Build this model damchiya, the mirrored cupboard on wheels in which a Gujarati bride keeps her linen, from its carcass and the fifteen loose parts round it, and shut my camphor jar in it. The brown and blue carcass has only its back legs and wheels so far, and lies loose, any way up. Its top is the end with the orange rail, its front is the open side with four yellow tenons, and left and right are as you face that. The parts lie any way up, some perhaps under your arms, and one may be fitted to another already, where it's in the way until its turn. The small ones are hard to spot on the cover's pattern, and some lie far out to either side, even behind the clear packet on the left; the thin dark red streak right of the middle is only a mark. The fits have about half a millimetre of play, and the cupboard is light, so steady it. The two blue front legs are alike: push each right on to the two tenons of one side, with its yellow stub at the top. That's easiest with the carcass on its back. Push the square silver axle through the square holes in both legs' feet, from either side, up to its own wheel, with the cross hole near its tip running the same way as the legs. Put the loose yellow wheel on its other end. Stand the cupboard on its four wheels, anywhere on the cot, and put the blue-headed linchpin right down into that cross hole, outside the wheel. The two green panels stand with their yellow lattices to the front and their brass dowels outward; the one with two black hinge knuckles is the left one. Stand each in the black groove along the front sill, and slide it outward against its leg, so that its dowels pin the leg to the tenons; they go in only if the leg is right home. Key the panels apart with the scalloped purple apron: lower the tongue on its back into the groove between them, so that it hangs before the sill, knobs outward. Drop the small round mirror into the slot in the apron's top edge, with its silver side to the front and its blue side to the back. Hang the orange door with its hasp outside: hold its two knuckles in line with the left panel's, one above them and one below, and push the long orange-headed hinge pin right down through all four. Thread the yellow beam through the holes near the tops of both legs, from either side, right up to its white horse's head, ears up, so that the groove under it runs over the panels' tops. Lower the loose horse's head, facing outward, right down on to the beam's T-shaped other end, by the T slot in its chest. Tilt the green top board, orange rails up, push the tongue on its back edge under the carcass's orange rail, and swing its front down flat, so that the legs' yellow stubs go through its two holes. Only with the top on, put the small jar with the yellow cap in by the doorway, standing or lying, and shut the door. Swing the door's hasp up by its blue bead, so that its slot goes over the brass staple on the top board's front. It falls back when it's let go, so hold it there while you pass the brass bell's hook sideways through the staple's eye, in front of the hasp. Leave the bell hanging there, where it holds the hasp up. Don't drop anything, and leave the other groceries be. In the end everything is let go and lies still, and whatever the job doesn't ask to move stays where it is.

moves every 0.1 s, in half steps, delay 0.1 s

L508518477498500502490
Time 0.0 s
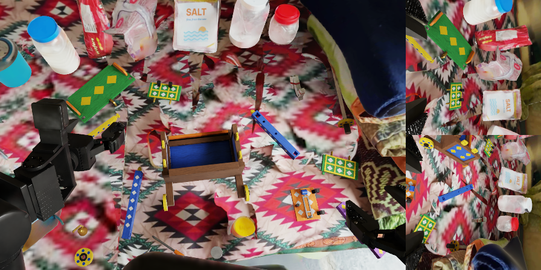C567 R582661286473559576594502533082e585618156 L440662329508561579600500491082e421650211

L516536453498500504491
L519548439496500506492
L519550437494500506500e477486430
L521548437494500504500e473480436
L523550438492502503500
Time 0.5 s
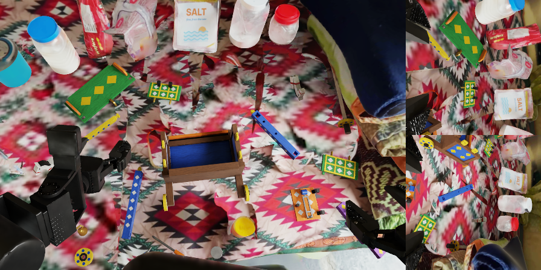C567 R582661286473559576594502533082e585618156 L443670318505563578600503492073e420649198

L523550438492502503500
L521546439492502501500
L521548437492502501500
L519546437492502499500
L521548435490502499500
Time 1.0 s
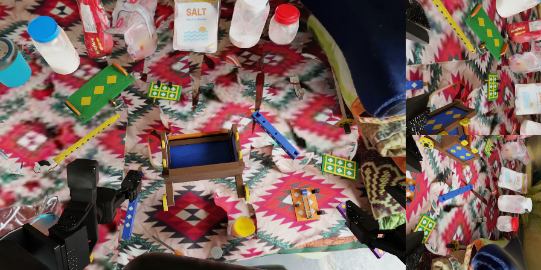C567 R582661286473559576594502533082e585618156 L448682303504567574599504490073e417644183

L518544441492500499500
L515528461
L513524467494500500500
L510522471494500498500
L508520473
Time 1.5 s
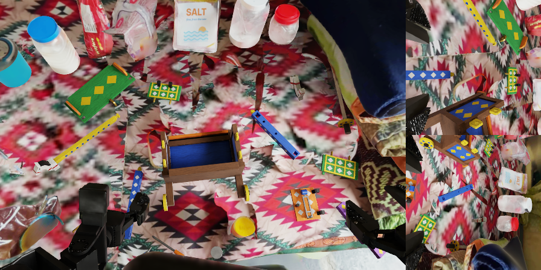C567 R582661286473559576594502533082e585618156 L451689293505571571599503490073e417640174

L508518477496500500500
L508516479
L505512482496500500500e490490493
L503512484
L503512486
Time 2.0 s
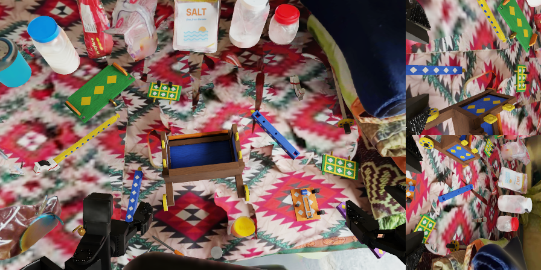C567 R582661286473559576594502533082e585618156 L453693287506573568599502490073e416637171

L505512486
L505512486496500498500
L503506490
L500502496
L500502498
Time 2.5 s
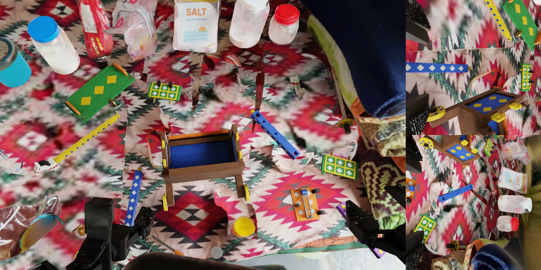C567 R582661286473559576594502533082e585618156 L453695285506574567600501490073e416636170

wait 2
L501522514504502500494
L502538526506502498494
L500542524504504498489
L500530522502502500489
L498524520502500502489
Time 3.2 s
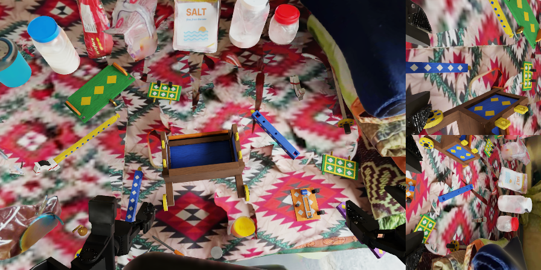C567 R582661286473559576594502533082e585618156 L454702289508572569599500489065e415637172

L502516520502500500489
L503514514500502498489
L503510514502502500489
L501506508502500500489
L501506508500500500492
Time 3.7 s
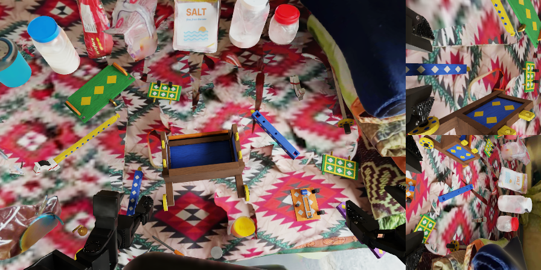C567 R582661286473559576594502533082e585618156 L454706293508571570599500488048e415639175

L501508510500500500495
L503510512
L503510510
L502504506500500500494
L500500504500500500494
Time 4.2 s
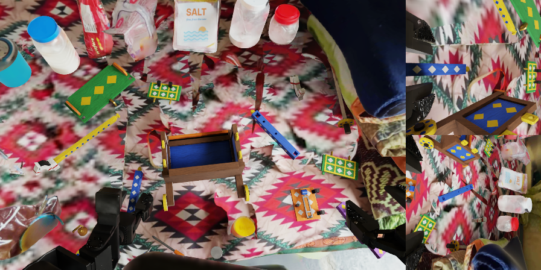C567 R582661286473559576594502533082e585618156 L454708295508571570599500488042e416641177

L500498502500500500489
L502498502502500500489
L502498502502500500489
L500500500500500500489
L500502498500500500489
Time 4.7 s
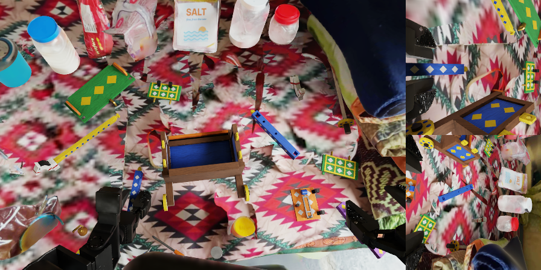C567 R582661286473559576594502533082e585618156 L454708295508571570599500488027e416641177

L500500500500500500489
L500500500500500500489
L500500500500500500490
L500500500500500500491
L500500500500500500494
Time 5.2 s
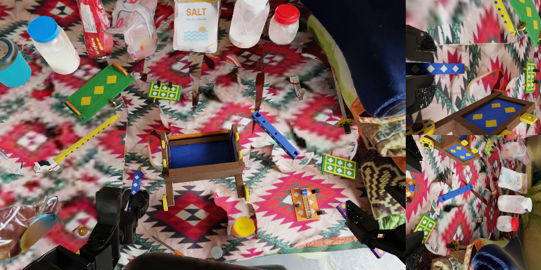C567 R582661286473559576594502533082e585618156 L454708295508571570599500488018e416641177

L500500500500500500494
L500500500500500500504
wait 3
L499468492500500500490
L497436484
L504406494511504489490
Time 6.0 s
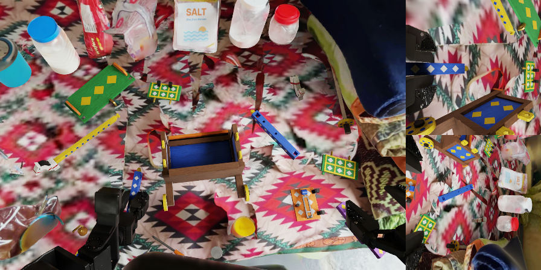C567 R582661286473559576594502533082e585618156 L454704294509571570599500488018e415640176

L512396505522506480490
L513400513526508478490
L517408515524508476490
L522410526520510471490
L528410532518512469490
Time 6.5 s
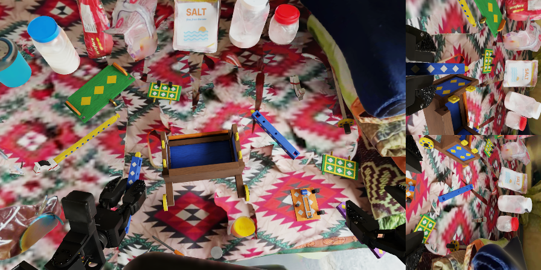C567 R582661286473559576594502533082e585618156 L459679296527554580596483480018e412634170

L535414547507506481490
L546416560495502490490
L546432560488494505490
L534454553485484519490
L537480541486482521490
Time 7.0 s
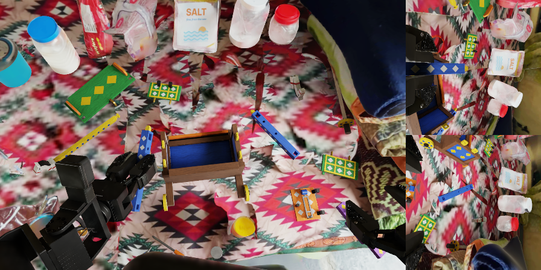C567 R582661286473559576594502533082e585618156 L468664307529556578595475483018e416644186

L535496535488480521490
L530518526486478523490e560522581
L530522522489480519490e535510563
L521520512493488514490
L517516507498494506490
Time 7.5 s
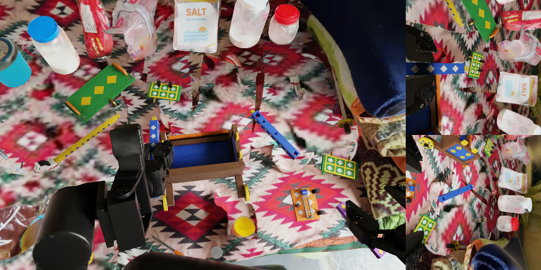C567 R582661286473559576594502533082e585618156 L473667313501569573600494504018e433654209

L508518507498494506490e497498514
L506518504496494506490e493498516
L504514504498496506490
L506514504498496504490
L504512504498496504490
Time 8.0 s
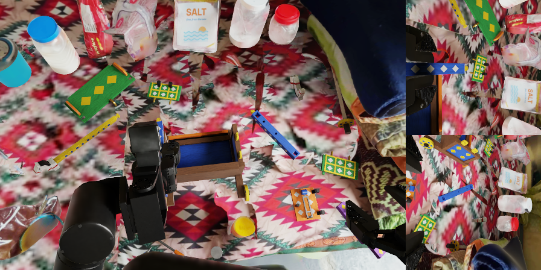C567 R582661286473559576594502533082e585618156 L475671315494570571600499510018e435654212

L502508502
L500506502e482496505
L500506500e478496504
L498506500
hold
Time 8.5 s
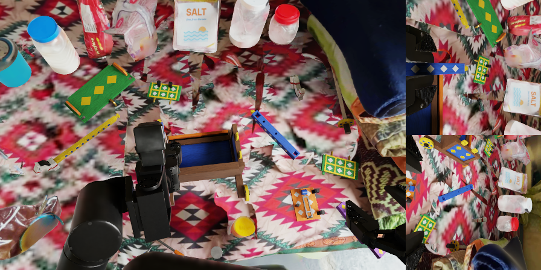C567 R582661286473559576594502533082e585618156 L475673315492571570599500511018e434653213

hold
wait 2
L500506500
L500510502
L500514500500500502490
L500516498
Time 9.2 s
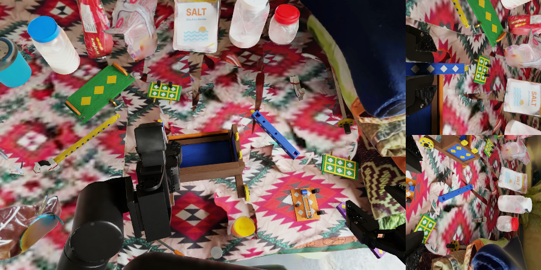C567 R582661286473559576594502533082e585618156 L475675315492571570599500511018e433653212

L502512498
L500508498
L500506498e486496499
L500508498e484496499
L500508500
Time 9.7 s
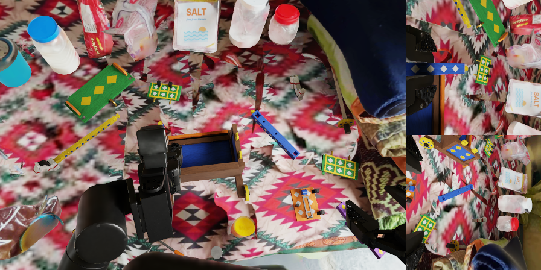C567 R582661286473559576594502533082e585618156 L475677315492571570599501511018e431653212

L500504500
L498506500
L500510500
L500514498
L498518498
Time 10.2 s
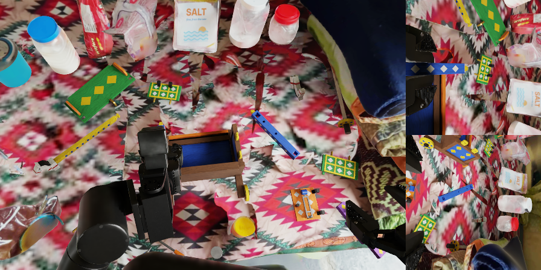C567 R582661286473559576594502533082e585618156 L475678315492570571599500511018e430653212

L498518498
L498512498
L498508498
L498508498
L498508498
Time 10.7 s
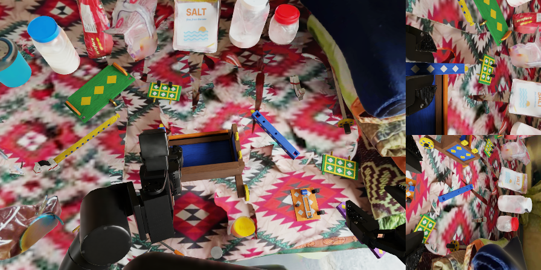C567 R582661286473559576594502533082e585618156 L475681315492570571599500511018e429653211

L498506498
L498504498
hold
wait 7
L498502498500502502521
L498502498500502502521
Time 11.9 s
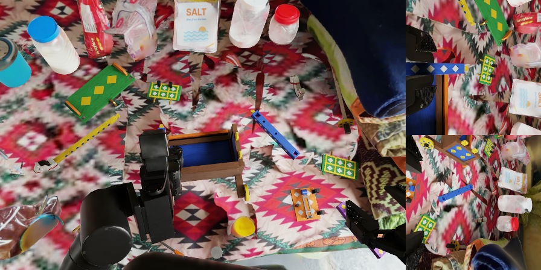C567 R582661286473559576594502533082e585618156 L475682315492570571599500511018e429653210

L500502500500500500517
L504500500500500500507
hold
hold
hold
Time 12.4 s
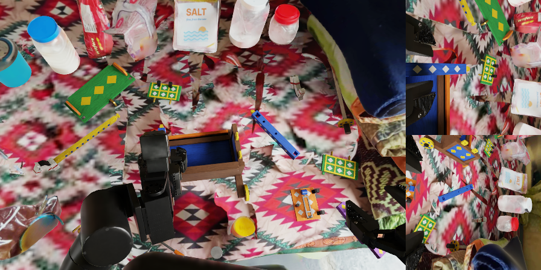C567 R582661286473559576594502533082e586618157 L475682315492571570599501511037e429652210

hold
R491522519502494500494 L501488492
R481544537502490500494 L501480484
R475552542502488504495e561510539 L504480480
R475550544504488504500e561508543 L504478474
R477556542502488502500 L504472468
R475556540502488502500 L506470468
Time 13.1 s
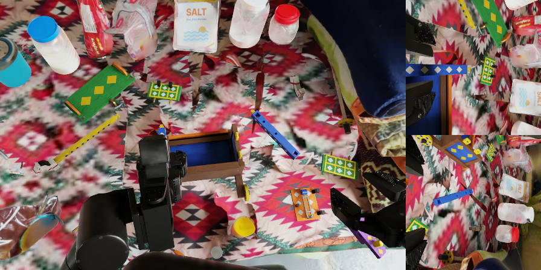C567 R578671295465557575591501541076e596621164 L475677310491570570599502511037e429653209

R477552544504486502500 L503482482
R475554544502486502500 L502496494
R477552542502488502500
R475552542504488502500
R477554544504488502500 Le509502491
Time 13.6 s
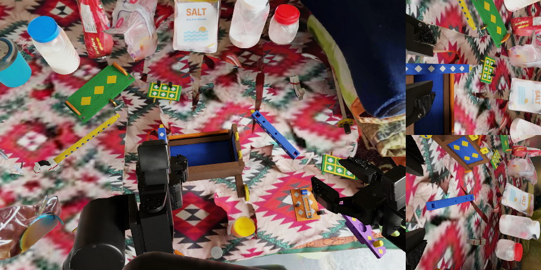C567 R572684306456554572586501551076e602629177 L476674307491570570599502511037e430653207

R477550540502488502500 Le509502491
R486530527500492500500
R488524521500494500500
R488524521502494500500
R489526519502494500500
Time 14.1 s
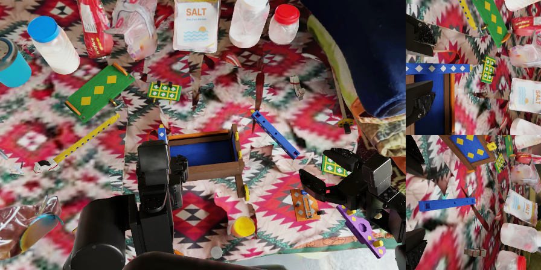C567 R568694314450553569581501558076e604634188 L476674307492571570599501511037e431653206

R491520517
R493516514500496502500
R493512512
R495512510500498500500
R495508508
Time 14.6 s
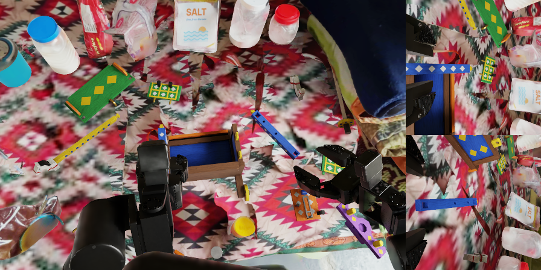C567 R566698318448552568580501561076e603637193 L476674307492571570599501511037e431653206

R495508508502498500500
R495508508
R496508506500496500500
R496506504
R498502504
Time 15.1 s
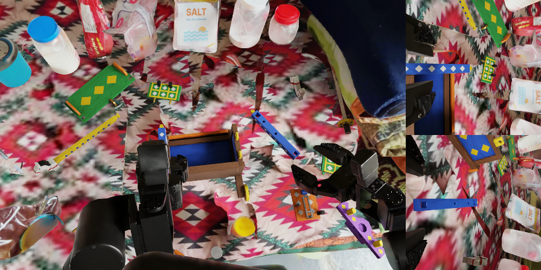C567 R565700319446551567578500562076e603638195 L476674307492571570599501511037e431653206

hold
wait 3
R487516515500500500494
R478528528502500500494
R474528530502500502489
R480522525500500502489
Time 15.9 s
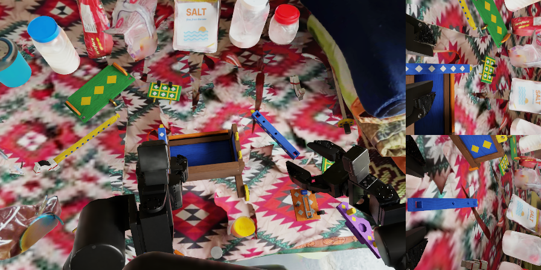C567 R562703323446551567578500563072e602640199 L476674307492571570599501511037e431653206

R484516521500500500489
R487512519500500500489
R489510515500500502489
R491508511502500500489
R496504506500500500490
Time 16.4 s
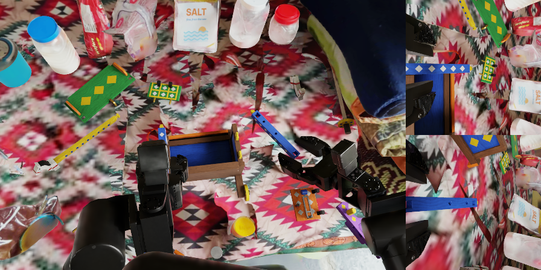C567 R559707327446551567578500563056e599643204 L476674307492571570599501511037e431653206

R496504506500500500493
R495504508
R493506508
R493504508
R493504508
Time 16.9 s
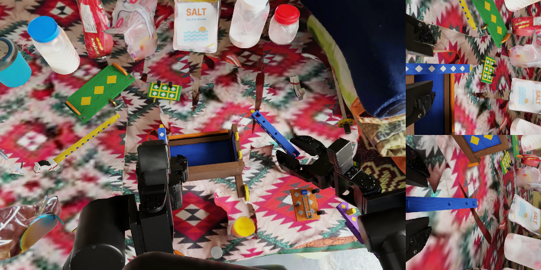C567 R557708329445551567577500563046e598644206 L476674307492571570599501511037e431653206

R496504506
R498502502500502502494
R500500500500502500494
R502500500500500500489
R502502498500500500489
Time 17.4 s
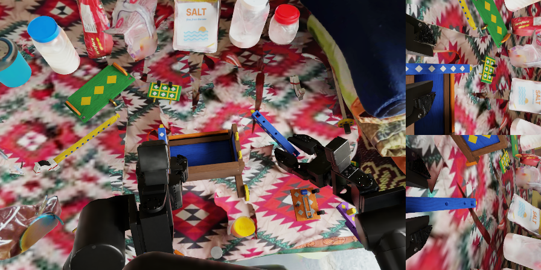C567 R556708330446550567578500563041e597645206 L476674307492571570599501511037e431653206

R502502498500500500489
R502504498498500500489
R502504498498500500489
R504504498498502500489
R504504498500502498489
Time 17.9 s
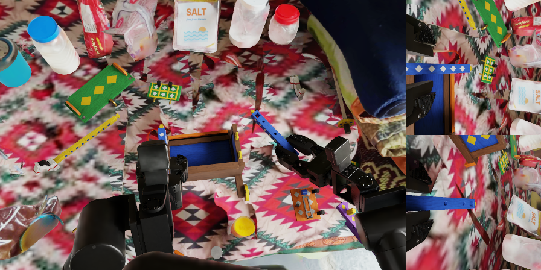C567 R556708330445550567577500563025e598645207 L476674307492571570599501511037e431653206

R504506498500500498489
R502506496498500500489
R502506496498500500494
R502506496498500500494
R502506496498500500494
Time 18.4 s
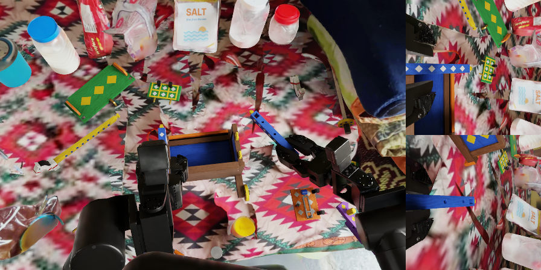C567 R556708330445550567578500563022e598645206 L476674307492571570599501511037e431653206

R502506498498500500504
R502506498
R502506498
R502506496
R502506496
R502506498
R502506498
R509476489500500500490
R514446479
R500420476497504516490
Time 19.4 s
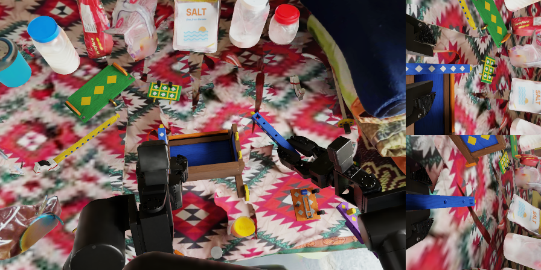C567 R557707329445551567578501563022e598644206 L476674307492571570599501511037e431653206

R480412478496506532490
R471424480495506536490
R471436482493506536490
R471444484493506536490
R471450484493508536490
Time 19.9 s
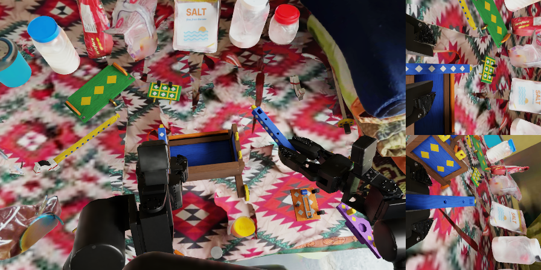C567 R552689322436539566577528558022e597643197 L476674307492571570599501511037e431653206

R471456484491508535490
R471458484489508535490
R473462486489510533490
R473466484489510533490
R473468484489510533490e488498479
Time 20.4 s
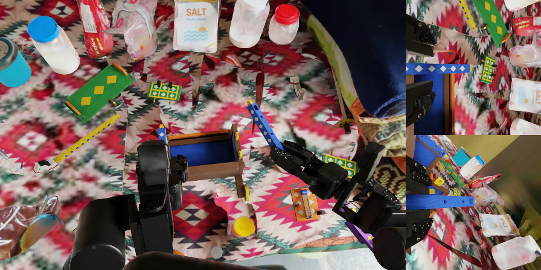C567 R544680317431525568567557547022e589645192 L476674307492571570599501511037e431653206

R475468486487510533490e494494479
R471474482485508533490
R471472482487510533490
R475474484487512533490e490492473
R473476484485510533490e502488476
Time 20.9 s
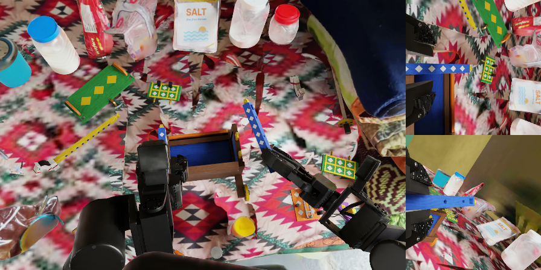C567 R537673313431512572548581533022e583645186 L476674307492571570599501511037e431653206

R471486480484508531490
R469486482484510531490
R471486482481510533490e490490475
R471488482481510533490e502486476
R471502480482510531490
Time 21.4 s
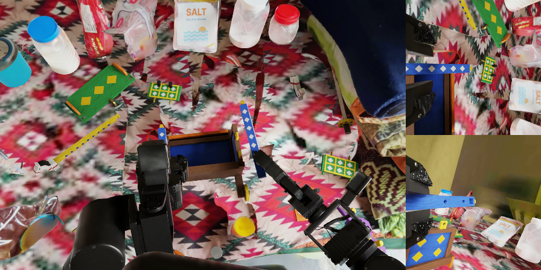C567 R530669308436504577524596515022e581643180 L476674307492571570599501511037e431653206

R471504482484508529490
R483502491489506519490e511490491
R490506495493504512490e530490498
R488514493493502510490
R488512493495502510490
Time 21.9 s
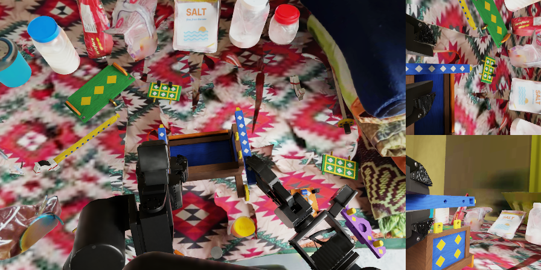C567 R525671305439501580506600503022e581641177 L476674307492571570599501511037e431653206

R494506498497504508490e524494502
R496506498495504508490e534492505
R494506496
R496504498
R502504502
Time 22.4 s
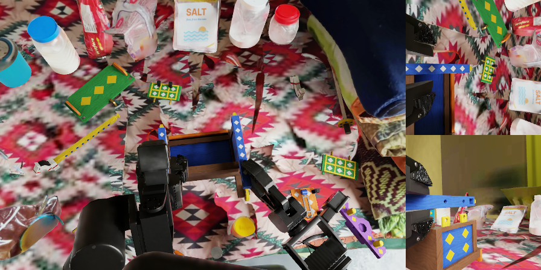C567 R523673304441501580500600499022e585640178 L476674307492571570599501511037e431653206

R502504502e529496512
R502504504e533494515
hold
R498496504
R502494504
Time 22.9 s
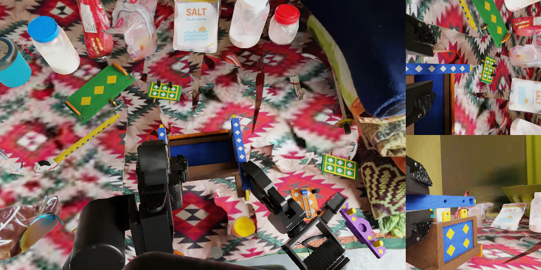C567 R523675303440501580501600499022e589639179 L476674307492571570599501511037e431653206

R502492504
R502494504
R500496502
hold
hold
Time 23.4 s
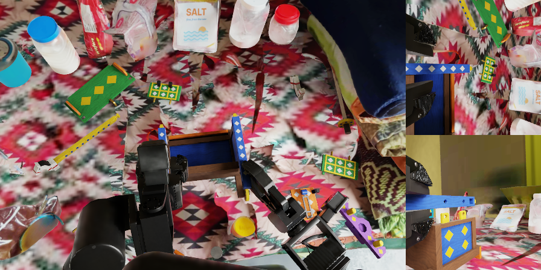C567 R523674304441501581500600499022e589639179 L476674307492571570599501511037e431653206

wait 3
R502502502
R502502504500498498490
R504504504
R504504506502498498490
R504508504e519500513
R504510502e517498513
R500512498
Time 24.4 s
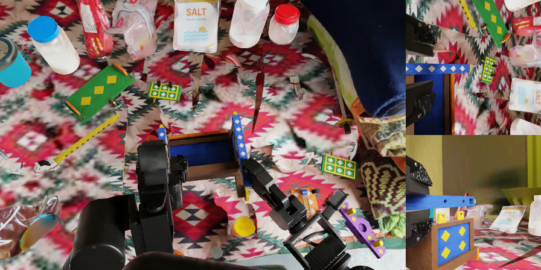C567 R524674305440500580501600501022e591639181 L476674307492571570599501511037e431653206

R500508500
R500506502
R500506500
R502508500
R502508500
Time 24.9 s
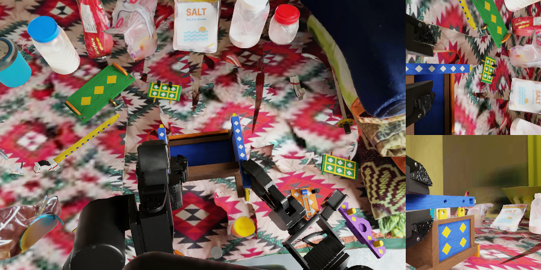C567 R524676305440500580501600501022e591639182 L476674307492571570599501511037e431653206

R500508500
R500510500
R500510500
R500510500e510500507
R502512500e509500509
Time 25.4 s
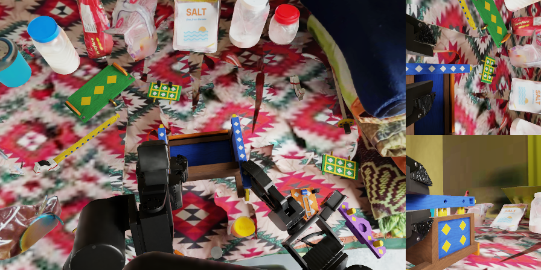C567 R524678305440500580501600501022e591640183 L476674307492571570599501511037e431653206

R502516500
R502518500
R502520498
R500516498
R500500500500500500490
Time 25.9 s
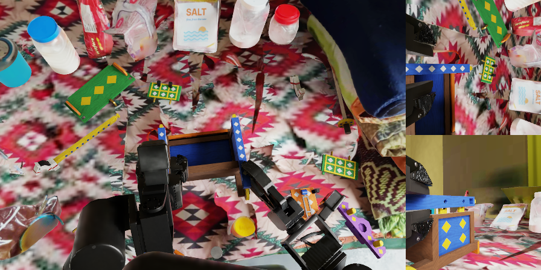C567 R524679305440499580500600502022e592640184 L476674307492571570599501511037e431653206

hold
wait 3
R502500498498498500490
R504498498496494500490
R504502498
R504508500
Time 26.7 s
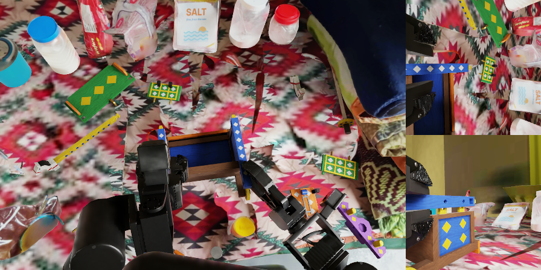C567 R524678305438500579500600501022e593640185 L476674307492571570599501511037e431653206

R502512502
R502514502
R502516500
R502516500
R502518500
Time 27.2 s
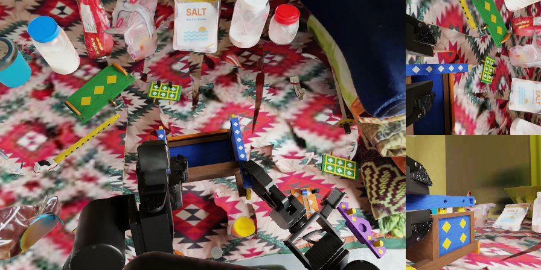C567 R524679305438498578500600502022e594640186 L476674307492571570599501511037e431653206

R502520498
R502522498
R502524496
R500500500500500500490
hold
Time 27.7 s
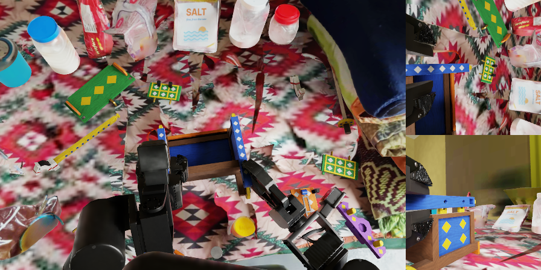C567 R524679306438497578499600503022e594640186 L476674307492571570599501511037e431653206

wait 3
R502500498498498498490
R504498498494496496490
R504502498
R504506500
R502510500
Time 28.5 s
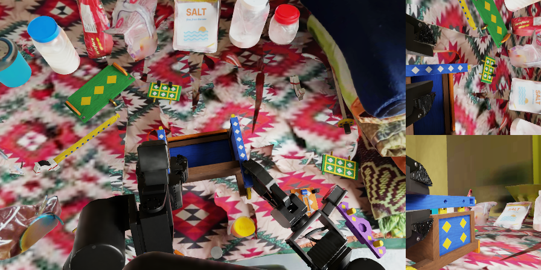C567 R524679305436500577501600500022e595640186 L476674307492571570599501511037e431653206

R502514502
R502516502
R502518500
R502520498
R500500500500500500490
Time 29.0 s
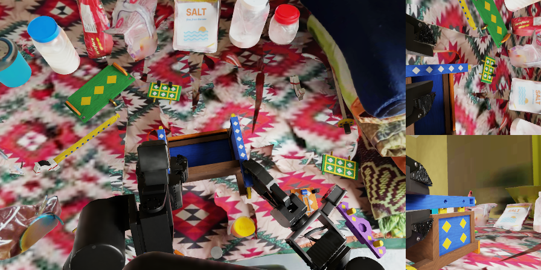C567 R524679306436499577500600502022e595640187 L476674307492571570599501511037e431653206

hold
hold
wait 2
R500500500
R500498500498498498490
R500502500
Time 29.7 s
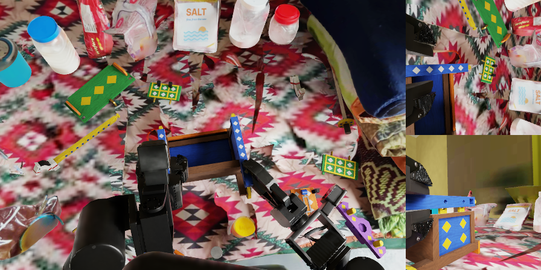C567 R524679306436499577500600501022e595640187 L476674307492571570599501511037e431653206

R500506500
R500510500
R500514500
R500516500
R500518500
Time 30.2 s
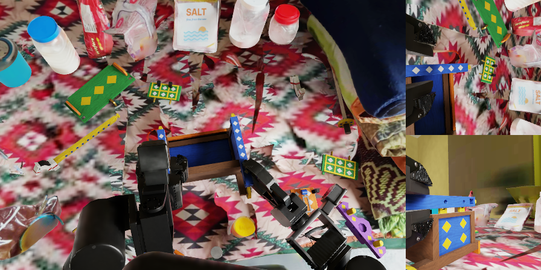C567 R524679306436498576500600502022e595640187 L476674307492571570599501511037e431653206

R500500500500500500490
R500500500
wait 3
R500496500
R500488500
R500482500
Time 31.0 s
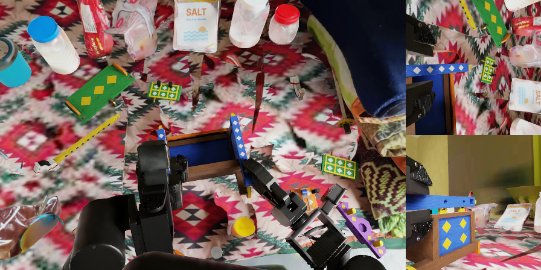C567 R524679306436499577500600501022e595640188 L476674307492571570599501511037e431653206

R500476502
R500478502
R500488502
R500494502
R500494504
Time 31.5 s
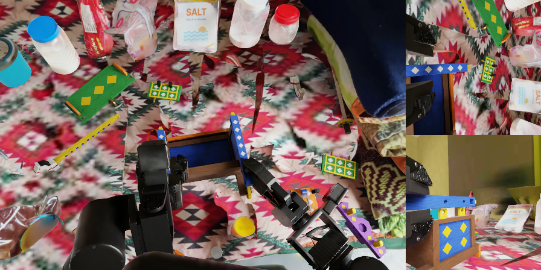C567 R524676306436499576500600501022e596639187 L476674307492571570599501511037e431653206

R500494504
R500494504
R500494502
R500494502
R500496502
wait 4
R504500500
R504500498500498500490
R504502498498496498490
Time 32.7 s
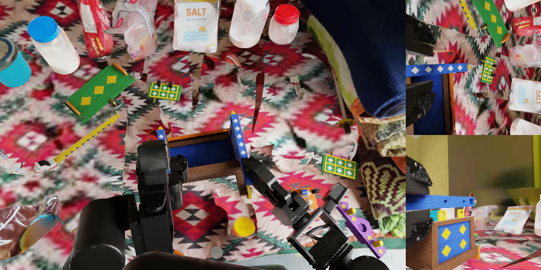C567 R524676306436498577499600502022e596639187 L476674307492571570599501511037e431653206

R506504498498494498490
R504502500
hold
hold
hold
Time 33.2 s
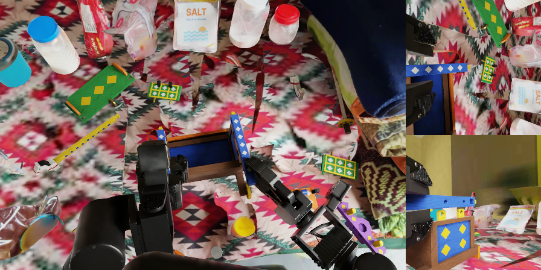C567 R525676306433499575500600501022e598639188 L476674307492571570599501511037e431653206

hold
R498504498
R498506496498500498490
R498506498
R498506498
R498506498
R498508498
R498508498
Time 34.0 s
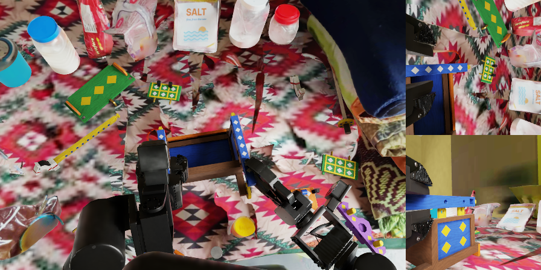C567 R525677306433500575501600501022e598639188 L476674307492571570599501511037e431653206

R498510498
R498514498
R498518498
R500518496
R500500500500500500490
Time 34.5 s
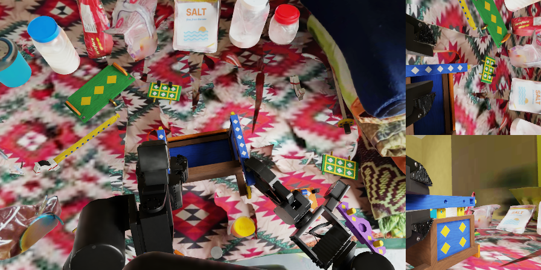C567 R525677306433498575500600502022e597639189 L476674307492571570599501511037e431653206

hold
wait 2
R500496500
R500490500
R500492498
hold
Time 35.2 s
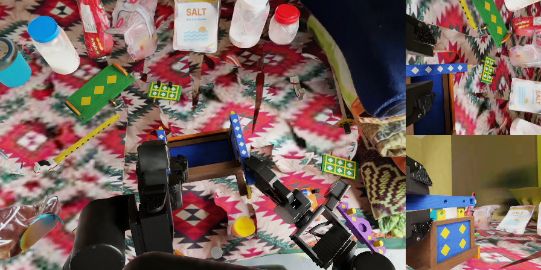C567 R525676306433498575500600502022e598639188 L476674307492571570599501511037e431653206

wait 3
R502502498
hold
R502502496498500500490
R502502496496502500490
hold
hold
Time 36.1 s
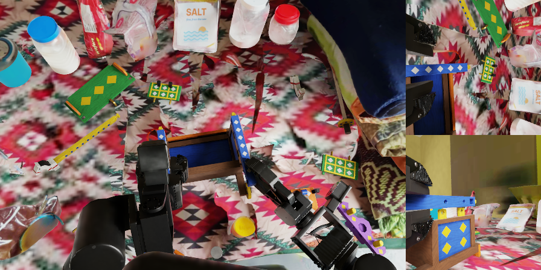C567 R525676306434500575500600500022e598639188 L476674307492571570599501511037e431653206

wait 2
R500502500
hold
R500506500
R500508500
R500506500
R498506500
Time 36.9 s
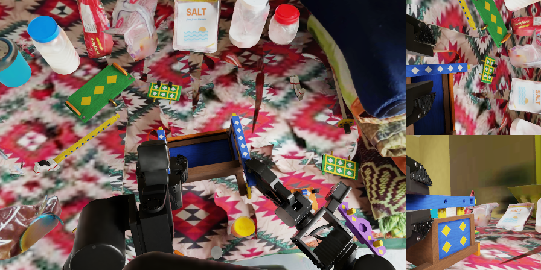C567 R526677306434500575500600500022e598639187 L476674307492571570599501511037e431653206

R498508500
R498510500
R498514498
R498518498
R498518498
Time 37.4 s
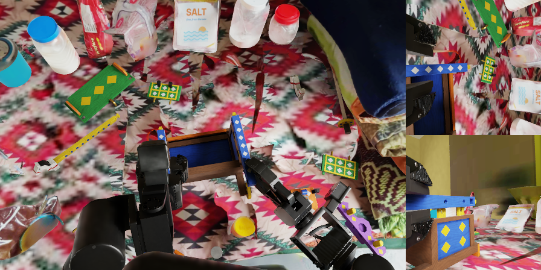C567 R525677306434498575499600501022e597639188 L476674307492571570599501511037e431653206

R500500500500500500490
hold
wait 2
R500496500
R500492500
R500492500
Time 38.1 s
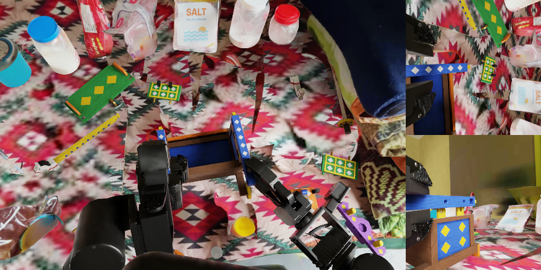C567 R525676306434498575499600501022e597639188 L476674307492571570599501511037e431653206

R500496500
hold
hold
R498500500500498498490
R494500498498498496490
R494498498
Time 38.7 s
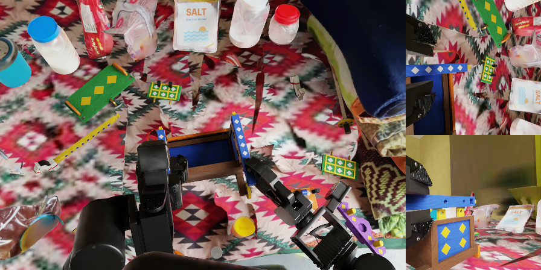C567 R525676306434499575500600501022e598639188 L476674307492571570599501511037e431653206

hold
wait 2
R502504500
R502506500
R502508500
R500506500
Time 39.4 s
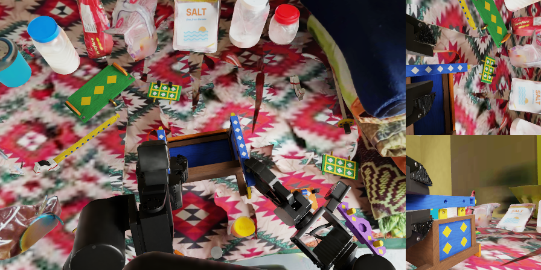C567 R525676306434500575501600500022e598639188 L476674307492571570599501511037e431653206

R498506502
R498508500
R498508500
R498510500
R498514500
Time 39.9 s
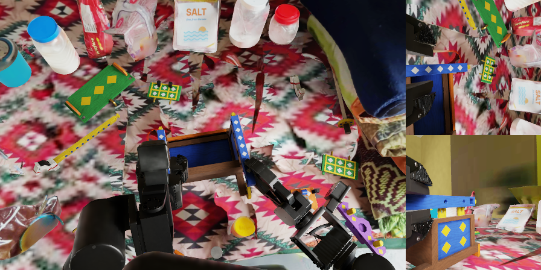C567 R525677306434499575500600501022e598639188 L476674307492571570599501511037e431653206

R498518498
R500500500500500500490
hold
hold
hold
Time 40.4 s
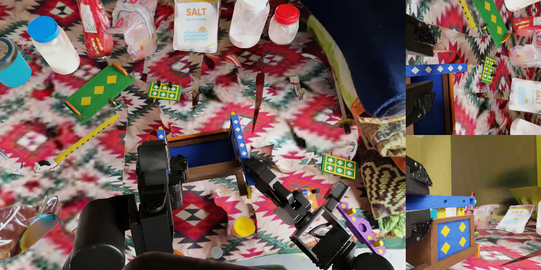C567 R525677306434499575500600502022e597639188 L476674307492571570599501511037e431653206

hold
R500496500
R500492500
R500492500
R500496500
hold
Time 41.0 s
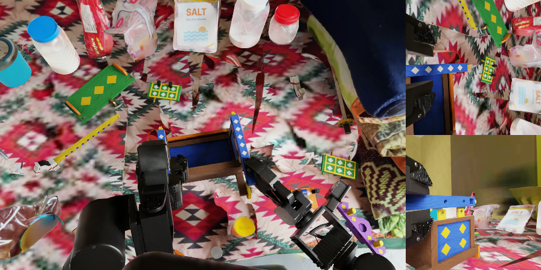C567 R525676306434499575500600501022e598639188 L476674307492571570599501511037e431653206

hold
R498498502
R498500504498502500490
hold
hold
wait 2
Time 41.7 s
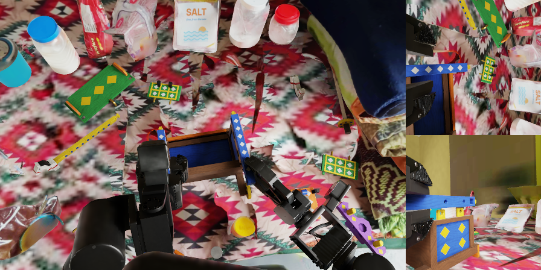C567 R525676307434500575500600501022e597639188 L476674307492571570599501511037e431653206

hold
R498502500
R498504498
R498506498
R500508500
R500508500
R500506502
R500508502
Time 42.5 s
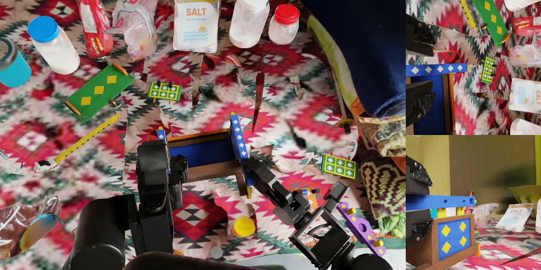C567 R525677306434499575500600501022e597639188 L476674307492571570599501511037e431653206

R502512502
R502516500
R500500500500500500490
hold
hold
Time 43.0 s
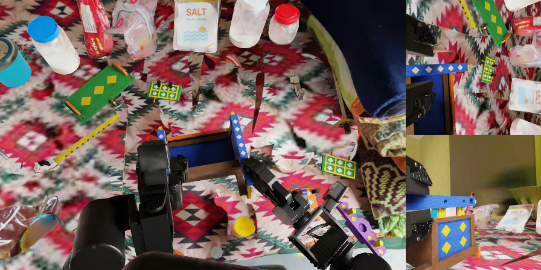C567 R524677306434498575499600501022e597640188 L476674307492571570599501511037e431653206

hold
hold
R502494500
R500486500
R500490500
R500496500
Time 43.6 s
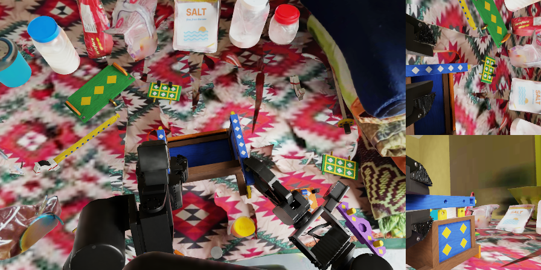C567 R524676306434499575499600501022e597639188 L476674307492571570599501511037e431653206

hold
hold
R502502500
R504502500
R504504500500498498490
R504504500
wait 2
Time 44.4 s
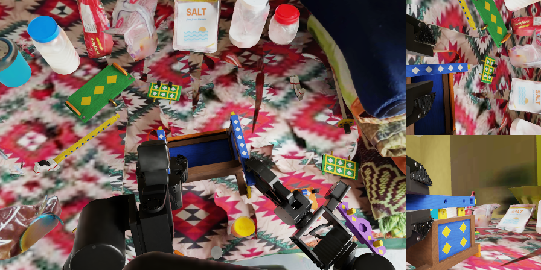C567 R525676306434500575500600501022e598639188 L476674307492571570599501511037e431653206

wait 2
R500500502498500500490
R498500502
R498502502
R498504500
R498506500
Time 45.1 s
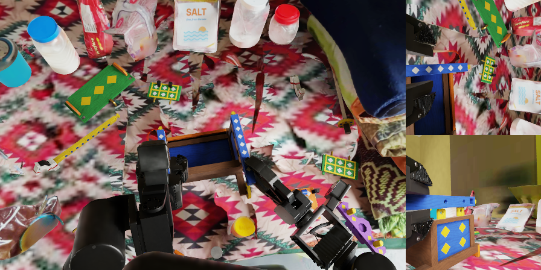C567 R525676306434500575500600500022e598639188 L476674307492571570599501511037e431653206

R498508498
R496508498
R496508498
R496512498
R498516498
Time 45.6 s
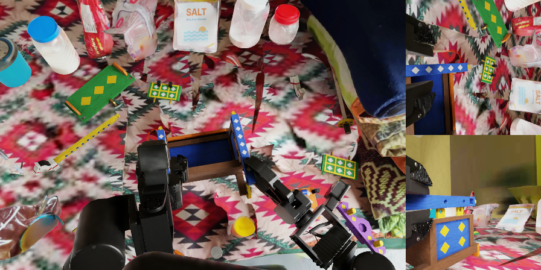C567 R525677307434499575500600501022e597639189 L476674307492571570599501511037e431653206

R498516496
R498520496
R498524496
R500500500500500500490
R500500500
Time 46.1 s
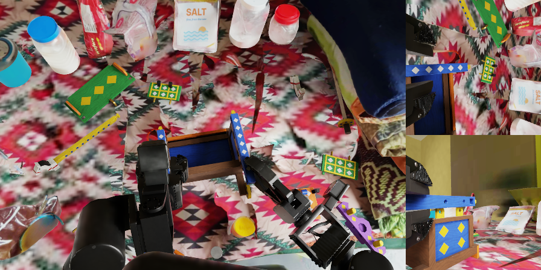C567 R525677307434497575499600503022e597640189 L476674307492571570599501511037e431653206

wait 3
R500498498
R500492498
R500494500
hold
hold
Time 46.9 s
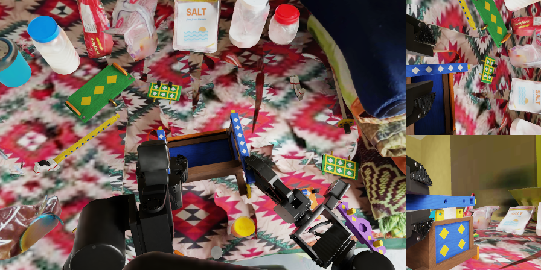C567 R525676307434498575499600502022e597640189 L476674307492571570599501511037e431653206

hold
R500500498
R500500496
R500500494498500498490
R500500494
R500500494
R502502494498500498490
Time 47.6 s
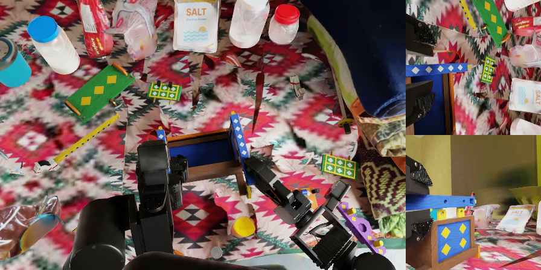C567 R525676306434499575500600501022e598639188 L476674307492571570599501511037e431653206

R502500496
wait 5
R500500500
R498504500
R498506500
R498506500
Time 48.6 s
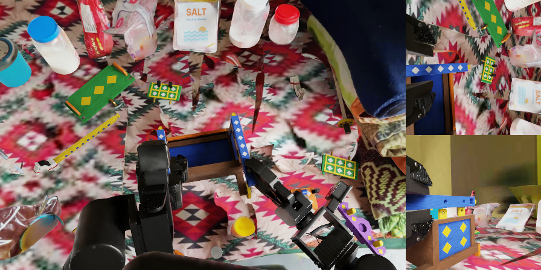C567 R525676306434500575501600500022e598638187 L476674307492571570599501511037e431653206

R498506500
R498508500
R498508500
R498512500
R498516498
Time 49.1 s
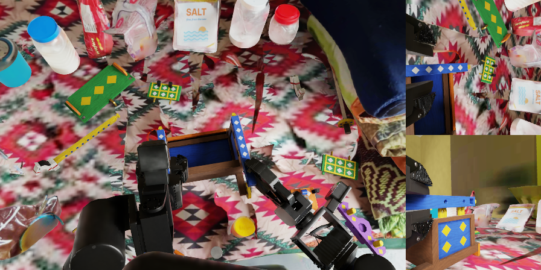C567 R525677306434499575500600501022e598639188 L476674307492571570599501511037e431653206

R498516498
R500500500500500500490
hold
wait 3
R500496500
R500490500
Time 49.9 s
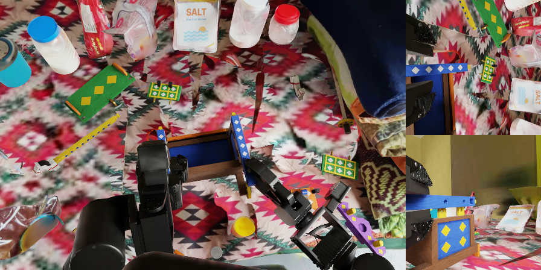C567 R525677306434499575500600502022e598639188 L476674307492571570599501511037e431653206

R500492500
R500496500
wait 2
R498498500
R496500502
R494500502498500500490
R494500502
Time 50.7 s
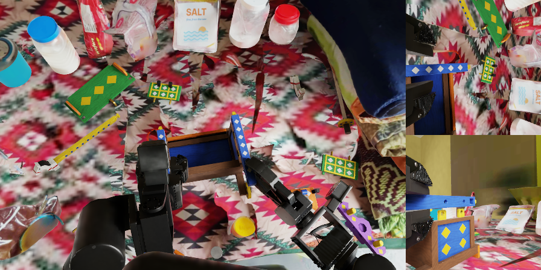C567 R525676306434500575501600501022e598639188 L476674307492571570599501511037e431653206

R494496502
R496498500
R496498500
hold
hold
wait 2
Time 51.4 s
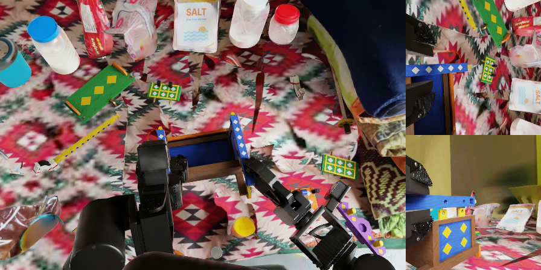C567 R525676306434500575500600500022e597639187 L476674307492571570599501511037e431653206

hold
R500502502500498500490
R500504504
R502506502
R502506500
R500506498
R500506498
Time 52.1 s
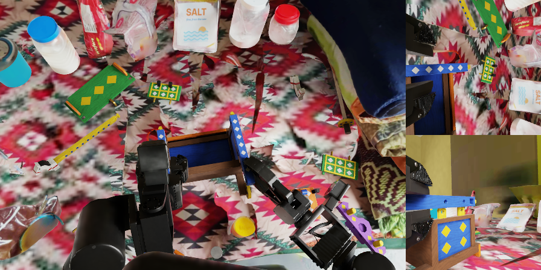C567 R525677306433500575500600500022e598639188 L476674307492571570599501511037e431653206

R500508500
R502508500
R502510500
R502514500
R500514498
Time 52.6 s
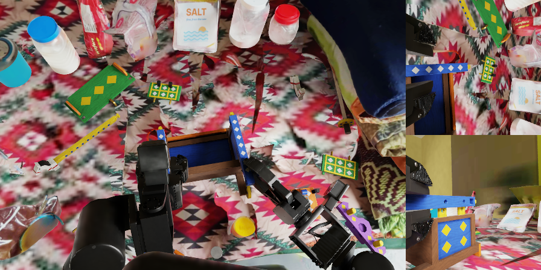C567 R524677306433499574500600501022e597640189 L476674307492571570599501511037e431653206

R500500500500500500490
hold
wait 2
R500494500
R500488500
R502490498
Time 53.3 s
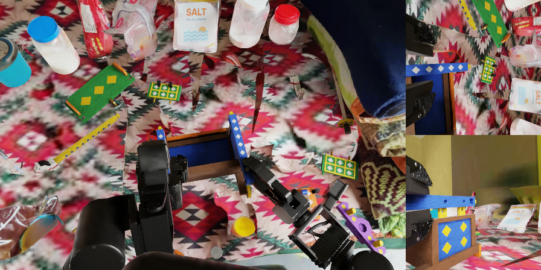C567 R524677307433499574500600501022e597640189 L476674307492571570599501511037e431653206

R502498498
hold
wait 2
R504504500498502498490
R504506500498504496490
hold
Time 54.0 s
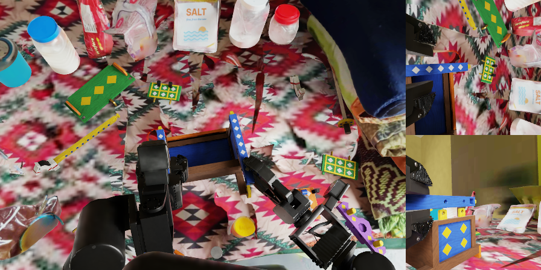C567 R524676307434500575501600501022e597639188 L476674307492571570599501511037e431653206

hold
hold
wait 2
R500500500498502498490
R500502502
R500502500
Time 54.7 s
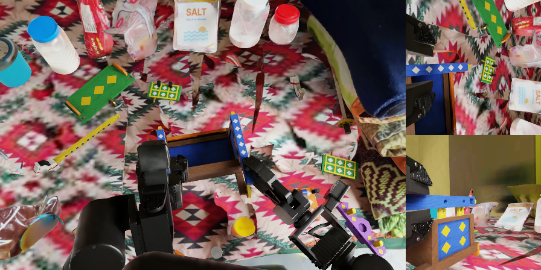C567 R525676307435501576502600500022e597639187 L476674307492571570599501511037e431653206

R500506500
R500506500
R500508502
R500510502
R500514500
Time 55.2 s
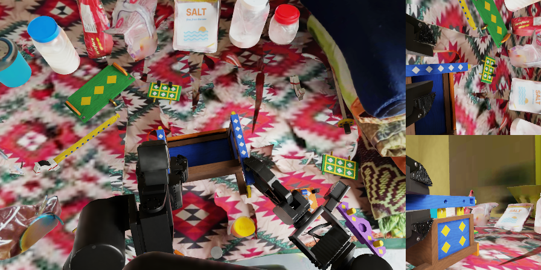C567 R525677307435500576501600501022e597639187 L476674307492571570599501511037e431653206

R500518500
R498516500
R500500500500500500490
hold
hold
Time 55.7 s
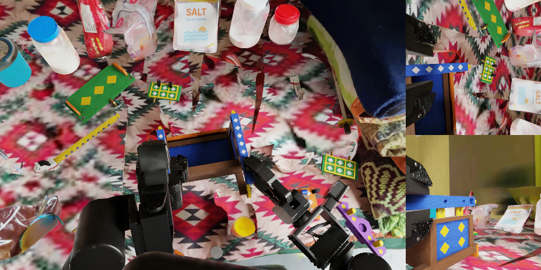C567 R525677307435499576501600502022e596640188 L476674307492571570599501511037e431653206

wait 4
R500496500
R500490500
R500492502
R500494502
hold
hold
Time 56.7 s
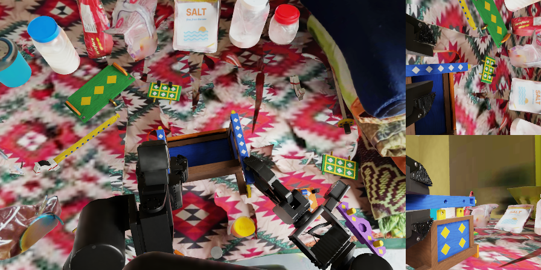C567 R525676307435500576501600501022e597639188 L476674307492571570599501511037e431653206

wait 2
R500500500
R500500498500498500490
R500500496498496500490
R500500496
R498502498
R498500498
hold
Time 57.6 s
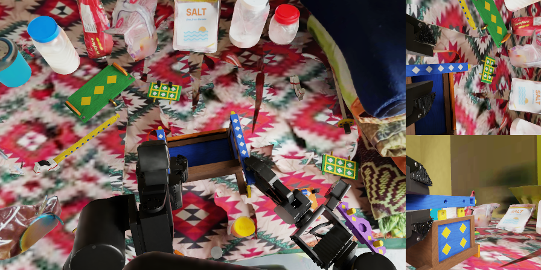C567 R525676306434500575501600500022e598639188 L476674307492571570599501511037e431653206

hold
R498504496498498502490
R496506496
R498506498
R498504500
R498506500
R500508500
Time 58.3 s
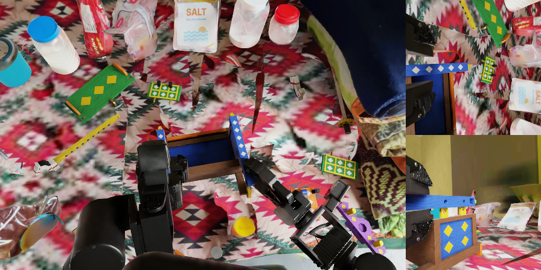C567 R525677306433500574500600500022e598639188 L476674307492571570599501511037e431653206

R500508500
R498510500
R498514500
R500518500
R500516498
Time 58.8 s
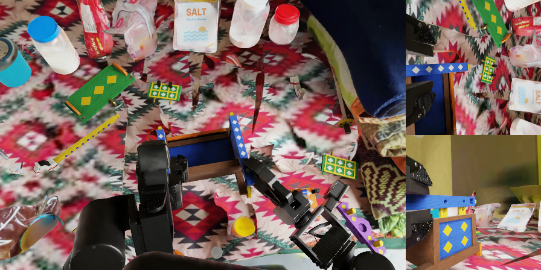C567 R524677306433499574499600501022e598639189 L476674307492571570599501511037e431653206

R500518498
R500500500500500500490
hold
hold
hold
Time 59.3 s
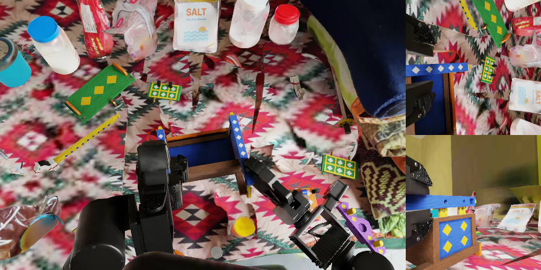C567 R524677306433499574499600501022e597640189 L476674307492571570599501511037e431653206

hold
R500494500
R500488500
R500488500
R500494500
hold
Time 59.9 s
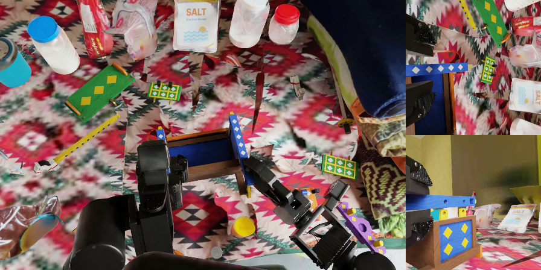C567 R524676306433499574499600500022e598639188 L476674307492571570599501511037e431653206

hold
R500498502500504500490
R498498504500508500490
R498502502
R498504500
R500506500
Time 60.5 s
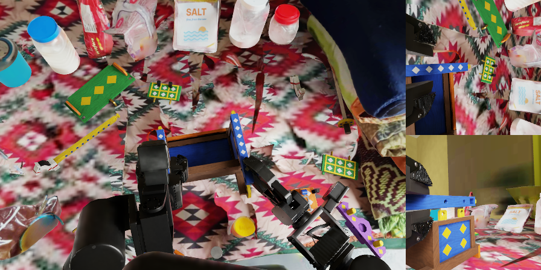C567 R524676306435499576499600500022e596639187 L476674307492571570599501511037e431653206

R498506500
R498506500
R498504502
R500508502
R500510502
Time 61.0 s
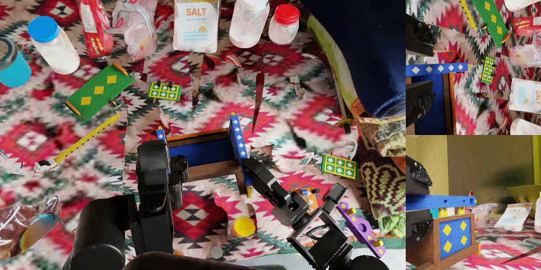C567 R524677306436499576499600500022e596640187 L476674307492571570599501511037e431653206

R500510502
R500512502
R500514502
R500512502
R500512502
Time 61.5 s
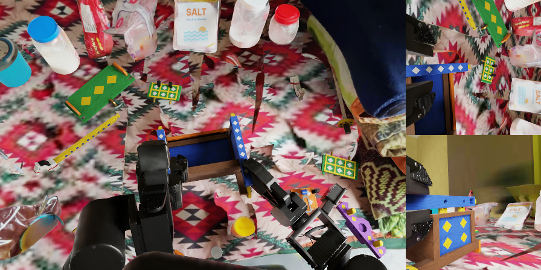C567 R524679306436499576499600501022e595640188 L476674307492571570599501511037e431653206

R500514500
R500500500500500500490
hold
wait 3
R500500500498500498490
R500498500498502494490
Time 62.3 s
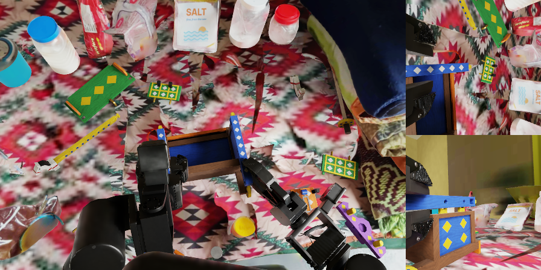C567 R524679307436498576499600501022e595641188 L476674307492571570599501511037e431653206

R500502500
R500506500
R500510502
R500514502
R500516500
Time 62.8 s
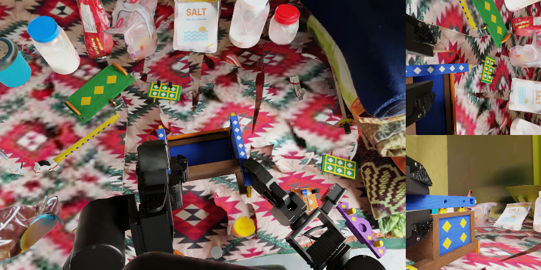C567 R524679307436499577500600501022e595640188 L476674307492571570599501511037e431653206

R500516498
R500518498
R500500500500500500490
hold
hold
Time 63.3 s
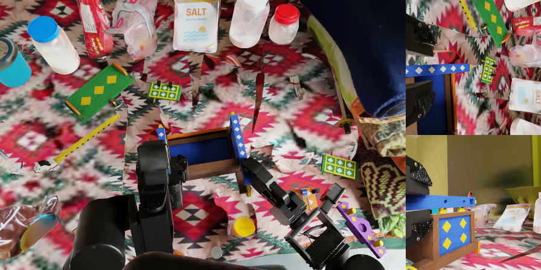C567 R524679307436498577499600502022e595641188 L476674307492571570599501511037e431653206

hold
R500502500500500500514
R500502500500500500505
hold
hold
hold
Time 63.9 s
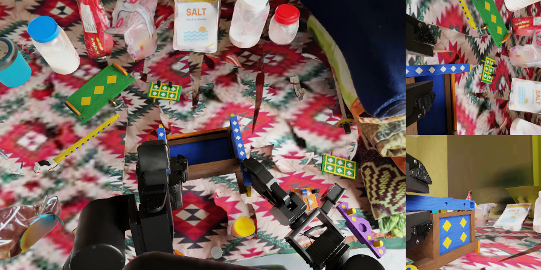C567 R524679307436498577500600502027e595641188 L476674307492571570599501511037e431653206

hold
R500498496500500500473
R501498492500500500473
R503496492500500500478
R500496496502500500478
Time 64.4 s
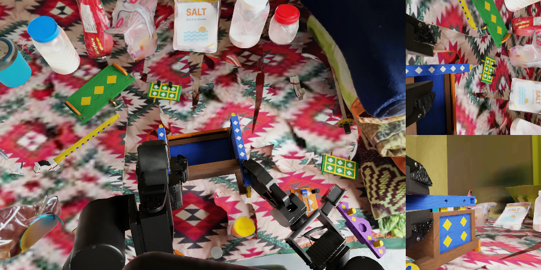C567 R524680306436499577500600501022e595640187 L476674307492571570599501511037e431653206

R500498498502500500478
hold
hold
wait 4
R500498500500500502515
R500498500500500502515
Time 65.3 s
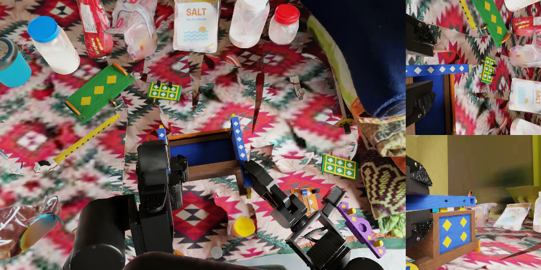C567 R525679305436498577500600502022e595640187 L476674307492571570599501511037e431653206

R500500500500500500513
R500500500500500500506
hold
hold
hold
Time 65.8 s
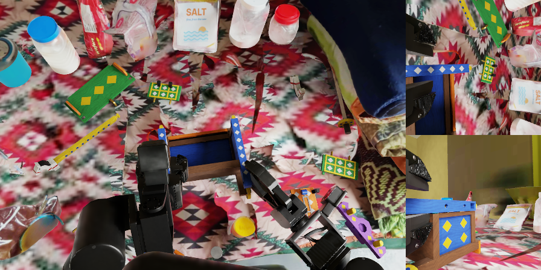C567 R524679305436498577499600502035e595640187 L476674307492571570599501511037e431653206

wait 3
R511500487
R520502475
R520502479
R515500485
R515498485
R515500483
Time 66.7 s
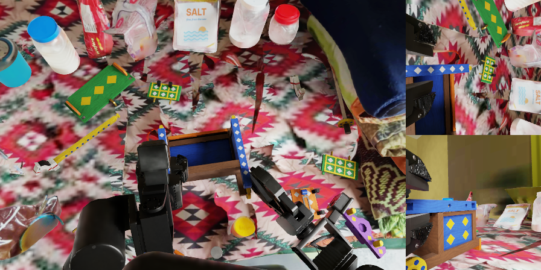C567 R528679301436498577499600502035e597637184 L476674307492571570599501511037e431653206

R513500487
R509500491
R509500491
R509500491
R509500493
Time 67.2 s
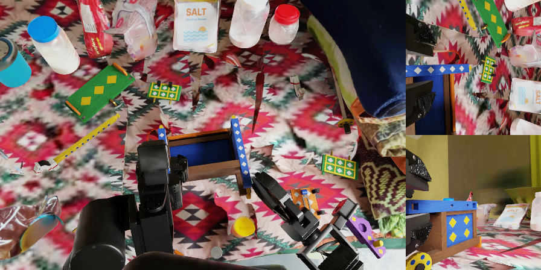C567 R530679298436498577499600502035e598635182 L476674307492571570599501511037e431653206

R507498492
R506498494
R504500498
hold
hold
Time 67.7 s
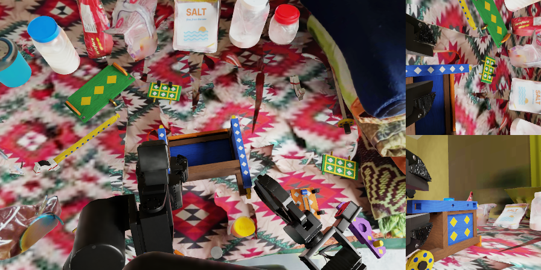C567 R531679297436498577499600502035e599634181 L476674307492571570599501511037e431653206

hold
R517504507499498482486
R533508517496498468486
R541504521499500462490
R539504519499498462500
R539506519497498462500
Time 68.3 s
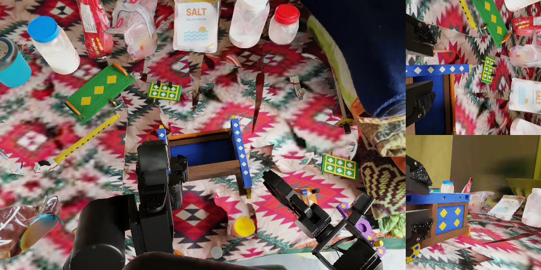C567 R538682300437514576521598500023e604630182 L476674307492571570599501511037e431653206

R541504521499498462500
R539504519499498464500
R539506521499498462500
R539506521499498462500
R539504521499498464500
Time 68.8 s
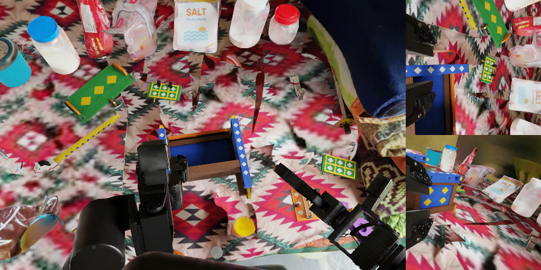C567 R548685305444537574554584498023e612625185 L476674307492571570599501511037e431653206

R539504519499498462500e515492515
R537504519499498462500e515494517
R536500523499498464500
R536502525499498464500
R536502525499496462500
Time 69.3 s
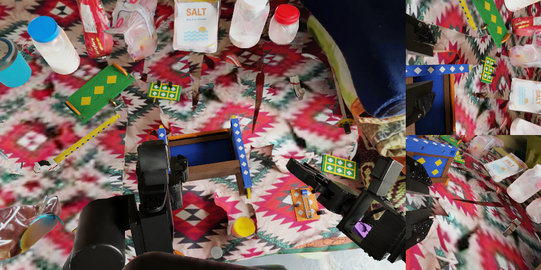C567 R558688309460556572579561497023e617622190 L476674307492571570599501511037e431653206

R536502523499496462500
R536502523499498462500
R532504523499498464500
R532504523499496464500
R534504523499496464500
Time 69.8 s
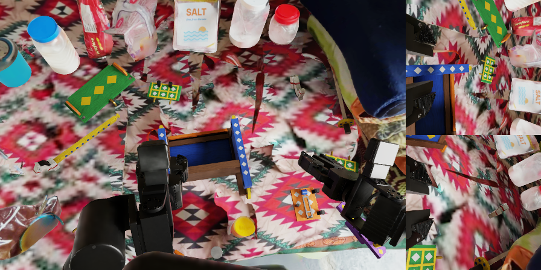C567 R569690315481569570595530497023e622621199 L476674307492571570599501511037e431653206

R534504523497498464500
R535506521497498462500e501512542
R534506523499496462500e497514542
R534506523499498464500
R536506523497498464500
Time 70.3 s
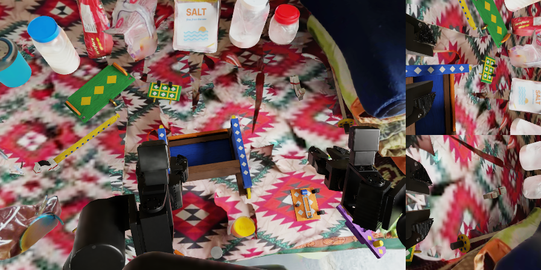C567 R578691319502573568600499499023e623622209 L476674307492571570599501511037e431653206

R536506523497496464500
R538506525499496462500
R536508523499498462500
R517506513498500480500
R513504511497500482500
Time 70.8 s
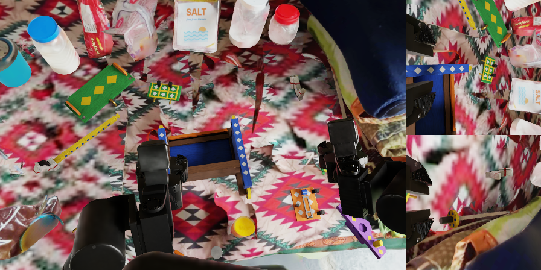C567 R589693325526570567593463501023e621625221 L476674307492571570599501511037e431653206

R525502514500498476500
R521504514500498478500
R512504507499500488500
R508502507499500490500
R513500509499500488500
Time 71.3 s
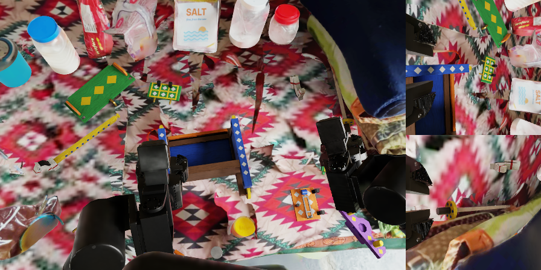C567 R594694327537566566586449503023e618628225 L476674307492571570599501511037e431653206

R511502509499498488500
R510502507501500490500
R508502505501500490500
R508502505499500492500
R508502507499500492500
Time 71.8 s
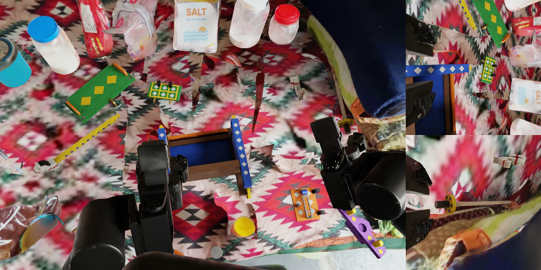C567 R596695328542562566581441503023e617629228 L476674307492571570599501511037e431653206

R506500506501500492500
hold
hold
hold
hold
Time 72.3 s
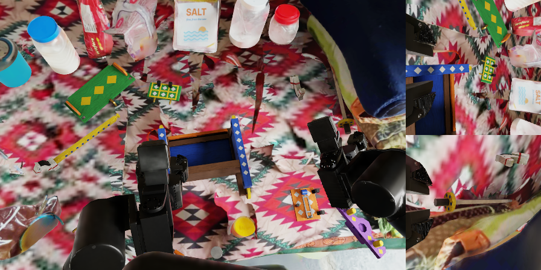C567 R597695329545561566579438504023e616630229 L476674307492571570599501511037e431653206

R504502502
R506504504
R504506506
R505506508
R505506508
R504506506
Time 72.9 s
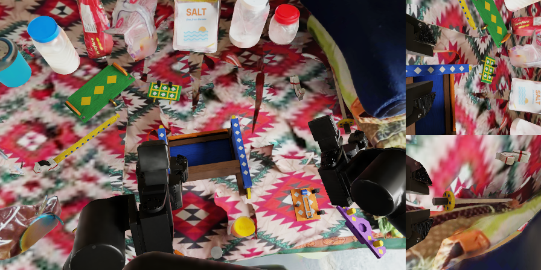C567 R599696330545561566578438503023e616630230 L476674307492571570599501511037e431653206

R504506506
R504508506500500502500
R504506506
R506506506
R505506508
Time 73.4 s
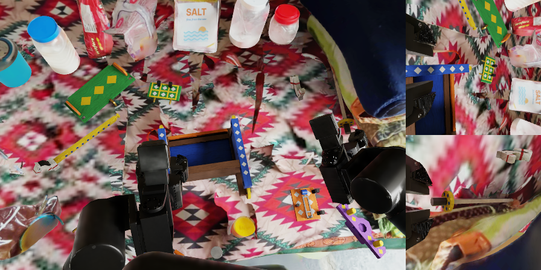C567 R600698332545561566579438503023e615630230 L476674307492571570599501511037e431653206

R505506508
R504506506
R504506506
R502506504
R502504506
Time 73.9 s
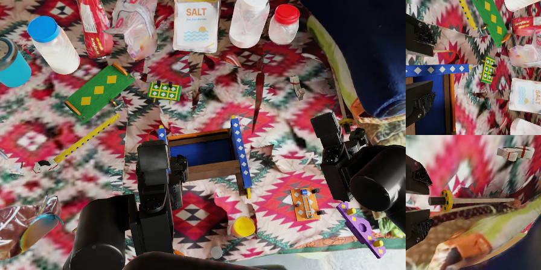C567 R601699333545561565579438504023e615630231 L476674307492571570599501511037e431653206

R502506506
R503506508
R503508508
R504508506
R504506506
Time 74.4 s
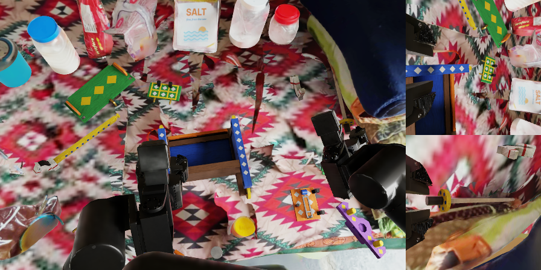C567 R602700335545561566579438503023e615630232 L476674307492571570599501511037e431653206

R504506506
R503506508500500502500
R504508506
R503506508
R502504506
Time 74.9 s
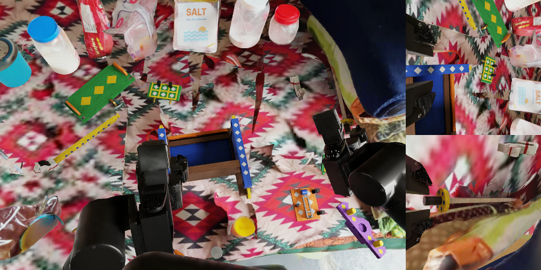C567 R603702337544561565579439503023e614630233 L476674307492571570599501511037e431653206

R502504506
R504506506
R504508506
R504506506
R502506506
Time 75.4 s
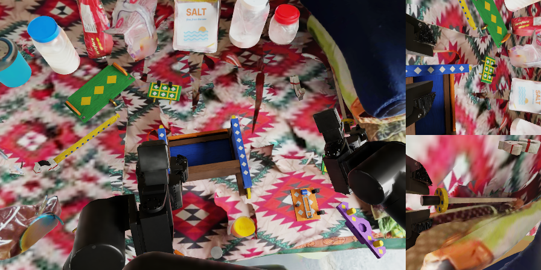C567 R604703338544561565579439504023e614630234 L476674307492571570599501511037e431653206

R500504504
hold
hold
hold
R500500502500500500494
R500500500500500500494
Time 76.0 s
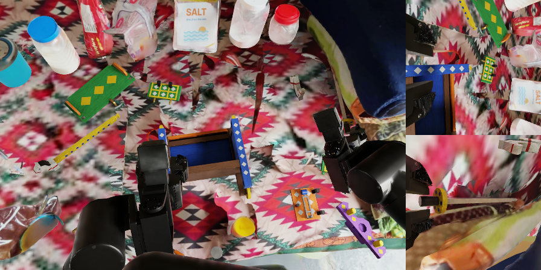C567 R604704339544561565579439503022e614630234 L476674307492571570599501511037e431653206

R500500500500500500489
R500500500500500500490
R500500500500500500491
R500500500500500500494
R500500500500500500494
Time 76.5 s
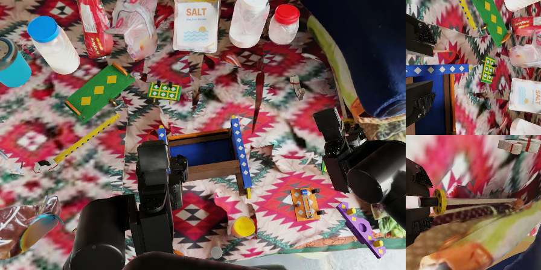C567 R604704339544561565579439503017e614630234 L476674307492571570599501511037e431653206

R500500500500500500504
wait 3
R489496483500500500490 L498502522516498501505
R480490468 L497504542530496502505
R469484454 L497512540530496504500
R466478447 L499514536530498504500
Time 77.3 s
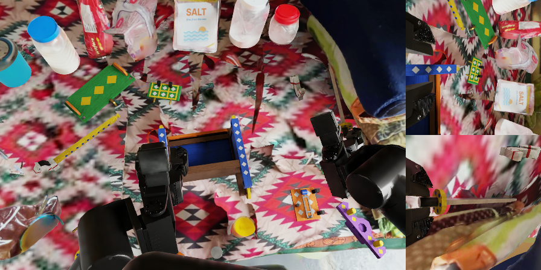C567 R601703334544561565579439504017e615630232 L475674314489559580599500513041e428652204

R473484460 L500510522520500504500
R482470467498486504490 L500510504
R485450463498476506490
R492458475500482502490
R493468483498478504490
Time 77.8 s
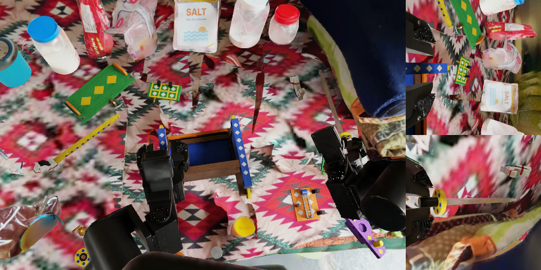C567 R596696324536563568580441512017e622622226 L475675318488550586599500514042e425651202

R501466486495468508490
R509458489496464506490
R505464484494464506490e547350516
R507474483496468504490e523310570
R503484490498478502490
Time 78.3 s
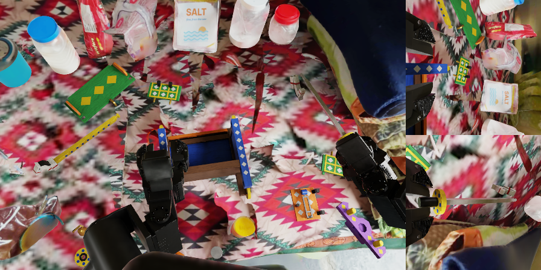C567 R596687321511568573577447537017e634593227 L475675318488550586599500514042e425651202

R505490486494476502490
R506492478492468505490
R517482483494466504490
R517486481494466506490
R515486485494466506490
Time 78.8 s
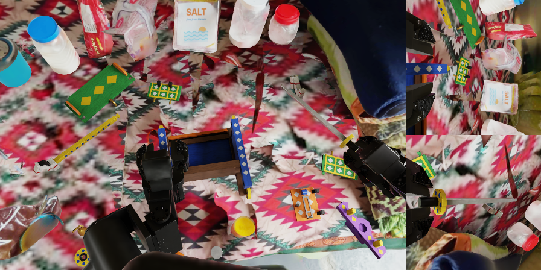C567 R595683317487571569565454560017e630562241 L475675318488550586599500514042e425651202

R517486487494468506490
R517484489496466506490
R517486489496466506490
R517488491496466506490
R515486493496466506490
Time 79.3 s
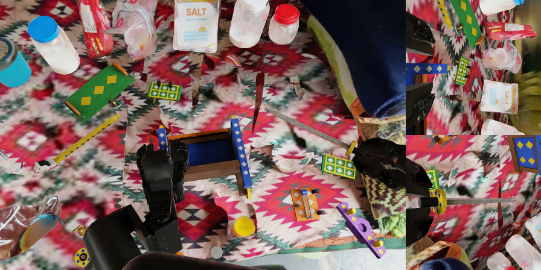C567 R596680312461573555544462581017e629557241 L475675318488550586599500514042e425651202

R515488493496466506490
R515492493496466506490
R513496493498466506490
R512498495498466506490
R512502495495466508490
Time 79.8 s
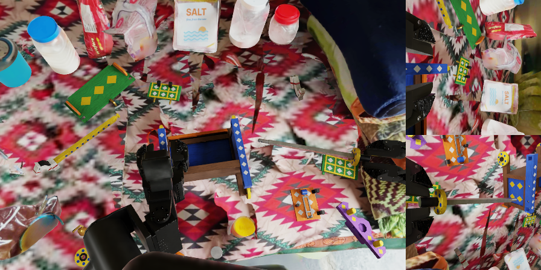C567 R597678308441573534516470594017e632567238 L475675318488550586599500514042e425651202

R512504499497468508490
R512506501499470508490
R509496513502484506490
R498486526506492506490
R495486520506490502490
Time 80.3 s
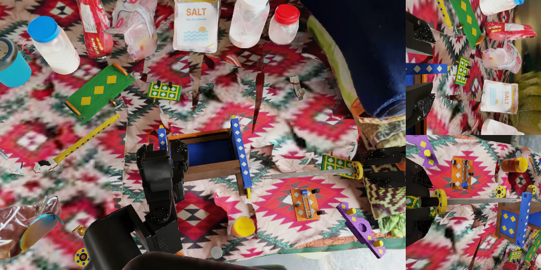C567 R599682303430571513493476597017e634595226 L475675318488550586599500514042e425651202

R492498503502490502490
R492500501500490504490
R494500504500494502490
R495498508
R496496504
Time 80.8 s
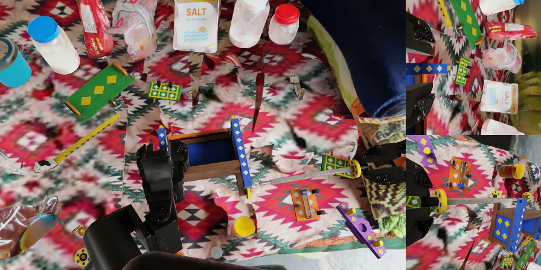C567 R597681304428569507486475596017e632604227 L475675318488550586599500514042e425651202

R492496501
R492500499
R494498502
hold
hold
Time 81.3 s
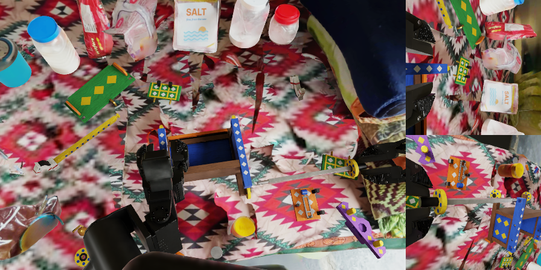C567 R596681304429570507486475596017e632603227 L475675318488550586599500514042e425651203

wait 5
L499510516
L496516528
L494514530
L495504518
L497504516
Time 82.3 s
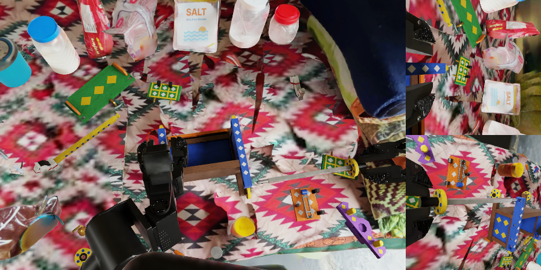C567 R596681304428569508486475596017e632603227 L475679322488550586599500513042e425651205

L499504518
L497504518
L497504516
L497504516
L497504516
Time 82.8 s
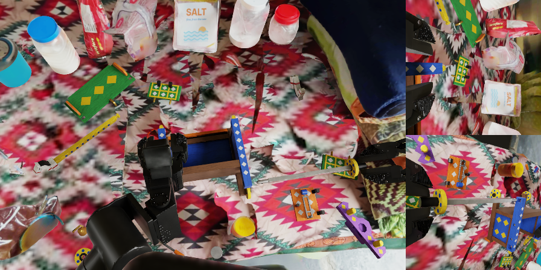C567 R596681304428569508486475596017e632603227 L474681325488550586599500513042e426652207

L497502516
L497500510
L498498506500498498460
L500498502500498498460
L500498502500500500468
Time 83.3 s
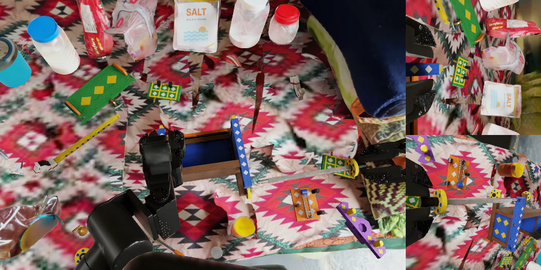C567 R596681304428569508486475596017e632603227 L474681327488550586599500514032e426652208

L500498502500500500483
L500498502500500500483
L500498500500500500483
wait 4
R498500500512500503490
R496500500524502506490
R498504494514500503490
R496504494
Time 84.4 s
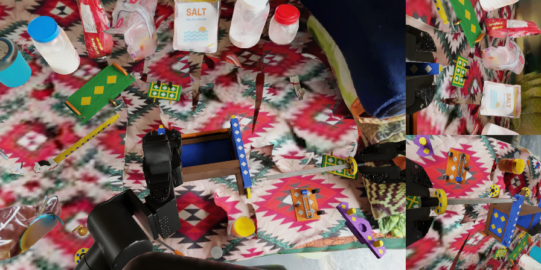C567 R595681304427566515487465593017e632602225 L474681327488550586599500514018e426652208

R494500500
R492500499
R492502497
R494502498
R496500498
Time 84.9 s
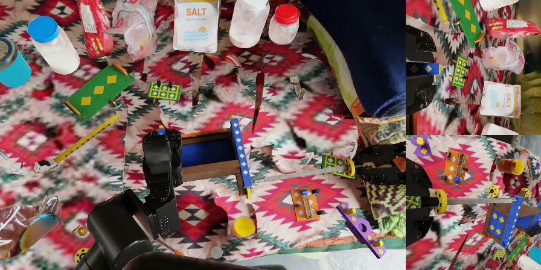C567 R593681304427566515487465593017e633602225 L474681327488550586599500514018e426652208

R496500498
R494502498
R494502498
R494502498
R496500498
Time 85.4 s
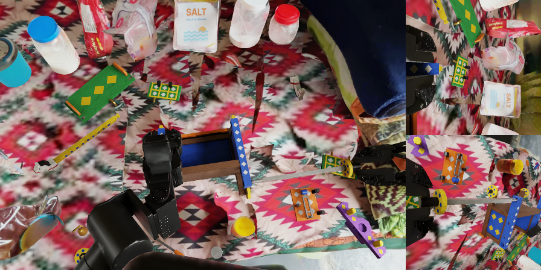C567 R592681304427566515487465593017e633601225 L474681327488550586599500514018e426652208

R494500498
R490500499
R492502497
R492502497
R492500497
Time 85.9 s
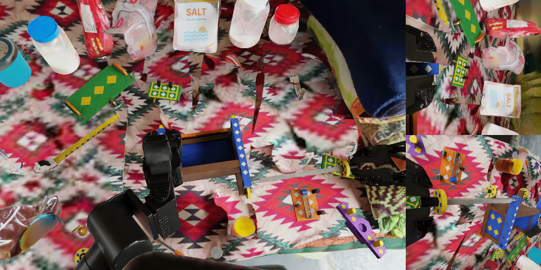C567 R590681304427566515487465593017e633600225 L474681327488550586599500514018e426652208

R490500497
R490500497
R490502497
R490500497e500502494
R490500497
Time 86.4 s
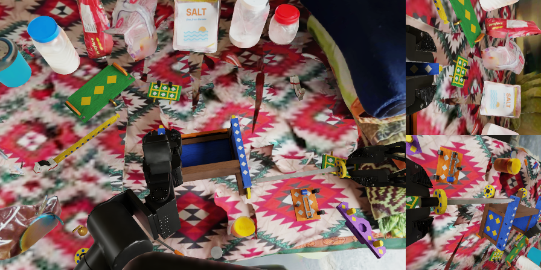C567 R588681303427566515487465593017e634598225 L474681327488550586599500514018e426652208

R490500497
R490502497
R490500497
R492500497
R494500498
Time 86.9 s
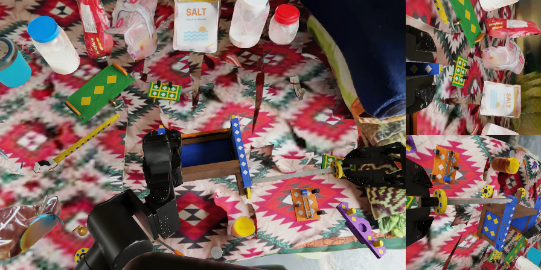C567 R586681303427566515487465593017e634598224 L474681327488550586599500514018e426652208

R494502498
R494502500
R494500500
R494500498
R494500498
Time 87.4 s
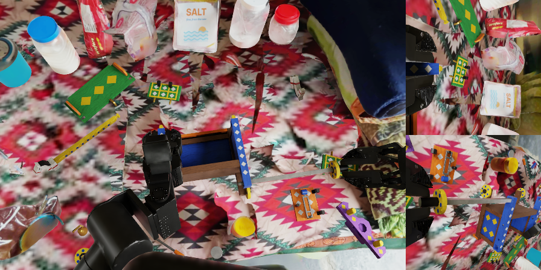C567 R584681303427566515487465593017e634597224 L474681327488550586599500514018e426652208

R492500497
R490500499
R494500500
R494500500
R492500497
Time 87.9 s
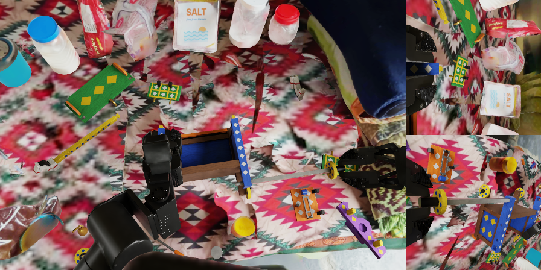C567 R582681302427566515487465593017e634596224 L474681327488550586599500514018e426652208

R490500497
R490502497
R490502497
R490500499
R490500499
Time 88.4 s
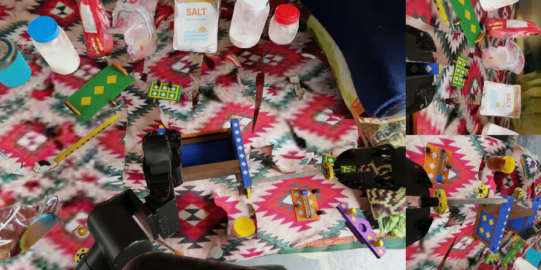C567 R580681302427566515487465593017e634595224 L474681327488550586599500514018e426652208

R490500497
R490500497
R490500497
R490500497
R490500499
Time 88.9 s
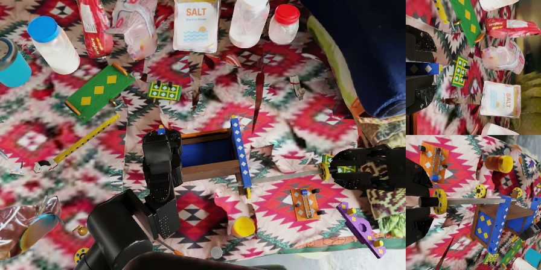C567 R578681302427566515487465593017e635593225 L474681327488550586599500514018e426652208

R490500499
R490500497
R490500497
R490502497
R490502497
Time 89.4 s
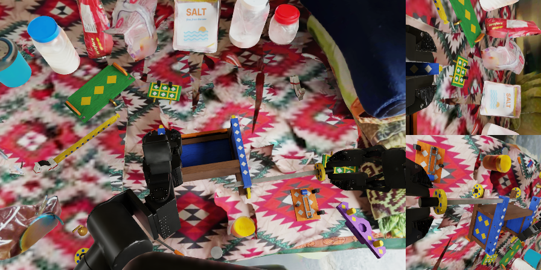C567 R575681301427566515487465593017e635592225 L474681327488550586599500514018e426652208

R490500497
R490500497
R490500499
R490500497
R490500497
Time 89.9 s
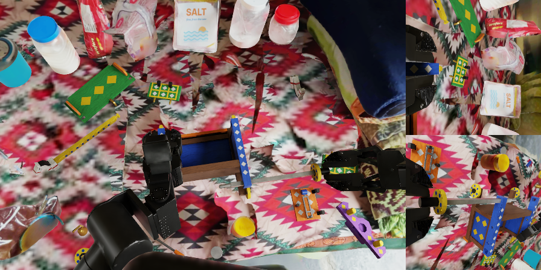C567 R573681301427566515487465593017e635592225 L474681327488550586599500514018e426652208

R490502497e500506496
R490502497e498508494
R490500499
R490498499
R490500499
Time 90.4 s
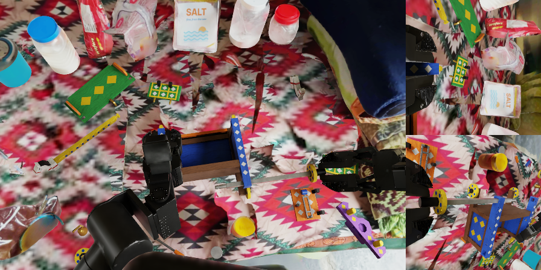C567 R570681301427566515487465593017e635592225 L474681327488550586599500514018e426652208

R490500497
R490500497
R490500497
R490500497
R490502499
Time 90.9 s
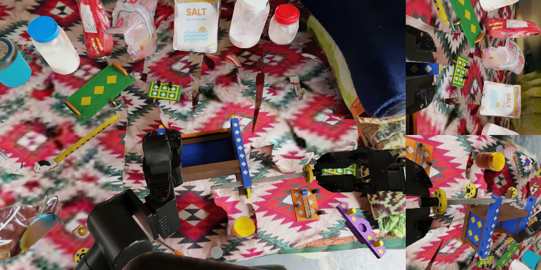C567 R568681300427566515487465593017e635591225 L474681327488550586599500514018e426652208

R490502499
R490500497
R490500497
R490500497
R490500497
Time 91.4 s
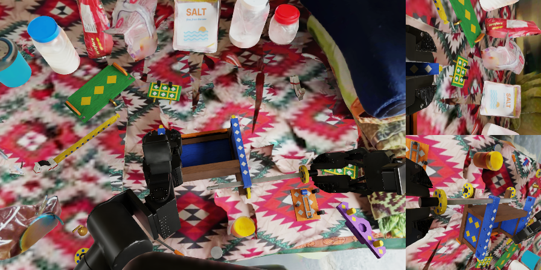C567 R565681300427566515487465593017e635591226 L474681327488550586599500514018e426652208

R490502497
R490502497
R488500499
R488500499
R490500497
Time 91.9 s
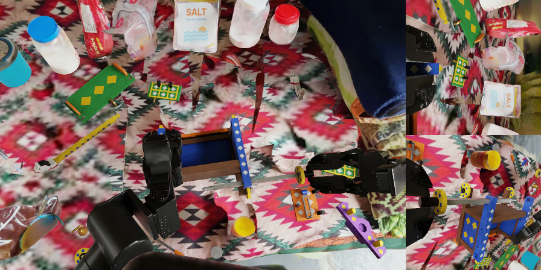C567 R563681299427567515487465593017e635591226 L474681327488550586599500514018e426652208

R490500497
R490502497
R490500497
R490500497
R490500497e499512492
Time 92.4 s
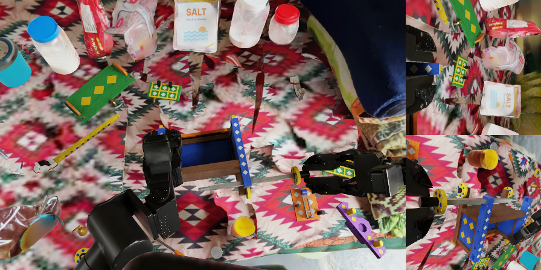C567 R560681299427566515487465593017e635592225 L474681327488550586599500514018e426652208

R490502499e499512492
R488500499
R488500499
R490500497
R490500497
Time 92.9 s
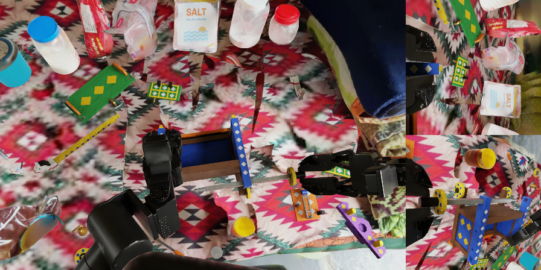C567 R558681299427566515487465593017e635593225 L474681327488550586599500514018e426652208

R490500497
R488500497
R488500499
R488500499
R490500497
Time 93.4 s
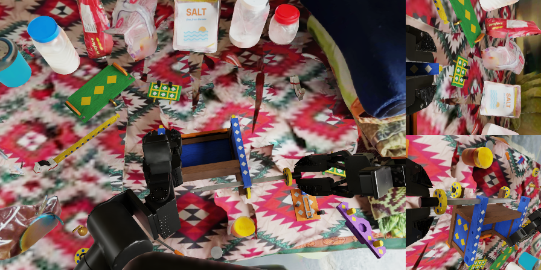C567 R555681298427566515487465593017e635594224 L474681327488550586599500514018e426652208

R490500497
R490502497
R488502497
R488500497
R490500497
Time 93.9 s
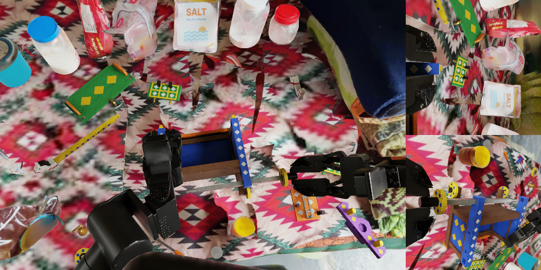C567 R553681298427566515487465593017e634595224 L474681327488550586599500514018e426652208

R490500497
R488500497
R488500497
R488500497
R488500497
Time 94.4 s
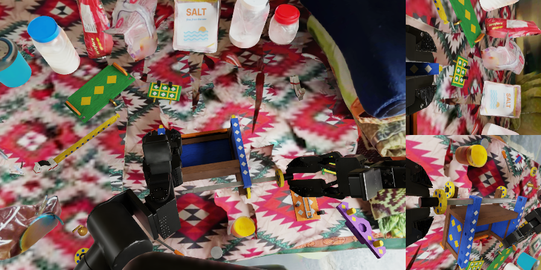C567 R550681298427566515487465593017e634596224 L474681327488550586599500514018e426652208

R490500497
R490500497
R488502497
R490502497
R496500498
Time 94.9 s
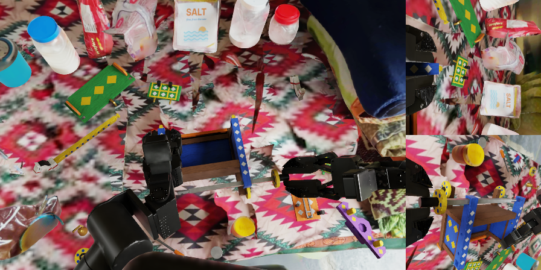C567 R548681297427566515487465593017e634598223 L474681327488550586599500514018e426652208

hold
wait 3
R496500500
R494500500500500502490
R490500499
R490500497
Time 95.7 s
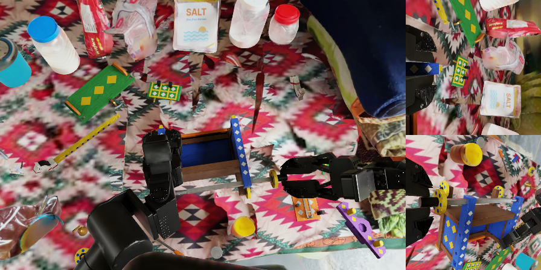C567 R547681297426566515487465593017e634598223 L474681327488550586599500514018e426652208

R492500499
R494500500
R494500500
R494500500
R494500500
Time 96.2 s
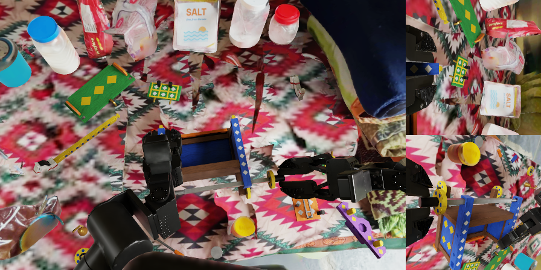C567 R545681297426566515487465593017e633600223 L474681327488550586599500514018e426652208

R494500500
R492500499
R488500499
R492500499
R492500499
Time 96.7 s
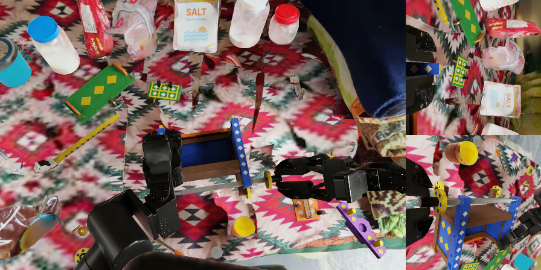C567 R544681297426566515487465593017e633601223 L474681327488550586599500514018e426652208

R492500499
R488500497
R490500499
R490500499
R490500499
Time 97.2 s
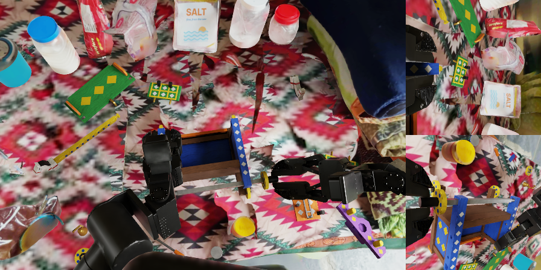C567 R541681296426566515487465593017e633602222 L474681327488550586599500514018e426652208

R488500497
R488500497
R488500499
R488500499
R492500499
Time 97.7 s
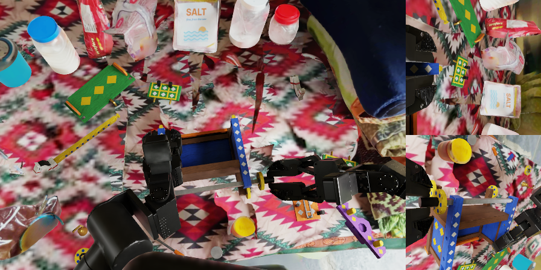C567 R539681296426566515487465593017e632604222 L474681327488550586599500514018e426652208

R494498500
R496500500
R494500500
R494500500
R494500500
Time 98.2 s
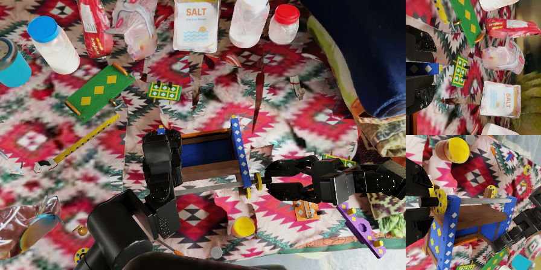C567 R538681296426566515487465593017e632605222 L474681327488550586599500514018e426652208

R494500500
R492500499
R488500499
R492500499
R494500500
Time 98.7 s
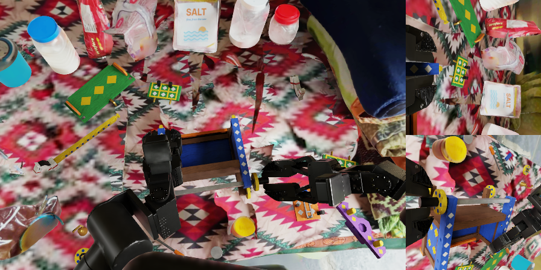C567 R536681295426566515487465593017e631606222 L474681327488550586599500514018e426652208

R496500500
R494500500
R494500500
R494500500
R494500500
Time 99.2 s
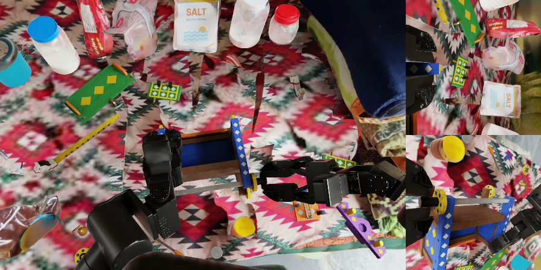C567 R535681295426566515487465593017e631607222 L474681327488550586599500514018e426652208

R494500500
hold
hold
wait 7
L500500500500500500521
L500500500500500500521
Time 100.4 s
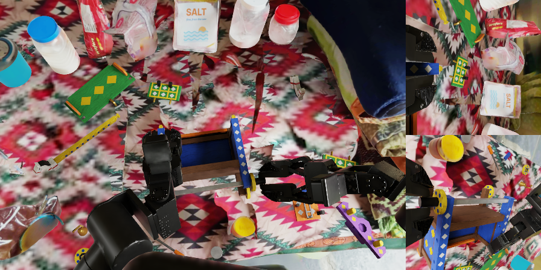C567 R534681295426566515487465593017e631608222 L474681327488550586599500514018e426652208

L500500500500500500518
L500500500500500500508
hold
hold
hold
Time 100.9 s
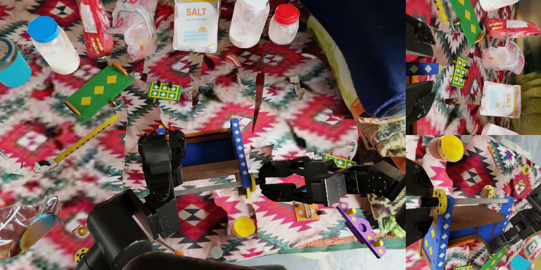C567 R534681295426566515487465593017e631608222 L474681327488550586599500514037e426652208

hold
L503492486
L504482470
L502478448500500500540
L499476434498500500540
L500484450498500500535
L485494455500498498518
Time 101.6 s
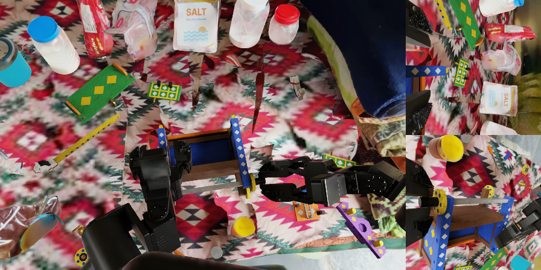C567 R534681295426566515487465593017e631608222 L474675318488550586599500515069e423650201

L466498443500496500507
L457498435
L473498460
L473504460500496500500
L464506447500494498500
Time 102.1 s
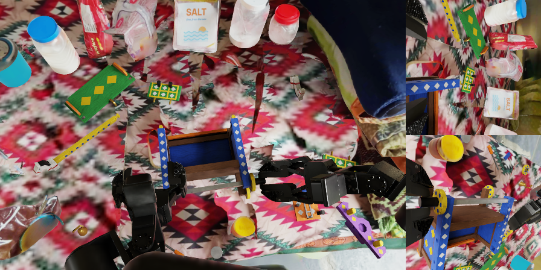C567 R534681295426566515487465593017e631608222 L468674306486550586599499516082e416646191

L459512435
L475508460
L473512460498496500500e483470459
L466512449e476458448
L461522435498496500500
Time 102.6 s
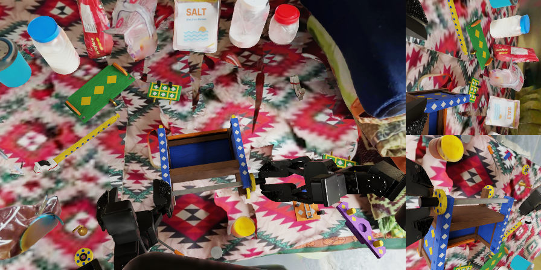C567 R534681295426566515487465593017e631608222 L460675294484550585598497520082e409638180

L475514458
L475516458
L466516451502496500500
L461526437
L477522458
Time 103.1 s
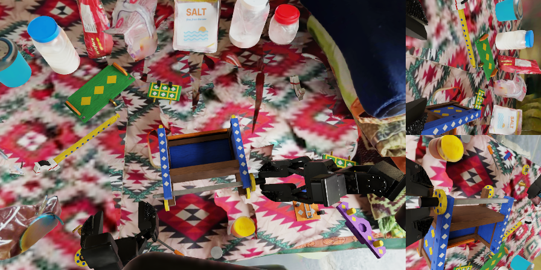C567 R534681295426566515487465593017e631608222 L452678282482549585597496523082e402627171

L475520458498498500500
L466518449
L461530435498496500500
L475520458
L477522460
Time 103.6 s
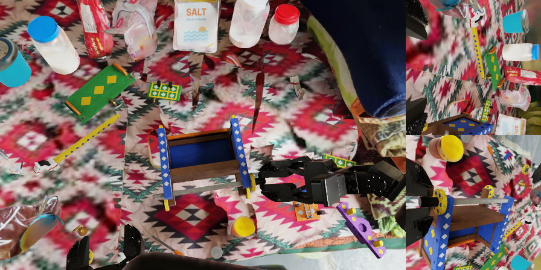C567 R534681295426566515487465593017e631608222 L445683270480550585597495526082e398616165

L467524453500498500500
L462536439
L477522460
L477524462498498502500e507486483
L471530456500496500500e512488479
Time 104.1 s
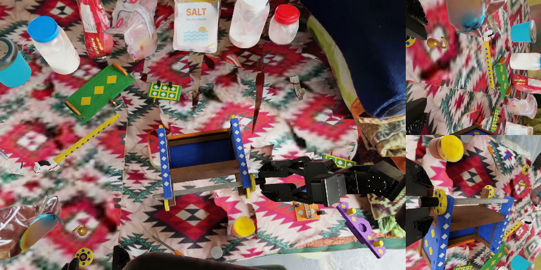C567 R534681295426566515487465593017e631608222 L438689260479550584596495527082e396611162

L466540445
L479526464500498500500
L484520473
L484520475
L484524471498498500500
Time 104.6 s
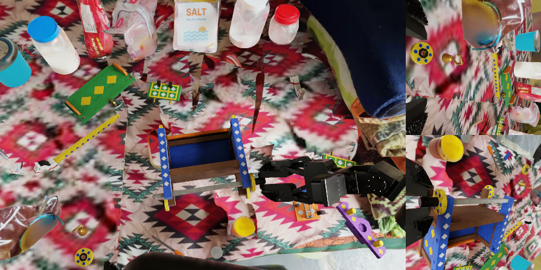C567 R534681295426566515487465593017e631608222 L432695251477549584595494529082e398609159

L488518477
L491514481
L493512483
L493512485
L493512485
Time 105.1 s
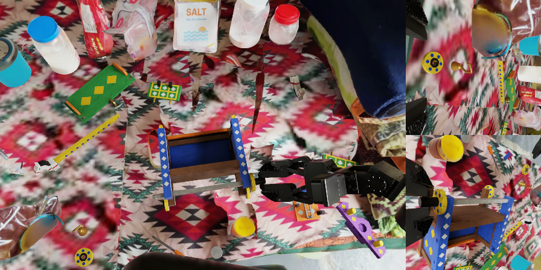C567 R534681295426566515487465593017e631608222 L429699247476550584595494530082e399609158

L493512485500498500500
L495512486
L499506492
hold
hold
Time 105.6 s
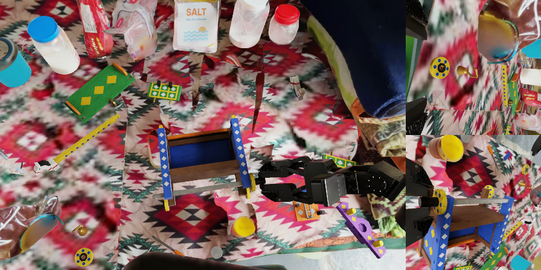C567 R534681295426566515487465593017e631608222 L428701244476550583595495531082e400609157

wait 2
L495512520498500504494
L487522533496500506494
L485520537496500506489
L490510523498500504489
L493506519500500502492
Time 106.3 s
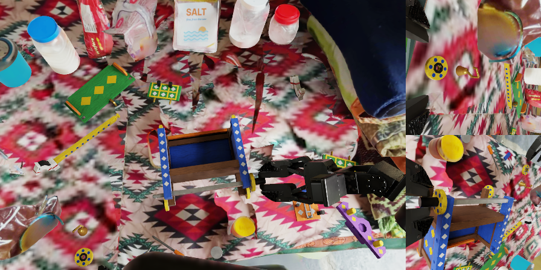C567 R534681295426566515487465593017e631608222 L427704249475551582595498531074e400612159

L491510519500498502495
L491512519
L493510516
L495510512
L495508512
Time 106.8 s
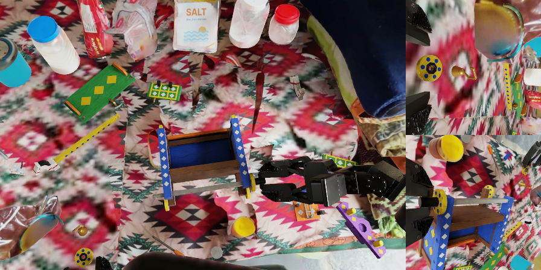C567 R534681295426566515487465593017e631608222 L425706253474551582595499531068e400614160

L493510512
L493510514
L495506508
L498502504500500500494
L498502500500500500494
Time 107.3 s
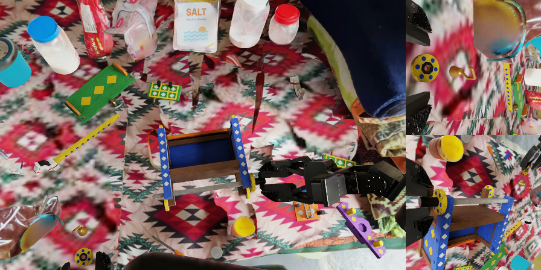C567 R534681295426566515487465593017e631608222 L425708256474551582595499531067e401616161

L498502500498500500489
L498500500498500500489
L496500500500500500489
L496502498500500500489
L498502498500500500489
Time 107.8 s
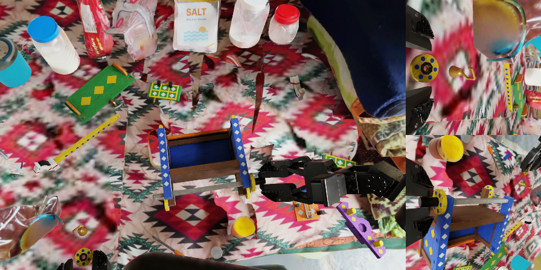C567 R534681295426566515487465593017e631608222 L424708256474551582595499531053e400616161

L500500500500500500489
L500500500500500500489
L500500500500500500489
L500500500500500500489
L500500500500500500494
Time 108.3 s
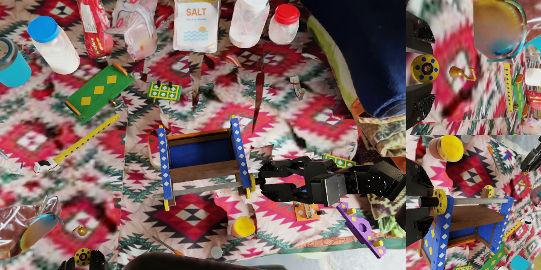C567 R534681295426566515487465593017e631608222 L424708256474551582595499531043e400616161

L500500500500500500494
L500500500500500500494
L500500500500500500504
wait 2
L505468490500500498490
L509438481
L525442494503502482490
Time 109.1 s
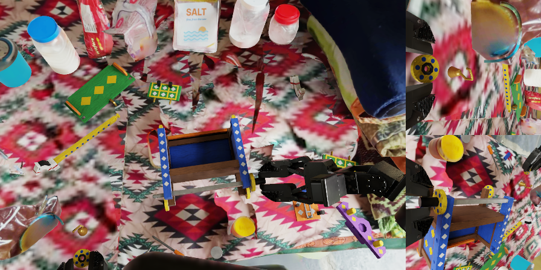C567 R534681295426566515487465593017e631608222 L425704255474551582595499531043e399614161

L535460513509504467490
L532474526509504463490
L532482528509504463490
L534484531509504463490
L534484531509502463490
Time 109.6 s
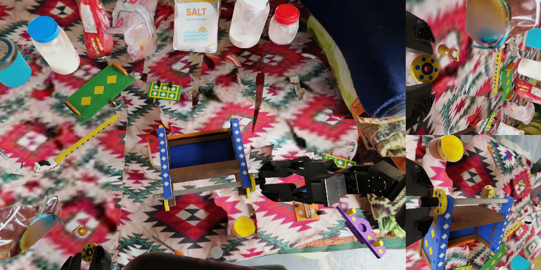C567 R534681295426566515487465593017e631608222 L432696258490551585592472528043e394608164

L534482533511502461490e497508508
L534484533511504461490
L531484534509502463490
L531482534509502463490
L533480535511504463490
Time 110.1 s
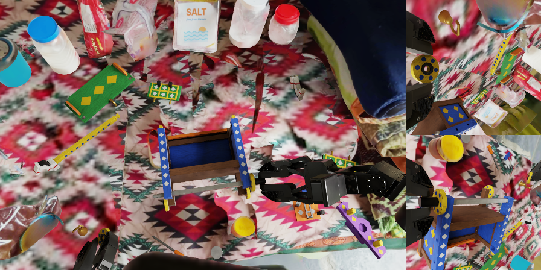C567 R534681295426566515487465593017e631608222 L442692267511543590574436521043e393610167

L532482532509504463490
L534482533509504463490
L533482535509504463490e510520503
L533484535509502463490
L529482536511502463490
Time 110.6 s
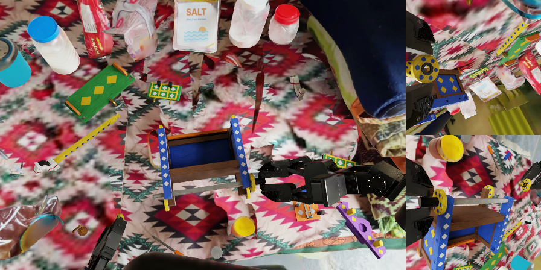C567 R534681295426566515487465593017e631608222 L451687275527528592548413513043e393614169

L529482536511502463490
L529484534509502463490
L532484532509504463490
L528484530509504467490
L518490523506502478490
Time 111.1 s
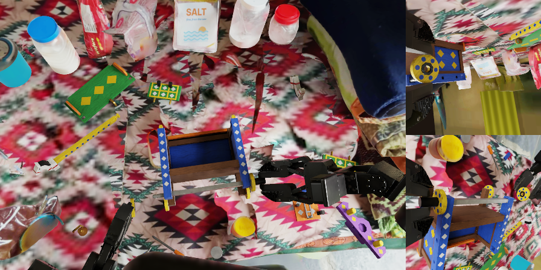C567 R534681295426566515487465593017e631608222 L458683283536509593516401504043e397622171

L519494515503500486490
L521496512503500488490
L519496509503502488490
L515496509503502492490
L513496509502500494490
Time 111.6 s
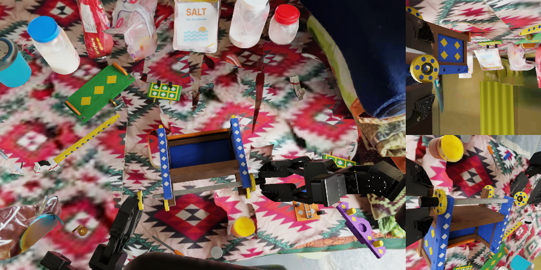C567 R534681295426566515487465593017e631608222 L463681286537502593503400501043e400626173

L514496507502500494490
L510498503
L510500503
L510500501
L510500501
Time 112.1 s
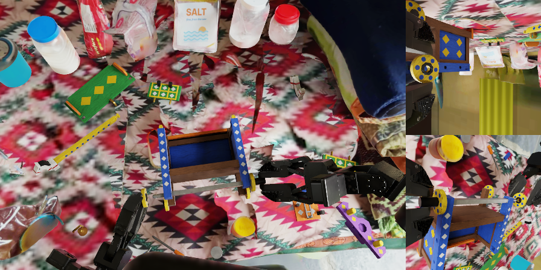C567 R534681295426566515487465593017e631608222 L465681287537500593500400500043e402628173

L506500500
hold
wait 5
L506502502
L512504505498502500490
L508502503
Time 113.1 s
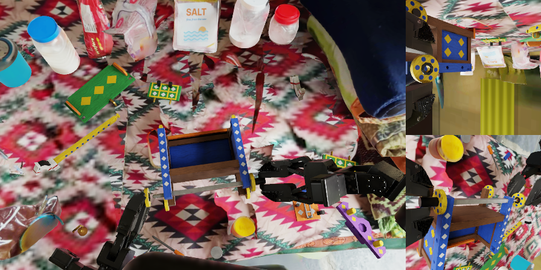C567 R534681295426566515487465593017e631608222 L467681288537500593500400500043e403629173

L506500500
L506500500
L506500500
L506500500
L508500501
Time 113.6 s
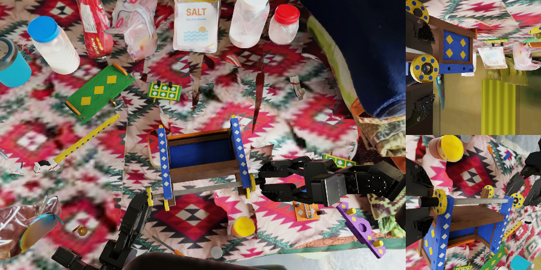C567 R534681295426566515487465593017e631608222 L468681288538500592500400501043e403630174

L506500500
L508500501
L510500501
L512500503
L514500503
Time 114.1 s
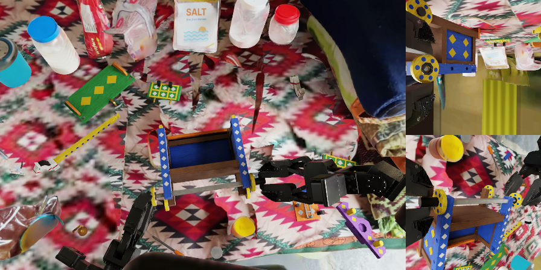C567 R534681295426566515487465593017e631608222 L470681288538501592500400501043e404631174

L512500501
L512500501
L514500503
L514500503
L510500501
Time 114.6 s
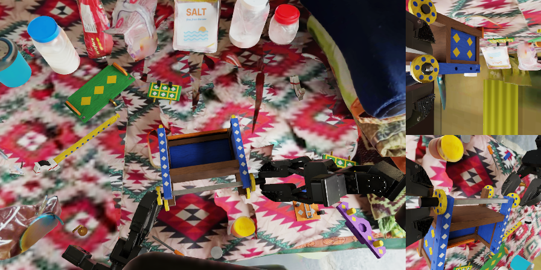C567 R534681295426566515487465593017e631608222 L474681289538501592500400501043e406632173

L506500500
L504500500
L506500500
L506500500
L506500500
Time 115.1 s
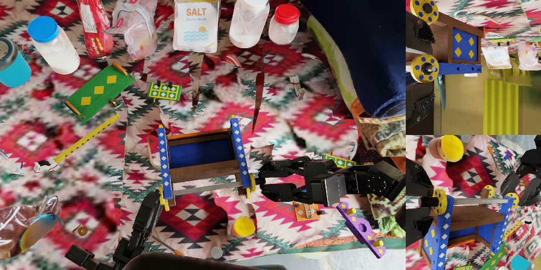C567 R534681295426566515487465593017e631608222 L475681289538501593500400501043e407633173

L504500500
L500500500
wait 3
R500500500500500500520 L500500500500500500522
R500500500500500500520 L500500500500500500522
R502500500500500500516 L500500500500500500518
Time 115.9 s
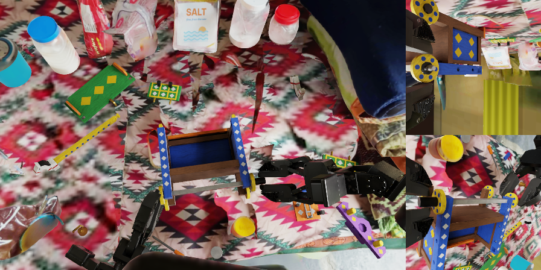C567 R534681295426566515487464593024e631608222 L475681289538501593500400501051e408633173

R504502502500500500507 L500500500500500500508
R504502502
R504502502
hold
hold
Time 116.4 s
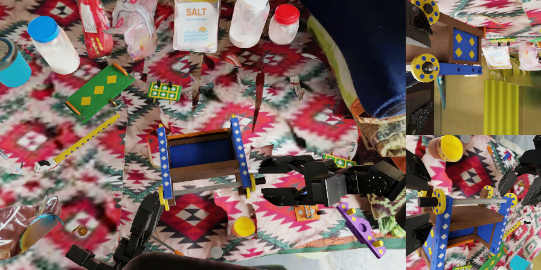C567 R534681295426566515487464593036e631608222 L475681289538501592500400501063e408633173

R514488497 L493500483
R527476494 L486500467
R537464495506498496540 L478502448
R541456493512494495540 L474502440
R519466493521486490531 L485504461
R504476504529488490513e502498472 L495506486
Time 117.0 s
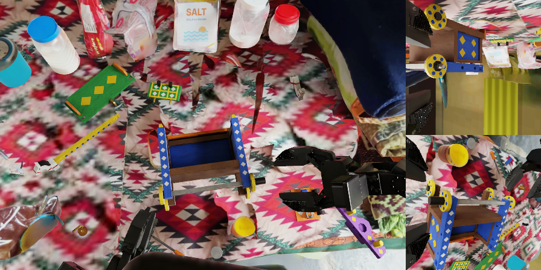C567 R541674294428567516482459590068e634596221 L471681280538500592500400500063e404628170

R490478505533484488500e503490490
R490482501531484488500
R486480501531482490500
R486482503533482490500
R486484503531482490500
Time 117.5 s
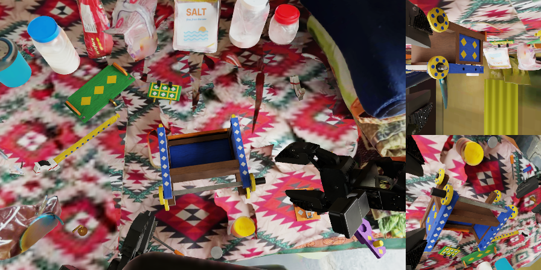C567 R540670296432569526465438570076e634597216 L471681279538500592500400500063e404627169

R486484503529480492500
R488486503529478492500
R490488503529478492500
R488490503529476492500
R488490503529474492500
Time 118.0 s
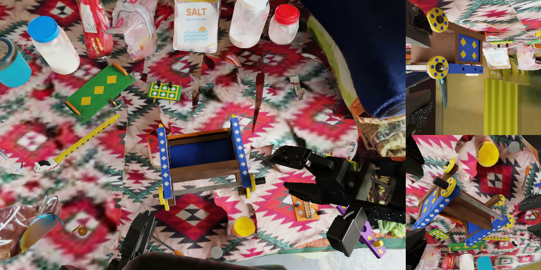C567 R537666297432566532448426543076e635596217 L471681279538500592500400500063e404627169

R490492505527474494500
R490494505525474494500
R492496505525474492500
R490494505525472494500
R490496505525472494500
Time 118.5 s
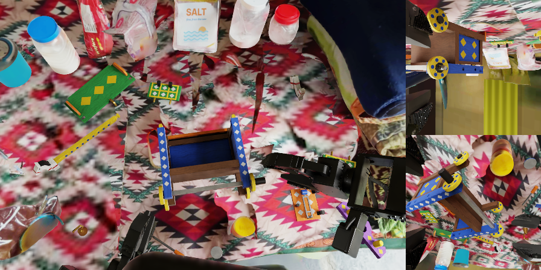C567 R535665298429563532437423513076e635591223 L471681279538501592500400501063e404627169

R492498505523472494500
R490498503521470494500
R492498505521470492500
R492500503521470494500
R492500503521468494500
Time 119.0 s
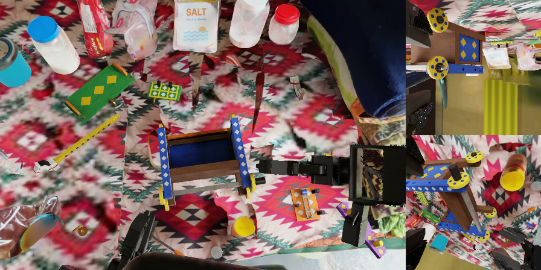C567 R531663299425561524434428476076e634579237 L471681279538501592500400501063e404627169

R492502503519468493500
R492500505519468493500
R492500505519468493500
R489500507519468493500
R490500505519468491500
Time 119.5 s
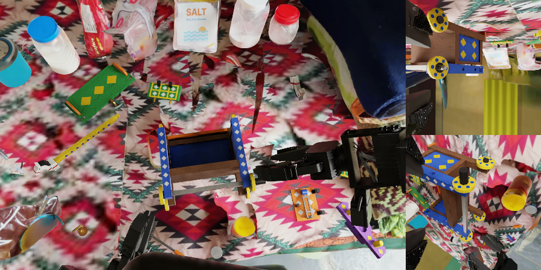C567 R529663300423562512443439445076e628569249 L471681279538501592500400501063e404627169

R490500505519468491500
R488500505517468493500
R487502507517468493500
R489502507517468491500
R490502505517468491500
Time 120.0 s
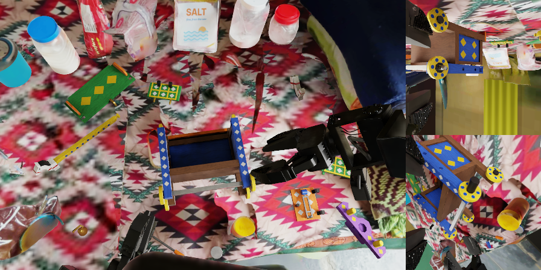C567 R526664302426567500459454421076e621563259 L471681279538501592500400501063e404627169

R488502505519468491500
R487504507519468489500
R485506507517468489500
R485506507517470489500
R485510507519470489500
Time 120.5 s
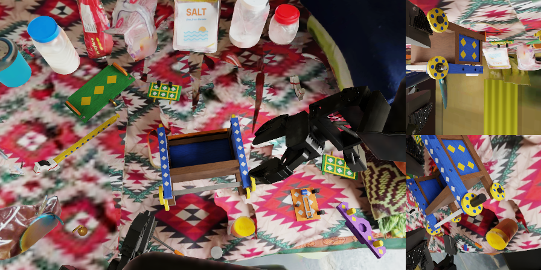C567 R523665303434575491481472406076e613558267 L471681279538501592500400501063e404627169

R483512507521470488500
R484516505519474487500
R486514505517478491500
R490514503515484493500
R492512503513488493500
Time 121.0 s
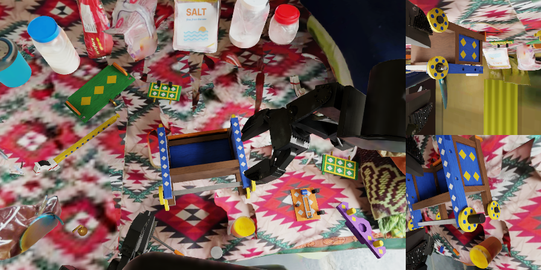C567 R520668305444582491502490401076e605555273 L471681279538501592500400501063e404627169

R492508499508488495500
R492508499506490494500
R494510502506492494500
R494508502508490495500
R496508502508492497500
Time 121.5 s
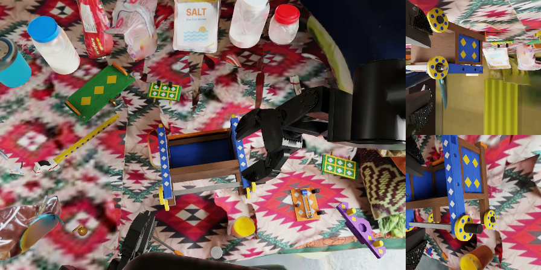C567 R518670306449586493511498401076e601554275 L471681279538501592500400501063e404627169

R496504500e500506502
R496502496
R498502496
R498502496
hold
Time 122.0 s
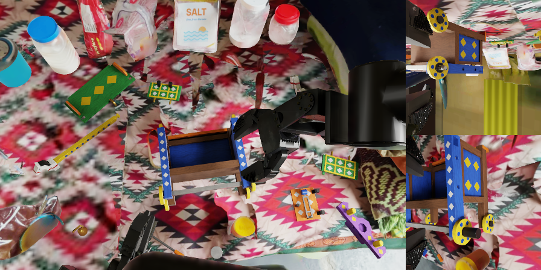C567 R518671306450587494513501401076e600554276 L471681279538501592500400501063e404627169

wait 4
R498504500500500500460
R496506500500500500460
R496508500500500500460
R496508504500500500473
R494508504500500500487
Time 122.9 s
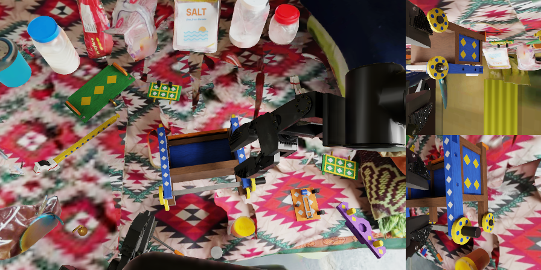C567 R517672306450587494513500401036e600555277 L471681279538501592500400501063e404627169

R494508502500500500494
R494508502
R494510502
R494508502
R494508502
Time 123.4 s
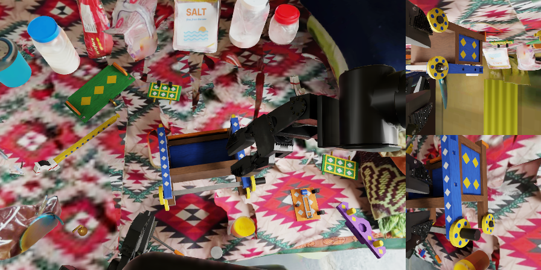C567 R516675306450587493514500401027e598557278 L471681279538501592500400501063e404627169

R494508504
R494508502
R494508502
R494508502
R496506502
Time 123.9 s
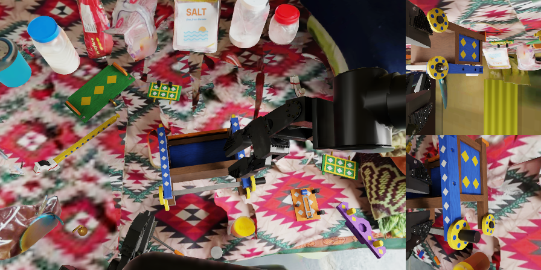C567 R515677306450587493514500401027e597558280 L471681279538501592500400501063e404627169

R496506502
R496506502
R494508502
R494508502
R494508502
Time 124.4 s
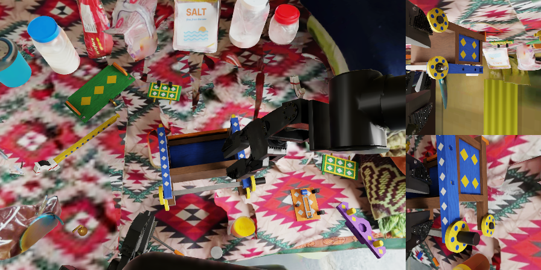C567 R514679306450587493514500401027e596559281 L471681279538501592500400501063e404627169

R494508502
R494508502
R494508502
R494508502
R494508502
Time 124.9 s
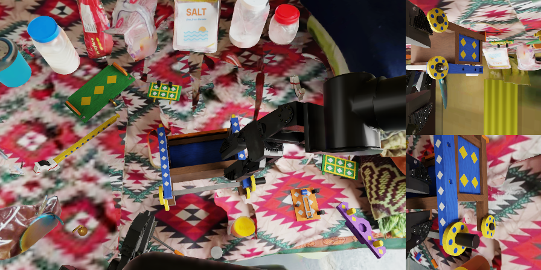C567 R512681305450587493514500401027e594561282 L471681279538501592500400501063e404627169

R494510502
R494510502
R494508502
R494508502
R494506502
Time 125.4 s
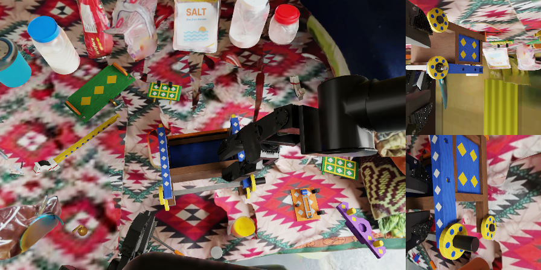C567 R511683305450587493514500401027e593562283 L471681279538501592500400501063e404627169

R498504502
hold
hold
hold
R500500502500500500473
R500500502500500500473
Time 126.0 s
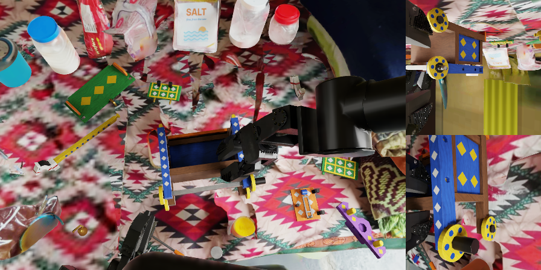C567 R511684305450587493514500401024e592563283 L471681279538501592500400501063e404627169

R500500502500500500479
R500500502500500500478
R500500500500500500478
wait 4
R506468500
R512434503
R511424515518502501490
R508432523536502503490
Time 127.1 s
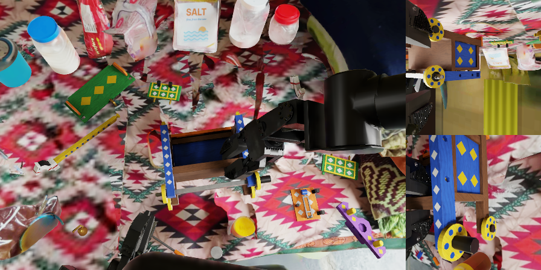C567 R513677306451587495513502401022e595559281 L471681279538501592500400501063e404627169

R511456515538502503490
R505470510538502503490
R505484512538502503490
R505488512538502503490
R507496513538504503490
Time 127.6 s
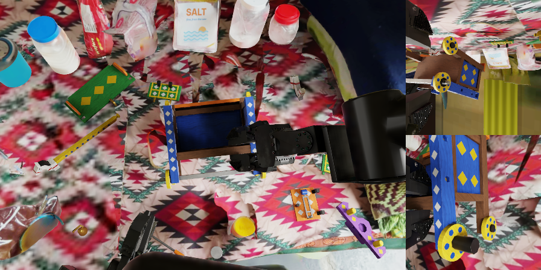C567 R516670312451583527509536407022e602553275 L471681279538501592500400501063e404627169

R505498512538504503490
R505506508536502503490
R505510508538502503490
R505512510538504503490
R505512510536502503490
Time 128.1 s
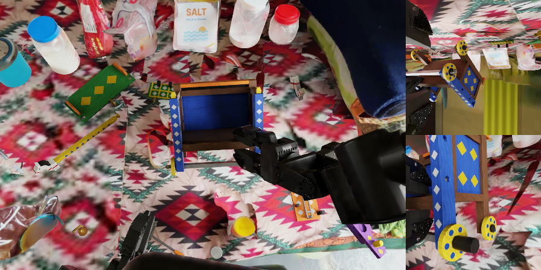C567 R519671317451566557505567426022e601560277 L471681279538501592500400501063e404627169

R505514510536502503490
R507516515538504503490
R505520514538504501490
R501520516540502503490
R501524516538502503490
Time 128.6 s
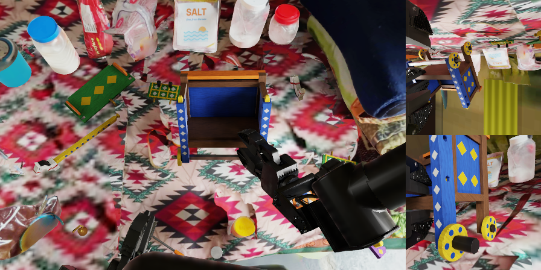C567 R522676320453543577502588453022e596576283 L471681279538501592500400501063e404627169

R505526516532504502490
R501520512524502502490
R497512512520500504490
R497508512518500503490
R497504510516502503490
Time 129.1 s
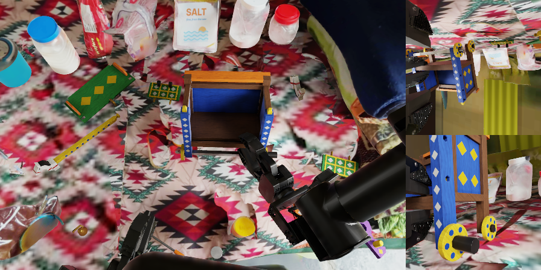C567 R524683323455524586501596473022e591594284 L471681279538501592500400501063e404627169

R495500510514502503490
R495498510512500503490
R495496510512500503490
R495496508510500503490
R493498508510500503490
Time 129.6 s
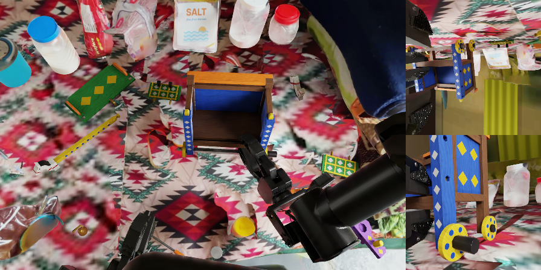C567 R525686324456517588500598481022e589601283 L471681279538501592500400501063e404627169

R495494508510500503490
R494490506508500503490e509510493
R494488506e510504495
R496488506
R496488506
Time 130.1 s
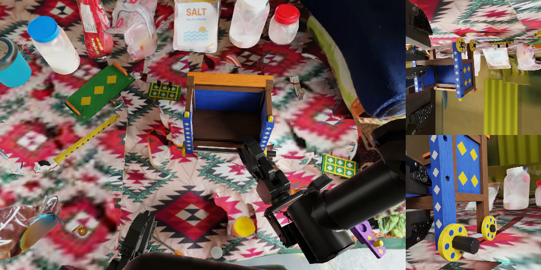C567 R525686324456513589500599485022e589604282 L471681279538501592500400501063e404627169

R494488506
R496488506
R498492504
R498496502
hold
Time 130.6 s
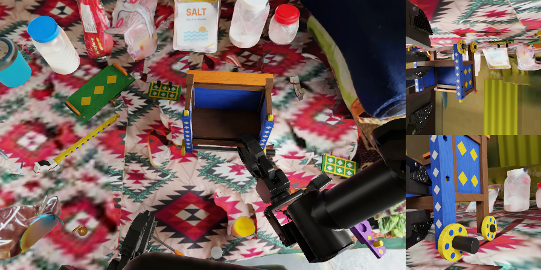C567 R524685325456512589499599486022e590604282 L471681279538501592500400501063e404627169

hold
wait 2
R500506498504498500490
R500514496506498498490
R503522492508500499490
R503522490508500499490
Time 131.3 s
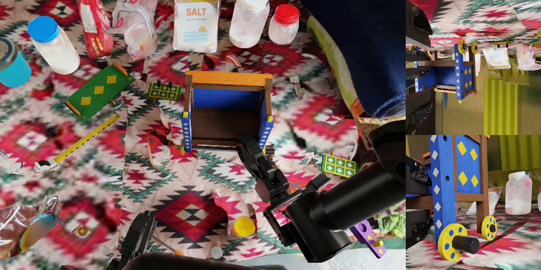C567 R524686325455508589499599490022e589606281 L471681279538501592500400501063e404627169

R500514496e509526485
R500512496504500498490e513526483
R504514496504502498490
R502516494504502500490
R500512496506500500490
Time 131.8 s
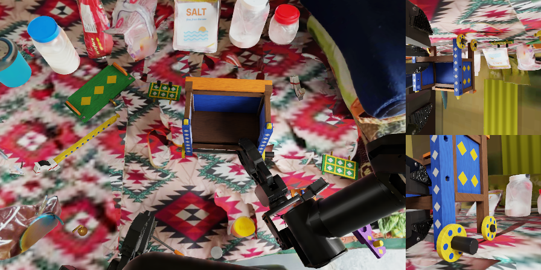C567 R524689324455505589500600495022e589612278 L471681279538501592500400501063e404627169

R498512496
R500514496504500498490e509524481
R500512496e514524479
R506512496
R502506498
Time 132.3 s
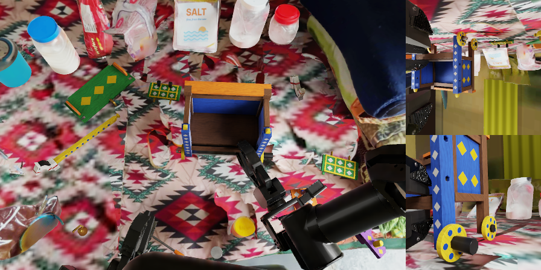C567 R524691323455500589500600500022e590617275 L471681279538501592500400501063e404627169

hold
R500504498
R502504498
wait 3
R500504500
R500506500
R500506500
R500506500
R500504498
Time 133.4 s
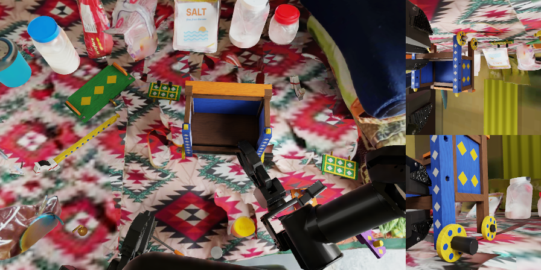C567 R524692323455500589500600500022e590617275 L471681279538501592500400501063e403627169

R500504498
R500504498
R500504498
R500504498
R500504498
R500504498
R500504498
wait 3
L497504490501506514500
L492510477502512528500
L488512473503516534500
L490512473503516534500
L490512473503516534500
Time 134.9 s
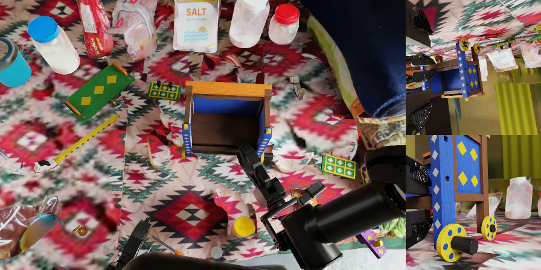C567 R524692323455500589500600500022e590618275 L469683274545507589519402498063e399622170

L490512471503516534500
L490512473503516534500
L490510473503516534500
L490510473503516534500
L490510473501516534500
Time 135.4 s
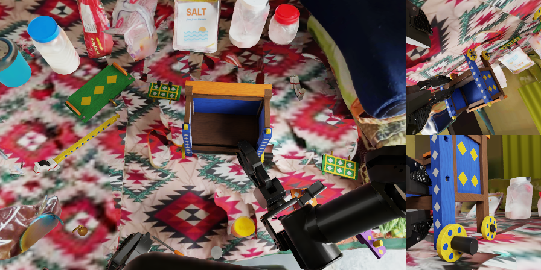C567 R524692323455500589500600500022e590618275 L467687268552519583546411491063e391615173

L490510473501516534500
L490510473504518532500
L490512471504518532500e479468512
L488512473503516534500e481468513
L488512471503516534500
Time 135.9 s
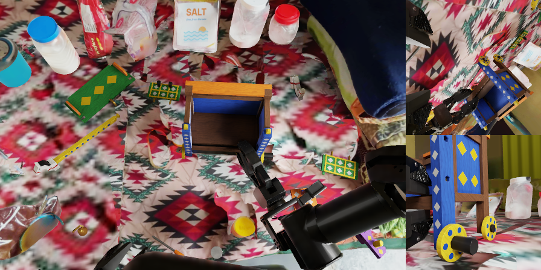C567 R524692323455500589500600500022e590618275 L464690261556536575571432480063e384606178

L490510471504516532500
L490510473504516532500
L492510473503516534500
L492510471503518534500
L492510471502518532500
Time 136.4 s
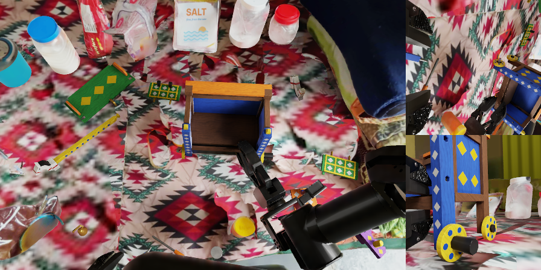C567 R524692323455500589500600500022e590618275 L461694254552551569585458467063e379599185

L490512471502516532500
L492510471504516532500
L494508473504516530500
L496506480502514526500
L497506484500512520500
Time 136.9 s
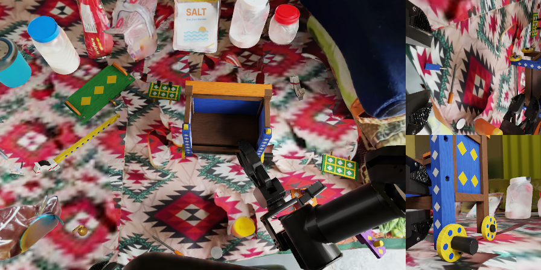C567 R524692323455500589500600500022e590618275 L458697247544564563588484455063e375593195

L499502492501506510500
L499502492501504510500
L497504490501506514500
L497504488501508514500
L497504486501508516500
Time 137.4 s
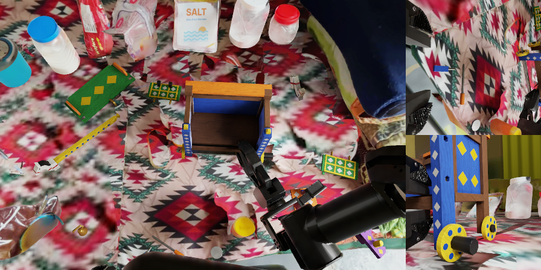C567 R524692323455500589500600500022e590618275 L457698244539568562586496450064e374591198

L499504488501506512500
L502500494
hold
hold
hold
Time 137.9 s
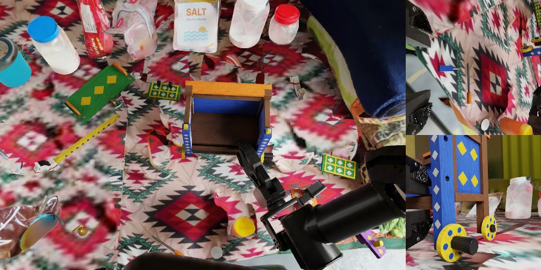C567 R524692323455500589500600500022e590618275 L456699243537571561585502447064e374591199

L509516513502500498494
L516530525504498496494
L511530535506496498489
L504514524504498498489
L505512518502498498489
L507516519502500500489
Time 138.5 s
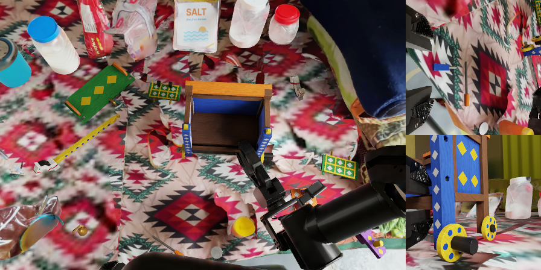C567 R524692323455500589500600500022e590618275 L459704247538569562585501447052e378599186

L507514519502500500489
L505510516502500500489
L505510512500500500492
L505510510
L505510512
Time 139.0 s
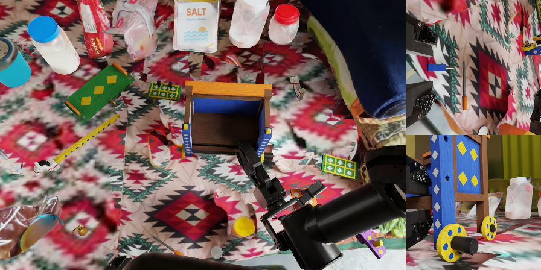C567 R524692323455500589500600500022e590618275 L461707250538568563585501447037e381603182

L505510512
L503506510
L502504504502500500494
L500502502502500500494
L500500502500500500489
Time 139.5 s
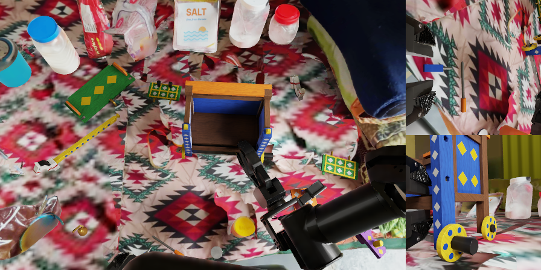C567 R524692323455500589500600500022e590618275 L462709251538568563585502447035e383606180

L498500502500500500489
L498500502500500500489
L498502502500500500489
L498502500500500502489
L496504500500500502489
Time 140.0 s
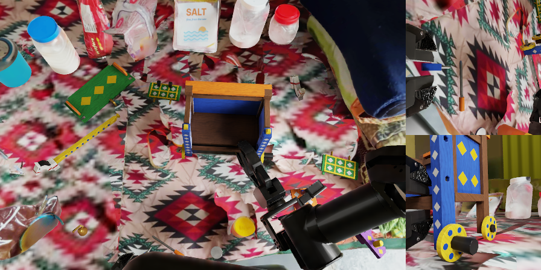C567 R524692323455500589500600500022e590618275 L462708252538567563585501447020e383606180

L496504500500500502491
L496504498498500502492
L496504498498500502494
L496504498500500500495
L496504498500500500495
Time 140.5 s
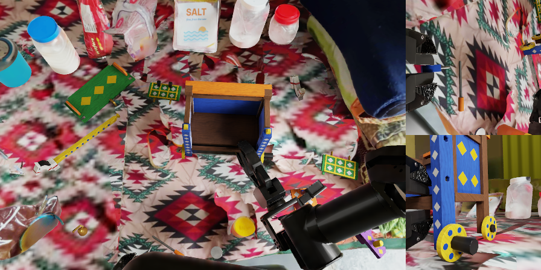C567 R524692323455500589500600500022e590618275 L463708252538568563585501447011e383606180

L496504498500500502504
L496504496
L496504496
L496504496
L496504496
L496504496
L496504496
L496504496
L493472489498498500490
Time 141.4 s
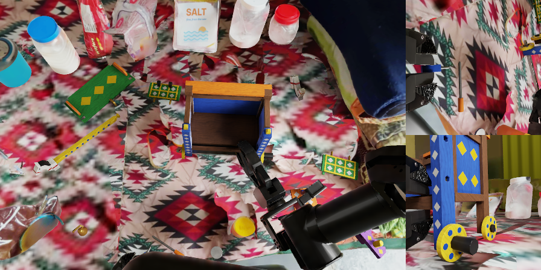C567 R524692323455500589500600500022e590618275 L462708252538567563585502447011e382605181

L489440483
L506430504489490491490
L514442521477480486490
L517450539475476484490
L521460544475478482490
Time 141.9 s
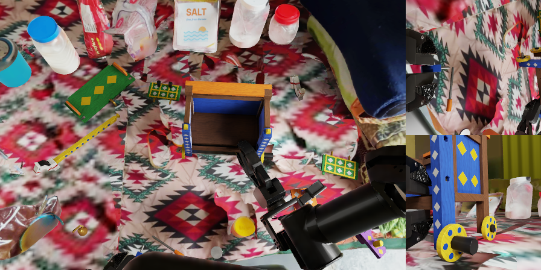C567 R524692323455500589500600500022e590618275 L461697253534574559590492458011e376596192

L518464550477476484490
L518464554477476484490
L520466556477474484490
L518468559479474484490
L520468560479474482490
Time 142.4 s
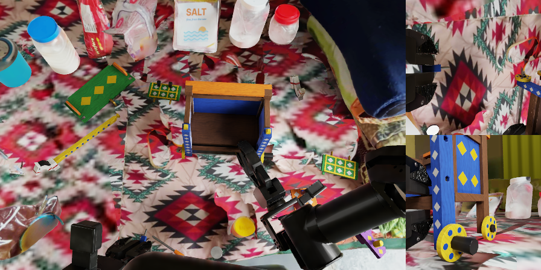C567 R524692323455500589500600500022e590618275 L464691262532583546595472484011e377601194

L516474557479474484490
L518476558479474484490
L518478556477474484490
L518480554477474484490
L520482554477474484490
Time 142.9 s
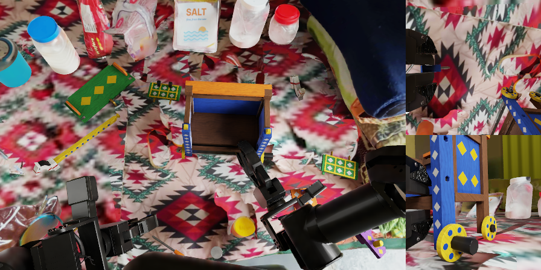C567 R524692323455500589500600500022e590618275 L467687274533588534591460514011e384617198

L520484552477474484490
L518484552477474484490
L518486550475474484490
L518486550475474484490
L518486550475474484490
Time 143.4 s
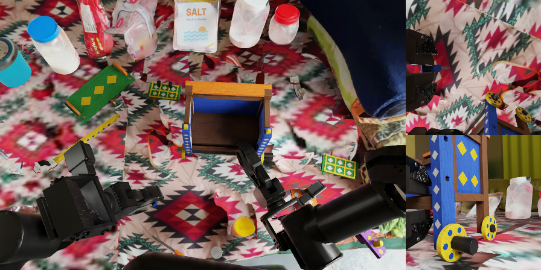C567 R524692323455500589500600500022e590618275 L471684286539590521578456544011e392630208

L518488550475474484490
L518490550475474486490
L518490548475474486490e514504553
L518490548475474484490e506494555
L512494547475474486490
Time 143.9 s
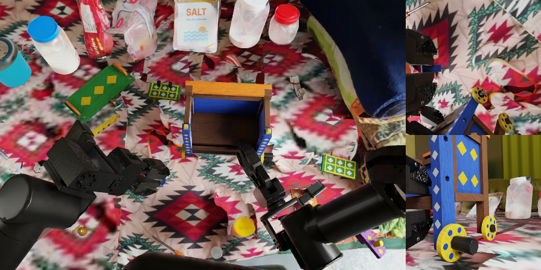C567 R524692323455500589500600500022e590618275 L475682297547588509559461570011e399636219

L517496545475474486490
L519496544473476486490e516498547
L517498545473476486490e512492549
L512500547475474486490
L519504546475474486490
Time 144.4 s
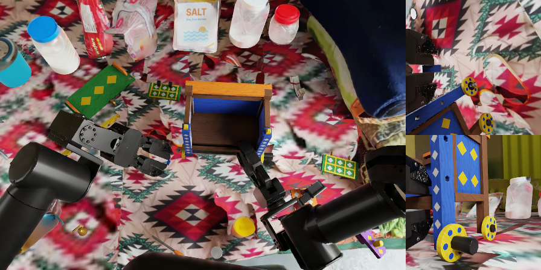C567 R524692323455500589500600500022e590618275 L478682308557582500537474589011e404636231

L519506544473474486490
L517506545475474486490
L513506539479478486490e526502532
L510504529485484491490e518498523
L506508523488488495490
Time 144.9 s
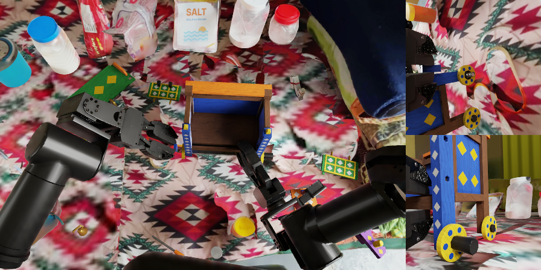C567 R524692323455500589500600500022e590618275 L482684318566575496515492598011e412638239

L509512515490492495490
L507512513492492495490
L507510511494494496490
L505510510494494496490
L503506508496494498490
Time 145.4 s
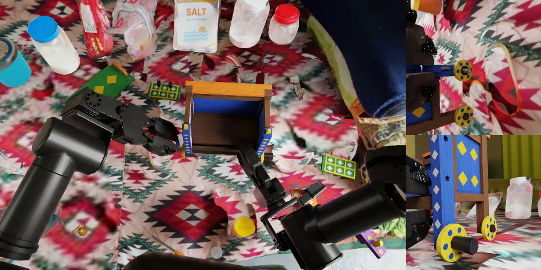C567 R524692323455500589500600500022e590618275 L483687321569572495508499600011e415638241

L504502504
L502504502
L502506502e514508499
L502508502e514508499
L504504500
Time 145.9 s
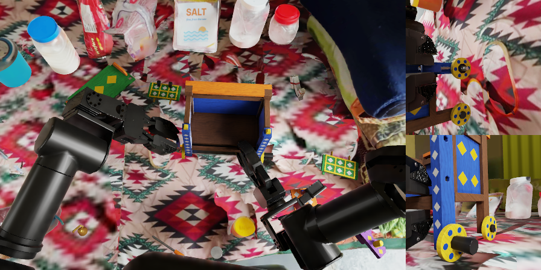C567 R524692323455500589500600500022e590618275 L483688322570571496507499600011e417639242

hold
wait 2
L500508500502500502490
L498514500
L500510498
L498512498502500502490
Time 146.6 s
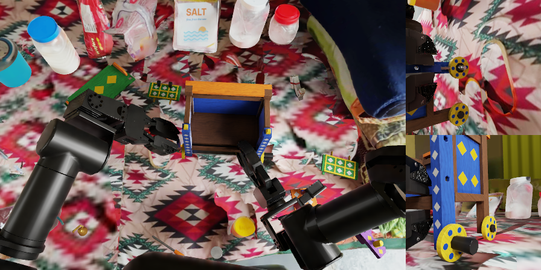C567 R524692323455500589500600500022e590618275 L483689323570572496507499600011e417640241

L500514500504502502490
L500512498
L500512498
L502514500
L502512498
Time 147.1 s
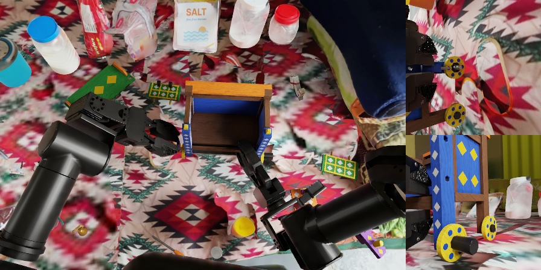C567 R524692323455500589500600500022e590618275 L483692323569572497507497600011e417640241

L502508498
L502506498
L502508498
L502508498
L500506498
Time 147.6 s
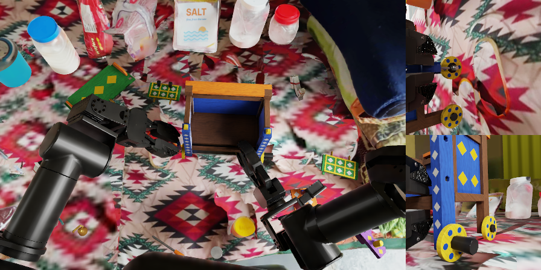C567 R524692323455500589500600500022e590618275 L483694323569572497507497600011e418640241

L500506500
L500504500
L498502500
hold
L500502500
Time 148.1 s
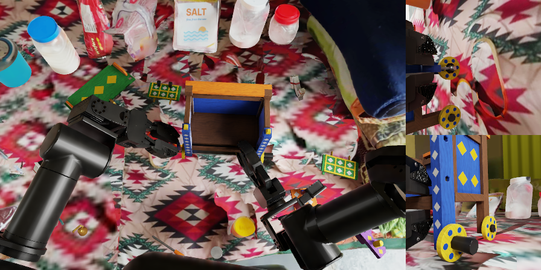C567 R524692323455500589500600500022e590618275 L483694323569572497507497600011e418640241

L504502500
L506502500
L506502498
hold
L500502500
L498504500
L498504500
L500504500
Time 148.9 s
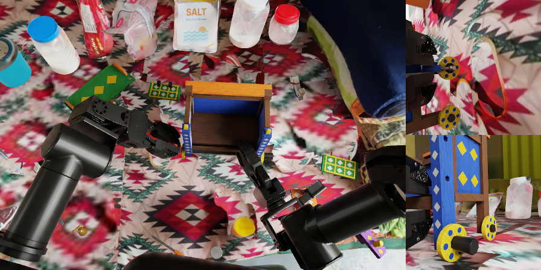C567 R524692323455500589500600500022e590618275 L483695323569572497507497600011e418640241

hold
hold
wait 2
L500506500
L500512500502498502490
L500514500
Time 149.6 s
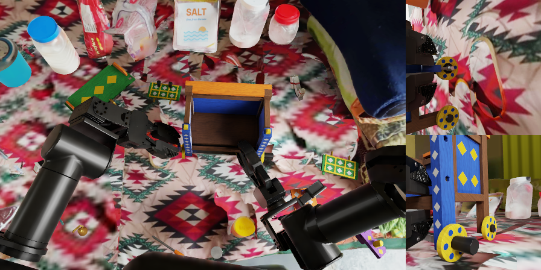C567 R524692323455500589500600500022e590618275 L483696323569572497507497600011e418640241

L500512498
L500510498
L500508498
L500508498
L500508498
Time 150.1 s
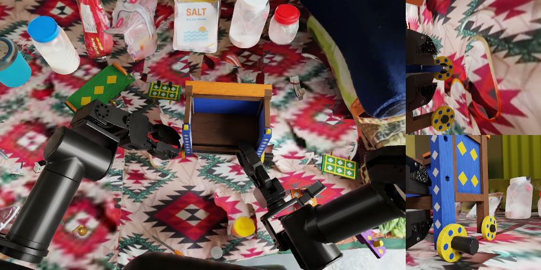C567 R524692323455500589500600500022e590618275 L483698323568573498507496600011e419641241

L500504498
hold
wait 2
L500502500500500500522
L500502500500500500522
L500500500500500500518
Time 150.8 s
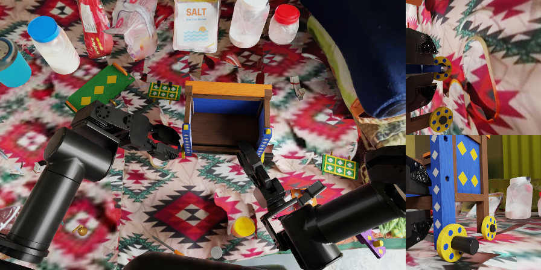C567 R524692323455500589500600500022e590618275 L483699323568573498507496600018e419641240

L500500500500500500508
hold
hold
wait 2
L488486501
L476474500
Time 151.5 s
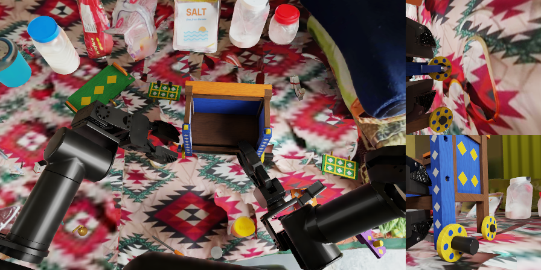C567 R524692323455500589500600500022e590618275 L483699322568573498507497600031e418641240

L457462513504500504538
L448458520510502507538
L457476541521502516530
L468500554530504522513
L480508553532508525500
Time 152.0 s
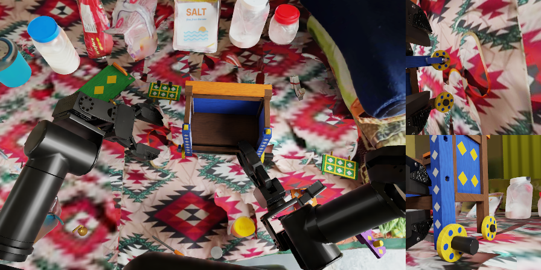C567 R524692323455500589500600500022e590618275 L474693327563577503508490599066e414638241

L480508553530506524500
L480506553530506522500
L482504551530508524500
L482502551530510524500
L486498549530512524500
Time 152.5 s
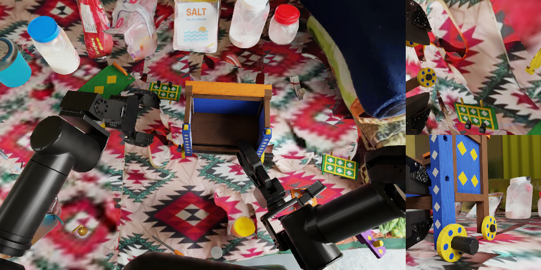C567 R524692323455500589500600500022e590618275 L469695342545586525521462590070e413636243

L486496547528512524500
L491492545528514524500
L493490544528516524500
L493490542526516524500
L495490540526516524500
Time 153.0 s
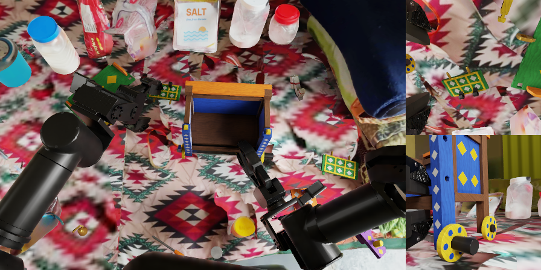C567 R524692323455500589500600500022e590618275 L467694353531585543541447574070e413633247

L499488538526518524500
L501490534524520524500
L502490532522520524500
L502490528522522526500
L504490526522522526500
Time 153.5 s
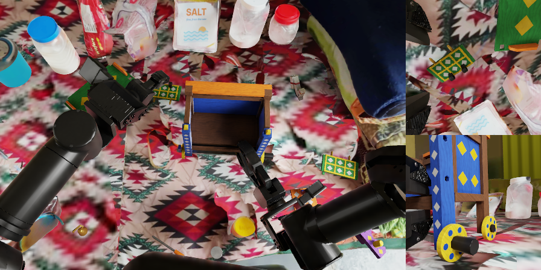C567 R524692323455500589500600500022e590618275 L468691362522579558564444552070e413631250

L506494525520522526500e507494513
L506496523518524525500
L511496519516524525500
L509498519516524527500
L509502515514526527500
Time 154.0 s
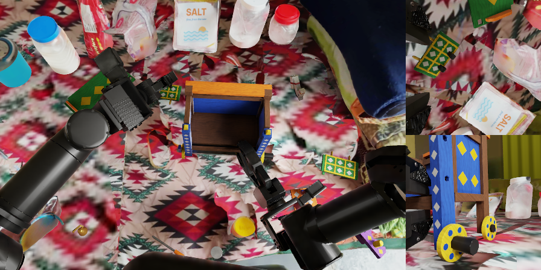C567 R524692323455500589500600500022e590618275 L470691368518573567585454527070e414628254

L509506511512526529500
L503508510510524529500
L501510508510524529500
L496510506508524529500
L494512504504520526500
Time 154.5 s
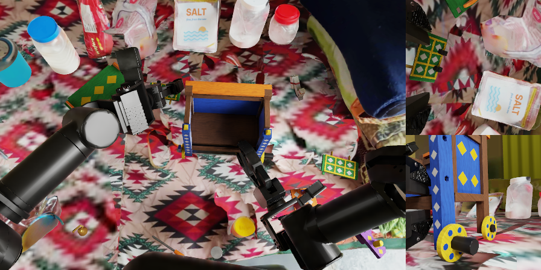C567 R524692323455500589500600500022e590618275 L472693370515570570597477502070e415625258

L494508506502514520500
L496506504503514516500
L494508504503514518500
L490510503502514520500
L496506504501510514500
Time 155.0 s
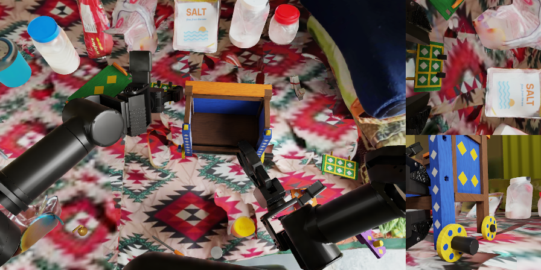C567 R524692323455500589500600500022e590618275 L470696370512571569599495488070e415622261

L498500504500504506500
L500496502
L498496502e500506496
hold
hold
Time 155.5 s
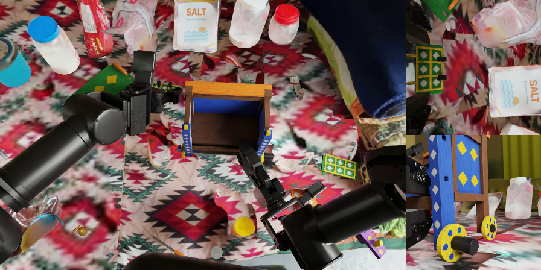C567 R524692323455500589500600500022e590618275 L469697370511572569599500485070e416621262

hold
hold
hold
hold
hold
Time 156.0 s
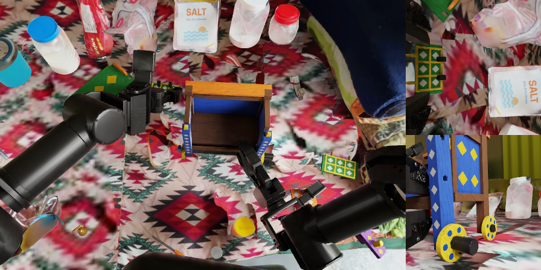C567 R524692323455500589500600500022e590618275 L469697370511572569599499485070e417621262

hold
hold
L503518516
L506532531
L504532532
L498514520
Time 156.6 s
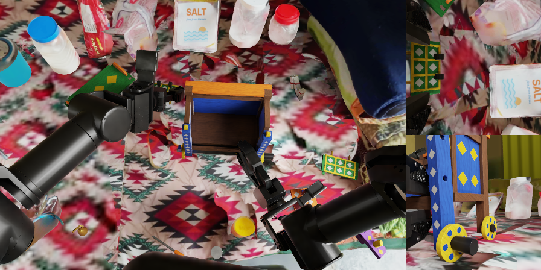C567 R524692323455500589500600500022e590618275 L471701374512572569599499484070e421622264

L497512516
L499514518
L501516518
L499510516
L497508514
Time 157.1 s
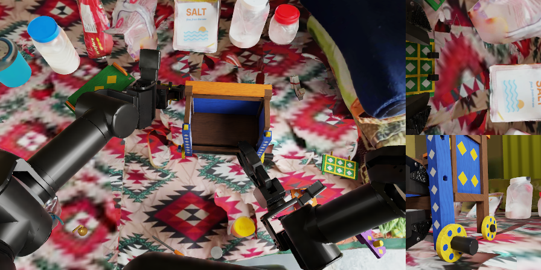C567 R524692323455500589500600500022e590618275 L471705378512572569599499484070e427622266

L497508514
L499508512
L499508512
L499504510
L498500506502500500494
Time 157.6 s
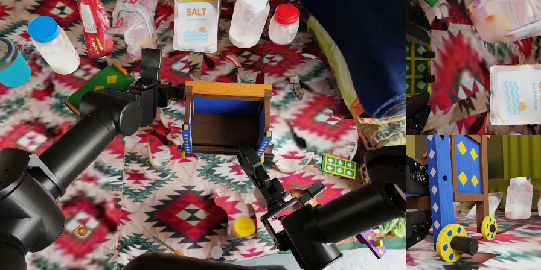C567 R524692323455500589500600500022e590618275 L472708380511572569599499484070e432622268

L496498506502500500494
L494500504500500500489
L494500502500498500489
L498498502502500500489
L498500500500500500489
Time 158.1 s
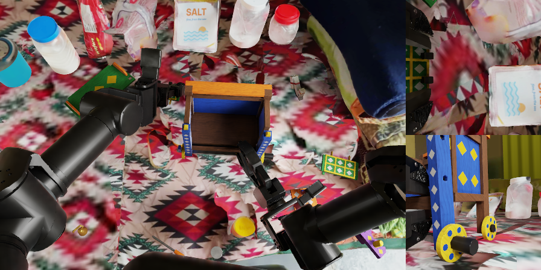C567 R524692323455500589500600500022e590618275 L472708381512571569599499484058e433622268

L496502500500500502489
L496502500500500502489
L498500500500500500489
L500498502500500500489
L500498502500500500494
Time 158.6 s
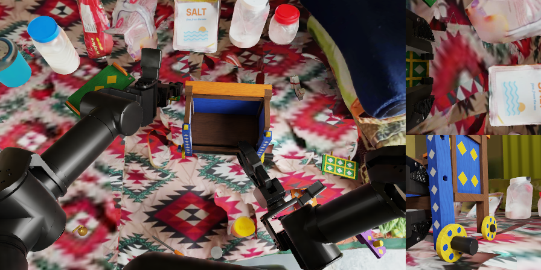C567 R524692323455500589500600500022e590618275 L471708381512571569599499484046e432622268

L500498500500500500494
L502500500500500500494
L500500500500500500504
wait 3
L501470492500500500490
L499440484
L495406488506504502490
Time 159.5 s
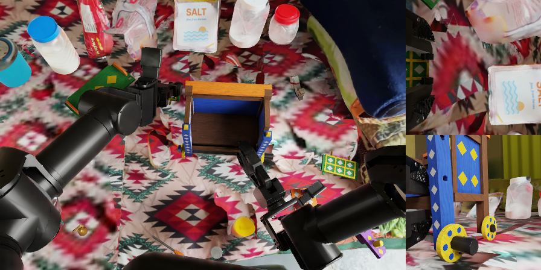C567 R524692323455500589500600500022e590618275 L471704379511572569599500484046e429621267

L495388492511508509490
L496380498515510511490
L498380502517512513490
L496382504517512513490
L496382504517512515490e468474496
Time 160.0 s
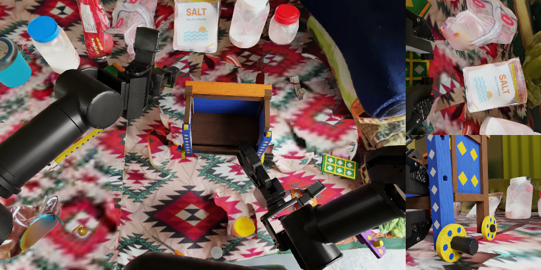C567 R524692323455500589500600500022e590618275 L470677377510565575597511477046e414614265

L498380502519514517490e470476494
L502378500523514516490
L504388494525516518490
L509396493526520522490
L515414487524522522490
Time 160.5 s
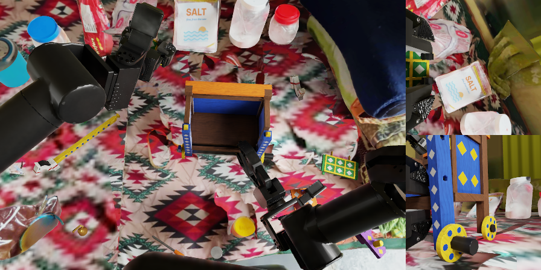C567 R524692323455500589500600500022e590618275 L471648376512552585590531468046e406607264

L519426483525522520490
L524442478525522520490
L528450476525522520490
L534460471525522520490e483496487
L536464469525522520490e485500487
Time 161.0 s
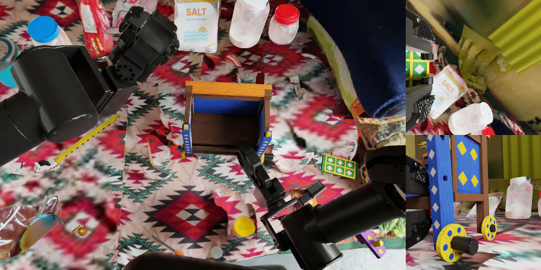C567 R524692323455500589500600500022e590618275 L477631372521535591574555462046e400601262

L539474461523522520490
L537478459523522520490
L544478455525524520490
L544480451525524520490
L546490445523522518490
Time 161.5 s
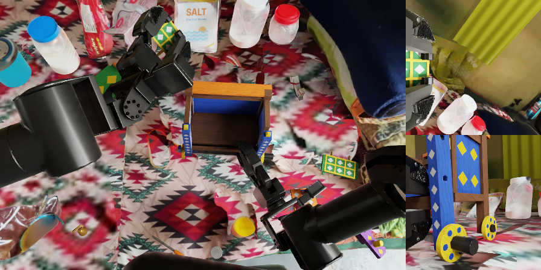C567 R524692323455500589500600500022e590618275 L488624362535519592555575463046e396599258

L546494443523522518490
L547508441523522520490
L543518441521522518490
L529518458513514511490
L525526462511512511490
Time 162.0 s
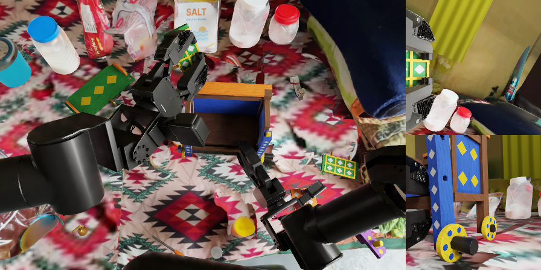C567 R524692323455500589500600500022e590618275 L499624348550508586536589471046e394599256

L532530454517516513490
L534536452513516513490e500518494
L529542456511514513490e504522494
L527552456513514511490
L525556458511512511490
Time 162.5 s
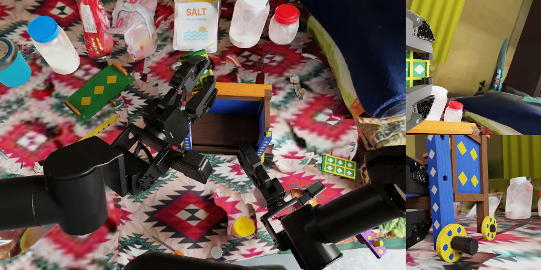C567 R524692323455500589500600500022e590618275 L506631338560502580522595480046e394602255

L521560461509510511490
L521562461509510509490
L516558469505508508490
L518558469505508508490
L519560467510508507490
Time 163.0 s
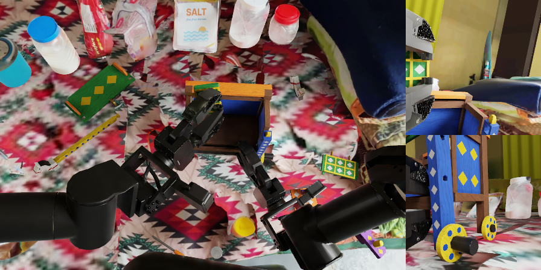C567 R524692323455500589500600500022e590618275 L511645329566501575513598487046e397606256

L514560469506508506490
L517560467505508508490
L519560467509508509490
L516558469508508507490
L512558471508508507490
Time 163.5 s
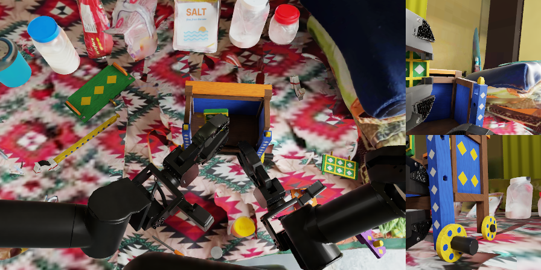C567 R524692323455500589500600500022e590618275 L515658322571500570506600494046e401612257

L512556473508508507490
L512554471505508508490
L507532481504504504490
L492520497e499510492
L481516509
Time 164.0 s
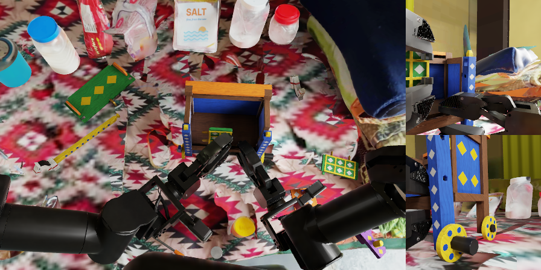C567 R524692323455500589500600500022e590618275 L517669316575500566501600500046e405616258

L477514512
L483510511502500502490
L485510507
L485508507
L488508505
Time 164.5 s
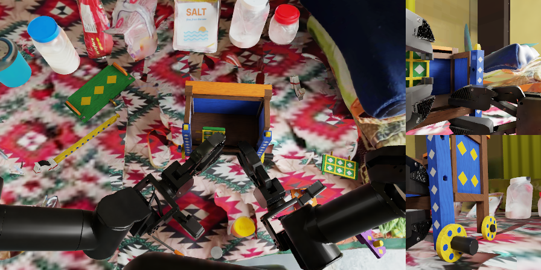C567 R524692323455500589500600500022e590618275 L513672318575500566500600500046e404616257

L494506504
L498508502
L500508500
L500510498
L500506496
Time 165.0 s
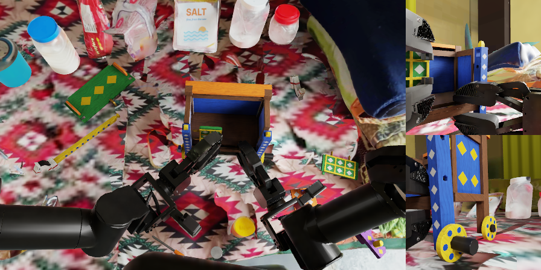C567 R524692323455500589500600500022e590618275 L512673320575500566500600501046e404616256

L500504496
hold
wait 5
R502500500 L500504500496502498490
R502498500 L500506502494504496490
L496504506
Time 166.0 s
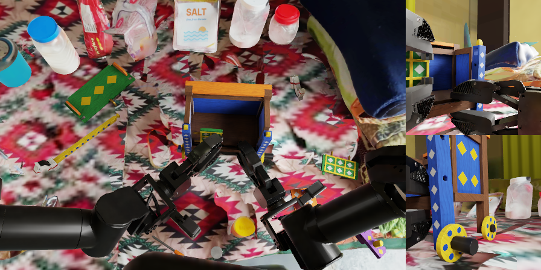C567 R524692323455500589500600500022e590618275 L512675318576500565501600498046e404617256

L495498508
L498496506
L498496506
L498496506
L498498504
hold
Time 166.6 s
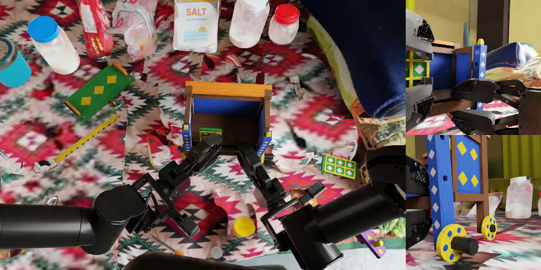C567 R524692323455500589500600500022e590617275 L512675319576500565502600498046e404616256

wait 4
L498500500500498502490
L498498500498498504490
L500500500
L498504500
L500508498
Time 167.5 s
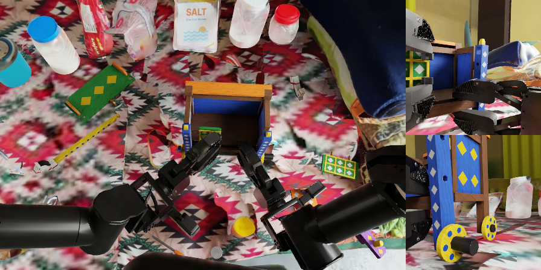C567 R524692323455500589500600500022e590617275 L511675320575501566501600497046e403616256

L502508496
L502508496
L502508496
L502508494
L502510494
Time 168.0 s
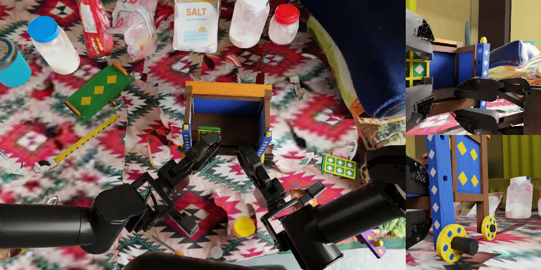C567 R524692323455500589500600500022e590617275 L511676320575501566501600498046e404616256

L502512494
L500500500500500500490
hold
hold
hold
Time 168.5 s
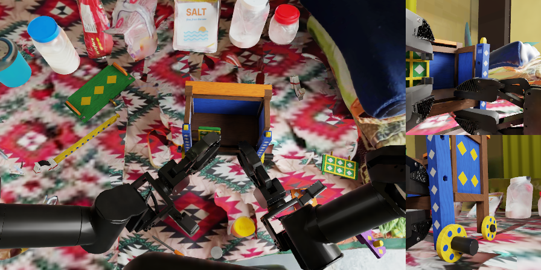C567 R524692323455500589500600500022e590617275 L511676320575500566501600499046e404617256

L502502496
L502500494
L503500492
L503500492
L500506494
L500510496
L502510498
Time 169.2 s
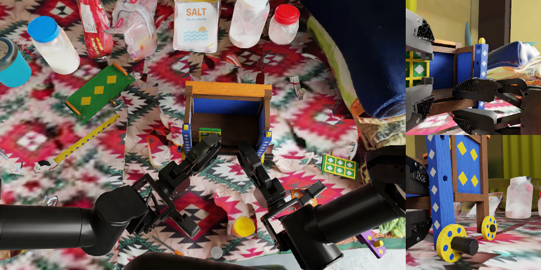C567 R524692323455500589500600500022e590617275 L511676319575500566501600498046e404617256

L504506498
L502506498
L502506498
L502506498
L502506498
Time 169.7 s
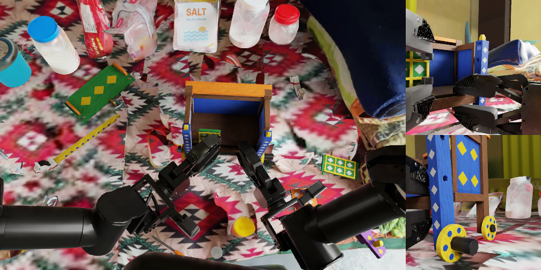C567 R524692323455500589500600500022e590617275 L511677319575500566501600498046e405618256

L502506498
L502506498
L502504496
L502504496
L502504498
hold
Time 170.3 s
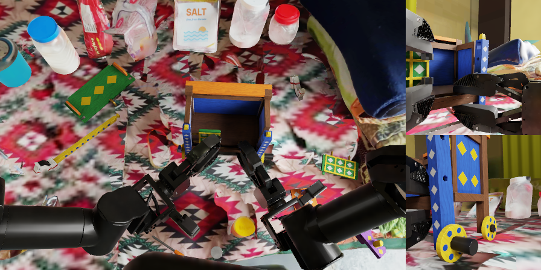C567 R524692323455500589500600500022e590617275 L511678319575500566501600499046e405618256

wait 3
L500500498502498500490
L500500498506498500490
L498500498
L496500500
L494498500
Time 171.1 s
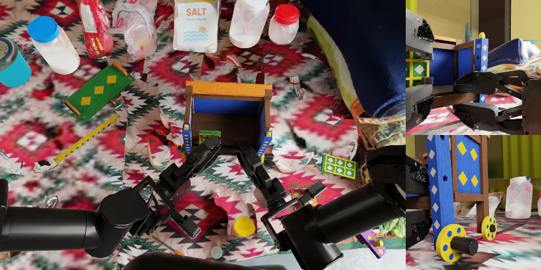C567 R524692323455500589500600500022e590617275 L511678319575499567501600500046e406619256

L492498499
L492500501500500502490
L492500501498500502490
L494498504
L494500504496498502490
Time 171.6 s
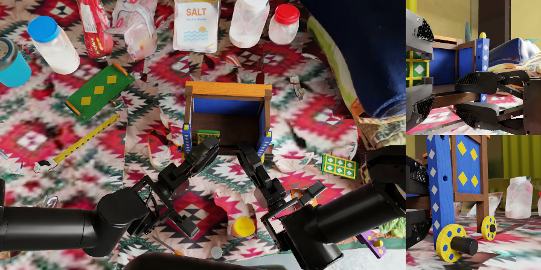C567 R524692323455500589500600500022e590617275 L510678319575500566500600500046e405618256

L492500503
L490500503
L488500501
L486500501502500502490
L486502503
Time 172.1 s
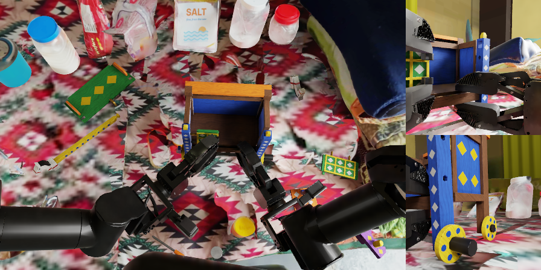C567 R524692323455500589500600500022e590617275 L510678319575502566500600498046e404617256

L486502503
L484502505
R504500502 L482502505500498502490
R506500502 L482502505
R506500502 L500500500500500500490
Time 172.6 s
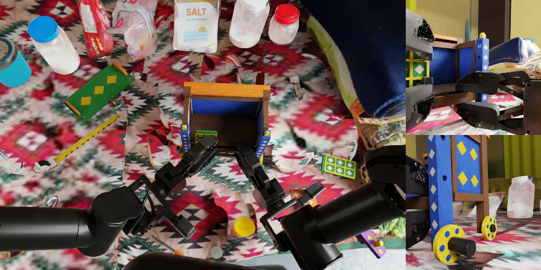C567 R523691322454500589500600499022e590617275 L509678319575502566499600497046e403617256

R508500505 L500500500
R508500505
R508500505
R508500505
R506500504 L496500504
R506500504 L496498506500496500490
R508500505 L494498506
R506500502 L492498505502498500490
R506500502 L490498505
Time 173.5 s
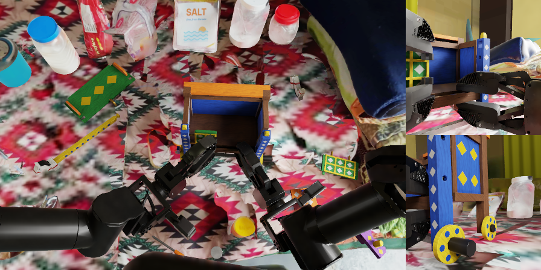C567 R523692322454500589500600499022e590617275 L509678319575502566500600497046e403617255

R506500502 L487498507
R506500502 L487498507
R506500504 L485498507500498500490
R506500504 L483498507
R506500504 L481498507
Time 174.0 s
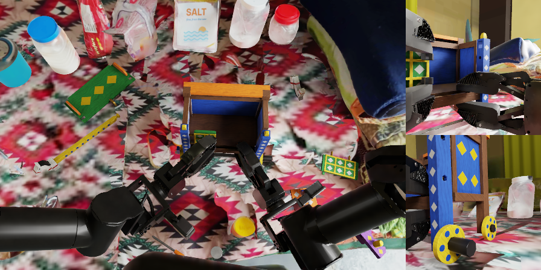C567 R523691322454500589500600499022e590617275 L508678319575502566500600497046e403617255

R508500505 L481500509
R510502505 L481500509504498500490
R510502505 L479500508
R510502505 L479500510
R506500502 L485498509500498502490
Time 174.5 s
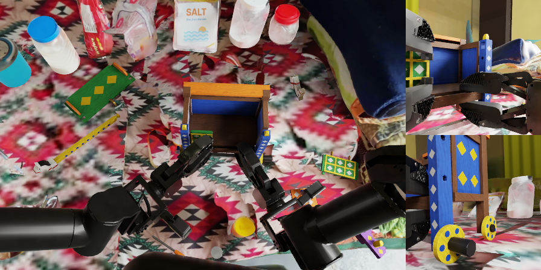C567 R523692323454500589500600499022e590617275 L506678319575501566500600497046e402616255

R504500500 L491498507
L489498509
L489498509
L487498511
L485498513
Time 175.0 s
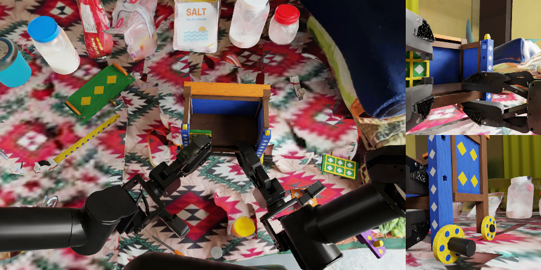C567 R523691323455500589500600500022e590617275 L506678319575502566500600497046e401616255

L483498513
L481498515504496500490
L481498515
R504500500 L483500515
R504500500 L483500515
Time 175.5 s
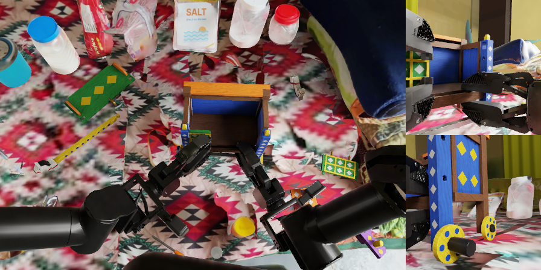C567 R523691323455500589500600500022e590617275 L505678319576501565501600497046e401615255

R504502500 L483498515
R504502500 L483498515
R504500500 L483500515
R504500500 L483500515
R504502500 L483500515
R502500500500500500514 L489500507502498502490
R500498500500500500509 L496500502500500500490
R500498500500500500508 L496500502
R494498498 L496500504
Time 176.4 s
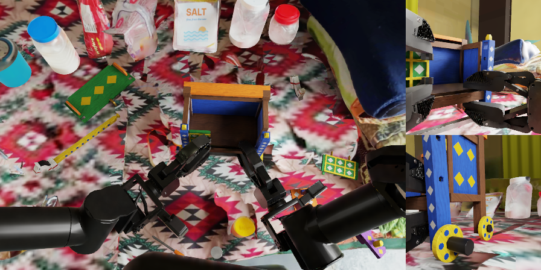C567 R524691323455500589500600500029e590617275 L505678319576501565501600497046e401615255

R504500480 L496498504
R511500463 L496498504
R516500453e530512474 L496500504
R514500451e534514471 L496500504
R508500471 L496500504
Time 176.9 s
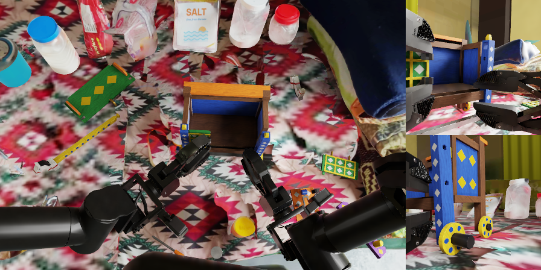C567 R528692317455501589501600500030e594618272 L505678319576501565501600497046e401615255

R505488484 L496500504
R511476493 L498500504
R513476493
R506478494e527492486
R504480498e525494486
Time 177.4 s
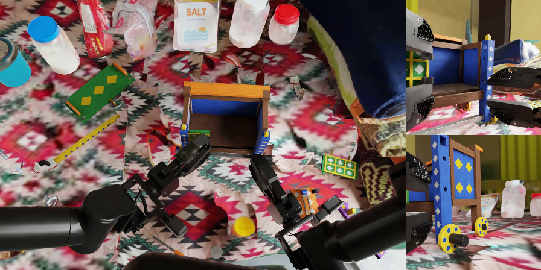C567 R532690313455501590501600499030e599617270 L505678319576501565501600497046e401615255

R504486498
R500486498
R500486500
R500488500
R498488500
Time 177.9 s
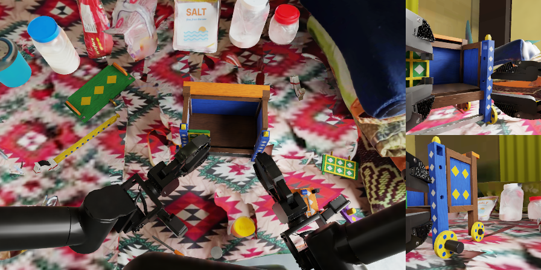C567 R534686313455501589501600499030e603615268 L505678319576501565501600497046e401615255

R500488498
R496492498
R494494500
R492496499
R492496499
R494496500
R494496500
R494496500
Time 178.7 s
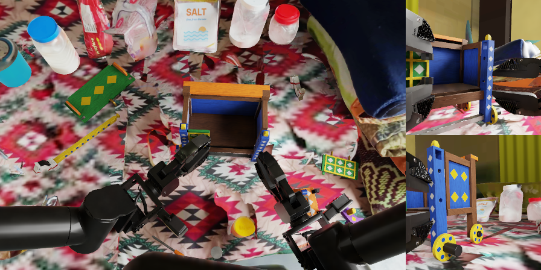C567 R535685313455501589501600499030e604614268 L505678319576501565501600497046e401615255

R496498500
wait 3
R498500504
R497500508
R499500510502502500500
R499500510
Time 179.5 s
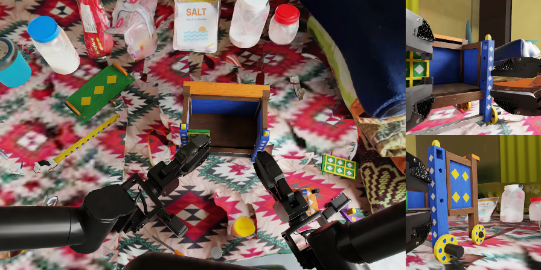C567 R534685314455500589500600500030e604614268 L505678319576501565501600497046e401615255

R499502508
R504502506
R504502506
R503502508
R503502510
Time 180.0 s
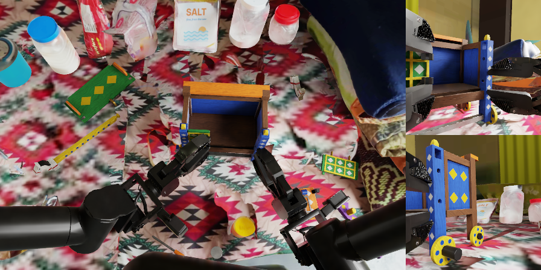C567 R534685316455500589500600500030e603614269 L505678319576501565501600497046e401615255

R503500510
R502500506
R502500504
hold
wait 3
R507500483494504498540 L498500500
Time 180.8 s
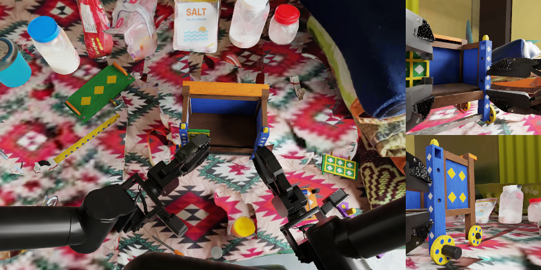C567 R534685317455500589500600500030e603614269 L505678320576501565501600497046e401615255

R513502465488506495540 L496500502
R524506472478512494535 L496500502500500500514
R537508489471516492518 L498500502500500500508
R540502501469518490507 L494500494500500500506
R538498503469518490500 L489498485
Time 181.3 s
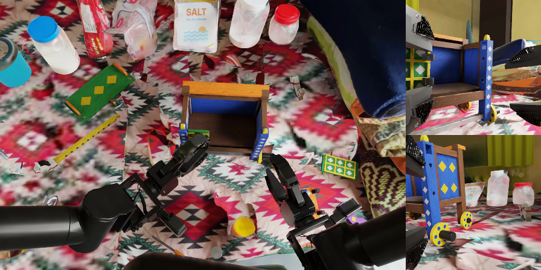C567 R542688313466519592506598482074e608609267 L504678320576502565501600497053e401615254

R536498501469518492500 L486498479
R536500501471518492500 L488498479
R536500503471518492500 L474498466
R536498505471518490500 L460496451
R538496507471518490500 L471500466
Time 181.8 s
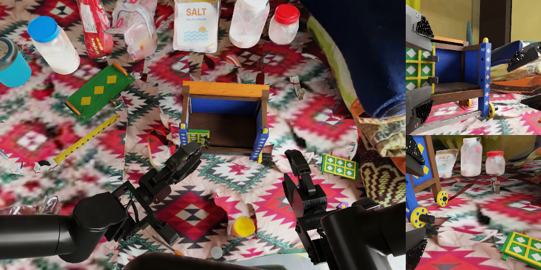C567 R553691312485549586510587452075e614600267 L499678314576502565501600497054e397614251

R536498505471518492500 L493500489
R538498507471518490500 L504496498
R538498507471518490500 L504496498
R539498511473518490500 L504494498
R541500509473518490500 L504494498
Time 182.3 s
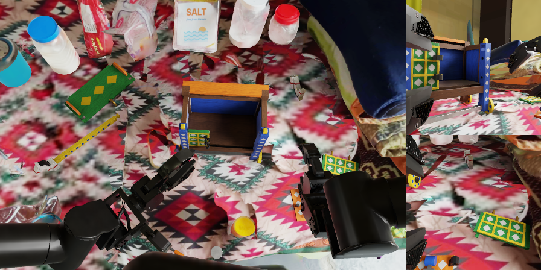C567 R564693312505573568508567427075e614591268 L496679311575502566500600496054e394613249

R541500509471518490500e480456527 L502496498
R541500509471518488500e474452532
R545498513473518486500
R546502507471520488500
R546504505471520488500
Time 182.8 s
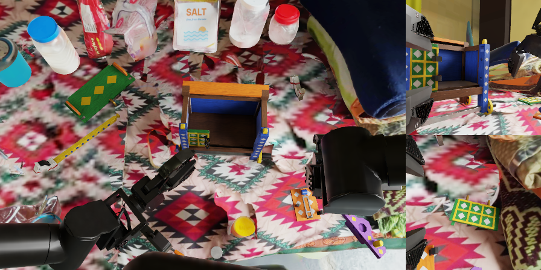C567 R575694312523588542500543410075e609582274 L496678311576502565501600497054e394613249

R548504506471518488500e460460531
R548504506469518488500e451460532
R552502508471518486500
R532502506485512491500
R528504502484510493500
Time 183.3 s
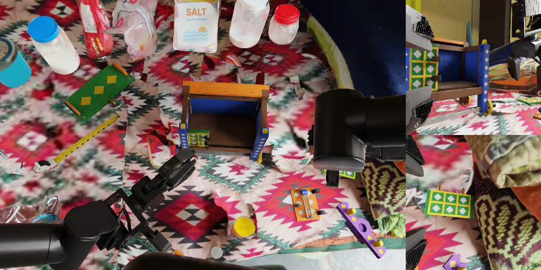C567 R586695313537592512487518402075e599575281 L496678311576502565501600497054e394613249

R530506496479512492500
R532502504483512491500e460488519
R520502504490506495500e473490512
R518500503492504495500
R518502497490506495500
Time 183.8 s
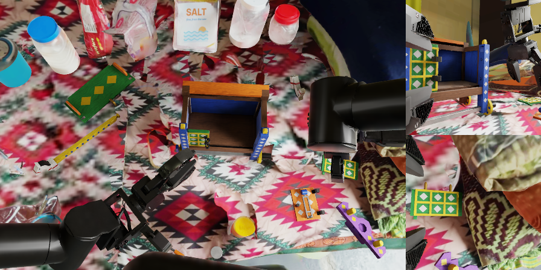C567 R591696312542591496480505402075e592573285 L496678311576502565501600497054e394613249

R516502501490506495500
R514504497492504495500
R514506497492504497500
R512506495490504497500
R514504497492504495500
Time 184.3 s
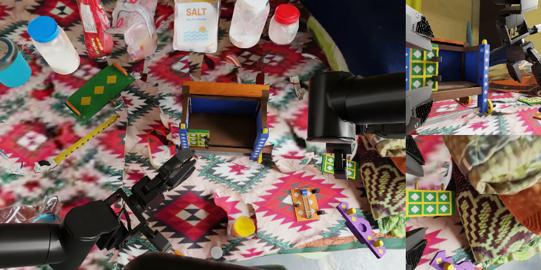C567 R595696313544589487475498403075e589573286 L496678311576502565501600497054e394613249

R510506495494504498500
R506504494
R504504496
R502504496
R502504496
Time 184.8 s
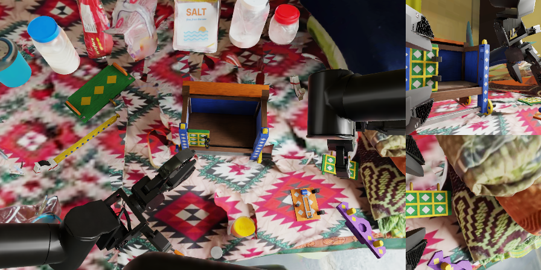C567 R596696313545588484473496404075e587574287 L496678311576502565501600497054e394613249

R500504494
R500502496
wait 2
R517520493
R529536488
R533538486
R525530492
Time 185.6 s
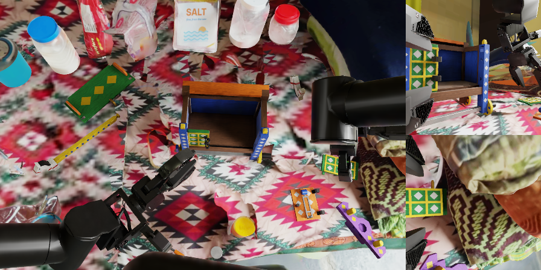C567 R600701311545588483474495404075e588577287 L496678311576502565501600497054e394613249

R518526495
R514522495
R512518497
R512514499
R508508501
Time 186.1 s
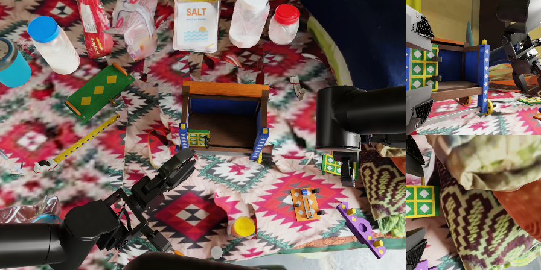C567 R603707310545588483473495404075e590581286 L496678311576502565501600497054e394613249

R506506500
R506506502
R506508500
R506510500
R506510500
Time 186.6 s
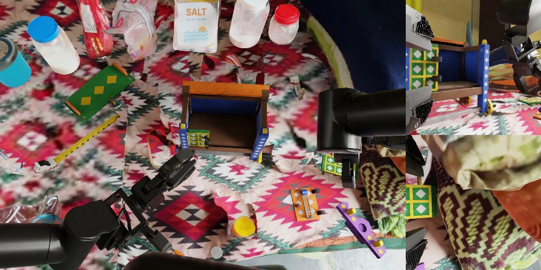C567 R604709309545588483473495404075e590582286 L496678311576502565501600497054e394613249

R506506500
R504502502502500500494
R504500502502500500494
R500500500500500500489
R500500502500500500489
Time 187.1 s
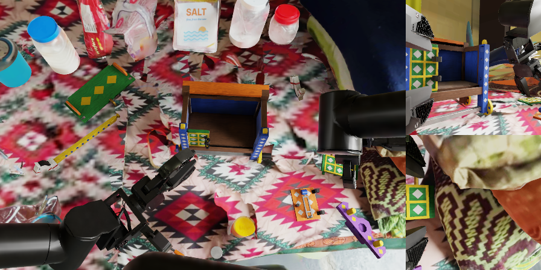C567 R605710309545588484473496404070e590583286 L496678311576502565501600497054e394613249

R500500502500500500489
R500500500500500500489
R500500500500500500489
R500500500500500500489
R500500500500500500489
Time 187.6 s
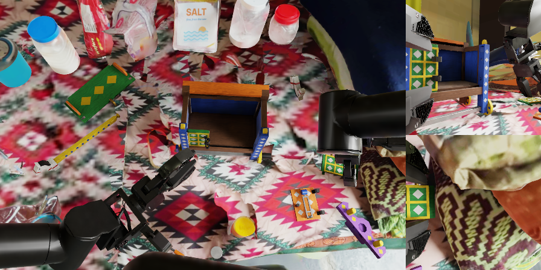C567 R605710309545588484473496404053e590583286 L496678311576502565501600497054e394613249

R500500500500500500489
R500500500500500500494
R500500500500500500494
R500500500500500500494
R500500500500500500504
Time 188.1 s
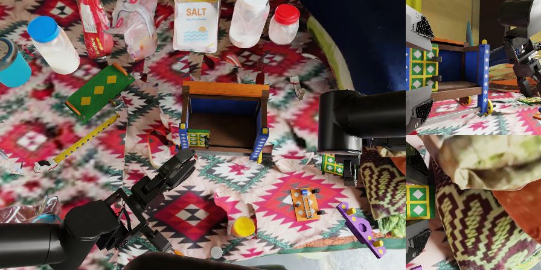C567 R605710309545588484473496404052e590583286 L496678311576502565501600497054e394612249

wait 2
R496468502500500500490 L508484499484496499500
R490436503 L514468497468490498500
R464440503504502502490 L516458497466490495500
R440462495506502504490 L516462497470492496500
R440478493 L510472499478494498500
R442482502513506511490 L512472499474494498500
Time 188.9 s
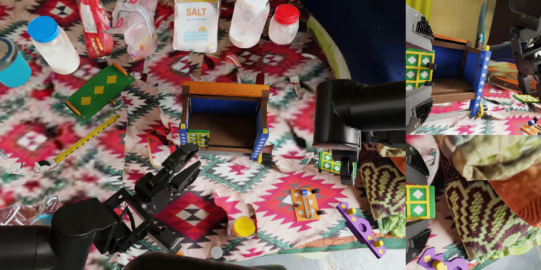C567 R598700308544589484472497404052e592576285 L500672309571517568503596472054e390607247

R436486501525512520490 L514474497464490497500
R432486501526514524490 L520468498464490495500
R430484501526514526490e548490472 L520472496464490495500
R432486501526516524490e546492469 L518478497462490495500
R436484503526516524490 L518478497462490495500
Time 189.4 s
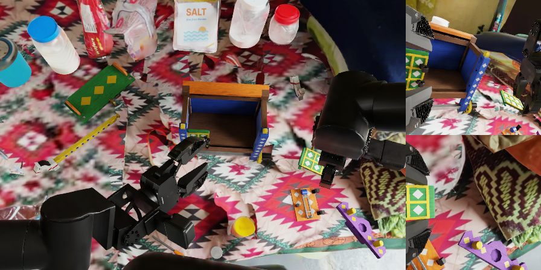C567 R582697307526596499460510409052e602575280 L503667308566538565509582443054e388603247

R434484503528514524490 L518480497464490495500
R434486495526514524490 L524480496464492495500
R434488493526514524490 L524482496464492495500
R434488495526514524490 L522480498464492495500e520508522
R434488491524514524490 L522484496464492497500e522510524
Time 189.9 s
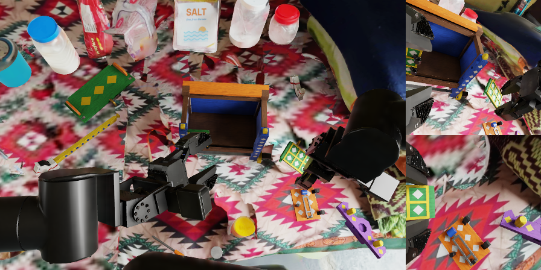C567 R566694308508597522444522420052e614577270 L507664307562557554517557420054e391602252

R434488491524514524490 L522486496462490495500
R436488491524514524490 L522488496462490495500
R436488491524514524490 L520492498462490495500
R436488491526514524490 L520496496462490495500
R437488489524514524490 L520498498462490497500
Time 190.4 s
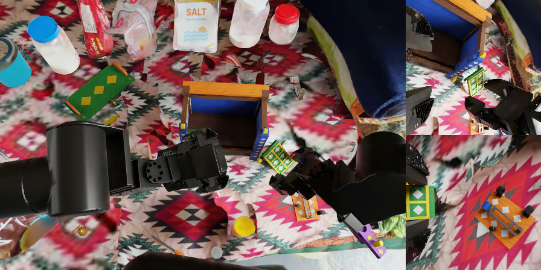C567 R551690308492589545429527435052e620583263 L511663304560571537526526407054e398603259

R437490485522514526490 L520504498462490497500
R439490487524516524490 L522508498462490495500
R465498485511510513490 L514506499478494496500
R467502483509506513490 L512506499482496499500
R464492497517510515490 L513512493476494498500
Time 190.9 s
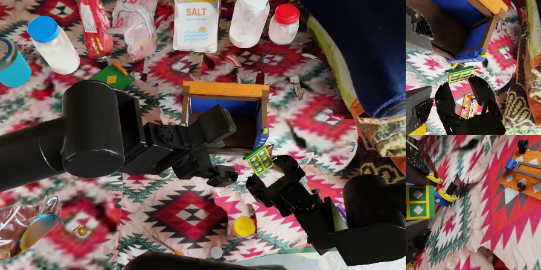C567 R537687306483576563418524449052e620592262 L515664304559578520534499406054e404603264

R463500487513508513490 L514510495476494498500e525516510
R479502490506504506490 L508504497486496499500e516514505
R484502495504504506490 L508500497494500498500
R484496501507506509490 L504500498
R482496499508506507490
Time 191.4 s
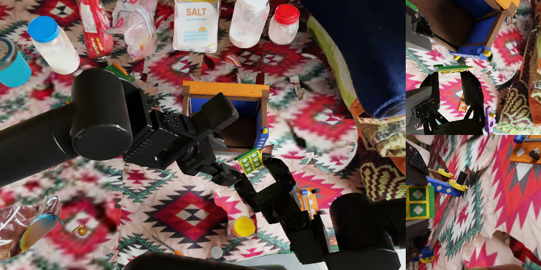C567 R531686306481568570413521455052e617598263 L517666303559580512537487408054e408605266

R486498499508504505490
R486498501506502504490
R492500499504504504490
R490496501506504504490
R490498501504502504490
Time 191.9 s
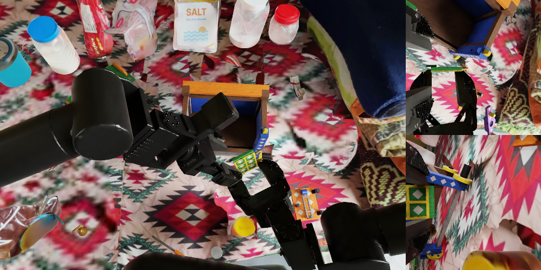C567 R527686305480563575410519460052e615603264 L517666303559580512536487408054e408605266

R490498501504502504490
R494496504
hold
R500498504
hold
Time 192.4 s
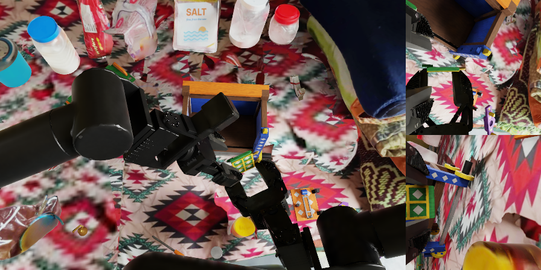C567 R525685305479561577410518461052e614605264 L517666303559580512536487408054e409605267

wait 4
L518510505498500504478
L533516511496500506478
L536516507493502508483
L516510505498500506493
L510510505
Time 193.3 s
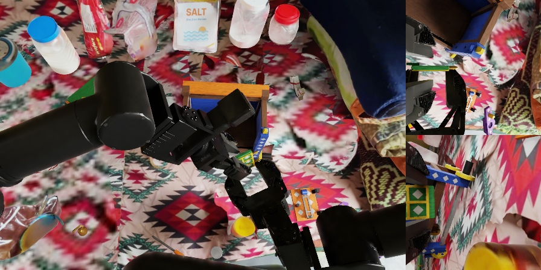C567 R525685305479561577410518461052e613605264 L523669305557582509537485408034e416606271

L510516503
L512518501
L510516499
L508512501
L506512500
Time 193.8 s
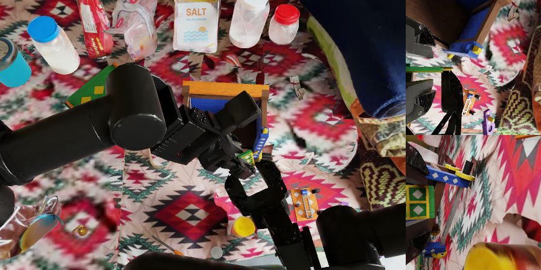C567 R525685305479561577410518461052e613605264 L525672305556582510537486408032e419607272

L506514500
L506514498
L504508498498502502468
L500504498498500500468
L498500502500500500477
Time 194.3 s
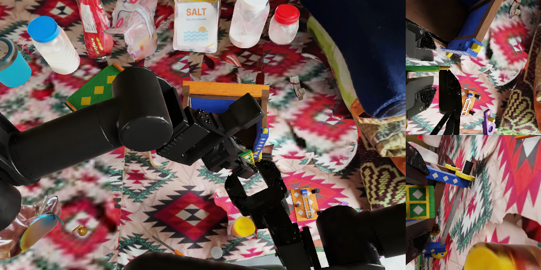C567 R525685305479561577410518461052e613605264 L527674305556582509537485408016e420608272

L498500500500500500493
L498500500500500500493
L498500500500500500493
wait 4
R502500500500500500520
R502500500500500500520
R500500500500500500517
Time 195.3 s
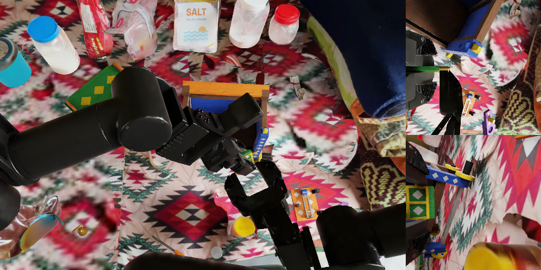C567 R526685305479561577409518462059e613605264 L527674306556582509537485408008e420608272

R498500500500500500508
hold
hold
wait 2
R505490486 L495496508504512506493
R508478471 L493492516507526513493
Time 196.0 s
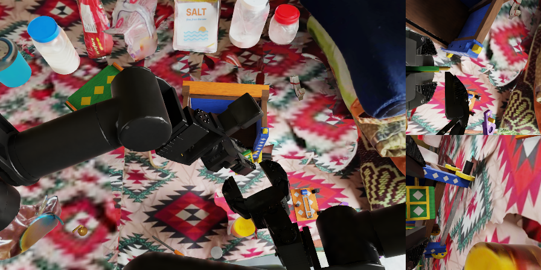C567 R526685305480560577409518462071e614604264 L526674305556583508535485408008e421607272

R512468453 L490488525511528515493
R512458445 L488490525511526515493
R507470458 L491496517507518511493
R512476475498488502460 L491494517507520511493
R523474486496478502460 L489492517507526513493
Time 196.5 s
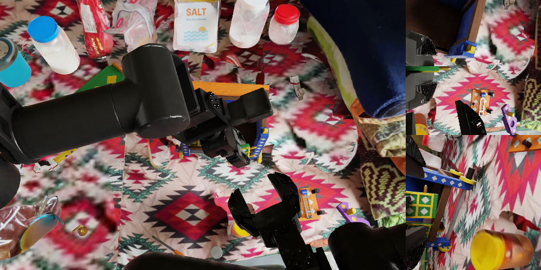C567 R528677295478561576410518460069e619601258 L524672309547588501515494401008e426597278

R531482508496470502460 L494488532511528515493
R526490528496464502460 L495490538511528515493
R533496541496464502465 L509504545507518509493
R535496545498464502475 L520518552504506502493
R539498547498466500490 L514520529
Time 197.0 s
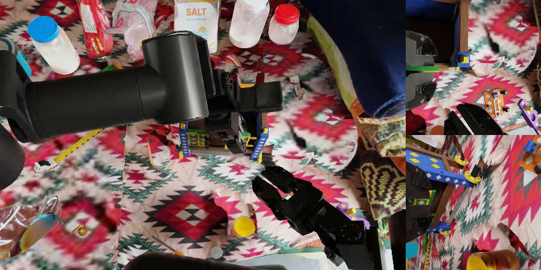C567 R534675298454564562427512433005e632588239 L524671317539592498494500400008e433587281

R537496547496464502500 L505514508
R536496549496464502500 L500510498
R538498549498466502500 L502510498
R536496549498464502500 L502506500e502516498
R537500547496464502500 L502504500e502516498
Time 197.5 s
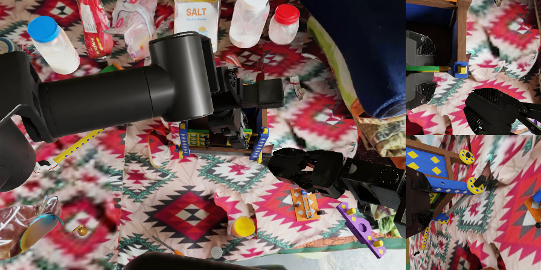C567 R541675307434565538455506411000e634585234 L525674320539592498494501400008e436588282

R536498549498464502500
R537500547498464500500
R531506546496464500500
R523510546496464502500
R502518530498480500500
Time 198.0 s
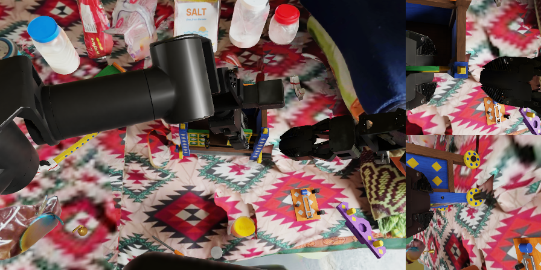C567 R547675316423564509489501401000e630584247 L526674320539592498494501400008e436590281

R489524515
R478518500
R482514499
R486512499
R488510499
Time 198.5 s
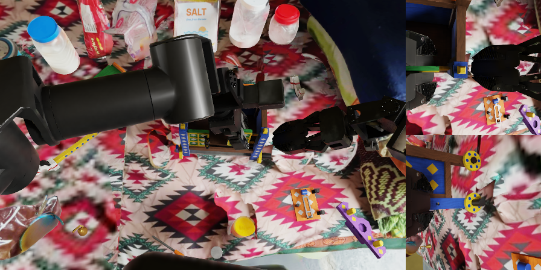C567 R544679320423564505494501400000e625586256 L526674320539592498494501400008e436590281

R492508497
R494506498
R492504499
R490502499
R488502497
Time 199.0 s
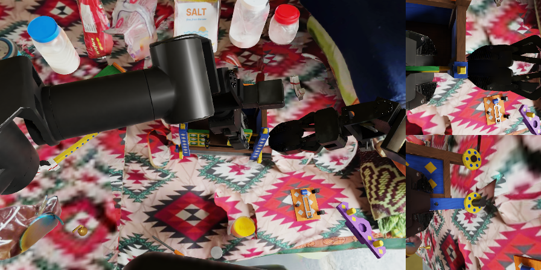C567 R541680320423564505494501400000e624587258 L526674320539592498494501400008e436590281

R490500497
R494500498
Le500510498
Le500510498
hold
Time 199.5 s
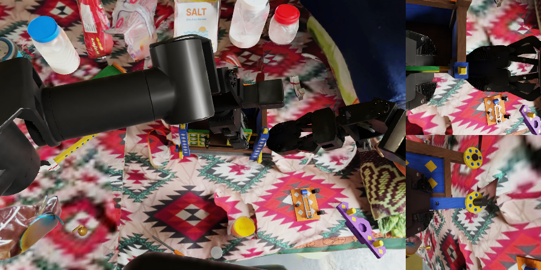C567 R540680320423564505494501400000e623587258 L526674320539592498494501400008e436591281

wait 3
L498502500
R496500500 L496506498498502502492
L496508498
L498508500
R498500500 L500508500
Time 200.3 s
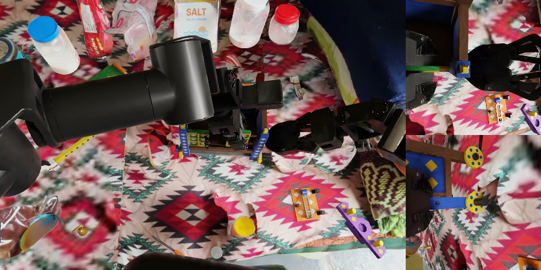C567 R540680320423564505494500400000e623587258 L525675319538592497494499400008e436591281

R496500500 L500510500
R496500500 L500512500
L502510498
L502510500
L502506500
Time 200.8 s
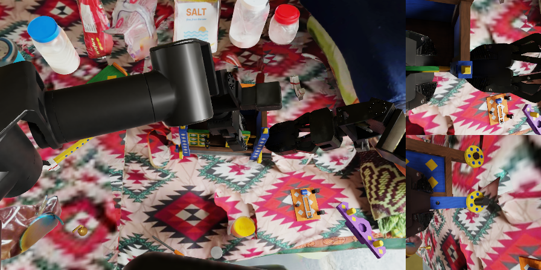C567 R539680320423564505494500400000e623587259 L525677320538592497494499400008e436592281

L500504498
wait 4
L500504500
L502504498
L502504498
L502504498500502498492
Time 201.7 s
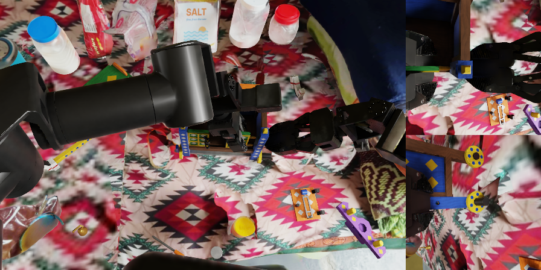C567 R539680320423564505494500400000e623587259 L525678319538592497493500400008e436593281

L504504498
hold
L504502498
L506502498
L508502499
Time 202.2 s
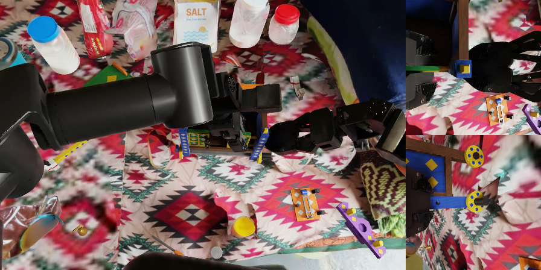C567 R539680320423564505494500400000e623587259 L526678320539592497493500400008e436593281

L508502497
L510502495
L510500495
L512500495
L512502495
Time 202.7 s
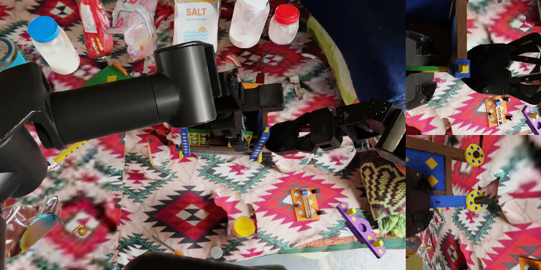C567 R539680320423564505494500400000e623587259 L526678320539592497493500400008e437593281

L514502495e508514499
L512502495e506514498
L513500493
L512502495496500498492
L514502495
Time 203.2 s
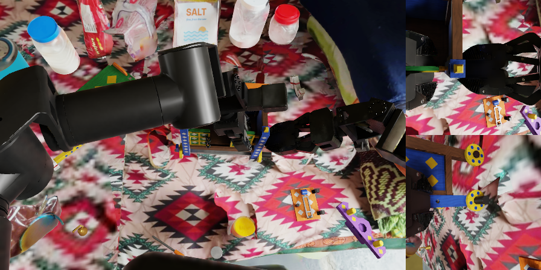C567 R539680320423564505494500400000e623587259 L528678320539592497493500400008e438595281

L500500500500500500492
L500500500
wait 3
L502498498
L502496498498498502492
L504496496
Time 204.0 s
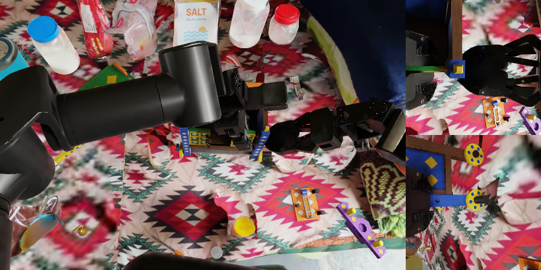C567 R539680320424564505494501400000e623587259 L528678320538592497494499400008e439595281

L506496496
L508496497
L510496497
L512498497
L514498497
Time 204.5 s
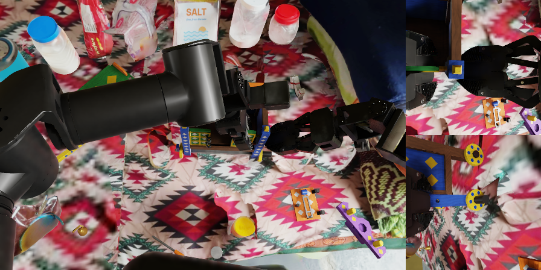C567 R539680320424564505494500400000e623587259 L528678320537593497495499400008e440594281

L514496497
L512498497
L512498497
L512496495
L514496495
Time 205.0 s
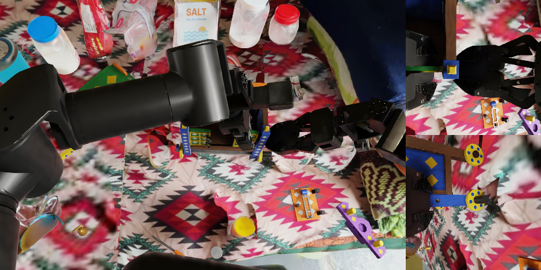C567 R539680320424564505494500400000e623587259 L530678320537593497495499400008e442594281

L512496497
L510496497
L512496495
L514496495
L516496495
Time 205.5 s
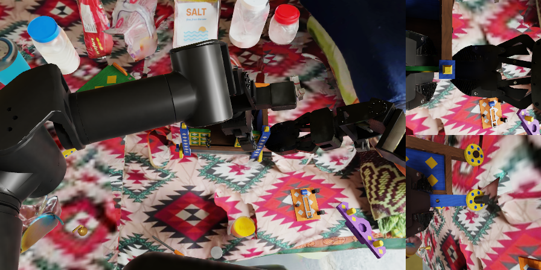C567 R539680320423564505494500400000e623587259 L531678320537593497495499400008e443594282

L514496495e504512498
L500500500500500500493
hold
hold
hold
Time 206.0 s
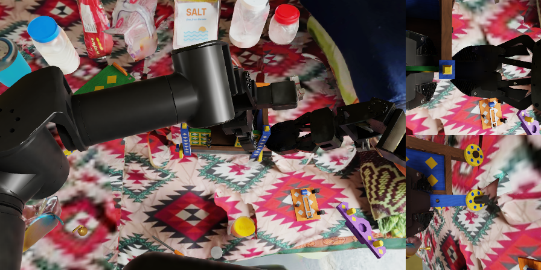C567 R540680320424564505494501400000e623587259 L531678320537593497495499400008e443595281

hold
L502500500500500500520
L502500500500500500520
L502498500500500500517
R504502502 L500498502500500500508
R504502502 L498500502
R504502502
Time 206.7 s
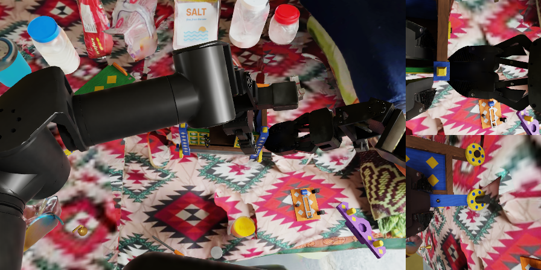C567 R539680319423564504495500400000e623586258 L531678320537593497495499400027e443595281

R502502502
R502500502
R528494500 L492482501
R554486498 L486466501
R557480484496502498540 L480444502
R540478469494502496540 L476434502
R518482473496500496540 L484450505
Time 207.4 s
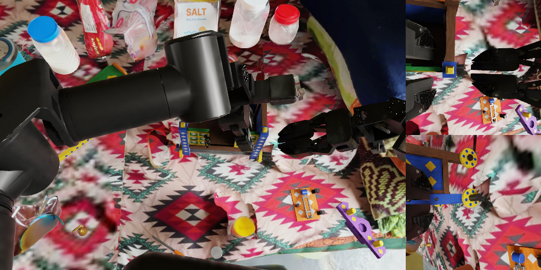C567 R548678317424565504493498400016e627585253 L528671320536593497495498400027e440592282

R495494460494500494540 L480460502
R482502441491500491532 L470462496
R475504428489500491521 L462454501
R481500454492500493510 L476468502
R484504453493500491500 L464478499
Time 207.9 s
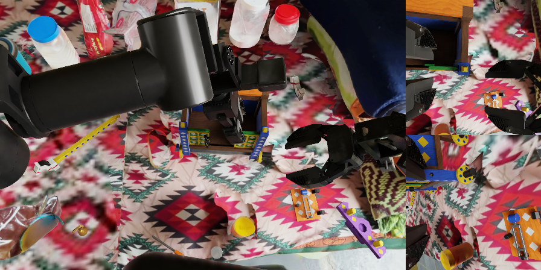C567 R547678306429570500492492401066e631583245 L522661320537593497495499400027e434586282

R484512443489502487500 L444480494
R479514430487500485500 L428476497
R483506455493498489500 L452482496
R489514455491498485500 L482492497
R494526443488500477500 L500500494
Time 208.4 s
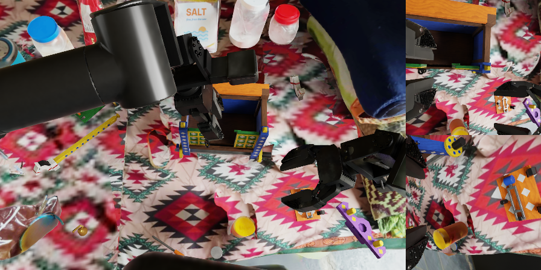C567 R544681291438578494489483402069e631582244 L509656320537593497496499400027e422582279

R492522445487498481500 L502500496
R502526450488496477500
R512534447486496469500
R520532445487494465500
R530528452489494465500
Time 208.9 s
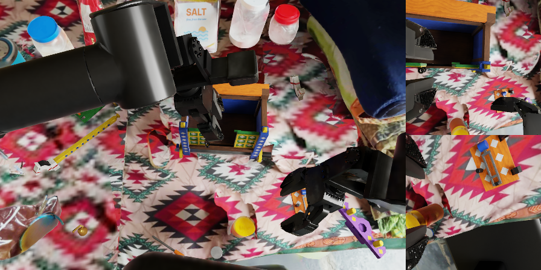C567 R545689277458589482485474405069e627581253 L509656320537593497495499400027e422582279

R539520461493494463500
R545516463493492463500
R550512474493490463500
R556510482495490463500
R560504497497492464500
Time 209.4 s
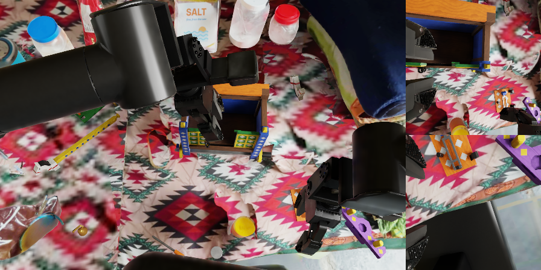C567 R557694267491596473481472406069e617579267 L510656320537593497495499400027e422582279

R564500503497492464500
R565496521497490464500e438480551
R566494533497490464500e430476553
R544494529502494476500
R538494531502496480500
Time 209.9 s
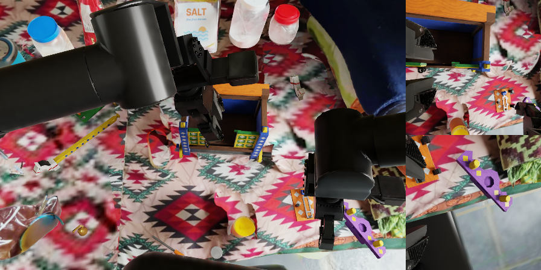C567 R572694270523593471481475405069e602576279 L510656320537593497495499400027e422582279

R545492540500494476500
R545490546500494476500e440474530
R537492537500494480500e444470526
R534492533501496484500
R526494524501498488500
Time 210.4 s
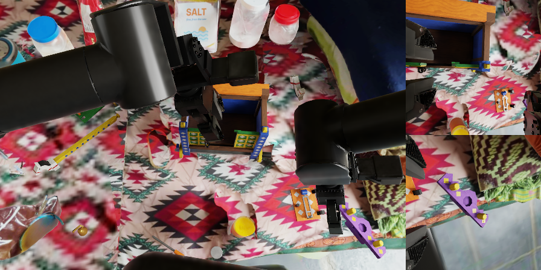C567 R581692277540587472482477404069e592572285 L510656320537593497495499400027e422582279

R520494522501498490500
R515494517501498492500e467480510
R513496513500498494500e467478510
R515494517502498494500
R513496513500498494500
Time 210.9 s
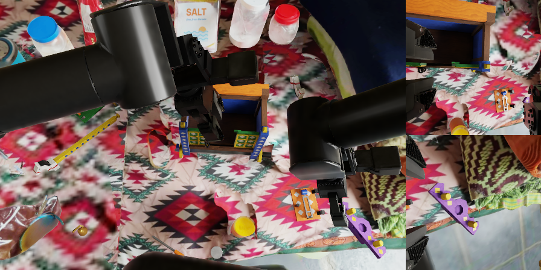C567 R585692282547584473482479404069e584570288 L510656320537593497495499400027e422582279

R509496511
R509496509500500496500
R509496509500500494500e478490504
R505498508e476488504
R506498506
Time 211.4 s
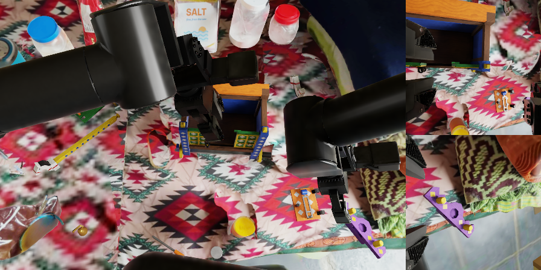C567 R587691284551582473482479404069e581569289 L510656320537593497495499400027e422582279

R504498504
R502498504
R502498504
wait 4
R511520493500500500494
R521536488500500500494
R524538480498500500489
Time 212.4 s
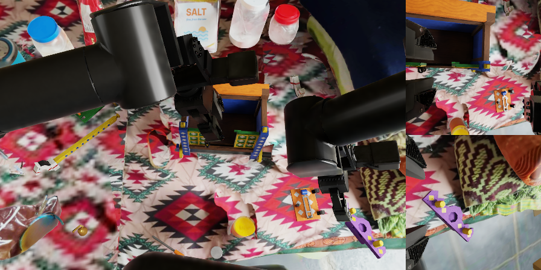C567 R589693284551582474482480404067e580569289 L510656320537593497495499400027e422582279

R513522487498500500489
R511518491500500500489
R513520493500500500489
R513520489498502500489
R511518491500502500489
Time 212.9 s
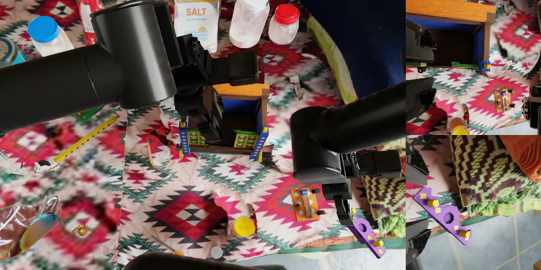C567 R592699282551582474482480404051e582574289 L510656320537593497495499400027e422582279

R509514491500500500489
R505510492498500500492
R504508494
R506510494
R507510492
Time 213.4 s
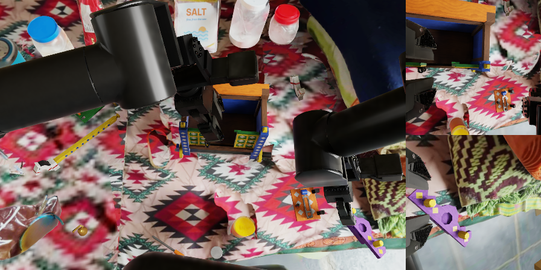C567 R594701281551582473482480404038e583576289 L510656320537593497495499400027e422582279

R507510492
R506510494
R504506496500500500494
R502504498500500500494
R500502498500500500489
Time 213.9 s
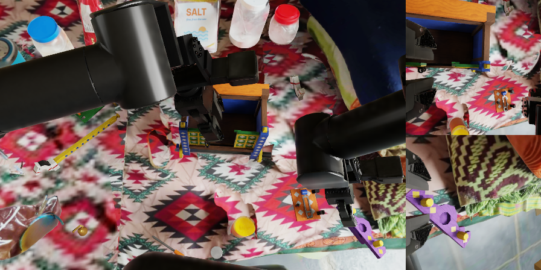C567 R595703280551582473482480404036e583577289 L510656320537593497495499400027e422582279

R500502498500500500489
R500502496500500500489
R500502496500500500489
R500500496500500500489
R500500498500500500489
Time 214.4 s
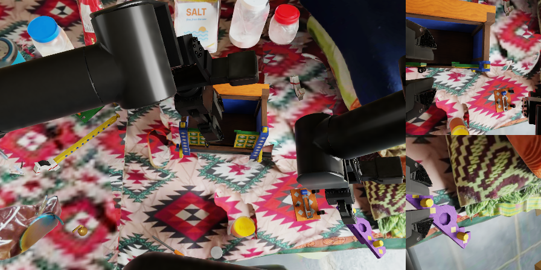C567 R595703280551582473482480404019e583577289 L510656320537593497495499400027e422582279

R498500498500500500490
R498500500500500500492
R498500500500500500495
R500500500500500500495
R500500500500500500504
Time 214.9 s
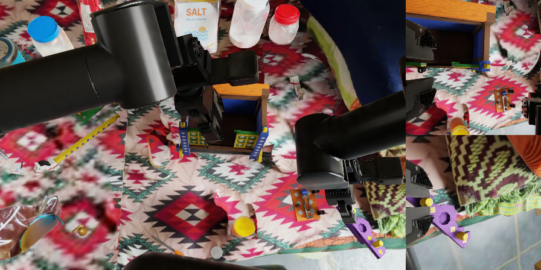C567 R595703280551582473482480404014e584577289 L510656320537593497495499400027e422582279

hold
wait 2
R494468504500500500490
R487436507
R466430520509512509490
R450442522517524517490
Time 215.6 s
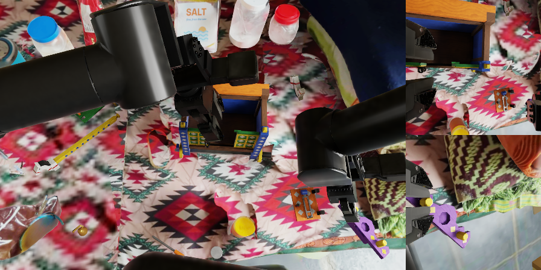C567 R594697280551582473482479404014e584573288 L510656320537593497495499400027e422582279

R450458526521528520490
R452470526521528520490
R454478523518528521490
R454480523520528522490
R456484521521528520490
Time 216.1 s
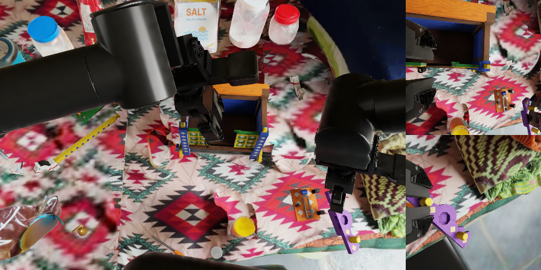C567 R581687284527593477458490410014e598563280 L510656320537593497495499400027e422582279

R456486521519528519490e543486467
R456488521518528521490
R460490519520526522490
R463494513518526521490
R461494513516528521490
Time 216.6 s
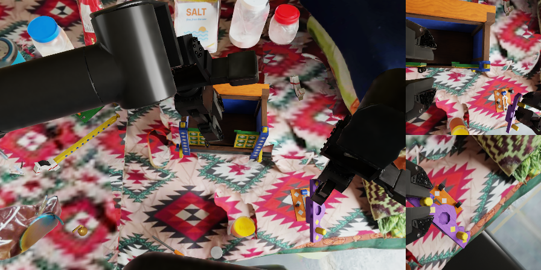C567 R569685289504599490438494422014e610562271 L510656320537593497495499400027e422582279

R461496515518528521490
R461496515518526521490
R461498509516526523490
R461498511516528523490
R461500509516528523490
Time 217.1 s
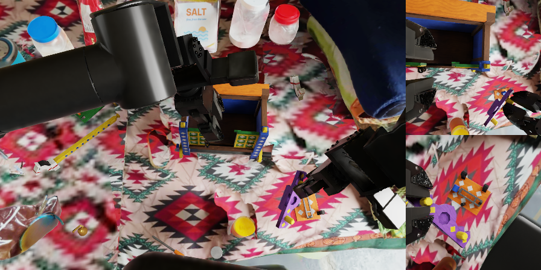C567 R559684294484598508422492439014e623568258 L510656320537593497495499400027e422582279

R461500507514526523490
R462502505514526523490
R461502507514528523490
R462504503512528525490
R463506505512526525490
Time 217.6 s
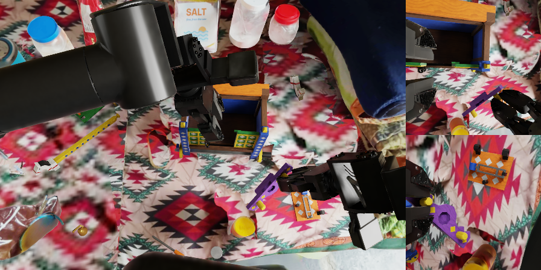C567 R549683298468590528411481458014e630577246 L510656320537593497495499400027e422582279

R464508503510526525490
R464508501510526525490
R464510501510526525490
R462514499508526527490
R462516499506526529490
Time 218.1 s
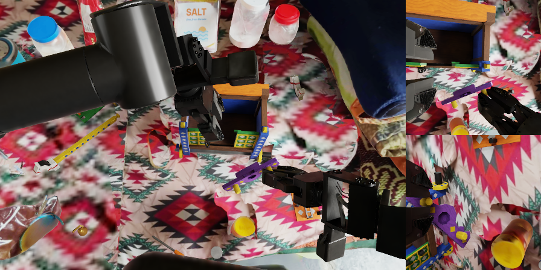C567 R539684302458576549409464477014e631584245 L510656320537593497495499400027e422582279

R464520499506526527490
R466522503506526527490
R464524503506524529490
R465524505506522529490
R471522506504520524490
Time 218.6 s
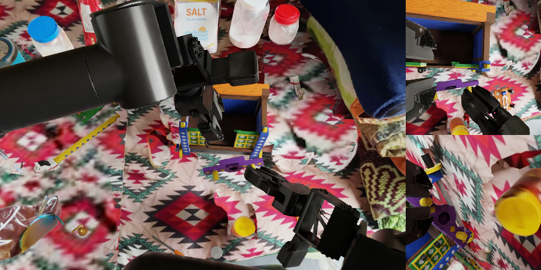C567 R529687305453560564419442494014e623596256 L510656320537593497495499400027e422582279

R480518502503516516490
R485512507503510512490
R489508513503508510490
R493506516501508508490
R491504511502506506490
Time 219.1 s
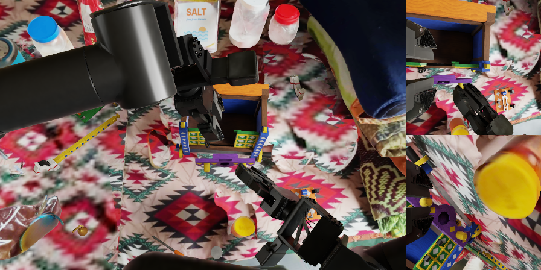C567 R525690307453552571427432502014e616608259 L510656320537593497495499400027e422582279

R493502510502504504490
R493502508502502504490
R497500510
R499500510
R499498510
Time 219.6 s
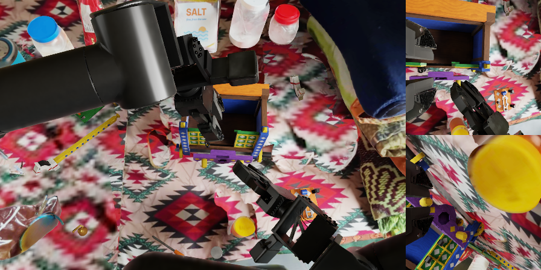C567 R524691309453550573429429503014e614611260 L510656320537593497495499400027e422582279

R499498510
R499496508
R500496506
R500496504
R500496504
R500496504
R500498504
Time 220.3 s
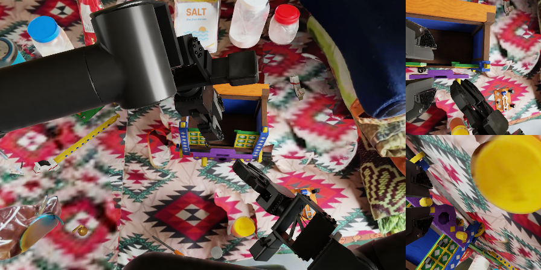C567 R524691310453550573429429503014e614611260 L510656320537593497495499400027e422582279

hold
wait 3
R498500502500502500490
R494500506500504500490
R492500503
R496502502
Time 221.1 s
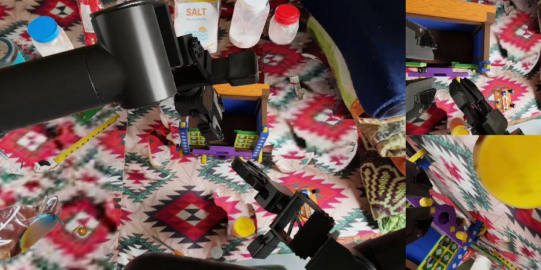C567 R523691311454550574429429504014e613611261 L510656320537593497495499400027e422582279

R500502502
R502502504
R500502504
R502500506
R502500506
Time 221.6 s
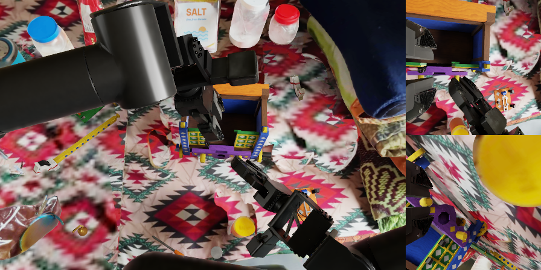C567 R523691312454550574429429504014e613611261 L510656320537593497495499400027e422582279

R502498506
R502500506
R499500508
R500500506
R502498504
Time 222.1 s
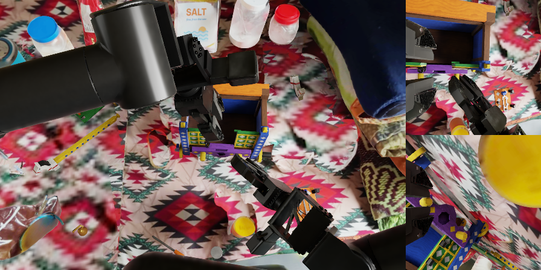C567 R523691313454550573429429504014e613611261 L510656320537593497495499400027e422582279

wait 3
R500500502
R500500504502502498490
R500502504
R500506500
R500510496
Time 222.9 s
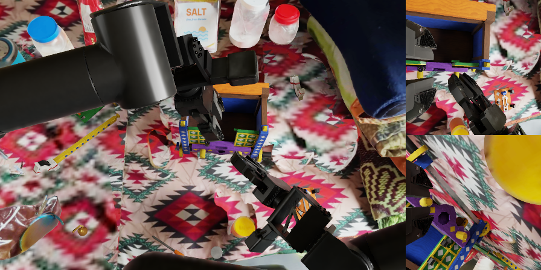C567 R523691314455549575429430504014e612611262 L510656320537593497495499400027e422582279

R500510496
R500508498
R500508498
R500510498
R500510496
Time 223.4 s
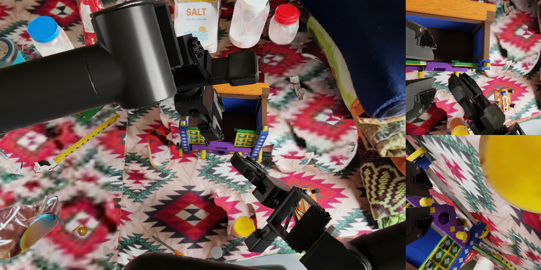C567 R523692314455549575429430504014e612612262 L510656320537593497495499400027e422582279

R500508496
R500508496
R500508496
R500506498
R500504496
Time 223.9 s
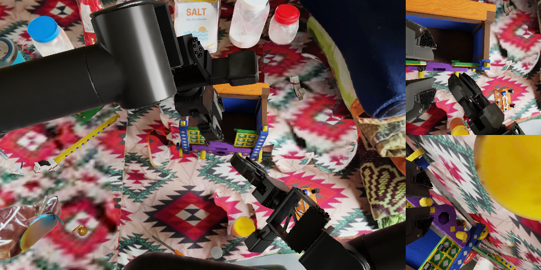C567 R523693314455549575429430503014e611613262 L510656320537593497495499400027e422582279

R500504496
R500504496
R500504498
R500504498
hold
R500500500
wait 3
R500500500500500500521
R500500500500500500521
R500498500500500500518
R500498500502500500508
hold
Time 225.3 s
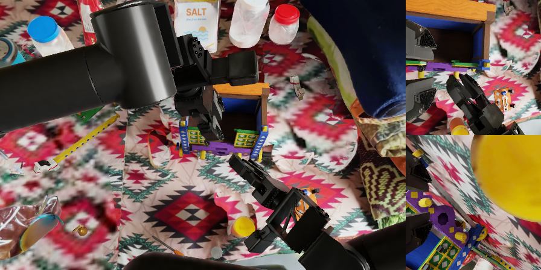C567 R523693314455550574429430504033e611613262 L510656320537593497495499400027e422582279

hold
hold
hold
R507492486
R516482473
R524472452492502499540
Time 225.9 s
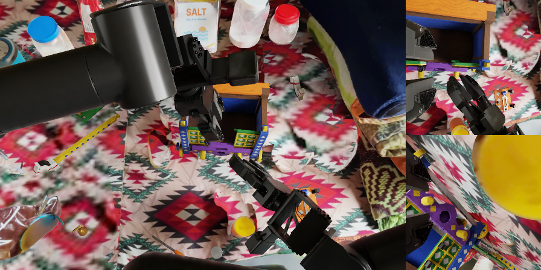C567 R524692313455549575429430503034e612612261 L510656320537593497495499400027e422582279

R523460440488502497540
R501460440476502494538
R484466445464502493521
R472464452462502495509
R474470452462502493500
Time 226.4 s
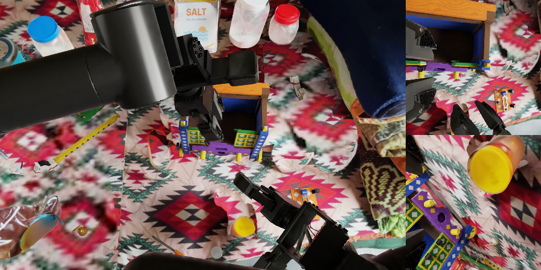C567 R526686298460566563425437520080e619604258 L510656320537593497495499400027e422582279

R469476454464502493500
R471482456466502493500
R469490456466502493500
R471492456466502493500
R469494456466502493500
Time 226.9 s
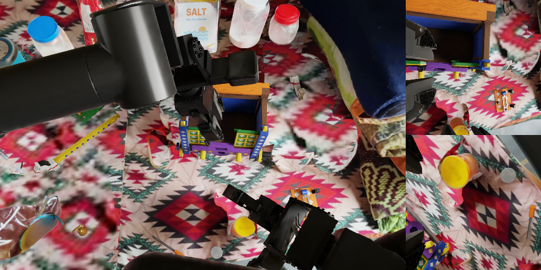C567 R521685283469588536421455542081e616600264 L510656320537593497495499400027e422582279

R471496458464502493500
R471502458464502493500
R471508460466504493500
R475516460468504494500
R478520466472504494500
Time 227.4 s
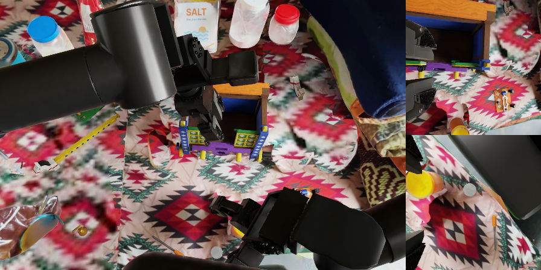C567 R515687269477597505420479556081e608602271 L510656320537593497495499400027e422582279

R484518477478502494500
R487516483484502497500
R491516485486502497500
R493514485488502497500
R493510491492502497500
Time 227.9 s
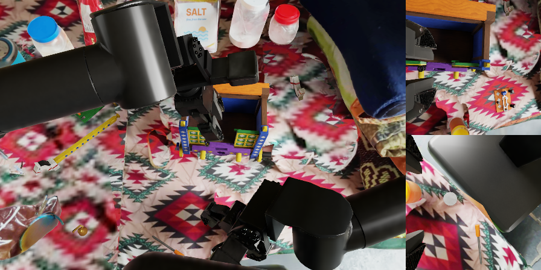C567 R512692263482597488420492560081e603607273 L510656320537593497495499400027e422582279

R495508492492500497500
R494508494494500500500
R496506496494500500500
R496506494
R496506496496502498500
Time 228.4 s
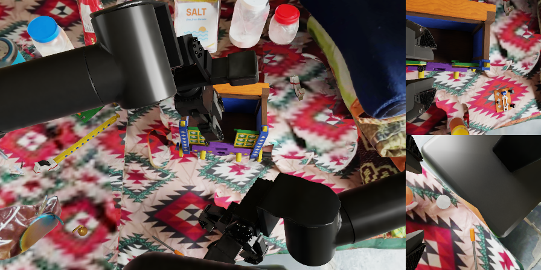C567 R511694260483597481420497560081e601609273 L510656320537593497495499400027e422582279

R496506494494502498500
R496502498
hold
hold
hold
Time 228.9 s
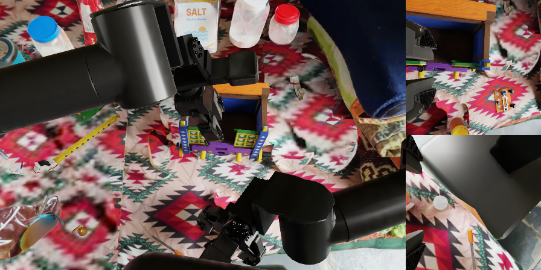C567 R511695259484596479421500561081e600610273 L510656320537593497495499400027e422582279

hold
R496522496500500500494
R493542491500500500494
R493546485500500498489
R495538490500500498489
R497530492500500500489
R498524494500500500489
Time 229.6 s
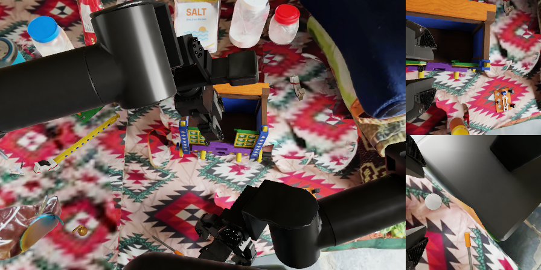C567 R509703258484597479421500561071e597614273 L510656320537593497495499400027e422582279

R498520494500500500489
R498516496500500500489
R500510498500500500492
R498508498
R498510498
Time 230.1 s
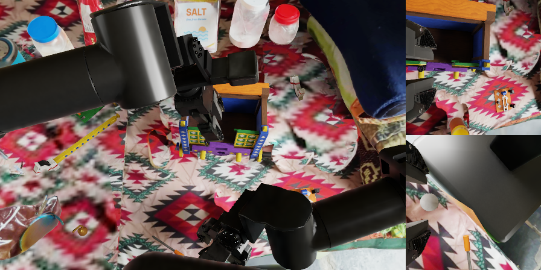C567 R508707257484597479421500561054e596616273 L510656320537593497495499400027e422582279

R498512496
R500512498
R500510498
R500506498500498500494
R498502498500498500494
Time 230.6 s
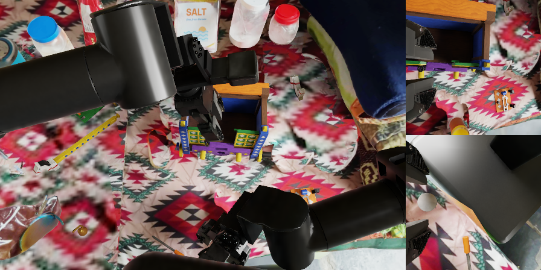C567 R508710256484597479421500561053e595617272 L510656320537593497495499400027e422582279

R500502500500500500489
R502500502502500500489
R502500500502500500489
R500500500500500500489
R500500502500500500489
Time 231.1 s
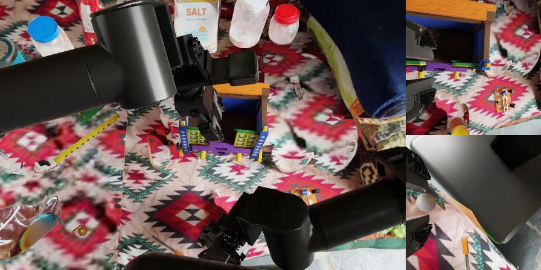C567 R508710256484597479421500561040e595617272 L510656320537593497495499400027e422582279

R500500502500500500489
R500500502500500500489
R502500500500500500489
R502500500500500500489
R502500500500500500494
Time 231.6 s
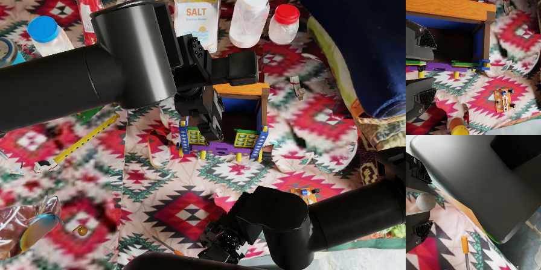C567 R508710256484597479420500561029e595617272 L510656320537593497495499400027e422582279

R500500498500500500494
R500500498500500500494
R500502500500500500504
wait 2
R502466502500500500490
R504432504
R499412512495486510490
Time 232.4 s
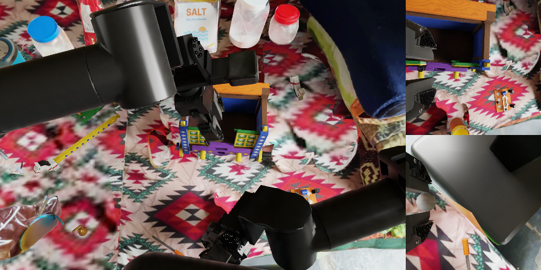C567 R509708256485597479421501561029e596616272 L510656320537593497495499400027e422582279

R501410514489474517490
R504422520488472521490
R502432520488470521490
R505440518489470519490
R504440522489470519490
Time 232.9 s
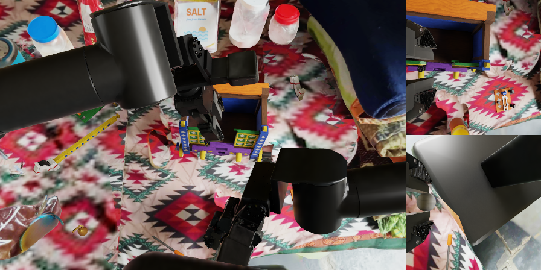C567 R510686256478590462409494540029e606604272 L510656320537593497495499400027e422582279

R508442523490470521490
R508444527492470521490
R510450531498470520490
R511452537504470522490
R513462539512472523490
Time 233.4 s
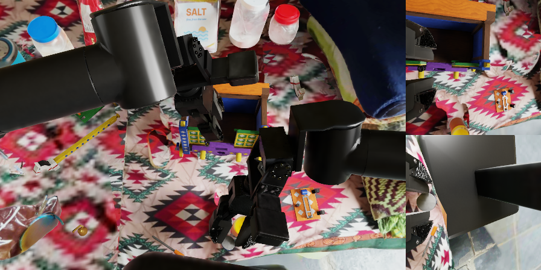C567 R513672260475582449403479513029e609598272 L510656320537593497495499400027e422582279

R517472545518476523490
R516482547524480522490
R516492551531486520490
R512496549533488521490
R510496547533488521490
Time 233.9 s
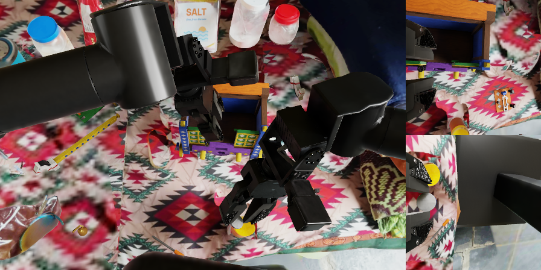C567 R518668271468586460409460488029e612595270 L510656320537593497495499400027e422582279

R505496544533488521490
R503498542533488521490
R499498540533488519490
R497498540533490519490
R493500538535494517490
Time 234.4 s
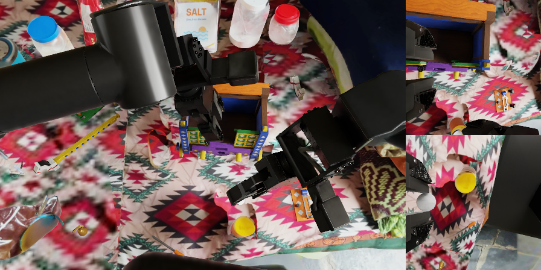C567 R519669284456588484419453465029e618593264 L510656320537593497495499400027e422582279

R493502538535498513490
R488504531535504509490
R488506529536510505490
R485506519534512503490
R487508517534516501490
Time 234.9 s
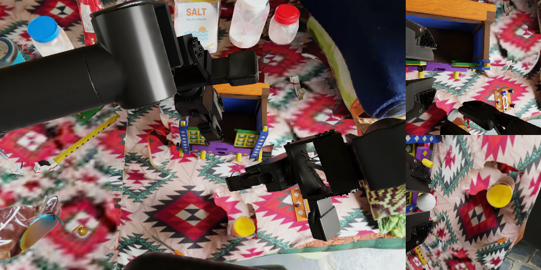C567 R518671295450585516421462453029e624594256 L510656320537593497495499400027e422582279

R487510511532518500490
R487512507528518498490
R487512507526520498490
R485512507528522498490
R486516505528522498490
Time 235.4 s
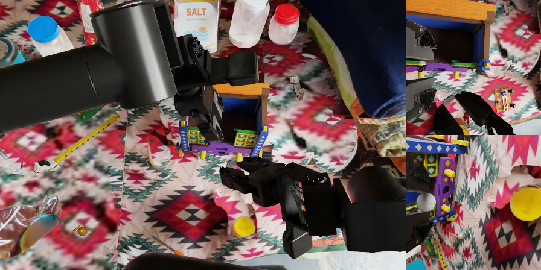C567 R516672303458575551411478459029e623601252 L510656320537593497495499400027e422582279

R486518503526522498490
R488518505524524496490
R489520507524526496490
R489518509526524496490
R491522507524524496490
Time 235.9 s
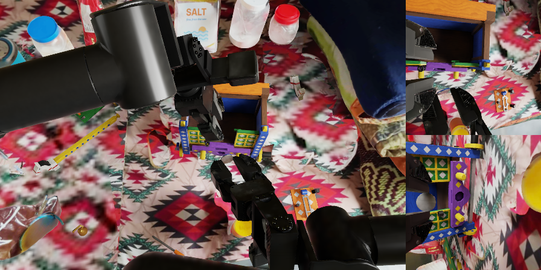C567 R514674307475558577403491476029e613618254 L510656320537593497495499400027e422582279

R493522512526526496490
R493520514526526496490
R495522514527526494490
R495520516527526494490
R496524520520520496490
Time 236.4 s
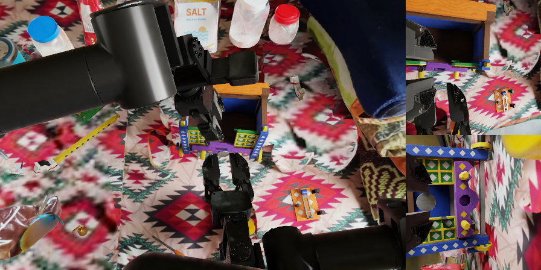C567 R512677311497536593400498498029e597634254 L510656320537593497495499400027e422582279

R500524524514514497490
R504518524510512497490e474528472
R501510516506508498490e486524469
R503512512
R503510512
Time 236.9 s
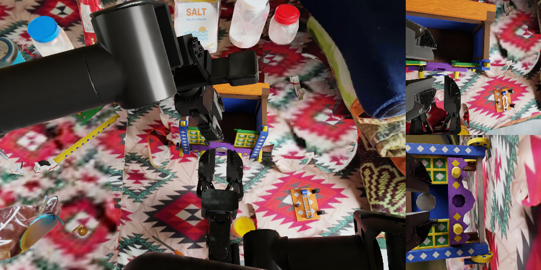C567 R511681315507526596400500507029e588641250 L510656320537593497495499400027e422582279

R503508512
R501506510e501508482
R499504510e502510478
R502506506
R502506506
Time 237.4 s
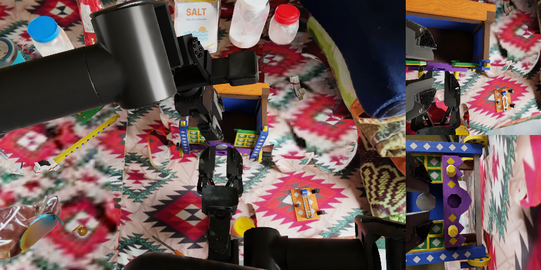C567 R512683318507526596400500508029e588643247 L510656320537593497495499400027e422582279

R502506506
R500504504
Re501504490
Re501504490
hold
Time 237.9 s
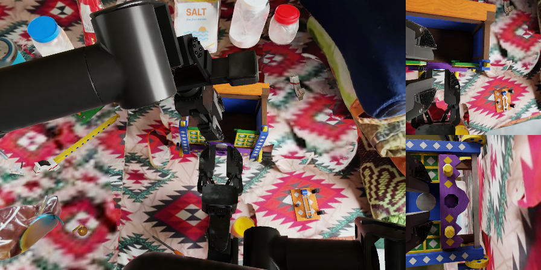C567 R512684319508525596400500508029e588644246 L510656320537593497495499400027e422582279

hold
hold
hold
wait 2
R498502498
R498504498498498500490
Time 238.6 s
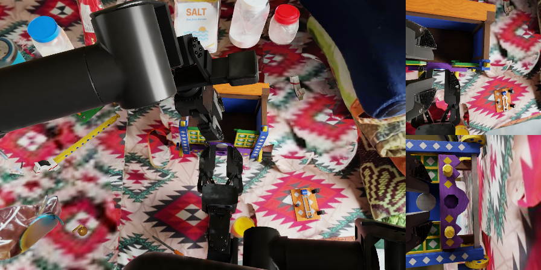C567 R512684319508525596400500508029e588644245 L510656320537593497495499400027e422582279

R500506498
R502508500
R502506500e499506488
R502504498e499506488
hold
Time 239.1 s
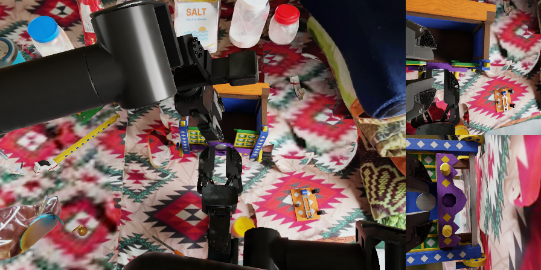C567 R511685319507526596400500507029e588644244 L510656320537593497495499400027e422582279

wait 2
R500502500
R500504500
R502508502
R502510502
R502510500
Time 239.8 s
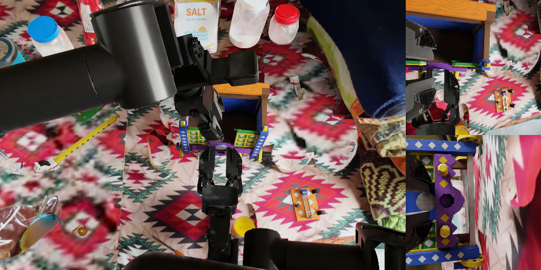C567 R511686319507526596400500507029e588645243 L510656320537593497495499400027e422582279

R500510500
R502506500e497506488
Re499506488
hold
hold
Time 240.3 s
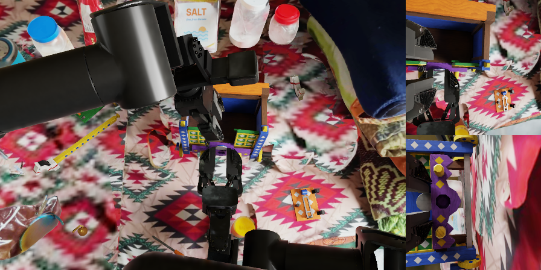C567 R512688319507526596400500507029e587645242 L510656320537593497495499400027e422582279

hold
hold
R500500500500500500514
R500500500500500502512
R500500500500500502509
hold
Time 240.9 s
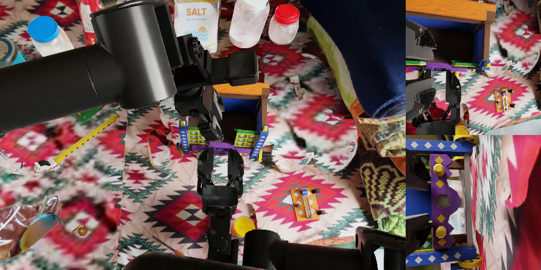C567 R512687319507526596400500507038e587646242 L510656320537593497495499400027e422582279

hold
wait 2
R497496484
R497492466
R502478448
R511466441496496498500
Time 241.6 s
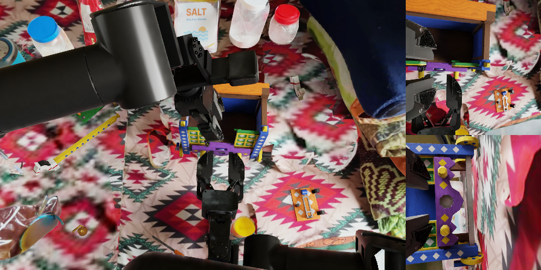C567 R512686315507526596400499508039e589645241 L510656320537593497495499400027e422582279

R505476462
R517468491498496500500
R534454507496494500500
R543440513496492500500
R523454512
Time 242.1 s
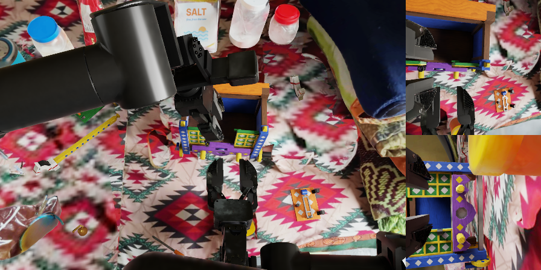C567 R518677309504530595400501503039e599640240 L510656320537593497495499400027e422582279

R523454512498496500500
R533450511494494498500e550460498
R543434517498492498500e560446499
R525456510
R525456512498494500500
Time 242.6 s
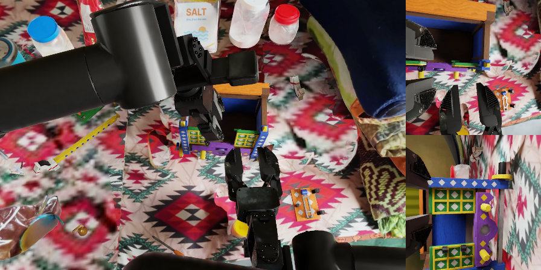C567 R527666312499533594400503498039e612629241 L510656320537593497495499400027e422582279

R533448513494492500500
R543432519496492500500
R523454514498494500500
R525452516498492498500
R531448516492488497500
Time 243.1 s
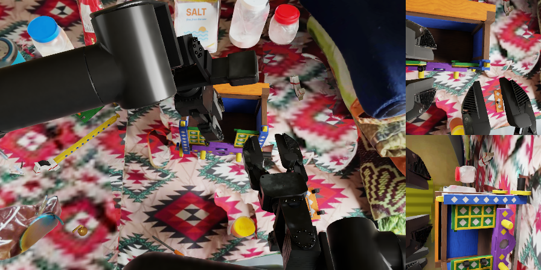C567 R534656314493539592400503492039e622615241 L510656320537593497495499400027e422582279

R542430525496488498500
R525450518500492500500
R523456518496490498500 L522506480500498494532
R525454520488484497500 L545510461501496486532
R536434533492484495500 L556512446497496484525
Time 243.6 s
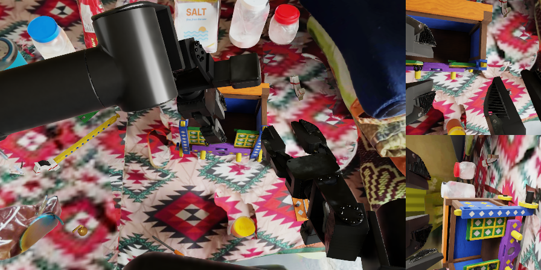C567 R542646318484547587402503480039e631596237 L513656318539592499496500400042e422584278

R522450524498488496500 L535508465497496490510
R516458523496488496500 L535518467499498490500
R514468521488484495500 L543530463501496486500
R525454536492484493500 L550540450497496486500
R518466527496490496500 L531526466497496492500
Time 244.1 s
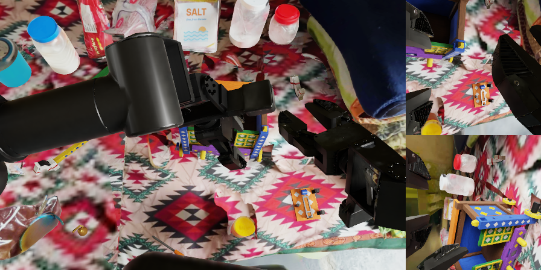C567 R546637322473557578406504465039e635579231 L524661309550587501500501400059e422595277

R514470527496490498500 L530528468499498492500
R508478523488484497500 L539534467501496488500
R516470533490484495500 L548546451497498486500
R510474527496490498500 L533530466497498490500
R498490524494490498500 L528532470499498492500
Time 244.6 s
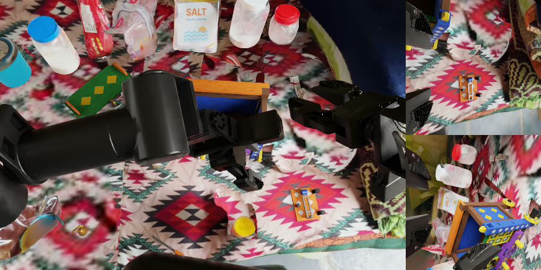C567 R549631327466564569412503453039e635578232 L533669300557582502503500400059e424608273

R484506521488484495500 L536540469501496490500
R482504527488482495500 L544552455499496488500
R490498521492490497500 L529536466499498492500
R478516520494492500500 L526538470499500492500
R461536517492488497500 L534546473501498490500
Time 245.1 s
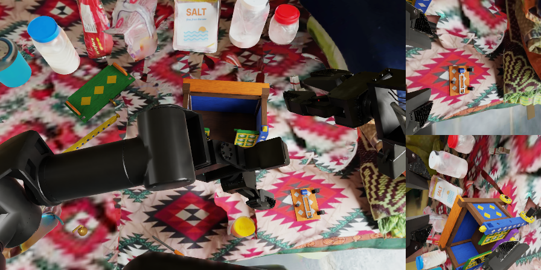C567 R545633331460571558418501442039e631584243 L541678293564577504506500400059e425618268

R453546512488486497500 L533560462497496492500
R469532510492490497500e479512541 L522542472496498494500
R477526510494494500500e484504529 L518534479498498496500
R477526508496494498500 L515534485500498496500
R476526504496494498500 L515534481500500496500
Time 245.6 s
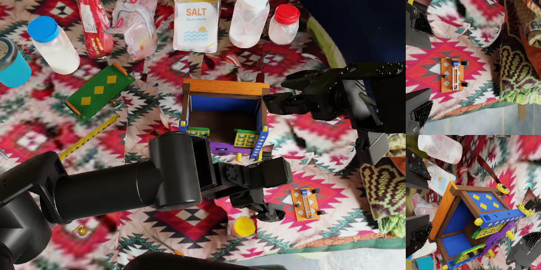C567 R537642334456575549424499435039e626590253 L548688288569572506508500400059e427625264

R482520505496496500500 L511528485
R486516505496498500500 L511522489500498498500e505522482
R490514503496498498500 L509518491e503520484
R492510503 L507514490498498498500
R494508506 L506510496
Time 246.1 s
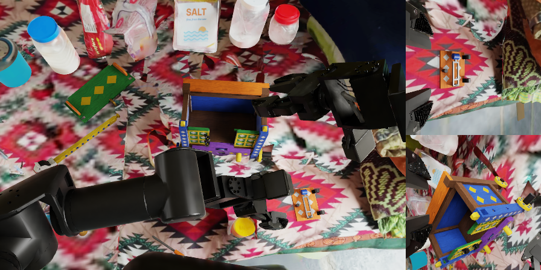C567 R532647334455577545426497432039e623592258 L551694285570571506509500400059e428630260

R494508504500498500500 L504510496500500498500
R494508504 L504510494
R494508502498498500500 L502512494
R494510502 L502512494498500498500
R496506502 L502506494
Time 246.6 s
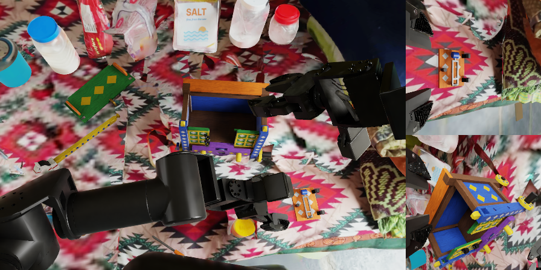C567 R531648335455577544428497431039e621593260 L552695284571570507509500400059e429631259

L498506496
L498504500
L498504500
hold
hold
hold
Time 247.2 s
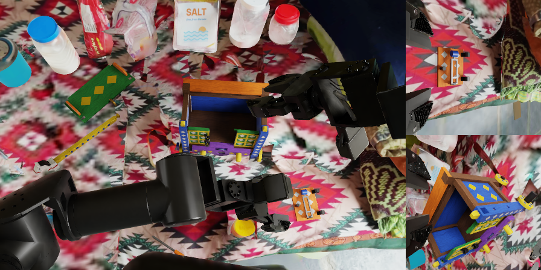C567 R530649335455578544428497431039e621594260 L552696284572569506509499400059e429632259

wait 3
L516518501500500502494
L528530502500500502494
L534530497500500502489
L520516498500500502489
L516512499500500500489
L516514503500500500489
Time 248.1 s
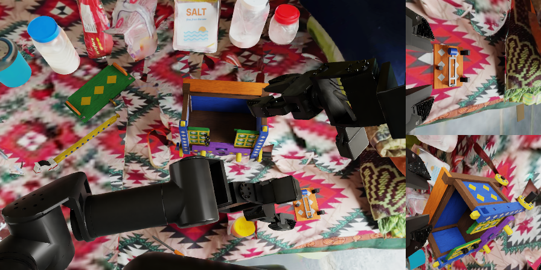C567 R530649335455578544428497431039e621594260 L557702284571570506510499400048e435633259

L518516499500500500489
L516512499500500500489
L514510499500500500492
L514508499500500500495
L514508497
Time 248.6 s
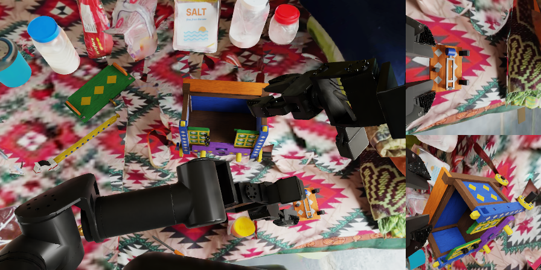C567 R530649335455578544428497431039e621594260 L560705285570571507510499401033e439634259

L512508499
L510506499
L506500498500500500494
L504498498500500500494
L502498498500500500489
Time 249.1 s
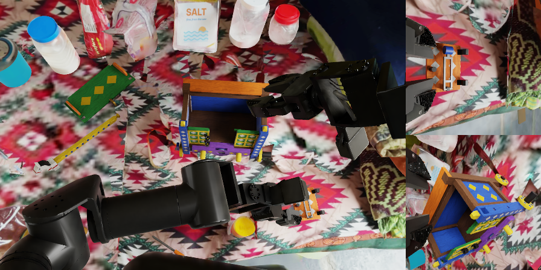C567 R530649335455578544428497431039e621594260 L562707285570571507510499401029e441635258

L502498498500500498489
L502498498500500498489
L502498500500500500489
L500500502500500500490
L502498502500500500492
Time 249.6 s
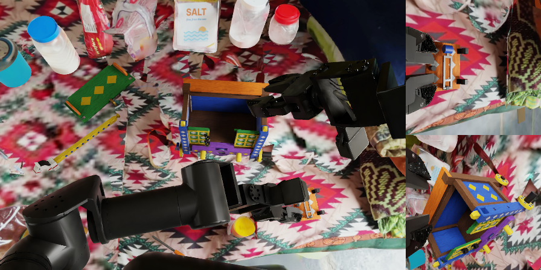C567 R530649335455578544428497431039e621594260 L562707284571571506510499401013e441635258

L502498502500500500494
L500498500500500500495
L500500502500500500495
L500500502500500500495
L500500500500500500504
hold
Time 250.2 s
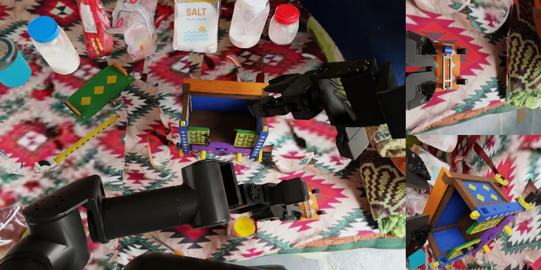C567 R530649335455578544428497431039e621594260 L562707285571571506510499400008e441635258

hold
hold
L490468499500500500490
L482436499
L465426511491492487493
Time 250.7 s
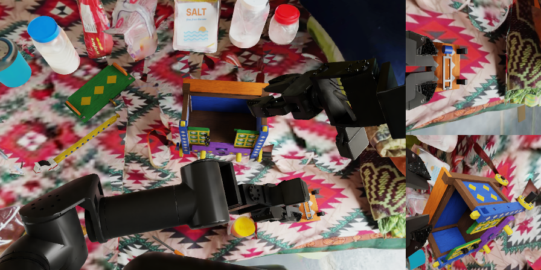C567 R530649335455578544428497431039e621594260 L561703283570571506510499400008e438635258

L450438518480484478493
L440464522474478478493
L451468516474480476493
L455472513474480476493
L455478515476478476493
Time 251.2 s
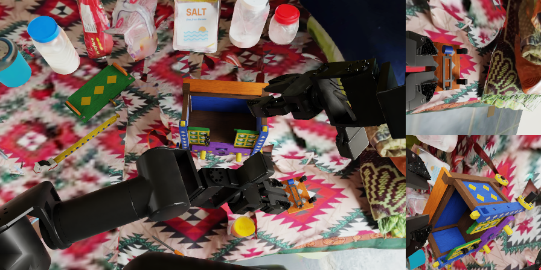C567 R530649335455578544428497431039e621594260 L550690288581558505521478405008e423634253

L461482509476480476493
L465486505474480476493
L469488506476480474493
L467494506476480474493
L470500502476478474493
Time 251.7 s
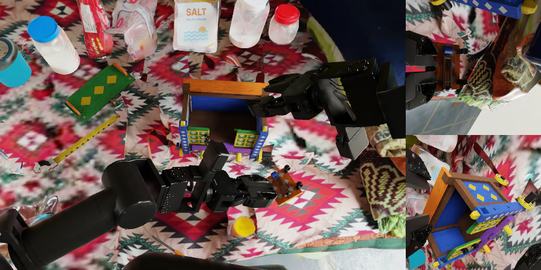C567 R530649335455578544428497431039e621594260 L541685290592539509529452417008e413637241

L474502502476478474493e490522441
L476502498476480474493
L476500500476480474493
L476498500478482472493
L476498500478482472493
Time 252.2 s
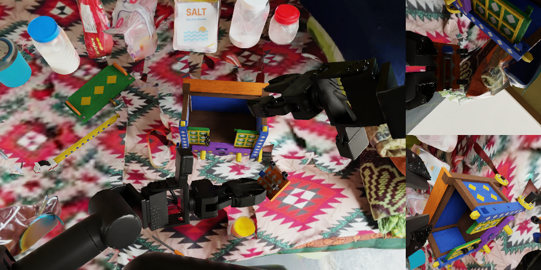C567 R530649335455578544428497431039e621594260 L535683291596519520528430435008e411642228

L478498502478482472493
L478496500478484470493
L480492502478484468493
L480490502478484468493
L478490504476484472493
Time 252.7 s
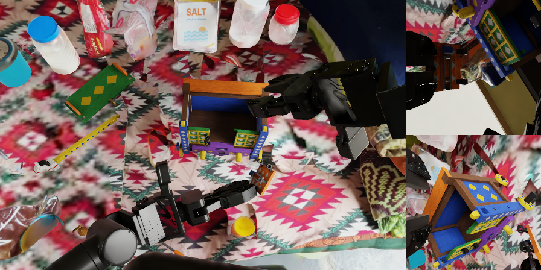C567 R530649335455578544428497431039e621594260 L530681291595498532514413453008e412645218

L475490508476484474493
L471488512474482476493
L469490512471480480493e504506452
L467488512471480482493e500502450
L465488511469480484493
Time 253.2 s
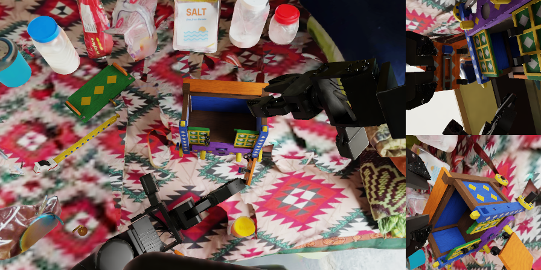C567 R530649335455578544428497431039e621594260 L523678294586488549500403476008e413646210

L463488515467480485493
L458490519467480487493
L475494510483488493493
L483500511494496496493
L483504519
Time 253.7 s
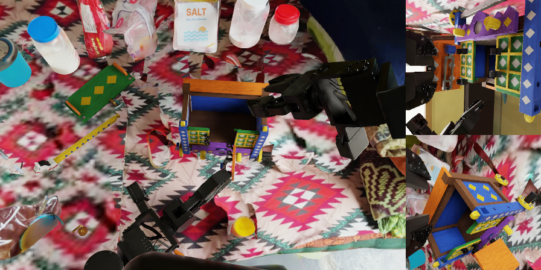C567 R530649335455578544428497431039e621594260 L515675298577492563491400498008e411645202

L480506523498498500493
L483504519
L487504513498498500493
L487502513
L489502511498498500493
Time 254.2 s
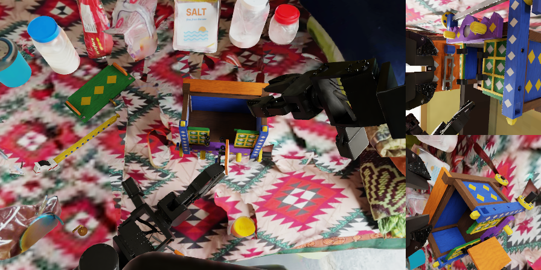C567 R530649335455578544428497431039e621594260 L511677302576492564490400499008e411645203

L489502507
L492502503
L490502501
L490500501
L494500502
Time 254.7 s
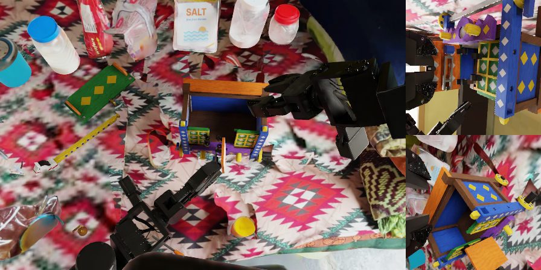C567 R530649335455578544428497431039e621594260 L509677303576493565490400500008e410645204

hold
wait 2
L492498501
L488498501500500498493
L490500501
L490502501
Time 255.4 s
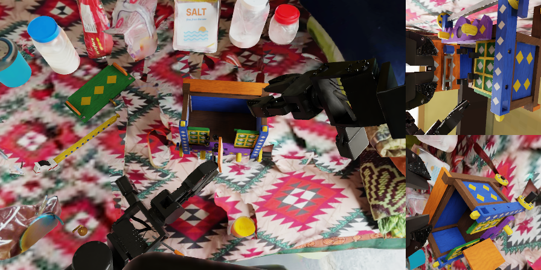C567 R530649335455578544428497431039e621594260 L508677304576492565490401500008e409644204

L486500503502500498493
L490500503
L494504502
L494504500
L492504501500500504493
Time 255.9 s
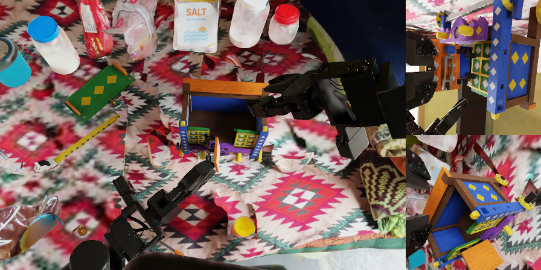C567 R530649335455578544428497431039e621594260 L506677304575491565489401499008e408644204

L492504501499500508493
L492502501501500510493
L490502501501500512493
L490500499501500512493
L490498499501500510493
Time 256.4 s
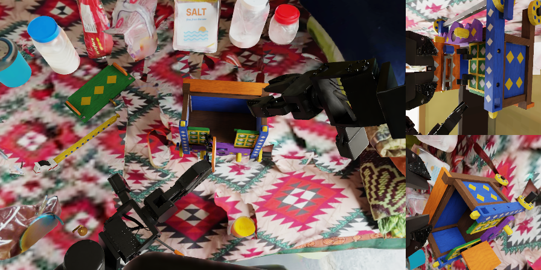C567 R530649335455578544428497431039e621594260 L504678304576497565496400499008e406642204

L494500500
hold
hold
hold
R488504471496494496494
R476508444492490493494
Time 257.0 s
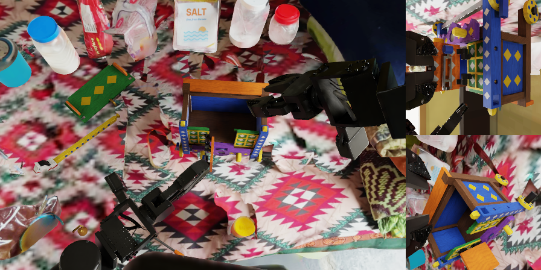C567 R530649334455578543428497431039e621594260 L503677304576499565499400499008e405641203

R467508431493486491495
R481504460496492494500
R481508460496492496500
R478514446494490496500
R469520431492486493500
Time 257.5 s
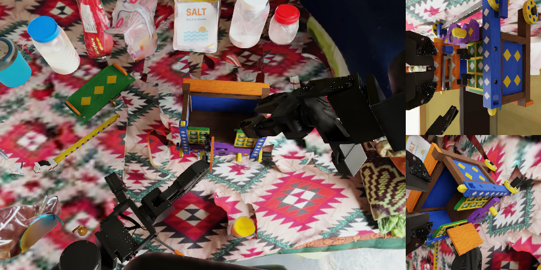C567 R525650323456582536433497426034e619594262 L503677304576499565500400499008e404641203

R481512458496492496500
R481516460496494498500
R478524448496492496500
R471532432494488496500e493504508
R481520456494494498500e498498504
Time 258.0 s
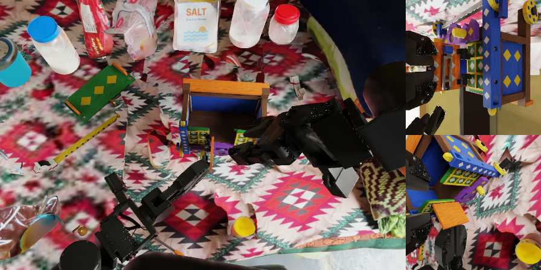C567 R518655308457586528439496421034e617596264 L503678304576499565500400499008e404641203

R485520459496494500500
R478526450496494500500
R473538432494492498500
R481524456496494500500
R483524457496494500500
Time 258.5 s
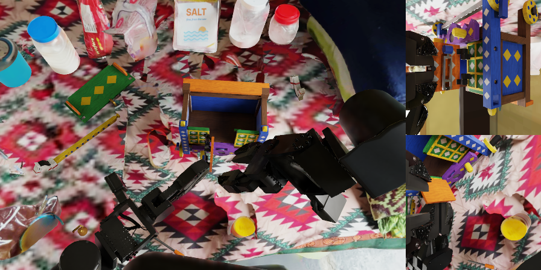C567 R513662297457587523444494417034e615598265 L503678304576499565500400499008e404641203

R480530448496496500500
R473538432494494500500
R483524457496496500500
R483524457496496502500
R480532450498496502500
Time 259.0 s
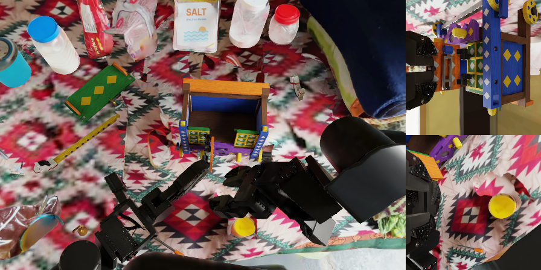C567 R508668286456588519447492416034e613603265 L503678304576499565500400499008e404641203

R473542432494494502500e488524499
R483526455e492512501
R487526457
R479534454498500502500
R475544432494498502500
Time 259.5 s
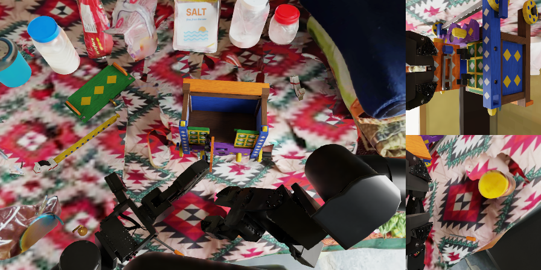C567 R503675275455587517449490415034e611608265 L503678304576499565500400499008e404641203

R485528457
R485530457496498502500
R481540454498500504500
R481546438494500502500
R487532457
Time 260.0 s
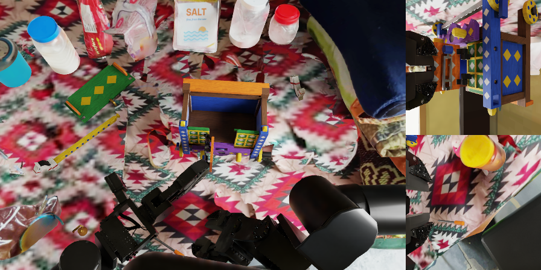C567 R498684264453587516449488415034e608617262 L503678304576499565500400499008e404641203

R488526469
R490526473498502502500
R490526469e494512494
R494522473e494508498
R495518482
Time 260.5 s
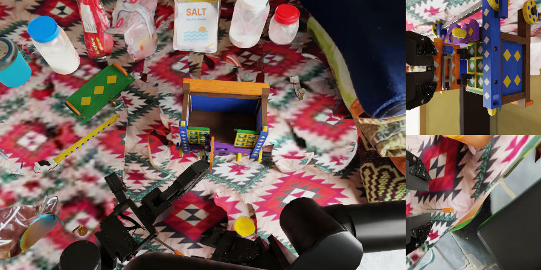C567 R495691257452587514449486415034e606622260 L503678304576499565500400499008e404641203

R495514486
R497512486
R497510488
R499510490
R497508490498502500500
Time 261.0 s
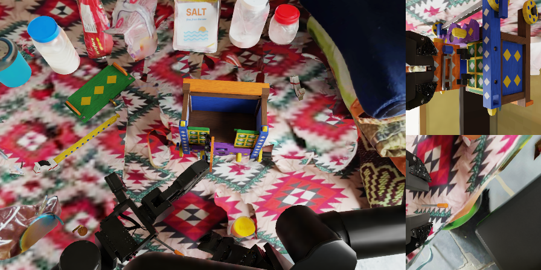C567 R494693254452587514449486415034e604624259 L503678304576499565500400499008e404641203

R497508490
R499508490
R500506494
R500502496
hold
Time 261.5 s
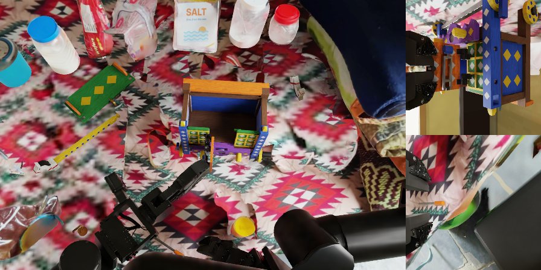C567 R494695253453587514448485416034e604625259 L503678304576499565500400499008e404641203

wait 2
R488522501
R478540502498502502500
R478542502
R484536501
R486528503
R490524501
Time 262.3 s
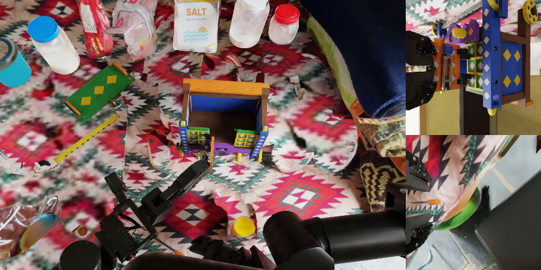C567 R489702254452587514448484416034e600629258 L503678304576499565500400499008e404641203

R492518501
R494514500
R496510500
R498508500
R496508500
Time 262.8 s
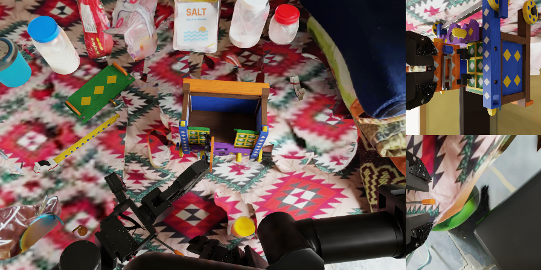C567 R487706254452587514447484416034e597631258 L503678304576499565500400499008e404641203

R496510500
R496510500
R496510500
R496506500500500500494
R498502500500500500494
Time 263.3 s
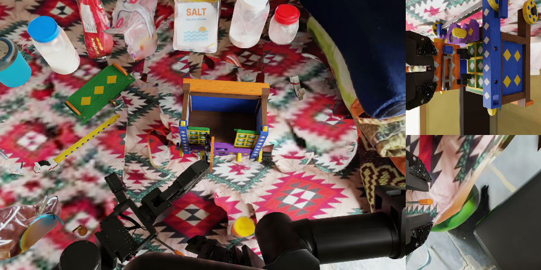C567 R486708255452587514447484416033e596632258 L503678304576499565500400499008e404641203

R500500500500500500489
R500502500500500500489
R500502500500500500489
R500500500500500500489
R500500498500500500489
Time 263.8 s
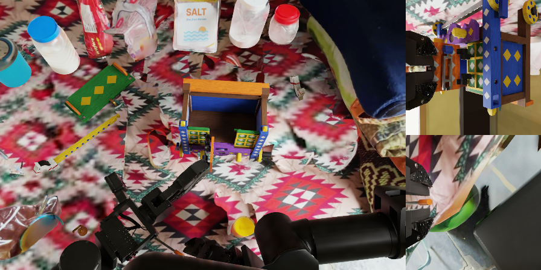C567 R486708255452587514447484416020e596632258 L503678304576499565500400499008e404641203

R500500498500500500491
R500500500500500500493e497496508
R500500500500500500494e497494508
R502500500500500498495
R500500502500500500495
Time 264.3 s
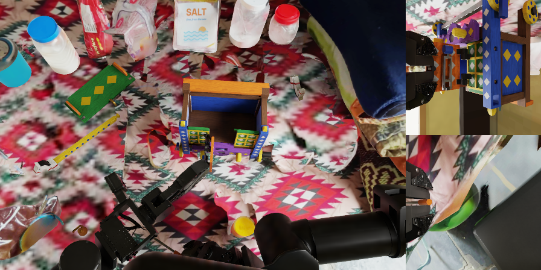C567 R486708254452587514447484417010e596631259 L503678304576499565500400499008e404641203

R500500502500500500504
hold
hold
hold
hold
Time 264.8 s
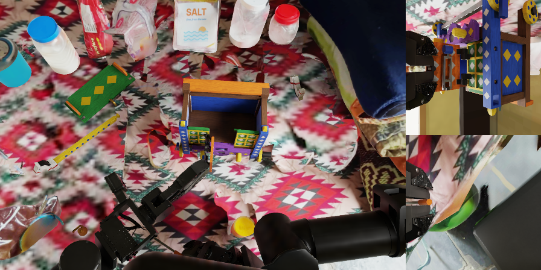C567 R486708254452587514447484416010e596631259 L503678304576499565500400499008e404641203

R506466498500500500490
R512434497
R535414511492508499491
R561410521484516497491
R577414538484520495491
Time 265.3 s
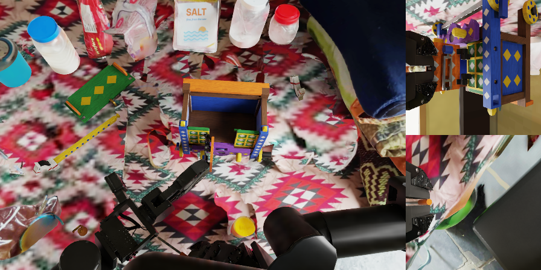C567 R493696254455589510443480420010e601625260 L503678304576499565500400499008e404641203

R579418538481522493491e568414505
R579424542479524492491e562412501
R575426546481526493491
R565436545481528493491
R555444546481528493491
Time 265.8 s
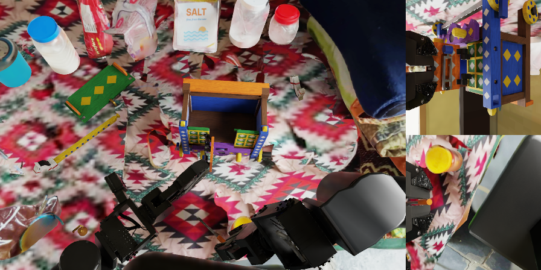C567 R512679260462593499427470438010e617607259 L503678304576499565500400499008e404641203

R547452548479530492491
R540458549478530494491
R533462547478530494491
R528466548479532492491
R520468548480532495491
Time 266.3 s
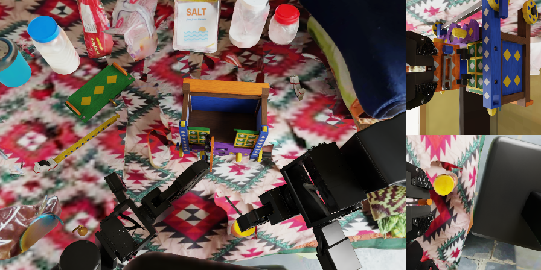C567 R524666270467593486412464470010e622596257 L503678304576499565500400499008e404641203

R518470548480532496491
R514472547478532496490
R512472549478532496490
R508470549478530496490
R506468549478530498490e495484514
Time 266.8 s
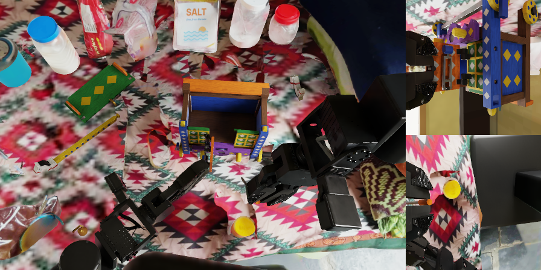C567 R528658281465591475406465504010e623593258 L503678304576499565500400499008e404641203

R502466548478532500490e495482514
R505468546478532498490
R501468546476530498490
R496468548476530500490
R490468549478530502490
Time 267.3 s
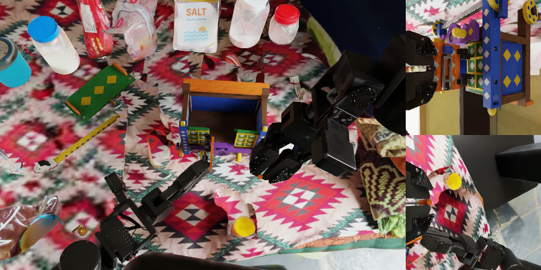C567 R528650291458584466412471538010e621591261 L503678304576499565500400499008e404641203

R488470549478530504490
R482472549476530504490
R480474551476530504490
R470478548475528506490
R464482547475528508490
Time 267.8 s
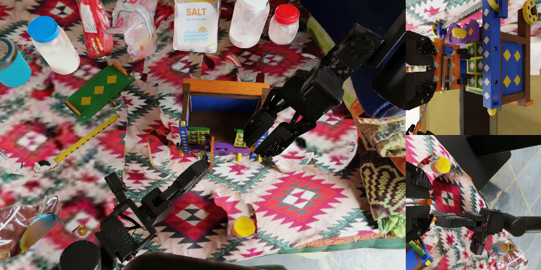C567 R523643303445574461427480566010e617591266 L503678304576499565500400499008e404641203

R454490549475528510490
R448496548475528510490
R449502540475524510490
R455504533479520508490
R464506527485516507490
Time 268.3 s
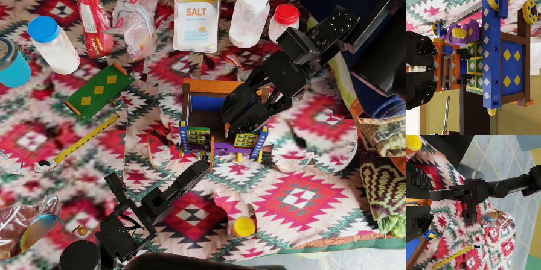C567 R511640314430559460446492584010e610594272 L503678304576499565500400499008e404641203

R477504516492510505490
R481508513494508506490
R481510513492508503490
R483512511492506503490
R487510509496506504490
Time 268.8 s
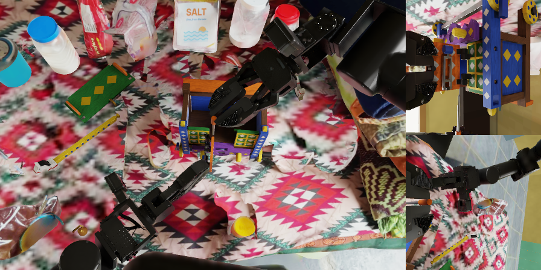C567 R505642318424553462453497588010e606597274 L503678304576499565500400499008e404641203

R489508507496504502490
R490504505496504502490
R492504503
R496508502
R498508502
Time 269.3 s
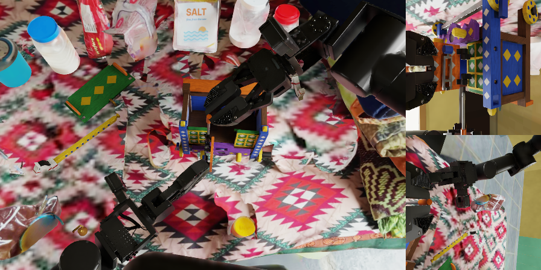C567 R503644320422551463456499590010e604599275 L503678304576499565500400499008e404641203

R500508500
R500508500
R498506500
R498504500
R498504500
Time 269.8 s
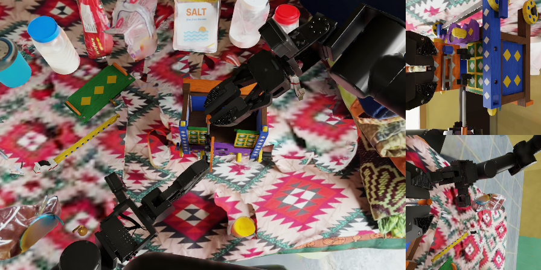C567 R503645320422551463457499590010e604599275 L503678304576499565500400499008e404641203

R500504500
R500504498
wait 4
R498504500
R498508502
R500506502
R500506500
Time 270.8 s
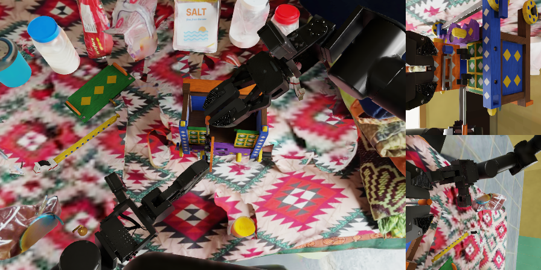C567 R503646320422551463457499590010e604600275 L503678304576499565500400499008e404641203

R500504500
R500506500
R500506502
R500508500
R500506500
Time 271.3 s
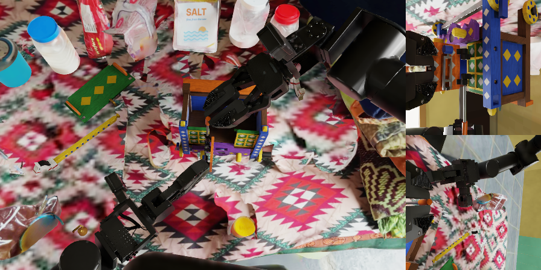C567 R503647320422551463457499590010e603600275 L503678304576499565500400499008e404641203

R500506500
R500506502
R500508502
R500510500
R500510500
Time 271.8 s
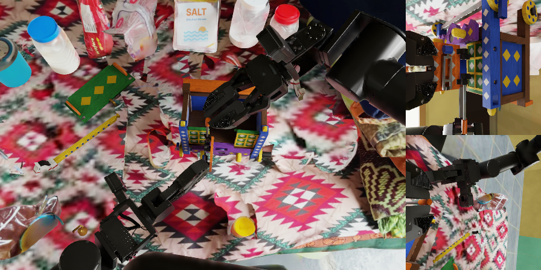C567 R503648320422551463456499590010e603601275 L502678305576499565500400499008e404641203

R500508500
R500506502
R500506502
R500506500
R500506500
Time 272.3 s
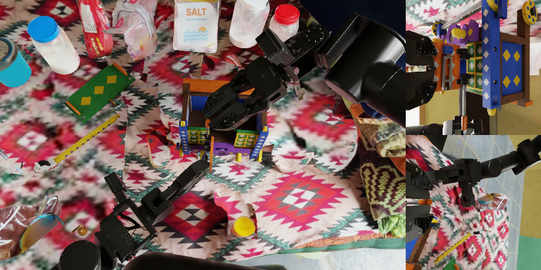C567 R503650320422551463457499590010e603602275 L502678304576499565500400499008e404641203

R500510500
R500512502
R500508502
R500508500
R500508500
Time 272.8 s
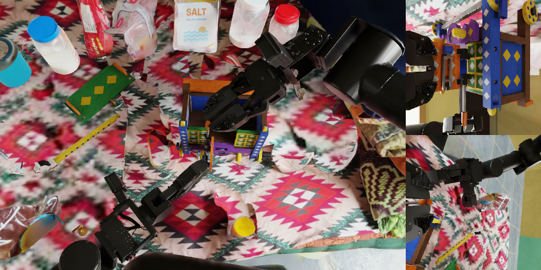C567 R503652320422551463456499590010e602603275 L502678304576499565500400499008e404641203

R500512500
R500510502
R500512502
R500512500
R500512500
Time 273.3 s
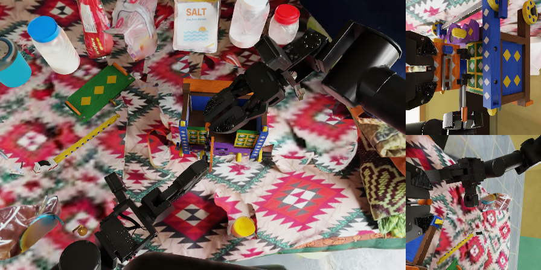C567 R503654320422551463456499590010e602604275 L503678304576499565500400499008e404641203

R500510500
R500510502
R500512502
R500512500
R500510500
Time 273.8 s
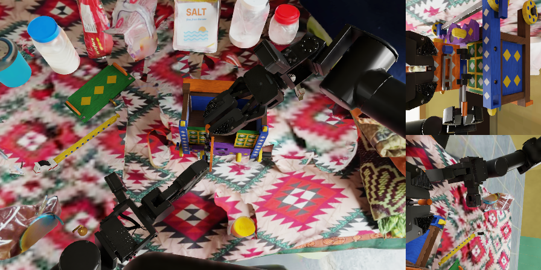C567 R503657320422551463456499590010e601605275 L503678304576499565500400499008e404641203

R500508500
R500508500
R500508502
R500506502
R500506500
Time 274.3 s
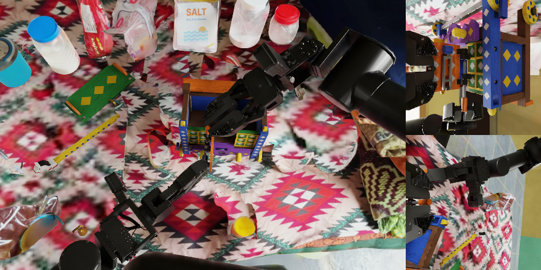C567 R503659320422551463457499590010e601606275 L503678304576499565500400499008e404641203

R500506500
R500510500
R500510500
R500508500
R500506502
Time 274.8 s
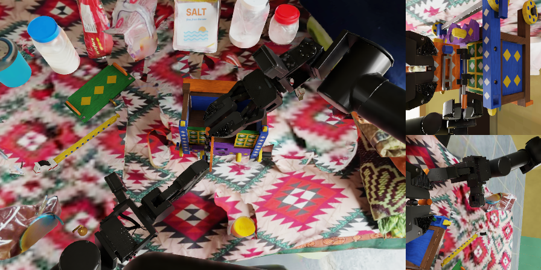C567 R503660320422551463456499590010e600606275 L503678304576499565500400499008e404641203

R500508502
R500508500
R500506500
R500506500
R500506502
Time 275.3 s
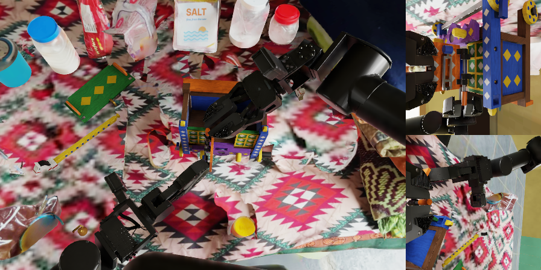C567 R503662320422551463457499590010e600607275 L503678304576499565500400499008e404641203

R500510502
R500510500
R500508500
R500506500
R500508502
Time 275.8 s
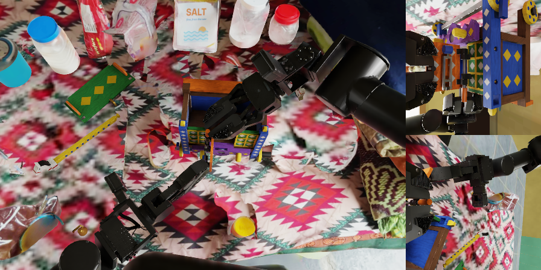C567 R503663320422551463457499590010e599608275 L503678304576499565500400499008e404641203

R500508502
R500508500
R500504500
hold
hold
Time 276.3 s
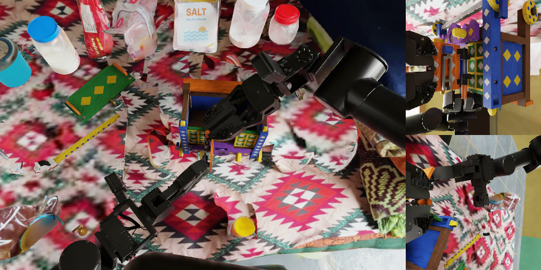C567 R503665320422551463457499590010e599608275 L503678304576499565500400499008e404641203

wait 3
R500500500500500500514 L500500500500500500514
R500500500500500500511 L500500500500500500514
R500500500500500500508 L500500500500500500512
L500500500500500500506
hold
hold
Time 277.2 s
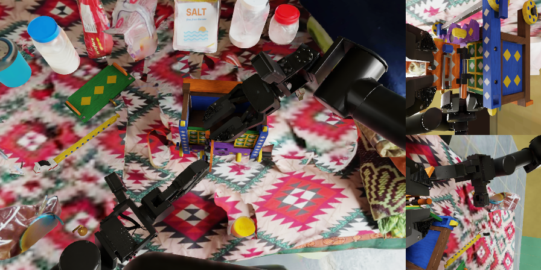C567 R503665320422551463457499590019e599608275 L503678304576499565500400499020e404641203

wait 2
R514492507 L487500487
R529482514 L474500476
R544470523 L452502466500502506540
R550460530 L443496462501502510540
R530474522 L448486474504506522537
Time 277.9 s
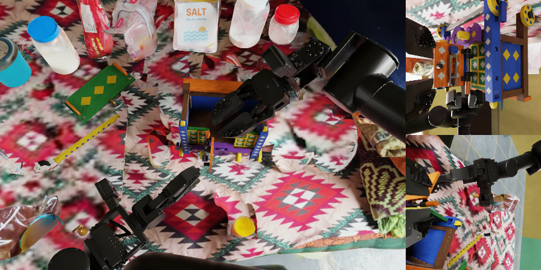C567 R509662322422551462456500590019e600607275 L496677299577500564502400498039e399636201

R509488511 L461480485506510533520
R500494502 L462472497509510535509
R498494500 L462474499509510535500
R498494500 L452480500509512537500
R500496502 L444482504509514537500
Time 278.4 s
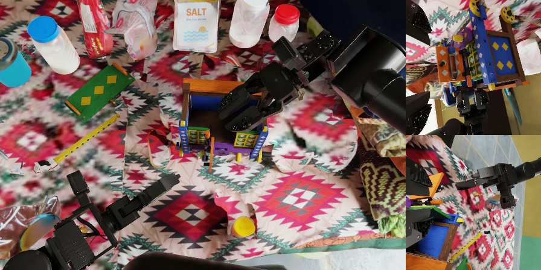C567 R512660324422551463457499590019e601606275 L486672296579519558529405491067e385621201

R500496502 L433486507507514535500
L429488509508516533500
L451494508504510520500e481454509
L449494510505508518500e485458507
L435502505504512524500
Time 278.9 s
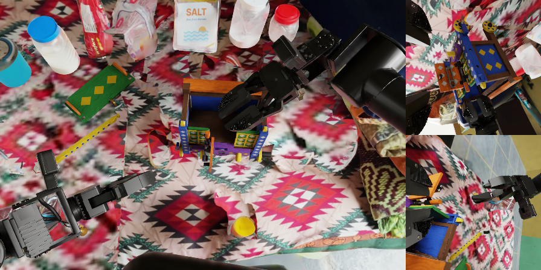C567 R511659324422551463456499590019e601606275 L472669297579536550550416481067e376603206

L435502511504510524500
L437498511504510522500
L431498509506512525500
L435498515506510523500
L437500511504512522500
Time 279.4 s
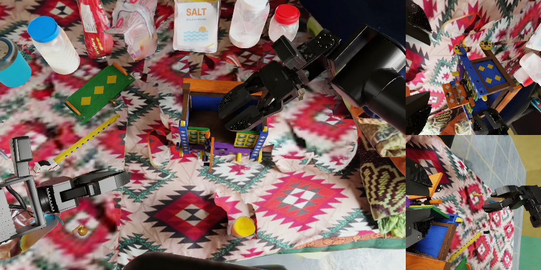C567 R511659324422551463456499590019e601606275 L456669298575550544564428473067e373590209

L429502511504514524500
L435498515506510523500
L437502513506510523500
L431506509506514525500
L437504513504510522500
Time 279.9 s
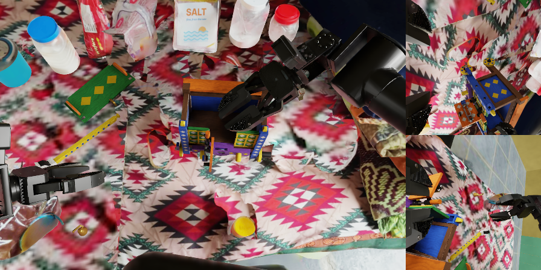C567 R511659324422551463457499590019e601606275 L440671299569563537573443462067e373584210

L437506513504510522500
L431512511506514525500
L441510512506510521500
L443512510507510519500
L433516507506514523500
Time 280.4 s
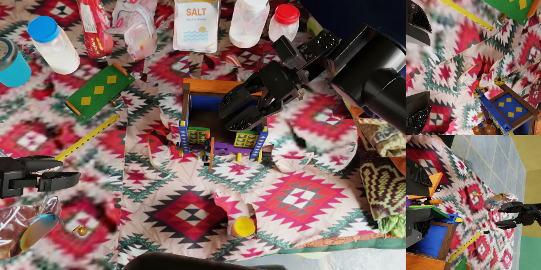C567 R511659324422551463457499590019e601606275 L425674301559574533578460452067e373583211

L441514510504512520500
L445514510504512520500
L435516511506514523500
L443514510506510521500
L443514510506510521500
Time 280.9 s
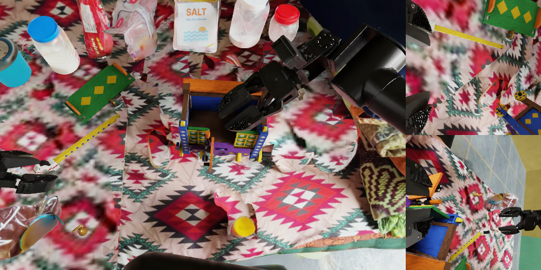C567 R511659324422551463457499590019e601606275 L409678302548583530577477440067e373586211

L439518507506512521500
L443516506505510518500
L470510502501506510500
L478508504501506508500
L472508504503506510500
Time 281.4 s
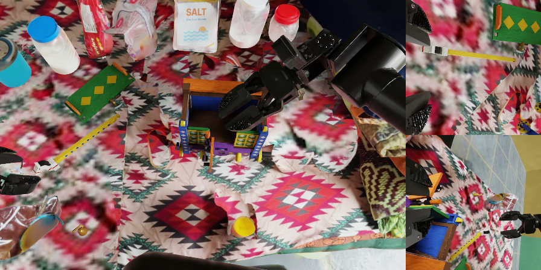C567 R511659324422551463457499590019e601606275 L397681304538588529574490433067e373587211

L472508504503504510500
L474508502501504510500
L480508500502504506500
L484506499502502504500
L486506497500502504500
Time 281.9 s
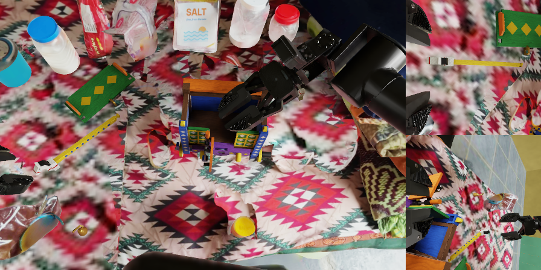C567 R511659324422551463457499590019e601606275 L392683305533590530571497430067e373588211

L484508497500502506500
L486508499
L486508497500500504500
L488508497
L490506495
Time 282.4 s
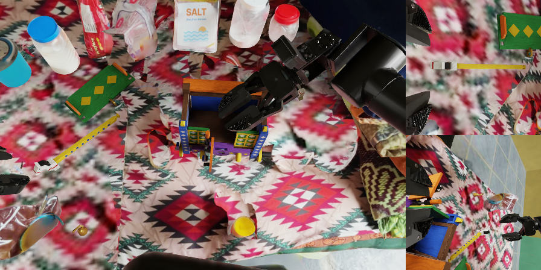C567 R511659324422551463457499590019e601606275 L390683305531590530570500429067e373588211

L494506496
L496506496
L496506496
L496504496
L498504496
L498504496
L498504498
L498502498
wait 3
L506524506500502502494
L509542513500502502494
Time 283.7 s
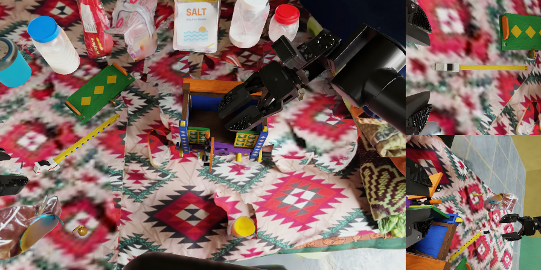C567 R511659324422551463457499590019e601606275 L388684305529591530570501428067e373589211

L517544511500500498489
L515532513502500498489
L511522515502500498489
L511514515502500498489
L507508517504500500489
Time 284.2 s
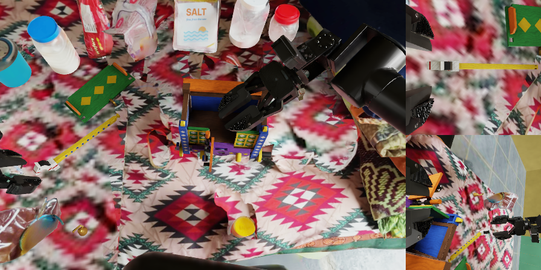C567 R511659324422551463457499590019e601606275 L391695306529591529570500428052e376601212

L507508515504500500489
L505506514504500500490
L505506514502500498493
L505506514
L505502512
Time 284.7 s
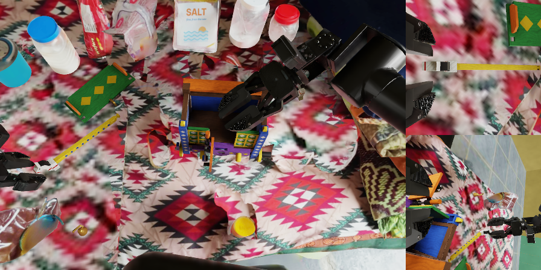C567 R511659324422551463457499590019e601606275 L392698307529591529570500429039e377604213

L505496512504502500489
L503492512504502500494
L503492510504500500489
L503492510504500500489
L503492508502500498489
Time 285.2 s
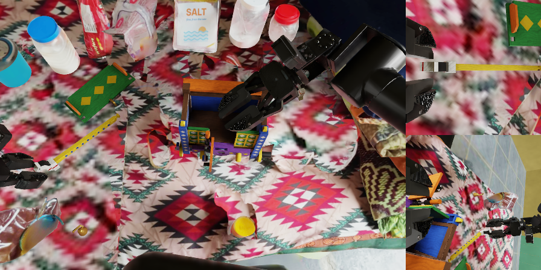C567 R511659324422551463457499590019e601606275 L392699308529591529570501428028e377606213

L500494506502500500489
L500496506502500500489
L502498504500500500490
L500498502500500500491
L500500500500500500492
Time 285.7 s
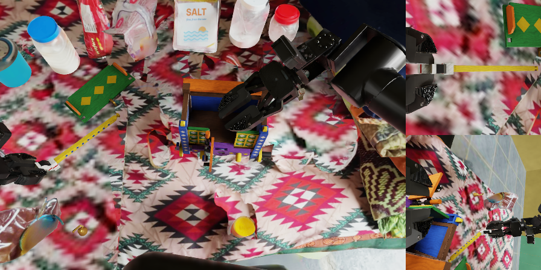C567 R511659324422551463457499590019e601606275 L392698309530591530570501428014e377606213

L500502498500500500495
L500500500500500500495
L500500500500500500504
hold
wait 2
R522466522501516492535 L496470498500500500490
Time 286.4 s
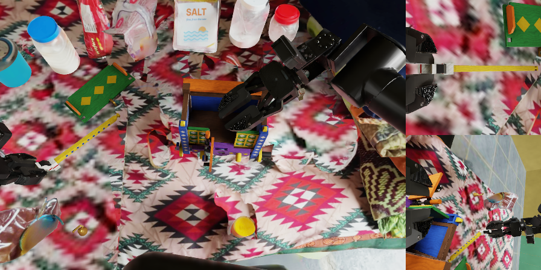C567 R511659324422551463457499590019e602605274 L392698309530591530570501428014e377605213

R545434542501530486535 L494442494
R549438546505530486527 L503430508498502504490
R535464537505524488510 L519436519496504506490
R530482526501520488500 L528442528498506504490
R534488531501522488500 L533448535500514506490
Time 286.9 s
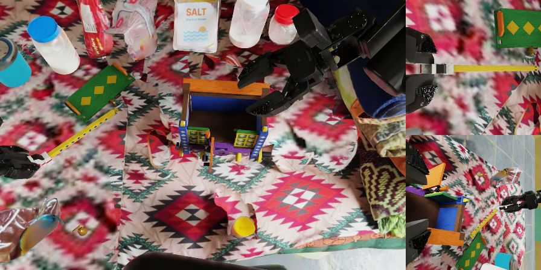C567 R521649334422560482479501598054e611596270 L394685310528592527569500427014e376600215

R537494537503526488500 L539452541499522508490
R534498531503522490500 L539460539502520506490
R532516528501520490500 L531466534502520504490
R535536535501524488500 L528470528502526502490
R536540529501522488500 L524474528502524502490
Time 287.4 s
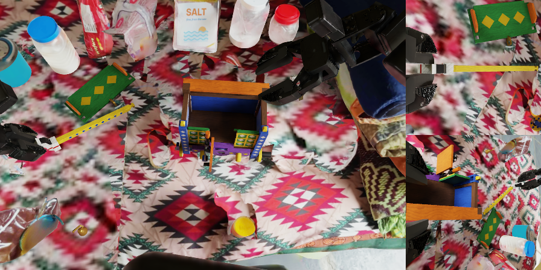C567 R530650343426568500501501600054e615592267 L402675317528594521555502416014e378603223

R519524509500510494500 L522474526502526500490
R504512498 L528472526502532498490
R500506496 L524472526500534496490
R500506496 L524472526500534494490
R500506498 L522474526501534492490
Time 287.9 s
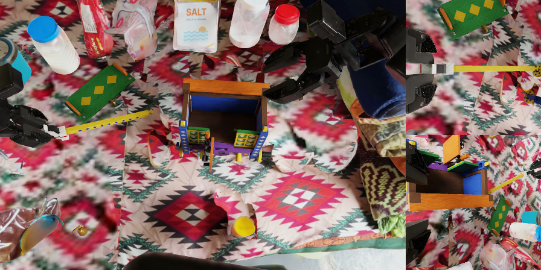C567 R534654346429570506508499600054e616592266 L409668323534593512529502404014e381604231

R500506498 L522476526501534492490
R500504498 L520476524501532490490
L520478522501530488490
L511486515501518492490
L515492511500512494490
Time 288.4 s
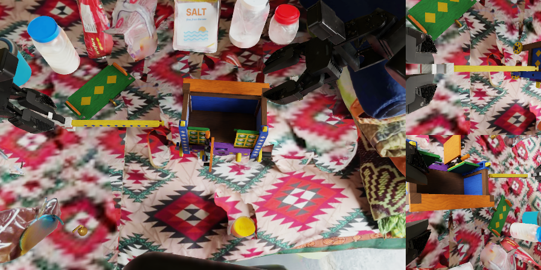C567 R534654346429570506508500600054e616592266 L413663327543590501502500400014e385606241

L518492505500510496490
L520494505500508496490e503486514
L516494505500508496490e501484512
L508496503500506498490
L508496503
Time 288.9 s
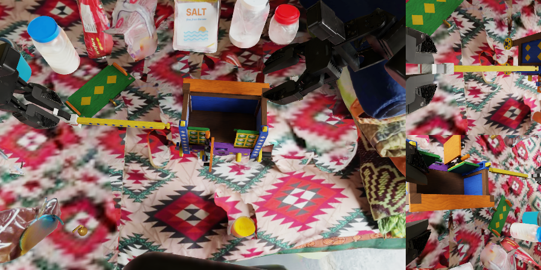C567 R534654346429570506508500600054e616592266 L417661329547588498494501400014e387604245

L510498501
L510498501
L510500499
L512500499e496484504
L508500501e496484504
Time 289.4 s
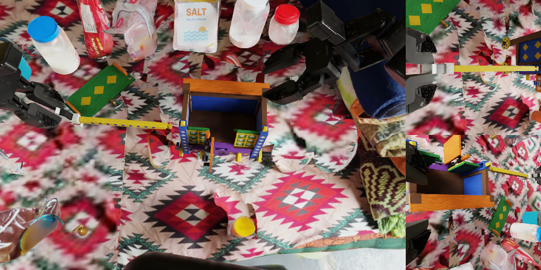C567 R534654346429570506508500600054e616592266 L419661329548588497493501400014e387604245

hold
hold
hold
hold
R488514501
R478524500
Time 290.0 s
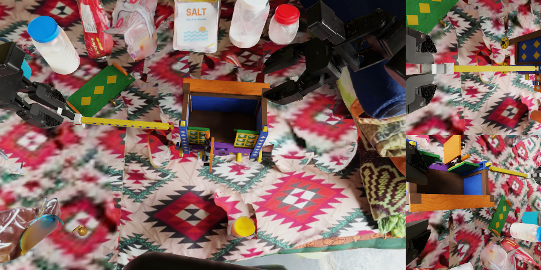C567 R534655346429570506508500600054e616593267 L419661329548588497492501400014e387602245

R476526498
R488514501
R490510501
R490512503
R488512501
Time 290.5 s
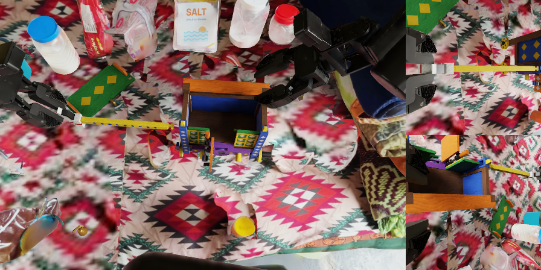C567 R529659346429570505508500600054e614595268 L419661329548588497492501400014e387602245

R490510501
R492508501
R496506502
R496506502
R494506502
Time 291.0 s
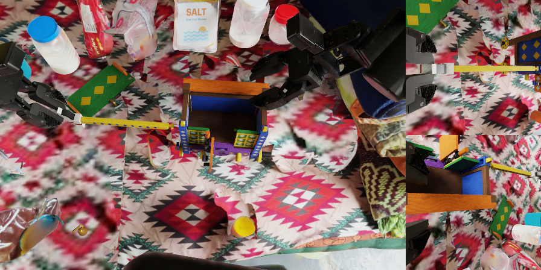C567 R527661346429570505508500600054e612596269 L419661329548588497492501400014e387602245

R492508501
R496504502
R498502502500502500460
R500500502500502500460
R500498500500500500460
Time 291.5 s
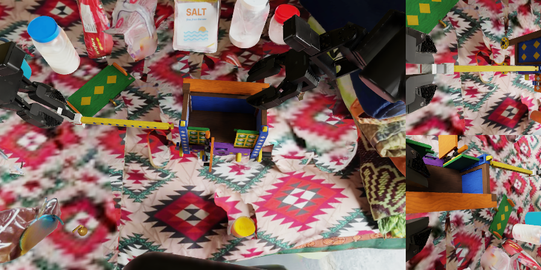C567 R526663346429570506508500600038e612596270 L419661329548588497492501400014e387602245

R500498498500500500471
R500498498500500500470
R498498500500500500470
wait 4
L504502498500502498490
L508504499500502494490
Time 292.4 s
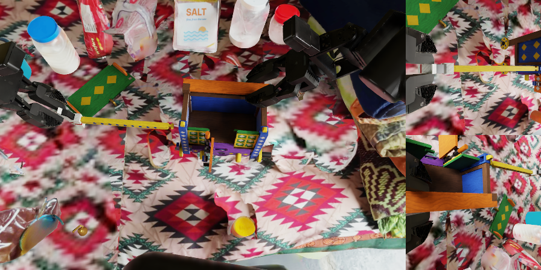C567 R526663346429571506508500600030e612596270 L419661329548588497492501400014e387602245

L510504499
L512504499
L514502499
L514502499
L508502499e498490502
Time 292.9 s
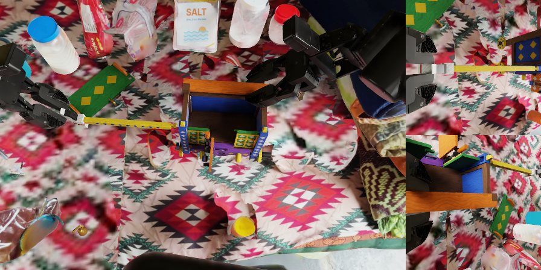C567 R526663346429571506508500600030e612596270 L421661329550587497492501400014e387602245

L504500498e498490502
hold
hold
hold
hold
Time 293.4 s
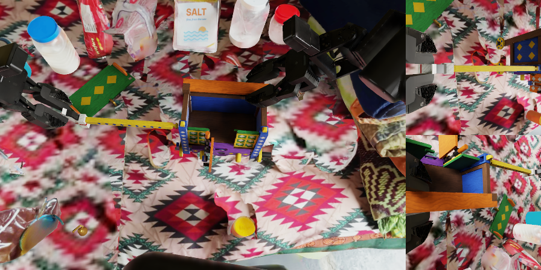C567 R526663346429571506508500600030e612596270 L422661329550587497492501400014e386601245

hold
L502502500
L504502500500502498490
L506502500
L506502500
L508500499
L508500499
L508500501
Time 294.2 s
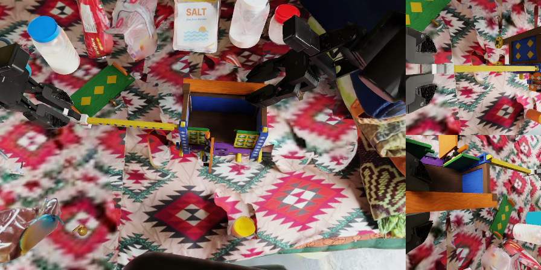C567 R526663346429571506508500600030e612596270 L423661329550586497491502400014e386601246

L508502499
L510502499e496488502
L512502499e496486502
L508498499
L510498499
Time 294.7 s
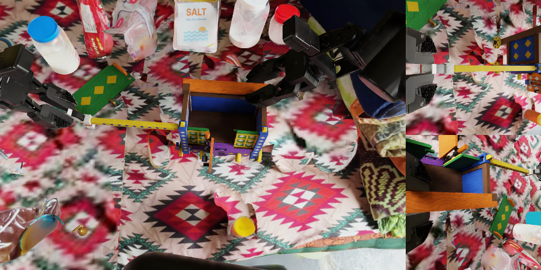C567 R526663346429571506508500600030e612596270 L425662329551586497491502400014e386600246

L510500499
L508500499
L506500498
L506500498
L506500498
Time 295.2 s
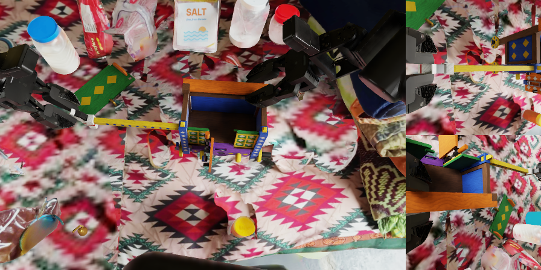C567 R526663346429571506508500600030e612596270 L427661329550586497491502400014e386600246

L506500500
L508500499
L512502499
L516500499
L516502499
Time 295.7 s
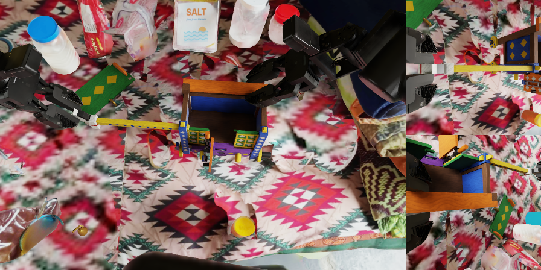C567 R526663346429571506508500600030e612596270 L429661329550586497491502400014e386600246

L514502499
L510502499
L508502499
L508502499
L508502499e498490502
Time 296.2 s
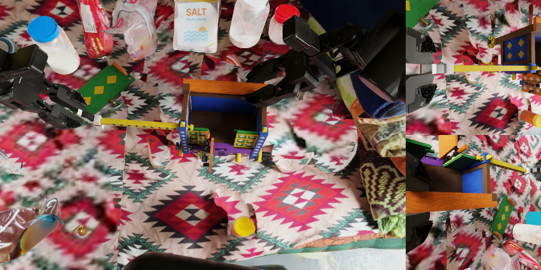C567 R526663346429571506508500600030e612596270 L431661328550586497491502400014e386600246

L508502499e498490502
L504498500
L506500498
L510500499
L514500499
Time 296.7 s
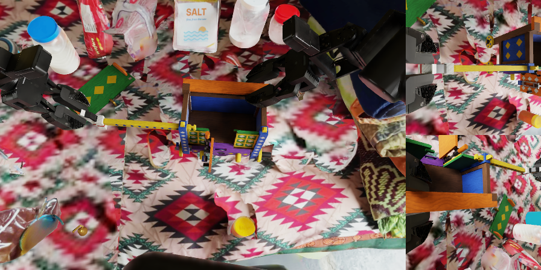C567 R526663346429571506508500600030e612596270 L433661328550586497491502400014e386599246

L516500499
L516500499
L516500499
L516500499
L516500499
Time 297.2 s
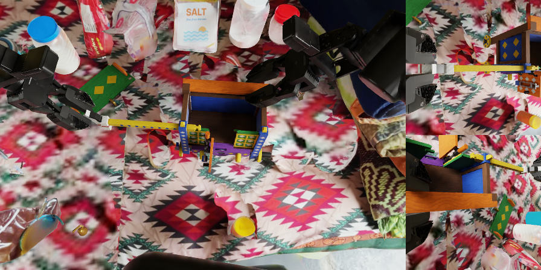C567 R526663346429571506508500600030e612596270 L436661328550586497491501400014e386599246

L516500499
L518500499
L516500499
L516500499
L516500499
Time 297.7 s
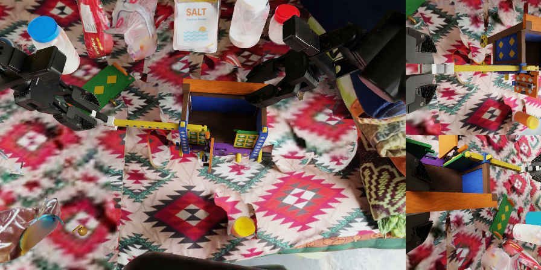C567 R526663346429571506508500600030e612596270 L439661328550586497491501400014e386599247

L516500499
L516500499
L518500499
L518500499
L516500499
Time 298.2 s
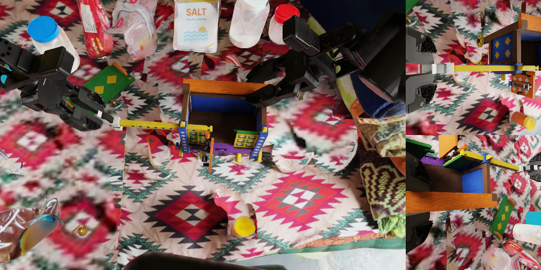C567 R526663346429571506508500600030e612596270 L442661327550586497491501400014e387600247

L516500499
L516500499
L516500499
L516498499
L516498499
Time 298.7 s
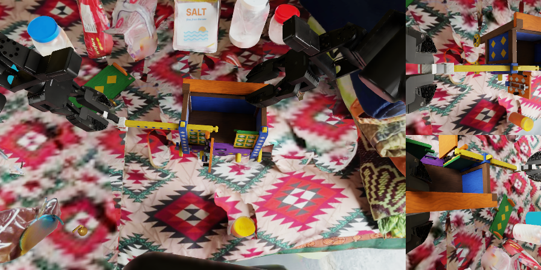C567 R526663346429571506508500600030e612596270 L445661327550586497491501400014e387600248

L516500499
L518500497
L516500497
L516500499
L518500499
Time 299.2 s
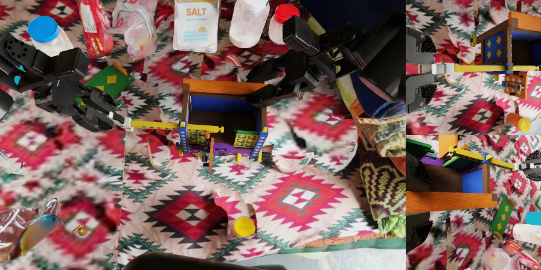C567 R526663346429571506508500600030e612596270 L449661327550586497491502400014e388600248

L518500499
L516500499
L516498497
L516498499
L516500499
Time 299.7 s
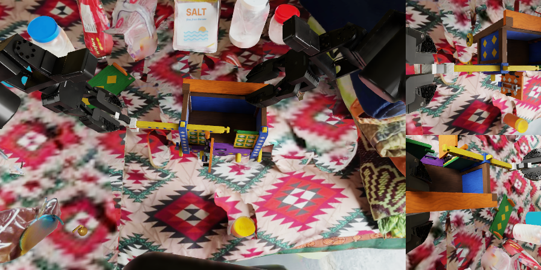C567 R526663346429571506508500600030e612596270 L452661326550586497491501400014e389601249

L518500497
L516500497
L516500499
L518500499
L516500499
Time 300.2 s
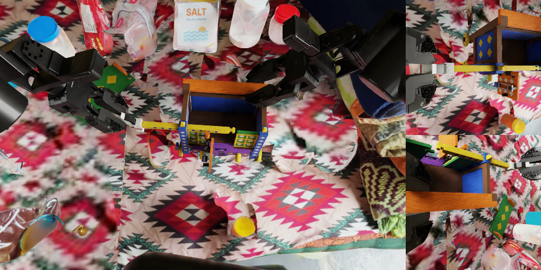C567 R526663346429571506508500600030e612596270 L455661326550586497491501400014e389601250

L516498497
L516498497
L518500499
L514500499
L512500499
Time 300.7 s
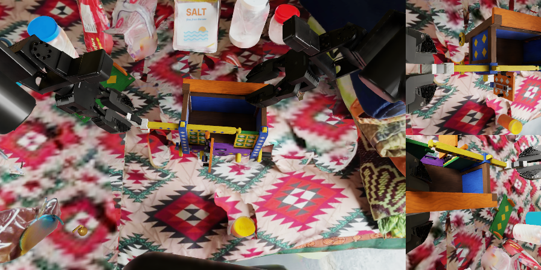C567 R526663346429571506508500600030e612596270 L459661326550586497491502400014e390601251

L510498499
L510498499
L508500499
L508500499
L510500499
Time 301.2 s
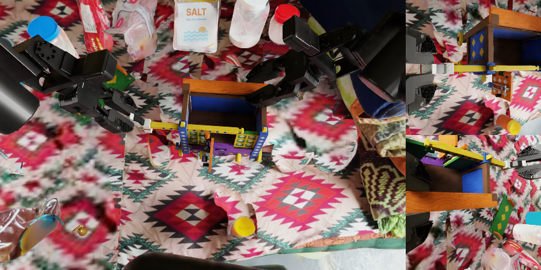C567 R526663346429571506508500600030e612596270 L460661326550586497491502400014e391602252

L510500499
L512500499
L512500499
L516498499
L518498497
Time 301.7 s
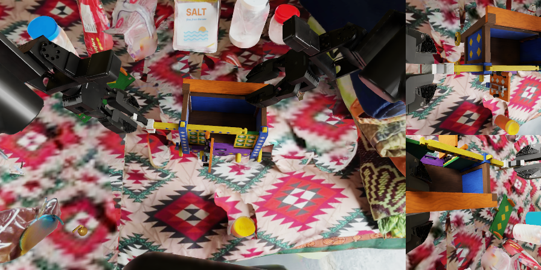C567 R526663346429571506508500600030e612596270 L462661326550586497491501400014e391602252

L516500497
L516500499
L518500499
L516500497
L514500497
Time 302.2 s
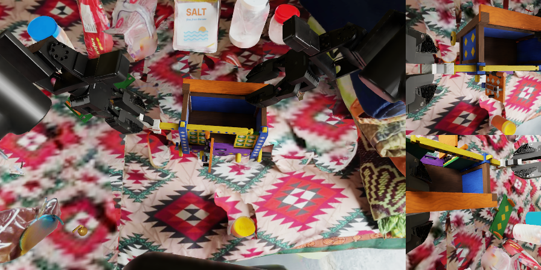C567 R526663346429571506508500600030e612596270 L466661325550586497491502400014e393602254

L512500499
L510500499
L506500498
L504498498
L502500500
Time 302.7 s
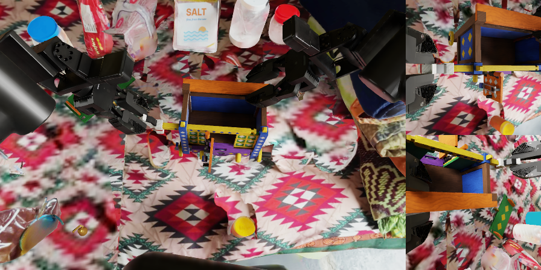C567 R526663346429571506508500600030e612596270 L467661325550586497491502400014e393603254

L506498498
L508496499500500502490
L510496499
L512498499
L510498499
L508498499
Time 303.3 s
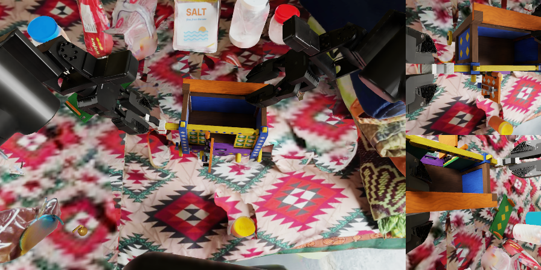C567 R526663346429571506508500600030e612596270 L469661325550587497492501400014e394602255

L508500501
L508500501
L508498499
L506498498
L510498499
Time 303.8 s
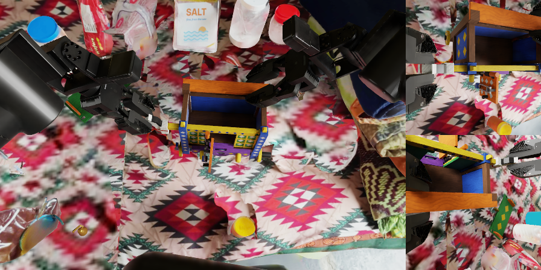C567 R526663346429571506508500600030e612596270 L470661325550587497491501400014e394603256

L512500499
L514500499
L514498499
L510498499
L508498499
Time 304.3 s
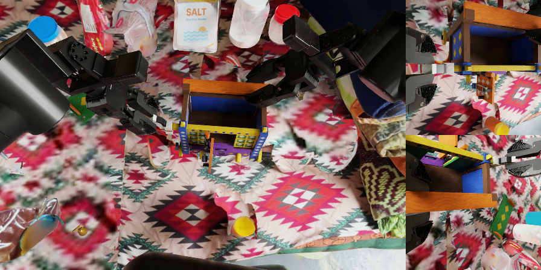C567 R526663346429571506508500600030e612596270 L473661325550587497491501400014e396603257

L508500499
L508500499
L506498498
L506498500
L510500499
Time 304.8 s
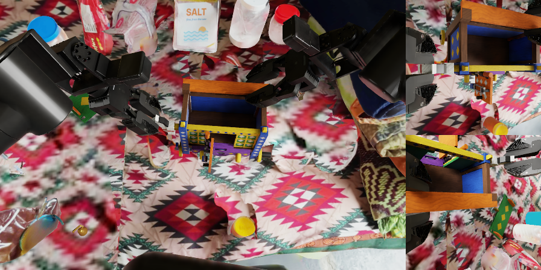C567 R526663346429571506508500600030e612596270 L474661324550587497491501400014e396603257

L514500499
L514498499
L510498499
L508498499
L508498499
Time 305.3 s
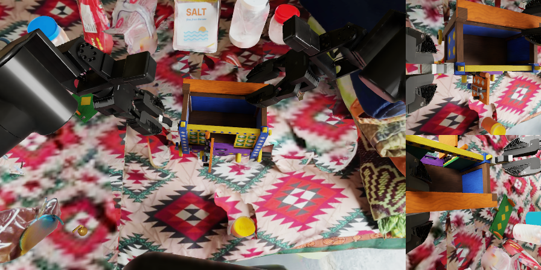C567 R526663346429571506508500600030e612596270 L476661324550587497491501400014e397603258

L508498499
L508500499
L508498499
L506498498
L506498498
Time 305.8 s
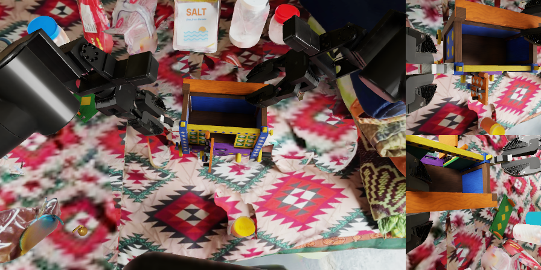C567 R526663346429571506508500600030e612596270 L477661324549587497492501400014e398604258

L506498498
L506498498
L506498498
L506498498
L506498498
L506498498
L506498498
R500500500500500500521 L506498498
R500500500500500500521 L506498498
R500500500500500500519 L506500500
R504502498500500500509 L500500502
hold
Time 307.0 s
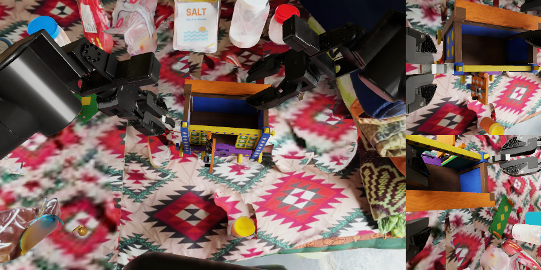C567 R526662346429570506508500600049e612596270 L478661324550587497491501400014e398604259

R502502500
R502502500
hold
R514490499
R526476496
R543460487502504500518
R552452478502506502518
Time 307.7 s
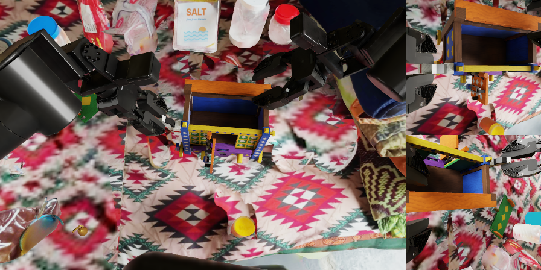C567 R530660345429570506509500600052e615595267 L478661324550587497491501400014e398604259

R545472459506514504514
R532492442508518507505
R528510426503518508500
R514506451502510506500
R519510455504514506500
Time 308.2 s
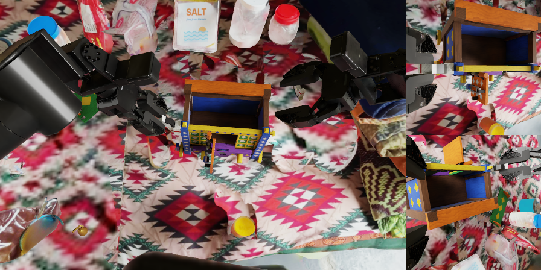C567 R541655335428566520523496597068e628589250 L478661324550587497491501400014e398604259

R528512450507524509500
R530520448504520506500
R523528456503522508500
R534534469507530513500
R544550473505532512500
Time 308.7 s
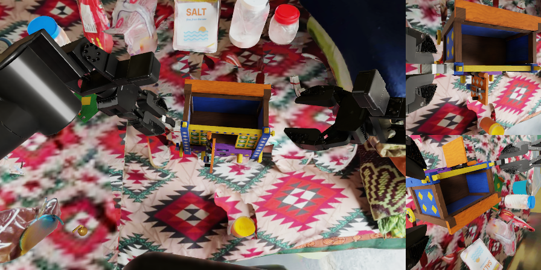C567 R548658327429558540543492590068e634585235 L478661324550587497491501400014e398604259

R542554481505534512500
R541556491505534512500
R542558495505534512500
R544560503507534513500
R544562507507534513500
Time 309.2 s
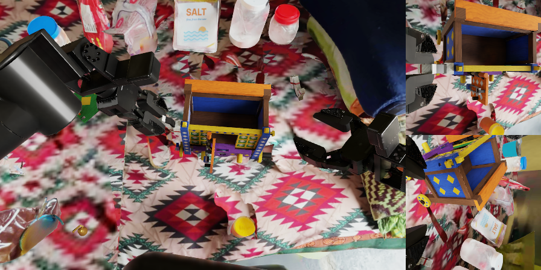C567 R559669326440546565570492571068e635586230 L478661324550587497491501400014e398604259

R543566515505532510500
R540566523505530510500
R529546518504522506500
R524544524502518504500
R525546540506520506500
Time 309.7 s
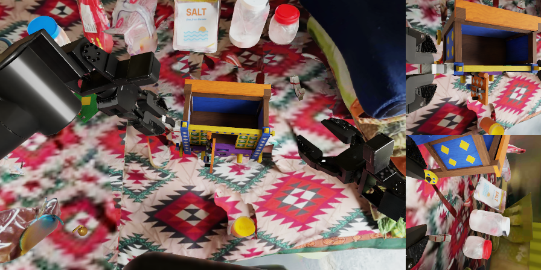C567 R568681332455536581586495550068e632597235 L478661324550587497491501400014e398604259

R527554542506522506500
R527554544504520506500
R524550550504518506500
R522544552504518504500
R517530535504512502500e472532526
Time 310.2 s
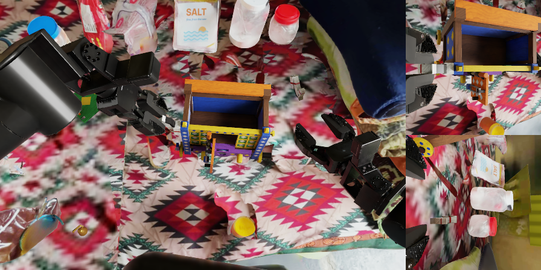C567 R573693344468530590594499534068e624611243 L478661324550587497491501400014e398604259

R514522529504508502500e474526522
R512522531502508500500
R508520529502508502500
R508516523502506502500
R507516517502504500500
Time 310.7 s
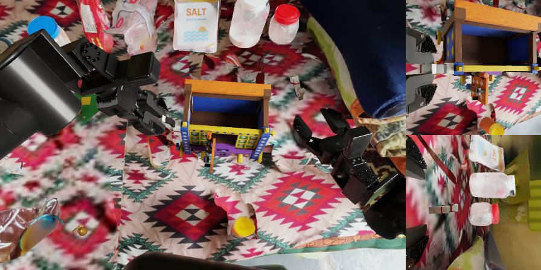C567 R575698352474527593596501526068e617619247 L478661324550587497491501400014e398604259

R507512515502504500500
R505510510
R505508508500504500500
R503506508
R501506508500502502500
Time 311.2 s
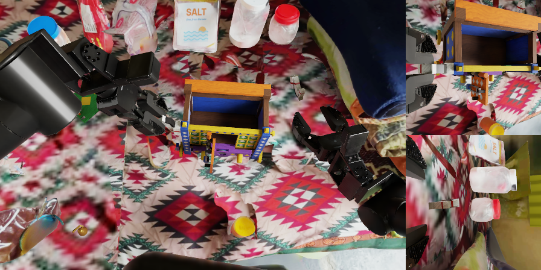C567 R576701355477526594597501524068e614622249 L478661324550587497491501400014e398604259

R503508508
R504508506502502500500
R502504502
hold
hold
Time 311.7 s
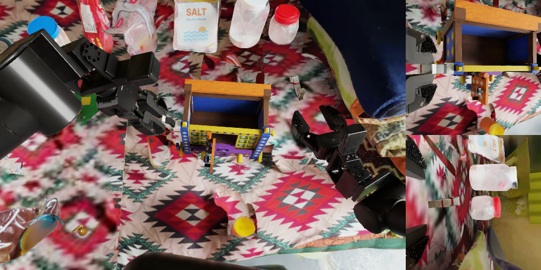C567 R577702357478525594597502522068e612624250 L478661324550587497491501400014e398604259

hold
R496506524498502502494
R495510544498502502494
R490504549500502500489
R497502542502502498489
R496502532502500500489
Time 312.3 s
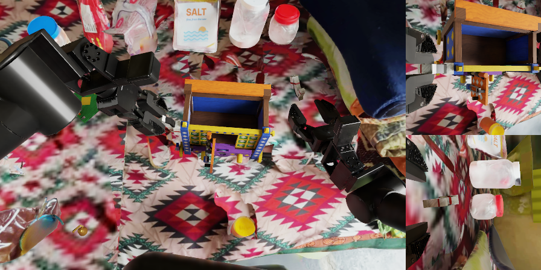C567 R575704364479526594598503521059e608626252 L478661324550587497491501400014e398604259

R498502526500500500489
R500502524500500500489
R498500520500500500489
R499498512500502500489
R499498512502500500493
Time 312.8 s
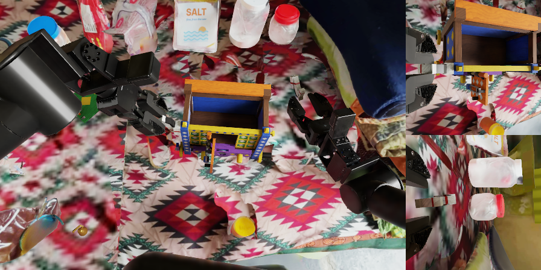C567 R575706369479526594598503521042e603629255 L478661324550587497491501400014e398604259

R497498512
R499500512
R499500512
R497500512
R499498510
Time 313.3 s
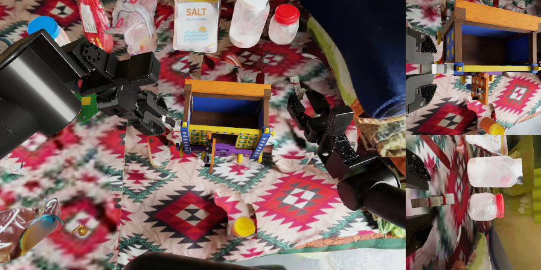C567 R574706371479526594598502521037e601630256 L478661324550587497491501400014e398604259

R500498506500502500494
R500498504500500500494
R498496504500500500489
R500496504500500500489
R498496502500500500489
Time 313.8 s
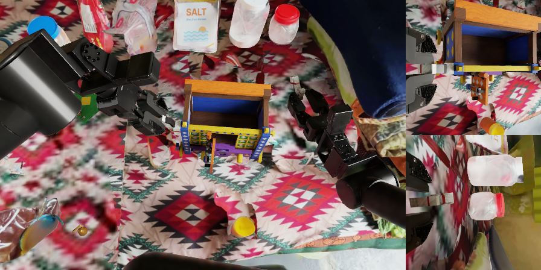C567 R574706372480526594598502520029e600630256 L478661324550587497491501400014e398604259

R498498500500500500489
R500500500500500500489
R500500500500500500489
R500500500500500500491
R500500500500500500492
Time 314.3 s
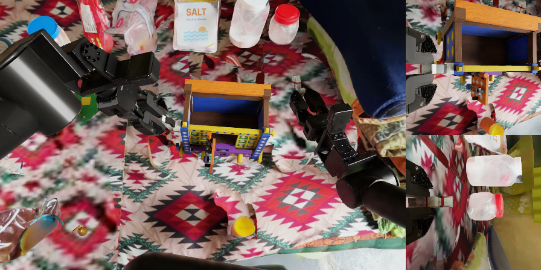C567 R574706372480526594598502520014e601630256 L478661324550587497491501400014e398604259

R500500500500500500495
R500500500500500500495
R500500500500500500504
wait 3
R501472486500500500490
R504444472
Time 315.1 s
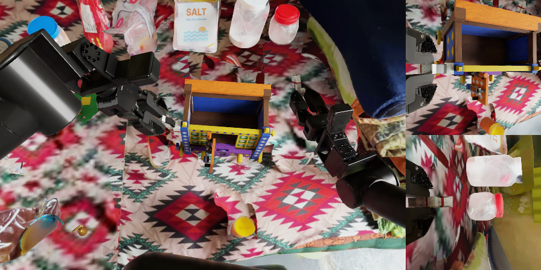C567 R574705371480526594598502520014e602629256 L478661324550587497491501400014e398604259

R492430449509488491490
R473432428513478481490
R474444420514476479490
R476442424516476479490
R475446428518476477490
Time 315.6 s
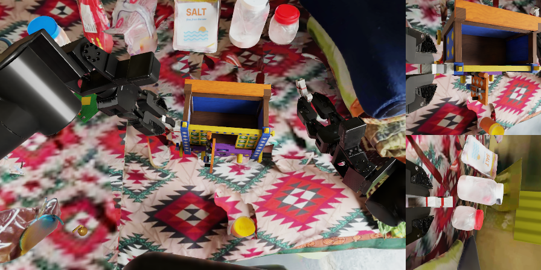C567 R572689356470520593593485533014e618615250 L478661324550587497491501400014e398604259

R477446430518478477490
R481450436518478477490
R482454442518480477490
R488460449520482475490
R488462453520480475490
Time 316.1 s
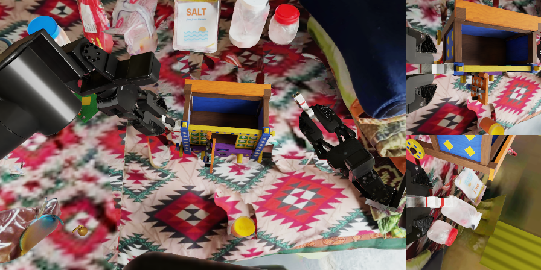C567 R566676339455513588578458546014e627605243 L478661324550587497491501400014e398604259

R491466459520482475490
R493468465522482478490
R492470467524482478490
R496472472524484476490
R496474476524484476490
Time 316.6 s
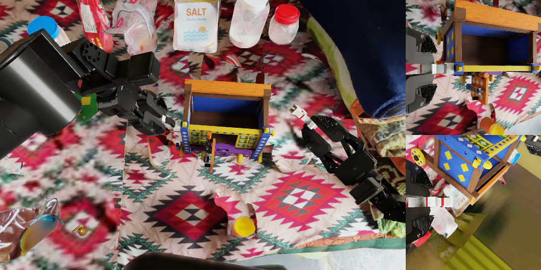C567 R564669328441508581557433548014e631598238 L478661324550587497491501400014e398604259

R494472477526484478490
R496474480526486478490
R495476482526486478490
R493476483528486478490
R493478483528486478490
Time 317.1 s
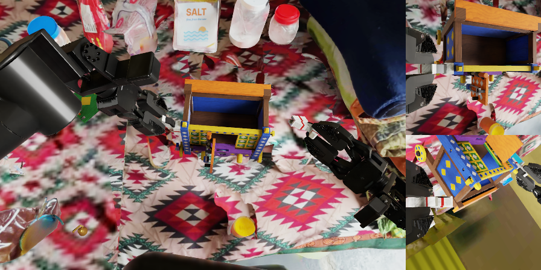C567 R562664321431504572533413536014e633593235 L478661324550587497491501400014e398604259

R495478486528486478490
R495478488530486478490
R493480487530486480490
R493480487528486480490
R493480487528486480490
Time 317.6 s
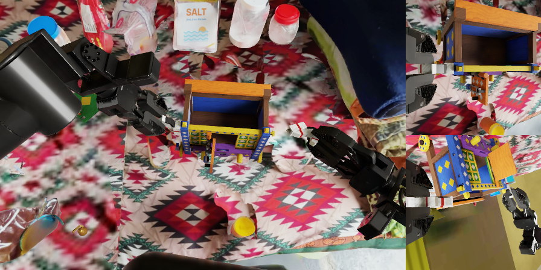C567 R560660316422502563510402516014e634590233 L478661324550587497491501400014e398604259

R493478487530486480490
R491478487530484480490
R493478489530484480490
R493478491532486480490
R491480489531486482490
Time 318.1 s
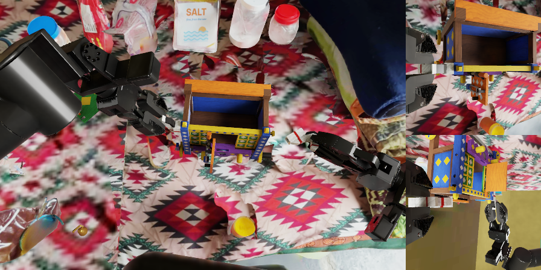C567 R559656313415503552492401492014e635588231 L478661324550587497491501400014e398604259

R489480489529486482490
R491480491530486480490
R490480495530484480490
R490480495529484482490
R490480497529484482490
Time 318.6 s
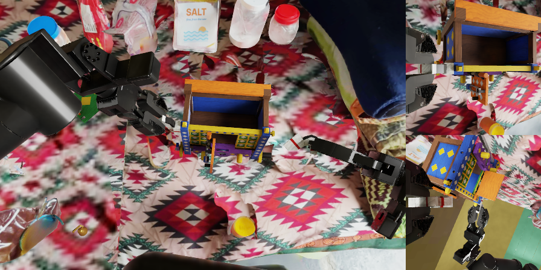C567 R556652309408507540476411461014e635585229 L478661324550587497491501400014e398604259

R488480497529484482490
R488480501531484482490
R488482501532484480490
R490482505530484480490
R487480507529484482490
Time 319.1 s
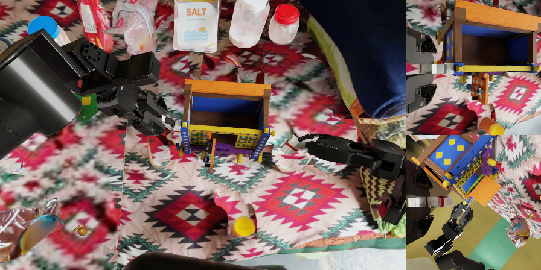C567 R553650308405514529471428437014e635584228 L478661324550587497491501400014e398604259

R487482511529484482490
R487484511530484480490
R487486515530482480490
R485486517527482482490
R486488521528482480490
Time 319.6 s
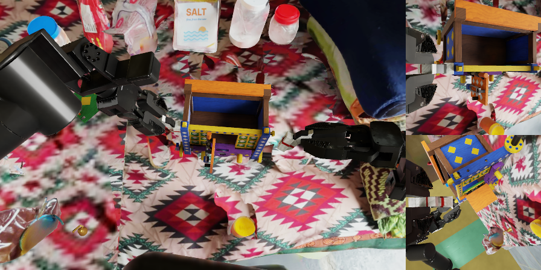C567 R551647309405525519471452417014e635583229 L478661324550587497491501400014e398604259

R488490523528482480490
R488488529528484480490
R488490529528482480490
R488490529530482480490
R488490525525484482490
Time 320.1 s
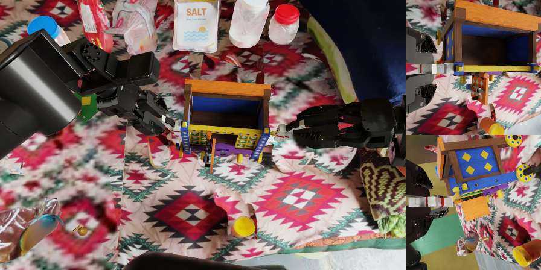C567 R547646315409541510481482403014e634584235 L478661324550587497491501400014e398604259

R493490517517490489490
R493498514511494493490
R495508512511494491490
R495506512511494493490
R497504510508496495490
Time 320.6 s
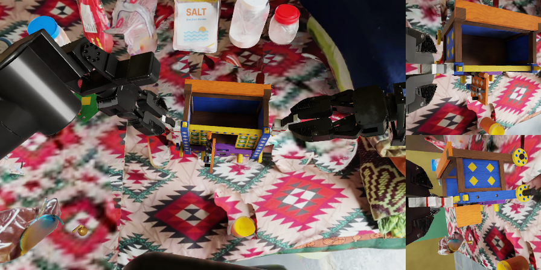C567 R545647318413549508489496401014e633585239 L478661324550587497491501400014e398604259

R497504508506496496490
R498502506
R500504504
R502506502
R500508500
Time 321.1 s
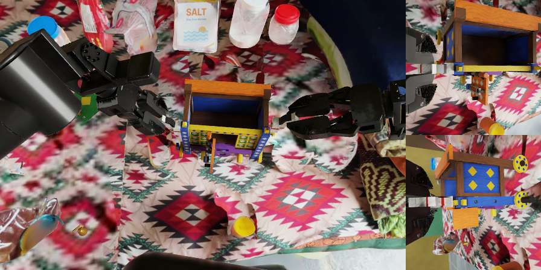C567 R545647319414550508491501400014e632586240 L478661324550587497491501400014e398604259

R500508498
R500504500
hold
hold
R504504498
R506504496
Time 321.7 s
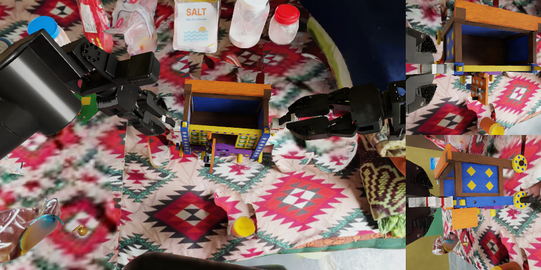C567 R545648319414550508491500400014e632586240 L478661324550587497491501400014e398604259

R508504497498500502490
R510504497
R506508498
R502510498
R500512498
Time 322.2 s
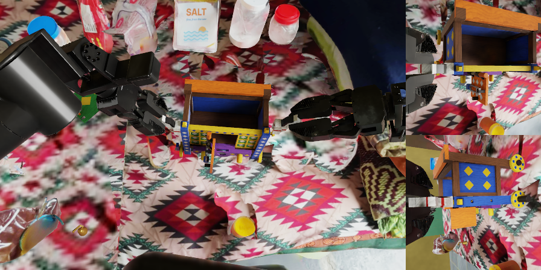C567 R546649319414550508491500400014e632586240 L478661324550587497491501400014e398604259

R500510500
R500508500
R500506500
R500506500
R498506500
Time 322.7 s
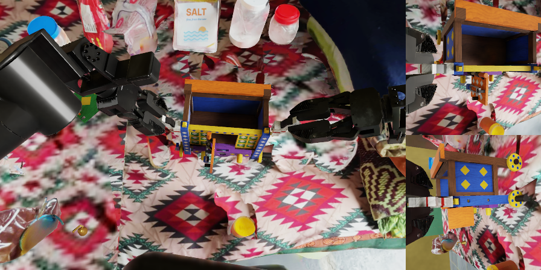C567 R546651319414550507491500400014e632587240 L478661324550587497491501400014e398604259

R496508500
R496508500
R498506498
R498506498
R498506498
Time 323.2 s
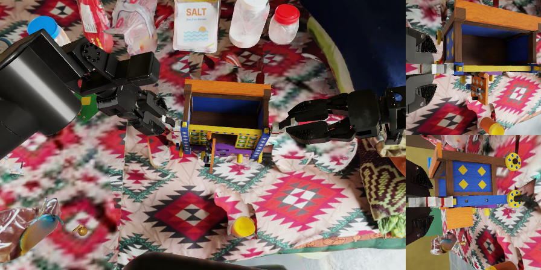C567 R546653319414550508491500400014e632587241 L478661324550587497491501400014e398604259

R498506498
R498508500
R498510500
R500500500
R500500500
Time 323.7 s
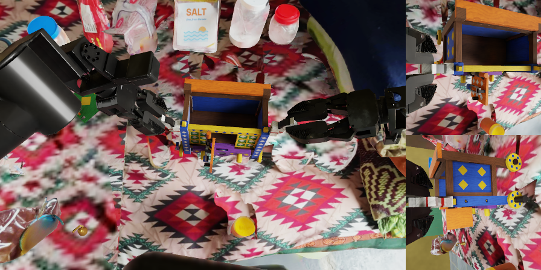C567 R545653319413549508491500400014e632588241 L478661324550587497491501400014e398604259

hold
hold
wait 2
R498498500504498502490
R498500502504496502490
R500504502
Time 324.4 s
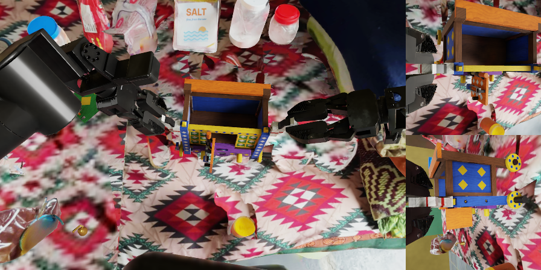C567 R545653319413549507492501400014e632588241 L478661324550587497491501400014e398604259

R500506500
R500500500
hold
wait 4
R500500498
hold
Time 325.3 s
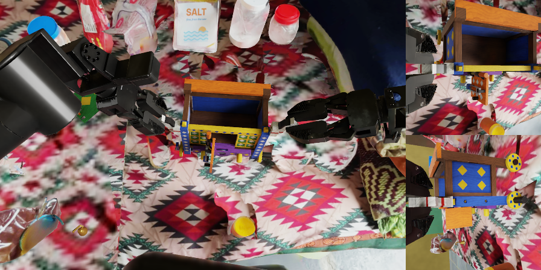C567 R546653319413549507493501400014e631588242 L478661324550587497491501400014e398604259

R500502498
R500504498
R500506498
R500506498
R500508498
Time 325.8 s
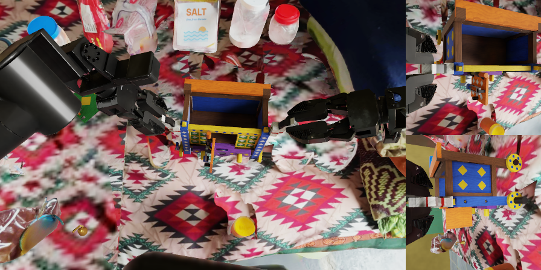C567 R546653319413549507493501400014e631588242 L478661324550587497491501400014e398604259

R498510498
R498514498
R500516500
R500514498
R498514498
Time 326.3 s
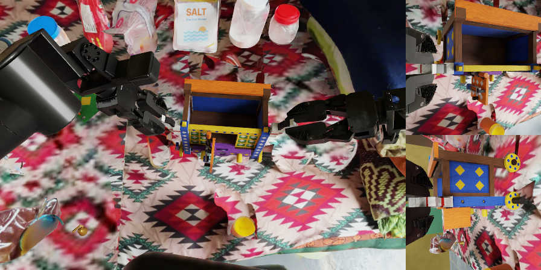C567 R546655319413549507493501400014e631589242 L478661324550587497491501400014e398604259

R498514498
R500516498
R500514498
R500514498
R498514498
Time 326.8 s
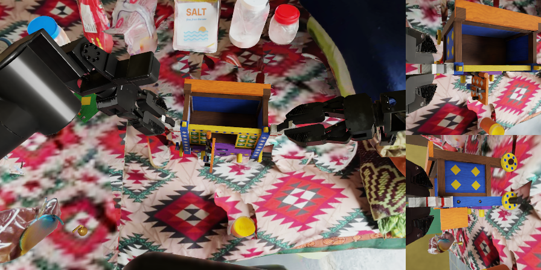C567 R546657319413549507493501400014e631590243 L478661324550587497491501400014e398604259

R498516498
R500514498
R500512498
R498510498
R498510498
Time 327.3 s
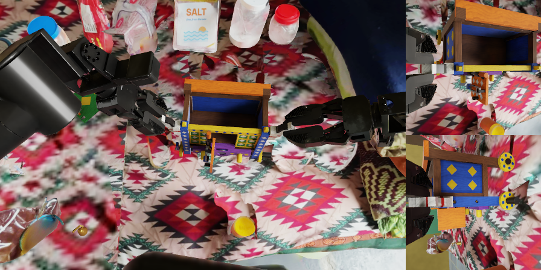C567 R546659319413549507493501400014e630591244 L478661324550587497491501400014e398604259

R500510498
R500510498
R498510498
R498508498
R500506498
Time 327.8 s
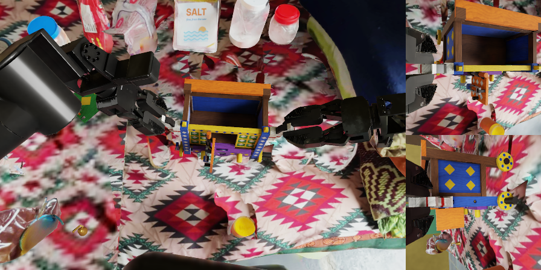C567 R546660319413549507493501400014e630591244 L478661324550587497491501400014e398604259

R500506498
R498506498
R500504498
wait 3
R500502498498500500514 L500500500500500500520
R500502498498500500513 L500500500500500500520
R500502498500500500511 L498500500500500500517
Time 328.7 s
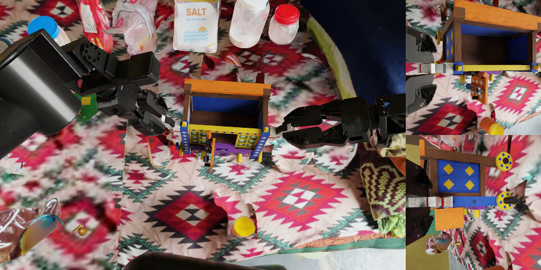C567 R545661319413549507493501400018e630591244 L478661324550587497491501400021e398604259

R502500500500500500505 L494502502500498502507
L496500502
L496500502
hold
hold
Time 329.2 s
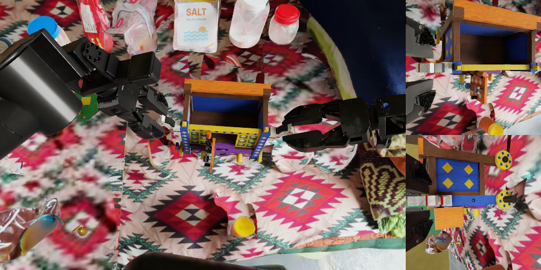C567 R545661319413549506493501400026e630591244 L478661324550587497491501400032e398603259

R516490501 L488486501
R532480498 L480470502
R548470502 L463460509504502504529
R552464502 L451456512505504508529
R534478505 L442490520508510521522
R510490505 L442526524512514529508
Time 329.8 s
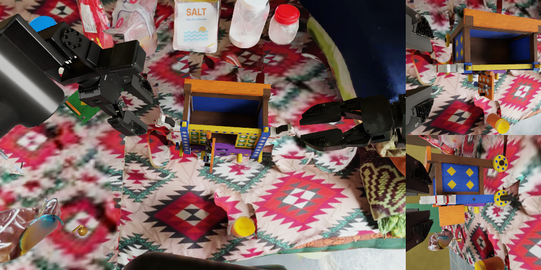C567 R555657318413549506493500400026e632588240 L469654326545589497488503401056e395599258

R498496502 L463530515508510521500
R498496502 L465530515509510519500
R498496502 L450536522512512527500
R498496502 L461530515508510521500
R498496502 L463528513508510521500
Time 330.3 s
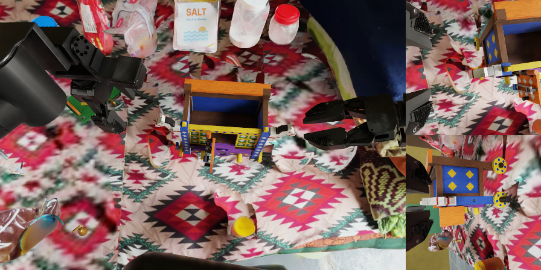C567 R556656318413549507493500400026e632588240 L457662331524597503477509403060e395596259

L450534520512512527500
L463528513506510521500
L463530515506510521500
L452536522512514527500
L463530515508510521500
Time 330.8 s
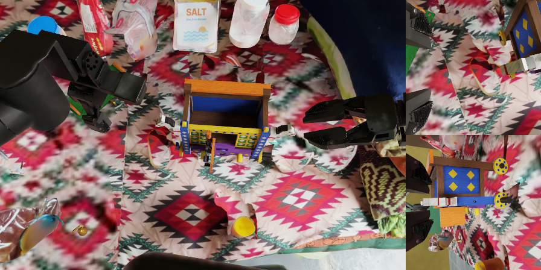C567 R555656318413549507493500400026e632588240 L446669335505599510465511407060e396596259

L465528515508510521500
L454534523512514525500
L465530513507510519500
L461530515508510521500
L452534524512514527500
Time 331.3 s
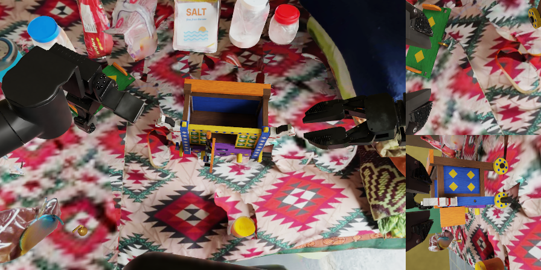C567 R555656318413549507493500400026e632588240 L436677340487597519454511412060e396597260

L465530513506510521500
L465530513508510521500
L454536523512514527500
L463532511506510521500
L467532510507510519500
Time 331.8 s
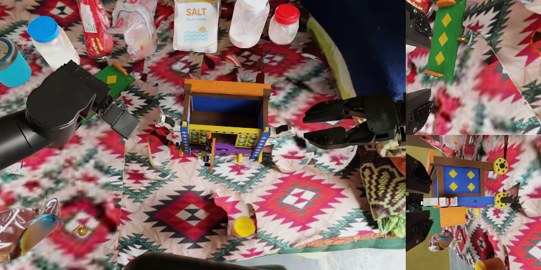C567 R555656318413549507493500400026e632588240 L424684345469590530444508418060e397598260

L465530517510512521500
L463534511506510521500
L482522505503506512500
L486516505503504508500
L483516509505506510500
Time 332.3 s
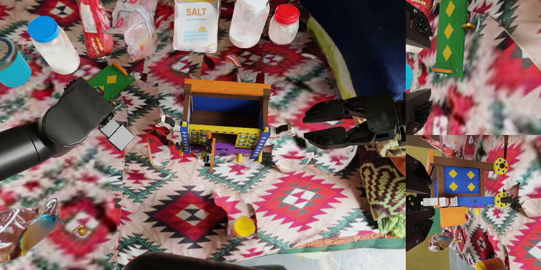C567 R555656318413549507493500400026e632588240 L416690348458582538437504423060e399601261

L481518507503506510500
L488516505501504508500
L492510505504504506500
L494510504504504504500
L494510502502502504500
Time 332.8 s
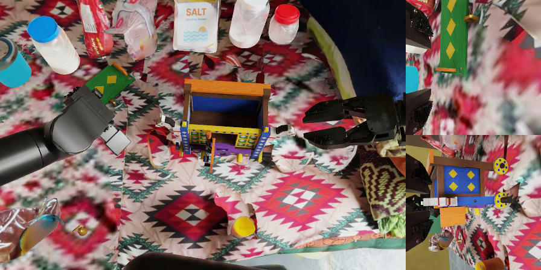C567 R555656318413549507493500400026e632588240 L412692350454578543433501425060e400602261

L492508501502502504500
L496508502502502504500
L494510502502502504500
L498508502
L500504500
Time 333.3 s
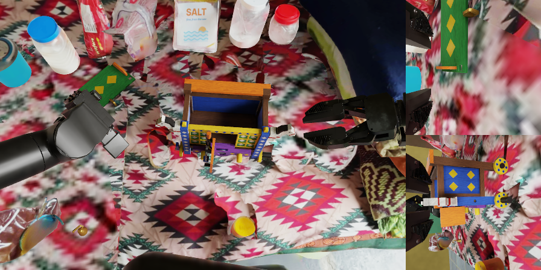C567 R555656318413549507493500400026e632588240 L410694351452575544432500426060e400603261

hold
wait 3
L491520513500500500494
L482536523500502502494
L479538518500500502489
L483532511500500500489
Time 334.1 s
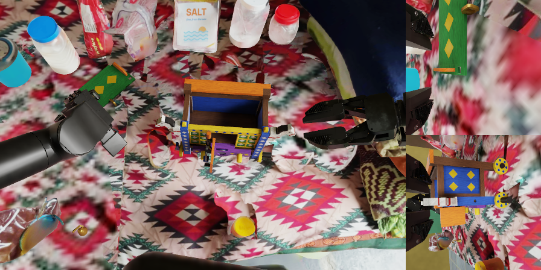C567 R555656318413549507493500400026e632588240 L408698354451574546432500427055e402605262

L485526509498500500489
L487520507498500500489
L493516508500500500489
L494516506500500500489
L496514504498500500490
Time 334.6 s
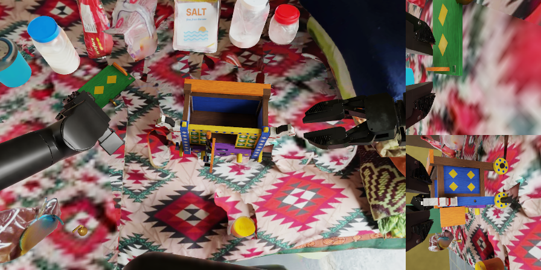C567 R555656318413549507493500400026e632588240 L404703357451574546431500427039e405608263

L494512504498498500493
L496512506
L496512504
L498506502500500498489
L502502500500500498494
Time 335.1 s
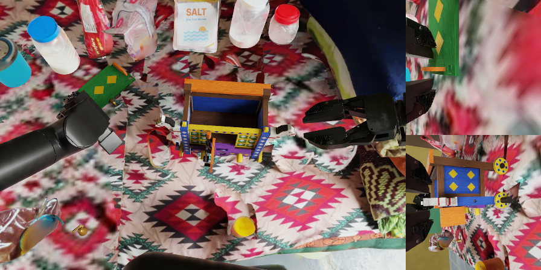C567 R555656318413549507493500400026e632588240 L403705358451574546432500427030e408609264

L502502498500500500489
L500502498500500500489
L500500498498500500489
L500500500500500500490
L498500500500500500492
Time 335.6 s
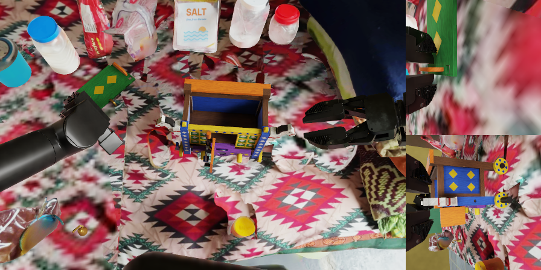C567 R555656318413549507493500400026e632588240 L403706358451575545431500427014e408609264

L500498500500500500493
L500500500500500500495
L500500500500500500495
L500500500500500500495
L500500500500500500495
L500500500500500500504
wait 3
L506470496500500500490
L511438491
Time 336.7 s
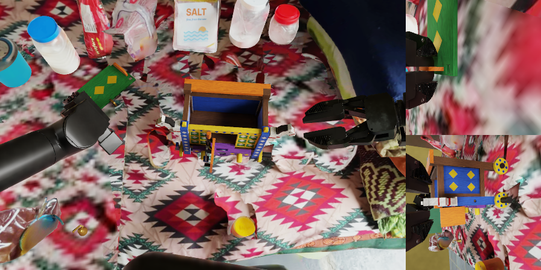C567 R555656318413549507493500400026e632588240 L403705357451575545432499427006e406608264

L525408492502504498494
L539394491502508498494
L549390490500514498494
L551392490500516498494
L551394490500516500494
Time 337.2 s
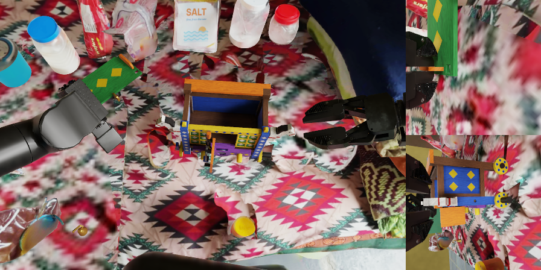C567 R555656318413549507493500400026e632588240 L412684353455576547427499432006e397597260

L555396490500518500494
L563400487500520498494
L565404483500520498494
L576412478500522498494
L580418476498524498494
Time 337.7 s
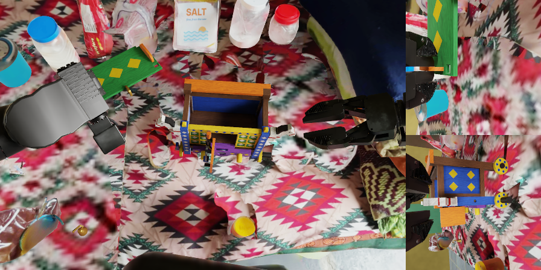C567 R555656318413549507493500400026e632588240 L426662349463577552417498444006e392587257

L574436478498522498494
L563450483500520498494
L562460481498520498494
L539472489500512500494
L541472491500512500494
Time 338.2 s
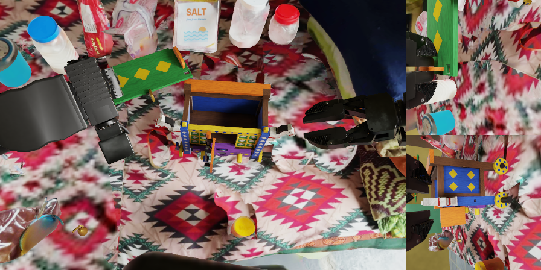C567 R555656318413549507493500400026e632588240 L443648342474579556408498461006e391582257

L553472484498516500494
L570464479498520498494
L543476487500512498494
L543482487500512498494
L558484480498518500494
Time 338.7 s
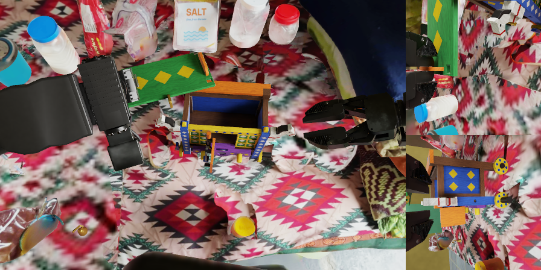C567 R555656318413549507493500400026e632588240 L456642338482580557404498473006e393579260

L574480478498522500494
L545486487500514498494
L543500485498514498494
L556512480498518500494
L572518475498522500494
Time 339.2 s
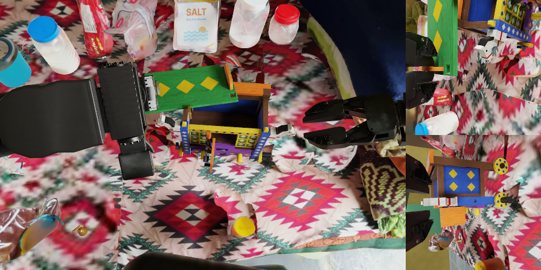C567 R555656318413549507493500400026e632588240 L467640334490581558401499485006e396578263

L545514483498512500494
L537526487498510500494
L541538485498514498494
L546542481496514498494
L533532484498510500494
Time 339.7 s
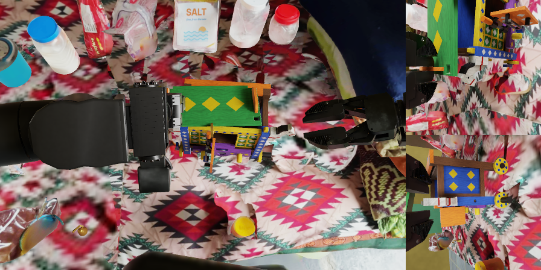C567 R555656318413549507493500400026e632588240 L482646329500582557400500500006e401580267

L529528494500508500494
L522528500500506500494
L518524501498504500494
L514518501498504500494
L512514501
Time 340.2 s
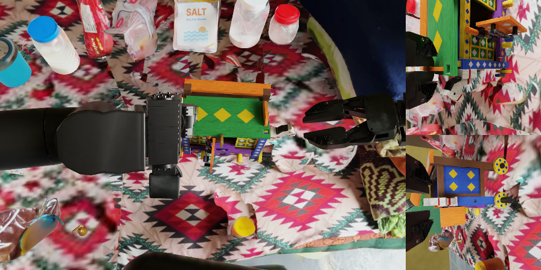C567 R555656318413549507493500400026e632588240 L488653328503583556400500506006e405583270

L510514501500504500494
L510514501
L506510502
L504506504
L502504506
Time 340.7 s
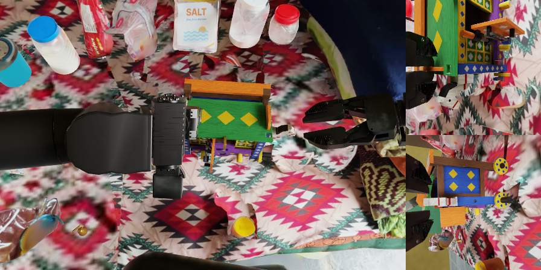C567 R555656318413549507493500400026e632588240 L490655329505583556400500508006e406584270

L502504506
L502504504
hold
hold
hold
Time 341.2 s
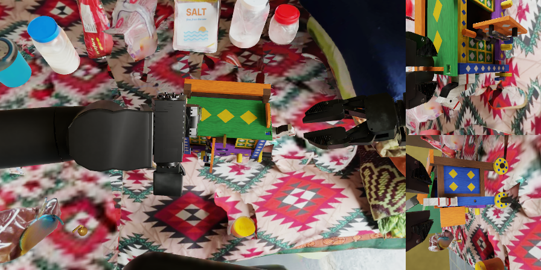C567 R555656318413549507493500400026e632588240 L490656330505583556400500508006e407584271

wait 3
L502502506
L501504510
L501504510
L501502510502500500494
L501502510
L499502510502498500494
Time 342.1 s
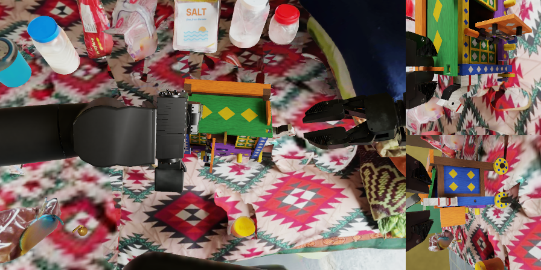C567 R555656318413549507493500400026e632588240 L490656332505582557400500508006e408585271

L499502510504498500494
L501502512
L501504512502500500494
L499500508
hold
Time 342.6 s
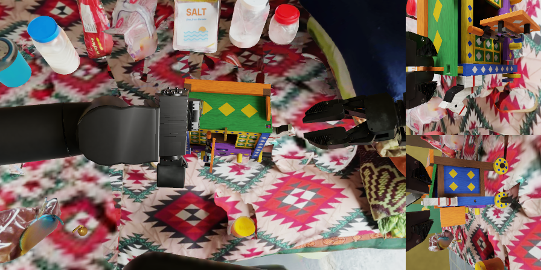C567 R555656318413549507493500400026e632588240 L490657335504581558400500508006e408585272

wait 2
L498502500508500499494
L498506498516500499494
L498508496518500499494
L498510496518500497494
L498510496514500497494
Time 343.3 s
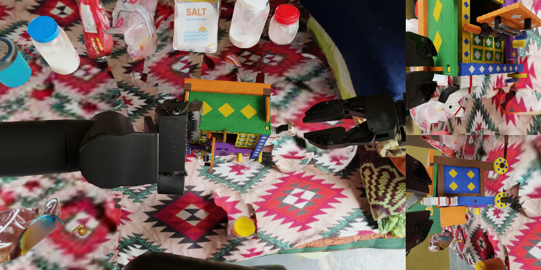C567 R555656318413549507493500400026e632588240 L490658335505574567400499509006e407588271

L498510496512498499494
L498506496506498500494
L498506496
L498504498
L498504498
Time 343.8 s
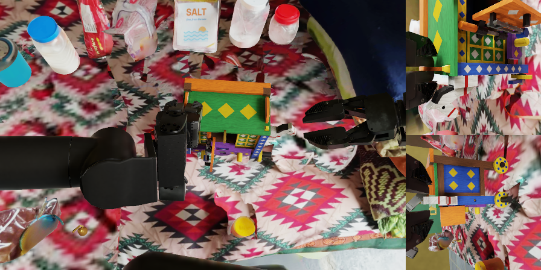C567 R555656318413549507493500400026e632588240 L490659335506569572400500508006e406592269

L498504498
L498504498
L498504498
L498504498
hold
hold
L500500500
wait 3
R511508489501508484473
R524514478502516470473
R519522467504520468482
R507536460506520470500
R475540456510516479500
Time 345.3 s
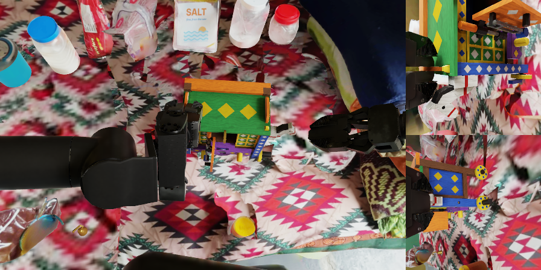C567 R560661315426565519480506402000e635582231 L490659335505569572400500508006e406592269

R449540458513514487500
R443536458511510491500
R440524465510504495500
R432510475512500499500
R425506478512500501500
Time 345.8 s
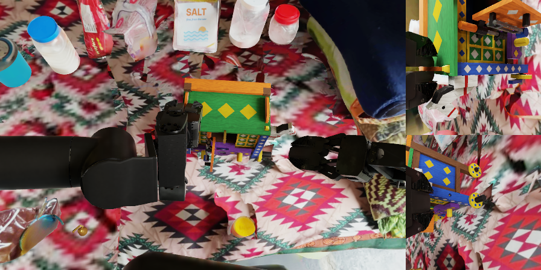C567 R548668308436569535471521407000e636581227 L490659335505569572400500508006e406592269

R449506482508500501500
R449502482508498501500
R441500485512498501500
R423496480514494503500
R451500484508496501500
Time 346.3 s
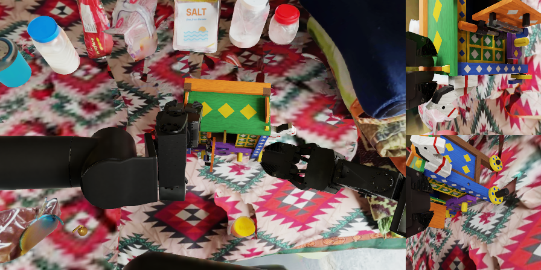C567 R533667306435563542472532410000e634585233 L490659335505569572400500508006e406592269

R451500486508496503500
R439500489514496503500
R425500482514494503500
R453502486508496501500
R462518503
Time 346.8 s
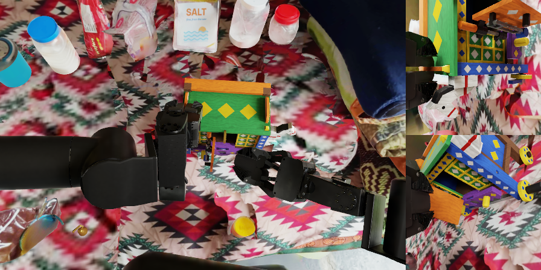C567 R518666304433557547474541413000e631592241 L490659335505569572400500508006e406592269

R456534521
R469528516
R472514502
R462508495
R446502494e468514548
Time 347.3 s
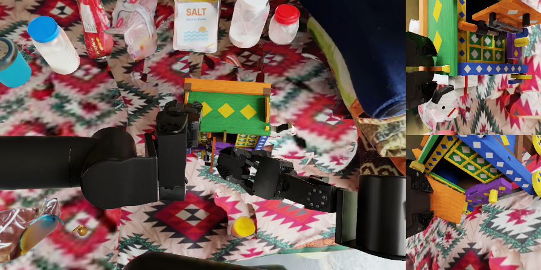C567 R509670306433557547474542413000e626598250 L490659335505569572400500508006e406592269

R448500500e466512548
R457502509
R465502513
R475498518
R481498519
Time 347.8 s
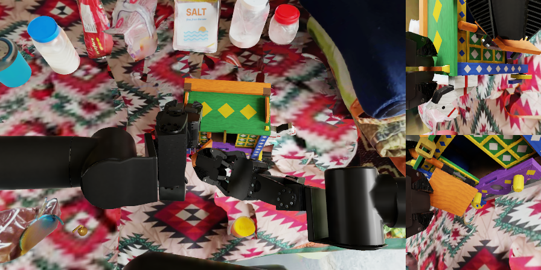C567 R496671306432557546475541412000e618603260 L490659335505569572400500508006e406592269

R504490504
R523480490
R531476482
R528474480
R515484487
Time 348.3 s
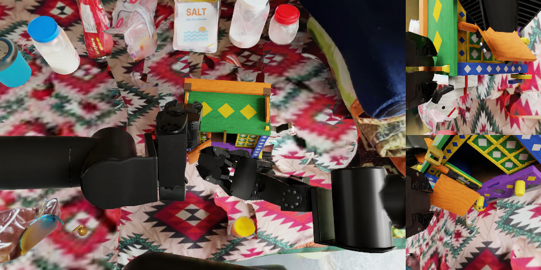C567 R499667305433557547475542413000e619601259 L490659335505569572400500508006e406592269

R504494496
hold
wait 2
R509504491490510495540
R517510481479520490540
R514506479477522490540
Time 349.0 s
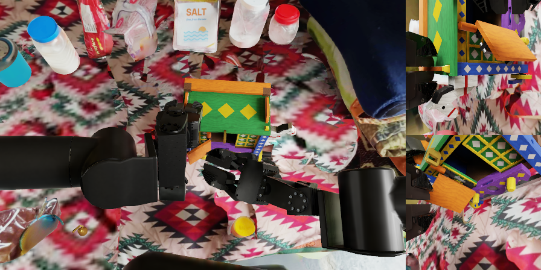C567 R502668302437562546471536412016e620600258 L490659335505569572400500508006e406592269

R513504483477524490540
R515504483477524490540
R517504487477524490534
R517508487475526488520
R517508487475526488509
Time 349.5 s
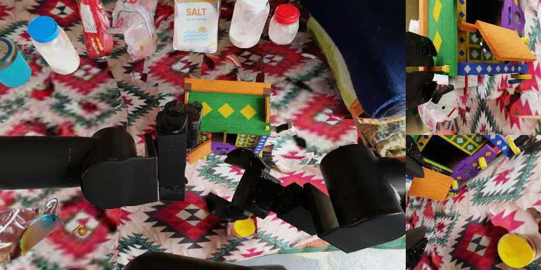C567 R507670295454579541453518413076e615601265 L490659335505569572400500508006e406592269

R519508487477524488500
R521510488477526488500
R519510485475526490500
R519512481475526490500
R521514482475526488500
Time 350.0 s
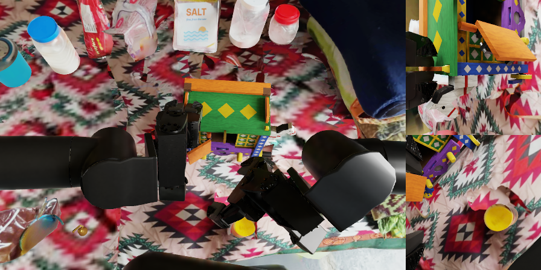C567 R511672290469590530437505422082e610601270 L490659335505569572400500508006e406592269

R520516479475524488500e485490517
R519514481475526488500e487488515
R523514482475526486500
R521514482473524488500
R522514480473524488500
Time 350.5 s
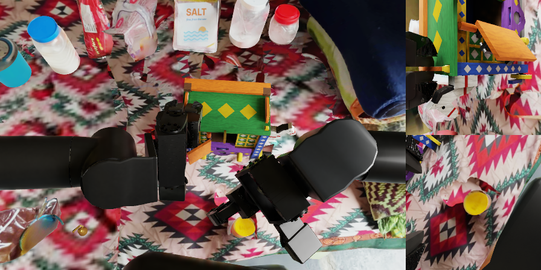C567 R516675284484598513421495439082e606600273 L490659335505569572400500508006e406592269

R521514482475526488500
R522514480475526488500
R513510487484516493500
R511510487486512493500
R513510481483516493500
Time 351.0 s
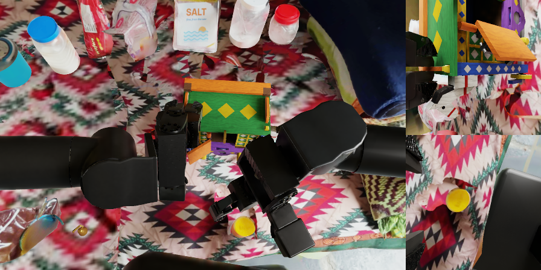C567 R521677279494600493409492459082e605601274 L490659335505569572400500508006e406592269

R515512485483516493500
R511510491490508495500
R509508493492506495500
R509508489490508495500
R509508489490510495500
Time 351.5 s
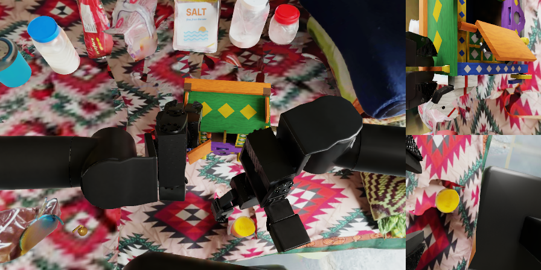C567 R523679276497598482405492469082e605601274 L490659335505569572400500508006e406592269

R509508489490508495500
R509508489490508495500
R509508491490508493500
R507506492492506495500e498494504
R504504496
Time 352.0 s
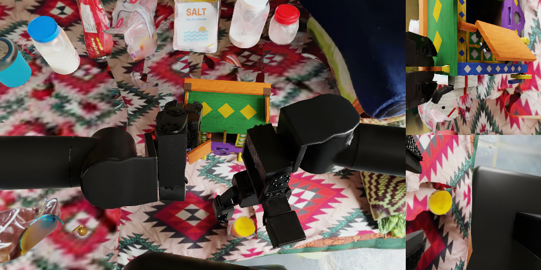C567 R524680274499597475403493477082e605602273 L490659335505569572400500508006e406592270

hold
hold
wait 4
R498524494500500500494
R497542488500500500494
R497546482498498500494
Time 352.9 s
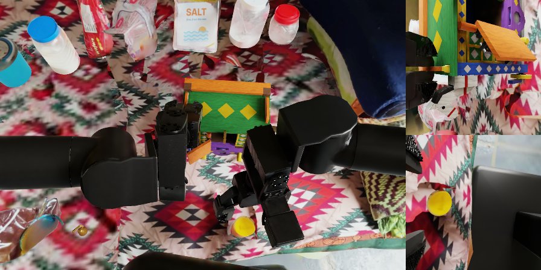C567 R525683274499597475403493478080e605602274 L490659335505569572400500508006e406592270

R499526488
R501520490
R499522492
R499524490
R499520492
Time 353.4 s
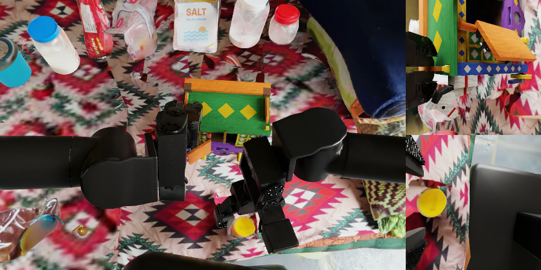C567 R524689272499597474403493477075e604605273 L490659335505569572400500508006e406592270

R501518492
R501512492
R498508494
R498510494
R498512494
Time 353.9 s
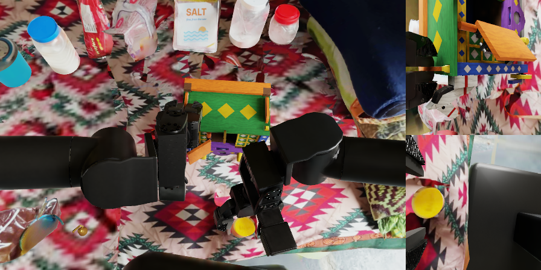C567 R524692271499597474403493477075e603606273 L490659335505569572400500508006e406592270

R500512494
R500510496
R500508496498500500494
R498504496498500500494
R498502496500500500489
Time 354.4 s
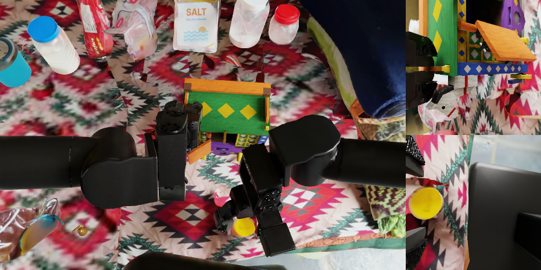C567 R524694271499597474403493477073e603607273 L490659335505569572400500508006e406592270

R498502494500500500489
R498500494500500500489
R500500496500500500489
R500500498500500500489
R500502500500500500489
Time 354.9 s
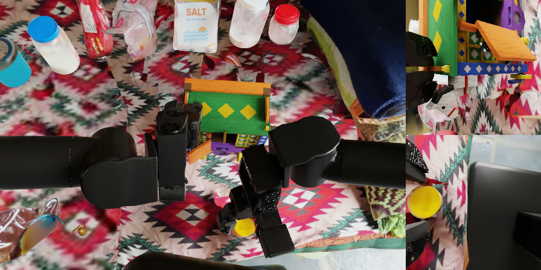C567 R524694270499597474403493478057e603607273 L490659335505569572400500508006e406592270

R500500500500500500489
R500500500500500500489
R500500500500500500494
R500500500500500500494
R500500500500500500494
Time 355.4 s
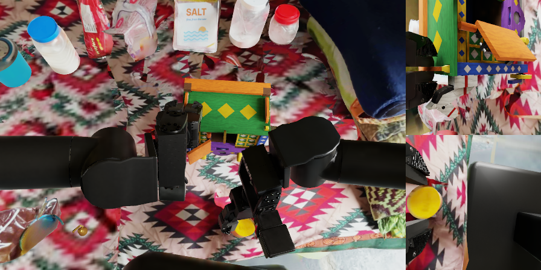C567 R524694270499597474403493478051e603607273 L490659335505569572400500508006e406592270

R500500500500500500504
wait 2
R500468502500500500490
R500436506
R492438523518500503490
R489454533534500507490
R490474523535500509490
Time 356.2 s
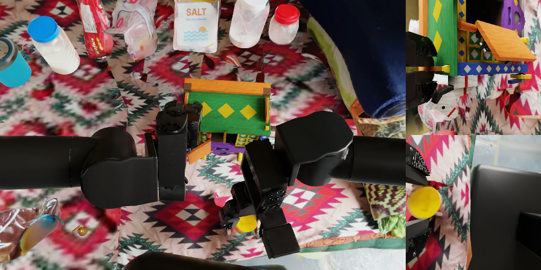C567 R524686272499598481403494478051e606604272 L490659335505569572400500508006e406592270

R488486523537500509490
R489494517535500509490
R489496511533500509490
R489498511533500509490
R489498511533500509490
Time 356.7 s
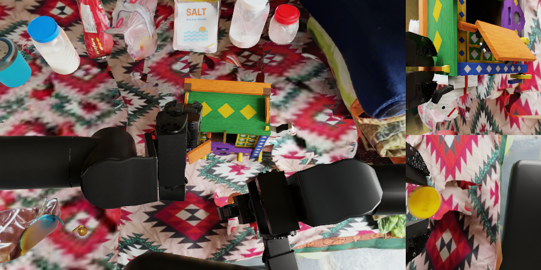C567 R522683281491598517403496477051e611604267 L490659335505569572400500508006e406592270

R491498509533500509490e509512483
R493500510534500507490e507516484
R493500510534500507490
R493502510534500507490
R493504510532502506490
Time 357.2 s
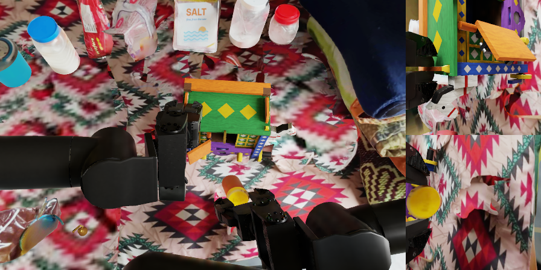C567 R519681287485585550403497476051e613609262 L490659335505569572400500508006e406592270

R493504510532502506490
R495506512534502507490
R495508512534502507490
R495508512532500506490
R497508516532500506490
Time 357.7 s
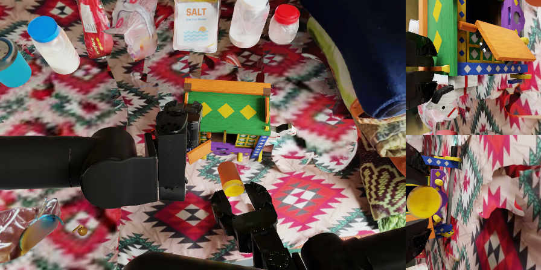C567 R517680292481565573403498476051e612618257 L490659335505569572400500508006e406592270

R497506518534502505490
R495506518534502505490
R497508518524502504490
R501510516514502501490
R499502516512500503490
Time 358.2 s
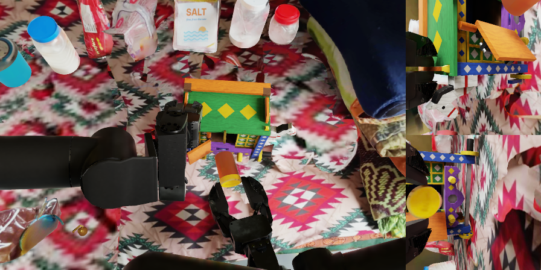C567 R516680297478539589403500477051e608626253 L490659335505569572400500508006e406592270

R499500516510500503490
R499500514508500501490
R497498510
R497498510
R497498510
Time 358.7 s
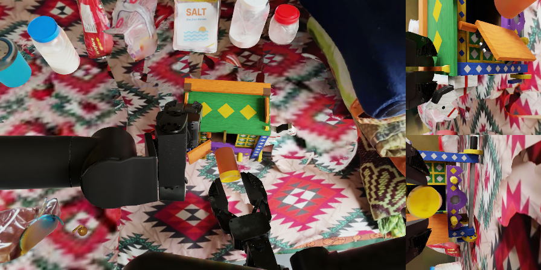C567 R516681300478533592403500477051e607627253 L490659335505569572400499508006e406592270

R497498512
R497496512
R499494510
R499494508
R500496506
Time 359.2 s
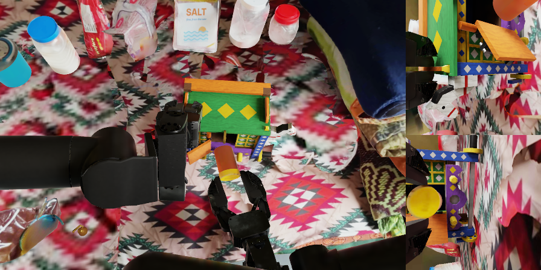C567 R515681301478533592403500476051e607627253 L490659335505569572400499508006e406592270

R500496506
R500496506
R500496506
R500496504
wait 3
R499500516
R498500530
R497498542
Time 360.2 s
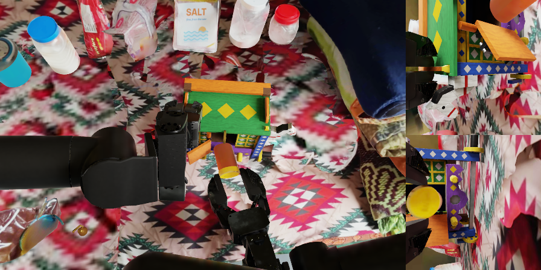C567 R515681303478533592403500476051e607627254 L490659335505569572400499508006e406592270

R497498544
R495498542
R495498536
R496498528
R496500522
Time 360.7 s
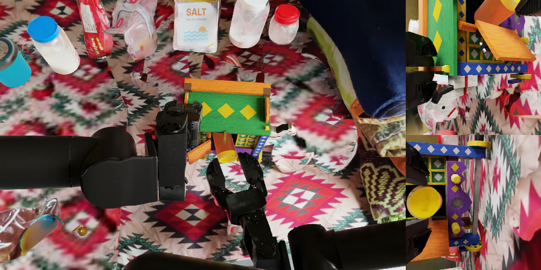C567 R515681313478533592403500477051e606625257 L490659335505569572400499508006e406592270

R495502518
R497502516
R497502514
R497500512
R495502508
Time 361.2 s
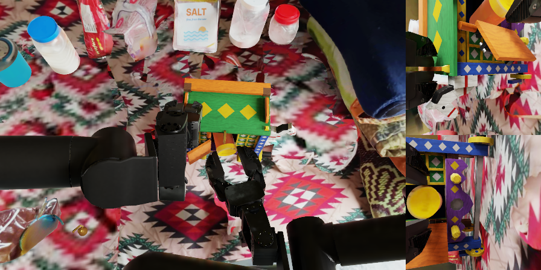C567 R514682317478533592403500477051e605625258 L490659335505569572400499508006e406592270

R497506508
R498508506
R498506504
R496504500
hold
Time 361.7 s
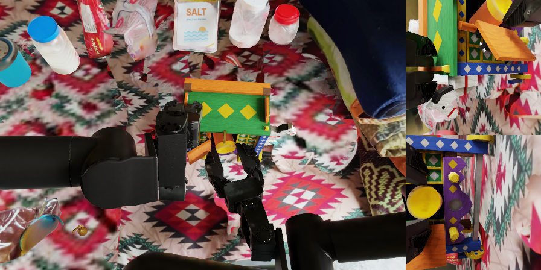C567 R514683319478533592403500477051e604625258 L490659335505569572400499508006e406592270

hold
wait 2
R500502498500500500514
R500502498500500500507
hold
hold
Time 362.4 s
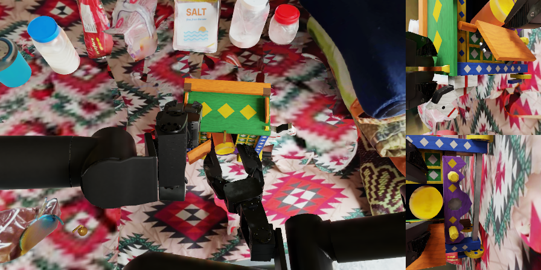C567 R513683319478533592403500477058e604625258 L490659335505569572400499508006e406592270

hold
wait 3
R503502490
R503504482
R506508478
R505506484
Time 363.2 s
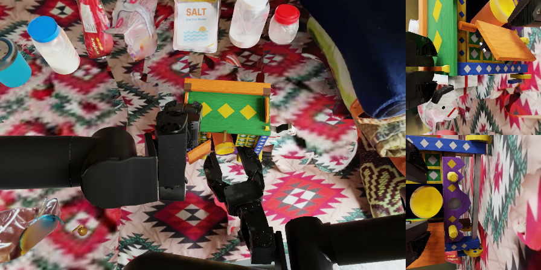C567 R514683317478532592403500476058e604626258 L490659335505569572400499508006e406592270

R505504488
R503502488
R503504486
R503504486
R505504488
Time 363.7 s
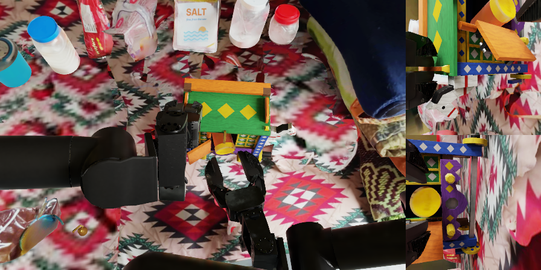C567 R514684314478532592403500476058e604626256 L490659335505569572400499508006e406592270

R505504488
R503502490
R500502494
hold
hold
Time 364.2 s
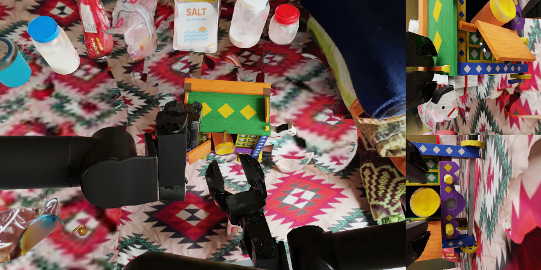C567 R515684312478532592403500477058e605627256 L490659335505569572400499508006e406592270

hold
R502500498500500500460
R502500498500500500460
R500500498500500500460
R500500500500500500468
R500500500500500500480
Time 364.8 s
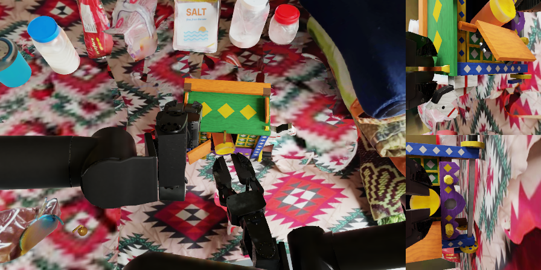C567 R515684312478532592403500477014e605627256 L490659335505569572400499508006e406592270

R500500500500500500491
hold
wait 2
R498504500500506500500
R496508502500514500500
R494508504500516502500
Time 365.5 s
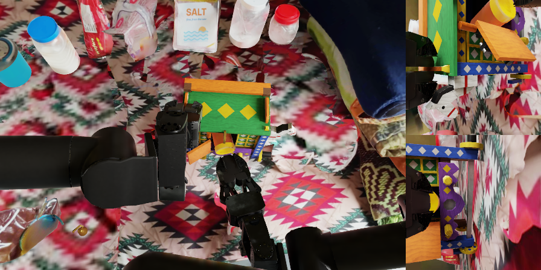C567 R515685312481533593402500480000e603628256 L490659335505569572400499508006e406592270

R496506506500514500500
R497504508500510500500
R497500512500508500500
R501498512500508500500
R499496512
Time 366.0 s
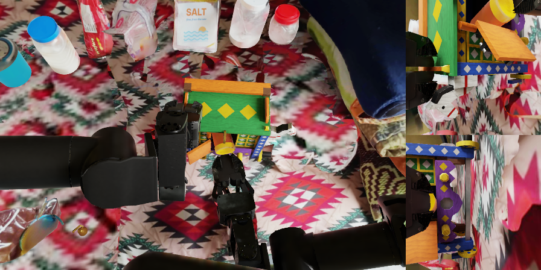C567 R514686313490533594401500489000e598632256 L490659335505569572400499508006e406592270

R499496510
R501494512
R501492514
R499490516e504502494
R499490514e505502492
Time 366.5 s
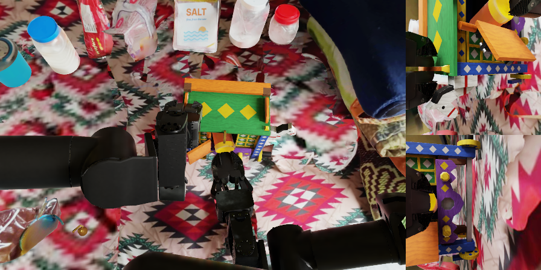C567 R513685315491533594400500491000e597632257 L490659335505569572400499508006e406592270

R501492510
R501492512
R501492512
R501490514
R501488514
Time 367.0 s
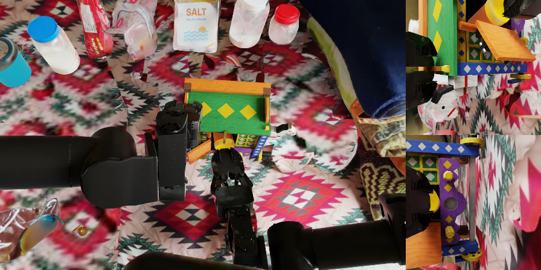C567 R513684317491533594400500491000e598632256 L490659335505569572400499508006e406592270

R501490514
R501490514
R501490514
R501490514
R501490514
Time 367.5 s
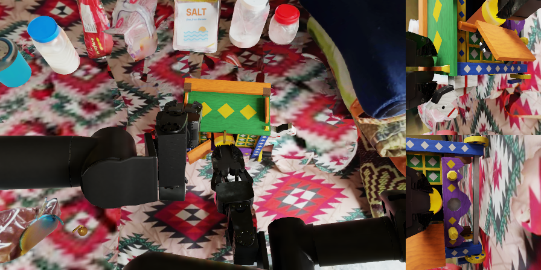C567 R514683319491533594400500491000e598631257 L490659335505569572400499508006e406592270

R501492514
R499492516
R499492516
R501494514
R499496514
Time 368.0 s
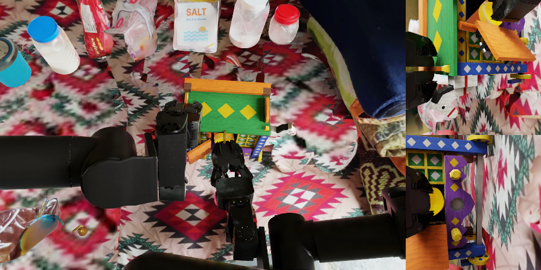C567 R513682321491533594400499491000e598630258 L490659335505569572400499508006e406592270

R499498516
R499496518
R499496516
R499496512
R499496508
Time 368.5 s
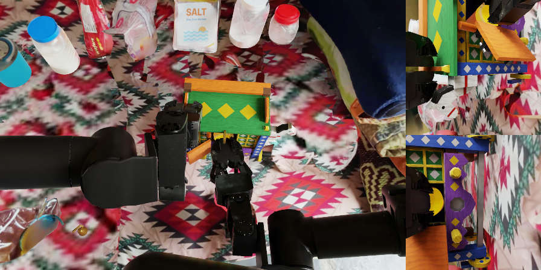C567 R513682323491533594400500491000e598630258 L490659335505569572400499508006e406592270

R500496506
R500496506
R500496506
R502498504
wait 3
R502498472
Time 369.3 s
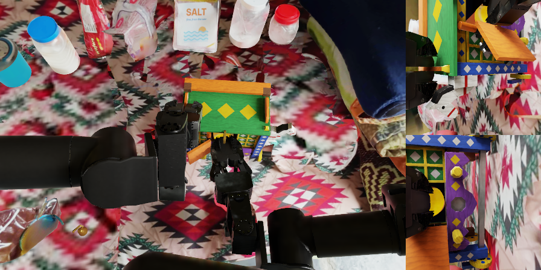C567 R513682324491533594400500491000e598630258 L490659335505569572400499508006e406592270

R502498442
R500508444
R504506442
R509496432496498502500
R506500418494498504500
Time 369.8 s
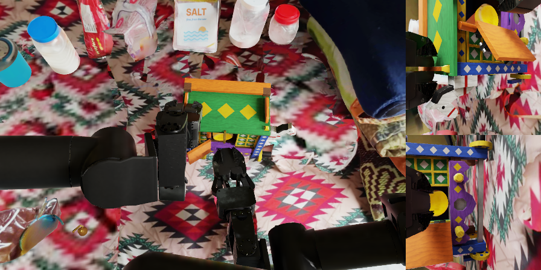C567 R514680313491532594400499491000e600631256 L490659335505569572400499508006e406592270

R504500446
R503504466483498513540
R504502476472500524540e536486479
R501498484470500528540e538482481
R501498492472500528524
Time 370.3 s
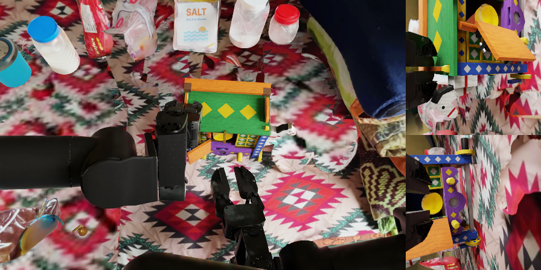C567 R515681303486544589401486491031e605629251 L490659335505569572400499508006e406592270

R500498498472500528512
R498496498472500528505
R494494498472500526500
R492496497472500526500
R486496497472502528500
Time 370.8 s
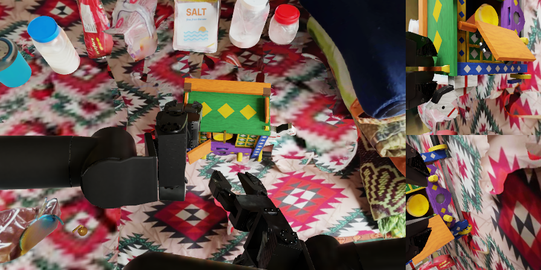C567 R515682301474561575407464497049e613623249 L490659335505569572400499508006e406592270

R484498493472502526500
R479498490472502526500
R477498490472502526500
R473500488472504524500
R469502486472504524500
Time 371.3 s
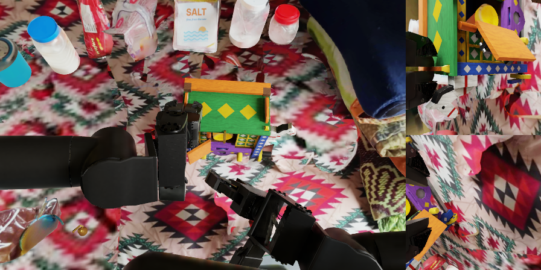C567 R510683299459571557419443512049e617618249 L490659335505569572400499508006e406592270

R463502483472504526500
R461502483470504524500
R459506479470504524500
R455506479472504524500
R456512475470504522500e487506513
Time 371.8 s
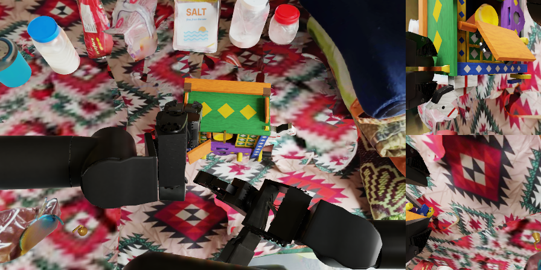C567 R499685293443574536435432535049e616618251 L490659335505569572400499508006e406592270

R454510474470504524500e487508513
R452510474470504524500
R450510472470506524500
R446512468470506524500
R446512466470506524500
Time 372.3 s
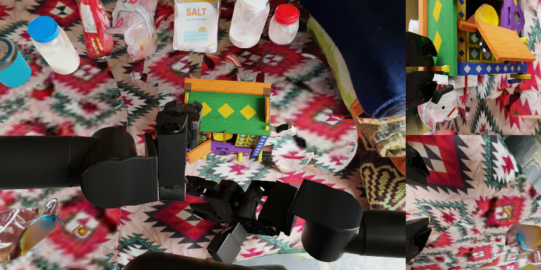C567 R486687286428567519453433557049e612621252 L490659335505569572400499508006e406592270

R445512464470506524500
R441512459472508524500
R464510473483504515500
R464512473481504513500e478520500
R448512472475510518500
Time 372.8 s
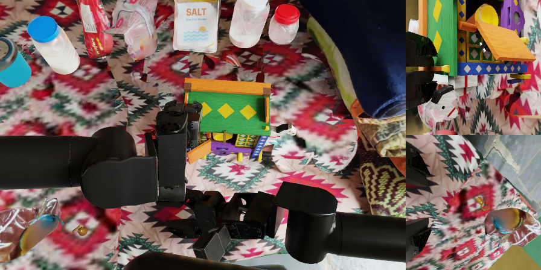C567 R474688278417556510467439572049e607628251 L490659335505569572400499508006e406592270

R458510471481506513500
R462518473479508510500
R446518476473514516500
R460516477481508511500
R463520483479510506500
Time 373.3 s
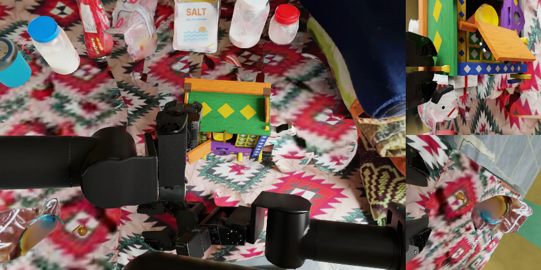C567 R461691272411545507483452586049e598637249 L490659335505569572400499508006e406592270

R447522484471516510500
R433526479467518512500
R439532485467520510500e441534482
R467522491480512504500e467518491
R471522490484510503500
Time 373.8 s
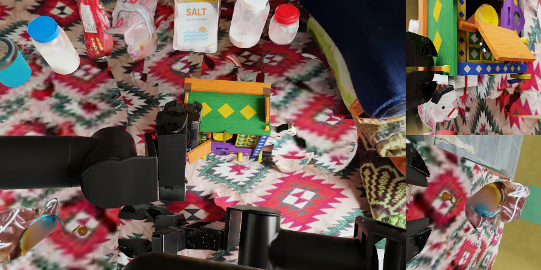C567 R447695270408539510500474597049e586645245 L490659335505569572400499508006e406592270

R465522489478512504500
R461520487478512504500
R482516497488508501500
R484512495490506501500
R482512495490506501500
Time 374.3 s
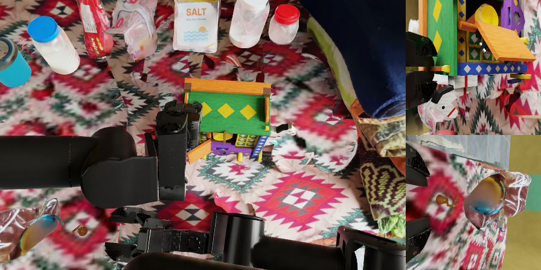C567 R440699269408538513509488599049e579648241 L490659335505569572400499508006e406592270

R481510491490506501500
R486512493490506501500
R488510495492504501500e488500505
R490508495494504502500e491498509
R490506495496502500500
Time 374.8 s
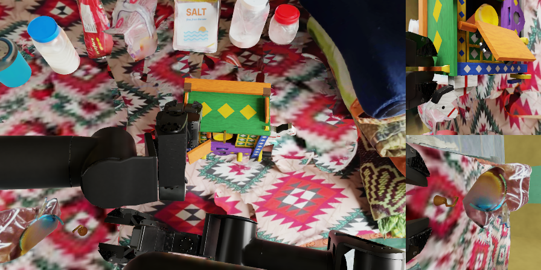C567 R436701269408537515514496599049e574650240 L490659335505569572400499508006e406592270

R491506491494502500500
R490506493
R492506495496502502500
R496504496
R500504494
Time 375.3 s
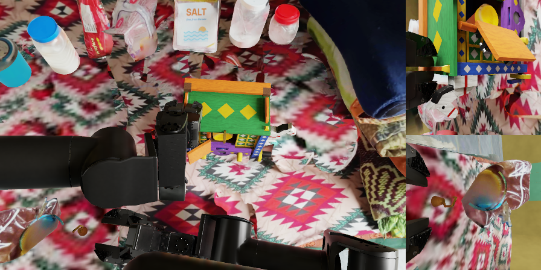C567 R434702268408537515516499599049e572650240 L490659335505569572400499508006e406592270

R500502494
R500502496
hold
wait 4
R478508502500500500494
R462514505498502498494
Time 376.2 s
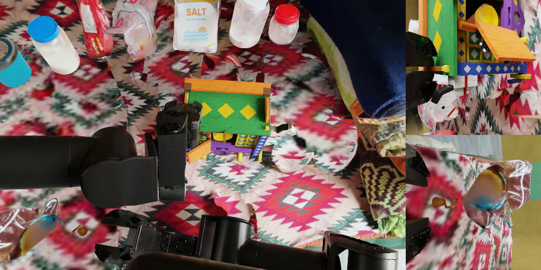C567 R433703268408537515516500599048e571650240 L490659335505569572400499508006e406592270

R459512507498502498494
R479508508
R485508511
R481508509e479496516
R479506508e479494518
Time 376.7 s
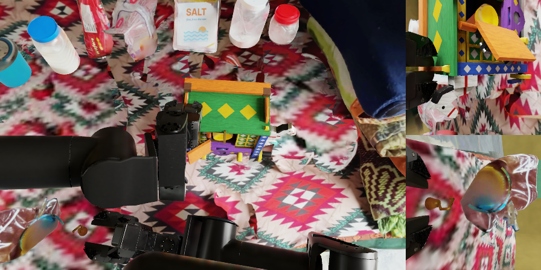C567 R427705268409538516518501598042e564651240 L490659335505569572400499508006e406592270

R484506505
R488506503
R492502501
R494502502
R492502501
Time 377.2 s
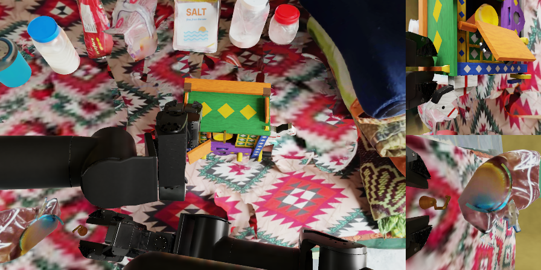C567 R423707270409538516518501598042e560650242 L490659335505569572400499508006e406592270

R490502503
R490504503
R492502501
R496500502502500500494e497494514
R498498500502500500494e499494514
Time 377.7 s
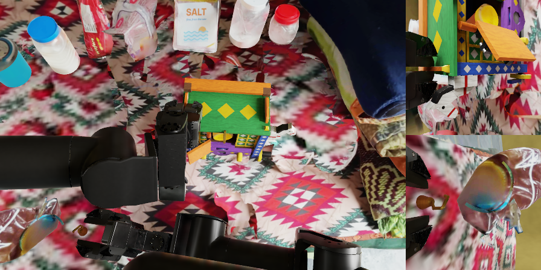C567 R421707270409538516518502598042e557650242 L490659335505569572400499508006e406592270

R500500500502498500489
R500502500500498500489
R500500502500500500489
R500498504502500500489
R500498502502500500489
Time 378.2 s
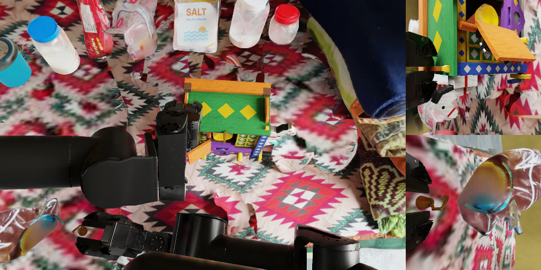C567 R421708270409538516518501598027e557650243 L490659335505569572400499508006e406592270

R500500500500500500489
R500500498500500500489
R500500498500500500489
R500500498500500500494
R500500500500500500494
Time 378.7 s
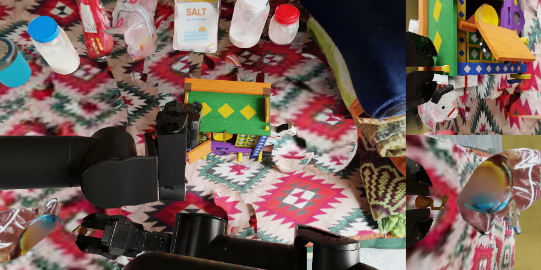C567 R421707270409538516518501598020e557650244 L490659335505569572400499508006e406592270

R500500500500500500494
R500500500500500500504
hold
hold
L500500500500500500514
L500500500500500500505
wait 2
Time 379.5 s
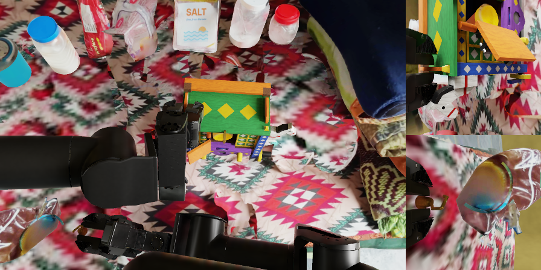C567 R421707270409538516518501598020e558650244 L490659335505569572400499508012e406592269

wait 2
R512474497 L499488488
R526446496 L498476476
R516450497 L499480482
R530462500502504502500 L497476482498500496500
R556478500500510500500 L494468473496498496500
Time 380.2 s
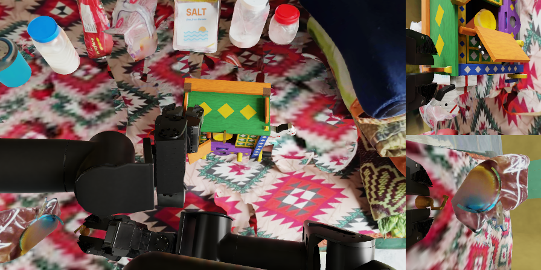C567 R425700269409538517518500598020e565649245 L490656331506570571400500508011e405591269

R570480497498510500500 L494460471496498496500
R543482493498506502500e546492499 L499472482
R544484499500508502500e544490499 L497478490490496493500
R558486498502508502500 L495482490483494489500
R570490499500510502500 L497474492483494487500
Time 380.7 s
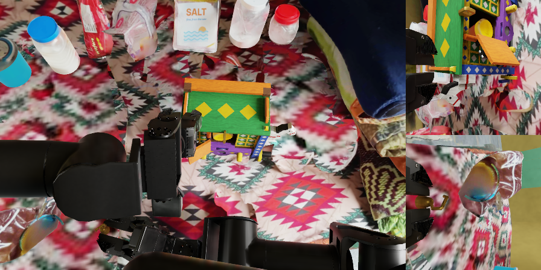C567 R440697270411538524526500596020e579647244 L489651325507575566400505506011e402588267

R545490493498508502500 L496482496489496491500
R546488499498508500500 L496488496491498489489
R560486507500512500500 L497494492485496487489
R571492511500514500500 L495494492483494487494
R544490503500508502500 L496492496489496489500
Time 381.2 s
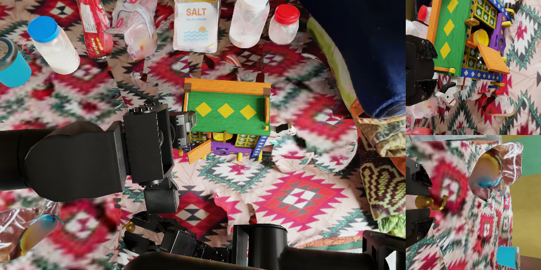C567 R456695271414539533535500594020e592644240 L489648322514582556401516501000e398586264

R545490509500510502500e536480499 L494498496491494489500
R559488515500512502500e546472499 L494502494487494487500
R571494513500512500500 L495506490483494485500
R545492509500508500500 L494504496489494489500
R546494507498510500500 L494506494489494489500
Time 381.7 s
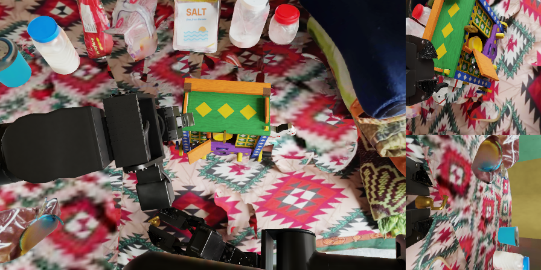C567 R470694274417538541544500590020e604638238 L488649320521586546404526495000e394586260

R559490516500512502500 L497508490487494485500
R571494519500514500500e542464497 L493508491485494483500
R545494513500510500500e528472506 L494506494489496489500
R541490511500508500500 L494508496491494489500
R557488516500512502500 L497512492487492483500
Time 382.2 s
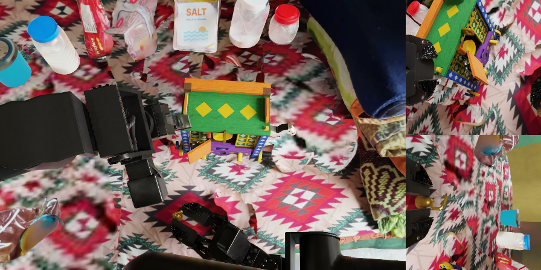C567 R484692278422538549553500585020e612631236 L487650317529588538408536488000e391587257

R571490521500514500500 L493518489485492483500
R545492511500510500500 L494512494491494489500
R543486515500510502500e522470504 L494516494491494487500
R555482520500512502500e528462504 L497520492489492483500
R566484525500512498500 L491528489487490483500
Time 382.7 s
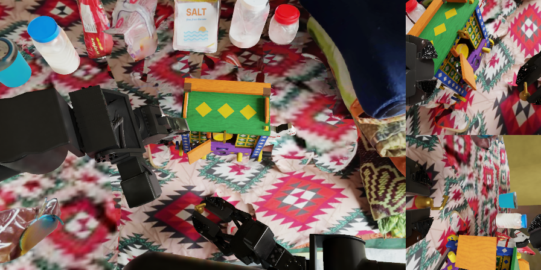C567 R499689282427538557562501579020e620623234 L487654315539587531414546479000e388589253

R541486515500508500500 L495520492491494487500
R541482519500510500500 L492524493491494487500
R552476526500512502500 L497532492489492483500
R564474529500514500500 L493542489487490481500
R543484519500510500500 L493532489491492487500
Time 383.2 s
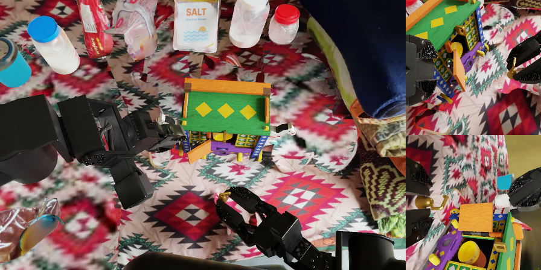C567 R513685288433539564569501572020e626614233 L486660313550583527423556469000e385592248

R539480521500508502500 L492516493496496498500
R550476528500512502500
R560472535502514500500
R536478523502508500500
R534478527500508500500
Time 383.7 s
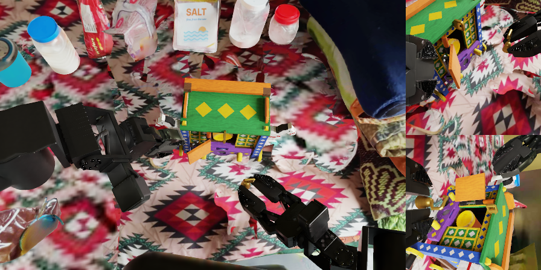C567 R526680295440538570576501565020e630605231 L486663312552582525426558466000e384594246

R540474533500510500500
R539470539502510500500
R520480524
R514482521502504500500
R516484521
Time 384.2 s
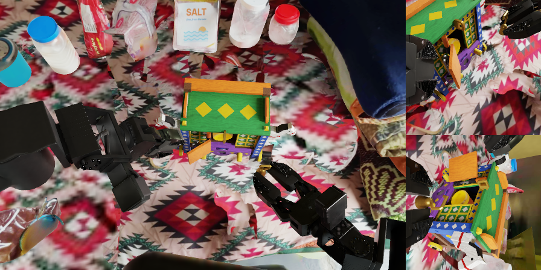C567 R534676301446539574581501559020e633599230 L486663312552582525426558466000e384594246

R516482525502504500500
R512484521
R509486517502502502500
R507490513
R507492511500502500500
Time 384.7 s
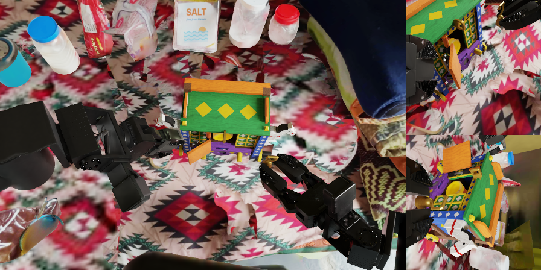C567 R537673305447539576582501557020e633596230 L486663312552582526426558466000e384594246

R507492511
R505490510
R505492510502502500500
R505492510
R501494508
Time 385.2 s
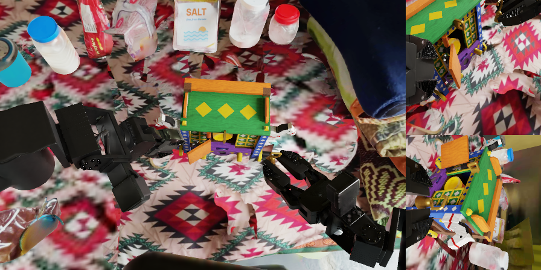C567 R539672307449539576583501555020e634595230 L486663312552582525426558466000e384594246

R500496506
R500496504
R500496504
R498496504
R498496504
R500498502
hold
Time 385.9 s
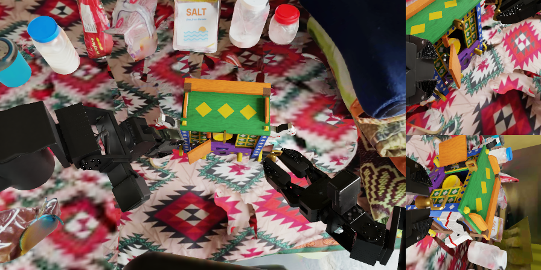C567 R540671308449538577583501555020e634595230 L486663312552582525426558466000e384594246

hold
L515524509
L533548517
L527540508
L523518486516502501500
L526506472532504500500
L540506453534508501500
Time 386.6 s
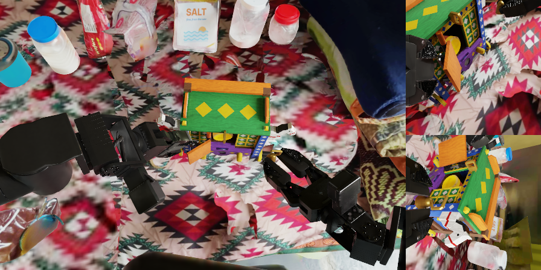C567 R539671308449538577583501555020e634595230 L491670313551580533425560471000e387598249

L537506461536506503500
L545504467536506503500
L550506470534506501500
L556506478534508501500
L555508486534508503500
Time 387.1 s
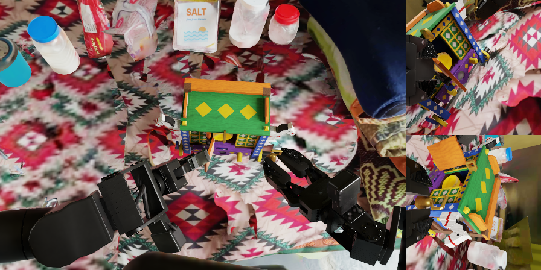C567 R539671308449538577583501555020e634595230 L501670307551565556423564497000e389607246

L554506500534506503500
L553508510534504503500
L547508520536506503500
L540506525536506505500
L526506528536504505500
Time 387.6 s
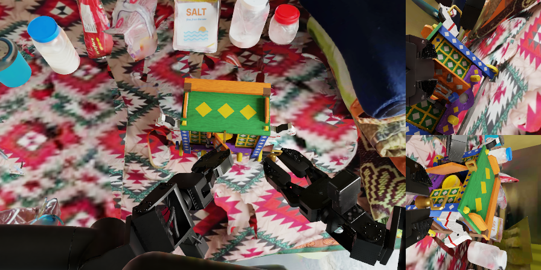C567 R539671308449538577583501555020e634595230 L513670310553545572422558521000e399619250

L520504526536506503500
L512508521530506502500
L511506519524504502500
L491502489514498507521
L473500462505494510521
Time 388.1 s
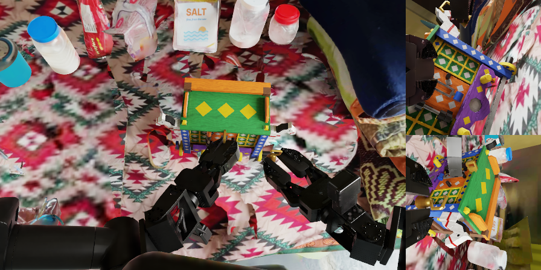C567 R539671308449538577583501555020e634595230 L516670315554526580421548538001e406625250

L482500469500498506518
L493514485501492514507
L494522496504484526500e528522502
L504526494506482531500e540528507
L504528500506480529500
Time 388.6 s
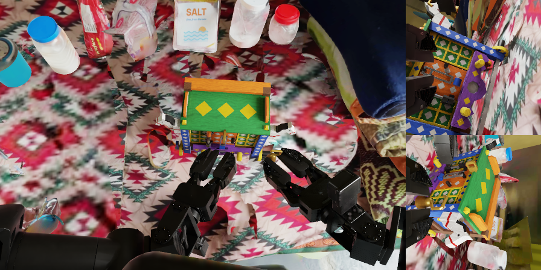C567 R539671308449538577583501555020e634595230 L512674310541531586411533531020e407627249

L506524500506484527500
L504520500504488522500
L504516502503490518500
L504508502501494510500
L506506502501494508500
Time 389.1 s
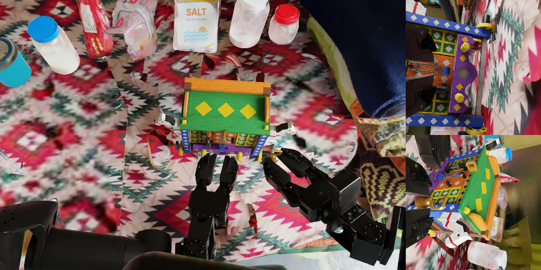C567 R539671308449538577583501555020e634595230 L511680310522535591403512519020e417632252

L502512504503492512500
L504512500503492514500
L502512502503490516500
L504508502503494510500
L506502502
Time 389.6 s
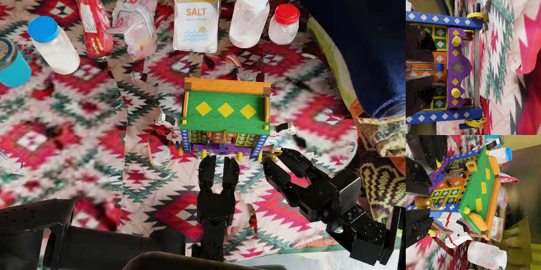C567 R539671308449538577583501555020e634595230 L511683310511535593401501512020e423634253

hold
hold
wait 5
L500502506
L499504510498498500500
L501504514
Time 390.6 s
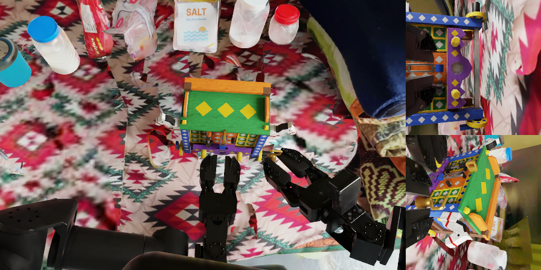C567 R539671308449538577583501555020e634595230 L511683311510535593401500511020e424635253

L503504514
L501506514498498500500
L501504514
L503502514498498500500
L503504516e505508492
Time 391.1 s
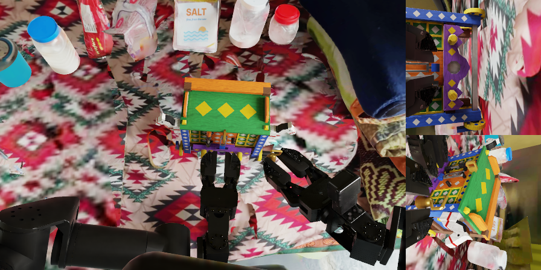C567 R539671308449538577583501555020e634595230 L511685314509536593400500509020e425635253

L503502512e503510490
L499504508
L499506512
L499506516
L501506512
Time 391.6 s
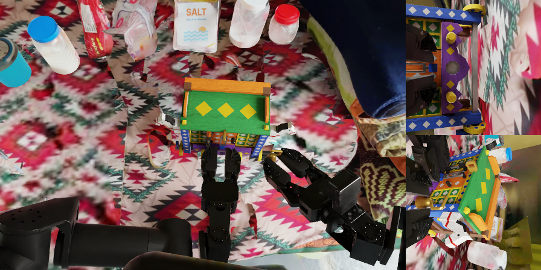C567 R539671308449538577583501555020e634595230 L512685318508536593400499509020e426636253

L502502506
hold
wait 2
L500500502500498500495
L500500502500498500495
L500498502500500500495
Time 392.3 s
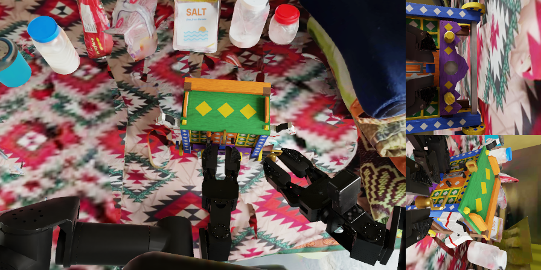C567 R539671308449538577583501555020e634595230 L512686319508536593400499509019e427636253

L500500500500500500495
L500500500500500500495
L500500500500500500495
L500500500500500500495
L500500500500500500495
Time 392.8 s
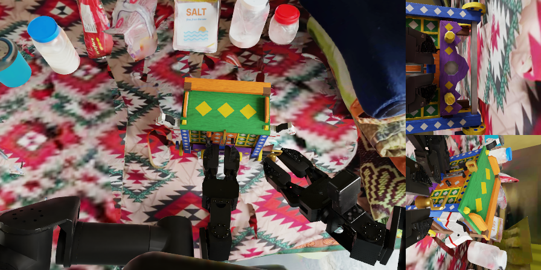C567 R539671308449538577583501555020e634595230 L512686319508537593400500508014e427636253

L500500500500500500509
hold
hold
hold
L499500490484500503500
L499498482468500504500
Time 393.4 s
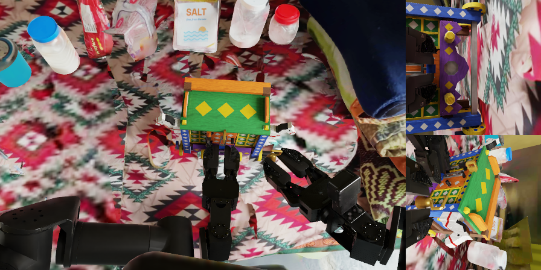C567 R539671308449538577583501555020e634595230 L512686319507539592400500508014e427635253

L498496480462500503500
L498494480462500503500
L498492480462500503500
L498490480462500503500
L497488482462500503500
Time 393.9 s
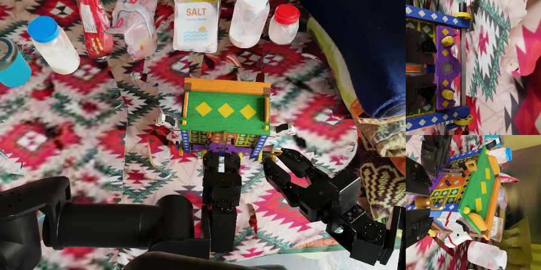C567 R539671308449538577583501555020e634595230 L512685313506568573400499508014e424629259

L499486484464500503500
L500480480464500503500
L500476478464500503500
L500468478478500502500
L500462478492500499500
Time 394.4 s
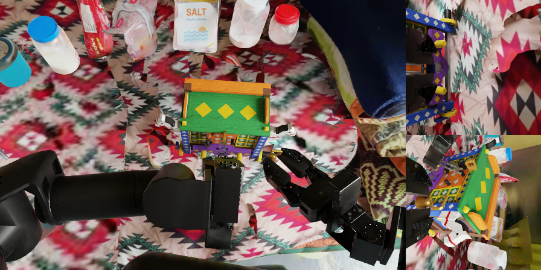C567 R539671308449538577583501555020e634595230 L511681307503588547400499508014e424622265

L502458480
L499456486e495468520
L500454494e496458526
L498454498
L500454504
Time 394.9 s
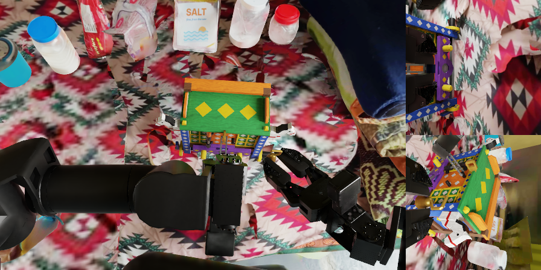C567 R539671308449538577583501555020e634595230 L511671303503589545400500508014e424616269

L501454510
L503454518e502446528
L502456524e502434530
L502458530496500502500
L504464532488500503500
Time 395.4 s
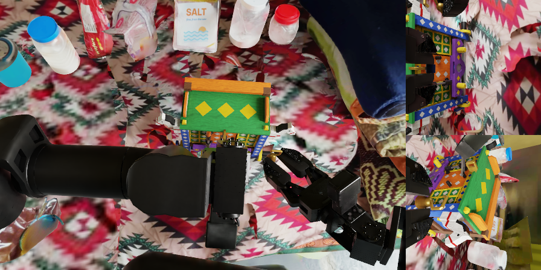C567 R539671308449538577583501555020e634595230 L511661305503590544400500508014e424606274

L504470532478500502500
L504478530468500502500e520428526
L502484528468498502500e522426526
L498484528476498504500
L499492518478500504500
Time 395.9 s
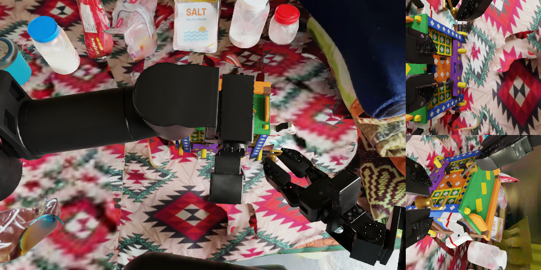C567 R539671308449538577583501555020e634595230 L512655312501598521400500508014e429593279

L501494516478500502500
L501494516480500502500e529460510
L501496516480498502500e533456511
L497496516486500503500
L499498508492500501500
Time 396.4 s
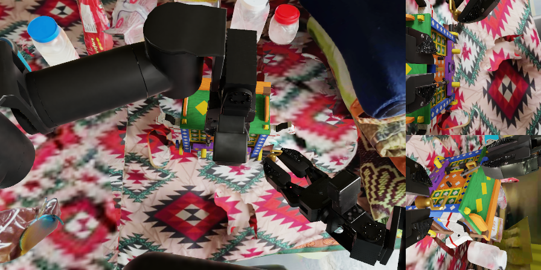C567 R539671308449538577583501555020e634595230 L512654315500600501400500508014e436586282

hold
hold
hold
hold
R471500508
R441500516502502500500
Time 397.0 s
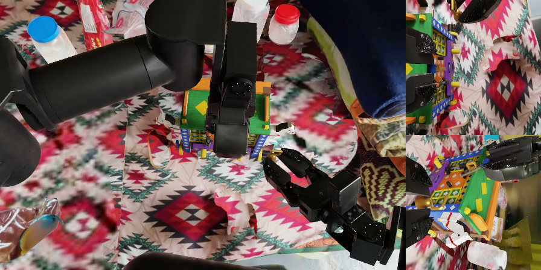C567 R539672308449539577583501555020e633596230 L512654315499600499400499508014e438585282

R447492514
R453492512504500500500
R455496517
R453494514
R465494517
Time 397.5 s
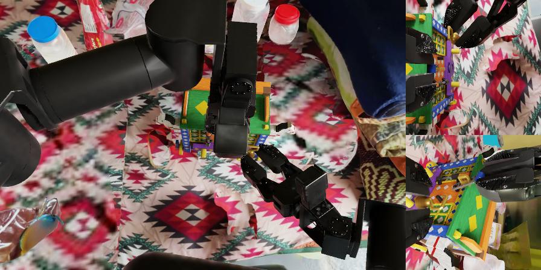C567 R526672311450538578584500554020e629606235 L512654315499600499400499508014e438585282

R473496516
R481496515
R487498513
R491498513
R493498514
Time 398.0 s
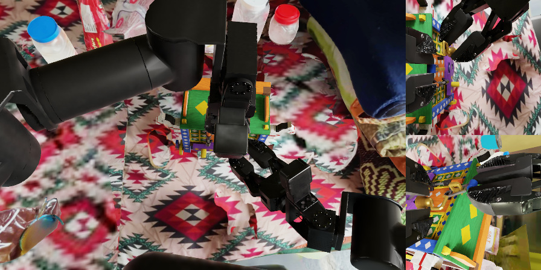C567 R520671314449537578584500555020e626610238 L512654315499600499400499508014e438585282

R493498514
R495498510
R496498506
R494498504
R492498503
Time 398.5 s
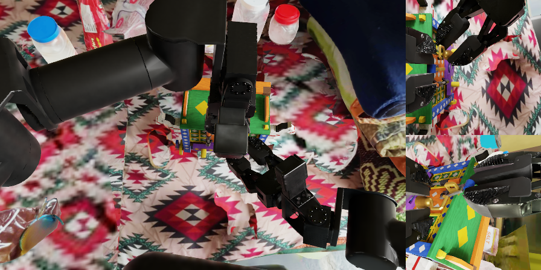C567 R518671316450537578584500555020e625612239 L512654315499600499400499508014e438585282

R492498503
R496498504
R500498504
R502498504
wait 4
R496500500500502502500
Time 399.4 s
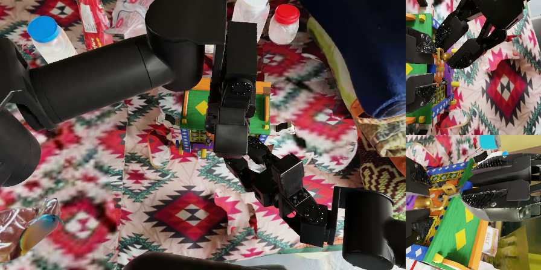C567 R517671316450537578584500554020e624613240 L512654315499600499400499508014e438585282

R492500499
R488500499498502504500
R490502499
R490500499
R490500499
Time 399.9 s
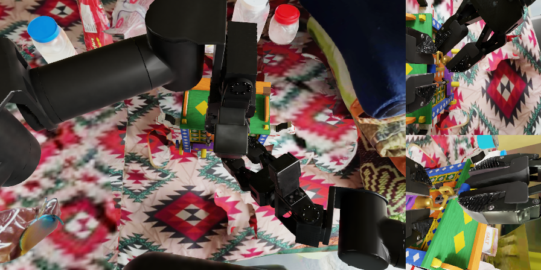C567 R515671316450537579585501553020e623615241 L512654315499600499400499508014e438585282

R490500499
R490498499
R490500499
R488500501
R488500501
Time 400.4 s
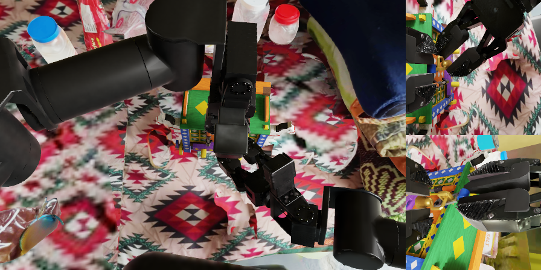C567 R513671316450537578585502553020e622616242 L512654315499600499400499508014e438585282

R492500501
R494504500
R496508500
R498510498
R498508498
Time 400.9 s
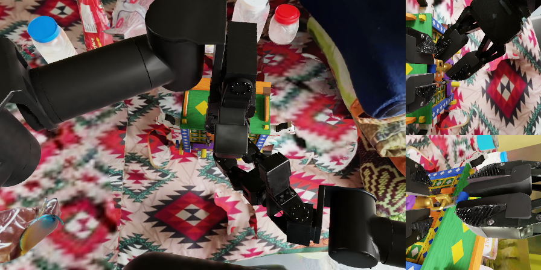C567 R512671317450537579585501553020e621618242 L512654315499600499400499508014e438585282

R498508496
R498504494
R498504494
R498504494
R498504494
R498502496
hold
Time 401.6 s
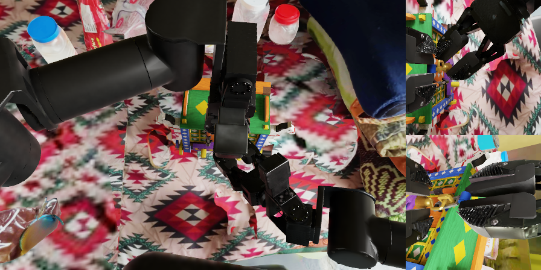C567 R512672317450537579585501553020e620618242 L512654315499600499400499508014e438585282

hold
R498500498500500500515 L500500500500500500520
R498500498500500500515 L500500500500500500520
R500500500500500500512 L500500500500500500516
R500500500500500500505 L500500500500500500506
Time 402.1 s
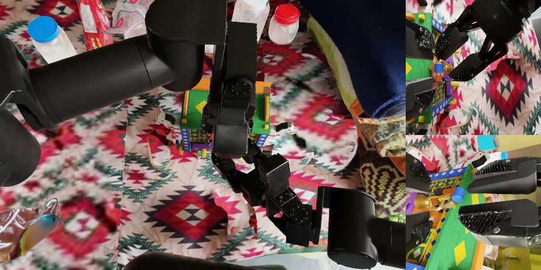C567 R511672317450537579585501553031e620618242 L512654315499600499400499508030e438585282

hold
hold
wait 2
R509494487 L500482500
R518488471 L500464500
R523484462 L504454502
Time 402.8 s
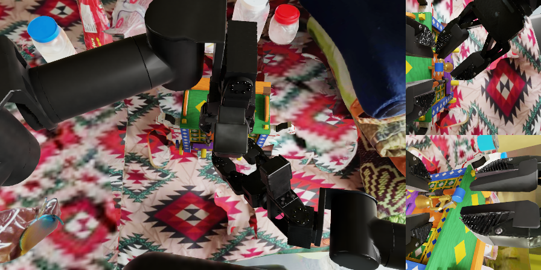C567 R513671315450537579585501553033e621617241 L512652315498600498400498508033e438584282

R521484461 L502458502e498452500
R519486467 L502464502e498450500
R511492483 L498478504
R509494487 L500486500
R509492485 L502486498
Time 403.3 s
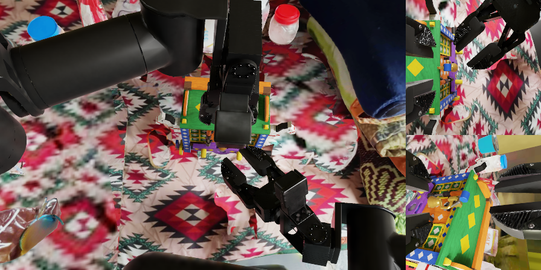C567 R517668308450537579585501553033e626611237 L512644316499600499400499508033e438576282

R509494483 L502482500e500470498
R507494486 L502484500e500466498
R507496490 L498486502
R507496490 L500490500
R507496490 L502492500
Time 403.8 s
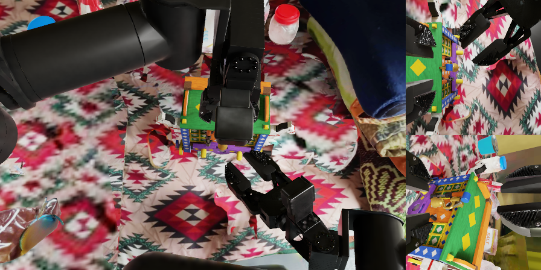C567 R519667305450537578585501553033e628609236 L512641315499600499400499508033e438572282

R507496492 L502492500
R507496492 L502490500e500480498
R504498494 L502492500e500478498
L500496502
hold
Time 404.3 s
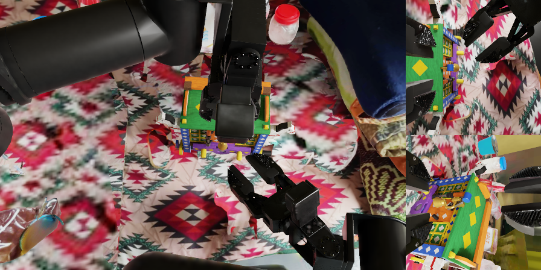C567 R520666303450537578585502553033e629607235 L512639316499600499400499508033e438569282

hold
hold
hold
hold
hold
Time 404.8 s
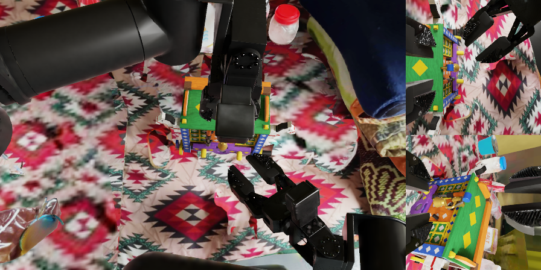C567 R520666303450537578585501553033e629607234 L512639316499600499400499508033e439569282

hold
hold
hold
hold
hold
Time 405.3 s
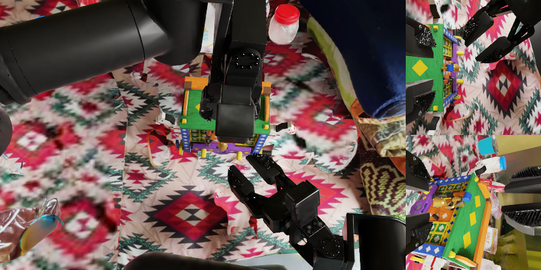C567 R520666303450537579585501553033e629607234 L512639316499600499400499508033e439569282

hold
hold
hold
hold
hold
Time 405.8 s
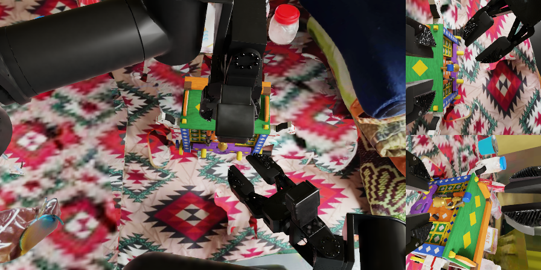C567 R520666303450537579585501553033e629607234 L512639316499600499400499508033e439569282

done
